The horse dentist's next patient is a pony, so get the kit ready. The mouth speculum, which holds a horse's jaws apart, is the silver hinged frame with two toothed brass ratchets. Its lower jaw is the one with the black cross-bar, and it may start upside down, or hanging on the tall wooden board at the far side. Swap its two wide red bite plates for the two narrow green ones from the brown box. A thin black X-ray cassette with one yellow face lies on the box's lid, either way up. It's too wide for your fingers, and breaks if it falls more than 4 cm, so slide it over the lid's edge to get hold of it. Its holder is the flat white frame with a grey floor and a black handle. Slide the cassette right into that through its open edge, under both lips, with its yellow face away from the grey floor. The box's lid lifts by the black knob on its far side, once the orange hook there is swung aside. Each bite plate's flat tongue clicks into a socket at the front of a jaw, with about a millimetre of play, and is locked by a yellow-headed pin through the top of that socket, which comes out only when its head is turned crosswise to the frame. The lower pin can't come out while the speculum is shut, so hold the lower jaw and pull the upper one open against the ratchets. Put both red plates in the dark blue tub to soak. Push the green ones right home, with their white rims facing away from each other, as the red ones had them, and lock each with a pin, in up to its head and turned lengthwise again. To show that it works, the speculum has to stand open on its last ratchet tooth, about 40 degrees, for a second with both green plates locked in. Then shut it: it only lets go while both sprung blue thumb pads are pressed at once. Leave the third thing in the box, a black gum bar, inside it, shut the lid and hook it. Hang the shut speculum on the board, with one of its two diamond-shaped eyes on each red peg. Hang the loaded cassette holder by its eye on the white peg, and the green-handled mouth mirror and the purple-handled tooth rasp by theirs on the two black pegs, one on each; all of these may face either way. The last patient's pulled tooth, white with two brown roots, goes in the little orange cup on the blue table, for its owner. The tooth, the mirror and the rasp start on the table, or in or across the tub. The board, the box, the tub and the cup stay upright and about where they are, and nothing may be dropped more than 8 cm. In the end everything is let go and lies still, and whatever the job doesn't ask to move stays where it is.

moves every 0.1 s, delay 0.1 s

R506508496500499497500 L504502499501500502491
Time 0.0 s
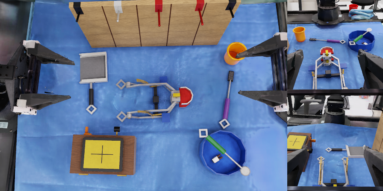C577 R542625289400503501501495600070 L457629288599511497497502400069

R512515492499497493500 L507505498501501505491
R518523486498494490500 L511505497502501507494
R522527482498493488500 L513501495502502506500
R523529482498492487500 L514498495503502505500
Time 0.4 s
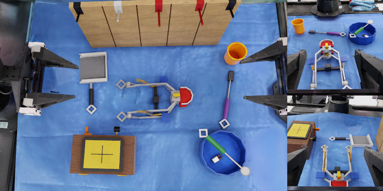C577 R546629287400510499498495600070 L459632288599517497497502400060

R524530481498492486500 L520501493504503508500
R524530481499491486500 L526506491505504512500
R521527484500492487500 L526506491505504512500
R521526484500492487500 L529507490505505513500
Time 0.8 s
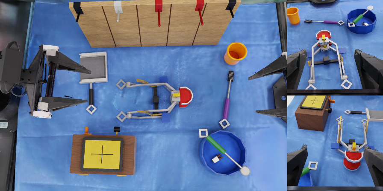C577 R555641281405528488487498599070 L466636286595531495493506400060

R522527483500491485500 L533508489505505514500
R518522485500492488500 L528505490504504512500
R517521487501493488500 L529505490503504511500
R517521488502493487500 L533506489504505512500
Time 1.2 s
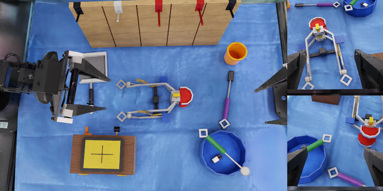C577 R562650276412543480479500598070 L475642283587549493487510401060

R516519489502493488500 L532506489504505511500
R514516490503493488500 L533506489503506510500
R513515491503494487500 L535506487503507510500
R512514490503494487500 L536506487503506510500
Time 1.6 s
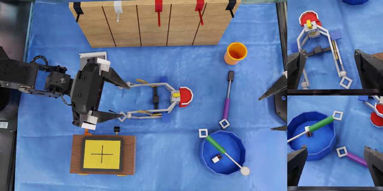C577 R568657273421556476471501596070 L486649280577564491478512403060

R510510490503494488500 L537506487503507510500
R509507491503494489500 L537507487503508510500
R508507491503495488500 L538507486502508509500
R505503493503496492500 L529500490501505505500
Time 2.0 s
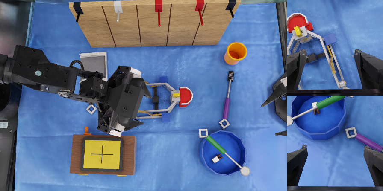C577 R572663270433569474466502594070 L498656276564576487469511406060

R505502493503496492500 L529499490501506504500
R505502493503496491500 L533501488501508505500
R506504493504496489500 L537504486501509506500
R504502494503497492500 L529498489500506503500
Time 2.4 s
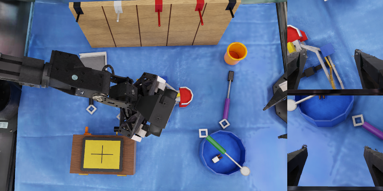C577 R575666269443578474462503592070 L508662273554583484460509409060

R503500494502497494500 L529497490500507502500
R502499494502497494500 L534498488500508502500
R502500494503497494500 L538501487499509503500
R502499495502497495500 L530496490499507501500
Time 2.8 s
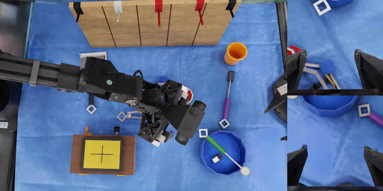C577 R577668268451584475459503591070 L518668269545587480451506413060

R500496496 L530495490499508500500
R498495498 L533493490499509499500
R497495498 L533495490498508499500
R497495498 L529492492498507498500
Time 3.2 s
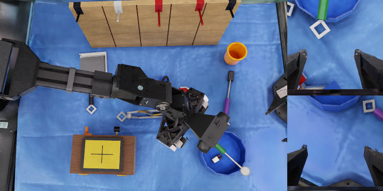C577 R578669267455586476457503590070 L528674266538589476442502418060

R497495498 L521487496498505497500
R498496499 L518483496498504496500
R499497499 L518482497498504496500
L517482499499503495500
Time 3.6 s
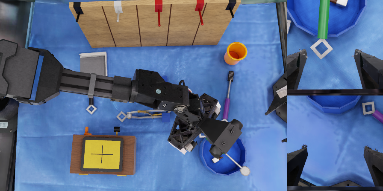C577 R577668267455586475457503590070 L533678263534590472437500422060

L516481500499503495500
L514479500499502495500
L513479500499502495500
L513478500498502495500
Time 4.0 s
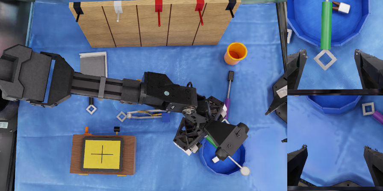C577 R577668266455586475457503590070 L537680262533590471434500425060

L513479500498502495500
L511478501499502495500
L509476502499501495500
L507475502499500495500
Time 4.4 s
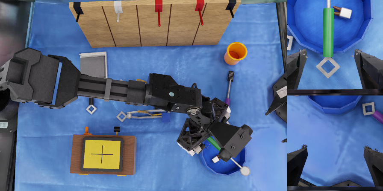C577 R577668266455586475457503590070 L539681261532590470432499426060

L507475503499500495500
L506474503499500495500
L506474503499500495500
L504478502499500496500
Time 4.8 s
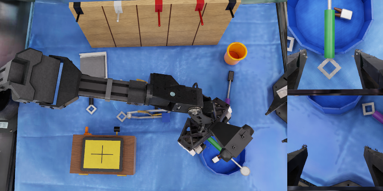C577 R577668266455586475457503590070 L540681261532590469432499427060

L503481501499500496500
L503483500499500497500
L502488500
L501494501
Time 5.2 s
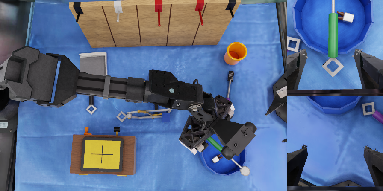C577 R577668266455586475457503590070 L541677262535588469432501427060

hold
hold
hold
hold
L504507494500500500474
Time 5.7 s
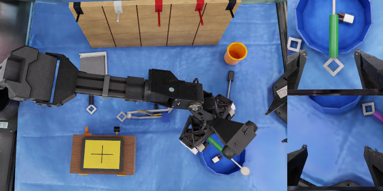C577 R577668266455586475457503590070 L541676262535588469432501426060

L507514491500501500474
L507519489500501500485
L505528488
L504528487
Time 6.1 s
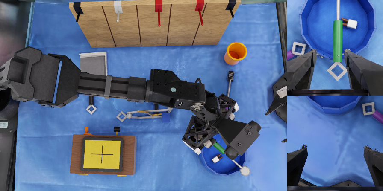C577 R577668266455586475457503590070 L543675262538587468432502426034

L502526487
L502523489
L501522491
L501523492
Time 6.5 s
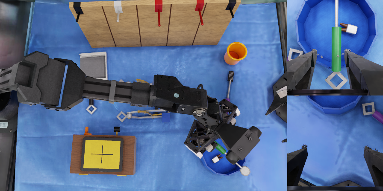C577 R577668266455586475457503590070 L545679259538587468432503427034

L501524492
L501523491
L499520492
L498518492
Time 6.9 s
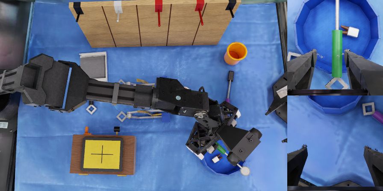C577 R577668266455586475457503590070 L546681258538587468432503427034

L498516494
L498516494
L497517494
L498512494
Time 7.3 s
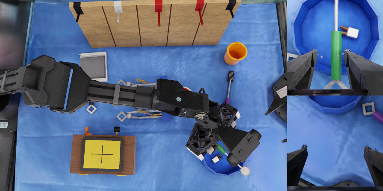C577 R577668266455586475457503590070 L546683258537587468432502427034

L499506496
L499505499
L500502501
L501500502
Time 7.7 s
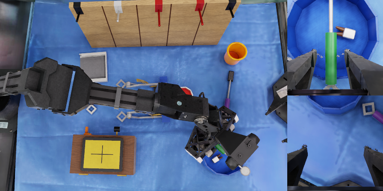C577 R577668266455586475457503590070 L545685256536588468432501427034

hold
hold
L500500501500500500466
L500499500500500500466
L500499500500500500480
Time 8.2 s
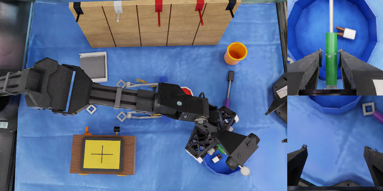C577 R577668266455586475457503590070 L545685256536588468432501427020

L499500500500500500488
L500500500500500500488
L500499500500500500488
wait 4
L499485500
L499470500
L500471500
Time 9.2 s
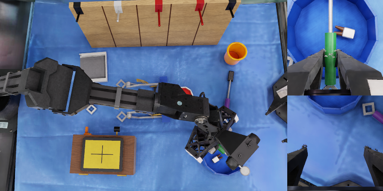C577 R577668266455586475457503590070 L545684256534588468432500427013

R496502498501500498481 L493466507504502499490
R493504496502500495481 L485461513508503499490
R490505495502500494489 L479455517510503499490
R492503496502500496500 L483467512508502499490
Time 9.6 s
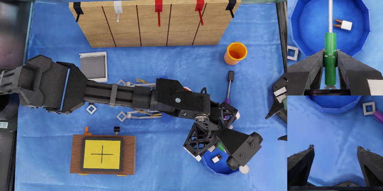C577 R576669266458588477457503590052 L542676259533590473430504428013

R487505494502499495500 L480473514509503500490
R481508490502499492500 L474476519511504501490
R476510488502499490500 L469472520513504501490
R482507491501499493500 L476476516510503500490
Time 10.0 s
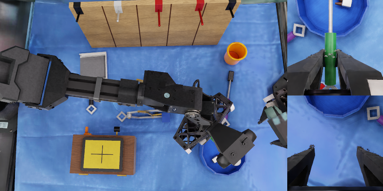C577 R571671263466592479456504590051 L535668265531593482428511431013

R480507491501499495500 L476477515510504500490
R476509488500498495500 L472478518512505501490
R471512486500498495500 L469474521513505501490
R479508490499499496500 L476478516510503500490
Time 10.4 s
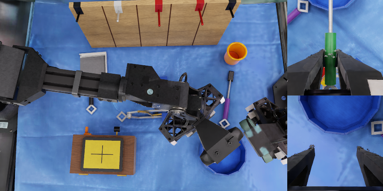C577 R564675258475595480454507588051 L527661271529595494425519437013

R479507490499499498500 L475482516511503501490
R476508488498498499500 L471482519513504502490
R471510487498498499500 L467480522514505502490
R478506491 L475484516510504501490
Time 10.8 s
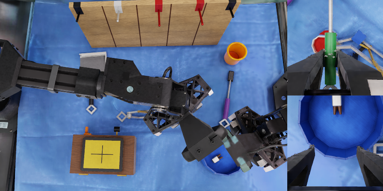C577 R557679254480596479452509587051 L520655276528596504423525441013

R482504493498500501500 L474487517511503502490
R483504492498499501500 L470488521513504503490
R481504492498498501500 L465486524515505503490
R487501495 L463488525516505504490
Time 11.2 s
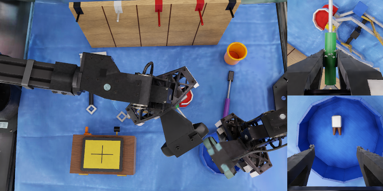C577 R551683251482596477450511586051 L511650282527595515420531449013

R493497499 L463491526517504505490
R497496501 L465493524516504505490
R498495502 L465496525516504506490
R498496502 L464499526517505508490
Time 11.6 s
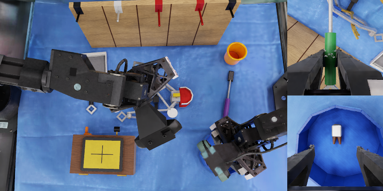C577 R548684249482595476449512585051 L499645291524592531416536459013

R498495502 L468500524515504507490
R499495502 L468503524516504509490
R499495501 L465505525517504510490
R500496500 L470506521514504509490
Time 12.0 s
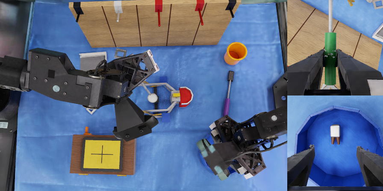C577 R547684249481595476449512585051 L487643300519586547411536470013

L470507522515504510490
L467509524517504512490
L473509520514504510490
L473509521514504511490
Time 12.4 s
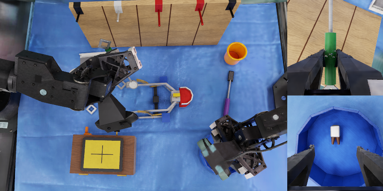C577 R547683249481595475449512585051 L477644307513579560407531479013

L469510523516504513490
L475509518514504511490
L474510519514504512490
L472510521515504514490
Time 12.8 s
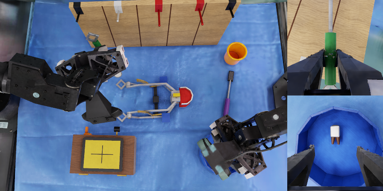C577 R547683249481595475449512585051 L468646313507571570404523487013

L476509518513503512490
L478508517512503511490
L480507516511503511490
L481507514511503511490
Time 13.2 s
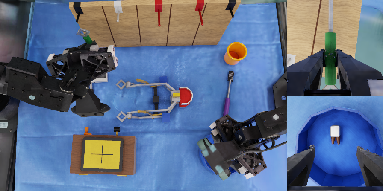C577 R547683249481595475449512585051 L461648318503562579401514493013

L483507513510502510490
L487505510507502508490
L490505510506502507490
L491505510505501506490
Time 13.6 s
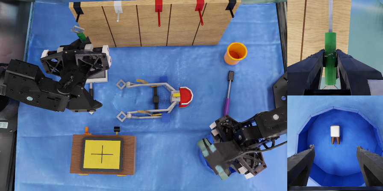C577 R547683249481595475449512585051 L457649321501556583400507496013

L492506511505501506490
L492506512505501506490
L492506512505500506490
L492505511504500505490
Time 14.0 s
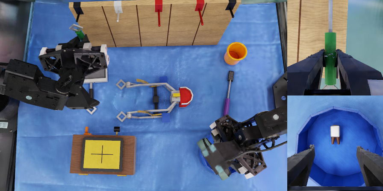C577 R547683249481595475449512585051 L455649323501554584400505498013

L494505508504500505490
L495505506503500504490
L495505506503500504490
L495505505503500504490
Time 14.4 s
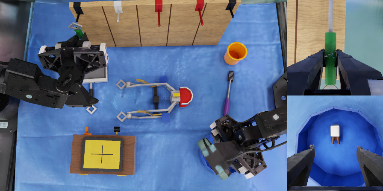C577 R547683250481595475449512585051 L455649324500553585400504498013

L495504505503500504490
L497504504502500503490
L498503503
L499503501
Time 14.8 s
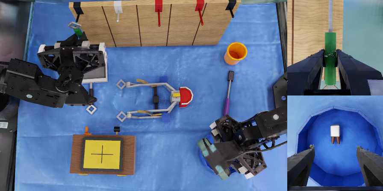C577 R547683250481595475449512585051 L454650325499551586400502498013

hold
hold
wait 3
L501501504
L502503507501500500490
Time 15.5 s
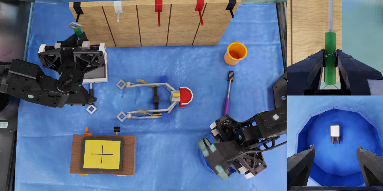C577 R547683250481595475449512585051 L453651326499550586400501498013

L502503510
L501503510501500500490
L500502509
L500502508
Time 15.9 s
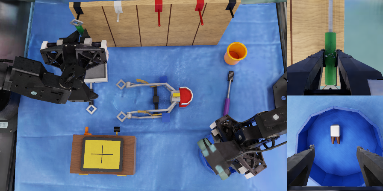C577 R547683250481595475449512585051 L454652328499550587400500499013

L500502509
L500502509
L500504509
L500505509
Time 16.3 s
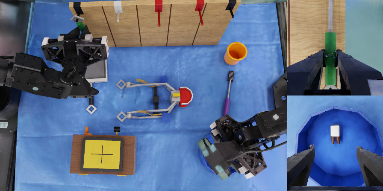C577 R547683250481595475449512585051 L454652331499549587400500499013

L500505508
L500503507
L500504505
L499507504
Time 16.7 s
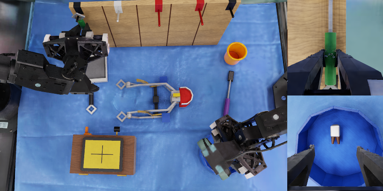C577 R547683250481595475449512585051 L454654334499549587400500499013

L499507503
L500504502
L500502501
hold
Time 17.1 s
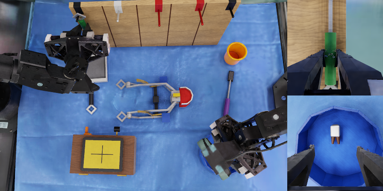C577 R547683250481595475449512585051 L454656335499549587400500499013

hold
hold
R500500506500497500500 L500500501500500499524
R502501512500493500500 L500500500500500499524
R503500520500489500500 L500500500500500499518
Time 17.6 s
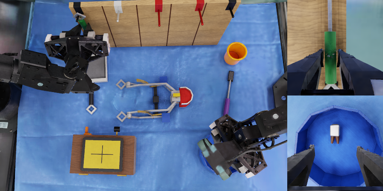C577 R547683250481595475446511583051 L454656335499549587400500499025

R504499525500487500500
R504500525500486499500 L499495492
R504500522500489499500 L499492486
R504500517499491499500 L501489482
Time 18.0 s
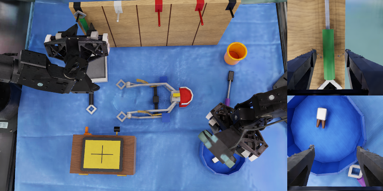C577 R548683258485595473433510574051 L454656335499549587400500498035

R503500509499495499500 L503490486
R503500506499497499500 L503490488
R502500504499497499500 L504490489
R502500504499497499500 L505490488
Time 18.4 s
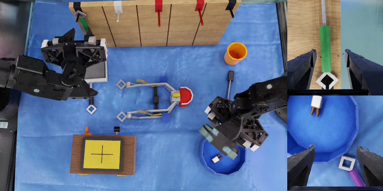C577 R549683263488595471427511567051 L453654330498549587400499498035

R501500504500498499500 L505490488
R502500503500497499500 L504490489
R502500503 L504490489
R501500503499498500500 L504490489
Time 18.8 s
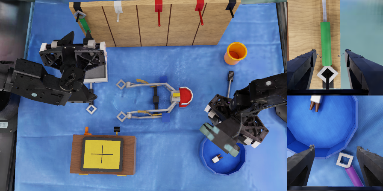C577 R549683265489595471425511565051 L453653328498549587400499498035

R500500502 L505492492
L505494495
L504494496
L504494496
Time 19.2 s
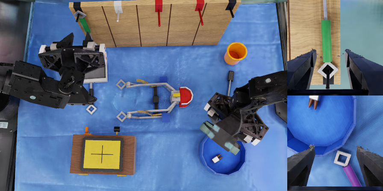C577 R549683266489595470424511564051 L453652326498549587400499498035

L504494496
L505495497
L503496497
L502497498
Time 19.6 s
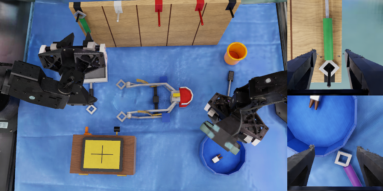C577 R549683265489595470424512564051 L453651326499549587400500498035

hold
hold
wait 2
R499500492500505500500
R498500483500510500500
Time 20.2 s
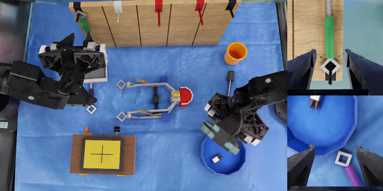C577 R549683265489595470425512565051 L454650325499549587400501499035

R497500475500513500500
R497499474500512500500
R497499478501510501500
R497499482501508501500
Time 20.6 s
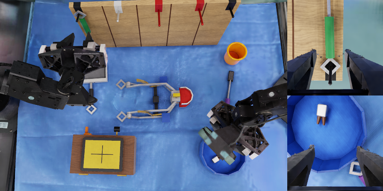C577 R549683258486595472436513576051 L454650325499549587400501499035

R496499488500504501500
R495498490500503501500
R494498490500504502500
R494498488500504502500
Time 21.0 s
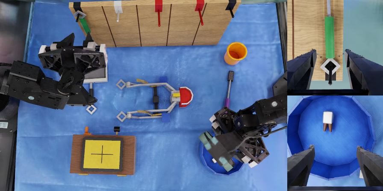C577 R549683255484595474442513580051 L454650325499549587400501499035

R494497487500504502500
R494498488500505501500
R494497489500504501500
R494497492
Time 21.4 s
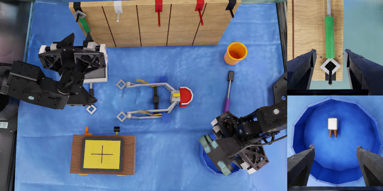C577 R549683252483595475447513584051 L454650325499549587400501499035

R495497495
R495498496
R495498496
R495498496
R495498496
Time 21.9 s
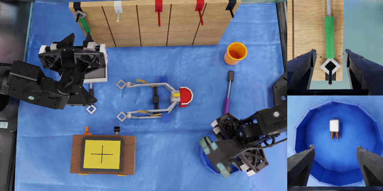C577 R549683251482595475448512585051 L454650325499549587400501499035

R496498497
R498499498
hold
hold
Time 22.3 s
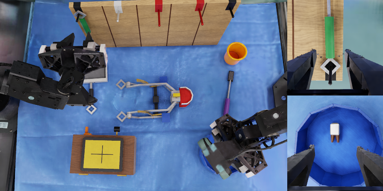C577 R548683250481595475448512585051 L454650325499549587400501499035

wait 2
R501500509500494500500
R503500518500489500500
R503500527500487500500
R505501528500489499500
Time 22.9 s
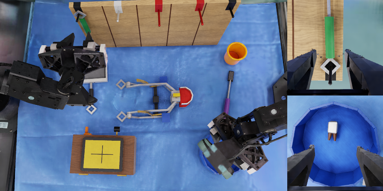C577 R547683253483595474439511578051 L454650325499549587400501499035

R507501524500490499500
R508500519499492499500
R507500512499496499500
R506501510499497499500
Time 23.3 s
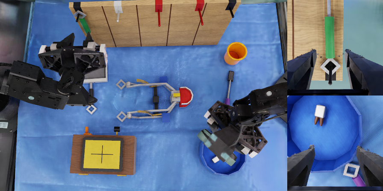C577 R548683260486595472429511570051 L454650325499549587400501499035

R506501510500496499500
R506501511500496499500
R506501512500496499500
R506501511500496499500
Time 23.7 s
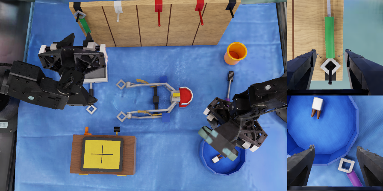C577 R548683263488595471425511566051 L454650325499549587400501499035

R506501510499496499500
R506501507
R506502504
R506501502
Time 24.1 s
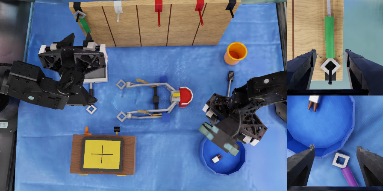C577 R548682265489595470422511562051 L454650325499549587400501499035

R506501501
R506501501
R505501501
R504501502
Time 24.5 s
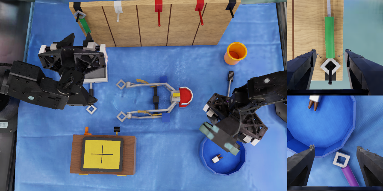C577 R549683265489595470423511562051 L454650325499549587400501499035

R503501501
R501500501
hold
hold
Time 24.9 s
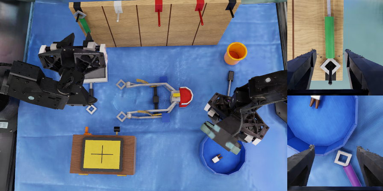C577 R550683266490595470423512562051 L454650325499549587400501499035

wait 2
R498500491500505500476
R498501482500509500476
R496501470500514500487
R495501463500517500500
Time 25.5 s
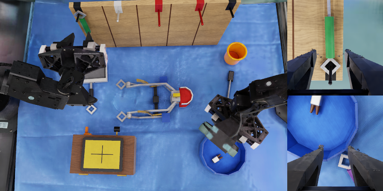C577 R549683264488595470427512567029 L454650325499549587400501499035

R494505462500516500500
R492508464501513501500
R492505476501508502500
R491509484501502502500
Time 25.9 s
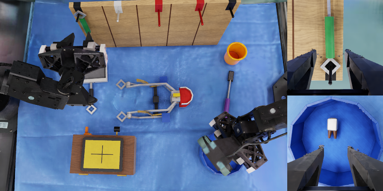C577 R549685251483595474445513582028 L454650325499549587400501499035

R491514490
R491517491500501501500
R493510492
R494508493
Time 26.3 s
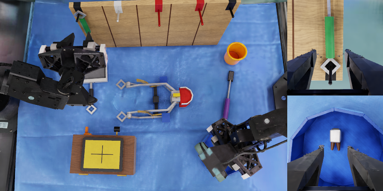C577 R547689249483595475447512584028 L454650325499549587400501499035

R495508494
R495509493
R496507494
R496507494
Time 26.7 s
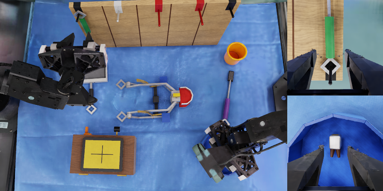C577 R546692248482595475447512584028 L454650325499549587400501499035

R496507494
R496508494
R496506494
R496503495
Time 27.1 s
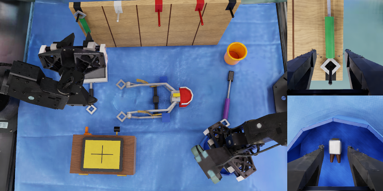C577 R546695247482595475447512584028 L454650325499549587400501499035

R498504496
R498503496
R499504497
R499504497
R499503497
R499504497
R499503497
R499503497
R500504497
R499504497
R500503497
R499503497
R500503496501498500473
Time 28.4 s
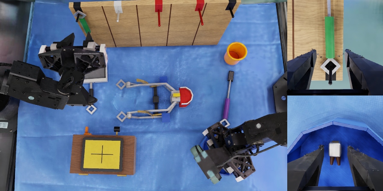C577 R545695246481595475448512584028 L454650325499549587400501499035

R500504497501498500473
R499503497501498500486
R500503497500498500487
R500503497500499500487
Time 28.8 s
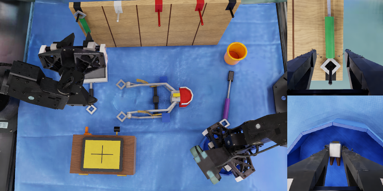C577 R545695246481595475447512584014 L454650325499549587400501499035

R501503497501499500487
R500502498
R500502497
R501503498
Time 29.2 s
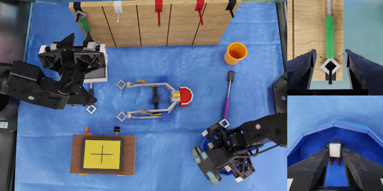C577 R545695246481595475446512584014 L454650325499549587400501499035

R501503498
R501503498
R500502498
R500502498
R500502498
R500502498
R500503498
R500502498
R500502498
R500502498
R500488498
R500474497
R499455502500497502490
R497442505501495504490
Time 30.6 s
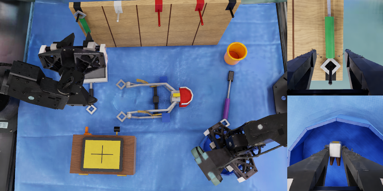C577 R546693246483596476447512584014 L454650325499549587400501499035

R498455519504489506490
R499473531506485508490
R501487538507483508490
R504494540508483508490
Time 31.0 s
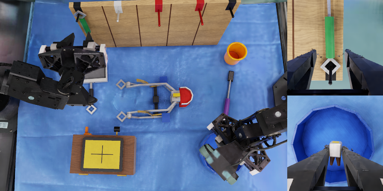C577 R547679253481596477433504574014 L454650325499549587400501499035

R506496541509483507490
R507496542509483507490
R507496543510484506490
R507497544510485506490
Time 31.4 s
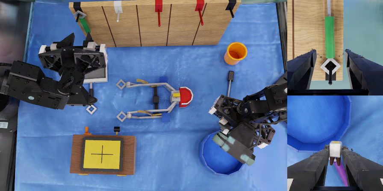C577 R548677265478596482419492558014 L454650325499549587400501499035

R505498530507490504490
R506500530507491502490
R507499533509488502490
R506499529507491502490
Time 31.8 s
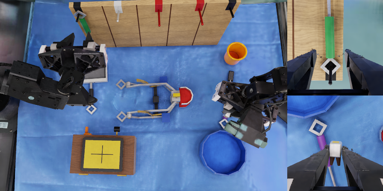C577 R550676277475596487411482542014 L454650325499549587400501499035

R506499531507491502490
R507499535509488501490
R506499531508491501490
R507500532508491500490
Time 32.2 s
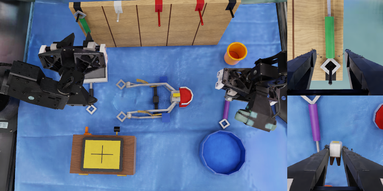C577 R552675290473596493406475524014 L454650325499549587400501499035

R507499535509488499490
R507500532507491499490
R507499533507491498490
R507498536509488498490
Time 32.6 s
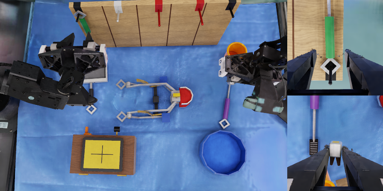C577 R554675300474596498404474510014 L454650325499549587400501499035

R505498531508490498490
R504497534507490498490
R503497536508487497490
R503497532506491497490
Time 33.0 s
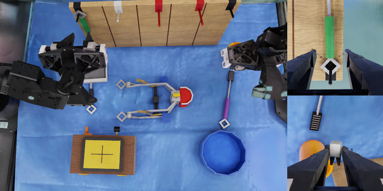C577 R557675312476597504403476490014 L454650325499549587400501499035

R502497529506492497490
R501497526505491497490
R501497525505492497490
R501497522504494497490
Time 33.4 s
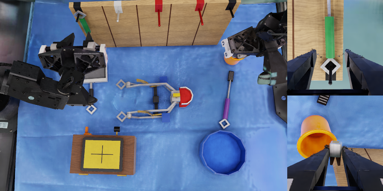C577 R559674321478597507405480477014 L454650325499549587400501499035

R501499515503495498490
R500499513502496498490
R500499512502497498490
R500498512502497498490
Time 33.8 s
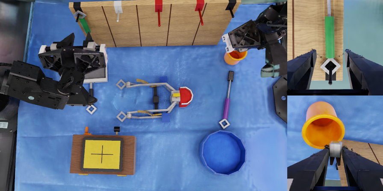C577 R560674326480598509406484469014 L454650325499549587400501499035

R500498511501497499490
R500499511501497498490
R500499512502497498490
R499499509502498499490
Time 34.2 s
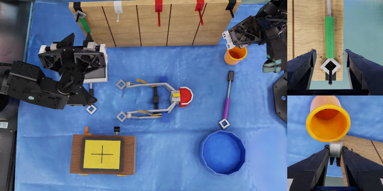C577 R560674329481598510407486465014 L454650325499549587400501499035

R499498506
R498499504
R498498504
R498499504
R498499504
R499500503
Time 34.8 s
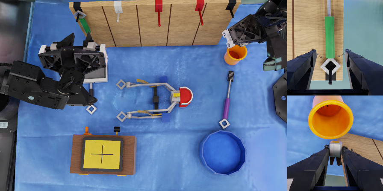C577 R560674331482598510408487463014 L454650325499549587400501499035

R499499502
hold
hold
hold
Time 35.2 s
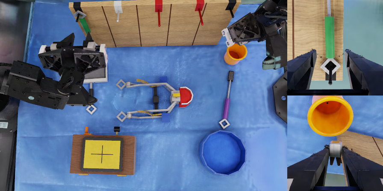C577 R560674331482598511408487464014 L454650325499549587400501499035

hold
R503505493
R505509489
R507511486
R506510486
R506511488
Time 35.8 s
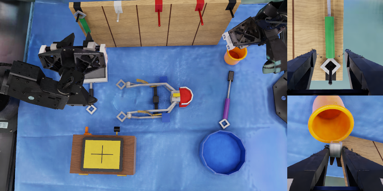C577 R561676329482598511408487464014 L454650325499549587400501499035

R506511488
R506509490
R505509493
R503510495
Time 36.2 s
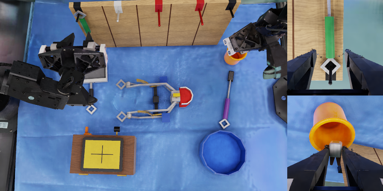C577 R562678327481598511408487463014 L454650325499549587400501499035

R503512495
R504511495
R504508494
R504506495
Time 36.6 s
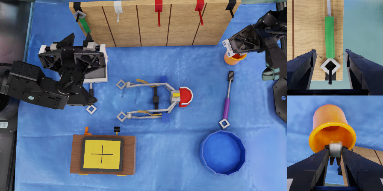C577 R562680327481597512408486463014 L454650325499549587400501499035

R504505495
R504505495
R504505495
R503504496
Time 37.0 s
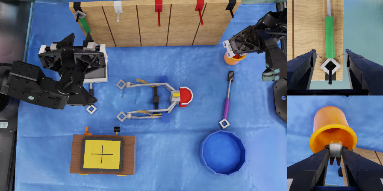C577 R562681327481598511408487463014 L454650325499549587400501499035

R502501498
R501501498
hold
hold
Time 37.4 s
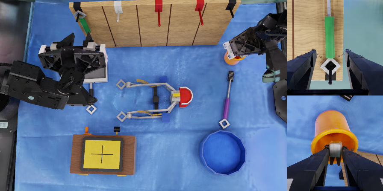C577 R563681326482598511408487463014 L454650325499549587400501499035

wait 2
R499500500500500500514
R500500500500500500506
R500500500
hold
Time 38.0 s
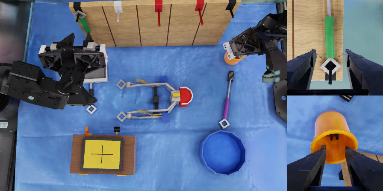C577 R563681326482598511408487464021 L454650325499549587400501499035

hold
hold
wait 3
R500487500
R500474500
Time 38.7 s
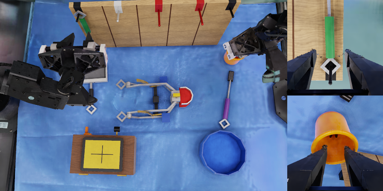C577 R563681326482598511408487464020 L454650325499549587400501499035

R496475486497503502540
R492483472493507503540
R491491468492507503527
R491498465491507501508
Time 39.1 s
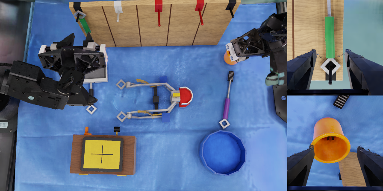C577 R563676321483598507406486468052 L454650325499549587400501499035

R492503463491509500500
R493505464491508499500
R495508463490510497500
R495509464489512496500
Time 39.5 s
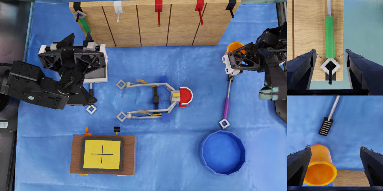C577 R560677307483599498403483482060 L454650325499549587400501499035

R497507474492508497500
R497507477492509496500
R496506479492511495500
R496506482493510495500
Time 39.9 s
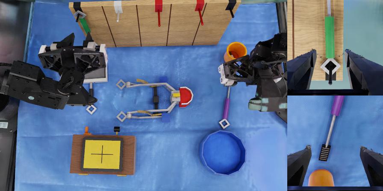C577 R559680298488599489401487497060 L454650325499549587400501499035

R494503485495509497500
R493501488495509498500
R492500489496508498500
R492500490496507498500
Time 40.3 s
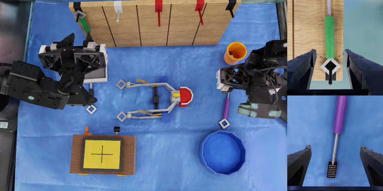C577 R559682293492598484401494509060 L454650325499549587400501499035

R494499493497504499500
R494499494497504499500
R493498493498505499500
R493499491497506499500
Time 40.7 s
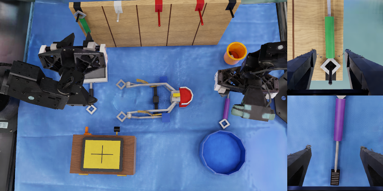C577 R558683290495598481401498516060 L454650325499549587400501499035

R493498492498505499500
R494498496498503500500
R495497498
R495496499
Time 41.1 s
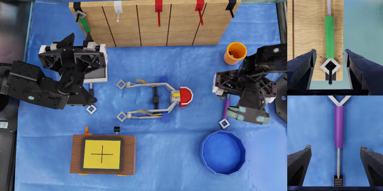C577 R558684288496598480402501521060 L454650325499549587400501499035

R495496500
R495496500
R496497500
R498498500
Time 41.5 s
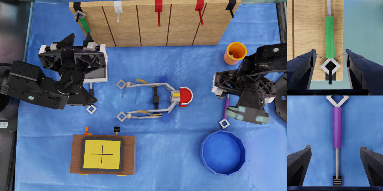C577 R557683288496598479402500521060 L454650325499549587400501499035

hold
hold
hold
R499510499500500500474
R499519497500500500474
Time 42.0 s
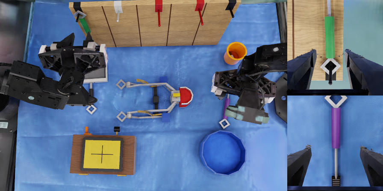C577 R556683288495598479402500521055 L454650325499549587400501499035

R500521496500500500485
R504520495
R505519495
R505517495
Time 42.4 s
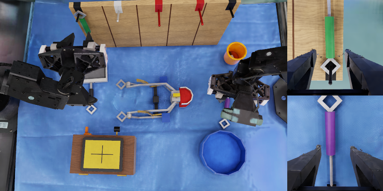C577 R555688287493598479402498521035 L454650325499549587400501499035

R505514496
R505510497
R506510497
R506510496
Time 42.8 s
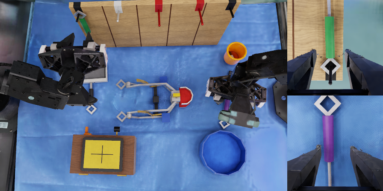C577 R554692287493598479402498521035 L454650325499549587400501499035

R506512496
R507512496
R506509497
R507506497
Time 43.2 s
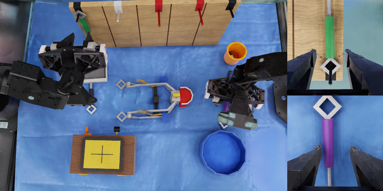C577 R554694286493598479402497521035 L454650325499549587400501499035

R507504498
R507504498
R507504498
R507504499
R505503499
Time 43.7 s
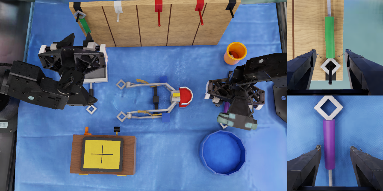C577 R554695286493598479402498521035 L454650325499549587400501499035

R503502499
hold
hold
R501500500500500500466
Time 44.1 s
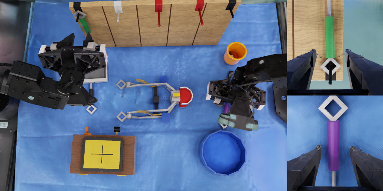C577 R555696285494598479402499521035 L454650325499549587400501499035

R501500500500500500466
R500500500500500500480
R499499500500500500488
R499499500500500500488
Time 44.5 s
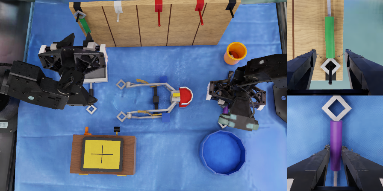C577 R556696285495598479402499521013 L454650325499549587400501499035

R500500500500500500488
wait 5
R500485500
R500470500
R493457500504506500490
R486451500507511501490
R482456499510515501490
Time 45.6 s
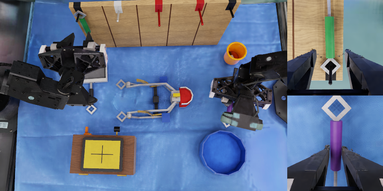C577 R556687285497598481403502526013 L454650325499549587400501499035

R481462499511516502490
R480466499512517503490
R480468499512518504490
R480468500511518506490
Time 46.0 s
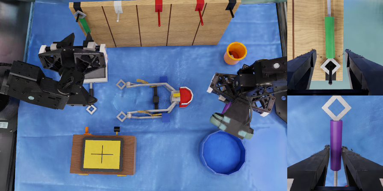C577 R553677285496600494410499543013 L454650325499549587400501499035

R481468500511518507490
R481469500510518508490
R481469499510518510490
R481470499509518511490
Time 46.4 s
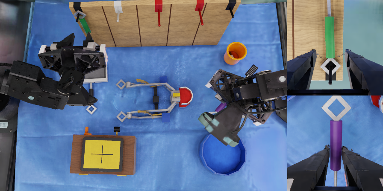C577 R548668284493599509423489562013 L454650325499549587400501499035

R482470499508518511490
R482471500508519511490
R483473501508519512490
R485476501508519512490
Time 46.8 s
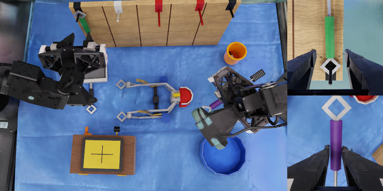C577 R544660284486596524444473578013 L454650325499549587400501499035

R486477502508518512490
R486478503507518512490
R486479504507518513490
R488481505507519513490
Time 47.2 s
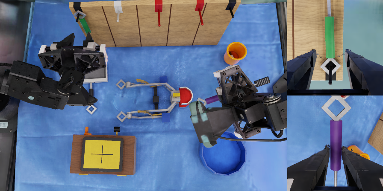C577 R541654284483592536468460586013 L454650325499549587400501499035

R489481506507519513490
R490482507507518514490
R490483508507518514490
R491484508508518514490
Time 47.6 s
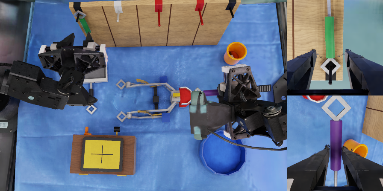C577 R539651286481586548494450586013 L454650325499549587400501499035

R492485509508517514490
R493487510508517515490
R494487511508517515490
R494489512509517515490
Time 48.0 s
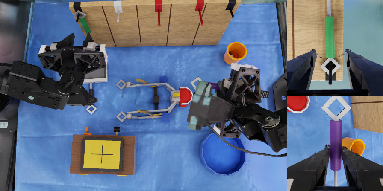C577 R538648289481579558517444581013 L454650325499549587400501499035

R495490513510516515490
R497491514511516515490
R499493515511515515490
R501496517512515514490
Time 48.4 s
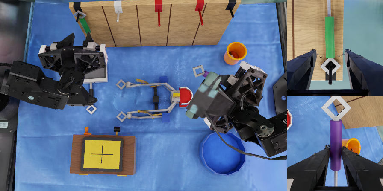C577 R538646292483569570543441569013 L454650325499549587400501499035

R502496517512515514490
R503497519513515514490
R503498519514514515490
R503498519515513515490
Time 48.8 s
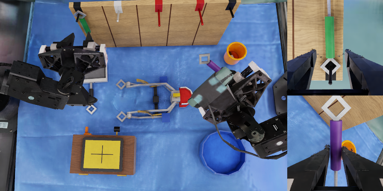C577 R539647298488556582566442548013 L454650325499549587400501499035

R503498519515512515490
R504497520515511515490
R504497520516510516490
R504497522517510516490
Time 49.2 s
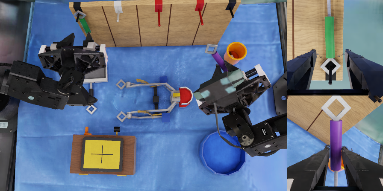C577 R541648304492540591581449529013 L454650325499549587400501499035

R504498522517509516490
R505497522517508516490
R505497521518506516490
R505497522518505516490
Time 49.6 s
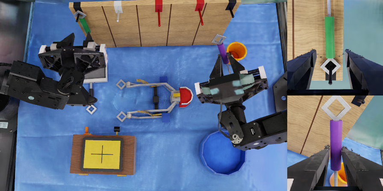C577 R543648310497521598592463511013 L454650325499549587400501499035

R505498522518504515490
R505498522518503516490
R506498521518502516490
R504497515513501510490
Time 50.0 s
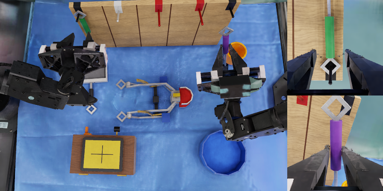C577 R545649317499501600598480501013 L454650325499549587400501499035

R503497514512500509490
R503497513511499509490
R504497514511499509490
R503498510508499506490
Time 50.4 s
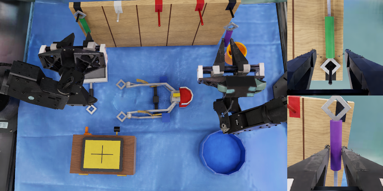C577 R546649320500489599600491499013 L454650325499549587400501499035

R502498509506499504490
R502498509504499503490
R502498510504499503490
R501499511504500504490
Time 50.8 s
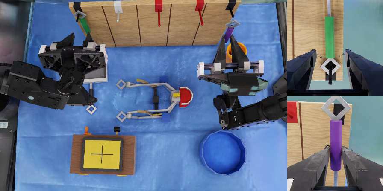C577 R547650323499483598600497500013 L454650325499549587400501499035

R501499509504500503490
R501498507503500502490
R501497504
R501497503
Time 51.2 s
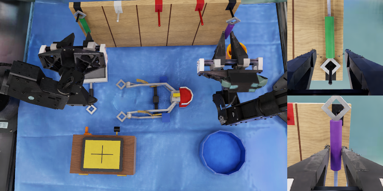C577 R547650326500481598600499500013 L454650325499549587400501499035

R501497503
R501497503
R501497502
R501499501
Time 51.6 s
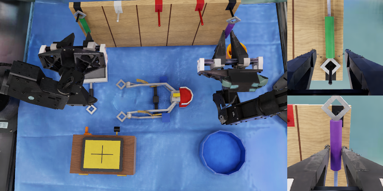C577 R547650326500480598600499500013 L454650325499549587400501499035

hold
hold
hold
R500501504499500500490
R501503507498501500490
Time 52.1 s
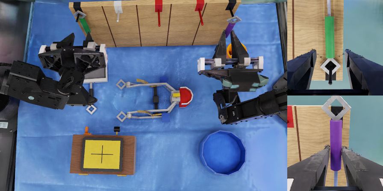C577 R547650326500479598600500500013 L454650325499549587400501499035

R501504509497502500490
R501505509497502500490
R500504509
R500503508
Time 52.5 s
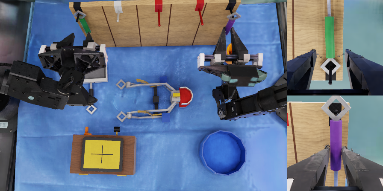C577 R548651329502481598600499498014 L454650325499549587400501499035

R499502508
R499503508
R500505510
R500505511
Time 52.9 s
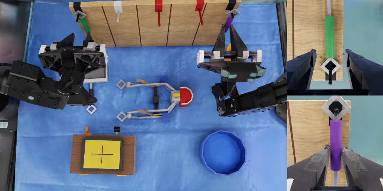C577 R547652332502482598600500498014 L454650325499549587400501499035

R500505510
R500504508
R500506506
R500507505
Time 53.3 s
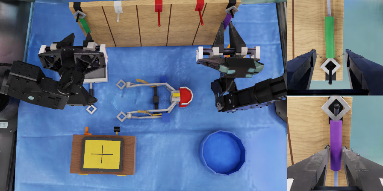C577 R547653334502482598600500498014 L454650325499549587400501499035

R500508504
R499506502
R500504501
R499502500
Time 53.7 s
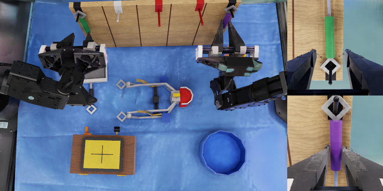C577 R548655336502482598600500498014 L454650325499549587400501499035

hold
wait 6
R500500499500500500524 L500502494497499496514
R500500499500499500524 L499504488494498492514
R500500500500500500518 L499505479491497487508
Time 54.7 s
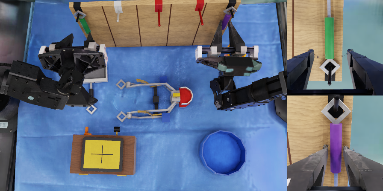C577 R547655336502482598600499498025 L454651324500551586400503498044

L498506474488495485500
R500502485 L497508471487494484500
R500505470 L497509471486494484500
R499504473 L498506481491496490500
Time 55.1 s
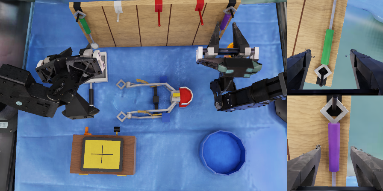C577 R548656334503482598600499497036 L453653316505561579403521490049

R495499475494498506491 L498507481490496491500
R494495476488498510491 L497508477488493489500
R493489479483498514494 L497509471485492487500
R492487482481497514500 L497509469485491487500
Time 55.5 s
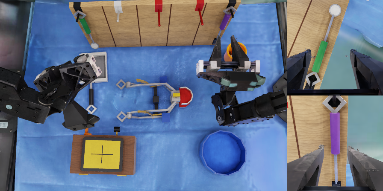C577 R547656325502490600600504499027 L453655308509570571408533479049

R492485488480496514500 L497509469484490488500
R491485489480496514500 L498509468484489489500
R490486487480495514500 L499508468484488490500
R489487486480494514500 L499507467484488490500
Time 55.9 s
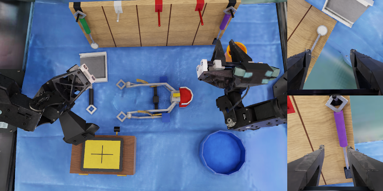C577 R545652321498514599598519500027 L451658298511580559417540461049

R488489486480493512500 L500506467483487490500
R487490485480492512500 L501505466483486491500
R487490485480491511500 L501505465483485492500
R486491484480491511500 L501505465484485493500
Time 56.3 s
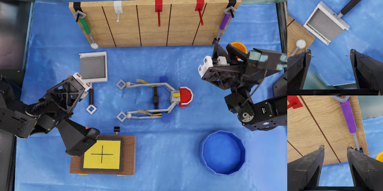C577 R543650317488536593595532500027 L450661288511588545430539440049

R485491483480490511500 L501506465484484494500
R485491483480490510500 L500507466484484496500
R486491484480490510500 L501507465485483497500
R485490484480490511500 L501507465485483498500
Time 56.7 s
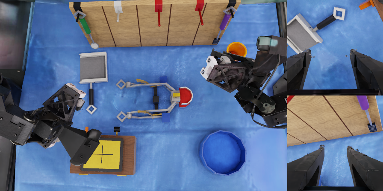C577 R540649312475553581591540502027 L449663278510594533444533424049

R484491483481489511500 L501507465486483499500
R483491482482489511500 L500507465486482500500
R483492482482489511500 L500506465487482501500
R483491481482488511500 L500507465487481502500
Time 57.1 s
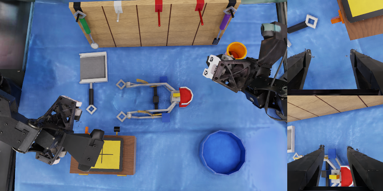C577 R536648306460566563586551502027 L448666268506598519464520409049

R485492484482489512500 L500506465488481502500
R488494488483490513500 L501507465488481503500
R484499486483490512500 L501506469490484503500
R478503482484489511500 L501505473491486503500
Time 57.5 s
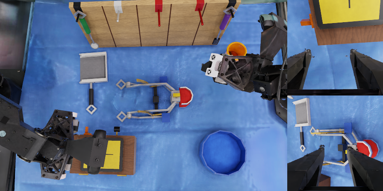C577 R531647300442572539578563499027 L447669256499600506489505401049

R480497476485487513500 L502502482494492501500
R485490472487487515500 L503500489497496500500
R484490470487487515500 L503499493
R479493469487487516500 L503499495
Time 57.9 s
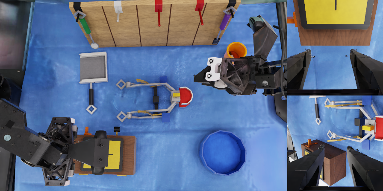C577 R526646291428567517568573498027 L446670252497600501498501400049

R477495471486489517500 L503499496
R477496473486491517500 L503499496
R477495472487492518500 L502499496
R476495471488493519500 L502499497
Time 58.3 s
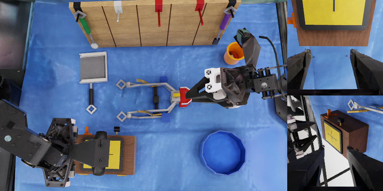C577 R519645281416554497554584493027 L447670251497600500499500400049

R474497467489494521500 L501499498
R474499463491495521500 L501500500
R481498474493497515500
R483503476496500513500
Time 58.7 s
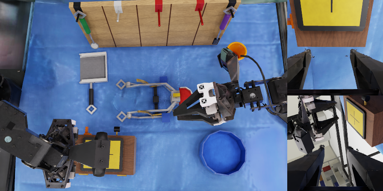C577 R511646270407533485535592485027 L447670250497600500499500400049

R480509475499502515500
R479511471499503516500
R481516474501504513500
R481520477504506511500
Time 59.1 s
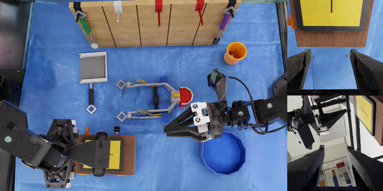C577 R506651262403520486522596483027 L447670250497600500499500400049

R481522478506507511500
R486511484504505509500
R489514487504504507500
R489518490505505505500
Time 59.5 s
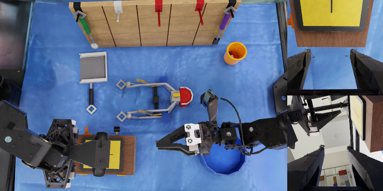C577 R502661255401513493513598487027 L447670250497600500499500400049

R489521489506504505500
R491516489506503505500
R493506492504502505500
R494504495503503504500
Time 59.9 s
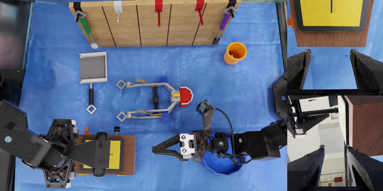C577 R499670253401511498511599493027 L447670250497600500499500400049

R494503494503502504500
R494503494503502504500
R495501495503502505500
R495499495502502505500
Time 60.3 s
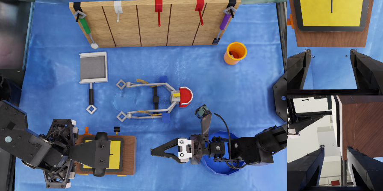C577 R498674251400510500510599496027 L447670250497600500499500400049

R495499495502501504500
R495499495502501504500
R495499496503502504500
R496496496502501504500
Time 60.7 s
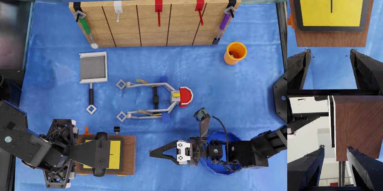C577 R497676251400509502509600498027 L447670250497600500499500400049

R497493496501501504500
R497492497500500504500
R497491497500500503500
R497492498500500503500
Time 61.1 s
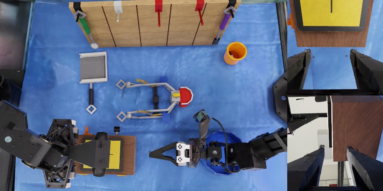C577 R497678250400508503508600500027 L447670250497600500499500400049

R498492497500500503500
R498492498
R499495499
R499496499
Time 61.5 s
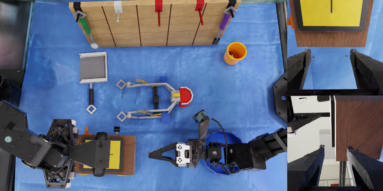C577 R497677250400506503506600500027 L447670250497600500499500400049

R499496499
R500497500
hold
R500498500
R500498500
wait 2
L500506500
L501511499
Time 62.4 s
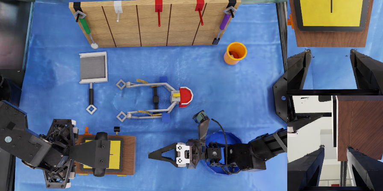C577 R497676250400506503506600500027 L447670250497600499499499400049

L500517499
L498521501
L502518502
L506514502
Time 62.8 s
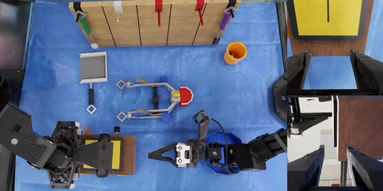C577 R497676250400506503505600500027 L449674249499600499499499400049

L512510503
L518505503
L523501502
L523500501
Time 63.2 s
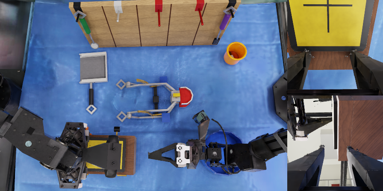C577 R497676249400505503505600500027 L452677250497600499498499400049

L516500502
L514500502
L514500502
L514500503
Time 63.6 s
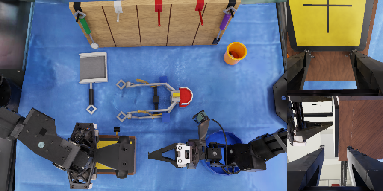C577 R497676249400505503505600500027 L458677249497600499498499400049

L510500503
L509499502
L509500502
L510500502
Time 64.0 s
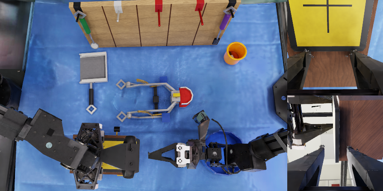C577 R497676249400505503505600500027 L461677249497600499498499400049

L510500503
L510499503
L506500503
L504500503
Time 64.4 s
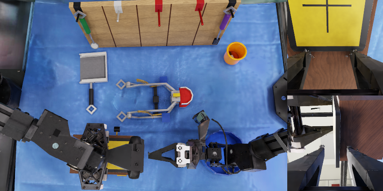C577 R497676249400505503505600500027 L465677249497600499498499400049

L503500503
L502500503
L502499503
L502500503
L502499503
L501500502
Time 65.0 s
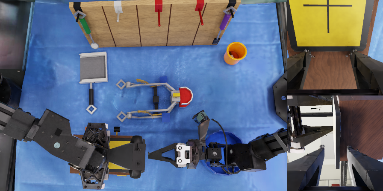C577 R497676249400505503505600500027 L465677249497600499499499400049

hold
hold
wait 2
R494501500 L498491500
R490503499501499500500 L498484500
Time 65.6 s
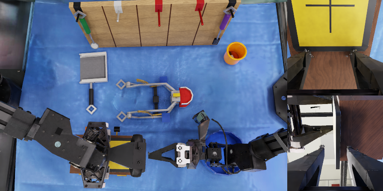C577 R496676249400505503505600499027 L465677250497600500499500400049

R491502499 L499484500
R491505501 L499482499
R491508504 L500481498
R491508504 L500481498
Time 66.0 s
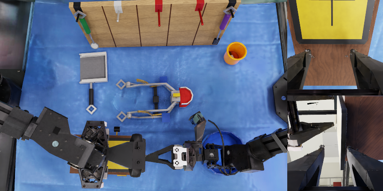C577 R494674248400504501504600499027 L465674250495600500499500400049

R492508504 L500483498
R494506503 L500486498
R493506503 L500489498
R491508504 L500492498
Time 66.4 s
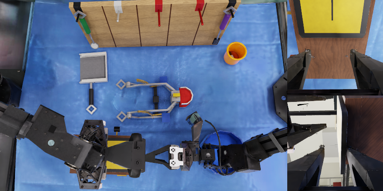C577 R492674248400504501504600499027 L465670250495600500499500400049

R490508504 L500493498
R492508505 L500493498
R495507504 L500495498
R497507504 L500497498
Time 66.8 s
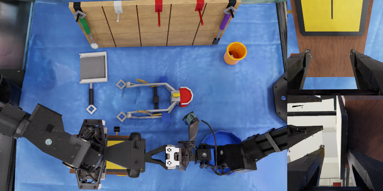C577 R490675248400504501504600499027 L465669250496600500499500400049

R497507503
R498507504
R498506504
R498505503
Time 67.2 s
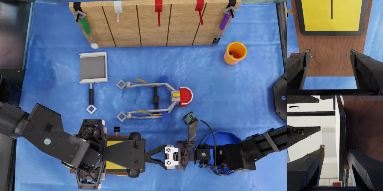C577 R489675248400505501505600500027 L465668250497600500499500400049

R499503502
hold
hold
hold
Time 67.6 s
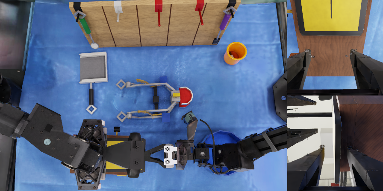C577 R489676249400505502505600500027 L465668250497600500499500400049

R500499500499500500474
R500500500500500500474
R500500500500500500487
hold
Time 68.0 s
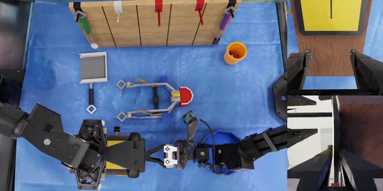C577 R489676249400505502505600500006 L465668250497600500499500400049

R500500500500500500496
R500499500499500500496
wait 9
R504491500
R508481501501500499496
R514476504505501496496
R519473507508502493496
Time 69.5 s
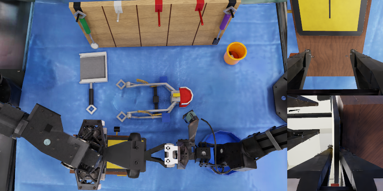C577 R490675249400507502507600499006 L465668250497600500499499400049

R524476511511501488496
R528481512512500485496
R531481515512498483496 L499500505501496499511
R533482517511496482496 L497499509501491498511
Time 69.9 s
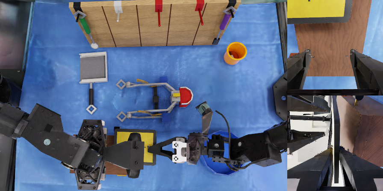C577 R498666254403522506523596514006 L465668250497600499500499400051

R533481519508494483496 L495499514502486497506
R533482521506493484496 L493502518503483498500
R527488517504494487496 L494503517503486499500
R527488516502492490496 L495503518503487499500
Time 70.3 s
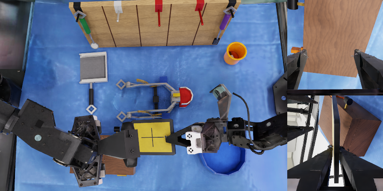C577 R509659260409541502540588526006 L464667253502600501515501401059

R529487516501489492496 L494504518503486499500
R530485518501488493496 L494504519503486499500
R531484520501488496496 L494504519503486498500
R532485518499487499496 L494505518503486498500
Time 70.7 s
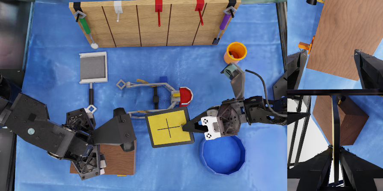C577 R518653266413548491543584533006 L463666257504600504531502405059

R532486518499487501496 L493504518503486499500
R522492512500490501496 L494505514503490500500
R521491511499492506496 L494506516503488499500
R525489512499491509496 L493507519503485499500
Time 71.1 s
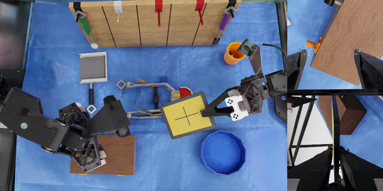C577 R528646273414546479535585540006 L461665261507600506545502411059

R522489513498494509496 L494506518503487499500
R519491512499496509496 L494508521503484499500
R518494508500495509496 L492509523503481498500
R511497505500497505496 L491511526504479498500
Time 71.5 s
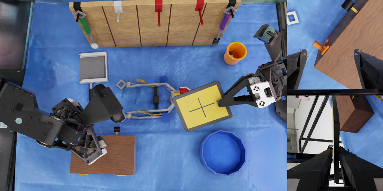C577 R536641278410534473521588543006 L460666265510599510561502421059

R504502502 L491512526504478498500
R500505498 L491514526505478499500
R499506497 L490516526505479499500
R498505498 L490518526505479500500
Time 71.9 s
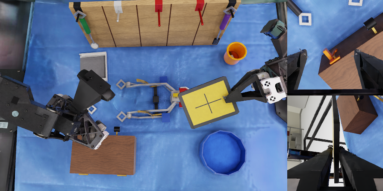C577 R539639279409530472516589543006 L458667272511598516580500440059

R498506498 L490519527505479500500
R498505498 L490520527505478500500
R499503498 L489522526506479501500
R499502498 L488523526506479501500
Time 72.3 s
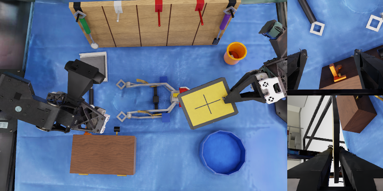C577 R538640279409531472517589543006 L456671279510597522593499464059

L488525525506480502500
L489521520505486503500
L490519517504489504500
L490518517505489504500
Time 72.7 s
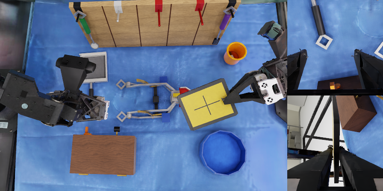C577 R538641279410532471517589542006 L454676285507596528599497485059

L489519517505489504500
L490517515504490503500
L490514512503494504500
L491513512503495504500
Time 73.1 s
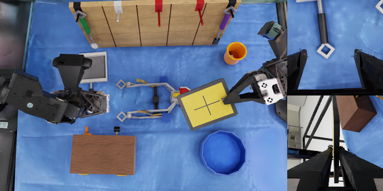C577 R538641279410532471517589543006 L454678288504595531600497496059

L491514512503494504500
L490515513504492504500
L490515513504492504500
L490513511503495504500
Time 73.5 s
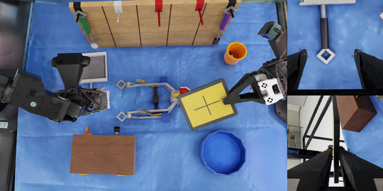C577 R538641279410532471517589543006 L453680290503594533600496504059

L491511509502497504500
L491510507502499504500
L491509507502499504500
L491509507502499505500
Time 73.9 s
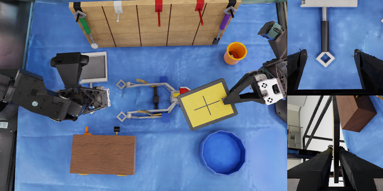C577 R538641279410532471517589543006 L453681291502594533600495506059

L491508506502499505500
L493507505502499504500
L496504503
L497502502
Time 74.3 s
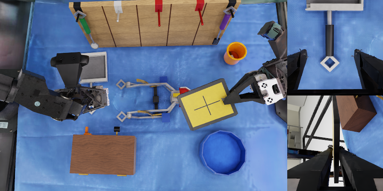C577 R538641279410532471517589543006 L451682292499594535600499507059

hold
hold
hold
hold
L500508503500500500474
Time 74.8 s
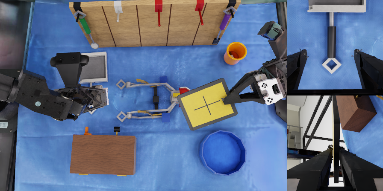C577 R538641279410532471517589543006 L451683292498594535600499507059

L500517506500501500474
L501521507500501499485
L500520507
L500516505
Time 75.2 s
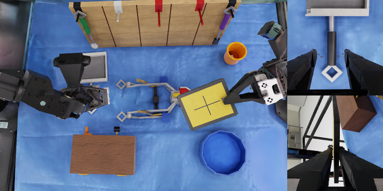C577 R538641279410532471517589543006 L451688294498594535600499507034

L500510503
L500508502
L501507503
L500509503
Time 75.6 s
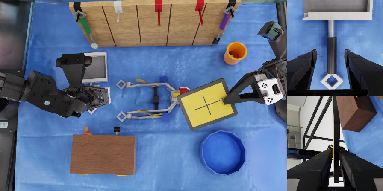C577 R538641279410532471517589543006 L450692296499593535600499506034

L500506502
L500505502
L500506502
L500508502
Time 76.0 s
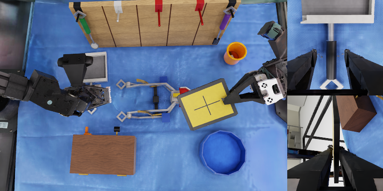C577 R538641279410532471517589543006 L451694297499593535600499506034

L500506502
L500503500
hold
hold
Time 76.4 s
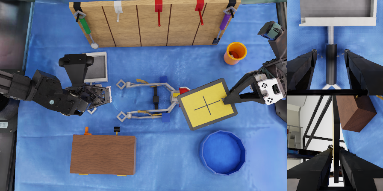C577 R538641279410532471517589543006 L450696297499593536600499506034

hold
L500500500499500500466
L500500499499500500466
L500500499500500500480
L500499500500500500487
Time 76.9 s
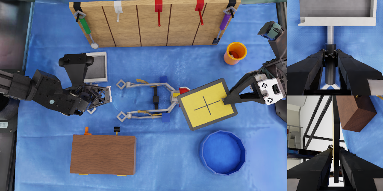C577 R538641279410532471517589543006 L451696297499594535600499507013

L499500500500500501487
L500500500500500500487
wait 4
L500485499
L500470499
L503460495499509499490
L507457491498516497490
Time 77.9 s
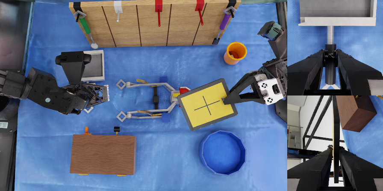C577 R538641279410532471517589543006 L449691297497594535600501506013

L509462487497520496490
L509467484497522496490
L510469484498523495490
L510470485499523495490
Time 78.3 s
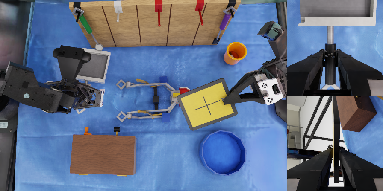C577 R538641279410532471517589543006 L449680294506595531598500482013

L510469485499522494490
L510469486499522494490
L510469485499522494490
L510469484499523494490
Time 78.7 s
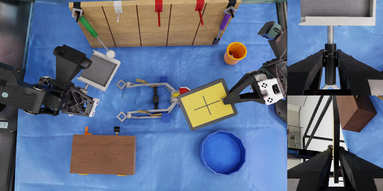C577 R538641279410532471517589543006 L450673290515595528591497459013

L510469484500523493490
L510469484500523493490
L510469483501523493490
L509469483501523494490
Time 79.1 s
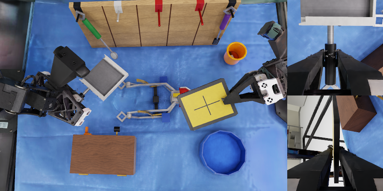C577 R538641279410532471517589543006 L451664286527594521574494433013

L509469483502522494490
L509468483502522493490
L510468484503522494490
L511469485504523494490
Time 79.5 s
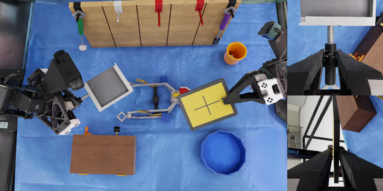C577 R538641279410532471517589543006 L452656281535592515552494415013

L513471486504522495490
L514473487505522496490
L516475488505522497490
L517478489506522498490
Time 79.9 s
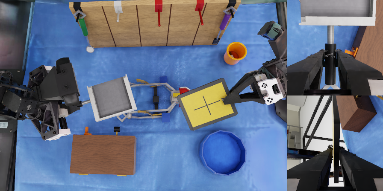C577 R538641279410532471517589543006 L455649278540591511527499404013

L520480491507521499490
L521482493508520499490
L523485496508519500490
L524486498508519501490
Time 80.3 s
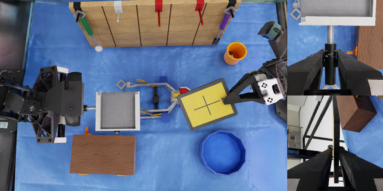C577 R538641279410532471517589543006 L460645275541591508499509400013

L526488500508518501490
L528490501508518502490
L530493502508518502490
L530495504507518503490
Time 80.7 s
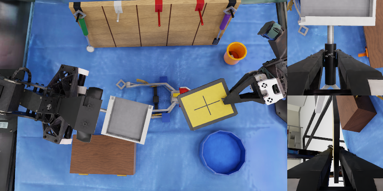C577 R538641279410532471517589543006 L466644276537592509474520406013

L532497504507519503490
L533499506507518504490
L534500507507518503490
L534500507506518503490
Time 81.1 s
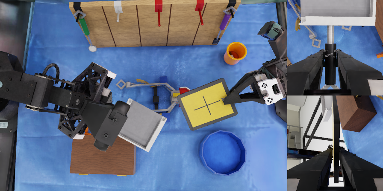C577 R538641279410532471517589543006 L474645278533594509452525416013

L534499508505519503490
L534500507505519503490
L534500508504519502490
L533499507504518501490
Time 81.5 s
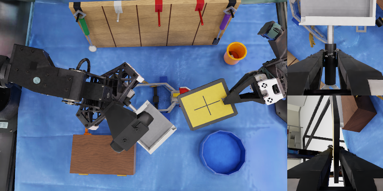C577 R538641279410532471517589543006 L485649281526596510428526436013

L524496504502512499490
L522495503501510498490
L521495502501510498490
L520495503501510498490
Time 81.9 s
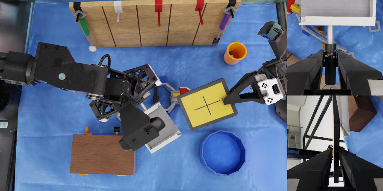C577 R538641279410532471517589543006 L492652283524597509417525450013

L518494503501508498490
L514492502500505498490
L513490501500504497490
L513492501500505497490
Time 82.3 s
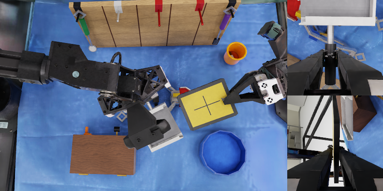C577 R538641279410532471517589543006 L495653285522597509412524459013

L514492502500506497490
L515492503500506497490
L514491502500504497490
L510490501499502497490
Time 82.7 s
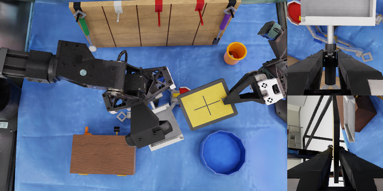C577 R538641279410532471517589543006 L498654285522597508409523466013

L508490500499500497490
L507488499499500496490
L507489499499500496490
L507488500499500496490
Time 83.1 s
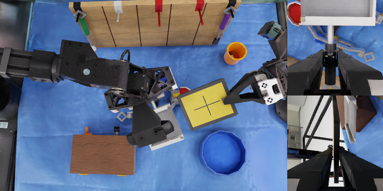C577 R538641279410532471517589543006 L499654285522597508408523467013

L505491499499500496490
L503494500
L502495500
L500496501
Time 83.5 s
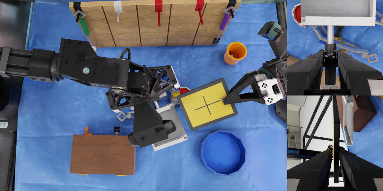C577 R538641279410532471517589543006 L500653285524597507409525467013

L500496500
L500496500
L500497500
hold
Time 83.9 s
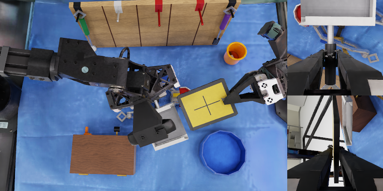C577 R538641279410532471517589543006 L500652285525597507409526467013

hold
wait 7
R502508498501499501495
R503515497502499501495
R504519495502499501495
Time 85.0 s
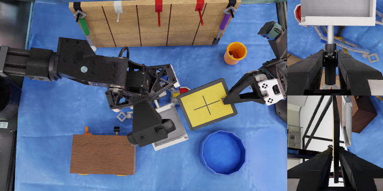C577 R538641279409531471516588544006 L500652285525596507409526467013

R503518494
R502516493500499499495
R502513495
R502512495500499499495
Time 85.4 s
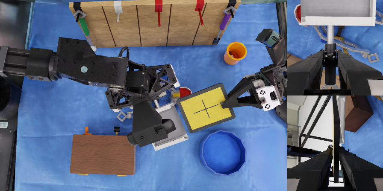C577 R538646277409530471514587547006 L500652285525596507409526467013

R499510495
R497509496
R496507495
R497505496
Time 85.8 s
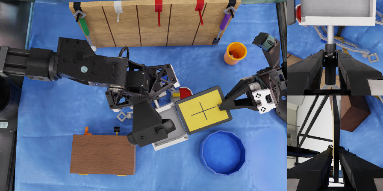C577 R537649277409531472515587547006 L500652285525597507409526467013

R500503496
R501501498
R501499497
R501501497
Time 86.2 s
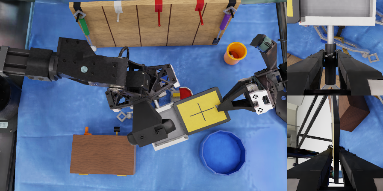C577 R537650276409531472515587547006 L500652285525597507409526467013

R501500497
hold
hold
hold
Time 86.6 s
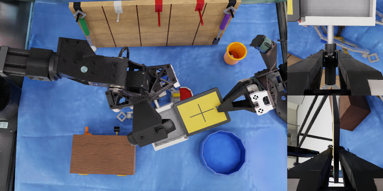C577 R537650276409531471515587547006 L500652285525597507409526467013

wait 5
R500503501
R499506502501500501495
R499506502
R499506503
R498505502
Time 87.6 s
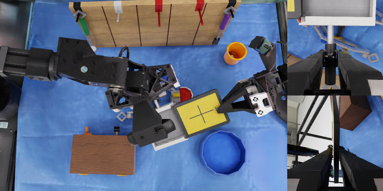C577 R537651275409530470513587548006 L500652285525597507409526467013

R496504502
R495504501
R493502499
R492502499
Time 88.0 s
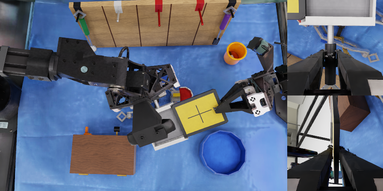C577 R536652276409530471513587548006 L500652285525597507409526467013

R490500498
R493499499
R495499499
R497499500
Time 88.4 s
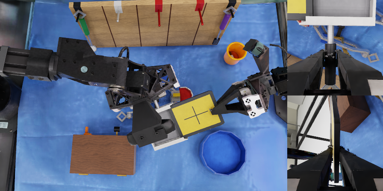C577 R534652275409530471514587547006 L500652285525597507409526468013

R497498500
R498499501
R498498500
R498499501
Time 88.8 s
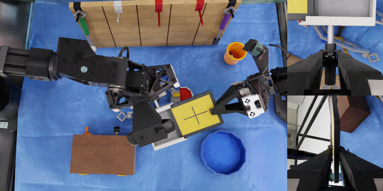C577 R533653275409530471514587547006 L500652285525597507409526467013

R499498501
hold
hold
hold
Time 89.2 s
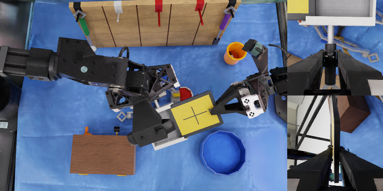C577 R533653275409531471514587547006 L500652285525596507409526467013

R492501498
R485503495
R480505492
R478506492
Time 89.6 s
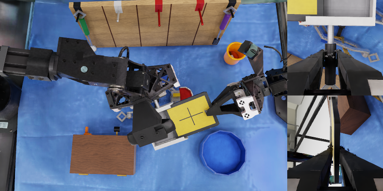C577 R530653274409531471514587548006 L500652286525596507409526467013

R479505492
R482504493
R486502494
R488502496
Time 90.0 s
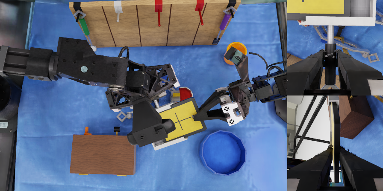C577 R523655271409531471514587548006 L500652285525597507409526467013

R490502497
R491502497
R494501498
R494501498
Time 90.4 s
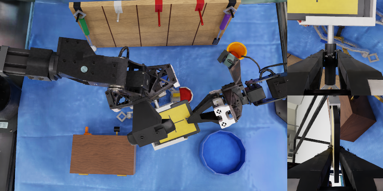C577 R520656270409531471514587548006 L500652285525597507409526467013

R494501498
R493501498
R496500498
hold
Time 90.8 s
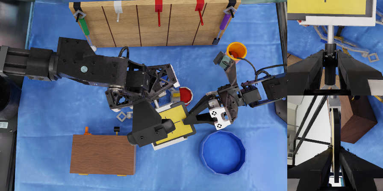C577 R518657269409531471514587548006 L500652285525597507409526467013

hold
hold
R498500500
R496500499
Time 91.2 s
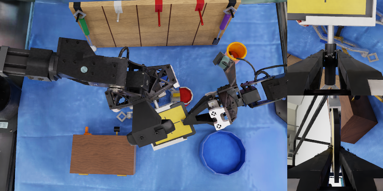C577 R517657269409531471514587548006 L500652285525597507409526468013

R497500499
hold
R499498501
R499498501
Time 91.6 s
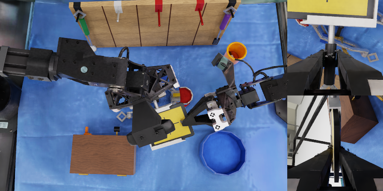C577 R517658269409531471514587548006 L500652285525597507409526468013

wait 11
R499499501500500500520
R499499500500500500520
R500499500500500500514
R502502500 L497502500
R502502500 L497502500
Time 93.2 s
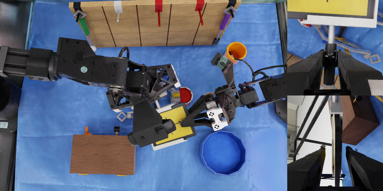C577 R516657269409530471514587548024 L501651285526596507410527467013

R502502500 L497501501
R502502500 L498501500
hold
hold
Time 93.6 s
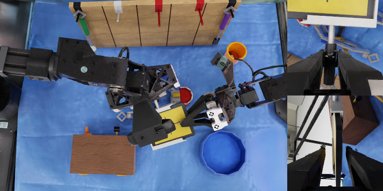C577 R516657269409530471514587548024 L500652285526596507409526467013

R513498503
R524494508
R535491510504501497500 L496489505504500499490
R539492509509501495500 L494476510508501497490
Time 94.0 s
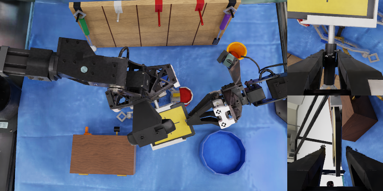C577 R521655271409531471515587547024 L500652286525596508409526467013

R529496505509500495500 L495477509507501496490
R523501501510500495500 L494471509508501495490
R520503499511500494500 L493466512510501494490
R521504497512500493500 L491460513512501493490
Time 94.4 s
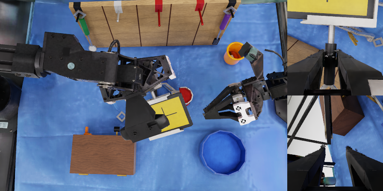C577 R531653273411538477521581555024 L498644291528594517410532471013

R522503498515500494500 L491459514513500493490
R524503499517500494500 L490459515514500493490
R524504499516500494500 L491462515514500493490
R525504499516500495500 L489467519517499496490
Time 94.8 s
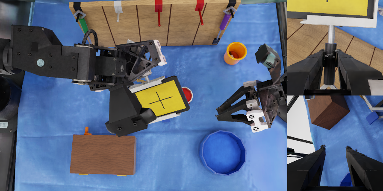C577 R537653273413546484526571566024 L494633296534590529412541476013

R526504500516501496500 L487471522519498498490
R526503500518500497500 L486483524521497502490
R525503500519498499500 L486495524521496506490
R521502501517499500500 L487511521520497510490
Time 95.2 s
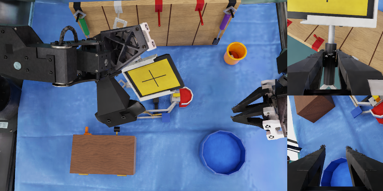C577 R547653273415552495529555579024 L489622305534579550413547484013

R517503501514499501500 L487520519519497513490
R510502501509499500500 L489529517519498515490
R504502501506499500500 L491534515519498517490
R500503502503500499500 L491537514518499518490
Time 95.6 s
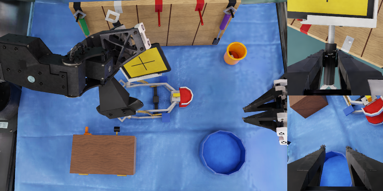C577 R553653273414551500527545585024 L484627313522571567408538489013

R500503500503499499500 L492536514517500518490
R500504500 L492536514517500518490
R500504500 L492533513517500517490
R499503500 L494525509513500513490
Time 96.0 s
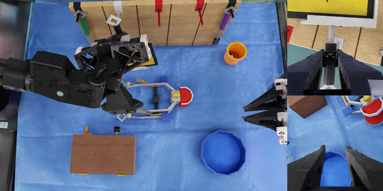C577 R553653273414551500527545585024 L482636317510562578403524493013

R500503499 L495521506511501512490
R500501499 L496519506511501511490
L496519505510501510490
L496516505509502509490
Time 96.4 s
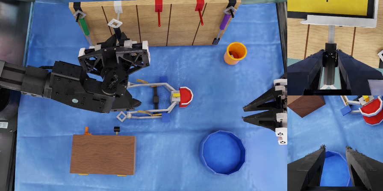C577 R553653273415552501527543586024 L480643321501553585401511494013

L497512503506502507490
L498510503505501506490
L499509504505501505490
L498510505505501506490
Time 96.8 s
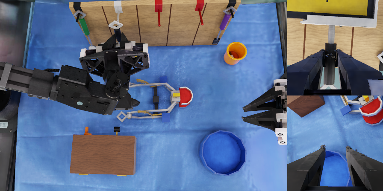C577 R553654273415552501527542586024 L479646322499549587400507495013

L497510507505501506490
L497510508505501506490
L497508507505500504490
L498507505504500504490
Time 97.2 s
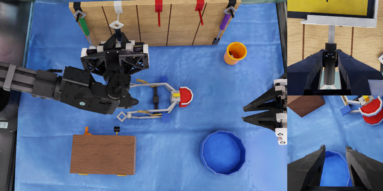C577 R553654273415552501527542586024 L479647323498547588400504496013

L499506503503501503490
L498505503503501503490
L498504502503501503490
L498504503503500503490
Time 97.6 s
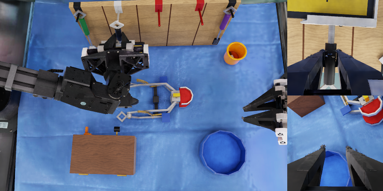C577 R553654273415552501527542586024 L479648324499546589400503497013

L499503501502500503490
L499503501
hold
hold
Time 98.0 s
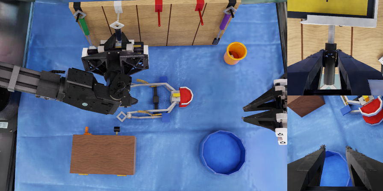C577 R553654273415552501527542586024 L478649324497544590400501497013

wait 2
L501501503499500498490
L501502506498500496490
L502503508498500496490
L502501508498501496490
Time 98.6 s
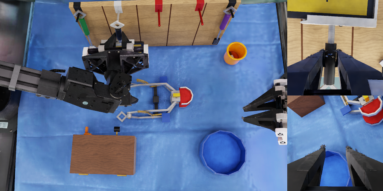C577 R553654273415552501527542586024 L479650325498545589400502497013

L501499508499501497490
L500499507
L500497507
L500496507
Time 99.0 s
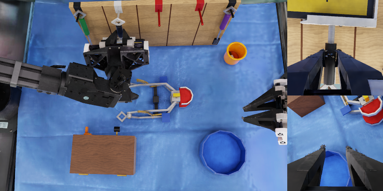C577 R553654273415552501527542586024 L479652328499546589400503497013

L500498509
L500500510
L500501511
L500502510
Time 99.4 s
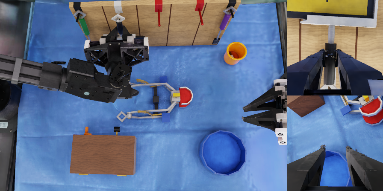C577 R553654273415552501527542586024 L479652331499546589400503497013

L500502508
L501501507
L501504504
L501506502
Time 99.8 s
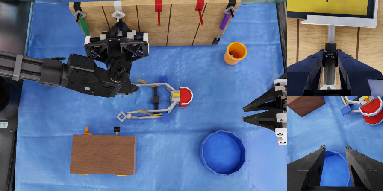C577 R553654273415552501527542586024 L479653334500546589400504497013

L501506501
L501504500
hold
hold
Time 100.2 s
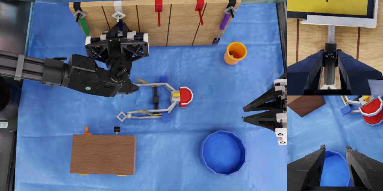C577 R553653273415552501527542586024 L479655334500546589400505497013

hold
hold
hold
hold
L500500500500500500523
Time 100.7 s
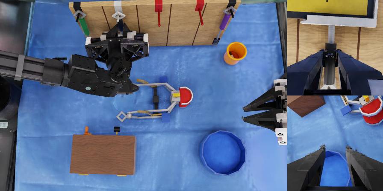C577 R553653273415552501527542586024 L479655334500546589400505497013

L500500500500500500523
L500500500500499499518
hold
hold
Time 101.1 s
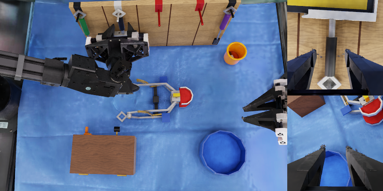C577 R553653273415552501527542586024 L479655334500546589400506497035

hold
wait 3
L499493487
L499486473499500500500
L502486474
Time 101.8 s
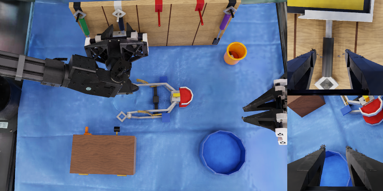C577 R553653273415552501527542586024 L478655333498546589400505495035

L500489468492503500509
L494493465485503501509
L491498463479503501505
L491502465477504501500
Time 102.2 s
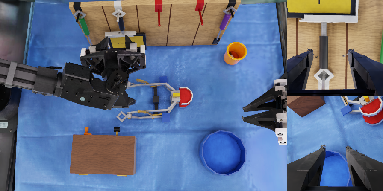C577 R553653273415552501527542586024 L476654323497555583400501496044

L491505469476504501500
L490506470476504501500
L489508471476504501500
L487510472476504501500
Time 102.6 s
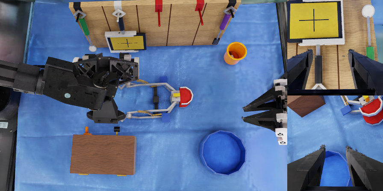C577 R553653273415552501527542586024 L473657313497574567400497499044

L486511472476503501500
L486511473476502501500
L485511472476502501500
L486511471476502501500
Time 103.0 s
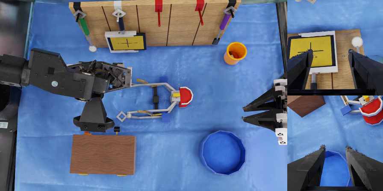C577 R553653273415552501527542586024 L468661303497591541400495504044

L486512470476502500500
L485512469475502500500
L485512469475501499500
L485512469475499499500
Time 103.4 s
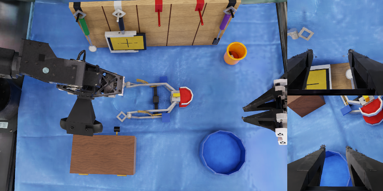C577 R553653273415552501527542586024 L463666293496599513400495508044

L485513469475498499500
L486512469476498499500
L490508478483498499500
L492506480486497499500
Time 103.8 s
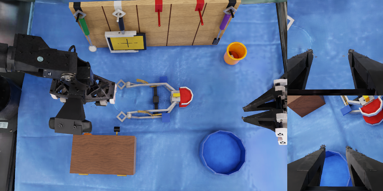C577 R553653273415552501527542586024 L458670285497599488400498508044

L492506480487497499500
L492507481487498499500
L493505483488498499500
L496503489492498499500
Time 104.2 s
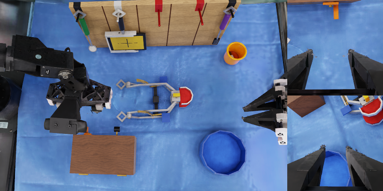C577 R553653273415552501527542586024 L455673278498596472400499505044

L497502491493498499500
L496502490494498499500
L496503490493498500500
L496503490493499499500
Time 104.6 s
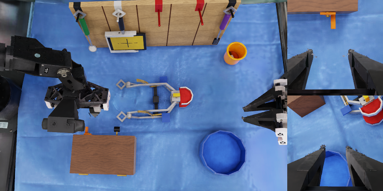C577 R553653273415552501527542586024 L454674276498594465400500503044

L497503490493498499500
L496503491494498500500
L497502493496499500500
L499500496
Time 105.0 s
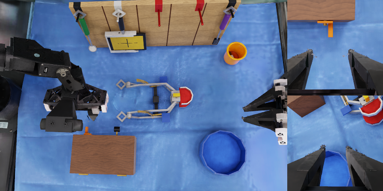C577 R553653273415552501527542586024 L453675273499592460400500502044

L499500497
L500500497
L500499497
L500500497
L500500498
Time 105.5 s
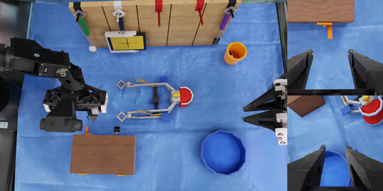C577 R553653273415552501527542586024 L453675273499591459400500502044

hold
hold
hold
hold
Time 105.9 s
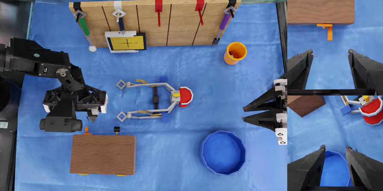C577 R553653273415552501527542586024 L453675272499591458400500502044

L500507496500500500490
L500514493499500500490
L501514492499501500494
L500514492
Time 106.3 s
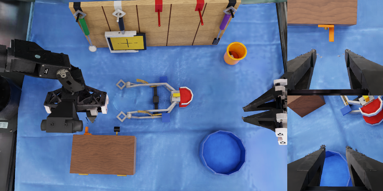C577 R553653273415552501527542586024 L453677272501591458400502501035

L499513493
L499512493
L499509494
L498509494
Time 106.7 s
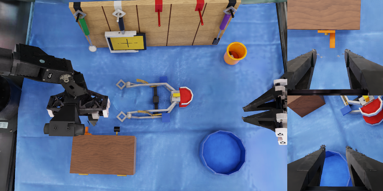C577 R553653273415552501527542586024 L453680270501590457400502501034

L498510494
L499510494
L498509495
L498506495
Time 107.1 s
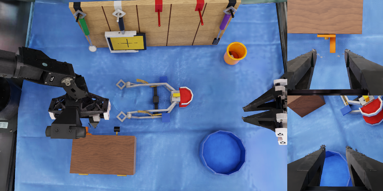C577 R553653273415552501527542586024 L454683269501590457400502501034

L498505497
L498504497
L498503498
L498502498
L498503498
L498502498
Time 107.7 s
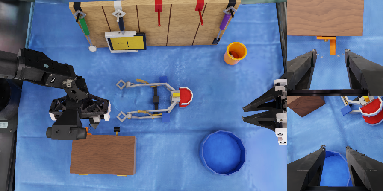C577 R553653273415552501527542586024 L453684269501590457400502501034

L498502498
L499501499
hold
hold
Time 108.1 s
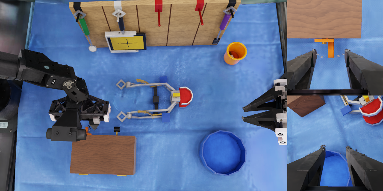C577 R553653273415552501527542586024 L453684268500590457400501502034

hold
L501500501500500500465
L500500500500500500465
L500499500500500500480
L500499500500500500494
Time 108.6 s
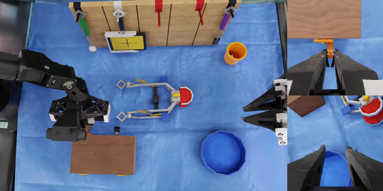C577 R553653273415552501527542586024 L453684268500590457400501502007

L501499501500500500494
L501499500500500500494
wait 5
L500500500500500495494
L499500500500500491494
L498501501500499484494
L497501500499499481494
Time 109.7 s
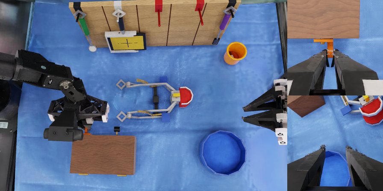C577 R553653273415552501527542586024 L453684268505590457400507503007

L496502500499499479494
L497502501499498479494
L496502501499497480494
L497503502499497480494
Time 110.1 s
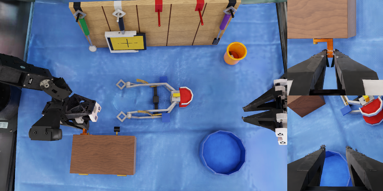C577 R553653273415552501527542586024 L451685268527586457405532504007

L497503501499497483494
L497503502499496486494
L498502502499496493494
L499501501499496498494
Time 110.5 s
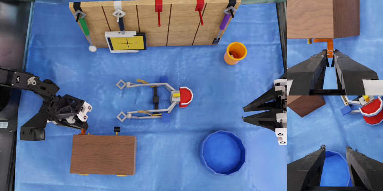C577 R553653273415552501527542586024 L451686268544578456414551504007

L499500501499497500518
L499500500499498500518
L498501501499498500513
L498502501
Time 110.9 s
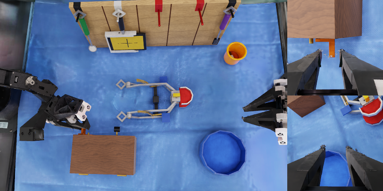C577 R553653273415552501527542586024 L451685268547577457415553502022

L498502501
L498502501
L498501500
hold
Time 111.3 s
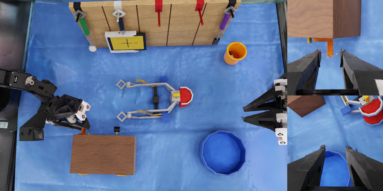C577 R553653273415552501527542586024 L451686268547577457415552501023

hold
L495490506
L490479511500500501500
L500479508503499507522
L512483503506500513522
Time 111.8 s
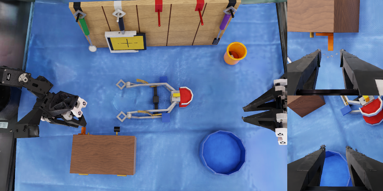C577 R553653273415552501527542586024 L448682270545578457413550499028

L524485496509502515512
L528487494509503516500
L530488494509502516500
L528490495509501515500
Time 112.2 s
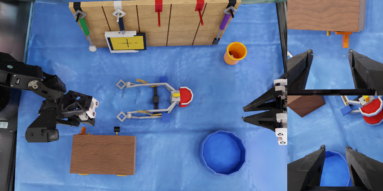C577 R553653273415552501527542586024 L454678270528589464405530500044

L521491495507502509500
L519491496506502507500
L518492496505501507500
L518491495504501507500
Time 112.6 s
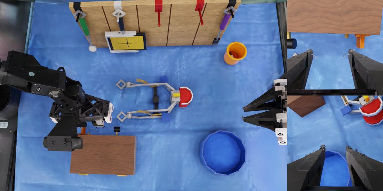C577 R553653273415552501527542586024 L460676269514595472401515501044

L516492496503501505500
L513493497502501502500
L512493497502501502500
L512493495502501503500
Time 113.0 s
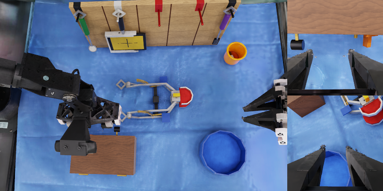C577 R553653273415552501527542586024 L463676268506597475400506502044

L513492495502500503500
L514492495502500503500
L511494497
L508494497
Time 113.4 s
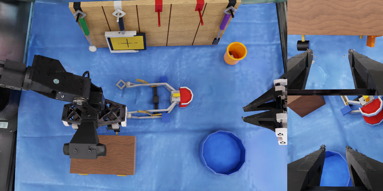C577 R553653273415552501527542586024 L466675268500597477400500501044

L507494497
L506495497
L506494497
L506494497
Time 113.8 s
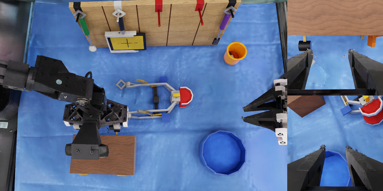C577 R553653273415552501527542586024 L466675268499597478400499501044

L504496498
L503497499
L502498500
hold
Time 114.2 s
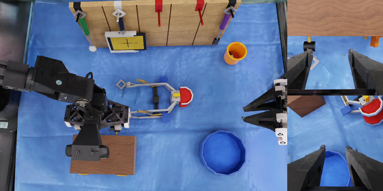C577 R553653273415552501527542586024 L467674267500597478400500502044

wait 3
L509504501501501500493
L517507502501501500493
L517508502
L514509502
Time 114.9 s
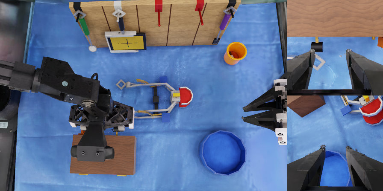C577 R553653273415552501527542586024 L471674267500598478400501502038

L512510502
L509510502
L506508503
L504507502
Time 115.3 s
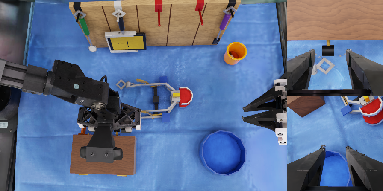C577 R553653273415552501527542586024 L474677267500598479400500503038

L502508502
L501509501
L500510501
L499510501
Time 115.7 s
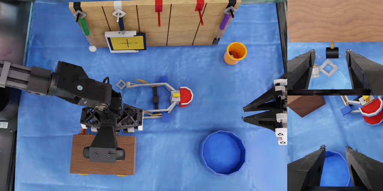C577 R553653273415552501527542586024 L476679267501598479400501503038

L497507500
L496505501
L495505501
L495505501
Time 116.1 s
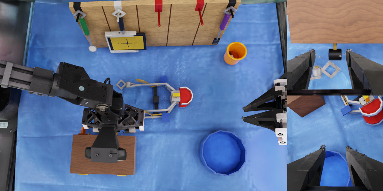C577 R553653273415552501527542586024 L476680267501598479400502502038

L496505501
L497504501
L497502501
L498501501
hold
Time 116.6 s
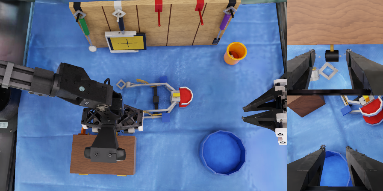C577 R553653273415552501527542586024 L475681267500598479400501503038

hold
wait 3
L500500501501499501462
L500500501501499500462
L500500500501500500476
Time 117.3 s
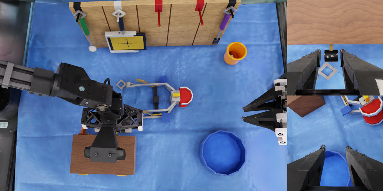C577 R553653273415552501527542586024 L475681267500598479400500503020

L500500499500500500485
L500500500500500500485
L501499500500500500485
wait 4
L501487497
L501475494
L500465490
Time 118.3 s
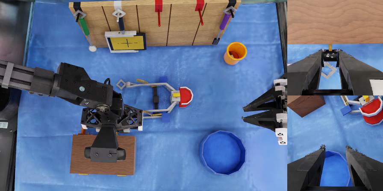C577 R553653273415552501527542586024 L475680267499598479400499502016

L500460486
L500460481
L500461477
L499464472
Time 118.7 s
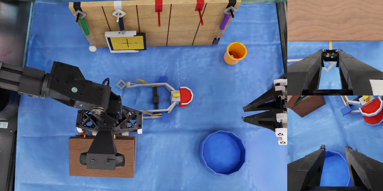C577 R553653273415552501527542586024 L475671264498598480400498502016

L500465469499501497490
L499469464498501498490
L499471461498501498490
L499476458498501498490
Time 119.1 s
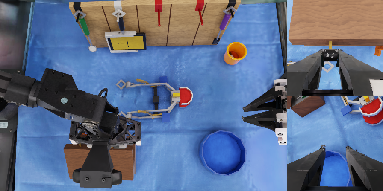C577 R553653273415552501527542586024 L475660256498598481400498501016

L499480455498502498490
L498487456498502499490
L499492456
L499496470
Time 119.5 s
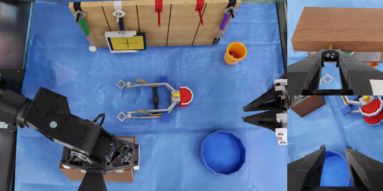C577 R553653273415552501527542586024 L475654243499598479400499500016

L498500473
L499501475
L499502474
L500502481
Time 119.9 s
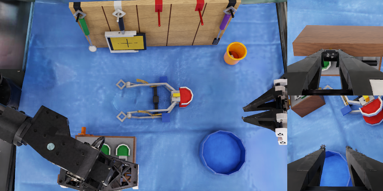C577 R553653273415552501527542586024 L474653235499598479400499501016

L499504485
L499503486
L499504487
L499504488
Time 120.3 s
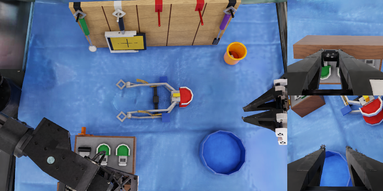C577 R553653273415552501527542586024 L474654229499598478400499501016

L499504489
L500503489
L499503489
L499503492
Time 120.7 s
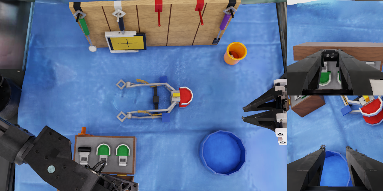C577 R553653273415552501527542586024 L474655225499598478400499501016

L500502495
L500500497
L500500498500502499517
L500500498500502499517
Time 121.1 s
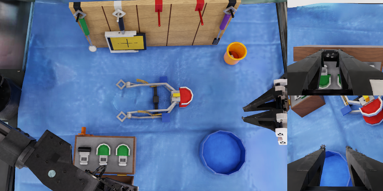C577 R553653273415552501527542586024 L474655224499598479400499501017

L499499498500501499513
L499498497
L500498498
L499498498
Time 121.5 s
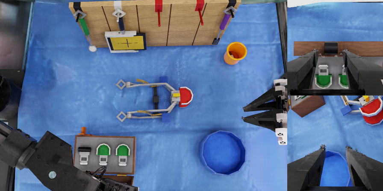C577 R553653273415552501527542586024 L474656224499598479400500502031

L499498499
hold
L499498500
hold
L499498500
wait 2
L500485502500500500514
L501472504500500500514
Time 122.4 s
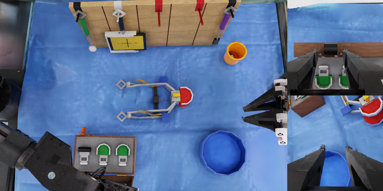C577 R553653273415552501527542586024 L474655224499598479400500502034

L509462521499499494508
L518460538498497489500
L522464545499495488500
L520472546500495490500
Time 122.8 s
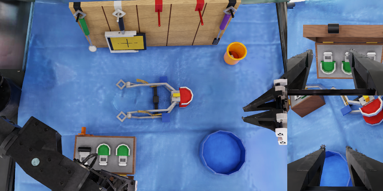C577 R553653273415552501527542586024 L476644230506597478400507502044

L516479540501496491500
L511488527501497494500
L512492528501497494500
L514493533502497494500
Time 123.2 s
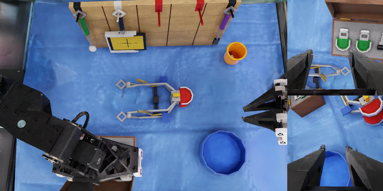C577 R553653273415552501527542586024 L481636242517596478401517498044

L517490541503496493500
L519498544504495495500
L519507544505496497500
L518512543506496499500
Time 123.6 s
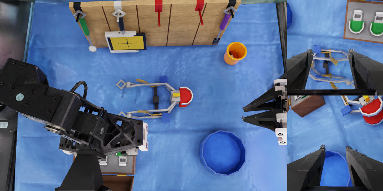C577 R553653273415552501527542586024 L485634254524595482403524495044

L517520539506497501500
L517529537506497504500
L517535534506497506500
L512526525504497505500
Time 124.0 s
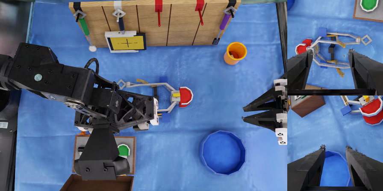C577 R553653273415552501527542586024 L490638266525596488403524494044

L510529523503498506500
L511534523504499507500
L513541527505499508500
L510531521504499506500
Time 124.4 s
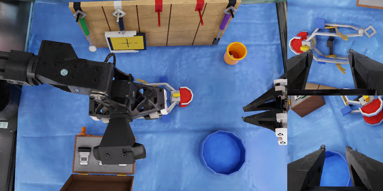C577 R553653273415552501527542586024 L493647273520598492402519494044

L509531521503499506500
L509536521503499507500
L511542526503499509500
L508530520502499506500
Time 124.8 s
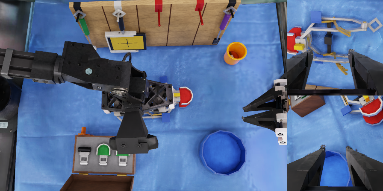C577 R553653273415552501527542586024 L496657278513599495401513495044

L509528521503499505500
L511528519503500505500
L511530521503500505500
L511525520502499504500
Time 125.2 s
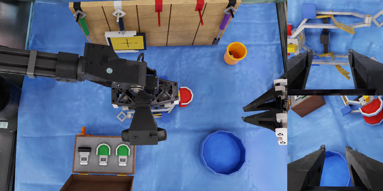C577 R553653273415552501527542586024 L498667283506600498400506495044

L509517515
L508514514501500502500
L507513513
L507513513501499502500
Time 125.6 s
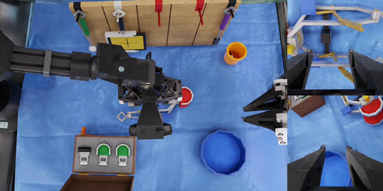C577 R553653273415552501527542586024 L499672287503600498400503495044

L506511511
L505511511
L505510511501500502500
L506510511
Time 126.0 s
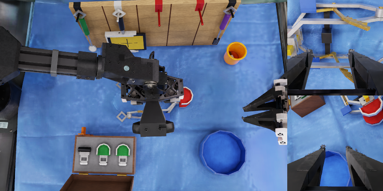C577 R553653273415552501527542586024 L500675289501600499400501495044

L505510511
L505506510
L504504508
L504503508
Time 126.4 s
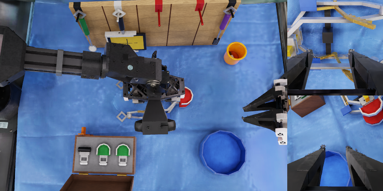C577 R553653273415552501527542586024 L501677290500600499400500495044

L503502507
L503503507
L503503507
L502502506
L501501503
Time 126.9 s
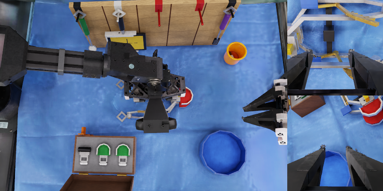C577 R553653273415552501527542586024 L502678291500600499400500495044

hold
hold
hold
hold
L500511500500500500483
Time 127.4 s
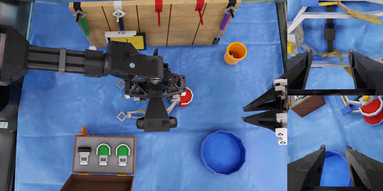C577 R553653273415552501527542586024 L502678292500600500400500495044

L501521500500500500483
L500527500500501500490
L497527500
L496521500
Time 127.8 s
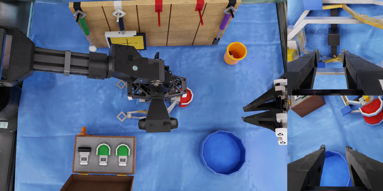C577 R553653273415552501527542586024 L503682292502600500400502496028

L495517500
L495515500
L495512500
L495511500
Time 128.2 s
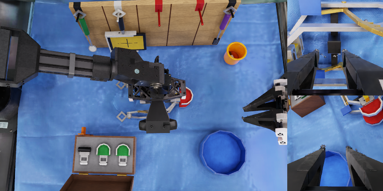C577 R553653273415552501527542586024 L503688292502600500400502496028

L494511500
L494511500
L495512500
L495512500
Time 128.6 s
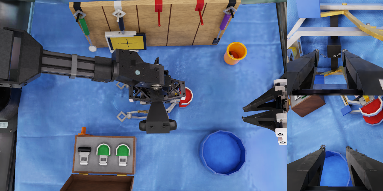C577 R553653273415552501527542586024 L503691292502600500400502496028

L494511499
L494509499
L494507499
L494508499
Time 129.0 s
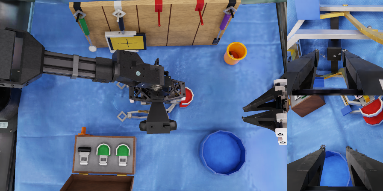C577 R553653273415552501527542586024 L504692292503600500400503496028

L494508499
L493509499
L494508499
L494508499
L493508499
L494508499
L493508499
L493508499
L493508499
L493509499
L494507499
L493508499
L497504500
L500500500
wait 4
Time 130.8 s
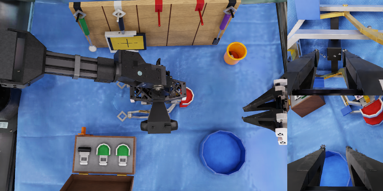C577 R553653273415552501527542586024 L504692292501600500400501496028

L497495500
L494488500
L494479500500500500517
L494470500500499500517
L496463499500499499510
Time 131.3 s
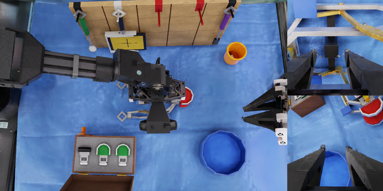C577 R553653273415552501527542586024 L502689292499600500400499496039

L499459499
L501468499
L502479500
L502487500
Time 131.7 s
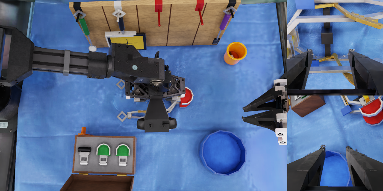C577 R553653273415552501527542586024 L501681292498600500400498496044

L501489500
L502489500
L502488500
L502492500
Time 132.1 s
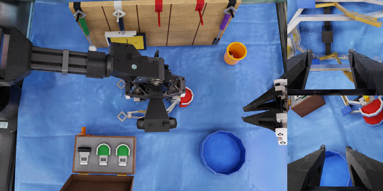C577 R553653273415552501527542586024 L501680292499600500400499496044

L501496500
L500498500
L500499500
hold
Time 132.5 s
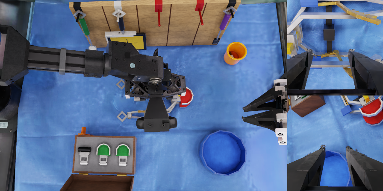C577 R553653273415552501527542586024 L502678292500600500400500495044

hold
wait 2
L500508500500500500483
L501514500500500500483
L499519500500500501490
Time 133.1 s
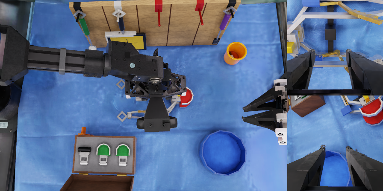C577 R553653273415552501527542586024 L503678292502600500400502495034

L497519500
L495521500500501503500
L494522500500501504500
L495523500499500504500
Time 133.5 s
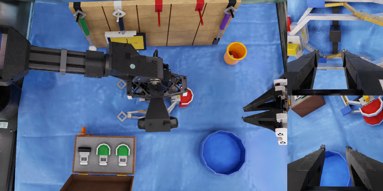C577 R553653273415552501527542586024 L504680292504600500400504495028

L495522500499501504500
L494522500500501504500
L494523500500501504500
L493520499500501504500
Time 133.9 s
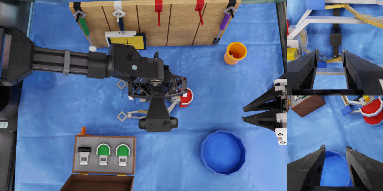C577 R553653273415552501527542586024 L504683292504600499400504495028

L493517499500501504500
L493515499500501504500
L493515499500501504500
L494514499500501504500
L494513499500501503500
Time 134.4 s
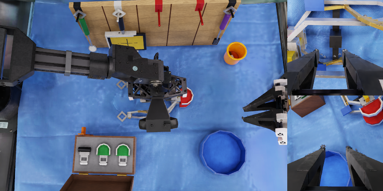C577 R553653273415552501527542586024 L504685292503600499400503495028

L495510499
L497506499
L499503499
L499502500
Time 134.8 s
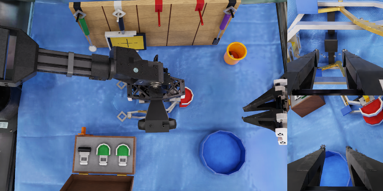C577 R553653273415552501527542586024 L503687292501600499400501496028

hold
L500504499
L500508499
L500510499
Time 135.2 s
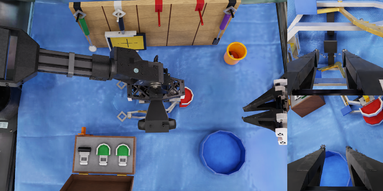C577 R553653273415552501527542586024 L502688292501600499400501496028

L500510499
L500508499
L500507498
L500507499
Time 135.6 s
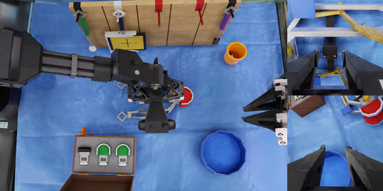C577 R553653273415552501527542586024 L502691292501600499400501496028

L500508498
L500505499
L501502499
hold
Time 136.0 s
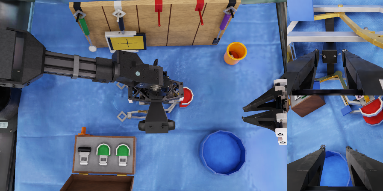C577 R553653273415552501527542586024 L502693292501600499400501496028

hold
L500499499499500500472
L500499499499500500472
L500499499500500500483
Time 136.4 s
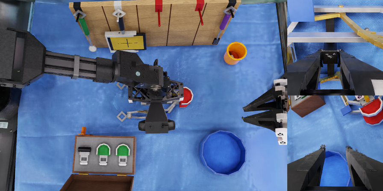C577 R553653273415552501527542586024 L502694292501600499400501496018

L501499499500500500483
L500499500500500500483
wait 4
L501484500500498500490
L501469500500497500490
L504462500500490497490
L509458500500483493490
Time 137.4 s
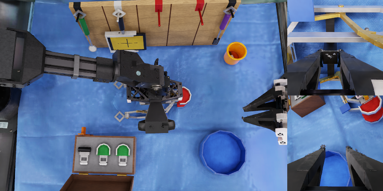C577 R553653273415552501527542586024 L501693292497600499400497495018

L511459500499479491490
L511461501499478491490
L511462500499478491490
L511462501499478491490
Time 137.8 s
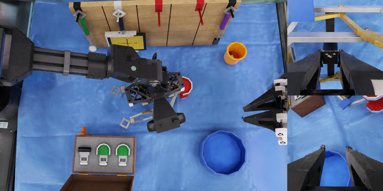C577 R553653273415552501527542586024 L502683292501600499406501467018

L511462501499479490490
L511461501499479490490
L510461502498478491490
L510461501498478491490
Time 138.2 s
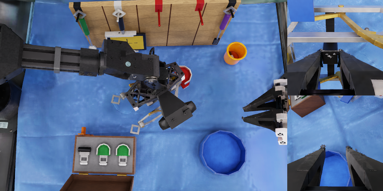C577 R553653273415552501527542586024 L503677292506600499417505445018

L510462501497479490490
L510462502497479490490
L510462502497478491490
L511464503497478491490
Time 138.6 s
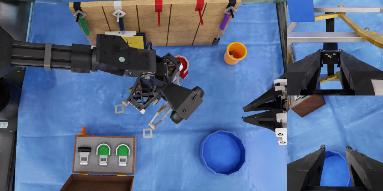C577 R553653273415552501527542586024 L504669291512599499438507422018

L510467503497478492490
L510469503497478492490
L509471503496478492490
L509473503496478493490
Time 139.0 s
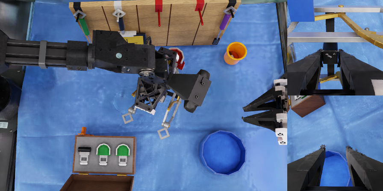C577 R553653273415552501527542586024 L506664292516599499463505407018

L509475503496478493490
L509478504496478494490
L509482504496478495490
L509485504496478496490
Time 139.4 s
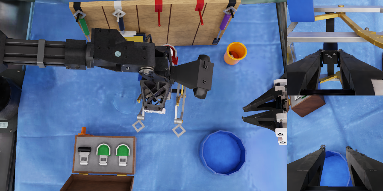C577 R553653273415552501527542586024 L507662291518598499490500400018

L509491504496478497490
L509496505496478498490
L509502505497478500490
L509506506497478501490
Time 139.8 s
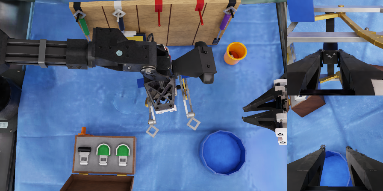C577 R553653273415552501527542586024 L508661291518598499518495402018

L508509505497478501490
L508510505497478501490
L509512505498478502490
L509513506498478502490
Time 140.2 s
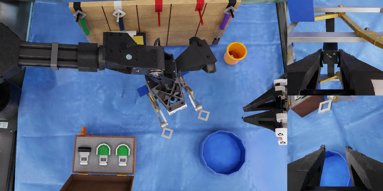C577 R553653273415552501527542586024 L509667291514599499545492411018

L508514506498479502490
L509515505498479502490
L509514506499478502490
L509514506499478502490
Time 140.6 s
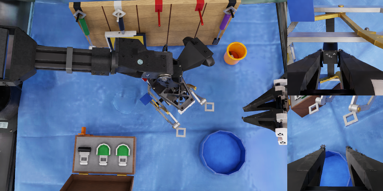C577 R553653273415552501527542586024 L510675291508600498568493427018

L509514507500477502490
L508513507500479502490
L507507507500486500490
L507504506501488499490
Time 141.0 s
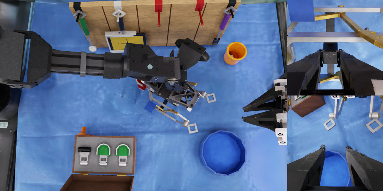C577 R553653273415552501527542586024 L511682291503600498585497447018

L508503506501488499490
L508504507501488500490
L507503507501490500490
L507501506501490499490
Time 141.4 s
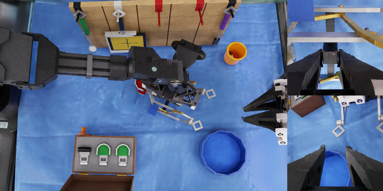C577 R553653273415552501527542586024 L512686291501600498592499460018

L506501506501491499490
L507501507501491499490
L507499507501493498490
L506496506501496498490
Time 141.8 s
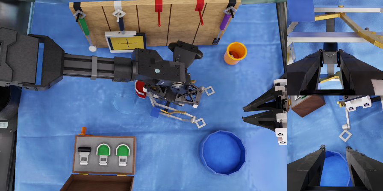C577 R553653273415552501527542586024 L512689291499600498595501469018

L506494507501497498490
L505493506501498498490
L505493506
L505493507501499497490
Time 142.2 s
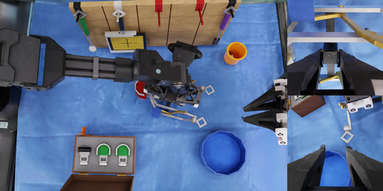C577 R553653273415552501527542586024 L513689291499600498596501472018

L505492506501499497490
L504494506
L503494505
L503494502
L502496500
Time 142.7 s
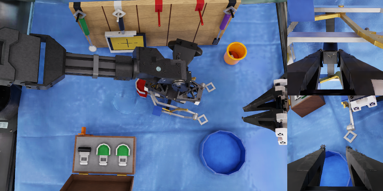C577 R553653273415552501527542586024 L513689293500600499596500473018

L501496500
L501497500
L500497499
L500498499
L500497499
L500497499
L500498499
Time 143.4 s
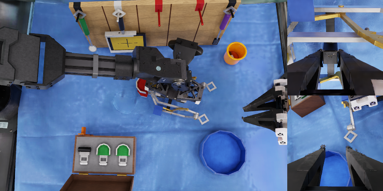C577 R553653273415552501527542586024 L514688293501600499596499473018

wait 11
L500504499
L500508499
L499513500
L498517499
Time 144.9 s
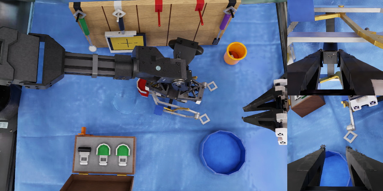C577 R553653273415552501527542586024 L515688293502600499596498473018

L496521499
L496523499
L495521500500499503490
L493521500500499504490
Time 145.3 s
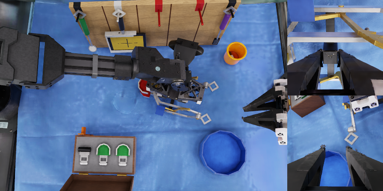C577 R553653273415552501527542586024 L515689293505600499596495473018

L493520499500500504490
L493519500500500504490
L493518499500500505514
L492518499500500505509
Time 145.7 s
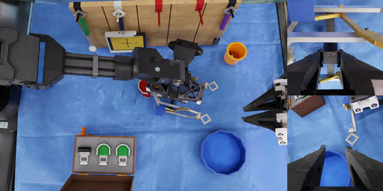C577 R553653273415552501527542586024 L515690293505600499596495473018

L494514499500500504506
L496510499
L498506498
L498503500
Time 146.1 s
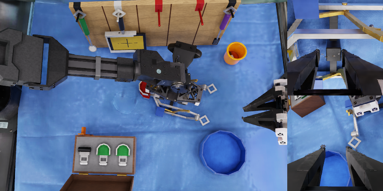C577 R553653273415552501527542586024 L514693293502600499596498473026

L499502501
L499502501
L499496501
L499490500
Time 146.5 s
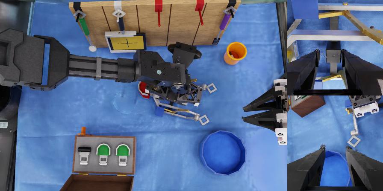C577 R553653273415552501527542586024 L514694293501600499596499473026

L500485500
L502479501
L504464500
L505450498499500496500
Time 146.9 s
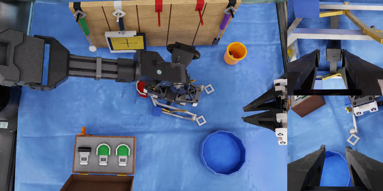C577 R553653273415552501527542586024 L512693293497600499596503473026

L502439485497502493532
L497436471495504491532
L490444464493505491519
L483458463491505494500
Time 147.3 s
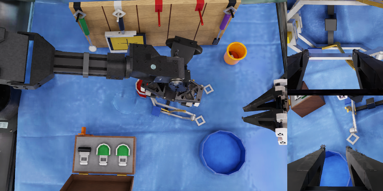C577 R553653273415552501527542586024 L511677287501600496596498471056

L481466467490504495500
L475472473488501496500
L470476476486499497500
L470479478485498498500
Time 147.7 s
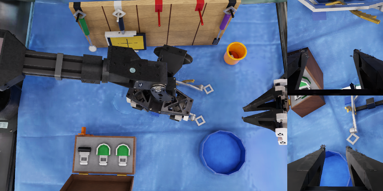C577 R553653273415552501527542586024 L503669276504599483595491469057

L469482481485497499500
L467484484484495500500
L467487488484494500500
L467489489484493500500
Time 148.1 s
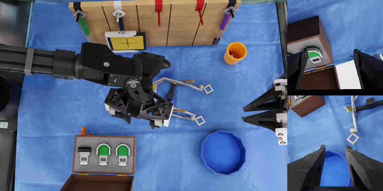C577 R553653273415552501527542586024 L491665268503594466596488475057

L466492487484492501500
L465495486484490501500
L473496489487492501500
L476502489489493503500
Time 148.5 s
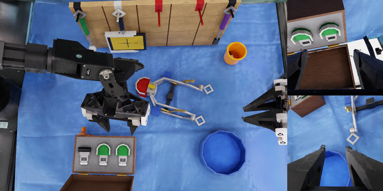C577 R553653273415552501527542586024 L478663263505587450598487486057

L479508490490494505500
L480509490491494505500
L485507493492494504500
L490507494494496503500
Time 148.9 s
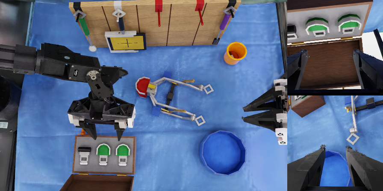C577 R553653273415552501527542586024 L470666259503581442599492493057

L494507495495497503500
L496507497496498503500
L497507497497498503500
L497508497497498503500
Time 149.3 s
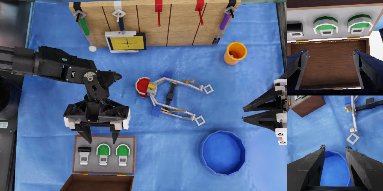C577 R553653273415552501527542586024 L467668257502579438600495496057

L497509497497498503500
L497509497497499503500
L498508497498499503500
L500505498
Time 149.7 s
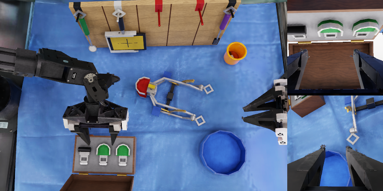C577 R553653273415552501527542586024 L466671257500577437600497497057

L500503499
L500503499
L500503499
L500502499
hold
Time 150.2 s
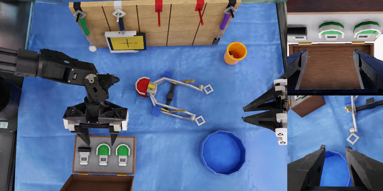C577 R553653273415552501527542586024 L465671256500577436600498498057

hold
hold
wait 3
L501504496500500500491
L500508493500500501491
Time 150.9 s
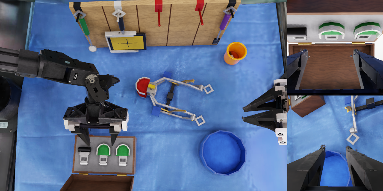C577 R553653273415552501527542586024 L465672256500577436600499498055

L500508491500500501495
L499505492
L500504493
L500505493
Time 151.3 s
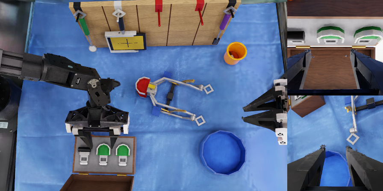C577 R553653273415552501527542586024 L466674254500577436600500499049

L499506493
L499506492499502500500
L499506492
L499504494
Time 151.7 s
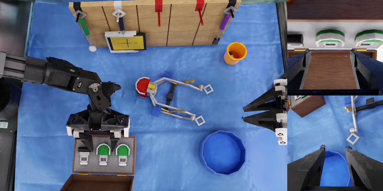C577 R553653273415552501527542586024 L466676252499576435600500498049

L499501496
L499499498
L499499498
L499500498
hold
L499500498
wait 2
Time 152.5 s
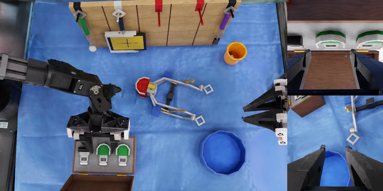C577 R553653273415552501527542586024 L466677251498576435600500497049

L500502499
L501505499
L500507499
L500508499
L500508499
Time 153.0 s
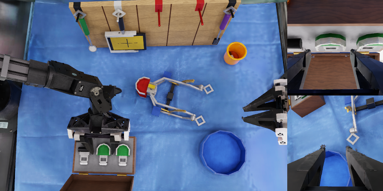C577 R553653273415552501527542586024 L466678251499576435600499497049

L500507499
L500504499
L500502500
hold
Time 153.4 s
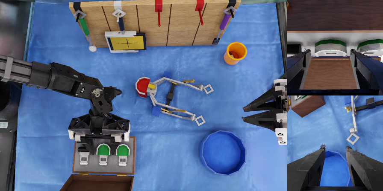C577 R553653273415552501527542586024 L466680250499576435600499497049

hold
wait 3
L500501500501500500460
L500501500500500501460
L500500500500500501464
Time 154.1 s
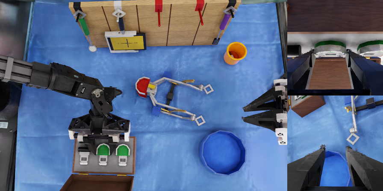C577 R553653273415552501527542586024 L466680250499576435600499497037

L500500501500500500464
L501500501501499500464
hold
hold
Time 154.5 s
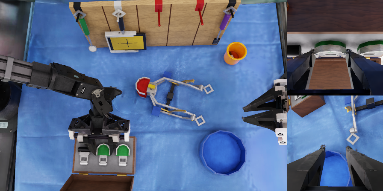C577 R553653273415552501527542586024 L466680250499576435600500498037

hold
hold
R490497499501500506526 L500486500
R479494498503500511526 L500471500500501499490
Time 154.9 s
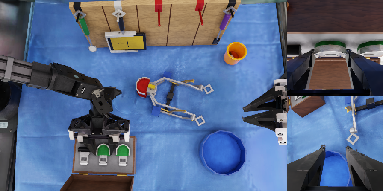C577 R552653273414551501527543586030 L465680250498577436600501498037

R469493497504498513515 L504469501502501493490
R463492497504496513500 L509473501503501487490
R461492497504496513500 L511479502504500484490
R460490495503493510500 L511483502504501484490
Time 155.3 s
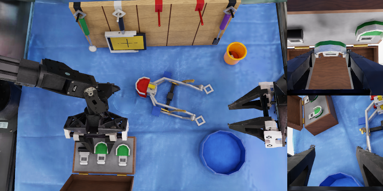C577 R542650271407538500519547586050 L466674251503579439600494497037

R459487493501491508500 L508487502504501485490
R458485495499491506500 L507490502505501486490
R470488497501494504500 L505492501503501489490
R470487496502493502500 L506491502504501487490
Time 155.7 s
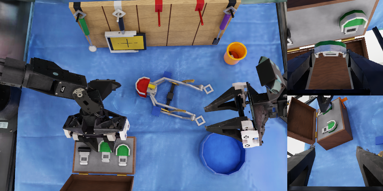C577 R529648270405531493510551586050 L469671252514581443598480496037

R466485494500491501500 L508490504506501483490
R473487499501494501500 L507490502505501486490
R486491502503497502500 L508490502506501486490
R495492500502499502500 L509489503507502483490
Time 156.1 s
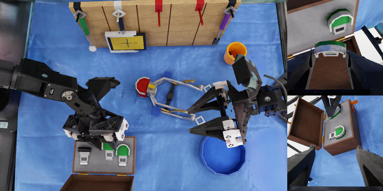C577 R519646268407532484503550586050 L471669254527582449593464492037

R497491501 L511488505509503479490
R497491501 L512487506509502478490
R498492501499500503500 L512488506510502479490
R498491501499501503500 L512487506511502480490
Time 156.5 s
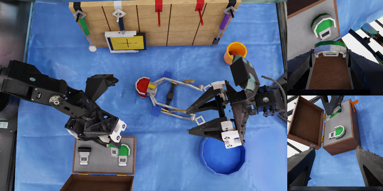C577 R519646268407532484502549587050 L475666255544579457583446485037

R498492502499501503500 L513487506511503480490
R499495502 L513486506511503479490
R500496501 L513486507511502479490
R500496501 L513486507512502480490
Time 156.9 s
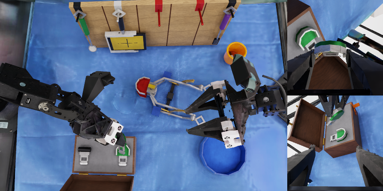C577 R518645268406531484501550587050 L479663257560572465568431474037

L513486507513501480490
L513486507513501480490
L514485507514502480490
L514484508514502480490
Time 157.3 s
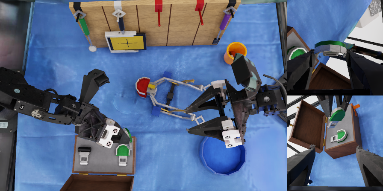C577 R518644268406530484501550587050 L484660260574562474551423462037

L514485508514501481490
L513486508514501482490
L513489507515501483490
L513490507515500483490
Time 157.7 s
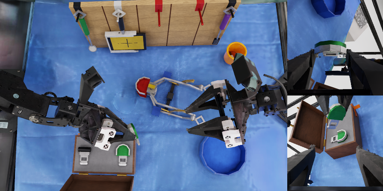C577 R518644268406530484501550587050 L488655262585549481535421450037

L513490507515500483490
L513489507515499484490
L513488507516499484490
L512489506516499484490
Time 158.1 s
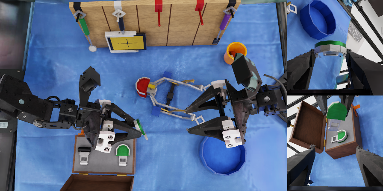C577 R518644268406530484501550587050 L493651264594533489518426435037

L512490508516498484490
L511490507515498485490
L508491505510498489490
L507492503509498490490
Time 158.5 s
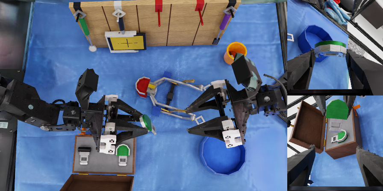C577 R518644268406530484501550587050 L497648267598517496508436424037

L506494503509498491490
L507491503509499491490
L506492503508499492490
L507491504508498492490
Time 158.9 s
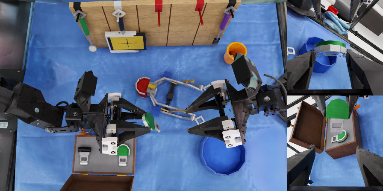C577 R518644268406530484501550587050 L499647268599510498504442419037

L508490505508498491490
L508489504507498492490
L506490504504498494490
L505491504502498496490
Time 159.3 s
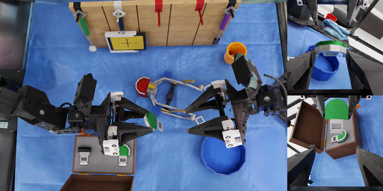C577 R518644268406530484501550587050 L500646268600503499501449414037

L504492504501499497490
L503492504501499497490
L503493503501499497490
L503494504
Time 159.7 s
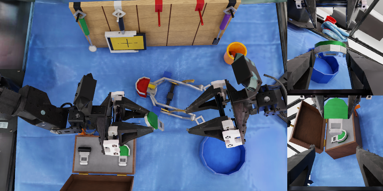C577 R518644268406530484501550587050 L501645268600501499500449414037

L502497503
L501498502
hold
hold
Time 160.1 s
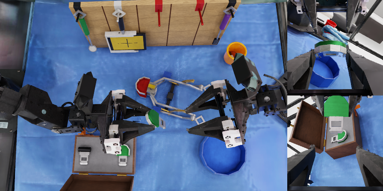C577 R518644268406530484501550587050 L501644269600499500500450414037

hold
R490502500499499499488
R481503499499499498488
R484504500500499498493
R485505498
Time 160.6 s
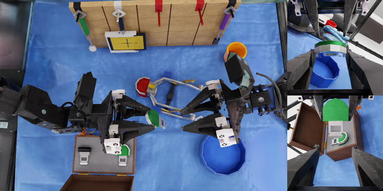C577 R515644268406531483501551586039 L501644269600499500500450414037

R485505498501498498500
R487503498
R490503499
R490503498
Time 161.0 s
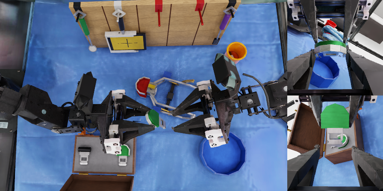C577 R510645268407532482501551586039 L501644269600499500500450414037

R493502498
R493503498
R493501498
R493502498
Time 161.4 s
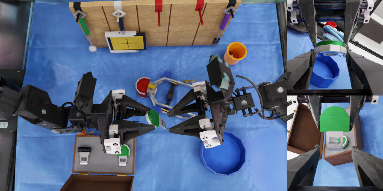C577 R508646267407533482501550586039 L501644269600499500500450414037

R493502498
R492502498
R493502498
R496500498
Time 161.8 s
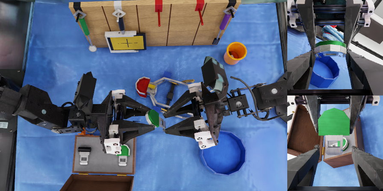C577 R505647267407533482501551586039 L501644269600499500500450414037

R498500499
hold
R499499499
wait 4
R500499499499500500462
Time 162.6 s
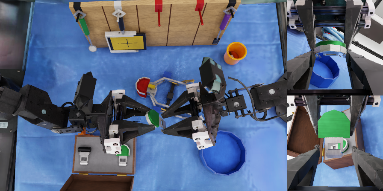C577 R505647267407533482501551586039 L501644269600499500500450414037

R500500499500500500462
R500500499500500500476
R500500500500500500480
R500500500500500500480
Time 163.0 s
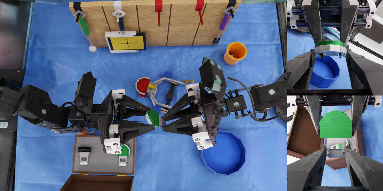C577 R505647266407532482501551586022 L501644269600499501500450413037

R500500500499500500480
hold
hold
hold
hold
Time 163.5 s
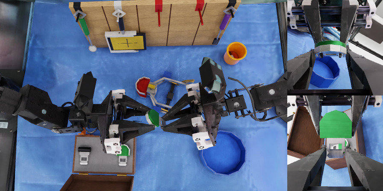C577 R505647266407532482501551586022 L501644269600499500500450414037

hold
L500500500500500500514
L500500500500500500513
L500500500500500500511
hold
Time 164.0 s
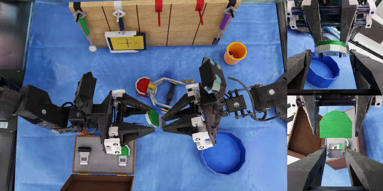C577 R505647266407532481501551586022 L501644269600499500500450414047

hold
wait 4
L493500500
L486500500
R496501504503501498490 L476500500
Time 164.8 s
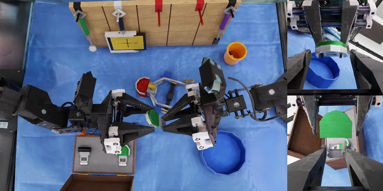C577 R505647266407532481501551586022 L501644269600499501500449414049

R491500510505502496490 L470501499
R484498515508503494490 L463501499500504504500
R479497521510503492490 L458502499499507508500
R474499525512503489490 L462504499498510512500
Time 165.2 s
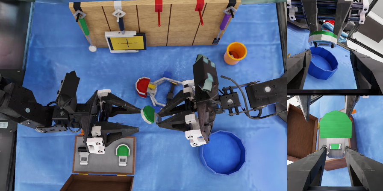C577 R502648269408537485504547588022 L492643269600500500500449414049

R471499528513503487490 L468507498498511514500
R478499522510502489490 L479508501499508511500
R479505521509501488490 L479509503501508513500
R477512522508501485490 L475508501503509516500
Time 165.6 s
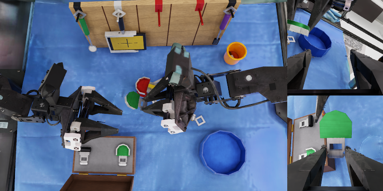C577 R493649278415553495514531594022 L481643268598513486496446416049

R483509515505501489490 L481507502503506512500
R484512516505501489490 L480510502505506512500
R481517517506500487490 L478510501506506514500
R485516514506500489490 L481508503506504512500
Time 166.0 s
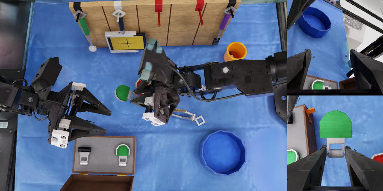C577 R486655284425566500518521596022 L474643267594527478495448415049

R486519516505500489490 L481508502507504513500
R484522515505499488490 L481506502509504513500
R485521514504499488490 L483503501508504512500
R486523514503499489490 L485501500508503511500
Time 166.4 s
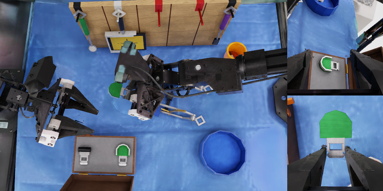C577 R481664289437578504520511597022 L466645268587543477498455411049

R486526514503498488490 L486501500509503511500
R485527514503498488490 L486502499509503510500
R485527514502498488490 L486501499509503510500
R484527514502498489490 L487501498510503509500
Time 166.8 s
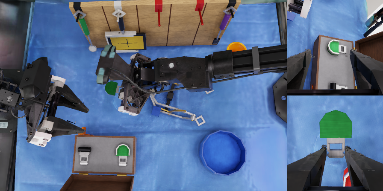C577 R477676294450587506519505598022 L461646268580556479500464407049

R485526514502498489490 L488502499510502509500
R489514509501499493490 L492501499507502506500
R491509508501499495490 L493500499507501506500
R490507507500498496490 L492500500508501507500
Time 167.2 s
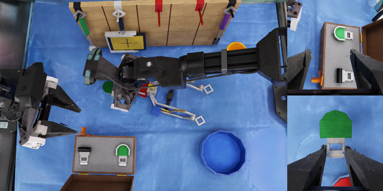C577 R473687298462592507518500598022 L457646268575564483501473404049

R491508507500498496490 L491500498508502507500
R492505506500499497490 L492501499507501506500
R494497504 L492501499508501506500
R496492502 L492500499509501506500
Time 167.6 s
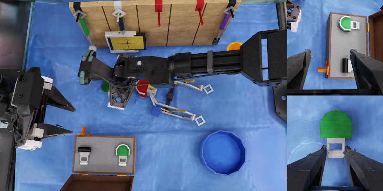C577 R471693300468595506516499599022 L453646268569571488501482402049

R497490500 L492501499509501506500
R497488500 L493501500508501506500
R498490500 L494502501508500506500
R498491500 L493502500509501506500
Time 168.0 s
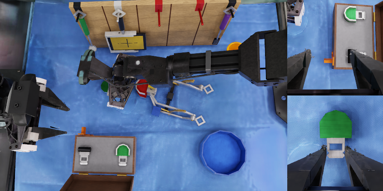C577 R471693301469595506516499599022 L450646268565576494500491400049

R498491500 L494502500508501505500
R498492500 L498501499505500503500
R499492499 L501501500
R498493501 L501502500
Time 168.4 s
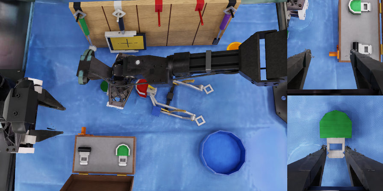C577 R470692301468595506516499599022 L448646268562579498499498400049

R500497500 L501502499
L501502499
hold
hold
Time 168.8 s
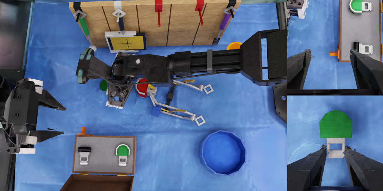C577 R470690301467594506516499599022 L448646268561579499500499400049

R500502499
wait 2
R500505501500500501490
R501509499500500502490
R502509500
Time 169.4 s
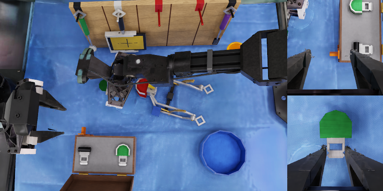C577 R469690301466594506516499599022 L448646268561579499500499400049

R503509500500500501490
R503509499500500501490
R503509499
R503511500500501501490
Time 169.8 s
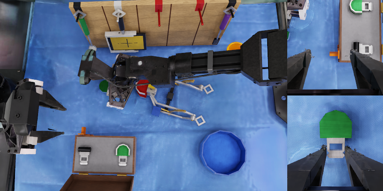C577 R469693301464593506515499599022 L448646268561579499500499400049

R503511500500501502490
R503512501
R503507500
R503505500
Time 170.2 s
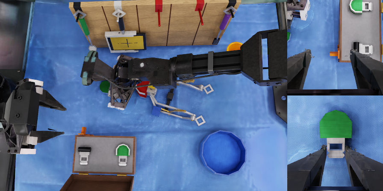C577 R469695301461592506515500599022 L448646268561579499500499400049

R504506500
R504505500
R505506500
R504505500
R503504500
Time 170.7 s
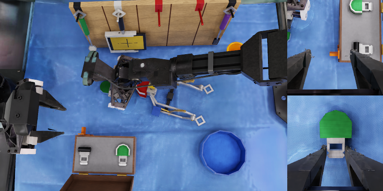C577 R470695301461592507516500599022 L448646268561579499500499400049

R502503500
R502502501
R501503501
R501502499
R501503499
R501503500
R501502499
hold
hold
hold
R501502500
R501502500
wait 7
R500501500500500500514
R499501499500500500513
R500500500500500500510
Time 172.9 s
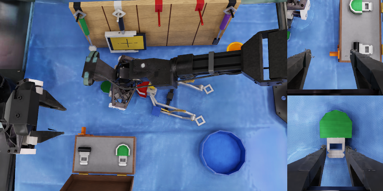C577 R470696301462592507516499599027 L448646268561579499500499400049

hold
hold
hold
L504502502495499500500
L509505504491497500500
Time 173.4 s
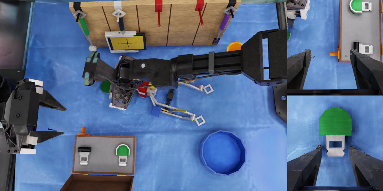C577 R470696301462592507516499599033 L448646268561579499500499400049

R503488499 L514508509486493498500
R508477498 L516512511483492497500
R512465493500497502517 L516516511483492496500
R512454488500494505517 L516515511483492495500
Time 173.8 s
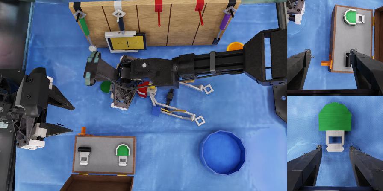C577 R472695301463593507516499599033 L453647269564576490504484401049

R510460487500494505510 L511515509487493497500
R510461484500492505500 L511513508489493496500
R512460482499490505500 L511514508490493496500
R514456479499489506500 L512515509490492494500
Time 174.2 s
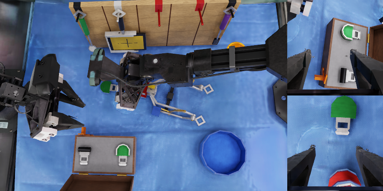C577 R476684298460591504510500599049 L459650272570569483510467406049

R510468485499493504500 L507512508493494497500
R517473489499491504500 L509512509494493496500
R527476491499487503500 L513515510493491494500
R528476493499487503500 L514516511493490494500
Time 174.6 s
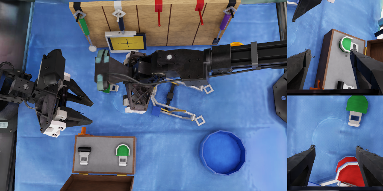C577 R481673292456590497496501600049 L464653274577562482515456411049

R532479499498487503500 L516516514495488493500
R537486505497487503500 L518518516497486493500
R536490506497488503500 L517517516499486494500
R536493507497490503500 L516517515502485496500
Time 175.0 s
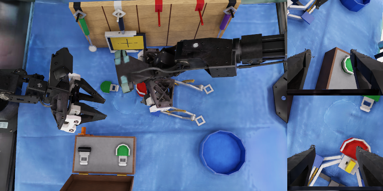C577 R491667290454588488479502598049 L470656277583554488521449416049

R538496507497489504500 L514518514504484498500
R537499507497490503500 L513517512504485498500
R536501509497492504500 L516514513507484499500
R537503509497493504500 L519512514511482499500
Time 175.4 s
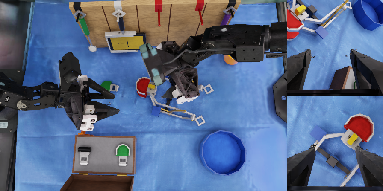C577 R506666293453585479463503593049 L477663282586550507534453419049

R539506509498494505500 L516510512511483500500
R540507509498494506500 L512508510510485501500
R539507509498495506500 L510507510509487502500
R540510509497497506500 L509507508509488502500
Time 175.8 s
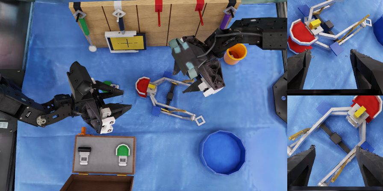C577 R519667297449582473454500589049 L483667286583548529549463421049

R540512508498498507500 L508506508509488503500
R540514508498499507500 L508504507509488503500
R527511504498501504500 L504502505506492502500
R525517503496502501500 L504502505505491502500
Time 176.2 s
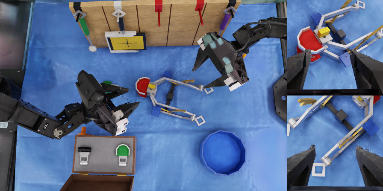C577 R532669300442576471450495587049 L487669289576547545561473425049

R528523500497501501500 L505503505506490503500
R533528502497502501500 L506504506507488504500
R523520502497502500500 L503501504505492502500
R518520499495502498500 L504501503504490503500
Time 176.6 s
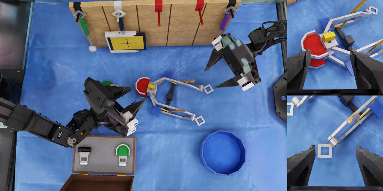C577 R541675302439574472451493587049 L489671290568546557570481432049

R517522497494502497500 L504503505505489504500
R518525497494502496500 L505502505505488504500
R512519497495502497500 L502500503503493502500
R507513496496501497500 L504500504503489503500
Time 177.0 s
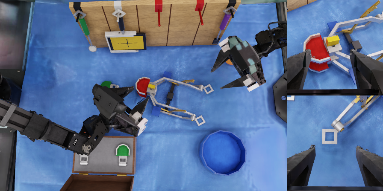C577 R546680303439574471453495588049 L492673292558545568579487440049

R504509496496500498500 L506502505504486505500
R503507496496500498500 L505501504503488504500
R504507496497500498500 L503500504501489503500
R504507496497500498500 L503499505501488503500
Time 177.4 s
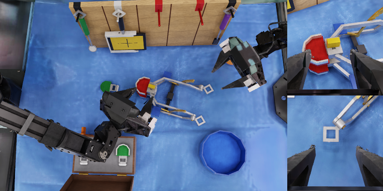C577 R547681302439574471453496588049 L494675292546545576587494451049

R503505498497500498500 L503500507501487503500
R501503498 L503499508500490503500
L503498508500490503500
L503497508500488503500
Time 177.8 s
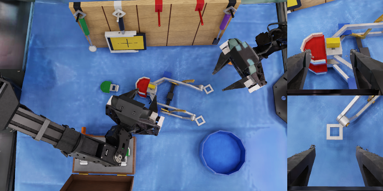C577 R547682302440574469453499588049 L495676293536546581592497461049

L502497507499490502500
L501496505499495501500
L500495505
L499495505
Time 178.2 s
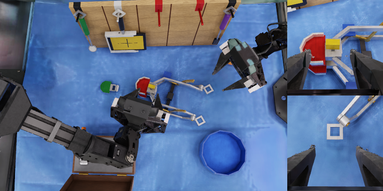C577 R547683302440574469453500588049 L497677294526547584596500471049

L499494504
L499493504
L499493504
L499494504
L500494503
L499494501
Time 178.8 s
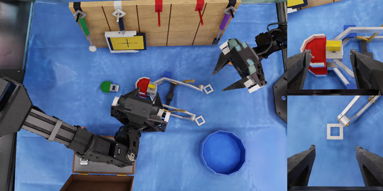C577 R547683302441574469453500588049 L497677294525547585596501471049

L499496500
L499498499
hold
hold
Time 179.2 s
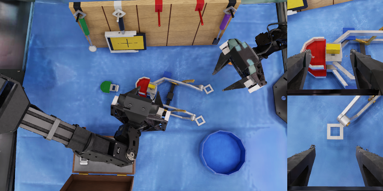C577 R547683301441574469453500588049 L497676295525547584596500471049

hold
hold
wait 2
R496506498501501500493
R492511496501501500493
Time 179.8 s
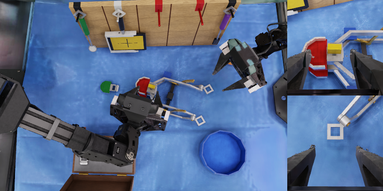C577 R547683301440574469454500589048 L496676295525547584596500471049

R492513494500500500495
R495510496
R496508497
R496508497
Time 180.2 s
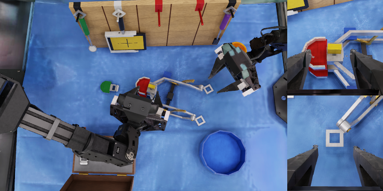C577 R545686300440574469454500589043 L496676295525547584596500471049

R496507497
R496508497
R496507497
R495506497
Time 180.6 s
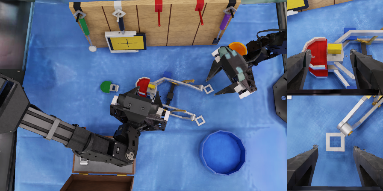C577 R543689299440574469454500589043 L496676295525547584596500471049

R496504499
R498502500
hold
hold
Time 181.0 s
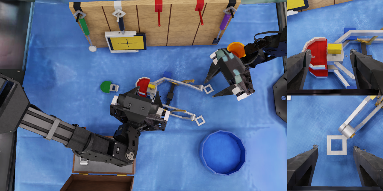C577 R542690298441574469454501589043 L496676295525547584596500471049

hold
hold
hold
R499500501501501500460
R499499501501501500460
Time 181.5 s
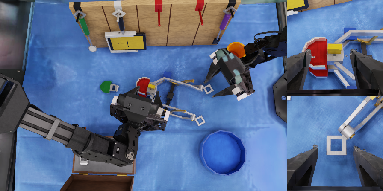C577 R542690298441574469454500589035 L496676295525547585596500472049

R499499500500500500473
R500500499500500500479
R500499499500500500479
R499499500500500500479
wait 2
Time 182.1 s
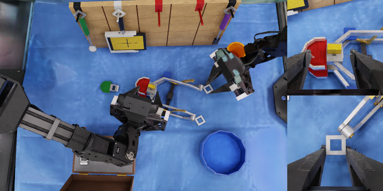C577 R542690299441575470454500589023 L496676295525547585596500472049

R500499499501500497490
R500499500502500493490
R500500500504499489490
R501500501505499486490
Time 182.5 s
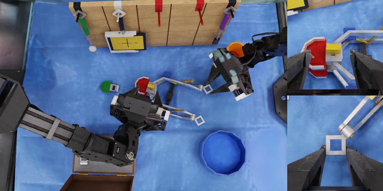C577 R542690298445578471455502589023 L496676295525547585596500472049

R501501501505498487490
R501500502505497489490
R501500502503498494490
R501501502502498497490
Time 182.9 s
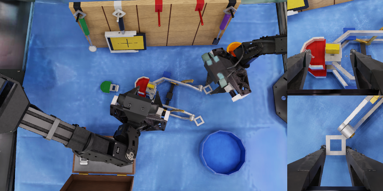C577 R542690298457586474456505589023 L496676295525547585596500472049

hold
hold
R501502500
hold
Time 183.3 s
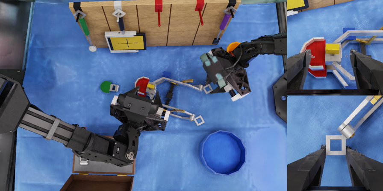C577 R542690298458587474455505589023 L496676295525547585596500472049

L502503505501501499493
L504506508501503498493
L503509509501503499495
L502507509501502499500
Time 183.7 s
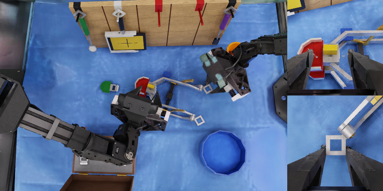C577 R542690298459587474455505589023 L497676295528546584595499469042

L501507510
L501508510
L500507509
L500508510
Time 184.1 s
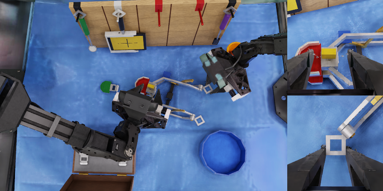C577 R542690298459587474454505589023 L498677297530546584594497467042

L500509510
L500509510
L499509507
L498509505
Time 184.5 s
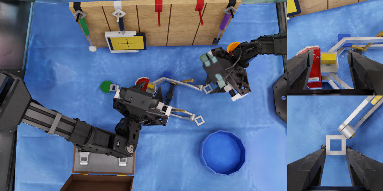C577 R542690298459587474454505589023 L499677299531545584594497467042

L498509504
L498509504
L498509504
L498507504
L498504502
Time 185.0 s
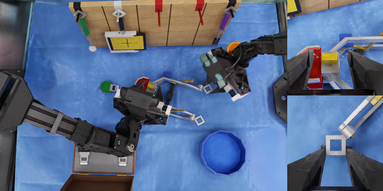C577 R542690298459587474454505589023 L499679300530545584595498468042

L499502501
hold
hold
L500500501500500500460
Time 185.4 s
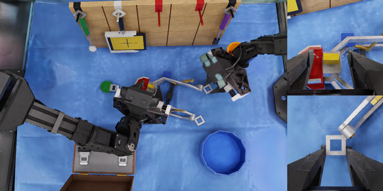C577 R542690298459587474454505589023 L499679300529546584595498468042

L500500500500501500460
L500500500500501500473
L500500500500500500482
L499500500500500500482
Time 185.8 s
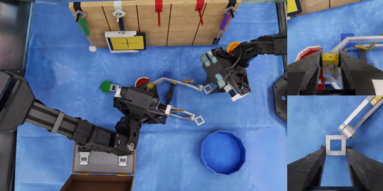C577 R542690298459587474454505589023 L499679300530545584594499467019

L499500500500500500482
L500500499
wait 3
L500500499500505500490
L500500499500510500490
L501499500500516500490
L502499498500520500490
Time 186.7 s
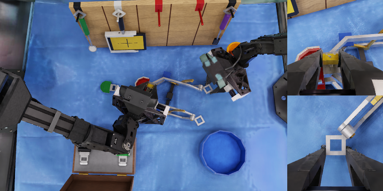C577 R542690298459587474454505589023 L499679300536545582592499460019

L503499499500521500490
L503499499500522500490
L502500500501522500490
L503499500501522500490
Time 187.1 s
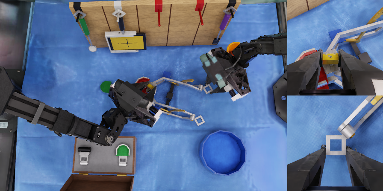C577 R542690298459587474454505589023 L499680300556545570579499438019

L503500499501523501490
L503499499501523501490
L503499499501523500490
L503498499501523500490
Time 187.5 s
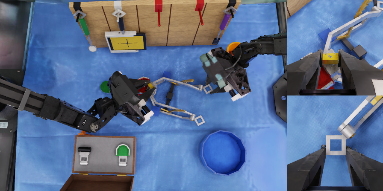C577 R542690298459587474454505589023 L500680299570545555562499422019

L503499497501523500490
L503499497502523501490
L503498496502524500490
L502499496502524500490
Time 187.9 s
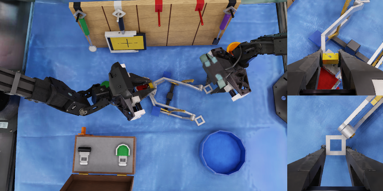C577 R542690298459588474454505589023 L500680299583545532536499407019

L502499496502524500490
L502499495503524500490
L502498495503524500490
L502499494503524500490
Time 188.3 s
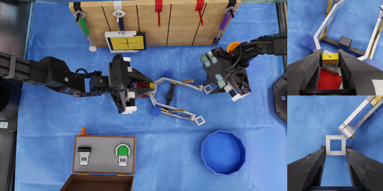C577 R542690298459588474454505589023 L500680299589545512514499401019

L502498495503524500490
L502499495503525500490
L503499497503522499490
L503499497503519499490
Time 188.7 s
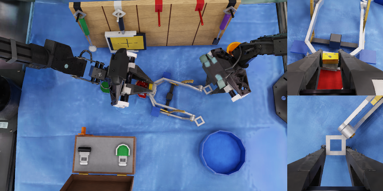C577 R542690298459587474454505589023 L500679298588546485483500401019

L504499498502511499490
L504499498501505499490
L504499499
L504498500
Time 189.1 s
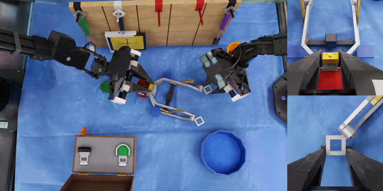C577 R542690298459587474454505589023 L500679297585546475471502404019

L504499499
L504498500
L504499500
L503499499
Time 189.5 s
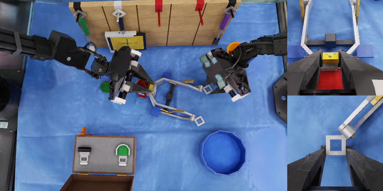C577 R542690298459587474454505589023 L500680297585546475471502404019

L503498500
L502499500
hold
hold
L501499501
L502498501
L501499501
L501499500
L502499500
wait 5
L502496500501501502490
L502493500502501505490
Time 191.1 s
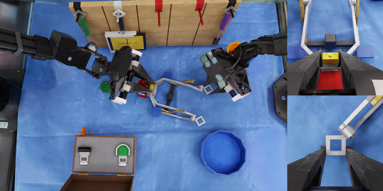C577 R543690298459588474454505588023 L500680297585546474471501404019

L502491500503502506490
L502489499504502506490
L502488500498502505490
L502487500491501504490
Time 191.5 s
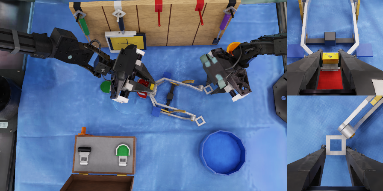C577 R543690298459588474454505589023 L501679297581552474470499405019

L502487501493501502490
L501487499497502500490
L500487498506502497490
L500485498512501495490
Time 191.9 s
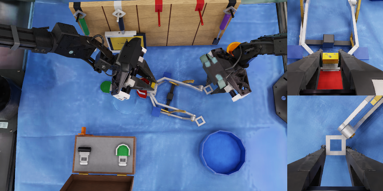C577 R542690298459587474454505589023 L501677298578554470470490405019

L500486496518501493490
L499488496520500492490
L499487497510499495490
L499487499499498498490
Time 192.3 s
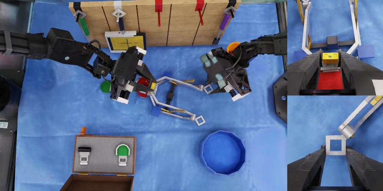C577 R543690298459588474454505589023 L501675297581555478467512406019

L499487501489499501490
L500488502483500504490
L501490503483500504490
L501492502485501504490
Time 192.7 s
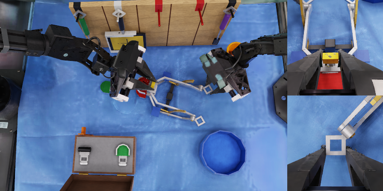C577 R542690298459587474454505589023 L501673297580554473470497405019

L500492500499501500490
L500491498512502495490
L500491498512501495490
L499491498505499497490
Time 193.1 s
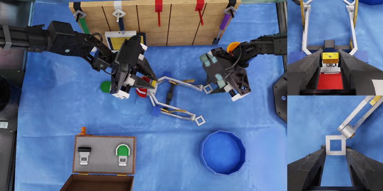C577 R542690298459587474454505589023 L502672298579554470468494405019

L499491499
L499492500
L499492499
L499491500
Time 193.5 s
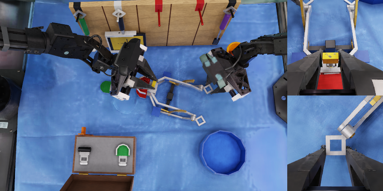C577 R542690298459588474454505589023 L502671297579554473469498405019

L498496500
L498502500
L497503499
L497503499
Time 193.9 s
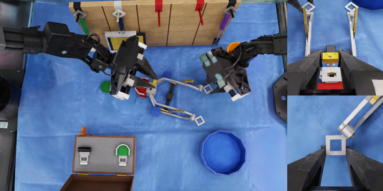C577 R542690298459587474455505589023 L502669297581553474469499405019

L498502500
hold
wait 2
L496495499500497501490
L494490498500493501490
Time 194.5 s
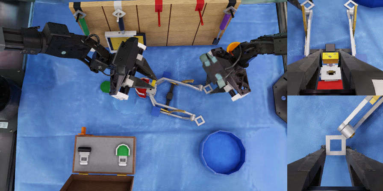C577 R542690298459587474455505589023 L501669297580554474470499405019

L487492494501488503490
L481497492500483505490
L476500491500481507490
L475501492499480508490
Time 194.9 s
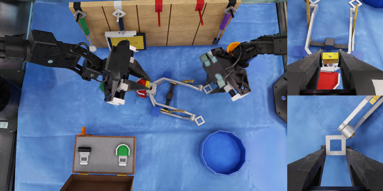C577 R542690298459587474455505589023 L496667296581557487485500401019

L474503493498480510490
L473505493496480512490
L475507494496483513490
L482508496495488511490
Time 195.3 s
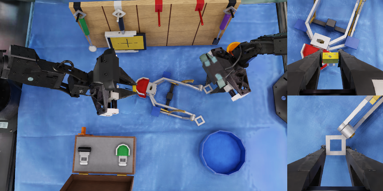C577 R542690298459587474455505589023 L489667293577563503506498400019

L482510494493487512490
L481511494492486514490
L481511491493487516490
L484509491492487516490
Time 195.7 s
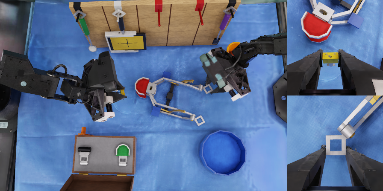C577 R542690298459587474454505589023 L479671291563577511525493404019

L485509493492487517490
L487511493492489517490
L488513493492489518490
L488515493492490518490
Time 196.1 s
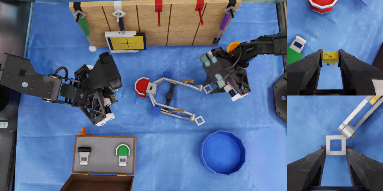C577 R542690298459587474454505589023 L473674288546588511540490409019

L488516494492490519490
L490515495491490518490
L490514496490489518490
L491513498490488518490
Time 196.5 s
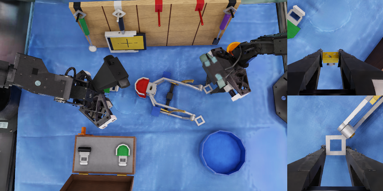C577 R542690298459587474454505589023 L467679285522597504555491417019

L490514498490489519490
L491514498490489518490
L491513499489489518490
L492512498489490517490
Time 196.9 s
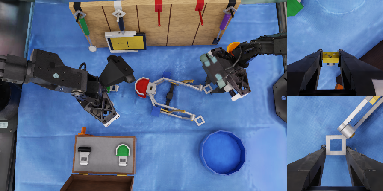C577 R542690298459587474454505589023 L462683283500600492567494426019

L492511499489490517490
L495513499491492513490
L498514500493494509490
L500515502496496506490
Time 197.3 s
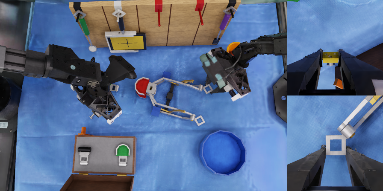C577 R542690298459587474454505589023 L458686282485597480575498433019

L501515502498498504490
L502513503
L504509503
L502509503
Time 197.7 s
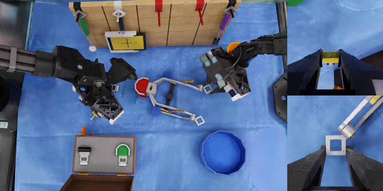C577 R542690298459587474454505589023 L458691281481595476577499436019

L501510504
L501511503
L500511503
L499509503
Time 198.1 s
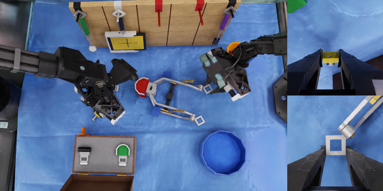C577 R542690298459587474454505589023 L459693281482595476577498436019

L498507503
L497506503
L497505503
L497505503
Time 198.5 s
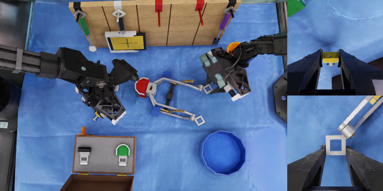C577 R542690298459587474454505589023 L459694281482595476577498436019

L497504503
L498502502
hold
hold
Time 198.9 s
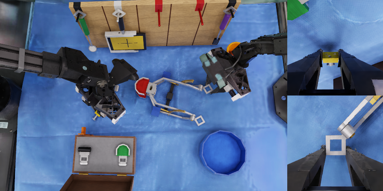C577 R542690298459587474454505589023 L459695282481595476577499436019

hold
hold
L500500500500500500514
L500500500500500500513
L500500500500500500510
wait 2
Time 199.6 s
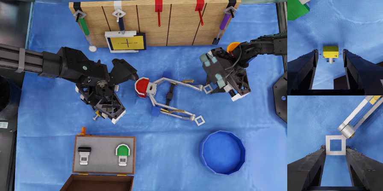C577 R542690298459587474454505589023 L458695282481595476577499436030

hold
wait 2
L500486499500500499538
L500471499499501498538
L501465497496504492525
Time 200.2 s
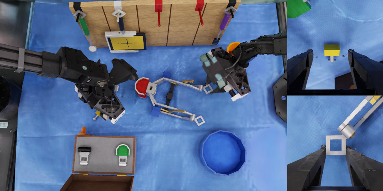C577 R542690298459587474454505589023 L458693282480595476577500436053

L503465496493507485506
L501470494492509482500
L499473493492509481500
L499475493493508480500
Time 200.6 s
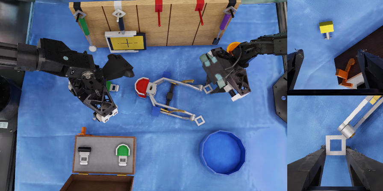C577 R542690298459587474454505589023 L457683280492595469568483429068

L500476493494508480500
L500476493496508480500
L500476493496508480500
L499477493497508480500
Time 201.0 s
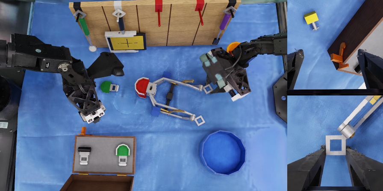C577 R542690298459587474454505589023 L457676278508593464555466424068

L499477494498508479500
L500477495499508479500
L501477494500508479500
L502479496500507479500
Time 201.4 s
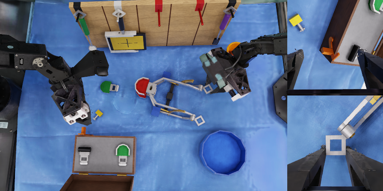C577 R542690298459587474454505589023 L456667276528587459533451419068

L503480496501507479500
L505483499502507480500
L506484500503507480500
L509487503504506480500
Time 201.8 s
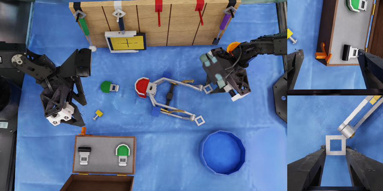C577 R542690298459587474454505589023 L456661275544579457510448415068

L511490505505506480500
L517495509507505481500
L521499513508505482500
L526507519509503486500
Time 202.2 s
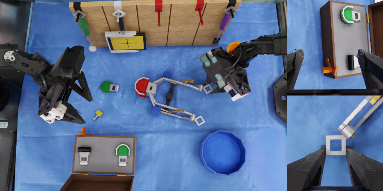C577 R542690298459587474454505589023 L460659277558570458489456411068

L529515523510502489500
L527516522509501492500
L528517522509500494500
L529518523509500496500
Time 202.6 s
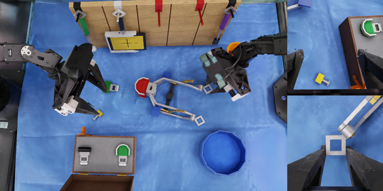C577 R542690298459587474454505589023 L468664284565567464479471407068

L532518525509500496500
L524510518506500497500
L524509518507500497500
L526510518508501496500
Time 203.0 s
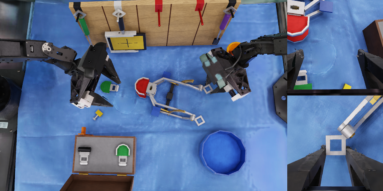C577 R542690298459587474454505589023 L475671291566569470476481405068

L526511519509501496500
L524509517507500497500
L518505512505500497500
L516503510504500497500
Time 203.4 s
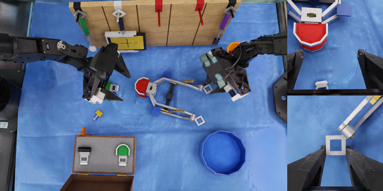C577 R542690298459587474454505589023 L481676296567570475473492404068

L515501509504500498500
L514501509503500498500
L513500508503500498500
L512500507503500498500
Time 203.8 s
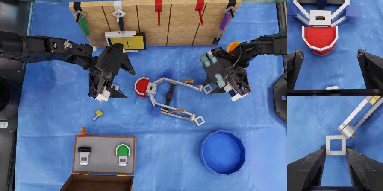C577 R542690298459587474454505589023 L484678298568570478472497404068

L512499507503500498500
L512499506503500497500
L511498506502500497500
L509497504
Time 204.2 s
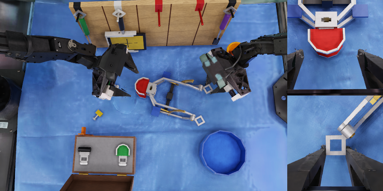C577 R542690298459587474454505589023 L486680300568571480471501404068

L508495502
L507495502
L506495501
L507494501
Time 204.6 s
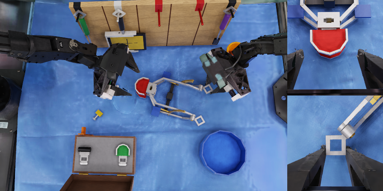C577 R542690298459587474454505589023 L487680301568570480471502404068

L505496501
L503498501
hold
hold
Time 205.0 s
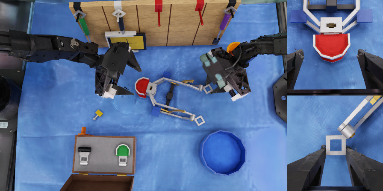C577 R542690298459587474454505589023 L488679301569569481471502404068

hold
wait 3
L504504498
L507507498
L508508497
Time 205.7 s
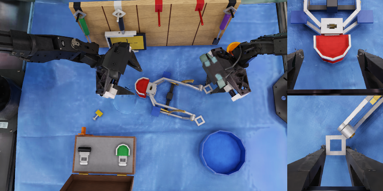C577 R542690298459587474454505589023 L489680302569569481471502404068

L506504495
L505504494
L506504495
L506504495
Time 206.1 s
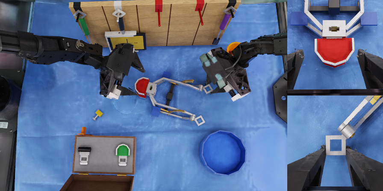C577 R542690298459587474454505589023 L491682302570569481472502404068

L505505494
L506505495
L504504494
L503502496
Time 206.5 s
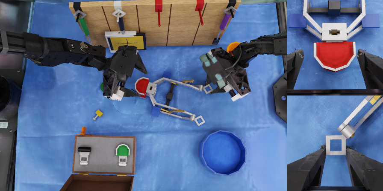C577 R542690298459587474454505589023 L493684301570569481472502404068

L501501496
L501499497
L500500496
L500500496
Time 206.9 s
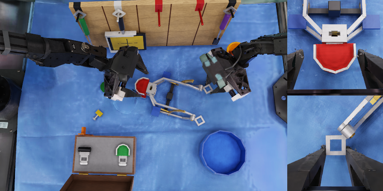C577 R542690298459587474454505589023 L493684301570569481472502404068

L500500496
hold
hold
L500500499500500501460
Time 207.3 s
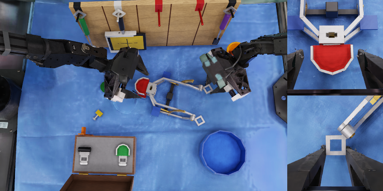C577 R542690298459587474454505589023 L493684300569569481471502404068

L500500500500500501460
L500499500500500500460
L500499500501500499460
L500499500500499499460
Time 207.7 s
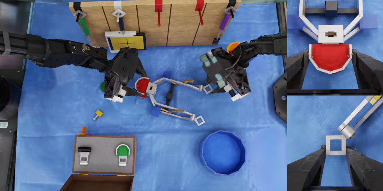C577 R542690298459587474454505589023 L493684300569570481471502404051

L500499500500499500460
hold
hold
hold
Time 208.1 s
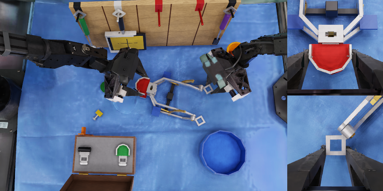C577 R542690298459588474454505589023 L493684300569570481472502404051

hold
R500500500499500499490 L501492500502500504490
R499499500498500497490 L502485500503500508490
R500499501497499495490 L505479497504502510490
R500500501498499496490 L506481500506503509490
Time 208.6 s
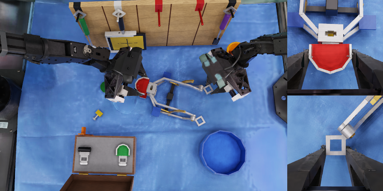C577 R542690298461588473454507589023 L493682299564575482474498403051

R500501501497500496490 L508476500508504511490
R500502501497501494490 L511470499509503514490
R499501502496501494490 L513466498509503516490
R499501503496501494490 L515466498510504517490
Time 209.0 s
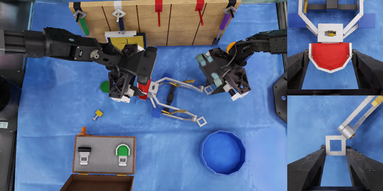C577 R543690297466589470453512587023 L495676298549586485474498403051

R499501503496501494490 L517468497509503518490
R499501504496501493490 L518473496508502519490
R499500504496501494490 L518476495507501518490
R499500503497502496490 L515483496505501511490
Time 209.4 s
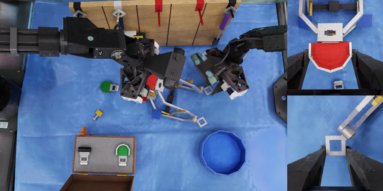C577 R543690297472590466453518586023 L499666297529595492472500404051

R499500503499502497490 L514487497504501509490
R499500504 L514488496504501509490
R498500504 L514487496504500509490
R497500503 L512489495503500507490
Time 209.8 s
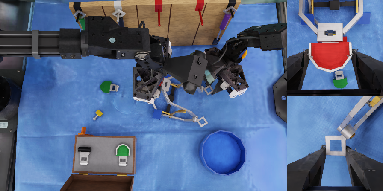C577 R543690297475590464453521586022 L503660296513599497471501404051

R498500502 L509493497502500504490
R498500502 L508496497501500504490
R499500502 L508496497502500504490
R499499502 L509495496502500504490
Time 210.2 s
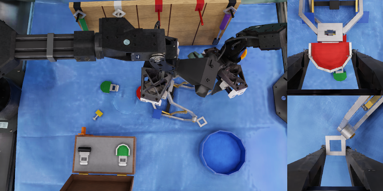C577 R543690297476590464454522586022 L505658296505600499471501404051

L510494497502500504490
R499500502 L509495496501500504490
L507498497
L505499498
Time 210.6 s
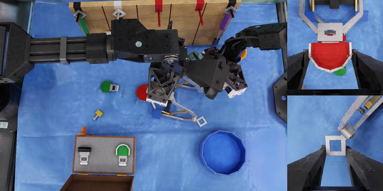C577 R543690298476590464454522586022 L507656295499600501471501404051

L504500498
L504500497
L504501497
L504501497
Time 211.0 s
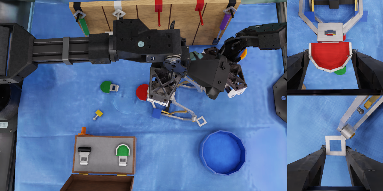C577 R543690298475590464455522586022 L507656295498600501471501404051

L503501498
L502500498
L502500498
L502500498
L502500499
L502500499
hold
hold
R499498499
R499498499
R499499499
R499498499
hold
L501499499
R499498499
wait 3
R499499499501500502490 L497503500499500496490
R499499500503500503490 L494506502498500493490
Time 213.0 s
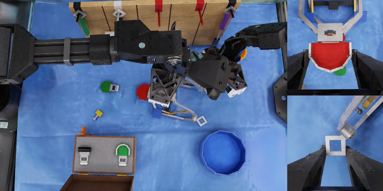C577 R543690298476590464455522586022 L508656295499600501471501404051

R499499499505500503490 L490505503498500493490
R499498500506500504490 L488503505498500495490
R499498500505499503490 L487498507
R500499500503499502490 L486494507
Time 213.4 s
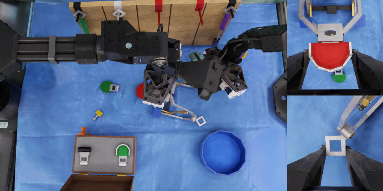C577 R543690298473591467456518588022 L507657294507600500471502404051

R501499499 L484490507
R503500498 L483487507
R505501498501497499490 L483484508
R506503497501497498490 L482483508
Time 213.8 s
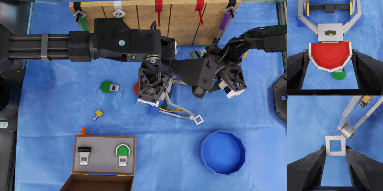C577 R541689299469590470456515589022 L504657295507600499471502404051

R506505497500497498490 L484484507
R504504497 L485487509
R502502497 L485490510
R502503498 L485490511
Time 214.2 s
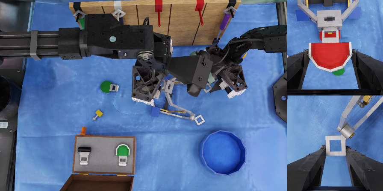C577 R542689299470591470455514588022 L501653295508600499471501404051

R503503498 L485490511
R502502498 L484492510
R501502499 L486493510
L488495509
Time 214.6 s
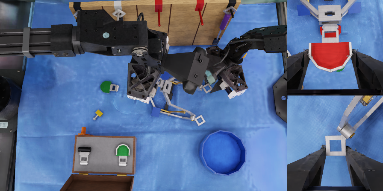C577 R542689299471591470455515588022 L499651296509600499471501404051

R501502499 L490496509
L491497509
L491497509
L493498507
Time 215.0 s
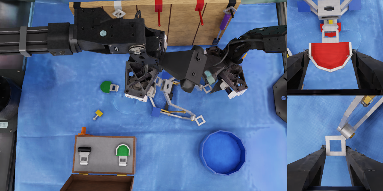C577 R542690299471591470455515588022 L498650297508600499471501404051

L496499504
L498500501
hold
hold
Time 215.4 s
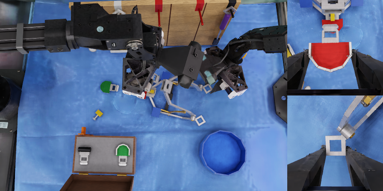C577 R542690298471591470455515588022 L496650298507600499471501404051

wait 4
L508493493500501495490
L516486487501501490490
L524479480500501485490
L529473473500501482490
L527474475499501484490
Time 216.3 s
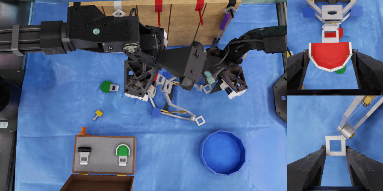C577 R542690298471591470455515588022 L501646295517598499472504404051

R500499500500500500514 L528473475499501484490
R500499500500500500508 L530472475498501483490
R500499500500500500506 L529472476498501483490
L531479472497500484490
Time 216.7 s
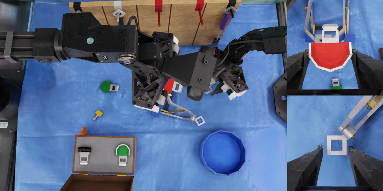C577 R543690298472591469454515587031 L510639288534594498472508404051

R499499502 L534483470497500484490
R499499502 L536488468496501485490
R499499501500501503500 L536502468496501489490
R499500502501502507500 L535512469496500491490
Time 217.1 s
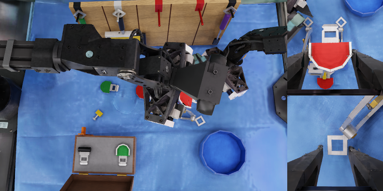C577 R542690298472591469454515587030 L520634280550586495474510404051

R499499502501502509500 L535517469496500492490
R500499502501502511500 L532522471496500494490
R500499502501502513500 L530527472497500495490
R499499502500503514500 L529529474497500496490
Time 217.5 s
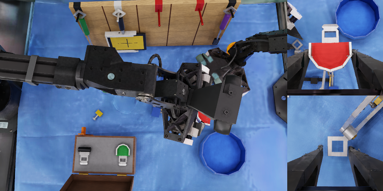C577 R542690298462587470452509587030 L530640271557582492475507403051

R499499502500504513500 L527530475497500497490
R499498502500504511500 L525532476497500498490
R500499501499504509500 L525533477498500498490
R501500501499503505500 L524534477498500498490
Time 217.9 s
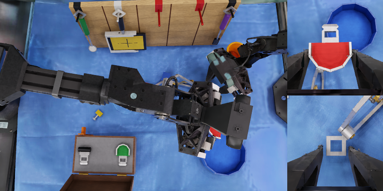C577 R542690298448581472452500588030 L537652265558581490477505403051

R500499501499502503500 L523533477497500497490
L523533477497500497490
L523532476497500496490
L522533475497501496490
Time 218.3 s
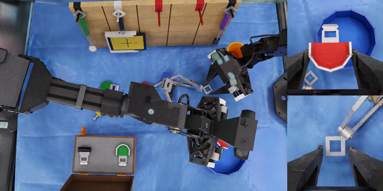C577 R541690298445579472454499589030 L544664260559580488478502403051

L521530477497501496490
R501500500500500500470 L517528480498500496490
R501500500500500500470 L514526484498500497490
R500500500500501500478 L510515487499501497490
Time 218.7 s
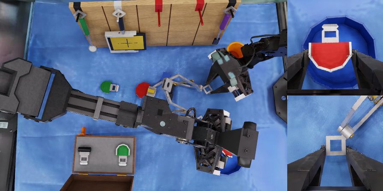C577 R542690298445579472454499589023 L550676255561578487478500402051

R500500500500500500478 L507514489
R500500501500501500478 L505513491
L504514491
L502514491
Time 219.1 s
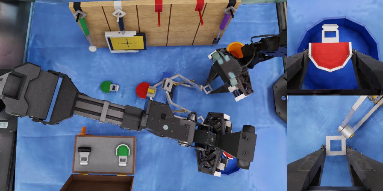C577 R542690298445579472454499589023 L552681254562577486478500402051

L500514491
L499514491
L499515493
L500514492
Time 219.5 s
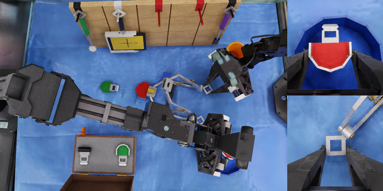C577 R542690298445579472454499589023 L552684254563576486478500402051

L499511493
R500499500500500495490 L499509493
R500498500500499490490 L499506493
R500498500500498486490 L499506493
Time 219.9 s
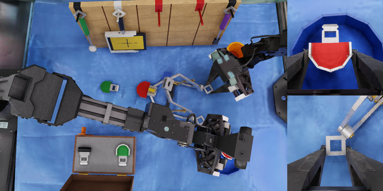C577 R542690298447580473456501590023 L552686254563576486478500402051

R499497499500497486490 L500504493
R499499499501497491490 L499504492
R499501499501497496490 L500502493
R498501499 L500501496
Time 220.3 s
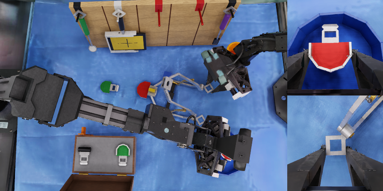C577 R543689299458587472456508590023 L552687253563577486477500403051

R497501498
R497501498
R497501498
R498500497
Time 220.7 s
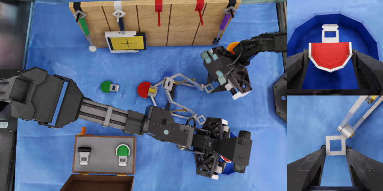C577 R543690299459587472455508589023 L552687252563577485477500403051

R498499498
R498499499
hold
hold
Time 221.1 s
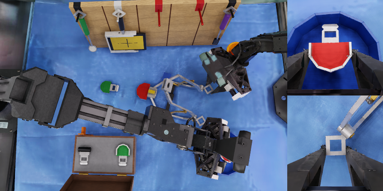C577 R543690298460587472454508589023 L552687252563577485477500403051

hold
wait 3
L500499500500500500514
L500499500499500500507
L500500500500500500505
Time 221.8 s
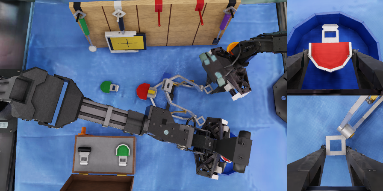C577 R542690298460587472454508588023 L552687252563577485477500403056

hold
hold
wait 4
L499485500499499500500
L499469500
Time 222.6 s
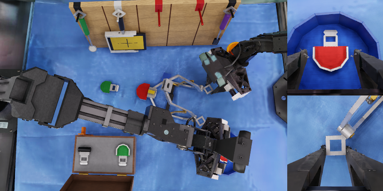C577 R542690298460587472454508588023 L552687252562577485477500403058

L488458502494494504500
L479448505489490505500
L471453507486487507500
L467465511486486509500
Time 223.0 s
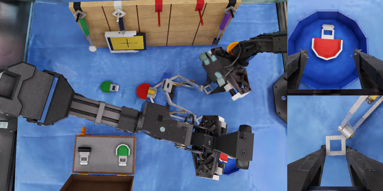C577 R542690298460587472454508588023 L547678252559579484485491402058

L465473512486485510500
L464474512486484510500
L464473511485484510500
L464475510485485510500
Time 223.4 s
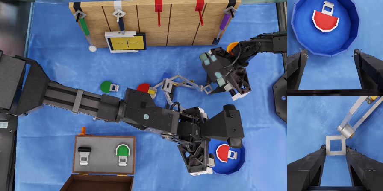C577 R542690298460587472454508588023 L535670254552583480506473404058

L464478510486485510500
L464480510486485510500
L465484508486485511500
L466486507487485512500
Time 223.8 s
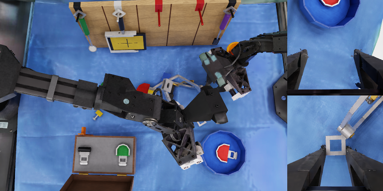C577 R542690298460587472454508588023 L525664256547585475525461412058

L466490507487485512500
L467494506487485513500
L468497505487485513500
L468500504488485514500
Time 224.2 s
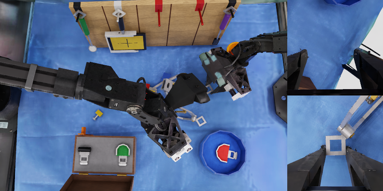C577 R542690298460587472454508588023 L513659258539587469550452428058

L469501503488485514500
L470505502488486515500
L471508501489486516500
L472509501489487517500
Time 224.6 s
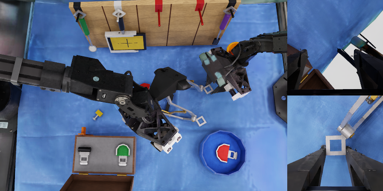C577 R542690298460587472454508588023 L503660258531587463570452446058

L472512500490487517500
L473513499490487517500
L473514499490487518500
L474514498490487519500
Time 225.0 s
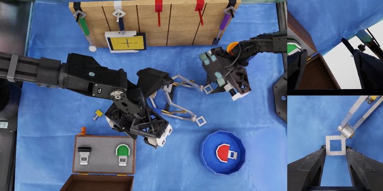C577 R542690298460587472454508588023 L495663257521587456585462465058

L474514498491487519500
L476515498491488518500
L482510499494492513500
L484510499495493512500
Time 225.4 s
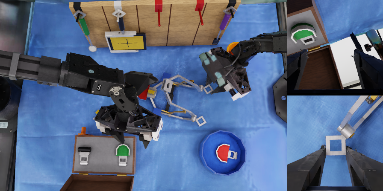C577 R542690298460587472454508588023 L488667256511586450595477481058

L484510499495493512500
L485511499495493512500
L485511500496494511500
L489509500497496508500
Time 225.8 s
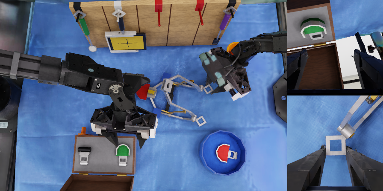C577 R542690298460587472454508588023 L484668255507584446598486490058

L489509500497496508500
L489510500497495509500
L488510501497495510500
L488510500497496510500
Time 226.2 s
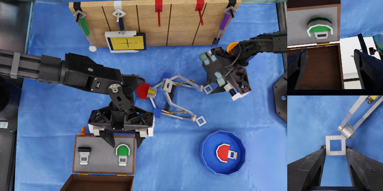C577 R542690298460587472454508588023 L482669255504583445600492495058

L490509500498497507500
L492509501498498506500
L494508500499499505500
L494507501499499504500
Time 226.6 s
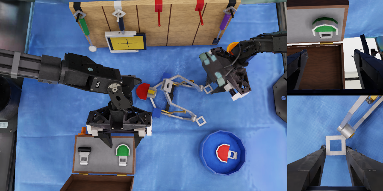C577 R542690298460587472454508588023 L481669255503582443600495498058

L495507501499499504500
L495507500499500504500
L496506501499500503500
L497505501
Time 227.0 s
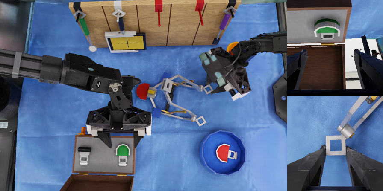C577 R542690298460587472454508588023 L480670255502582443600497498058

L498503500
hold
hold
hold
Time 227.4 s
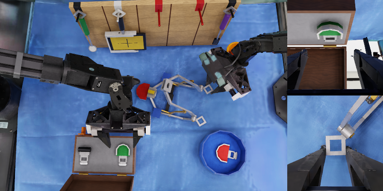C577 R542690298460587472454508588023 L479671255500582443600499499058

hold
L500504496500500500491
L499508493500500501491
L499509492500501501495
L499506493
L498505492
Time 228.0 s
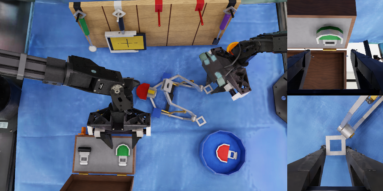C577 R542690298460587472454508588023 L479674254500582442600500499050

L499505492
L498506491
L498506490
L498506491
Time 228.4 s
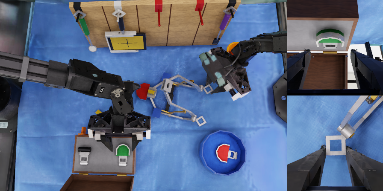C577 R542690298460587472454508588023 L479676253499582442600500499050

L498504494
L499502496
L499500497
L499499497
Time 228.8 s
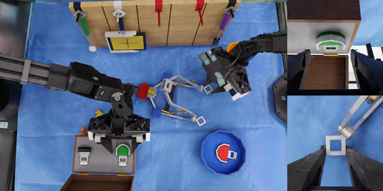C577 R542690298460587472454508588023 L479677252499582442600500499050

L499499497
L499499497
L499499497
hold
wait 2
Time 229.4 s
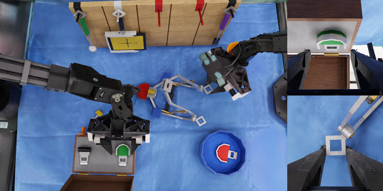C577 R542690298460587472454508588023 L479677251499582442600500498050

hold
L501502500
L501505500
L500507499
L499508498
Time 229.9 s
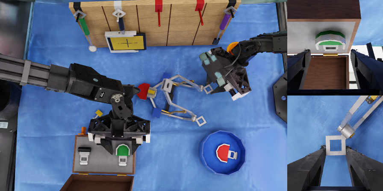C577 R542690298460587472454508588023 L479678251500582443600499498050

L499509498
L499509498
L498506498
L499503499
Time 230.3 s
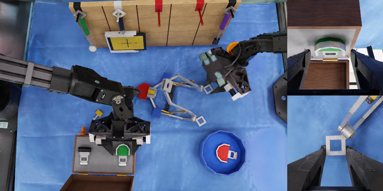C577 R542690298460587472454508588023 L479680251500582443600499498050

L498503500
L499502499
L499502500
hold
hold
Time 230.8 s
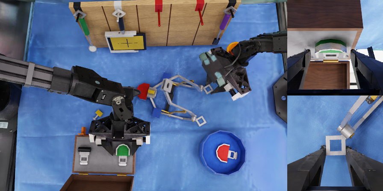C577 R542690298460587472454508588023 L479680250499582442600500498050

hold
L500501500500500501460
L500500500500501500460
L501499500500500500463
L501499500500500500463
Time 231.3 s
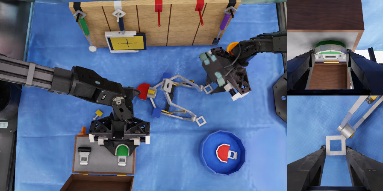C577 R542690298460587472454508588023 L479681250499582442600500498037

L500499500500500500463
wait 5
L501485500
L501470501
L507452511503494500490
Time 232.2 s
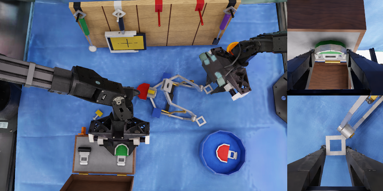C577 R542690298460587472454508588023 L478680250497582443600502498037

L513442521506487500490
L517443529508483501490
L519445534509481500490
L518450534509480500490
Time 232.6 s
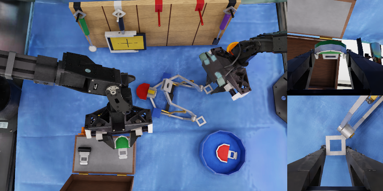C577 R542690298460587472454508588023 L481664256501586449599506513037

L517453533509480500490
L516460531509480501490
L515466530509480502490
L514472529508480502490
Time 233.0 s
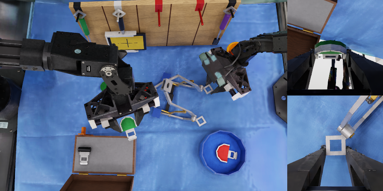C577 R542690298460587472454508588023 L486651267508592461592508538037

L514477529508480503490
L514483529508480504490
L514491529508480506490
L513497527508480507490
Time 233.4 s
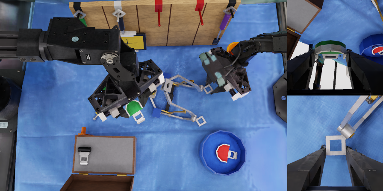C577 R542690298460587472454508588023 L490645275510596473580509560037

L512500526508480507490
L512504526508481507490
L512505527508481507490
L511507526509481507490
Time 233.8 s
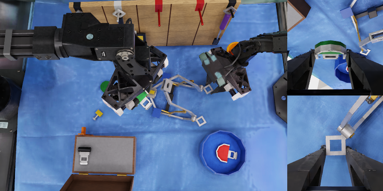C577 R542690298460587472454508588023 L493646283505599484562509578037

L510507525508481506490
L508504518506487504490
L507502516505489503490
L506502516505489503490
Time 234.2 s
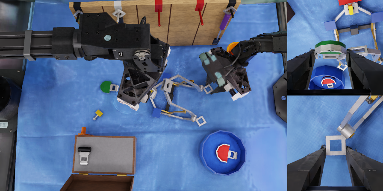C577 R542690298460587472454508588023 L496649289499600493546507589037

L506501516505489502490
L506501515504491502490
L505499511503494500490
L504498510503494500490
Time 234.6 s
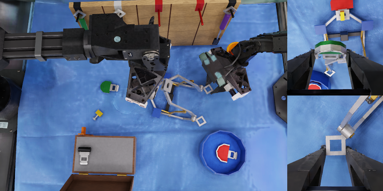C577 R542690298460587472454508588023 L497651292496600498536504593037

L504499511503493500490
L505500511503492501490
L504499511503493501490
L503498509502495500490
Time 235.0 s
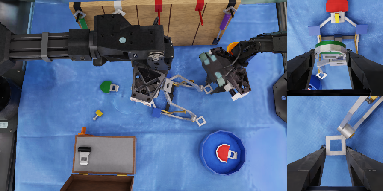C577 R542690298460587472454508588023 L498652294494600501529501596037

L502496507501497499490
L502497506
L502497506
L501496506
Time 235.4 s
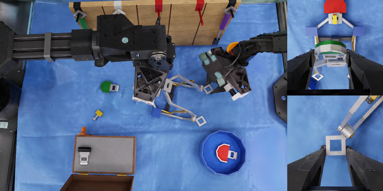C577 R542690298460587472454508588023 L499652295493600501527501596037

L501496507
L502496505
L501497502
L500498500
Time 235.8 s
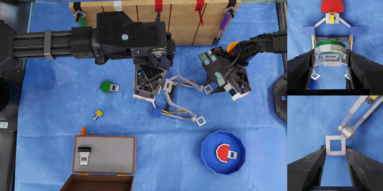C577 R542690298460587472454508588023 L499652296494600502526500597037

hold
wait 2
L501501500501501500490
L502505500
L503507499502501501490
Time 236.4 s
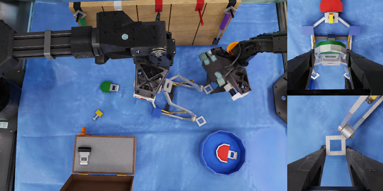C577 R542690298460587472454508588023 L499652296494600502526499597037

L503508498
L503507498
L502505497
L502504497
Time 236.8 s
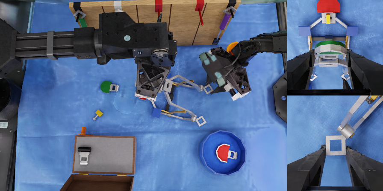C577 R542690298460587472454508588023 L500653297494600504526498597037

L501503496
L501502496
L501503496
L501502496
L501502498
hold
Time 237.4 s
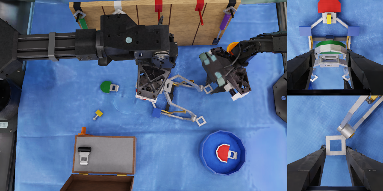C577 R542690298460587472454508588023 L500654297493600504526498597037

hold
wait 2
L502502499
L504504499
L505504498
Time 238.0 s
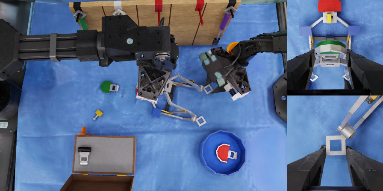C577 R542690298460587472454508588023 L501654296493600504526498596037

L506505497
L504503499
L502501499
hold
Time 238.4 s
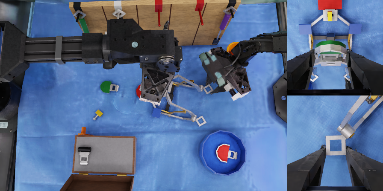C577 R542690298460587472454508588023 L502656296493600504526498596037

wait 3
L503503499
L507505499
L505505499
L505504498
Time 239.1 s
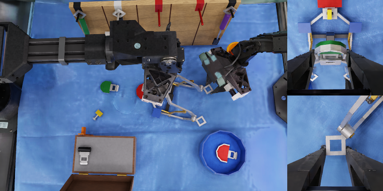C577 R542690298460587472454508588023 L503657295493600504526498596037

L505504499
L505504499
L506504498
L506506498
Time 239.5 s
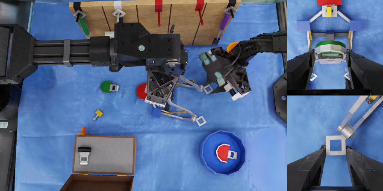C577 R542690298460587472454508588023 L505658295493600504526498596037

L506505498
L503503499
L502502499
L502502500
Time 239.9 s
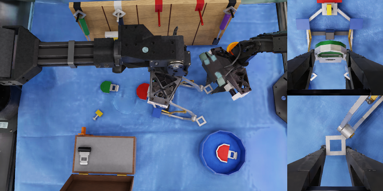C577 R542690298460587472454508588023 L506659295493600504526498597037

L502503499
L502503499
L502503499
L501502499
L501503499
L502502499
L501503499
L501503499
L501502500
hold
L501503499
L501503499
L500502500
L499500500
L499500500499500500514
L499500499499500500511
L499500500499500500509
L497499502
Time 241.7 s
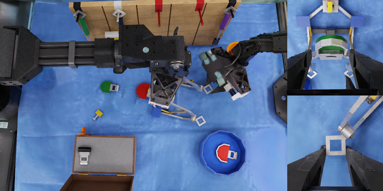C577 R542690298460587472455508589023 L507659294494600503526498597047

L496500501
L497499502
L497499501
L497499500
L496487501
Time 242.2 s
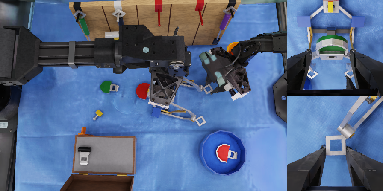C577 R542690298460587472455508589023 L507659294493600503526499597047

L494474503
L496464501498504495500
L500458501495507489500
L503458502494510484500
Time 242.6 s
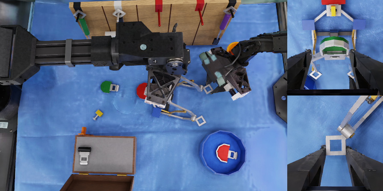C577 R542690298460587472454508589023 L505654294493600502530501595047

L503461503493511482500
L501469501493512481500
L500475500493512482500
L500482499493512482500
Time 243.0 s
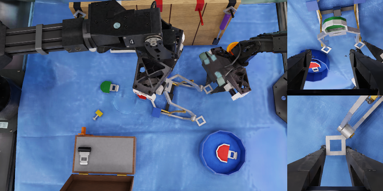C577 R542690298460587472454508589023 L506643293512599493545501589047

L500488499493513483500
L500493498494512482500
L499495498494512481500
L498498497496511481500
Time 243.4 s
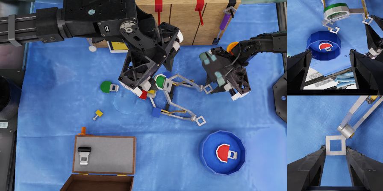C577 R542690298460587472454508589023 L505641291529594481561497579047

L498499497497510480500
L498501497498509479500
L498503496499508479500
L499505497502506479500
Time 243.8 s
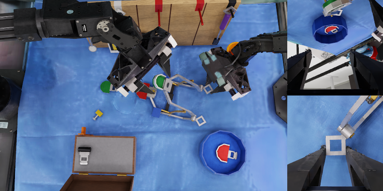C577 R542690298460587472454508589023 L504642289547584472571484569047

L498507497504506478500
L498509496506504479500
L497510495507503480500
L497512494510502481500
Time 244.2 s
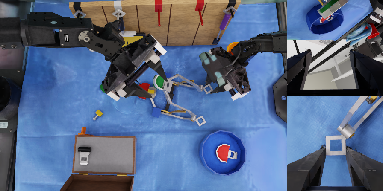C577 R542690298460587472454508589023 L503645287564572472570461560047

L497512493513502482500
L497513493515501485500
L496514493517500486500
L496514494519500488500
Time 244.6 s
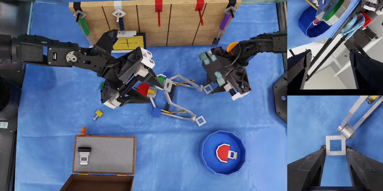C577 R542690298460587472454508589023 L502650285577561480562438548047

L496514495520499491500
L496513496520498493500
L496512496521499494500
L496513495523500497500
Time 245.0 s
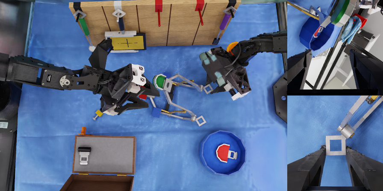C577 R542690298460587472454508589023 L500654283583556492555423533047

L497514495524500499500
L496517496522498501500
L496519497522498503500
L496519498523498504500
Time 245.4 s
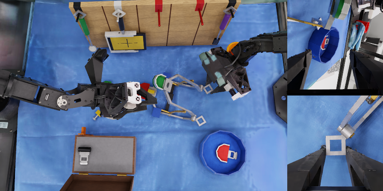C577 R542690298460587472454508589023 L499658280585552508552415507047

L496518498523498505500
L496517498523498507500
L497516498523498508500
L500513498522498508500
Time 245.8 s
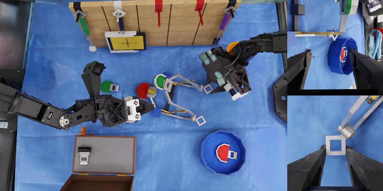C577 R542690298460587472454508589023 L497663280582553522557419487047

L500512498521497508500
L501512499521497509500
L501511499521497509500
L501511500520496510500
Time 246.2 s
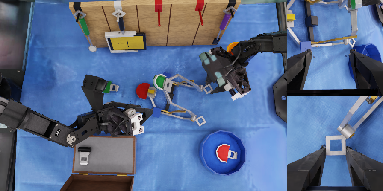C577 R542690298460587472454508589023 L495668279574554540566433467047

L501510500520495511500
L501511501519495512500
L501511502518494513500
L501512505517493513500
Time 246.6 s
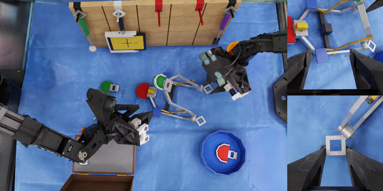C577 R542690298460587472454508589023 L495672280564553556577452457047

L501513507517492514500
L502515511516491515500
L504515515514489515500
L505514516511489512500
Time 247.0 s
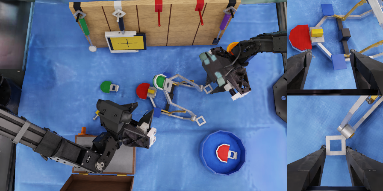C577 R542690298460587472454508589023 L495677283548552571587476458047

L505512518509490510500
L504510517507491508500
L504507515505493506500
L503503510504495503500
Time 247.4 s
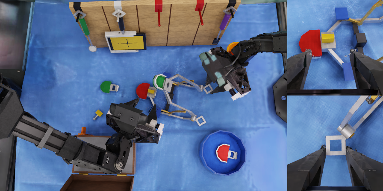C577 R542690298460587472454508589023 L495682287534550579593491466047

L503502509503496503500
L503503509503496503500
L504503510504495504500
L504504511504495504500
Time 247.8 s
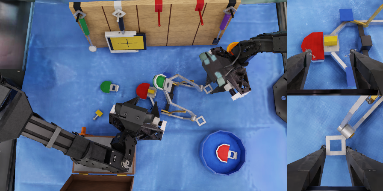C577 R542690298460587472454508589023 L496683289529550582595496469047

L503503510503495503500
L503502508502497502500
L502499506
L502498505
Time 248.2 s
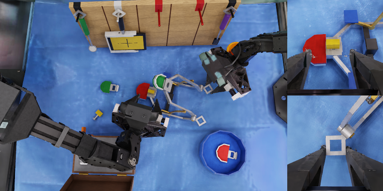C577 R542690298460587472454508589023 L496685291524549584596500473047

L502498503
L502498503
L502498504
L502498503
L502499502
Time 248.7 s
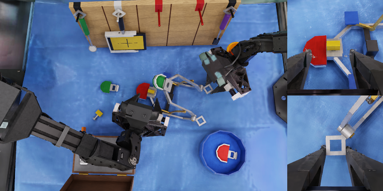C577 R542690298460587472454508589023 L496685292523549584596501473047

hold
hold
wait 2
L502504505501500499494
L503507509502500498494
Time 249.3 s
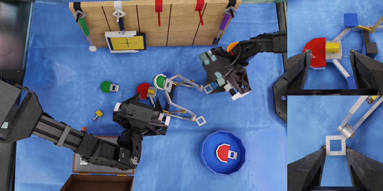C577 R542690298460587472454508589023 L497684292523548585596501473046

L504508512501499497500
L503506510
L501506509
L501506507501500499500
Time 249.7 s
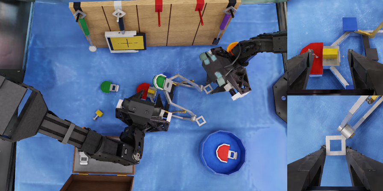C577 R542690298460587472454508589023 L498686296524546585597499474042

L500506507
L499505507
L499506508
L498505507
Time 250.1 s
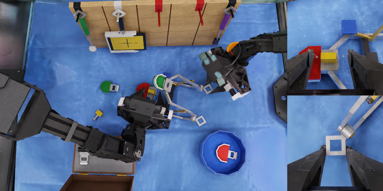C577 R542690298460587472454508589023 L499687297524545586596498474042

L497505505
L497503503
L496503502
L497502501
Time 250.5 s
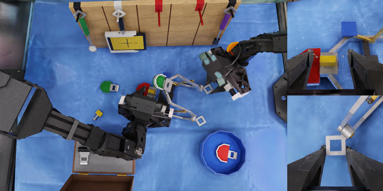C577 R542690298460587472454508589023 L500688299524545586596498474042

L496503502
L497502501
L498501500
hold
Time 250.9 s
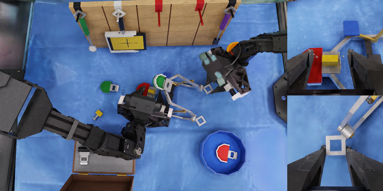C577 R542690298460587472454508589023 L499688299524545586597498474042

L500500501500500500460
L500500500500500500460
L500500500500500500472
L500500500500500500482
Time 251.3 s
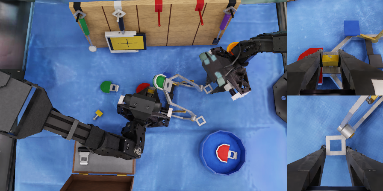C577 R542690298460587472454508589023 L499688299524545586597499474018

L500500500500500500482
L500500500500500500482
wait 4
L500500500500505500490
L501500500500511500490
L501499500500517500490
L501499498500520500490
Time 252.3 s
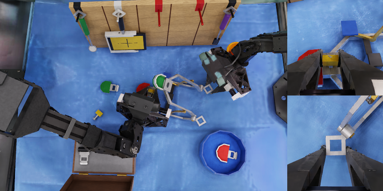C577 R542690298460587472454508589023 L499688299531544584594499466018

L501500499500521501490
L501499498500522501490
L501499499500523500490
L501499498500523500490
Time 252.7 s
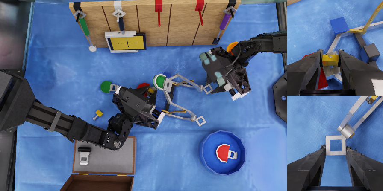C577 R542690298460587472454508589023 L500688299551544574582499443018

L502499498500523501490
L501499498501523501490
L501499498501523500490
L501499497501523500490
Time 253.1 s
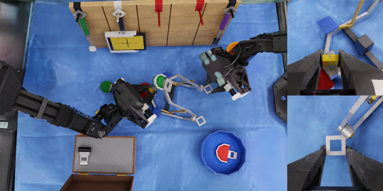C577 R542690298460587472454508589023 L500688299570544557564499423018

L501499498501523501490
L501499498501523501490
L501499497501524501490
L501499497502524500490
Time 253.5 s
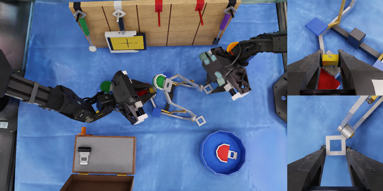C577 R542690298460587472454508589023 L501688298581544539543499410018

L500498497502524500490
L500499497502523500490
L500498497502523501490
L501498497502523500490
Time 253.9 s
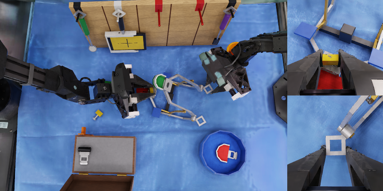C577 R542690298460587472454508589023 L501689298588544515517500401018

L500499497502524500490
L501498496502524500490
L501499498502521500490
L501500499502518500490
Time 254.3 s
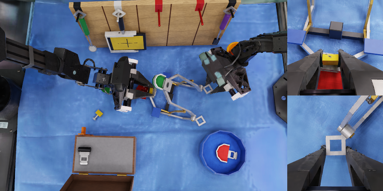C577 R542690298460587472454508589023 L500688297588545487485501401018

L502500499501510499490
L502499500500504499490
L502501500
L503500500
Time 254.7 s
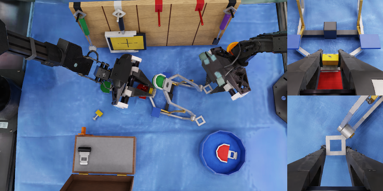C577 R542689298459587472454507589023 L500688296586545477474502404018

L503500501
L503500501
L503500501
L502499501
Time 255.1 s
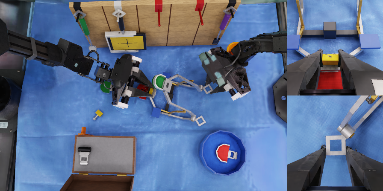C577 R542689298460587472454507589023 L500688296586545477473502404018

hold
L501499502
hold
L502498501
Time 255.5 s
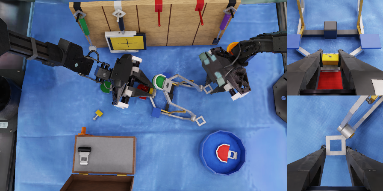C577 R542689298460587472454508589023 L501688297586545477474502404018

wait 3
L500499501
L500500501501499500490
L499498501494499502490
L499498501489500503490
L499494501492501502490
L500492500497502500490
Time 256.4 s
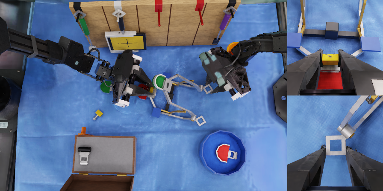C577 R542689298460587472454508589023 L501688297586545475475493403018

L499491498506501498490
L499489498512500496490
L498489496518499495490
L498490495520498494490
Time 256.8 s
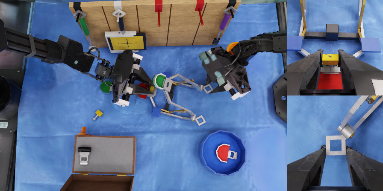C577 R542690299460587472455508589023 L501687297586546477474501403018

L498489496510499496490
L498490498498499499490
L499490500489500502490
L499489501484502503490
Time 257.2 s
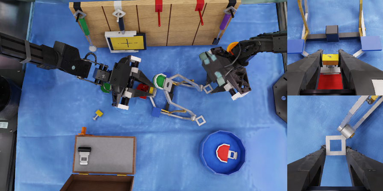C577 R542689298460587472454508589023 L500686296587546482476509403018

L500490502483502504490
L500492502485503503490
L500490500499502499490
L499491497513501496490
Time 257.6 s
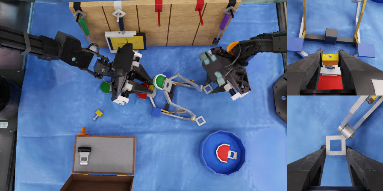C577 R542689298460587472454508589023 L500684298585545473476488404018

L499492495513501496490
L497496491505501499490
L497498494
L496499495
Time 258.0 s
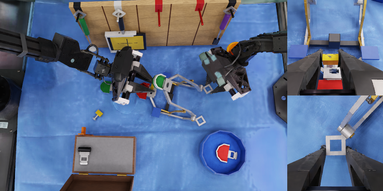C577 R542689298460587472454508589023 L501682298587545478475499403018

L495499496
L496498495
L497500496
L498500497
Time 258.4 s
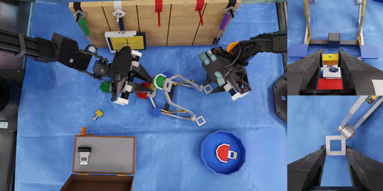C577 R542689298460587472454508589023 L501681298587545478475500403018

L498500498
hold
hold
hold
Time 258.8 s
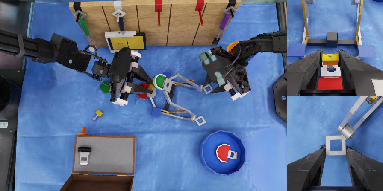C577 R542689298460587472454508589023 L500681297586545477475500403018

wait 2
L496487498504499500490
L491473496507498500490
L483457491512496499490
L477448489516494499490
L473444488516493500490
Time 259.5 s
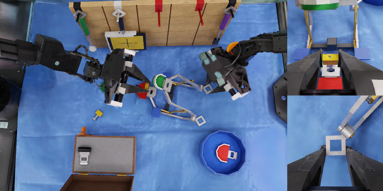C577 R542689298460587472454508589023 L496670295587546485478511403018

L472444488513493500490
L476444490510493504490
L483446491507493507490
L493462494504496507490
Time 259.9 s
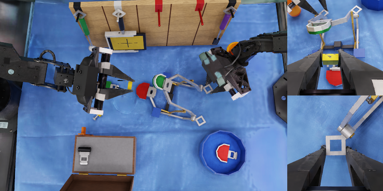C577 R542690298460587472454508589023 L487650291587549500484528405019

L505471496499496511490
L515477499498494517490
L525484501497495521490
L530493501496496522490
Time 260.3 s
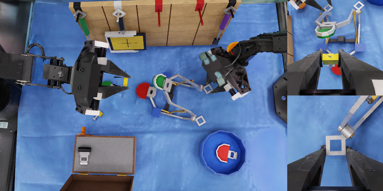C577 R542690298460587472454508589023 L487640290578563506484528405019

L536501503495497522490
L537505508495497521490
L528503508496498514490
L525503508495499511490
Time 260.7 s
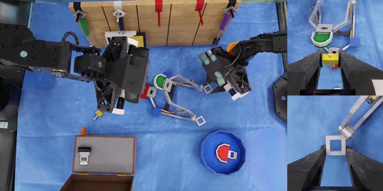C577 R542690298460587472454508589023 L497641290559581503480518404019

L525502507495500510490
L524503508495500510490
L521502508496500508490
L515499507497499504490
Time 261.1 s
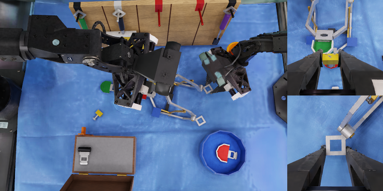C577 R542690298460587472454508589023 L503642291547588498476510403019

L513499506498499503490
L513499506498500503490
L514499506498501503490
L513501507497500503490
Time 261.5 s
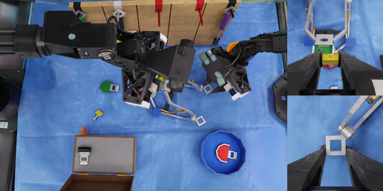C577 R542690298460587472454508589023 L506643291542590494474506404019

L513500507497500503490
L513500507497500503490
L510498507
L508497506
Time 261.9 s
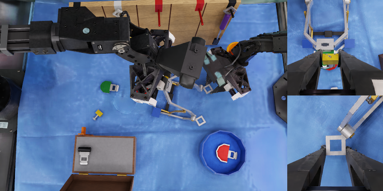C577 R542690298460587472454508589023 L509644291538592491472502404019

L506497505
L505497505
L505498505
L505497506
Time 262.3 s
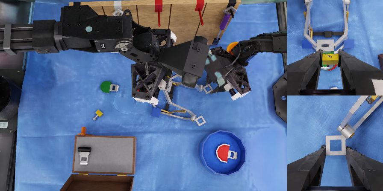C577 R542690298460587472454508589023 L509644292538592490472501404019

L504498504
L502499502
hold
hold
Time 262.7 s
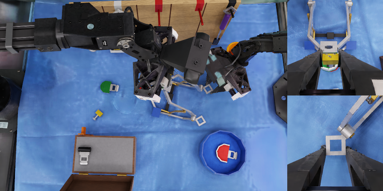C577 R542690298460587472454508589023 L510643293538592490473501404019

hold
L504505500
L508511500
L510514499
L511515499499501500490
L510515499
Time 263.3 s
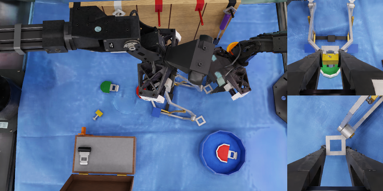C577 R542690298460587472454508589023 L513647293538592490473501404019

L509513499
L507509499
L506507499
L505508499
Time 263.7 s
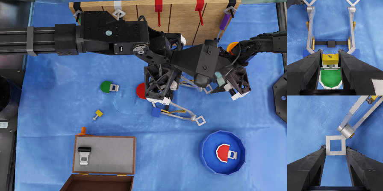C577 R542690298460587472454508589023 L515652293538592489473500404019

L506507499499501499490
L505506499
L502505500
L499503501
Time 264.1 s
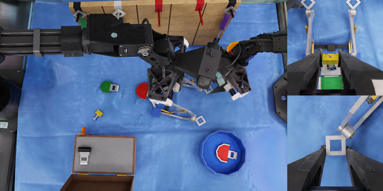C577 R542690298460587472454508589023 L517654293538592488472499404019

L498504500
L497504500
L496504500
L496504500
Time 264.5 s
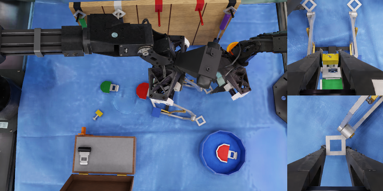C577 R542690298460587472454508589023 L518654293539591488472499404019

L496504500
L496503500
L498501499
hold
L499499499
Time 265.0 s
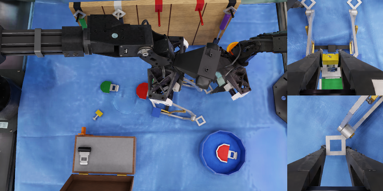C577 R542690298460587472454508589023 L517655293538592488472499404019

hold
L499498500
L500498500
L500497500
L500497500
L500497500
L500497500
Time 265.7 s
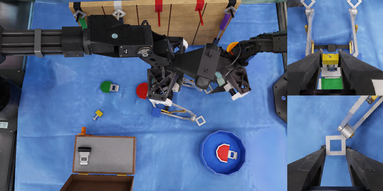C577 R542690298460587472454508589023 L517656293538592488472499404019

L500498500
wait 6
L499500499
L498500498
L498501499
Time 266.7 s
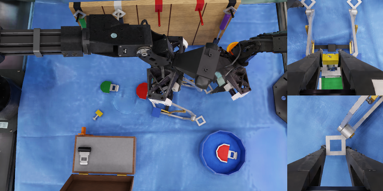C577 R542690298460587472454508589023 L517655293539592488472499404019

L499501498
L499501498
L500501498
L500502498
hold
L500501498
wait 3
L499502498
L499502497499500499490
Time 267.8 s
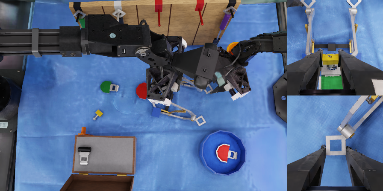C577 R542690298460587472454508589023 L516655293539592488472499404019

L499502498
hold
hold
hold
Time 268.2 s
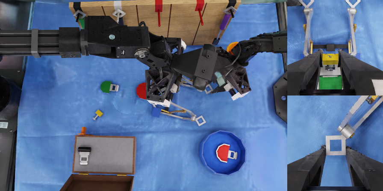C577 R542690298460587472454508589023 L516656292539591488472499404019

L500499501
hold
L499500502
L499502502
L499503502
L498503503
L498502502
L497502503
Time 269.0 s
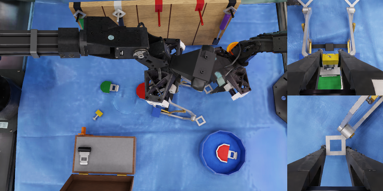C577 R542690298460587472454508589023 L515657292539591487472499404019

L498503503
L499503503
L499503503
L499503504
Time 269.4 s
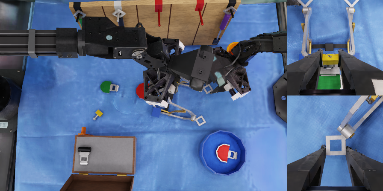C577 R542690298460587472454508589023 L515656292540591487472499404019

L499502503
L499503503
L499502503
L499503504
L499502503
L500502503
L500502503
L499502503
L500502502
L500502502
L500502501
L500502501
L500502501
hold
L500502501
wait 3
L501500500
L502499501
L503497501
L503497502
L503497502
L503496503
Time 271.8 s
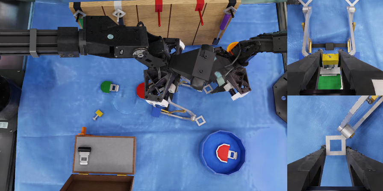C577 R542689298460587472455508589023 L515657292539591487472498404019

L504495499
L504493498
L505492498
L505493498
L504492497
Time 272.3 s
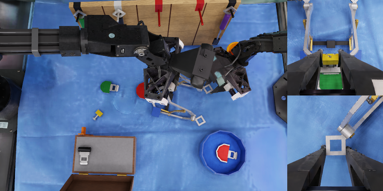C577 R542690298460587472455508589023 L515658294537592487472498404019

L503494499
L503495499
L502496498
L501496499
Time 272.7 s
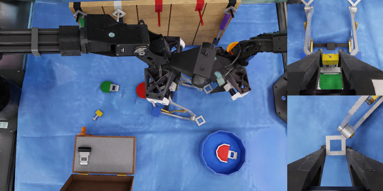C577 R542690298460587472455508589023 L516657293539591487472498404019

hold
hold
hold
hold
hold
L500498499
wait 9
L499500499500501501490
L498502500500501503490
L497503500
L497505500
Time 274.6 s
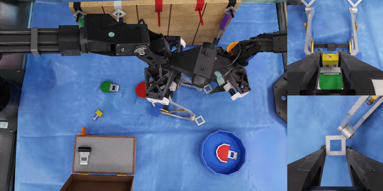C577 R542689298459587472455508589023 L515656293538592487472499404019

L497506500
R502502500 L496507501
R501501501 L495508500
L494509501
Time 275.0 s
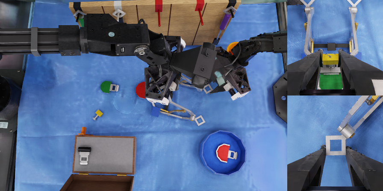C577 R542689298459587472455508589023 L515656293538591487471499404019

L493510502
L494509503
L493510503
L491512503
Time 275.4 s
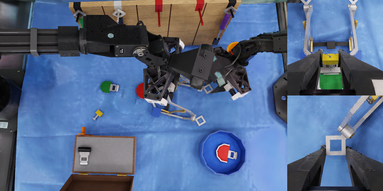C577 R542689298460587472454507588023 L515657293538591487471499404019

L493510503
L494509503
L495508503
L495508503
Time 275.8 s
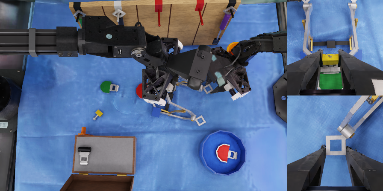C577 R542689298460587472454508589023 L514658293539591487471499404019

L495507503
L495507502
L496506502
L497504501
L498503501
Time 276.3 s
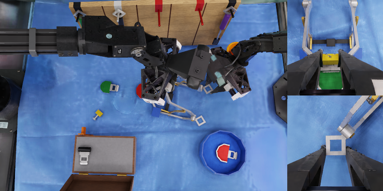C577 R542689298460587472454508589023 L513659294537592487471498404019

hold
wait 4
L500500501503496499490
L499501501506492497490
L500499499510488495490
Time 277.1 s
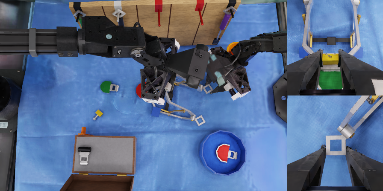C577 R542689298460587472454508589023 L513660294537592488473498404019

L499501498512486495490
L500500497514486495490
L499500497515486496490
L500501497515486496490
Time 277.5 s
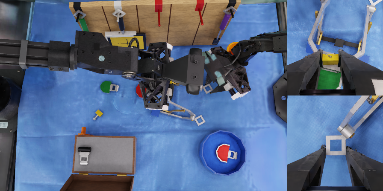C577 R542689298459587472455508589023 L512660295543590510495513401019

L499501497515486496490
L500501497514486497490
L501502497515486498490
R502501499 L501502497515485498490
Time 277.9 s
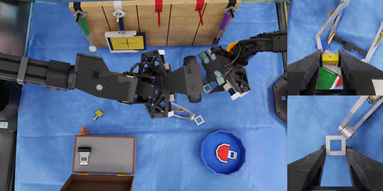C577 R542689299459587472455508589023 L512660296542584533517528406019

R502502499 L502501496515485497490
L502503496515484498490
R502501499 L502501496515484497490
L502502497516484497490
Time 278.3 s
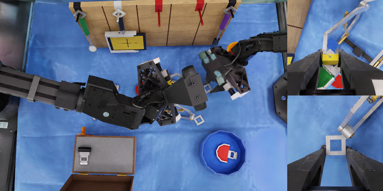C577 R542689299459587472455508589023 L511659296536576554538542417019

R502501499 L502502496516484497490
L502502496515484497490
L502503496515483497490
L502502496515483497490
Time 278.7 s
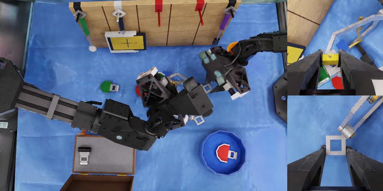C577 R542689299459587472455507589023 L511659297527565571553551433019

L502503496515483497490
L501502496515483497490
L501502496515483497490
L501502496513485497490
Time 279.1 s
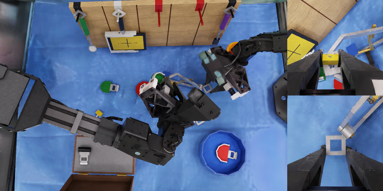C577 R542689299459587472455507589023 L511659297510550586569559458019

L501502496512487497490
L501502496508493497490
L501502495504497498490
L502503495
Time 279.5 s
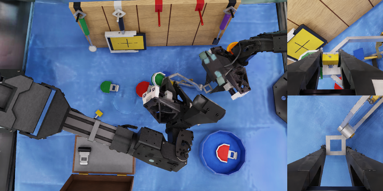C577 R542689299459587472455507589023 L511659297499540592575561474019

L501503495
L501503495
L501503495
L501502496
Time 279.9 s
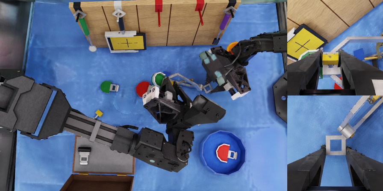C577 R542689299459587472455507589023 L511659297498539592575561475019

L501502496
L501502496
L501502497
L500503497
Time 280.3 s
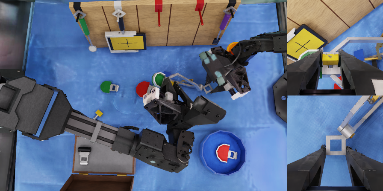C577 R542689299459587472455507589023 L511659297498538592576561476019

L500501498
L500502498
L500501498
L500501498
L500501498
L500501498
hold
L500501498
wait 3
L500501498
hold
L500501499
L499500500
L499500500500501501514
L500500500500501500513
L500500500500500500510
L500496503
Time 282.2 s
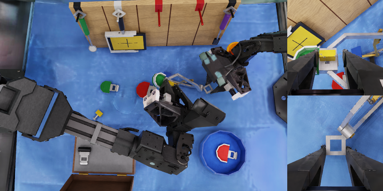C577 R542689298460587472454508589023 L512660295499540592575561474030

L500494507
L500495506
L500496506
L500496505
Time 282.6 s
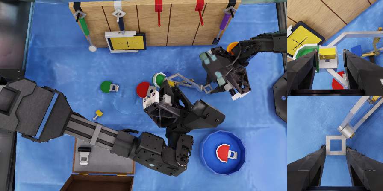C577 R542689298460587472454508589023 L511660295499539592575561475030

L501497505
L504492502
L507488498
L504482488501503501538
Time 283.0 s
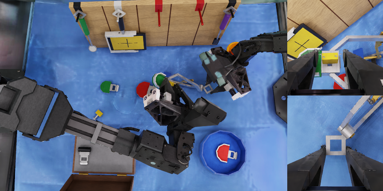C577 R542689298460587472454508589023 L512659296498539592575561476030

L500479479501506502538
L493481478501513504525
L488481478500519505506
L483482483499523504500
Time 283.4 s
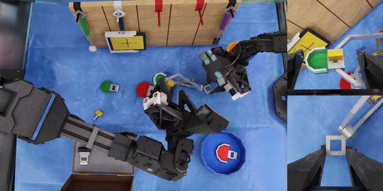C577 R542689298460587472454508589023 L511654292504537593569566471068

L481484486498524504500
L480486487497524503500
L479487487496524502500
L479487486495525501500
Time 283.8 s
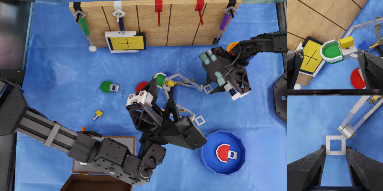C577 R542689298460587472454508589023 L505650288526540588555568452068

L478489485495525500500
L478490486494524499500
L478491485493524499500
L478494486492524499500
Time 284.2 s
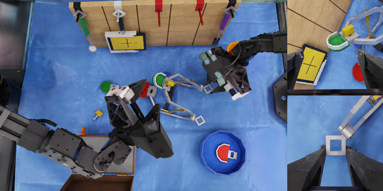C577 R542689298460587472454507589023 L499646285547545576541565436068

L478496487492524498500
L479500489492524498500
L480504490492524498500
L481510493491523499500
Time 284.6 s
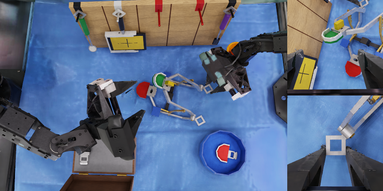C577 R542689298460587472454507589023 L492643282567549556523557421068

L482515498491522500500
L484528506490521502500
L486538510489521504500
L491531508492513504500
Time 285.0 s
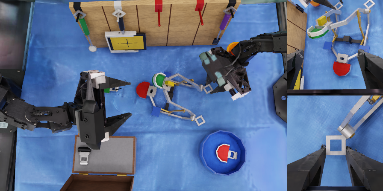C577 R542689298460587472454507589023 L486647282581553526498546411068

L496532509493508505500
L499537509492507507500
L500545514491508509500
L499538512493505508500
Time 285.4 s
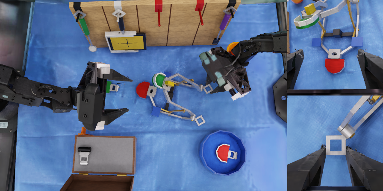C577 R542689298460587472454507589023 L485655286581557513487540409068

L499538511491503508500
L501542510489504509500
L502547514487504510500
L500536511490502509500
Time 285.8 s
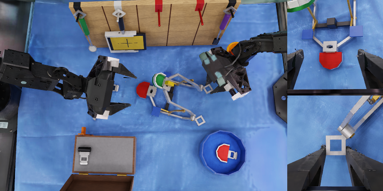C577 R542689298460587472454508589023 L487667292577564502479529407068

L500532509490503507500
L502530507490504506500
L504528509489501505500
L504523508490500504500
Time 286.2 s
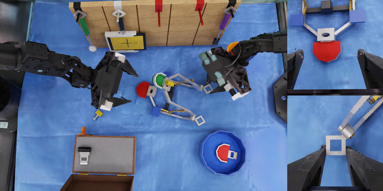C577 R542689298460587472454508589023 L486677296572569493474518405068

L504517504492500503500
L504514503492500502500
L503513503493500501500
L503512502493500501500
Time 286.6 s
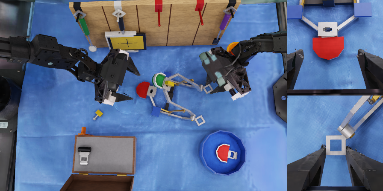C577 R542689298460587472454508589023 L487683299569571487472509404068

L503512502494499501500
L503511502494499501500
L503510502494500501500
L502510501494500501500
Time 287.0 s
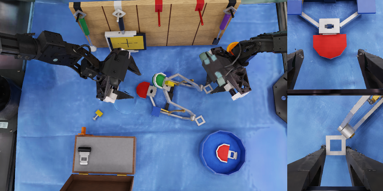C577 R542689298460587472454508589023 L488686301569571483472504404068

L502507500495499501500
L502505499497499501500
L501504497
L502503498
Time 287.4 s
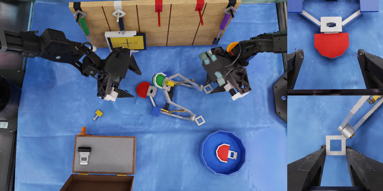C577 R542689298460587472454508589023 L488687301568571481471502404068

L501503498
L501503498
L502502498
L501501498
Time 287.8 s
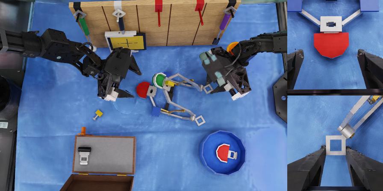C577 R542689298460587472454508589023 L488688301568571481472501404068

hold
hold
hold
L505505498499500499500
L508510498499501498500
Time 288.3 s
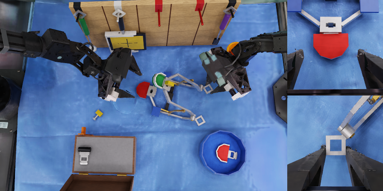C577 R542689298460587472454508589023 L488688301568570480472500404068

L510510498500501497500
L506505498
L505504497
L506504497500500498500
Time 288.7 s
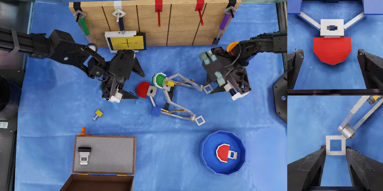C577 R542689298460587472454508589023 L491691301570569480472500404068

L506505496
L504503497
L504502498
L505503498
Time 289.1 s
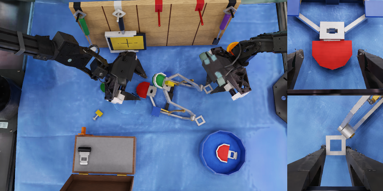C577 R542689298460587472454508589023 L492693300571568480473500404068

L505504497
L504501497
L502500498
hold
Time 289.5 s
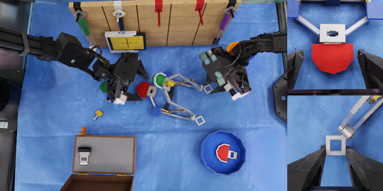C577 R542689298460587472454508589023 L494694300571568480473500404068

hold
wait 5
L500499499500500500460
L499500500500500500460
L500499500500500500460
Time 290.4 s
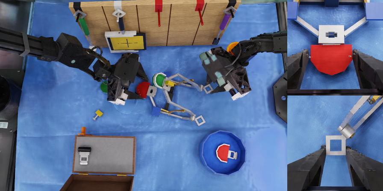C577 R542689298460587472454508589023 L494694300571568480472500404053

L499500500500500500460
L500499500500500500460
L500499500500500500460
hold
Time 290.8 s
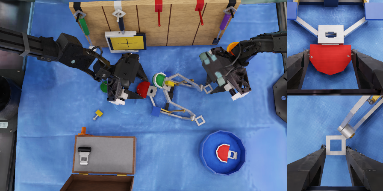C577 R542689298460587472454508589023 L494694300570568479472500404052

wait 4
L495500502
L490500504
L485501504
L483500506
L483501505
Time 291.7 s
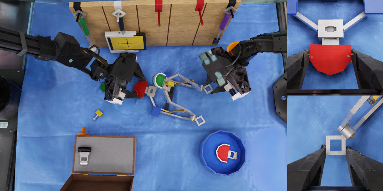C577 R542689298460587472454507589023 L492694300570568479471501404052

L484501505
L487500504
L488501505
L489501505
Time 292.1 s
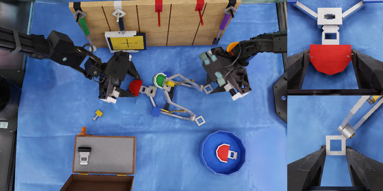C577 R542689298460587472454507589023 L487694301570568479471501404052

L488502505
L488502504
L489501504
L491501503
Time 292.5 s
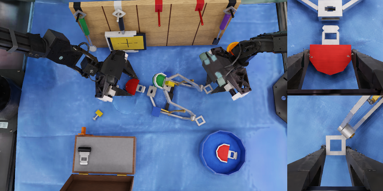C577 R542689298460587472454507589023 L485694302570568479471501404052

L493502502
L496502501
L495502502
L495502502
L496502501
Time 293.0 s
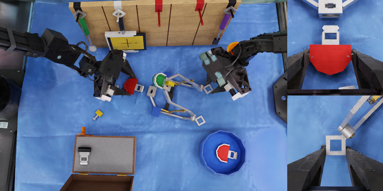C577 R542689298460587472454507589023 L484694302571568479471501404052

L497501502
L498501501
hold
hold
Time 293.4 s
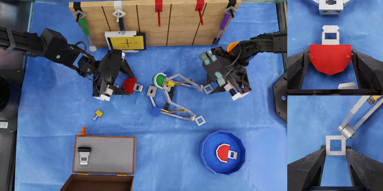C577 R542689298460587472454507589023 L483694303570568479471500404052

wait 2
L497486501504497498490
L494474503507495496490
L491457504511492493490
L488449502513491492490
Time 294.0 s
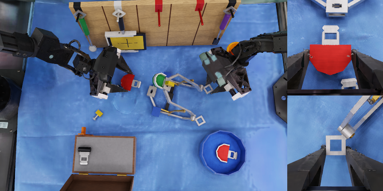C577 R542689298460587472454507589023 L481688305574566487477507403052

L494444492512493492490
L501446481509496492490
L511453467506500494490
L518460459503503496490
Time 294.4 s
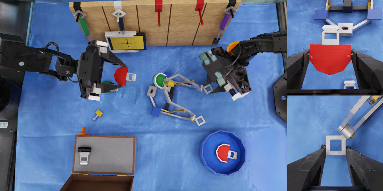C577 R542689298460587472454507589023 L480669302581559502486523404052

L524466459501504498490
L525471463500505499490
L523477469500504499490
L524480469499504500490
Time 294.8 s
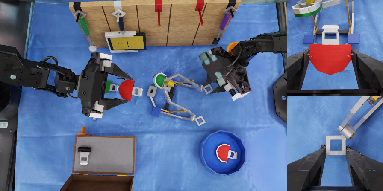C577 R542689298460587472454507589023 L486658289582557500482525405052

L525482466498504501490
L519488475498503501490
L521491475498503503490
L527492472498502504490
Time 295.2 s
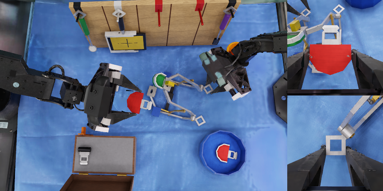C577 R542689298460587472454507589023 L491653280582557496478524406052

L532490465497502504490
L523492471498503502490
L525495474498502503490
L532498475498501504490
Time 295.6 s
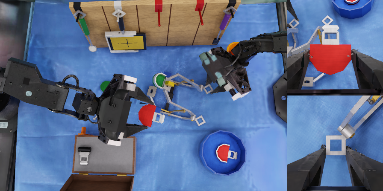C577 R542689298460587472454507589023 L499651272579561493476521405052

L537500470497501505490
L527499475498501503490
L528502477498501503490
L533506479498500505490
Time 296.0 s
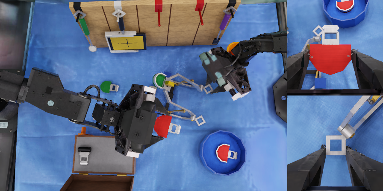C577 R542689298460587472454507589023 L507652266576565492475517405052

L539508476498500506490
L529505481499500504490
L528508483498500503490
L533511484498500503490
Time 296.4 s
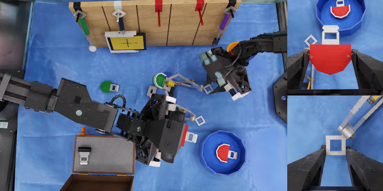C577 R542689298460587472454507589023 L518656261571570491475513404052

L538514484498499504490
L528508487
L528509487498500502490
L533512488497500502490
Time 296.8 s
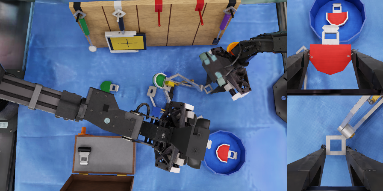C577 R542689298460587472454507589023 L528662258567574491476509403052

L538516487497500502490
L529508492
L529508494498499501490
L534509493497499500490
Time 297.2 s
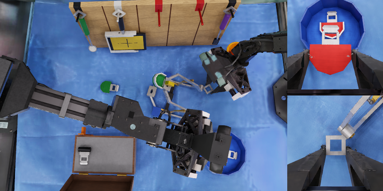C577 R542689298460587472454507589023 L537669254564576489476505403052

L538514492496499501490
L527506494
L523507496
L522508495498500498490
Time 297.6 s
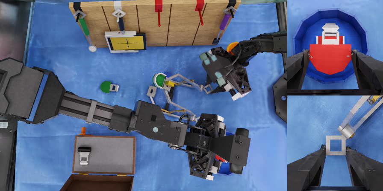C577 R542689298460587472454507589023 L547676253561578487477501403052

L519506496498500497490
L513506497
L510505498
L509504499
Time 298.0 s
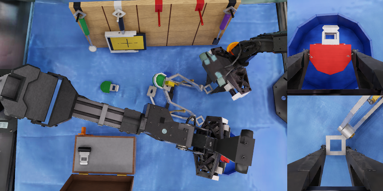C577 R542689298460587472454507589023 L550682252561578486478499403052

L507500498
L507497498
L506498498
L506500498
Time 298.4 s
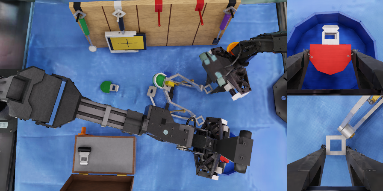C577 R542689298460587472454507589023 L551685252561578485478499403052

L505499499
L504500499
L504500499
L503500499
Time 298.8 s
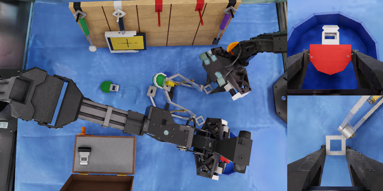C577 R542689298460587472454507589023 L552687251562577485478499403052

L502499499
L502497499
L502496499
L502496499
L502496499
L502496499
L501497499
L502496499
L502496499
L501497499
L501497499
L501497499
L501497499
L501497499
L501497500
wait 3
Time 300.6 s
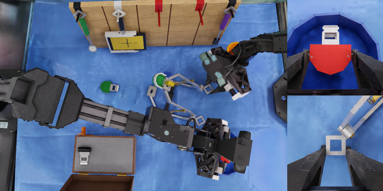C577 R542689298460587472454507589023 L552688251563576485478500403052

hold
L500500499500500501514
L500499500500500500507
L499501499500500501505
L499502499
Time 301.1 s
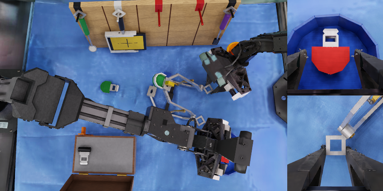C577 R542689298460587472454507589023 L553687251563576485478500403059

hold
hold
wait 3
L499487500
L498471501
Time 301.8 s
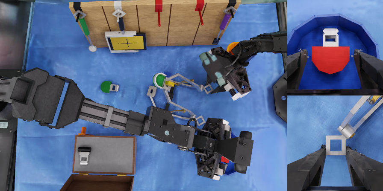C577 R542689298460587472454507589023 L552687251562577485478500403058

L486462502494495502500
L475453502488490503500
L464459503484487505500
L460471504484487507500
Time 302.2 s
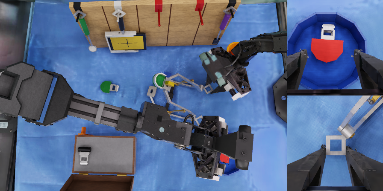C577 R542689298460587472454507589023 L549679251561578484483493402058

L472482505489491505500
L472484507490490504500
L467484509487487505500
L475486509490490504500
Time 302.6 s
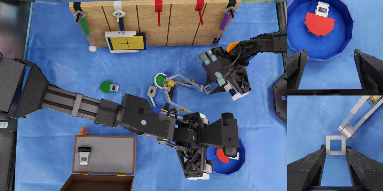C577 R542689298460587472454507589023 L538672251557579479496477403058

L474485508490489504500
L467486509488487505500
L474487507490490503500
L473487508490490503500
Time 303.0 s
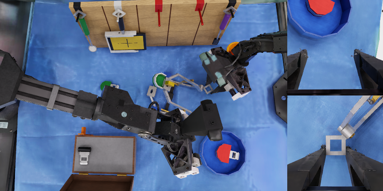C577 R542689298460587472454507589023 L527666252556579476513463408058

L467488508487487505500
L473491507490490504500
L472489508490489504500
L466491508488487505500
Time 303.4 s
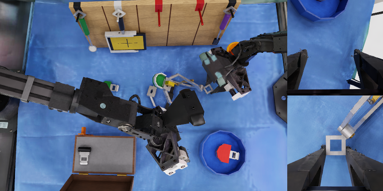C577 R542689298460587472454507589023 L518662253556578472526452416058

L462489510485484506500
L461490511484484506500
L462494512485484506500
L463497513485483506500
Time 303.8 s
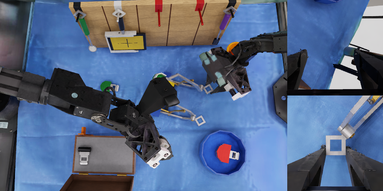C577 R542689298460587472454508589023 L506656254557576469542440432058

L465500514485483507500
L466504515485483507500
L469507516486483507500
L470509517486483508500
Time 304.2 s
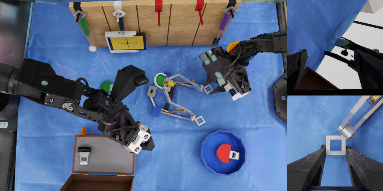C577 R542689298460587472454508589023 L494653258560573466558432455058

L472512518486482508500
L473514519487482509500
L476517520487482509500
L478519521487482509500
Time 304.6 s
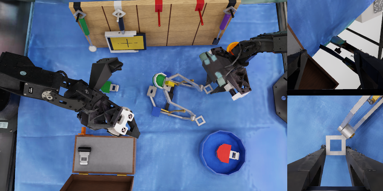C577 R542689298460587472454508589023 L487653262562571466568430478058

L480522522488481509500
L481525522488481510500
L482527523488481511500
L483528524488481511500
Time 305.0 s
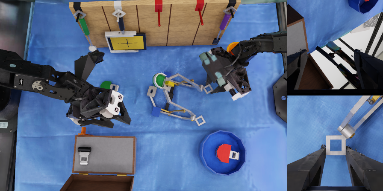C577 R542689298460587472454508589023 L481656268564570469575434504058

L484528524489481511500
L484528523489481511500
L484529523489481511500
L483530522489480511500
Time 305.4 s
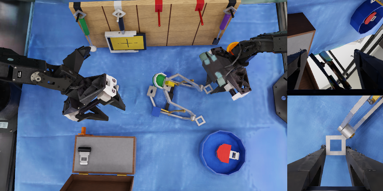C577 R542689298460587472454508589023 L476662276564572473576445534058

L483529523489480510500
L483528522489480510500
L483528522489480510500
L482529521488480511500
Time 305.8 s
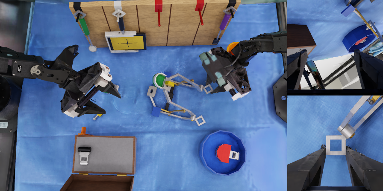C577 R542689298460587472454508589023 L472667283564574479569457558058

L482529520488480511500
L482529520488479510500
L482530520489480510500
L481531520488480511500
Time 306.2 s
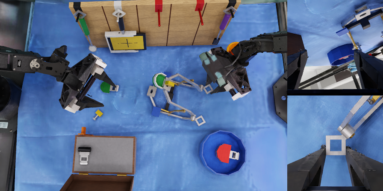C577 R542689298460587472454508589023 L469672290564575484556470577058

L480531519488479511500
L480531517488480510500
L484525511492487508500
L484524509492488508500
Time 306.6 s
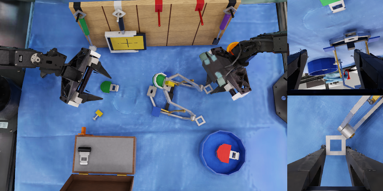C577 R542689298460587472454508589023 L466677297562578489538483591058

L485523509492488508500
L485523509493488508500
L485522507494490508500
L486520503495494507500
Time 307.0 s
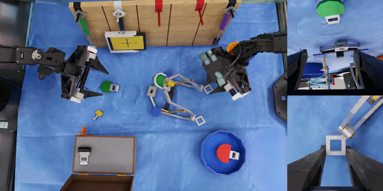C577 R542689298460587472454508589023 L464679300561579492526490596058

L486520503495494507500
L486521503494493507500
L486521504494493507500
L486520504494492507500
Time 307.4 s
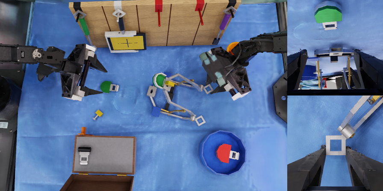C577 R542689298460587472454508589023 L463681302560580493521493598058

L487518502495494506500
L488517499496497506500
L489516498497498506500
L489516498498499506500
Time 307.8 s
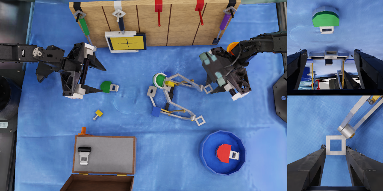C577 R542689298460587472454508589023 L463682303560580494516496599058

L489515498498499505500
L490515497497499505500
L492511498498499504500
L494507499
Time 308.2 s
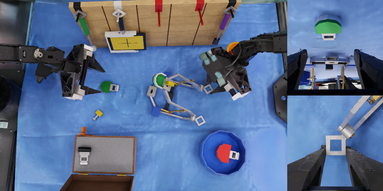C577 R542689298460587472454508589023 L461684303557582493515498599058

L497503500
L498502500
hold
hold
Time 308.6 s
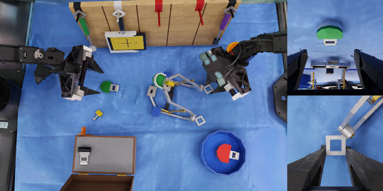C577 R542689298460587472454508589023 L460686303556583493515499599058

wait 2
L505507499500501500495
L509512498500500500495
L509511497
L510508496
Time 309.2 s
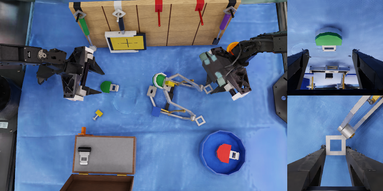C577 R542689298460587472454508589023 L460689303555583493514499599054

L511506496
L511506497
L510504497
L509504498
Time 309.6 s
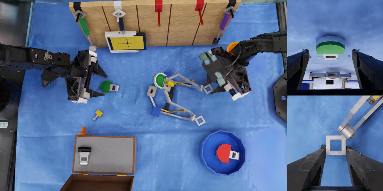C577 R542689298460587472454508589023 L462693302554584493514499599054

L508502498
L508501498
L508502498
L507502498
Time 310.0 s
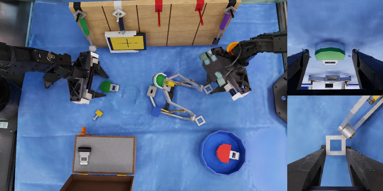C577 R542689298460587472454508589023 L463695302555583493514499599054

L507499498
L507496498
L506496497
L506496497
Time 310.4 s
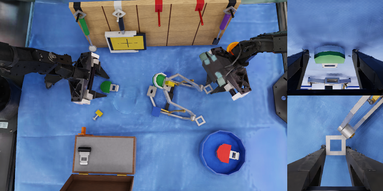C577 R542689298460587472454508589023 L463696302555583493513500599054

L506496498
L505497498
L503498499
L502498499
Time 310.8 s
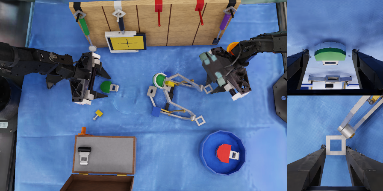C577 R542689298460587472454508589023 L464696302556583493514499599054

hold
L501499500500501500460
L501499501500500500460
L501499501500500499460
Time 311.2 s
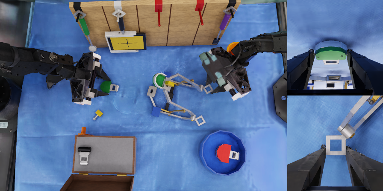C577 R542689298460587472454508589023 L464695302555583493515499599039

L500500500500500500463
L499500500500500500463
L499500500500500500463
hold
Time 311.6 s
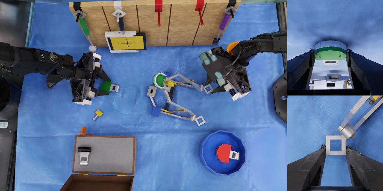C577 R542689298460587472454508589023 L465695302556583493515499599037

hold
hold
hold
hold
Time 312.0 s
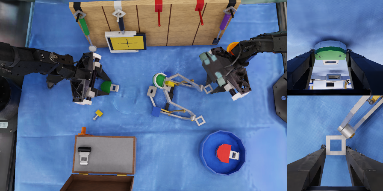C577 R542689298460587472454508589023 L465695302556583493515499599037

L504493500500501500490
L508485500
L522487501500504498490
L532494500501508498490
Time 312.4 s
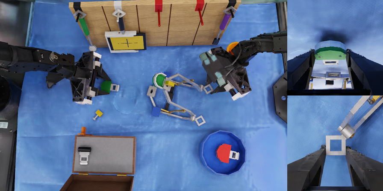C577 R542689298460587472454508589023 L465694301555583492514501599037

L525500500501506499490
L523502499500504499490
L522502498500504499490
L523502498500504499490
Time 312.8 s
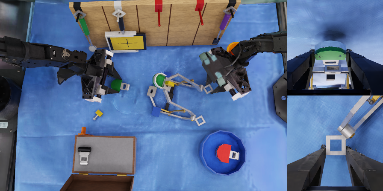C577 R542689298460587472454508589023 L474693302556582489520499598037

L519501498500504499490
L516501498
L513501498
L513500498500502500490
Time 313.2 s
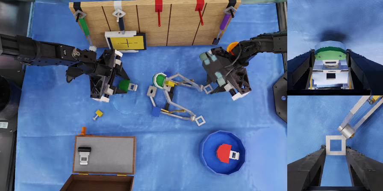C577 R542689298460587472454508589023 L480693302556582487524499597037

L512500498
L512500498500502499490
L511500498
L510500498500502499490
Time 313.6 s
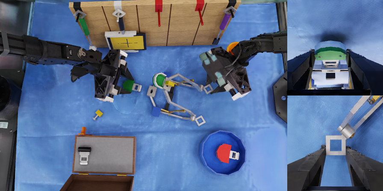C577 R542689298460587472454508589023 L483694302556582486526499597037

L507499498
L504499498
L504498499
L504499499
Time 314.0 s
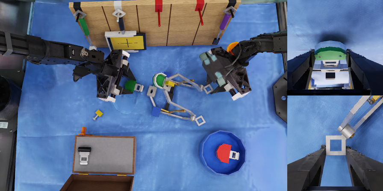C577 R542689298460587472454508589023 L484694302556582486526499596037

L503499498
L502500499
hold
hold
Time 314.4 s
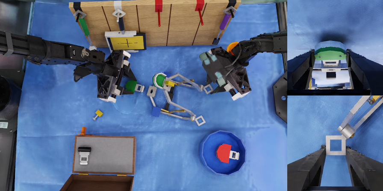C577 R542689298460587472454508589023 L485694302556581485527499596037

hold
hold
L503500499
L505502498500501501490
L507502498
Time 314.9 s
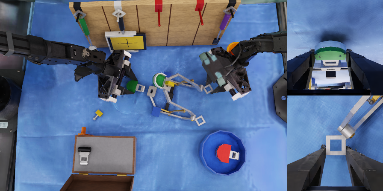C577 R542689298460587472454508589023 L485694301556581485527499596037

L506502499
L503501499
hold
hold
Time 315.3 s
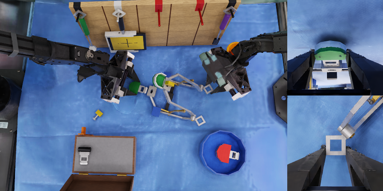C577 R542689298460587472454508589023 L487694301555582485528499596037

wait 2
L503500501
L506500500
L507500499
L508500498
L506500499
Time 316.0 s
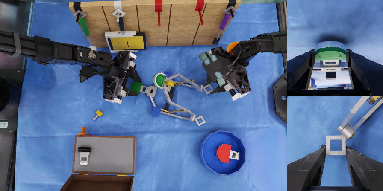C577 R542689298460587472454508589023 L489694301555582485528499596037

L503500500
hold
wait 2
L504499500
L508498498
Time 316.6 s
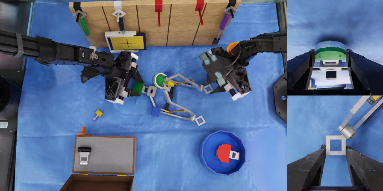C577 R542689298460587472454508589023 L490694300555582485528499596037

L506500498
L506499498
L507499498
L507499497
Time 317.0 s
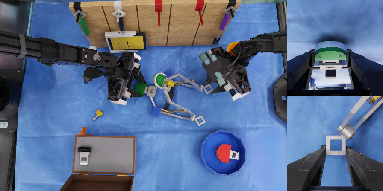C577 R542689298460587472454508589023 L492694300555582485528499596037

L508499498
L508499496
L508499497
L505499497
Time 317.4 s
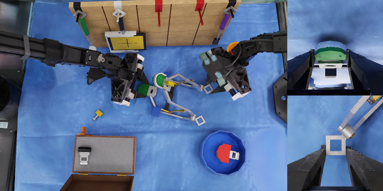C577 R542689298460587472454508588023 L494694299555582485528499596037

L504499498
L503500497
L504499498
L503499498
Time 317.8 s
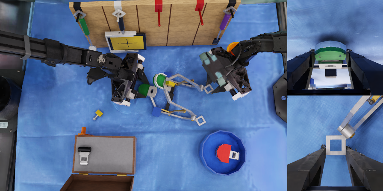C577 R543690298460587472454508588023 L495694299555582485528499596037

L504499498
L503499498
L504499498
L504499498
L503499497
L503499498
L503499498
L503500498
L503499498
L504499498
L503499498
L502499499
L500499499
L501499499500500499514
L501499499500500499511
L500499499500500499509
hold
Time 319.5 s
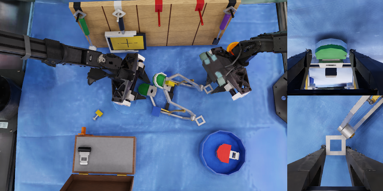C577 R542689298460587472454508589023 L495694299556582485528499596047

hold
hold
hold
hold
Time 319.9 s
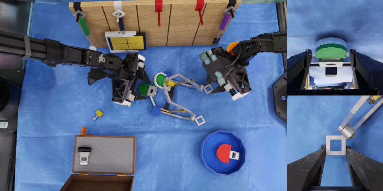C577 R542689298460587472454508589023 L495694299556581485528499596047

L489492503
L479484505
L474475500502506499500
L472473496503511498500
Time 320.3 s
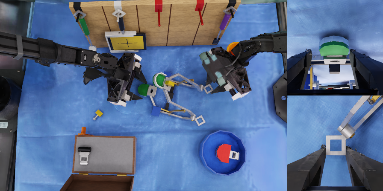C577 R542689298460587472454508589023 L491691298556582484530498595047

L471473488505516497500
L472474484506520496500
L472475482507521495500
L473477481507521495500
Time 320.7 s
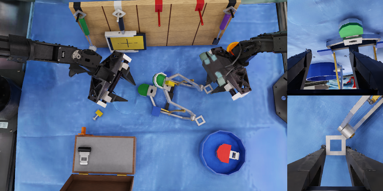C577 R542690298460587472454508589023 L482681293555580477549491587047

L474477480507521495500
L474478480507521495500
L474480480508521495500
L475482481508521495500
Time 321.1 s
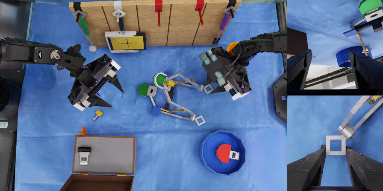C577 R542690298460587472454508589023 L473673287554579470568479570047

L478484482508521495500
L479486483508521496500
L480490485509522497500
L481493487509522497500
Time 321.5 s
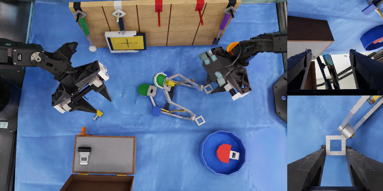C577 R542690298460587472454508589023 L467666281552578465580469551047

L483497489509522499500
L485499491509522501500
L489502493508522502500
L493502495508522502500
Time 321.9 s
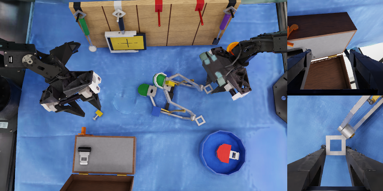C577 R542690298460587472454508589023 L459665277542582460591463520047

L497507499508521504500
L499511501507521506500
L501516504506521509500
L503519506506521511500
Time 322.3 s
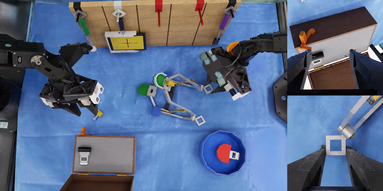C577 R542690298460587472454508589023 L457668276527587458594467492047

L505522508505520512500
L507524510504520512500
L507526510502520512500
L507525510502519512500
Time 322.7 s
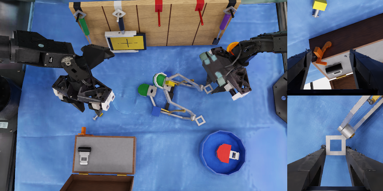C577 R542690298460587472454508589023 L457675278503591459593482467047

L506517508501513508500
L505514508501511507500
L505513506500510506500
L505513506500510506500
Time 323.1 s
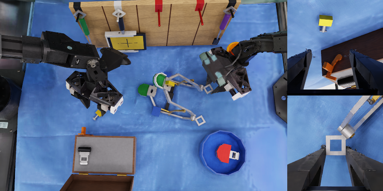C577 R542690298460587472454508589023 L459681281488591460588491453047

L504511505500509505500
L504507504500506503500
L503506504500505502500
L504506504500505502500
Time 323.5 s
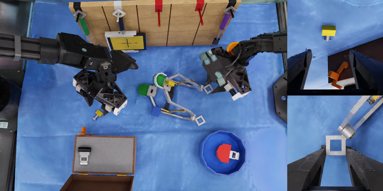C577 R542690298460587472454508589023 L459685282478590462582496443047

L504507504500506503500
L503507504500506504500
L503505503500506503500
L503503503500503501500
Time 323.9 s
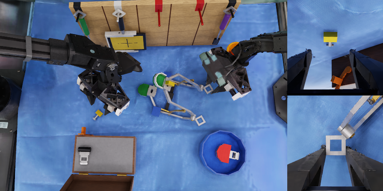C577 R542690298460587472454508589023 L460688283473589463579498438047

L503501501
L503500501
L502500501
L502500501
L503500501
L502500501
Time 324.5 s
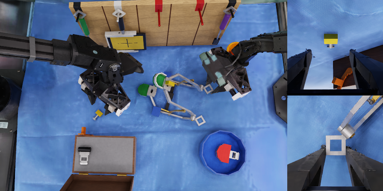C577 R542690298460587472454508589023 L460688283471588463578499437047

hold
hold
hold
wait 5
L497506497500501501488
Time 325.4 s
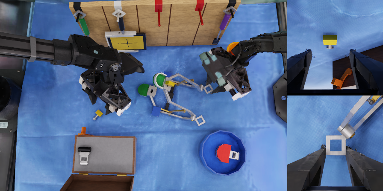C577 R542690298460587472454508589023 L460688284472589463577499437047

L494510495500502501488
L493511494500502500494
L491511494
L492511495
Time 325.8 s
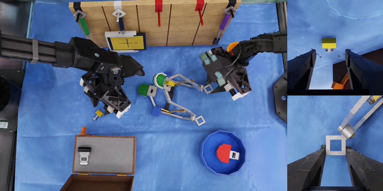C577 R542690298460587472454508589023 L460691283471589464576498435036

L492511496
L493510497
L493509497
L493510498
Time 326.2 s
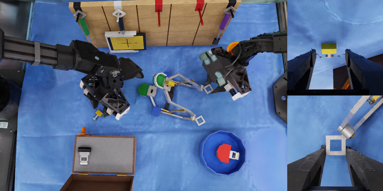C577 R542690298460587472454508589023 L459694282472589464576498435036

L494508498
L494505498
L494503498
L495502498
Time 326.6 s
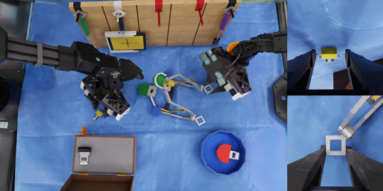C577 R542690298460587472454508589023 L459695282472589464576498435036

L494502498
L494502499
L495502498
L497501499
L498501499
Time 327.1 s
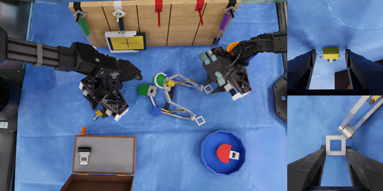C577 R542690298460587472454508589023 L458696282471589464576499435036

hold
L500500500500501500464
L500500500500501500464
L500500500501500500478
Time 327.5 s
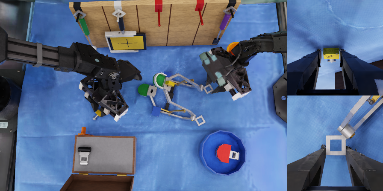C577 R542690298460587472454508589023 L458696281470588464576499435021

L500500500501500500482
L500500500500500500482
L500500500500500500482
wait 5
L501485500
L500472500
L505467502505503493490
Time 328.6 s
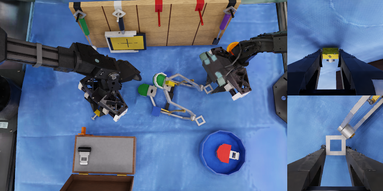C577 R542690298460587472454508589023 L457694281469588464576500435019

L511471505509506486490
L514481506511509482490
L512489506511509482490
L512494506511509482490
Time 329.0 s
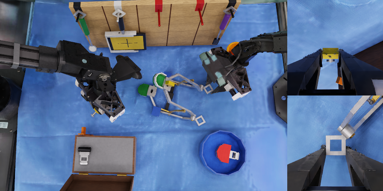C577 R542690298460587472454508589023 L459687282479595475570497429019

L511495507510509482490
L512495508510510482490
L512495507510511482490
L512495507510511482490
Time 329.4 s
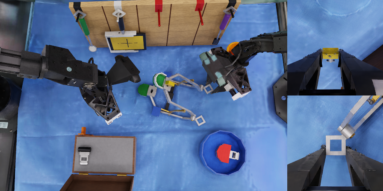C577 R542690298460587472454508589023 L462686284494599487562494422019

L512495507510511482490
L513495508510512482490
L514495508509512482490
L514494507509513482490
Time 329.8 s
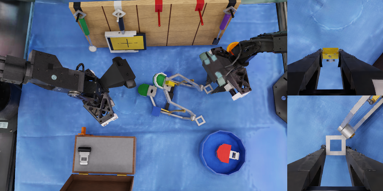C577 R542690298460587472454508589023 L465686287513599499550493413019

L514494508509512482490
L515493508508513482490
L515494508508513482490
L515494508508513482490
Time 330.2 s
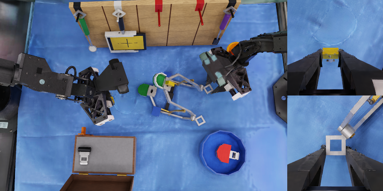C577 R542690298460587472454508589023 L469685289533594506535494406019

L516494508507513482490
L516493509506513482490
L517493511506513482490
L518492513505513481490
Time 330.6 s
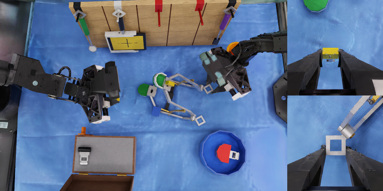C577 R542690298460587472454508589023 L474684291554584506515497401019

L519492513504514481490
L517494512503514483490
L516496512502514484490
L515498511500514485490
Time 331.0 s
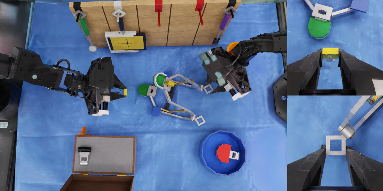C577 R542690298460587472454508589023 L479681294570572501500501400019

L515497511499513486490
L510498508499509490490
L509498508498507492490
L510497506498507492490
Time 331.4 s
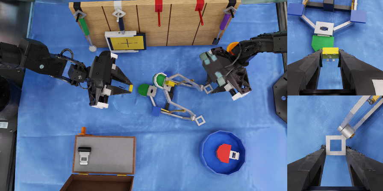C577 R542690298460587472454508589023 L484681297580559488484501401019

L511496508498507492490
L511494509498506492490
L512493510498506492490
L512494510497506491490
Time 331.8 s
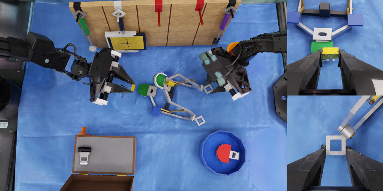C577 R542690298460587472454508589023 L486681298582553479475500403019

L511495509498504493490
L509495507499502495490
L506495506500500497490
L506495506
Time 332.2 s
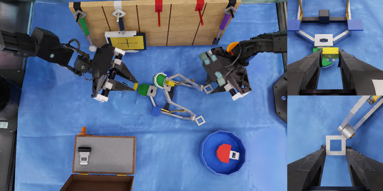C577 R542690298460587472454508589023 L487681299583548473470499405019

L505495506
L505495506
L504496505
L502498504
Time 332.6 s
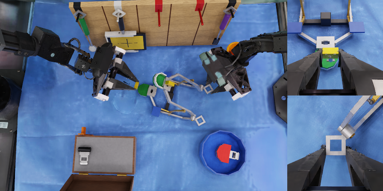C577 R542690298460587472454508589023 L488680299584547473470500405019

L501499502
hold
hold
hold
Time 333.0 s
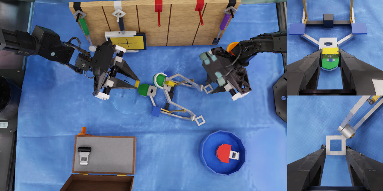C577 R542690298460587472454508589023 L489680300584547474470500404019

L507501499
L514502497
L517504494500500499490
L517504491
L513503492
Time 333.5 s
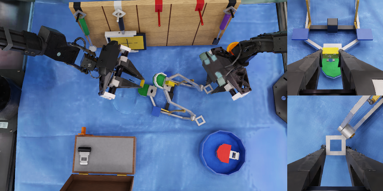C577 R542690298460587472454508589023 L492680301585546475472500404019

L510502493
L509502494
L508502494500500500490
L508503495
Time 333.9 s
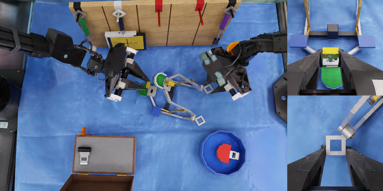C577 R542690298460587472454508589023 L497681300585546475472500404019

L506501495
L503503495
L501505495
L501504496
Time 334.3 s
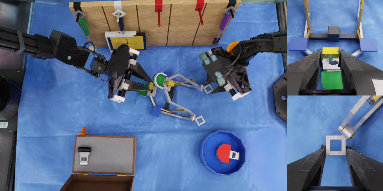C577 R542690298460587472454508589023 L499683299586546476473500404019

L501501495
L500500495
L500499495
L500499495
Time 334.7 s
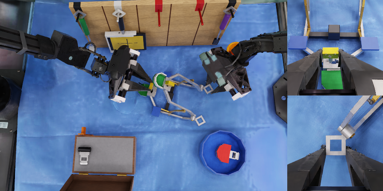C577 R542690298460587472454508589023 L499683299585546476473500404019

L500499495
L500499496
L500499498
hold
hold
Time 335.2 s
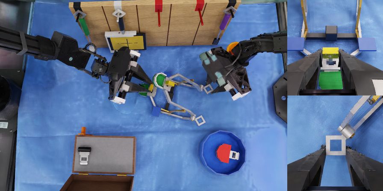C577 R542690298460587472454508589023 L499683298585546475472500404019

hold
L499501499
L499501498500500499490
L499503499
L498504499
L498507499
L497508499
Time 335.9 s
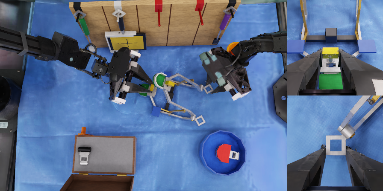C577 R542690298460587472454508589023 L499683298586544475471501404019

L496509499
L497507499
L496508500
L496506500
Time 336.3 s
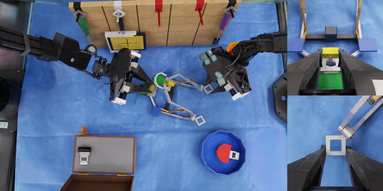C577 R542690298460587472454508589023 L499684298586544475471501404019

L496506500
L496505500
L496504500
L496505500
L496504500
L498502501
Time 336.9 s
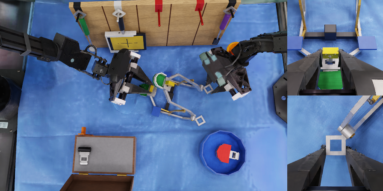C577 R542690298460587472454508589023 L499685298586545475471501404019

L499502500
L499502499
L499502500
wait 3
L499502500
L499505502
L499506502
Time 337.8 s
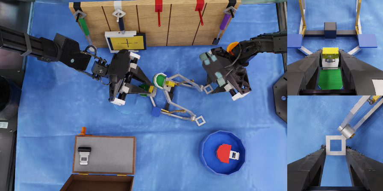C577 R542690298460587472454508588023 L499686298586545475471501404019

L499506502
L499506502
L500506502
L500506503
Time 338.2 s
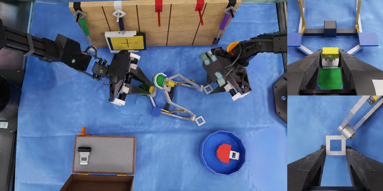C577 R542689298460587472454508589023 L499687298586544474471500404019

L499507503
L499508502
L500509502
L500507502
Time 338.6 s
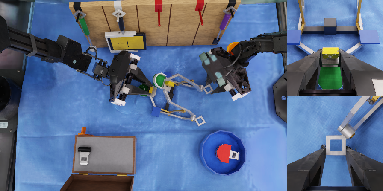C577 R542689298460587472454508589023 L499688298586544474471500404019

L500505502
L500503502
L500503501
L500503501
L500503501
L500502501
L500502501
L500502501
L500502501
L500502501
L499503501
L500502501
L500502501500494501490
L500502501500489501490
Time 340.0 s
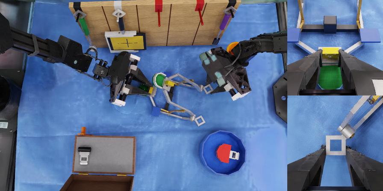C577 R542689298460587472454508589023 L499690298586544475472500404019

L500502501499483501490
L500502501498479501490
L499503500498477502490
L498502501498476502490
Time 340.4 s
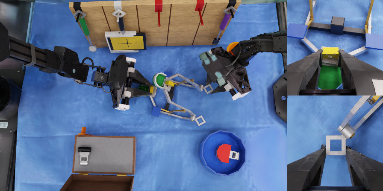C577 R542689298460587472454508589023 L499690298590544492491500400019

L498502500498476501490
L498502500498476501490
L498502500497477501490
L498503501497476501490
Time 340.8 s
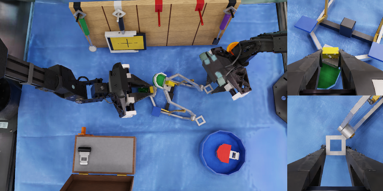C577 R542689298460587472454508588023 L499690298588544517519499402019

L499502501497476501490
L498503501497476501490
L499502500497476500490
L499502501497476500490
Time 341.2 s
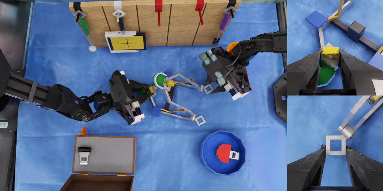C577 R542689298460587472454508589023 L499690298580545539545498411019

L498503501497476500490
L498502501497476500490
L498503500497476500490
L498503500497476500490
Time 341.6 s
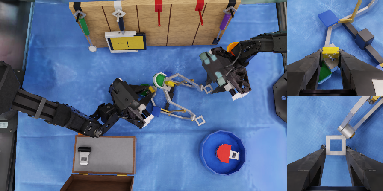C577 R542689298460587472454508589023 L499690298567545559568497426019

L498503499497476500490
L498503500497476500490
L498503499497476500490
L498502498497476500490
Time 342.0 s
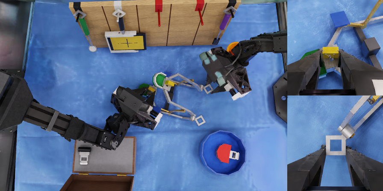C577 R542689298460587472454508589023 L499690298548546575585497447019

L498503499497479500490
L498503498497481500490
L498503498497488500490
L498503498498494500490
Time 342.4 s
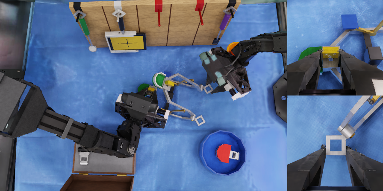C577 R542689298460587472454508589023 L499690298530546583595497468019

L498503499498498500490
L499502499
L498503499
L498503499
L499503499
L498503499
L499503499
L498503500
L498503499
L498503499
L499502499
L498503499
L499503498
L499502499
L498503499
L499503498
L498503499
L499502499
L500501500
L499500500498498499514
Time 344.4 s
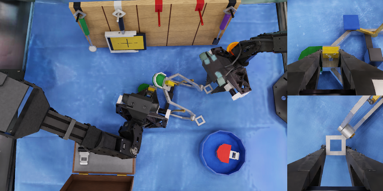C577 R542689298460587472454508589023 L499690298528546584595497470019

L500500500498498499513
L500500500498498499510
hold
hold
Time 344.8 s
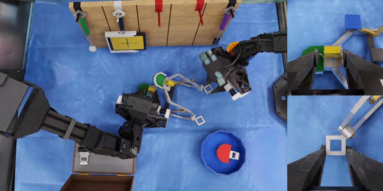C577 R542689298460587472454508589023 L498690298527547584596497471030

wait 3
L501495500
L501490499
L499482493
L497476486498500499500
R500501500499500503490 L497476487498504498500
R499501501498501507490 L499476490499508496500
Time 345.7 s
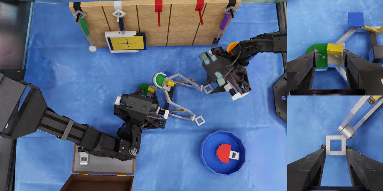C577 R542689298459587472454507588023 L496688297525549584596499472031

R499500496498506506490 L500480497499511496500
R498500494498511503490 L501484500499511496500
R497498490499512502490 L502486502499511496500
R497498488499512501490 L503487502499511496500
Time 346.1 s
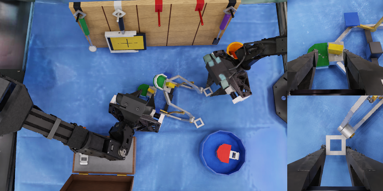C577 R542690296454584473458506591023 L495686295535549580592499460031

R499498492500509501490 L503487502500508496500
R499499493500508501490 L503486503500506496500
R499498493500508501490 L503487503500505496500
R498497493500508501490 L502487504499505496500
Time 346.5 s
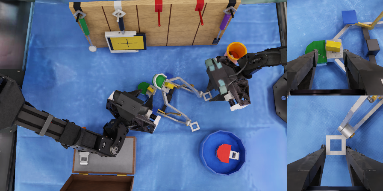C577 R542690292451584478468506594023 L495686295543549576587499451031

R499498495499505501490 L502488504499503496500
R498498496500505501490 L503488503499502497500
R498498495500506501490 L503488503499500497500
R498498494500507501490 L503487502499500496500
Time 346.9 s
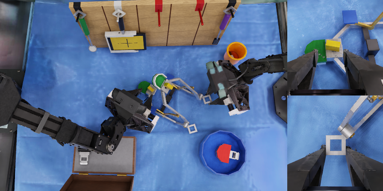C577 R541690290449584481474506596023 L495686295546550573585498447031

R499498496500505501490 L503487503500500496500
R499498499 L503487503500500496500
L502491502
R499498502 L500495502
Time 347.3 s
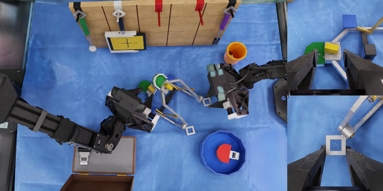C577 R541690288449584483478506597023 L496684296548549573585497447031

R499498502 L500498501
R499498501
R499498502
R499498501
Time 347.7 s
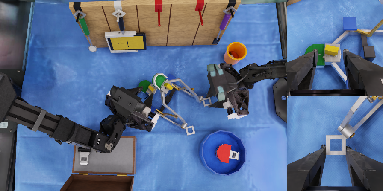C577 R541690288448584483479506597023 L496683296548548573585496447031

hold
hold
hold
R501501500500500500515 L501500493497499503469
R500500501500500500515 L501501485494500507469
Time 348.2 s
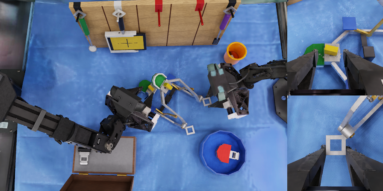C577 R541690288448584483479506598023 L495683296547549573585496448024

R500500500500500500512 L503500475489500509483
L504499468486501510500
R503493501 L505500467483501510500
R505485502 L506500471482501510500
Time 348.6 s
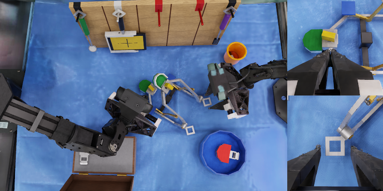C577 R541689288448584484479506598036 L495684290539562568586502449000

R506481503502498500464 L506499479481501509500
R504480505505497501464 L506498487481499509500
R500482507510495504479 L506498493483499506500
R497485509514493506500 L506497495486499504500
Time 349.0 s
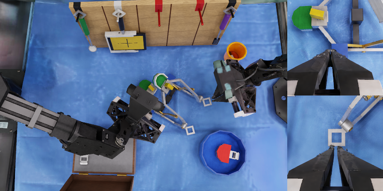C577 R544684289448584485478504597001 L495685284530579553585503447000

R496486508517491508500 L506497494491500501500
R497487507518491508500 L507496494495500499500
R499489508518491508500 L507496496497500498500
R500489508518491509500 L506496496
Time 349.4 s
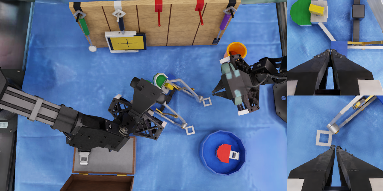C577 R543678293441581496470482594000 L495685284526584547586502448000

R498490509518491509500 L507495497
R496490509518490509500 L507495497
R492492509518489508500 L505496498
R489494509518489508500 L503498499
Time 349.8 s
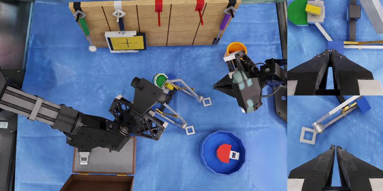C577 R542675296434575505464462585000 L496684283527585546586500448000

R480498512517487507500 L502499499
R472504515517486505500
R469508515513488503500
R473504510506490502500
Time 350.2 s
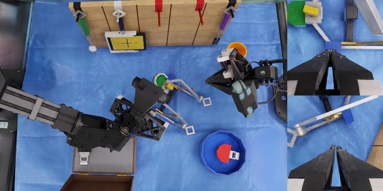C577 R536675300426567510455440567000 L497684283528585545586499448000

R470508509504489500500
R471507508505488500500
R469509509505487499500
R471509508503489499500
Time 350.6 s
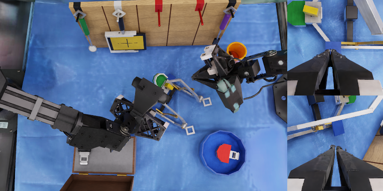C577 R528677304425566506449437558000 L497684283528585545586499448000

R473508507502490500500
R477507506501492500500
R482505505500494500500
R485503504500495501500
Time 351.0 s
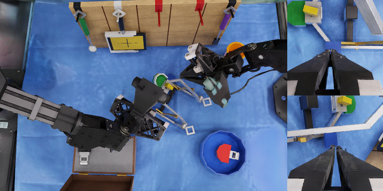C577 R519681306426567498441436549000 L497684283528585545586499448000

R487503504499496500500
R488502504499497500500
R488502504499497500500
R489501504500497501500
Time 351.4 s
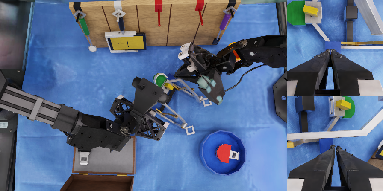C577 R516683307426567494438436545000 L497684283528585545586499448000

R489502504500497500500
R491501504
R493499502
R495498502
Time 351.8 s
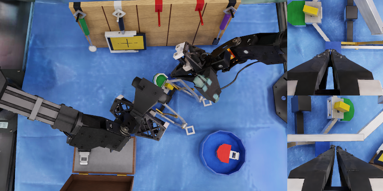C577 R514683307427568492436436542000 L497684283528585545586499448000

R496498502
R496499502
R496498501
R497499502
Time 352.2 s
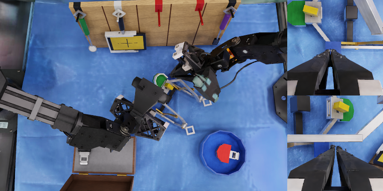C577 R513684307427568492436436542000 L497684283528585545586499448000

R499499501
hold
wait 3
L500500505504503498540
L500501510508505495540
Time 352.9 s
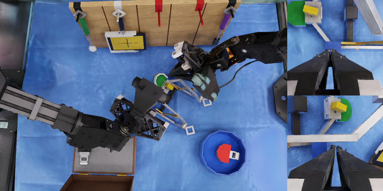C577 R512683308427567492437436543000 L497684283529584545585499448005

L498502514512507491531
L497501517515509489512
L498500518516511489500
L498499516516511489500
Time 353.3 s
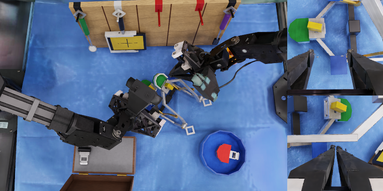C577 R512683308427567492437436543000 L497684289541573554582497442041

L498500512511508493500
L497500509510508495500
L497501509510507495500
L496501509510506495500
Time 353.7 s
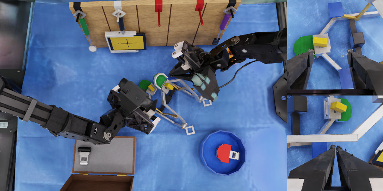C577 R512683308427567492437436543000 L498684293553561559576497435041

L496502509509505496500
L495504509509505497500
L495506509509505497500
L495507510509504497500
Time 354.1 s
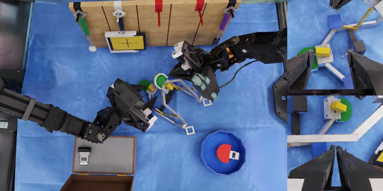C577 R512683308427567492437436543000 L498682295561551561571497430041

L494508508506503499500
L494507506504501501500
L494507506502500503500
L493508506502499503500
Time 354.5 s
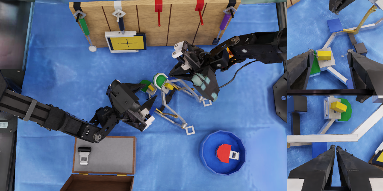C577 R512683308427567492437436543000 L498683296566545561569498427041

L494507506502499503500
L494508506502499503500
L495506504
L497504503
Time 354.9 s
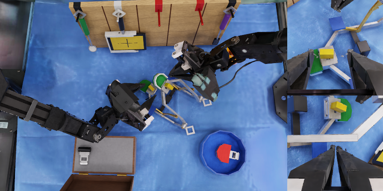C577 R512683308427567492437436543000 L498684297565545561569499427041

L498502502
L499501502
hold
hold
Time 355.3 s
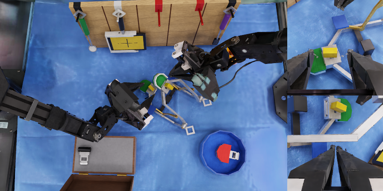C577 R512683308427567492437436543000 L497684298564546562569501428041

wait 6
L503504502
L505506503499499499500
L506508505
L506504503
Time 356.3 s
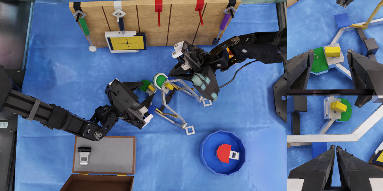C577 R512683308427567492437436543000 L497686299563546562570502428041

L508502502
L510501502
L509500501
L509500501
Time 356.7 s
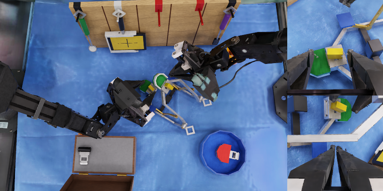C577 R512683308427567492437436543000 L497688300563546563570502429041

L510500501
L509499501
L508498499
L506498498
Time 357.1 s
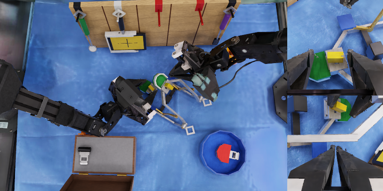C577 R512683308427567492437436543000 L498689302563546563570502429041

L505498497
L505498498
L506497497
L504498498
L502499499
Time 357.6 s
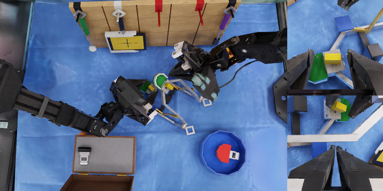C577 R512683308427567492437436543000 L500689301563546562570501429041

hold
hold
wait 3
L500500500500500500460
L500500500500500500460
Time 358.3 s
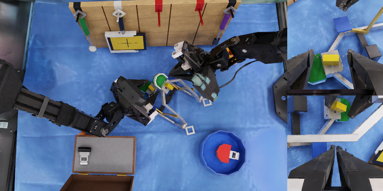C577 R512683308427567492437436543000 L500688301563546562570500428035

L500500499500500500472
L500500500500500500482
L500500500500500500482
L500500500500500500482
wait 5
L499501500500496500490
L499502500500492500490
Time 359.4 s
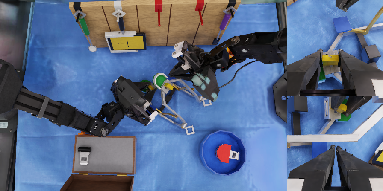C577 R512683308427567492437436543000 L500688301563546562570500429018

L498501499501488500490
L497502498500485501490
L497502498500486501490
L497502498500487501490
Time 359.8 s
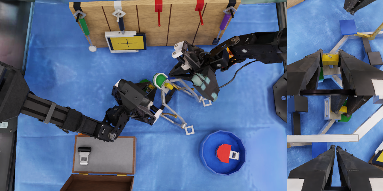C577 R512683308427567492437436543000 L500688302555546570579500439018

L498502498500493501490
L498501498500497500490
L498501498
L498502498
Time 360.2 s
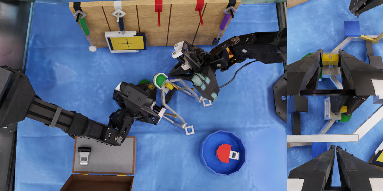C577 R512683308427567492437436543000 L500688302547546576585499447018

L499501497
L499501497
L499502498
L499502498
hold
L499501498
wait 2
L499501500
L499500501
L499500500500500501524
L500500500500500501524
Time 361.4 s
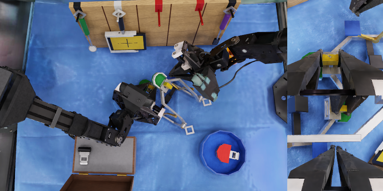C577 R512683308427567492437436543000 L500689302547546576585499448020

L500500501500500500519
L500499502
L500498503
L500498502
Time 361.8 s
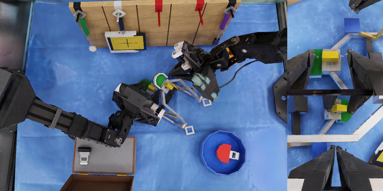C577 R512683308427567492437436543000 L499689301547546575585500447041

L500498502
hold
L500498502
hold
L499499502
L498497498
L495495494
L493493490
L493490486
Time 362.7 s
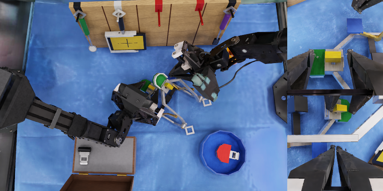C577 R512683308427567492437436543000 L498689301546546576586500448041

L496491484496501502460
L497493485493501504460
L500493483488501506473
L502493479484501508493
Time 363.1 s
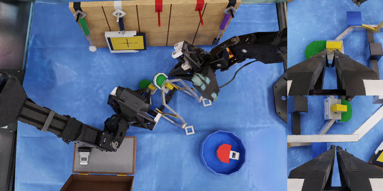C577 R512683308427567492437436543000 L496687298544549575585502448007

L504492476481501509500
L505491476481500508500
L506492483486499504500
L506492487488499503500
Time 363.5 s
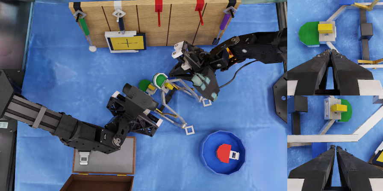C577 R512683308427567492437436543000 L495687290537569563584504446000

L506492487488499503500
L506491488488499502500
L507491488489500502500
L507491489490500502500
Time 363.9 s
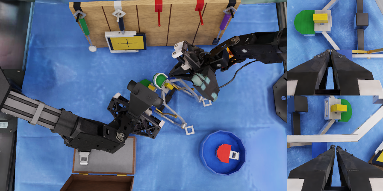C577 R512683308427567492437436543000 L495687287531578554584504447000

L507491488490500502500
L507490488491500501500
L507490492493499499500
L507491495496499498500
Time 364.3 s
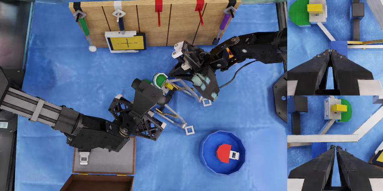C577 R512683308427567492437436543000 L495686284526584547584504446000

L507491498498500497500
L508491498498500497500
L508491498498500497500
L508491498498500497500
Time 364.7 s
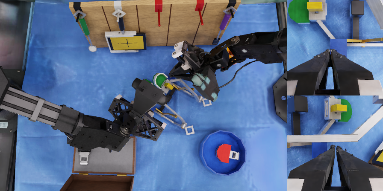C577 R512683308427567492437436543000 L495686284525585546585503447000

L506493498
L503496498
L502499499
hold
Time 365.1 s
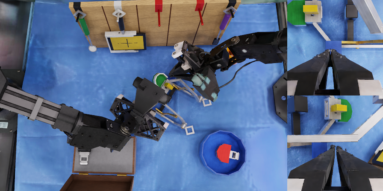C577 R512683308427567492437436543000 L497684283527585545585501447000

hold
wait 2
R499504501499500501500 L500505501
R499511503499501501500 L501511501501500499500
R500514503499502500500 L500516501
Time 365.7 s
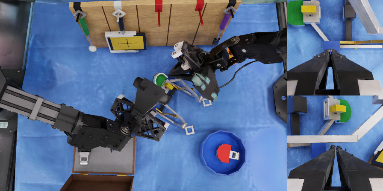C577 R512683308426567492437435543000 L497684283528585544585500447000

R501516502498503499500 L498520502
R503513500 L495519502502501502500
R504513499 L494520502502501503500
R504512498 L494519502502500503500
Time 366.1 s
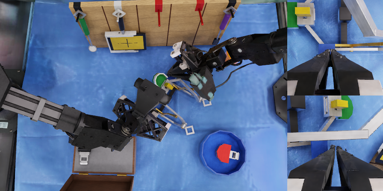C577 R511687309425566493439435545000 L499686283532584544584497446000

R504512498 L493519502501500503500
R505512498 L493518502501500503500
R504512498 L493520502501500504500
R504512498 L493519502502500503500
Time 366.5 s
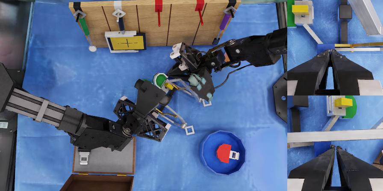C577 R511689310425566493439435545000 L499688283532584544584497446000

R504509498 L493516502502500503500
R505508498 L492514502501500503500
R506508497 L492513501501500504500
R506508497 L491514502501500504500
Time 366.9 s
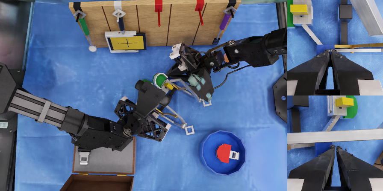C577 R511690310424565493440435545000 L499689283532584545584497446000

R505507497 L492514502501500504500
R505507498 L492514502501500504500
R504504498 L493512502501500503500
R502502499 L495507500
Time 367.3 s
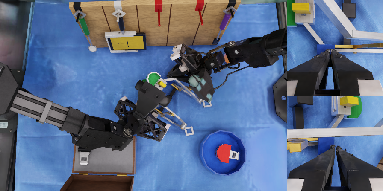C577 R512691309425566493439436546000 L499691283531584545584498446000

R501500499 L496505500
L496506500
L496506499
L496506500
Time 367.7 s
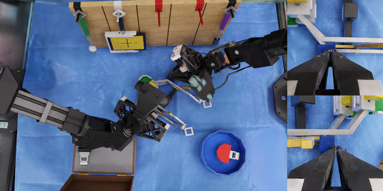C577 R512692309426566493438436546000 L499691284531584545584498446000

L496506500
L496506499
L496505500
L496505499
L496505500
L496506500
L496505500
L496506500
L496505500
R499490500 L495494500
R499481499 L495484499
R503475501 L488473494
R505472502 L480466489
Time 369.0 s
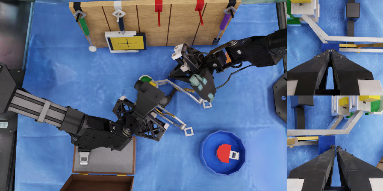C577 R513690309426567492438437547000 L498690284530584546584500446000

R510471503504500503540 L474463486501501500500
R515471506505502505540 L471463484
R518472506505504505534 L469466486502503499500
R511480506504504504514 L479477491501503499500
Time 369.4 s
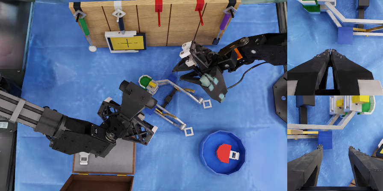C577 R518681308426567494438435545036 L488679280528584547584502446000

R509479505506505504500 L478479495503504499500
R510476502507505504500 L472478498505505499500
R513471499509505505500 L466474499506506499500
R508478499507504504500 L475480498504505498500
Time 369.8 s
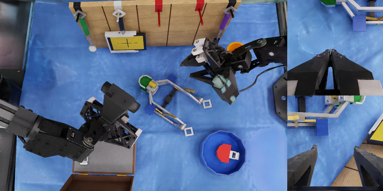C577 R524675308424565503443430543044 L479673279529582549582505443000

R500482496507505500500 L474481498504506498500
R494482493508506497500 L470480499504507497500
R489477489510506496500 L465477499505508497500
R488478493507504498500 L475482498504506497500
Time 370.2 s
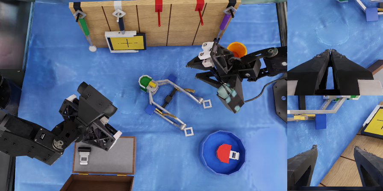C577 R526671306426566515443427538044 L468666279534579550578506438000

R486481494502505496500 L475483499503507496500
R483482495501506495500 L471481500503510495500
R481483492501506493500 L466478499503511494500
R484487493500504495500 L476484499503508495500
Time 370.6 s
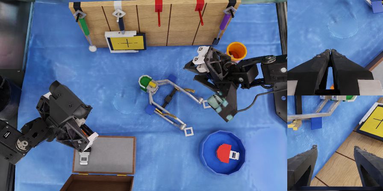C577 R524667303433571522439430537044 L458660279542576549572504431000

R483487492499504493500 L477486499502509495500
R481488492498505490500 L475485500501511494500
R478487488495506486500 L482488499501509495500
R477488486493506484500 L492495499501504497500
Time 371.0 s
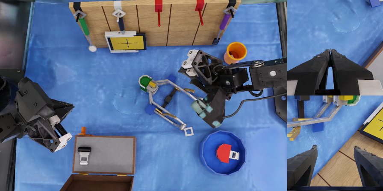C577 R521665300445579525432439541044 L449654278552573544565500424000

R478492486490505483500
R479494486488504483500
R481499487487503483500
R482503490487502483500
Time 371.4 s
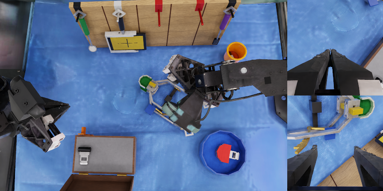C577 R516665294467593518422462551044 L448654279554572544564499423000

R485511494489502485500
R488514498491502488500
R490514499493501490500
R490509501495500494500
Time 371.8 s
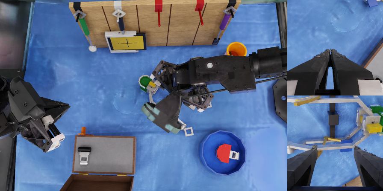C577 R514672291487599507418486555044 L448654278554571544563500423000

R490505502496500496500
R490503502497500498500
R491502502498500499500
R490501503498500500500
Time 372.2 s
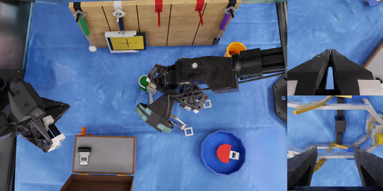C577 R514676290496600503417495556044 L448654278554571544563500423000

R490500502498500500500
R491500503497500499500
R491500504
R491497503
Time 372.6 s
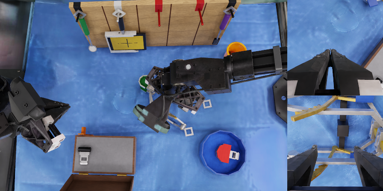C577 R514680290501600501417500556044 L448654278554571544563500423000

R490494504
R491493504
R490493504
R491493504
R491492504
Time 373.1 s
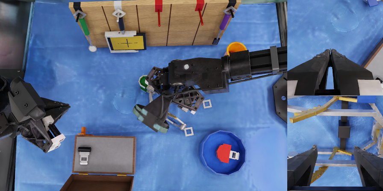C577 R514680290501600500417501556044 L448654278554571544563500423000

R492493503
R495496502
R498497501
hold
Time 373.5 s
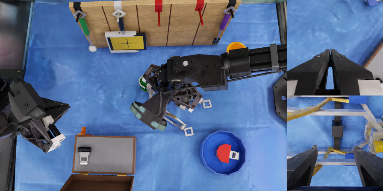C577 R512679291499600500417499556044 L448654278554571544563500423000

hold
hold
R499507500500500500484
R500513500500500500484
R501517501500500499491
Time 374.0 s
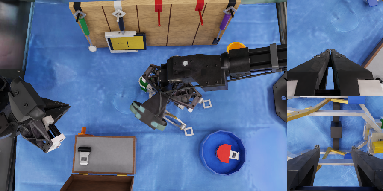C577 R511679291498600500417498556034 L448654278554571544563500423000

R504514501
R505514500
R506515500
R506516500500501498500
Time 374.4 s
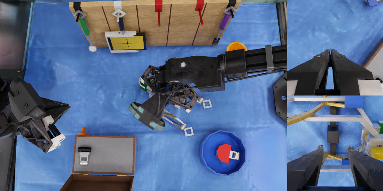C577 R510682291497600500417498556029 L448654278554571544563500423000

R506515500
R506515500
R506515500
R506512500
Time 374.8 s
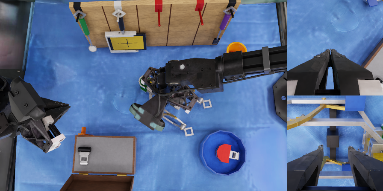C577 R510685291497600500417497556029 L448654278554571544563500423000

R506509500
R507508500
R506506500
R505505500
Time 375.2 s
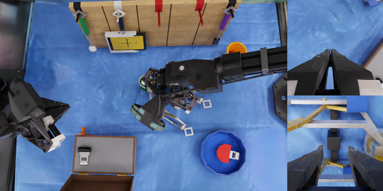C577 R511687291498600500417498556029 L448654278554571544563500423000

R503503500
R502502500
hold
hold
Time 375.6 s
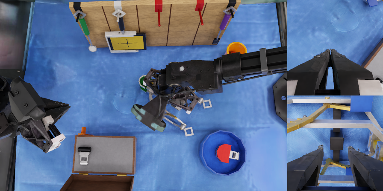C577 R512688291499600500418499557029 L448654278554571544563500423000

hold
R500502500
R501506500501500500500
R500508500
R500508501
R500508500
R500508500501500501500
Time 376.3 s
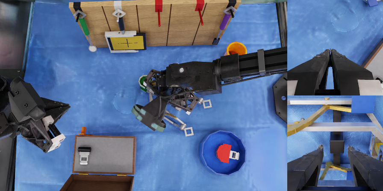C577 R512691291499600500418499557029 L448654278554571544563500423000

R499508500
R500508499
R501505499
R499502499
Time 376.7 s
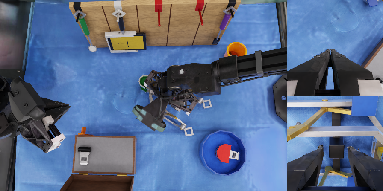C577 R512693292498600501418498558029 L448654278554571544563500423000

hold
hold
R500500499501499500471
R500500499501499500471
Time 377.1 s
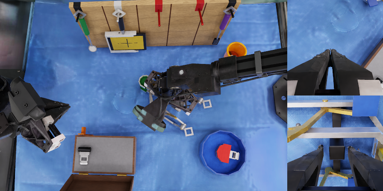C577 R512694292498600501418498558024 L448654278554571544563500423000

R500500499500499500483
R500499498500500500483
R500499498500500500483
hold
R500499498
hold
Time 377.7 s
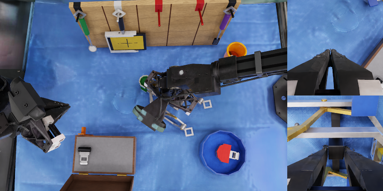C577 R512694292498600501418498558018 L448654278554571544563500423000

R500499498
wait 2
R500499498
hold
R500485499501498500490 L502499497497502496540
R500470499501497500490 L503499495494503492540
R498471499 L502500496496503494534
R493471500504492503490 L502501495494504492515
R492471500507485504490 L503501493490505488500
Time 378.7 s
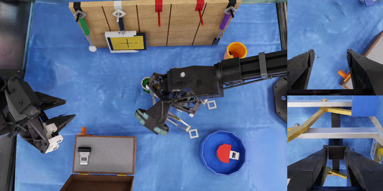C577 R515690290502600502416500555018 L449653277561569539561490422042

R493472498509480503490 L505500490487506485500
R493471496509479503490 L505500489486506485500
R493472495509479503490 L506500488486506486500
R493472497510480503490 L506500488485506487500
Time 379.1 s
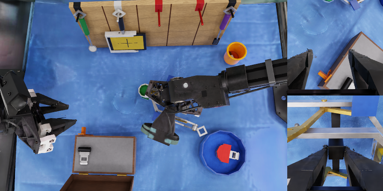C577 R515685288502599512406497533018 L451652273574563524554466423044

R493472498510480502490 L506501488484506488500
R493471498510480502490 L506500487484506489500
R493471497511480502490 L507500487483506491500
R493472497511480501490 L508501488483505492500
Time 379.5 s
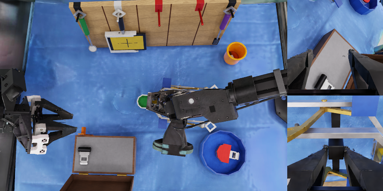C577 R515680286499597524400497508018 L453652267584554506542442430044

R493472496511480501490 L508501487482505494500
R494472498511481501490 L508501486481505496500
R494471499512482501490 L508500486481505498500
R494471498512482500490 L508501485481505500500
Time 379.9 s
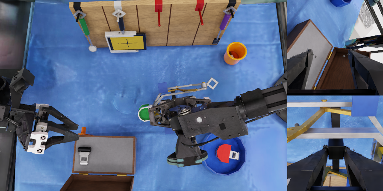C577 R515675283495593536402501482018 L456651262588546488534422447044

R494473500513482499490 L508502484482505503500
R494473502513482498490 L508502484483505505500
R494474505514483497490 L508502483483505507500
R494475507515484497490 L510498483482505508500
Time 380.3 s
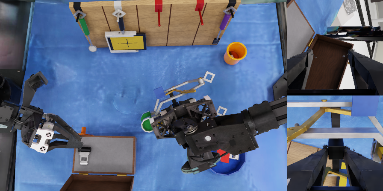C577 R515670282491587548409512461018 L459651256585544472535412466044

R495476509515484497490 L510496482483505511500
R495477510516485496490 L511495482485506512500
R497479514516487494490 L511495482486505514500
R498482517517488492490 L511494483486504515500
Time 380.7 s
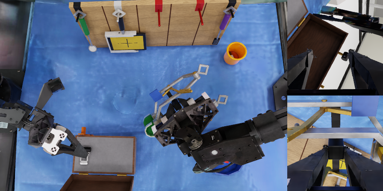C577 R515665283486579560419526447018 L461651249576549457547413484044

R499486520518489490490 L510495483490505516500
R500489522519489489490 L510495483491505517500
R500493524519491488490 L510495483493505518500
R500495525519492487490 L510494484494504518500
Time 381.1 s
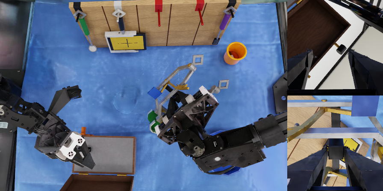C577 R515661288485568572432545443018 L464651242561558446565424493044

R500496527519493486490 L511494485496503519500
R500497529520494485490 L510494485498503519500
R500497532520496484490 L510494485500503519500
R500497534520497484490 L510494485502502520500
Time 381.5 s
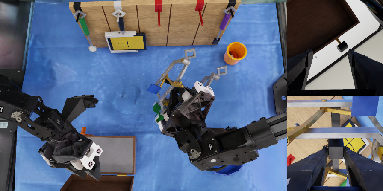C577 R515660294487554583446567448018 L466651237543569441582443493044

R501497536519498484490 L510493485504501520500
R502498536519498483490 L509492483506501519500
R502497535519499482490 L508492482508501517500
R501497534518499482490 L507493482510500517500
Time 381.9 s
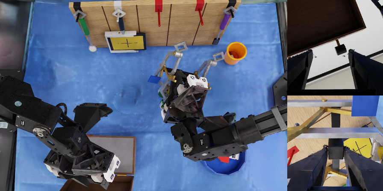C577 R516660302491538592463584461018 L469650232523581446594467490044

R502497534518500482490 L507492482512498515500
R502497534518500482490 L506492483513497513500
R501497525513501487490 L504492488508499507500
R501497522511501488490 L504491489508498505500
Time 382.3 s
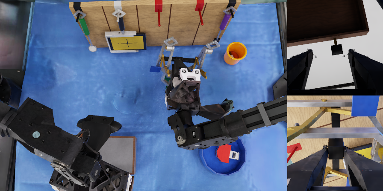C577 R516661311495523597481595477018 L472650227507591460599488490044

R501497522511501488490 L504491491508496505500
R502496522511501488490 L502491490508496505500
R502496519509502491490 L501491491505498503500
R502497517507502494490 L501491493503498501500
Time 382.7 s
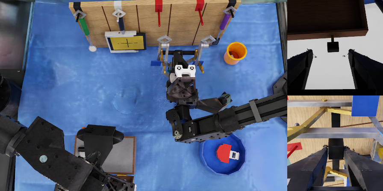C577 R516661315497515599492599485018 L473650224502595470600496494044

R501498515505501495490 L501492495503498501500
R501498516505501495490 L502492495503498501500
R502498517505501495490 L501492494503498501500
R502498517505501494490 L500491494502498500500
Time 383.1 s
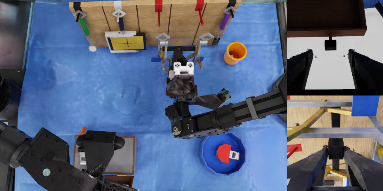C577 R516661318497510599496599490018 L474650223500597477600499497044

R501499514504501495490 L499491495
R501498510503501497490 L499491497
R501498508503501497490 L499492498
R500497508502501497490 L499492498
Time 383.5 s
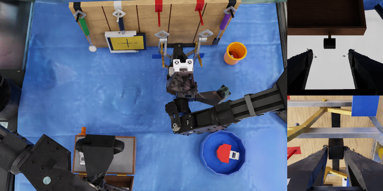C577 R516661320498509600498600491018 L474650222500598480600500498044

R501497508502501498490 L499492498
R501497508503501498490 L499493499
R501498506 L499495499
R501499504 L499495500
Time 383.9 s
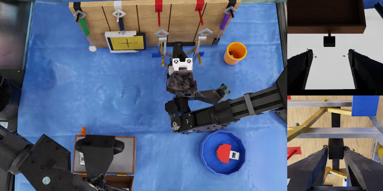C577 R516661321498508600499600492018 L474649222500598479600500498044

R501499502 L499496500
L500497500
hold
hold
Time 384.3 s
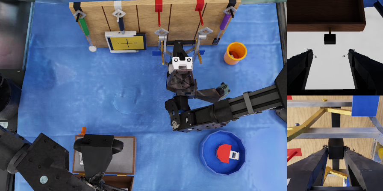C577 R516660322499506600500600494018 L474648222501598478600499498044

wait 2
R499501504
R497502506
R497504509499499500490
R497504511
R497503509
R498502508
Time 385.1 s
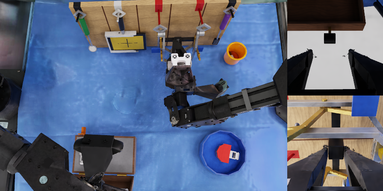C577 R516661325498506600500600494018 L474648221501598478600499498044

R498503507
R499503507
R499504508
R499504508
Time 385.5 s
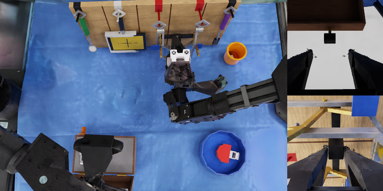C577 R515662327498506600501600494018 L474648221501598478600499498044

R499504509
R500505508
R500505508
R499505506
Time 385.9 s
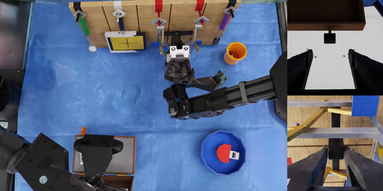C577 R515663330498506600501600494018 L474648221501598478600499498044

R499506504
R499507503
R499507503
R499505501
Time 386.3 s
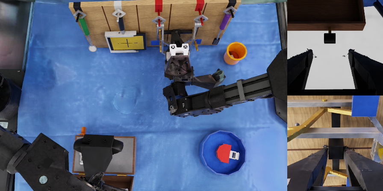C577 R515665332498506600501600494018 L474648221501598478600499498044

R500503501
hold
hold
hold
R499500499500499501514
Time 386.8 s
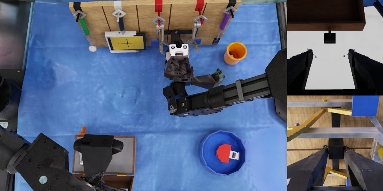C577 R515665332498506600501600494018 L474648221501598478600499498044

R500501500500500501510
R500500500500500500508
hold
hold
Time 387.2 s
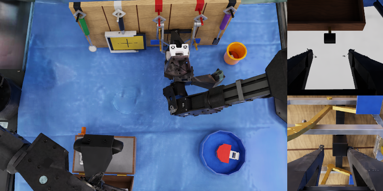C577 R515665332498506600500600494027 L474648221501598478600499498044

hold
hold
hold
R501501495
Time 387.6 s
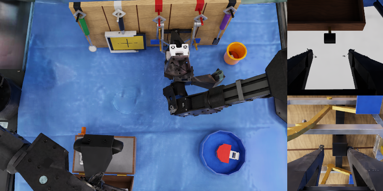C577 R515665332498506600500600494027 L474648221501598478600499498044

R501500489
R501500484
R499499479
R500498469
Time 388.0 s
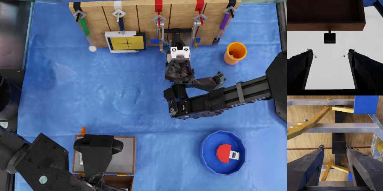C577 R516666331499507600500600493027 L474648221501598478600499498044

R501496461499499500500
R499496464
R505490466496494500500
R511485467494492500500
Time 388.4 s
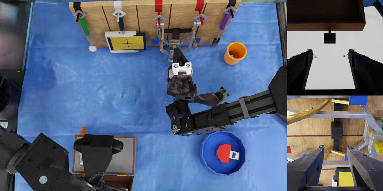C577 R517665319497507600502600493027 L474648221501598478600499498044

R516480464492490500500
R511486474494492500500
R512486474493491500500
R516484474492489500500
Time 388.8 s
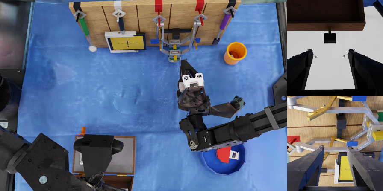C577 R521661309488515598504599486027 L474648221501598478600499498044

R518483471491488501500
R519483467490486501500
R520483467489485502500
R516486473491488502500
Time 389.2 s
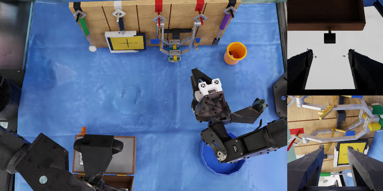C577 R527655300474525593506597476027 L474648221501598478600499498044

R516486472490487502500
R519486471488485502500
R514490477491488501500
R515491478489488501500
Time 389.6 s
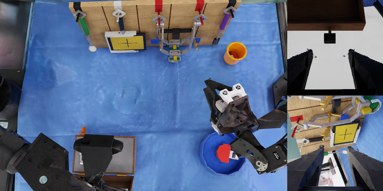C577 R533650290459536584508593464027 L474648221501598478600499498044

R518491477487486501500
R521491476484484502500
R522493478483484501500
R523499488482486500500
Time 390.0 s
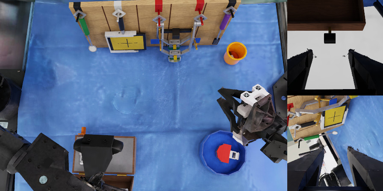C577 R540646284446548570513586451027 L474648221501598478600499498044

R524504496481488498500
R521510509482495498500
R516514516485500497500
R511516519489503497500
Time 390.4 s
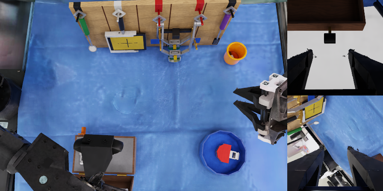C577 R548647284440562551520573435027 L474648221501598478600499498044

R508514515491502497500
R505510508495501498500
R503509506496501498500
R502508505496501498500
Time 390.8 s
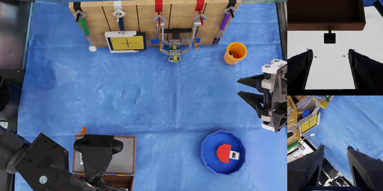C577 R551650290443567546519566428027 L474648221501598478600499498044

R502508507496502498500
R502507505497502499500
R502507504497502499500
R501507504497502499500
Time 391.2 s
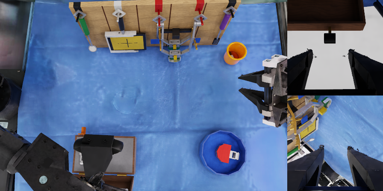C577 R553651292444570544518563424027 L474648221501598478600499498044

R501508505497501499500
R500506503
R499505500
R498504498
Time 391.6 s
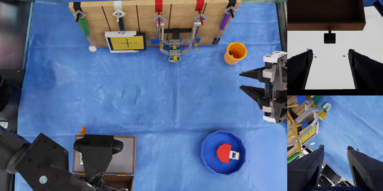C577 R554653294445571543516560422027 L474648221501598478600499498044

R498503498
R498503498
R498503499
R498503498
R499502499
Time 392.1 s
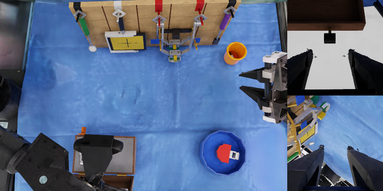C577 R554653294445572543517560422027 L474648221501598478600499498044

hold
hold
hold
L499507501501500501491
L498512502501500501491
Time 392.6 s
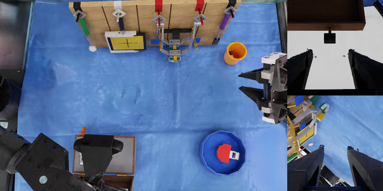C577 R554654294445572543517560422027 L474648221501598478600499498043

L497516502501500502495
L497516502
L498515502
L499515501
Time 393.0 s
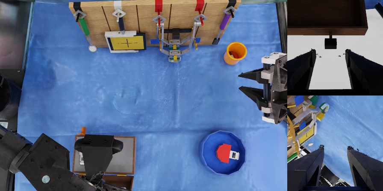C577 R554654294445572543518560422027 L474651222501598479600499499036

L498515500
L498515499
L498515499
L498512499
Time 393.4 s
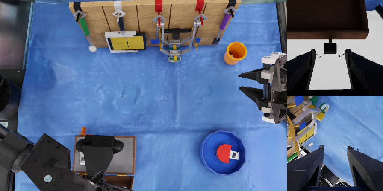C577 R554654294445572543518560422027 L474653222501598478600499499036

L498511500
L497511500502501502500
L497511500502501502500
L498510500
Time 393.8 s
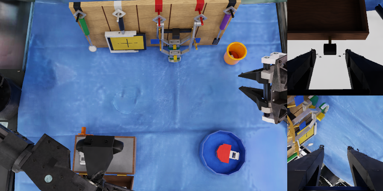C577 R554654294445572543518560422027 L474654221501598478600498499036

L499508501
L499505501
L499503500
hold
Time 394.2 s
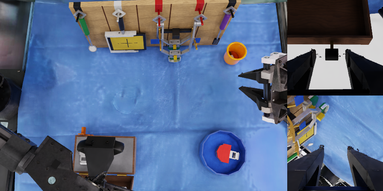C577 R554654294445572543518560422027 L473656221500598479600500499036

L499501500500500500463
L500500500500500500463
L500499500500500500478
L500499500500500500485
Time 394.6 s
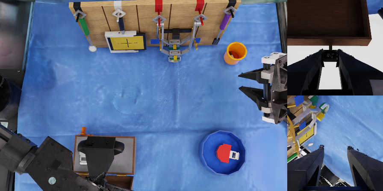C577 R554654294445572543518560422027 L474656221500598479600500499015

L499499500500500500485
L499499500500500501485
hold
hold
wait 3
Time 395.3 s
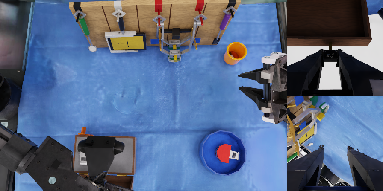C577 R554654294445572543517560422027 L474656222500598480600500499015

hold
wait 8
L500496512
L501491525
L501490536
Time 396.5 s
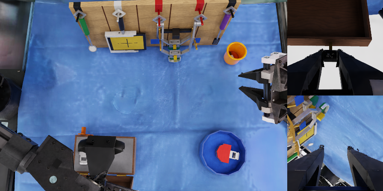C577 R554654294445572543517560422027 L474656223499598479600501498016

L501492542
L501496543
L502500544
L501505544
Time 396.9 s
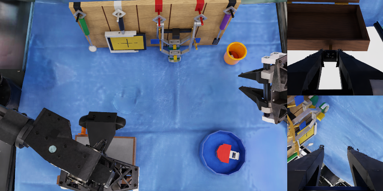C577 R554654294445572543517560422027 L474653235499598479600501498016

L501509543
L501513541
L501516539501499498490
L501521536
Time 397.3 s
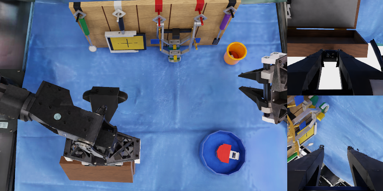C577 R554654294445572543517560422027 L474656248499598479600501498016

L500524534
L500527531
L500529528
L500531524
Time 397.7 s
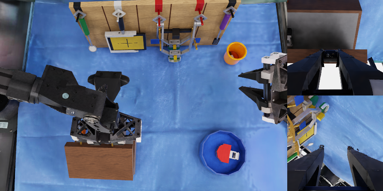C577 R554654294445572543517560422027 L474664259500598479600500498016

L499535522
L499533518
L499530514
L498527510
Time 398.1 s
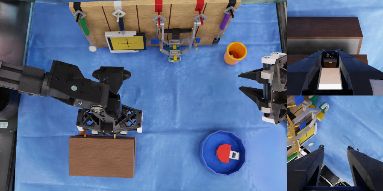C577 R554654294445572543517560422027 L475672264501598479600499498016

L499526509
L498518506
L499510505
L498506504501500501515
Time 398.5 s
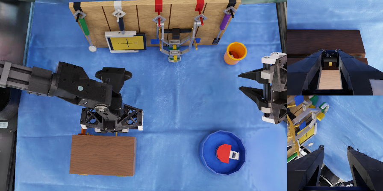C577 R554654294445572543517560422027 L475679266500598479600499498016

L498505504501500501515
L498505504501500501512
L500504505
L501503505
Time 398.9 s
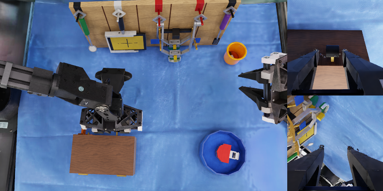C577 R554654294445572543517560422027 L474680266499598479600500498029

L500503504
L500502503
L500500502
hold
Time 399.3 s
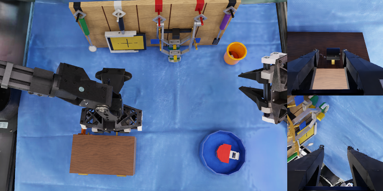C577 R554654294445572543517560422027 L474681266499598479600500498029

L497488502500499498511
L494476502499500496511
L484478504496501488506
L474488507494501483500
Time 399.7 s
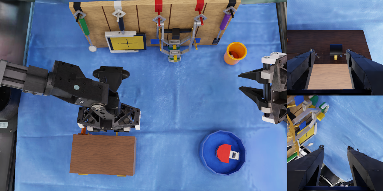C577 R554654294445572543517560422027 L472678267502598479600498497039

L469496508493500480500
L467499508492500479500
L467499508492500479500
L469500508492500480500
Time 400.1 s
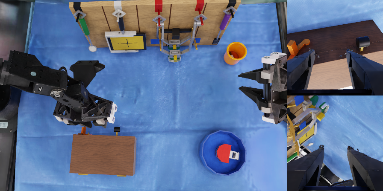C577 R554654294445572543517560422027 L461676269523593470596474494039

L479500505495499486500
L483501505495498489500
L483501503495499490500
L483502504495499491500
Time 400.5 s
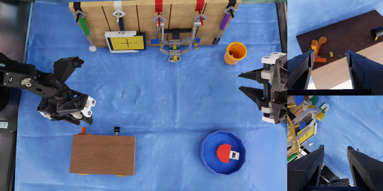C577 R554654294445572543517560422027 L453676271537586465591458494039

L486501503496499492500
L492501502497499495500
L494501502498499496500
L494501501498499497500
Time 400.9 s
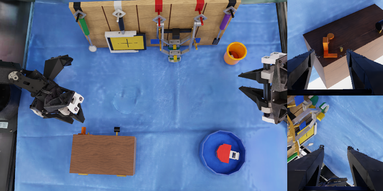C577 R554654294445572543517560422027 L447677272547579461585448496039

L493501502498499496500
L493502502497499496500
L492502502497500496500
L493501501497500497500
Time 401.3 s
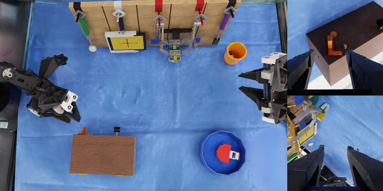C577 R554654294445572543517560422027 L445677273551576459582443496039

L496501500
hold
hold
hold
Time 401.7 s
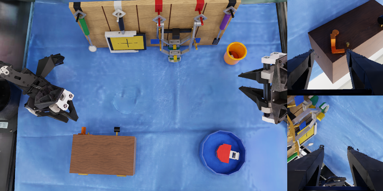C577 R554654294445572543517560422027 L443677273553574458581441498039

hold
L507508495500500505494
L511513491500500508494
L512509490500501506500
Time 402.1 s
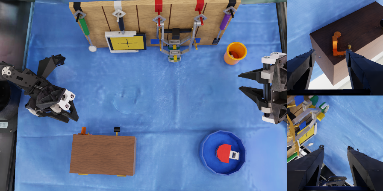C577 R554654294445572543517560422027 L444679273550576458583444499036

L512507491500501504500
L513506493500500504500
L513506493500500504500
L512504493
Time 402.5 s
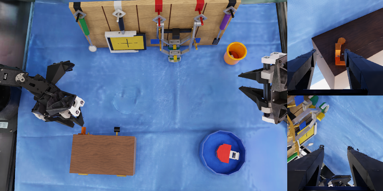C577 R554654294445572543517560422027 L446683270544579458587451498034

L509501496
L508501496
L508502495
L508503494
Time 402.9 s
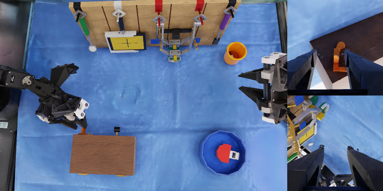C577 R554654294445572543517560422027 L448685269543580458588453499034

L508503495500501500500
L507502496
L506499497
L505497497
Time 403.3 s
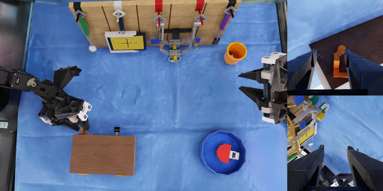C577 R554654294445572543517560422027 L449687268542581458588453499034

L505496497
L505497498
L505497498
L504497499
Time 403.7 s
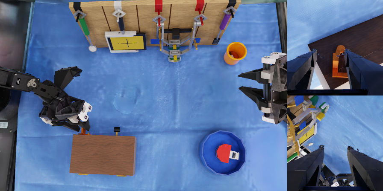C577 R554654294445572543517560422027 L449687268542580458588453498034

L502499498
hold
hold
hold
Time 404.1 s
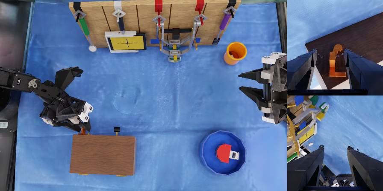C577 R554654294445572543517560422027 L450687267542580458588452498034

hold
L500500500500500500466
L500500500500500500466
L500500500500500500480
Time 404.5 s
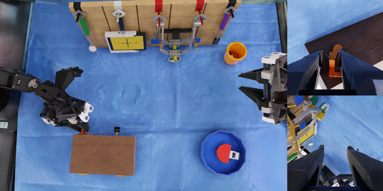C577 R554654294445572543517560422027 L450686267542580458588452498013

L499500500500500500494
L499500501500500500494
L500500500500500500494
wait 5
L500499500500500505494
L501498500500500509494
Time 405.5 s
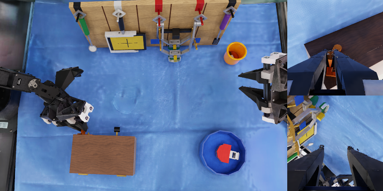C577 R554654294445572543517560422027 L450686267542580458588452498007

L502498499501500515494
L503497499501501519494
L504498499501501520494
L504498498500502521494
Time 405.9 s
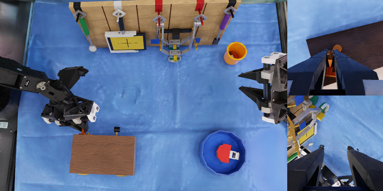C577 R554654294445572543517560422027 L451686267529586458595468499007

L504498499500502521494
L504498498500501521494
L504499498501501518494
L505499499501500516494
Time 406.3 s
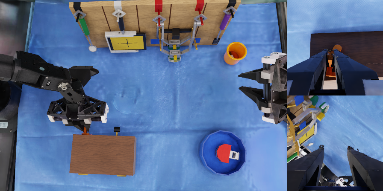C577 R554654294445572543517560422027 L452685267502591458600497498007

L503500498501501509494
L503500499500501503494
L502500499500500500518
L502500498500500500518
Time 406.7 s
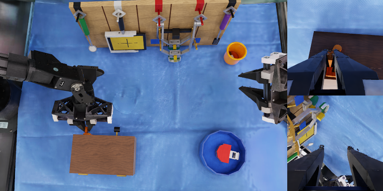C577 R554654294445572543517560422027 L452685267492591458600508498008

L501500498500500500513
L502499499
hold
hold
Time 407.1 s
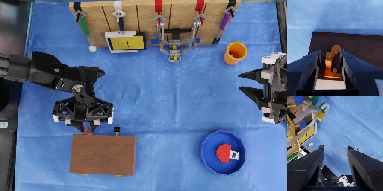C577 R554654294445572543517560422027 L453685267492591459600508498023

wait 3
L501493503
L501487506
L501481509
L503478512
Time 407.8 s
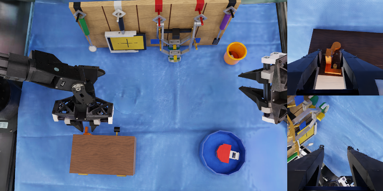C577 R554654294445572543517560422027 L453684267491590458600508497023

L502484509
L501492505
L501496503
L502497502
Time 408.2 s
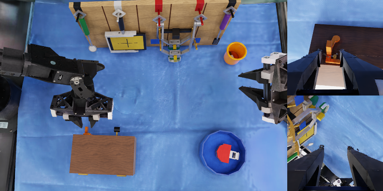C577 R554654294445572543517560422027 L453679269491590458600508497023

L501497502
L501497502
L501498502
L500499502
hold
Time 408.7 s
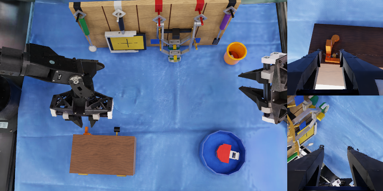C577 R554654294445572543517560422027 L453678270492591458600508497023

hold
hold
hold
L493491501500500500527
L486481503500500500527
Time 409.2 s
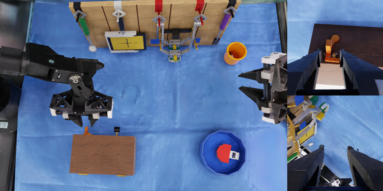C577 R554654294445572543517560422027 L453677270492591459600507498028

L477469505500500500515
L469464506
L469467505
L472473505
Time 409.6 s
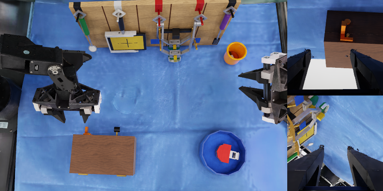C577 R554654294445572543517560422027 L447665271494591459600505498049

L482486502
L490497501
L495504500
L497505500
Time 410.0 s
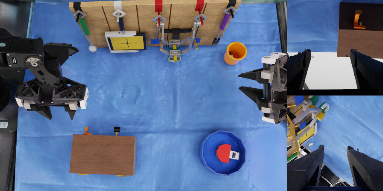C577 R554654294445572543517560422027 L442659272494591459600505498049

L497505500
L498504500
L498503500
L499503500
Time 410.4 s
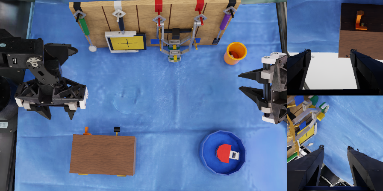C577 R554654294445572543517560422027 L441660272493591459600506498049

L500502500
hold
hold
hold
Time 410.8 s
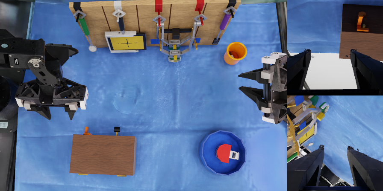C577 R554654294445572543517560422027 L441660272492591459600507498049

hold
R499500500500500500540 L500500500500500500520
R500500500500501499540 L499500500500500500520
R500500500500501500529 L500500500500500500511
R500500500500500500509
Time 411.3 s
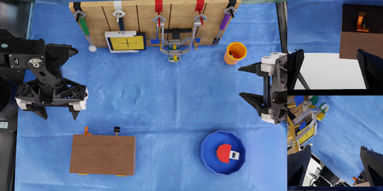C577 R554654294446572543517560422064 L441660272492591459600507498068

hold
hold
hold
hold
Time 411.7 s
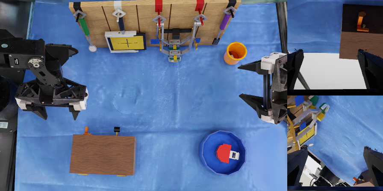C577 R554654294446572543517560422069 L441660272492591459600507498068

hold
hold
hold
hold
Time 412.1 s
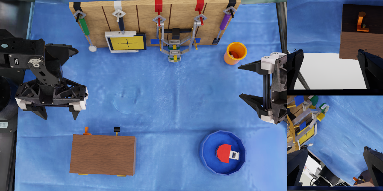C577 R554654294446572543517560422069 L441660272492591459600507498068

hold
hold
hold
hold
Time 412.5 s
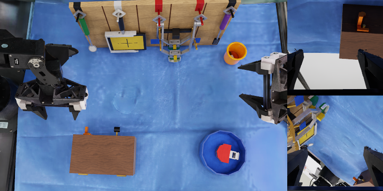C577 R554654294446572543517560422069 L441660272492591459600507498068

hold
hold
hold
hold
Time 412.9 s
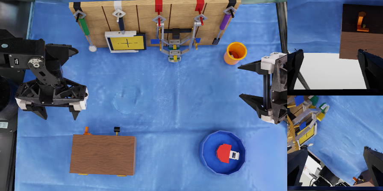C577 R554654294446572543517560422069 L441660272492591459600507498068

done
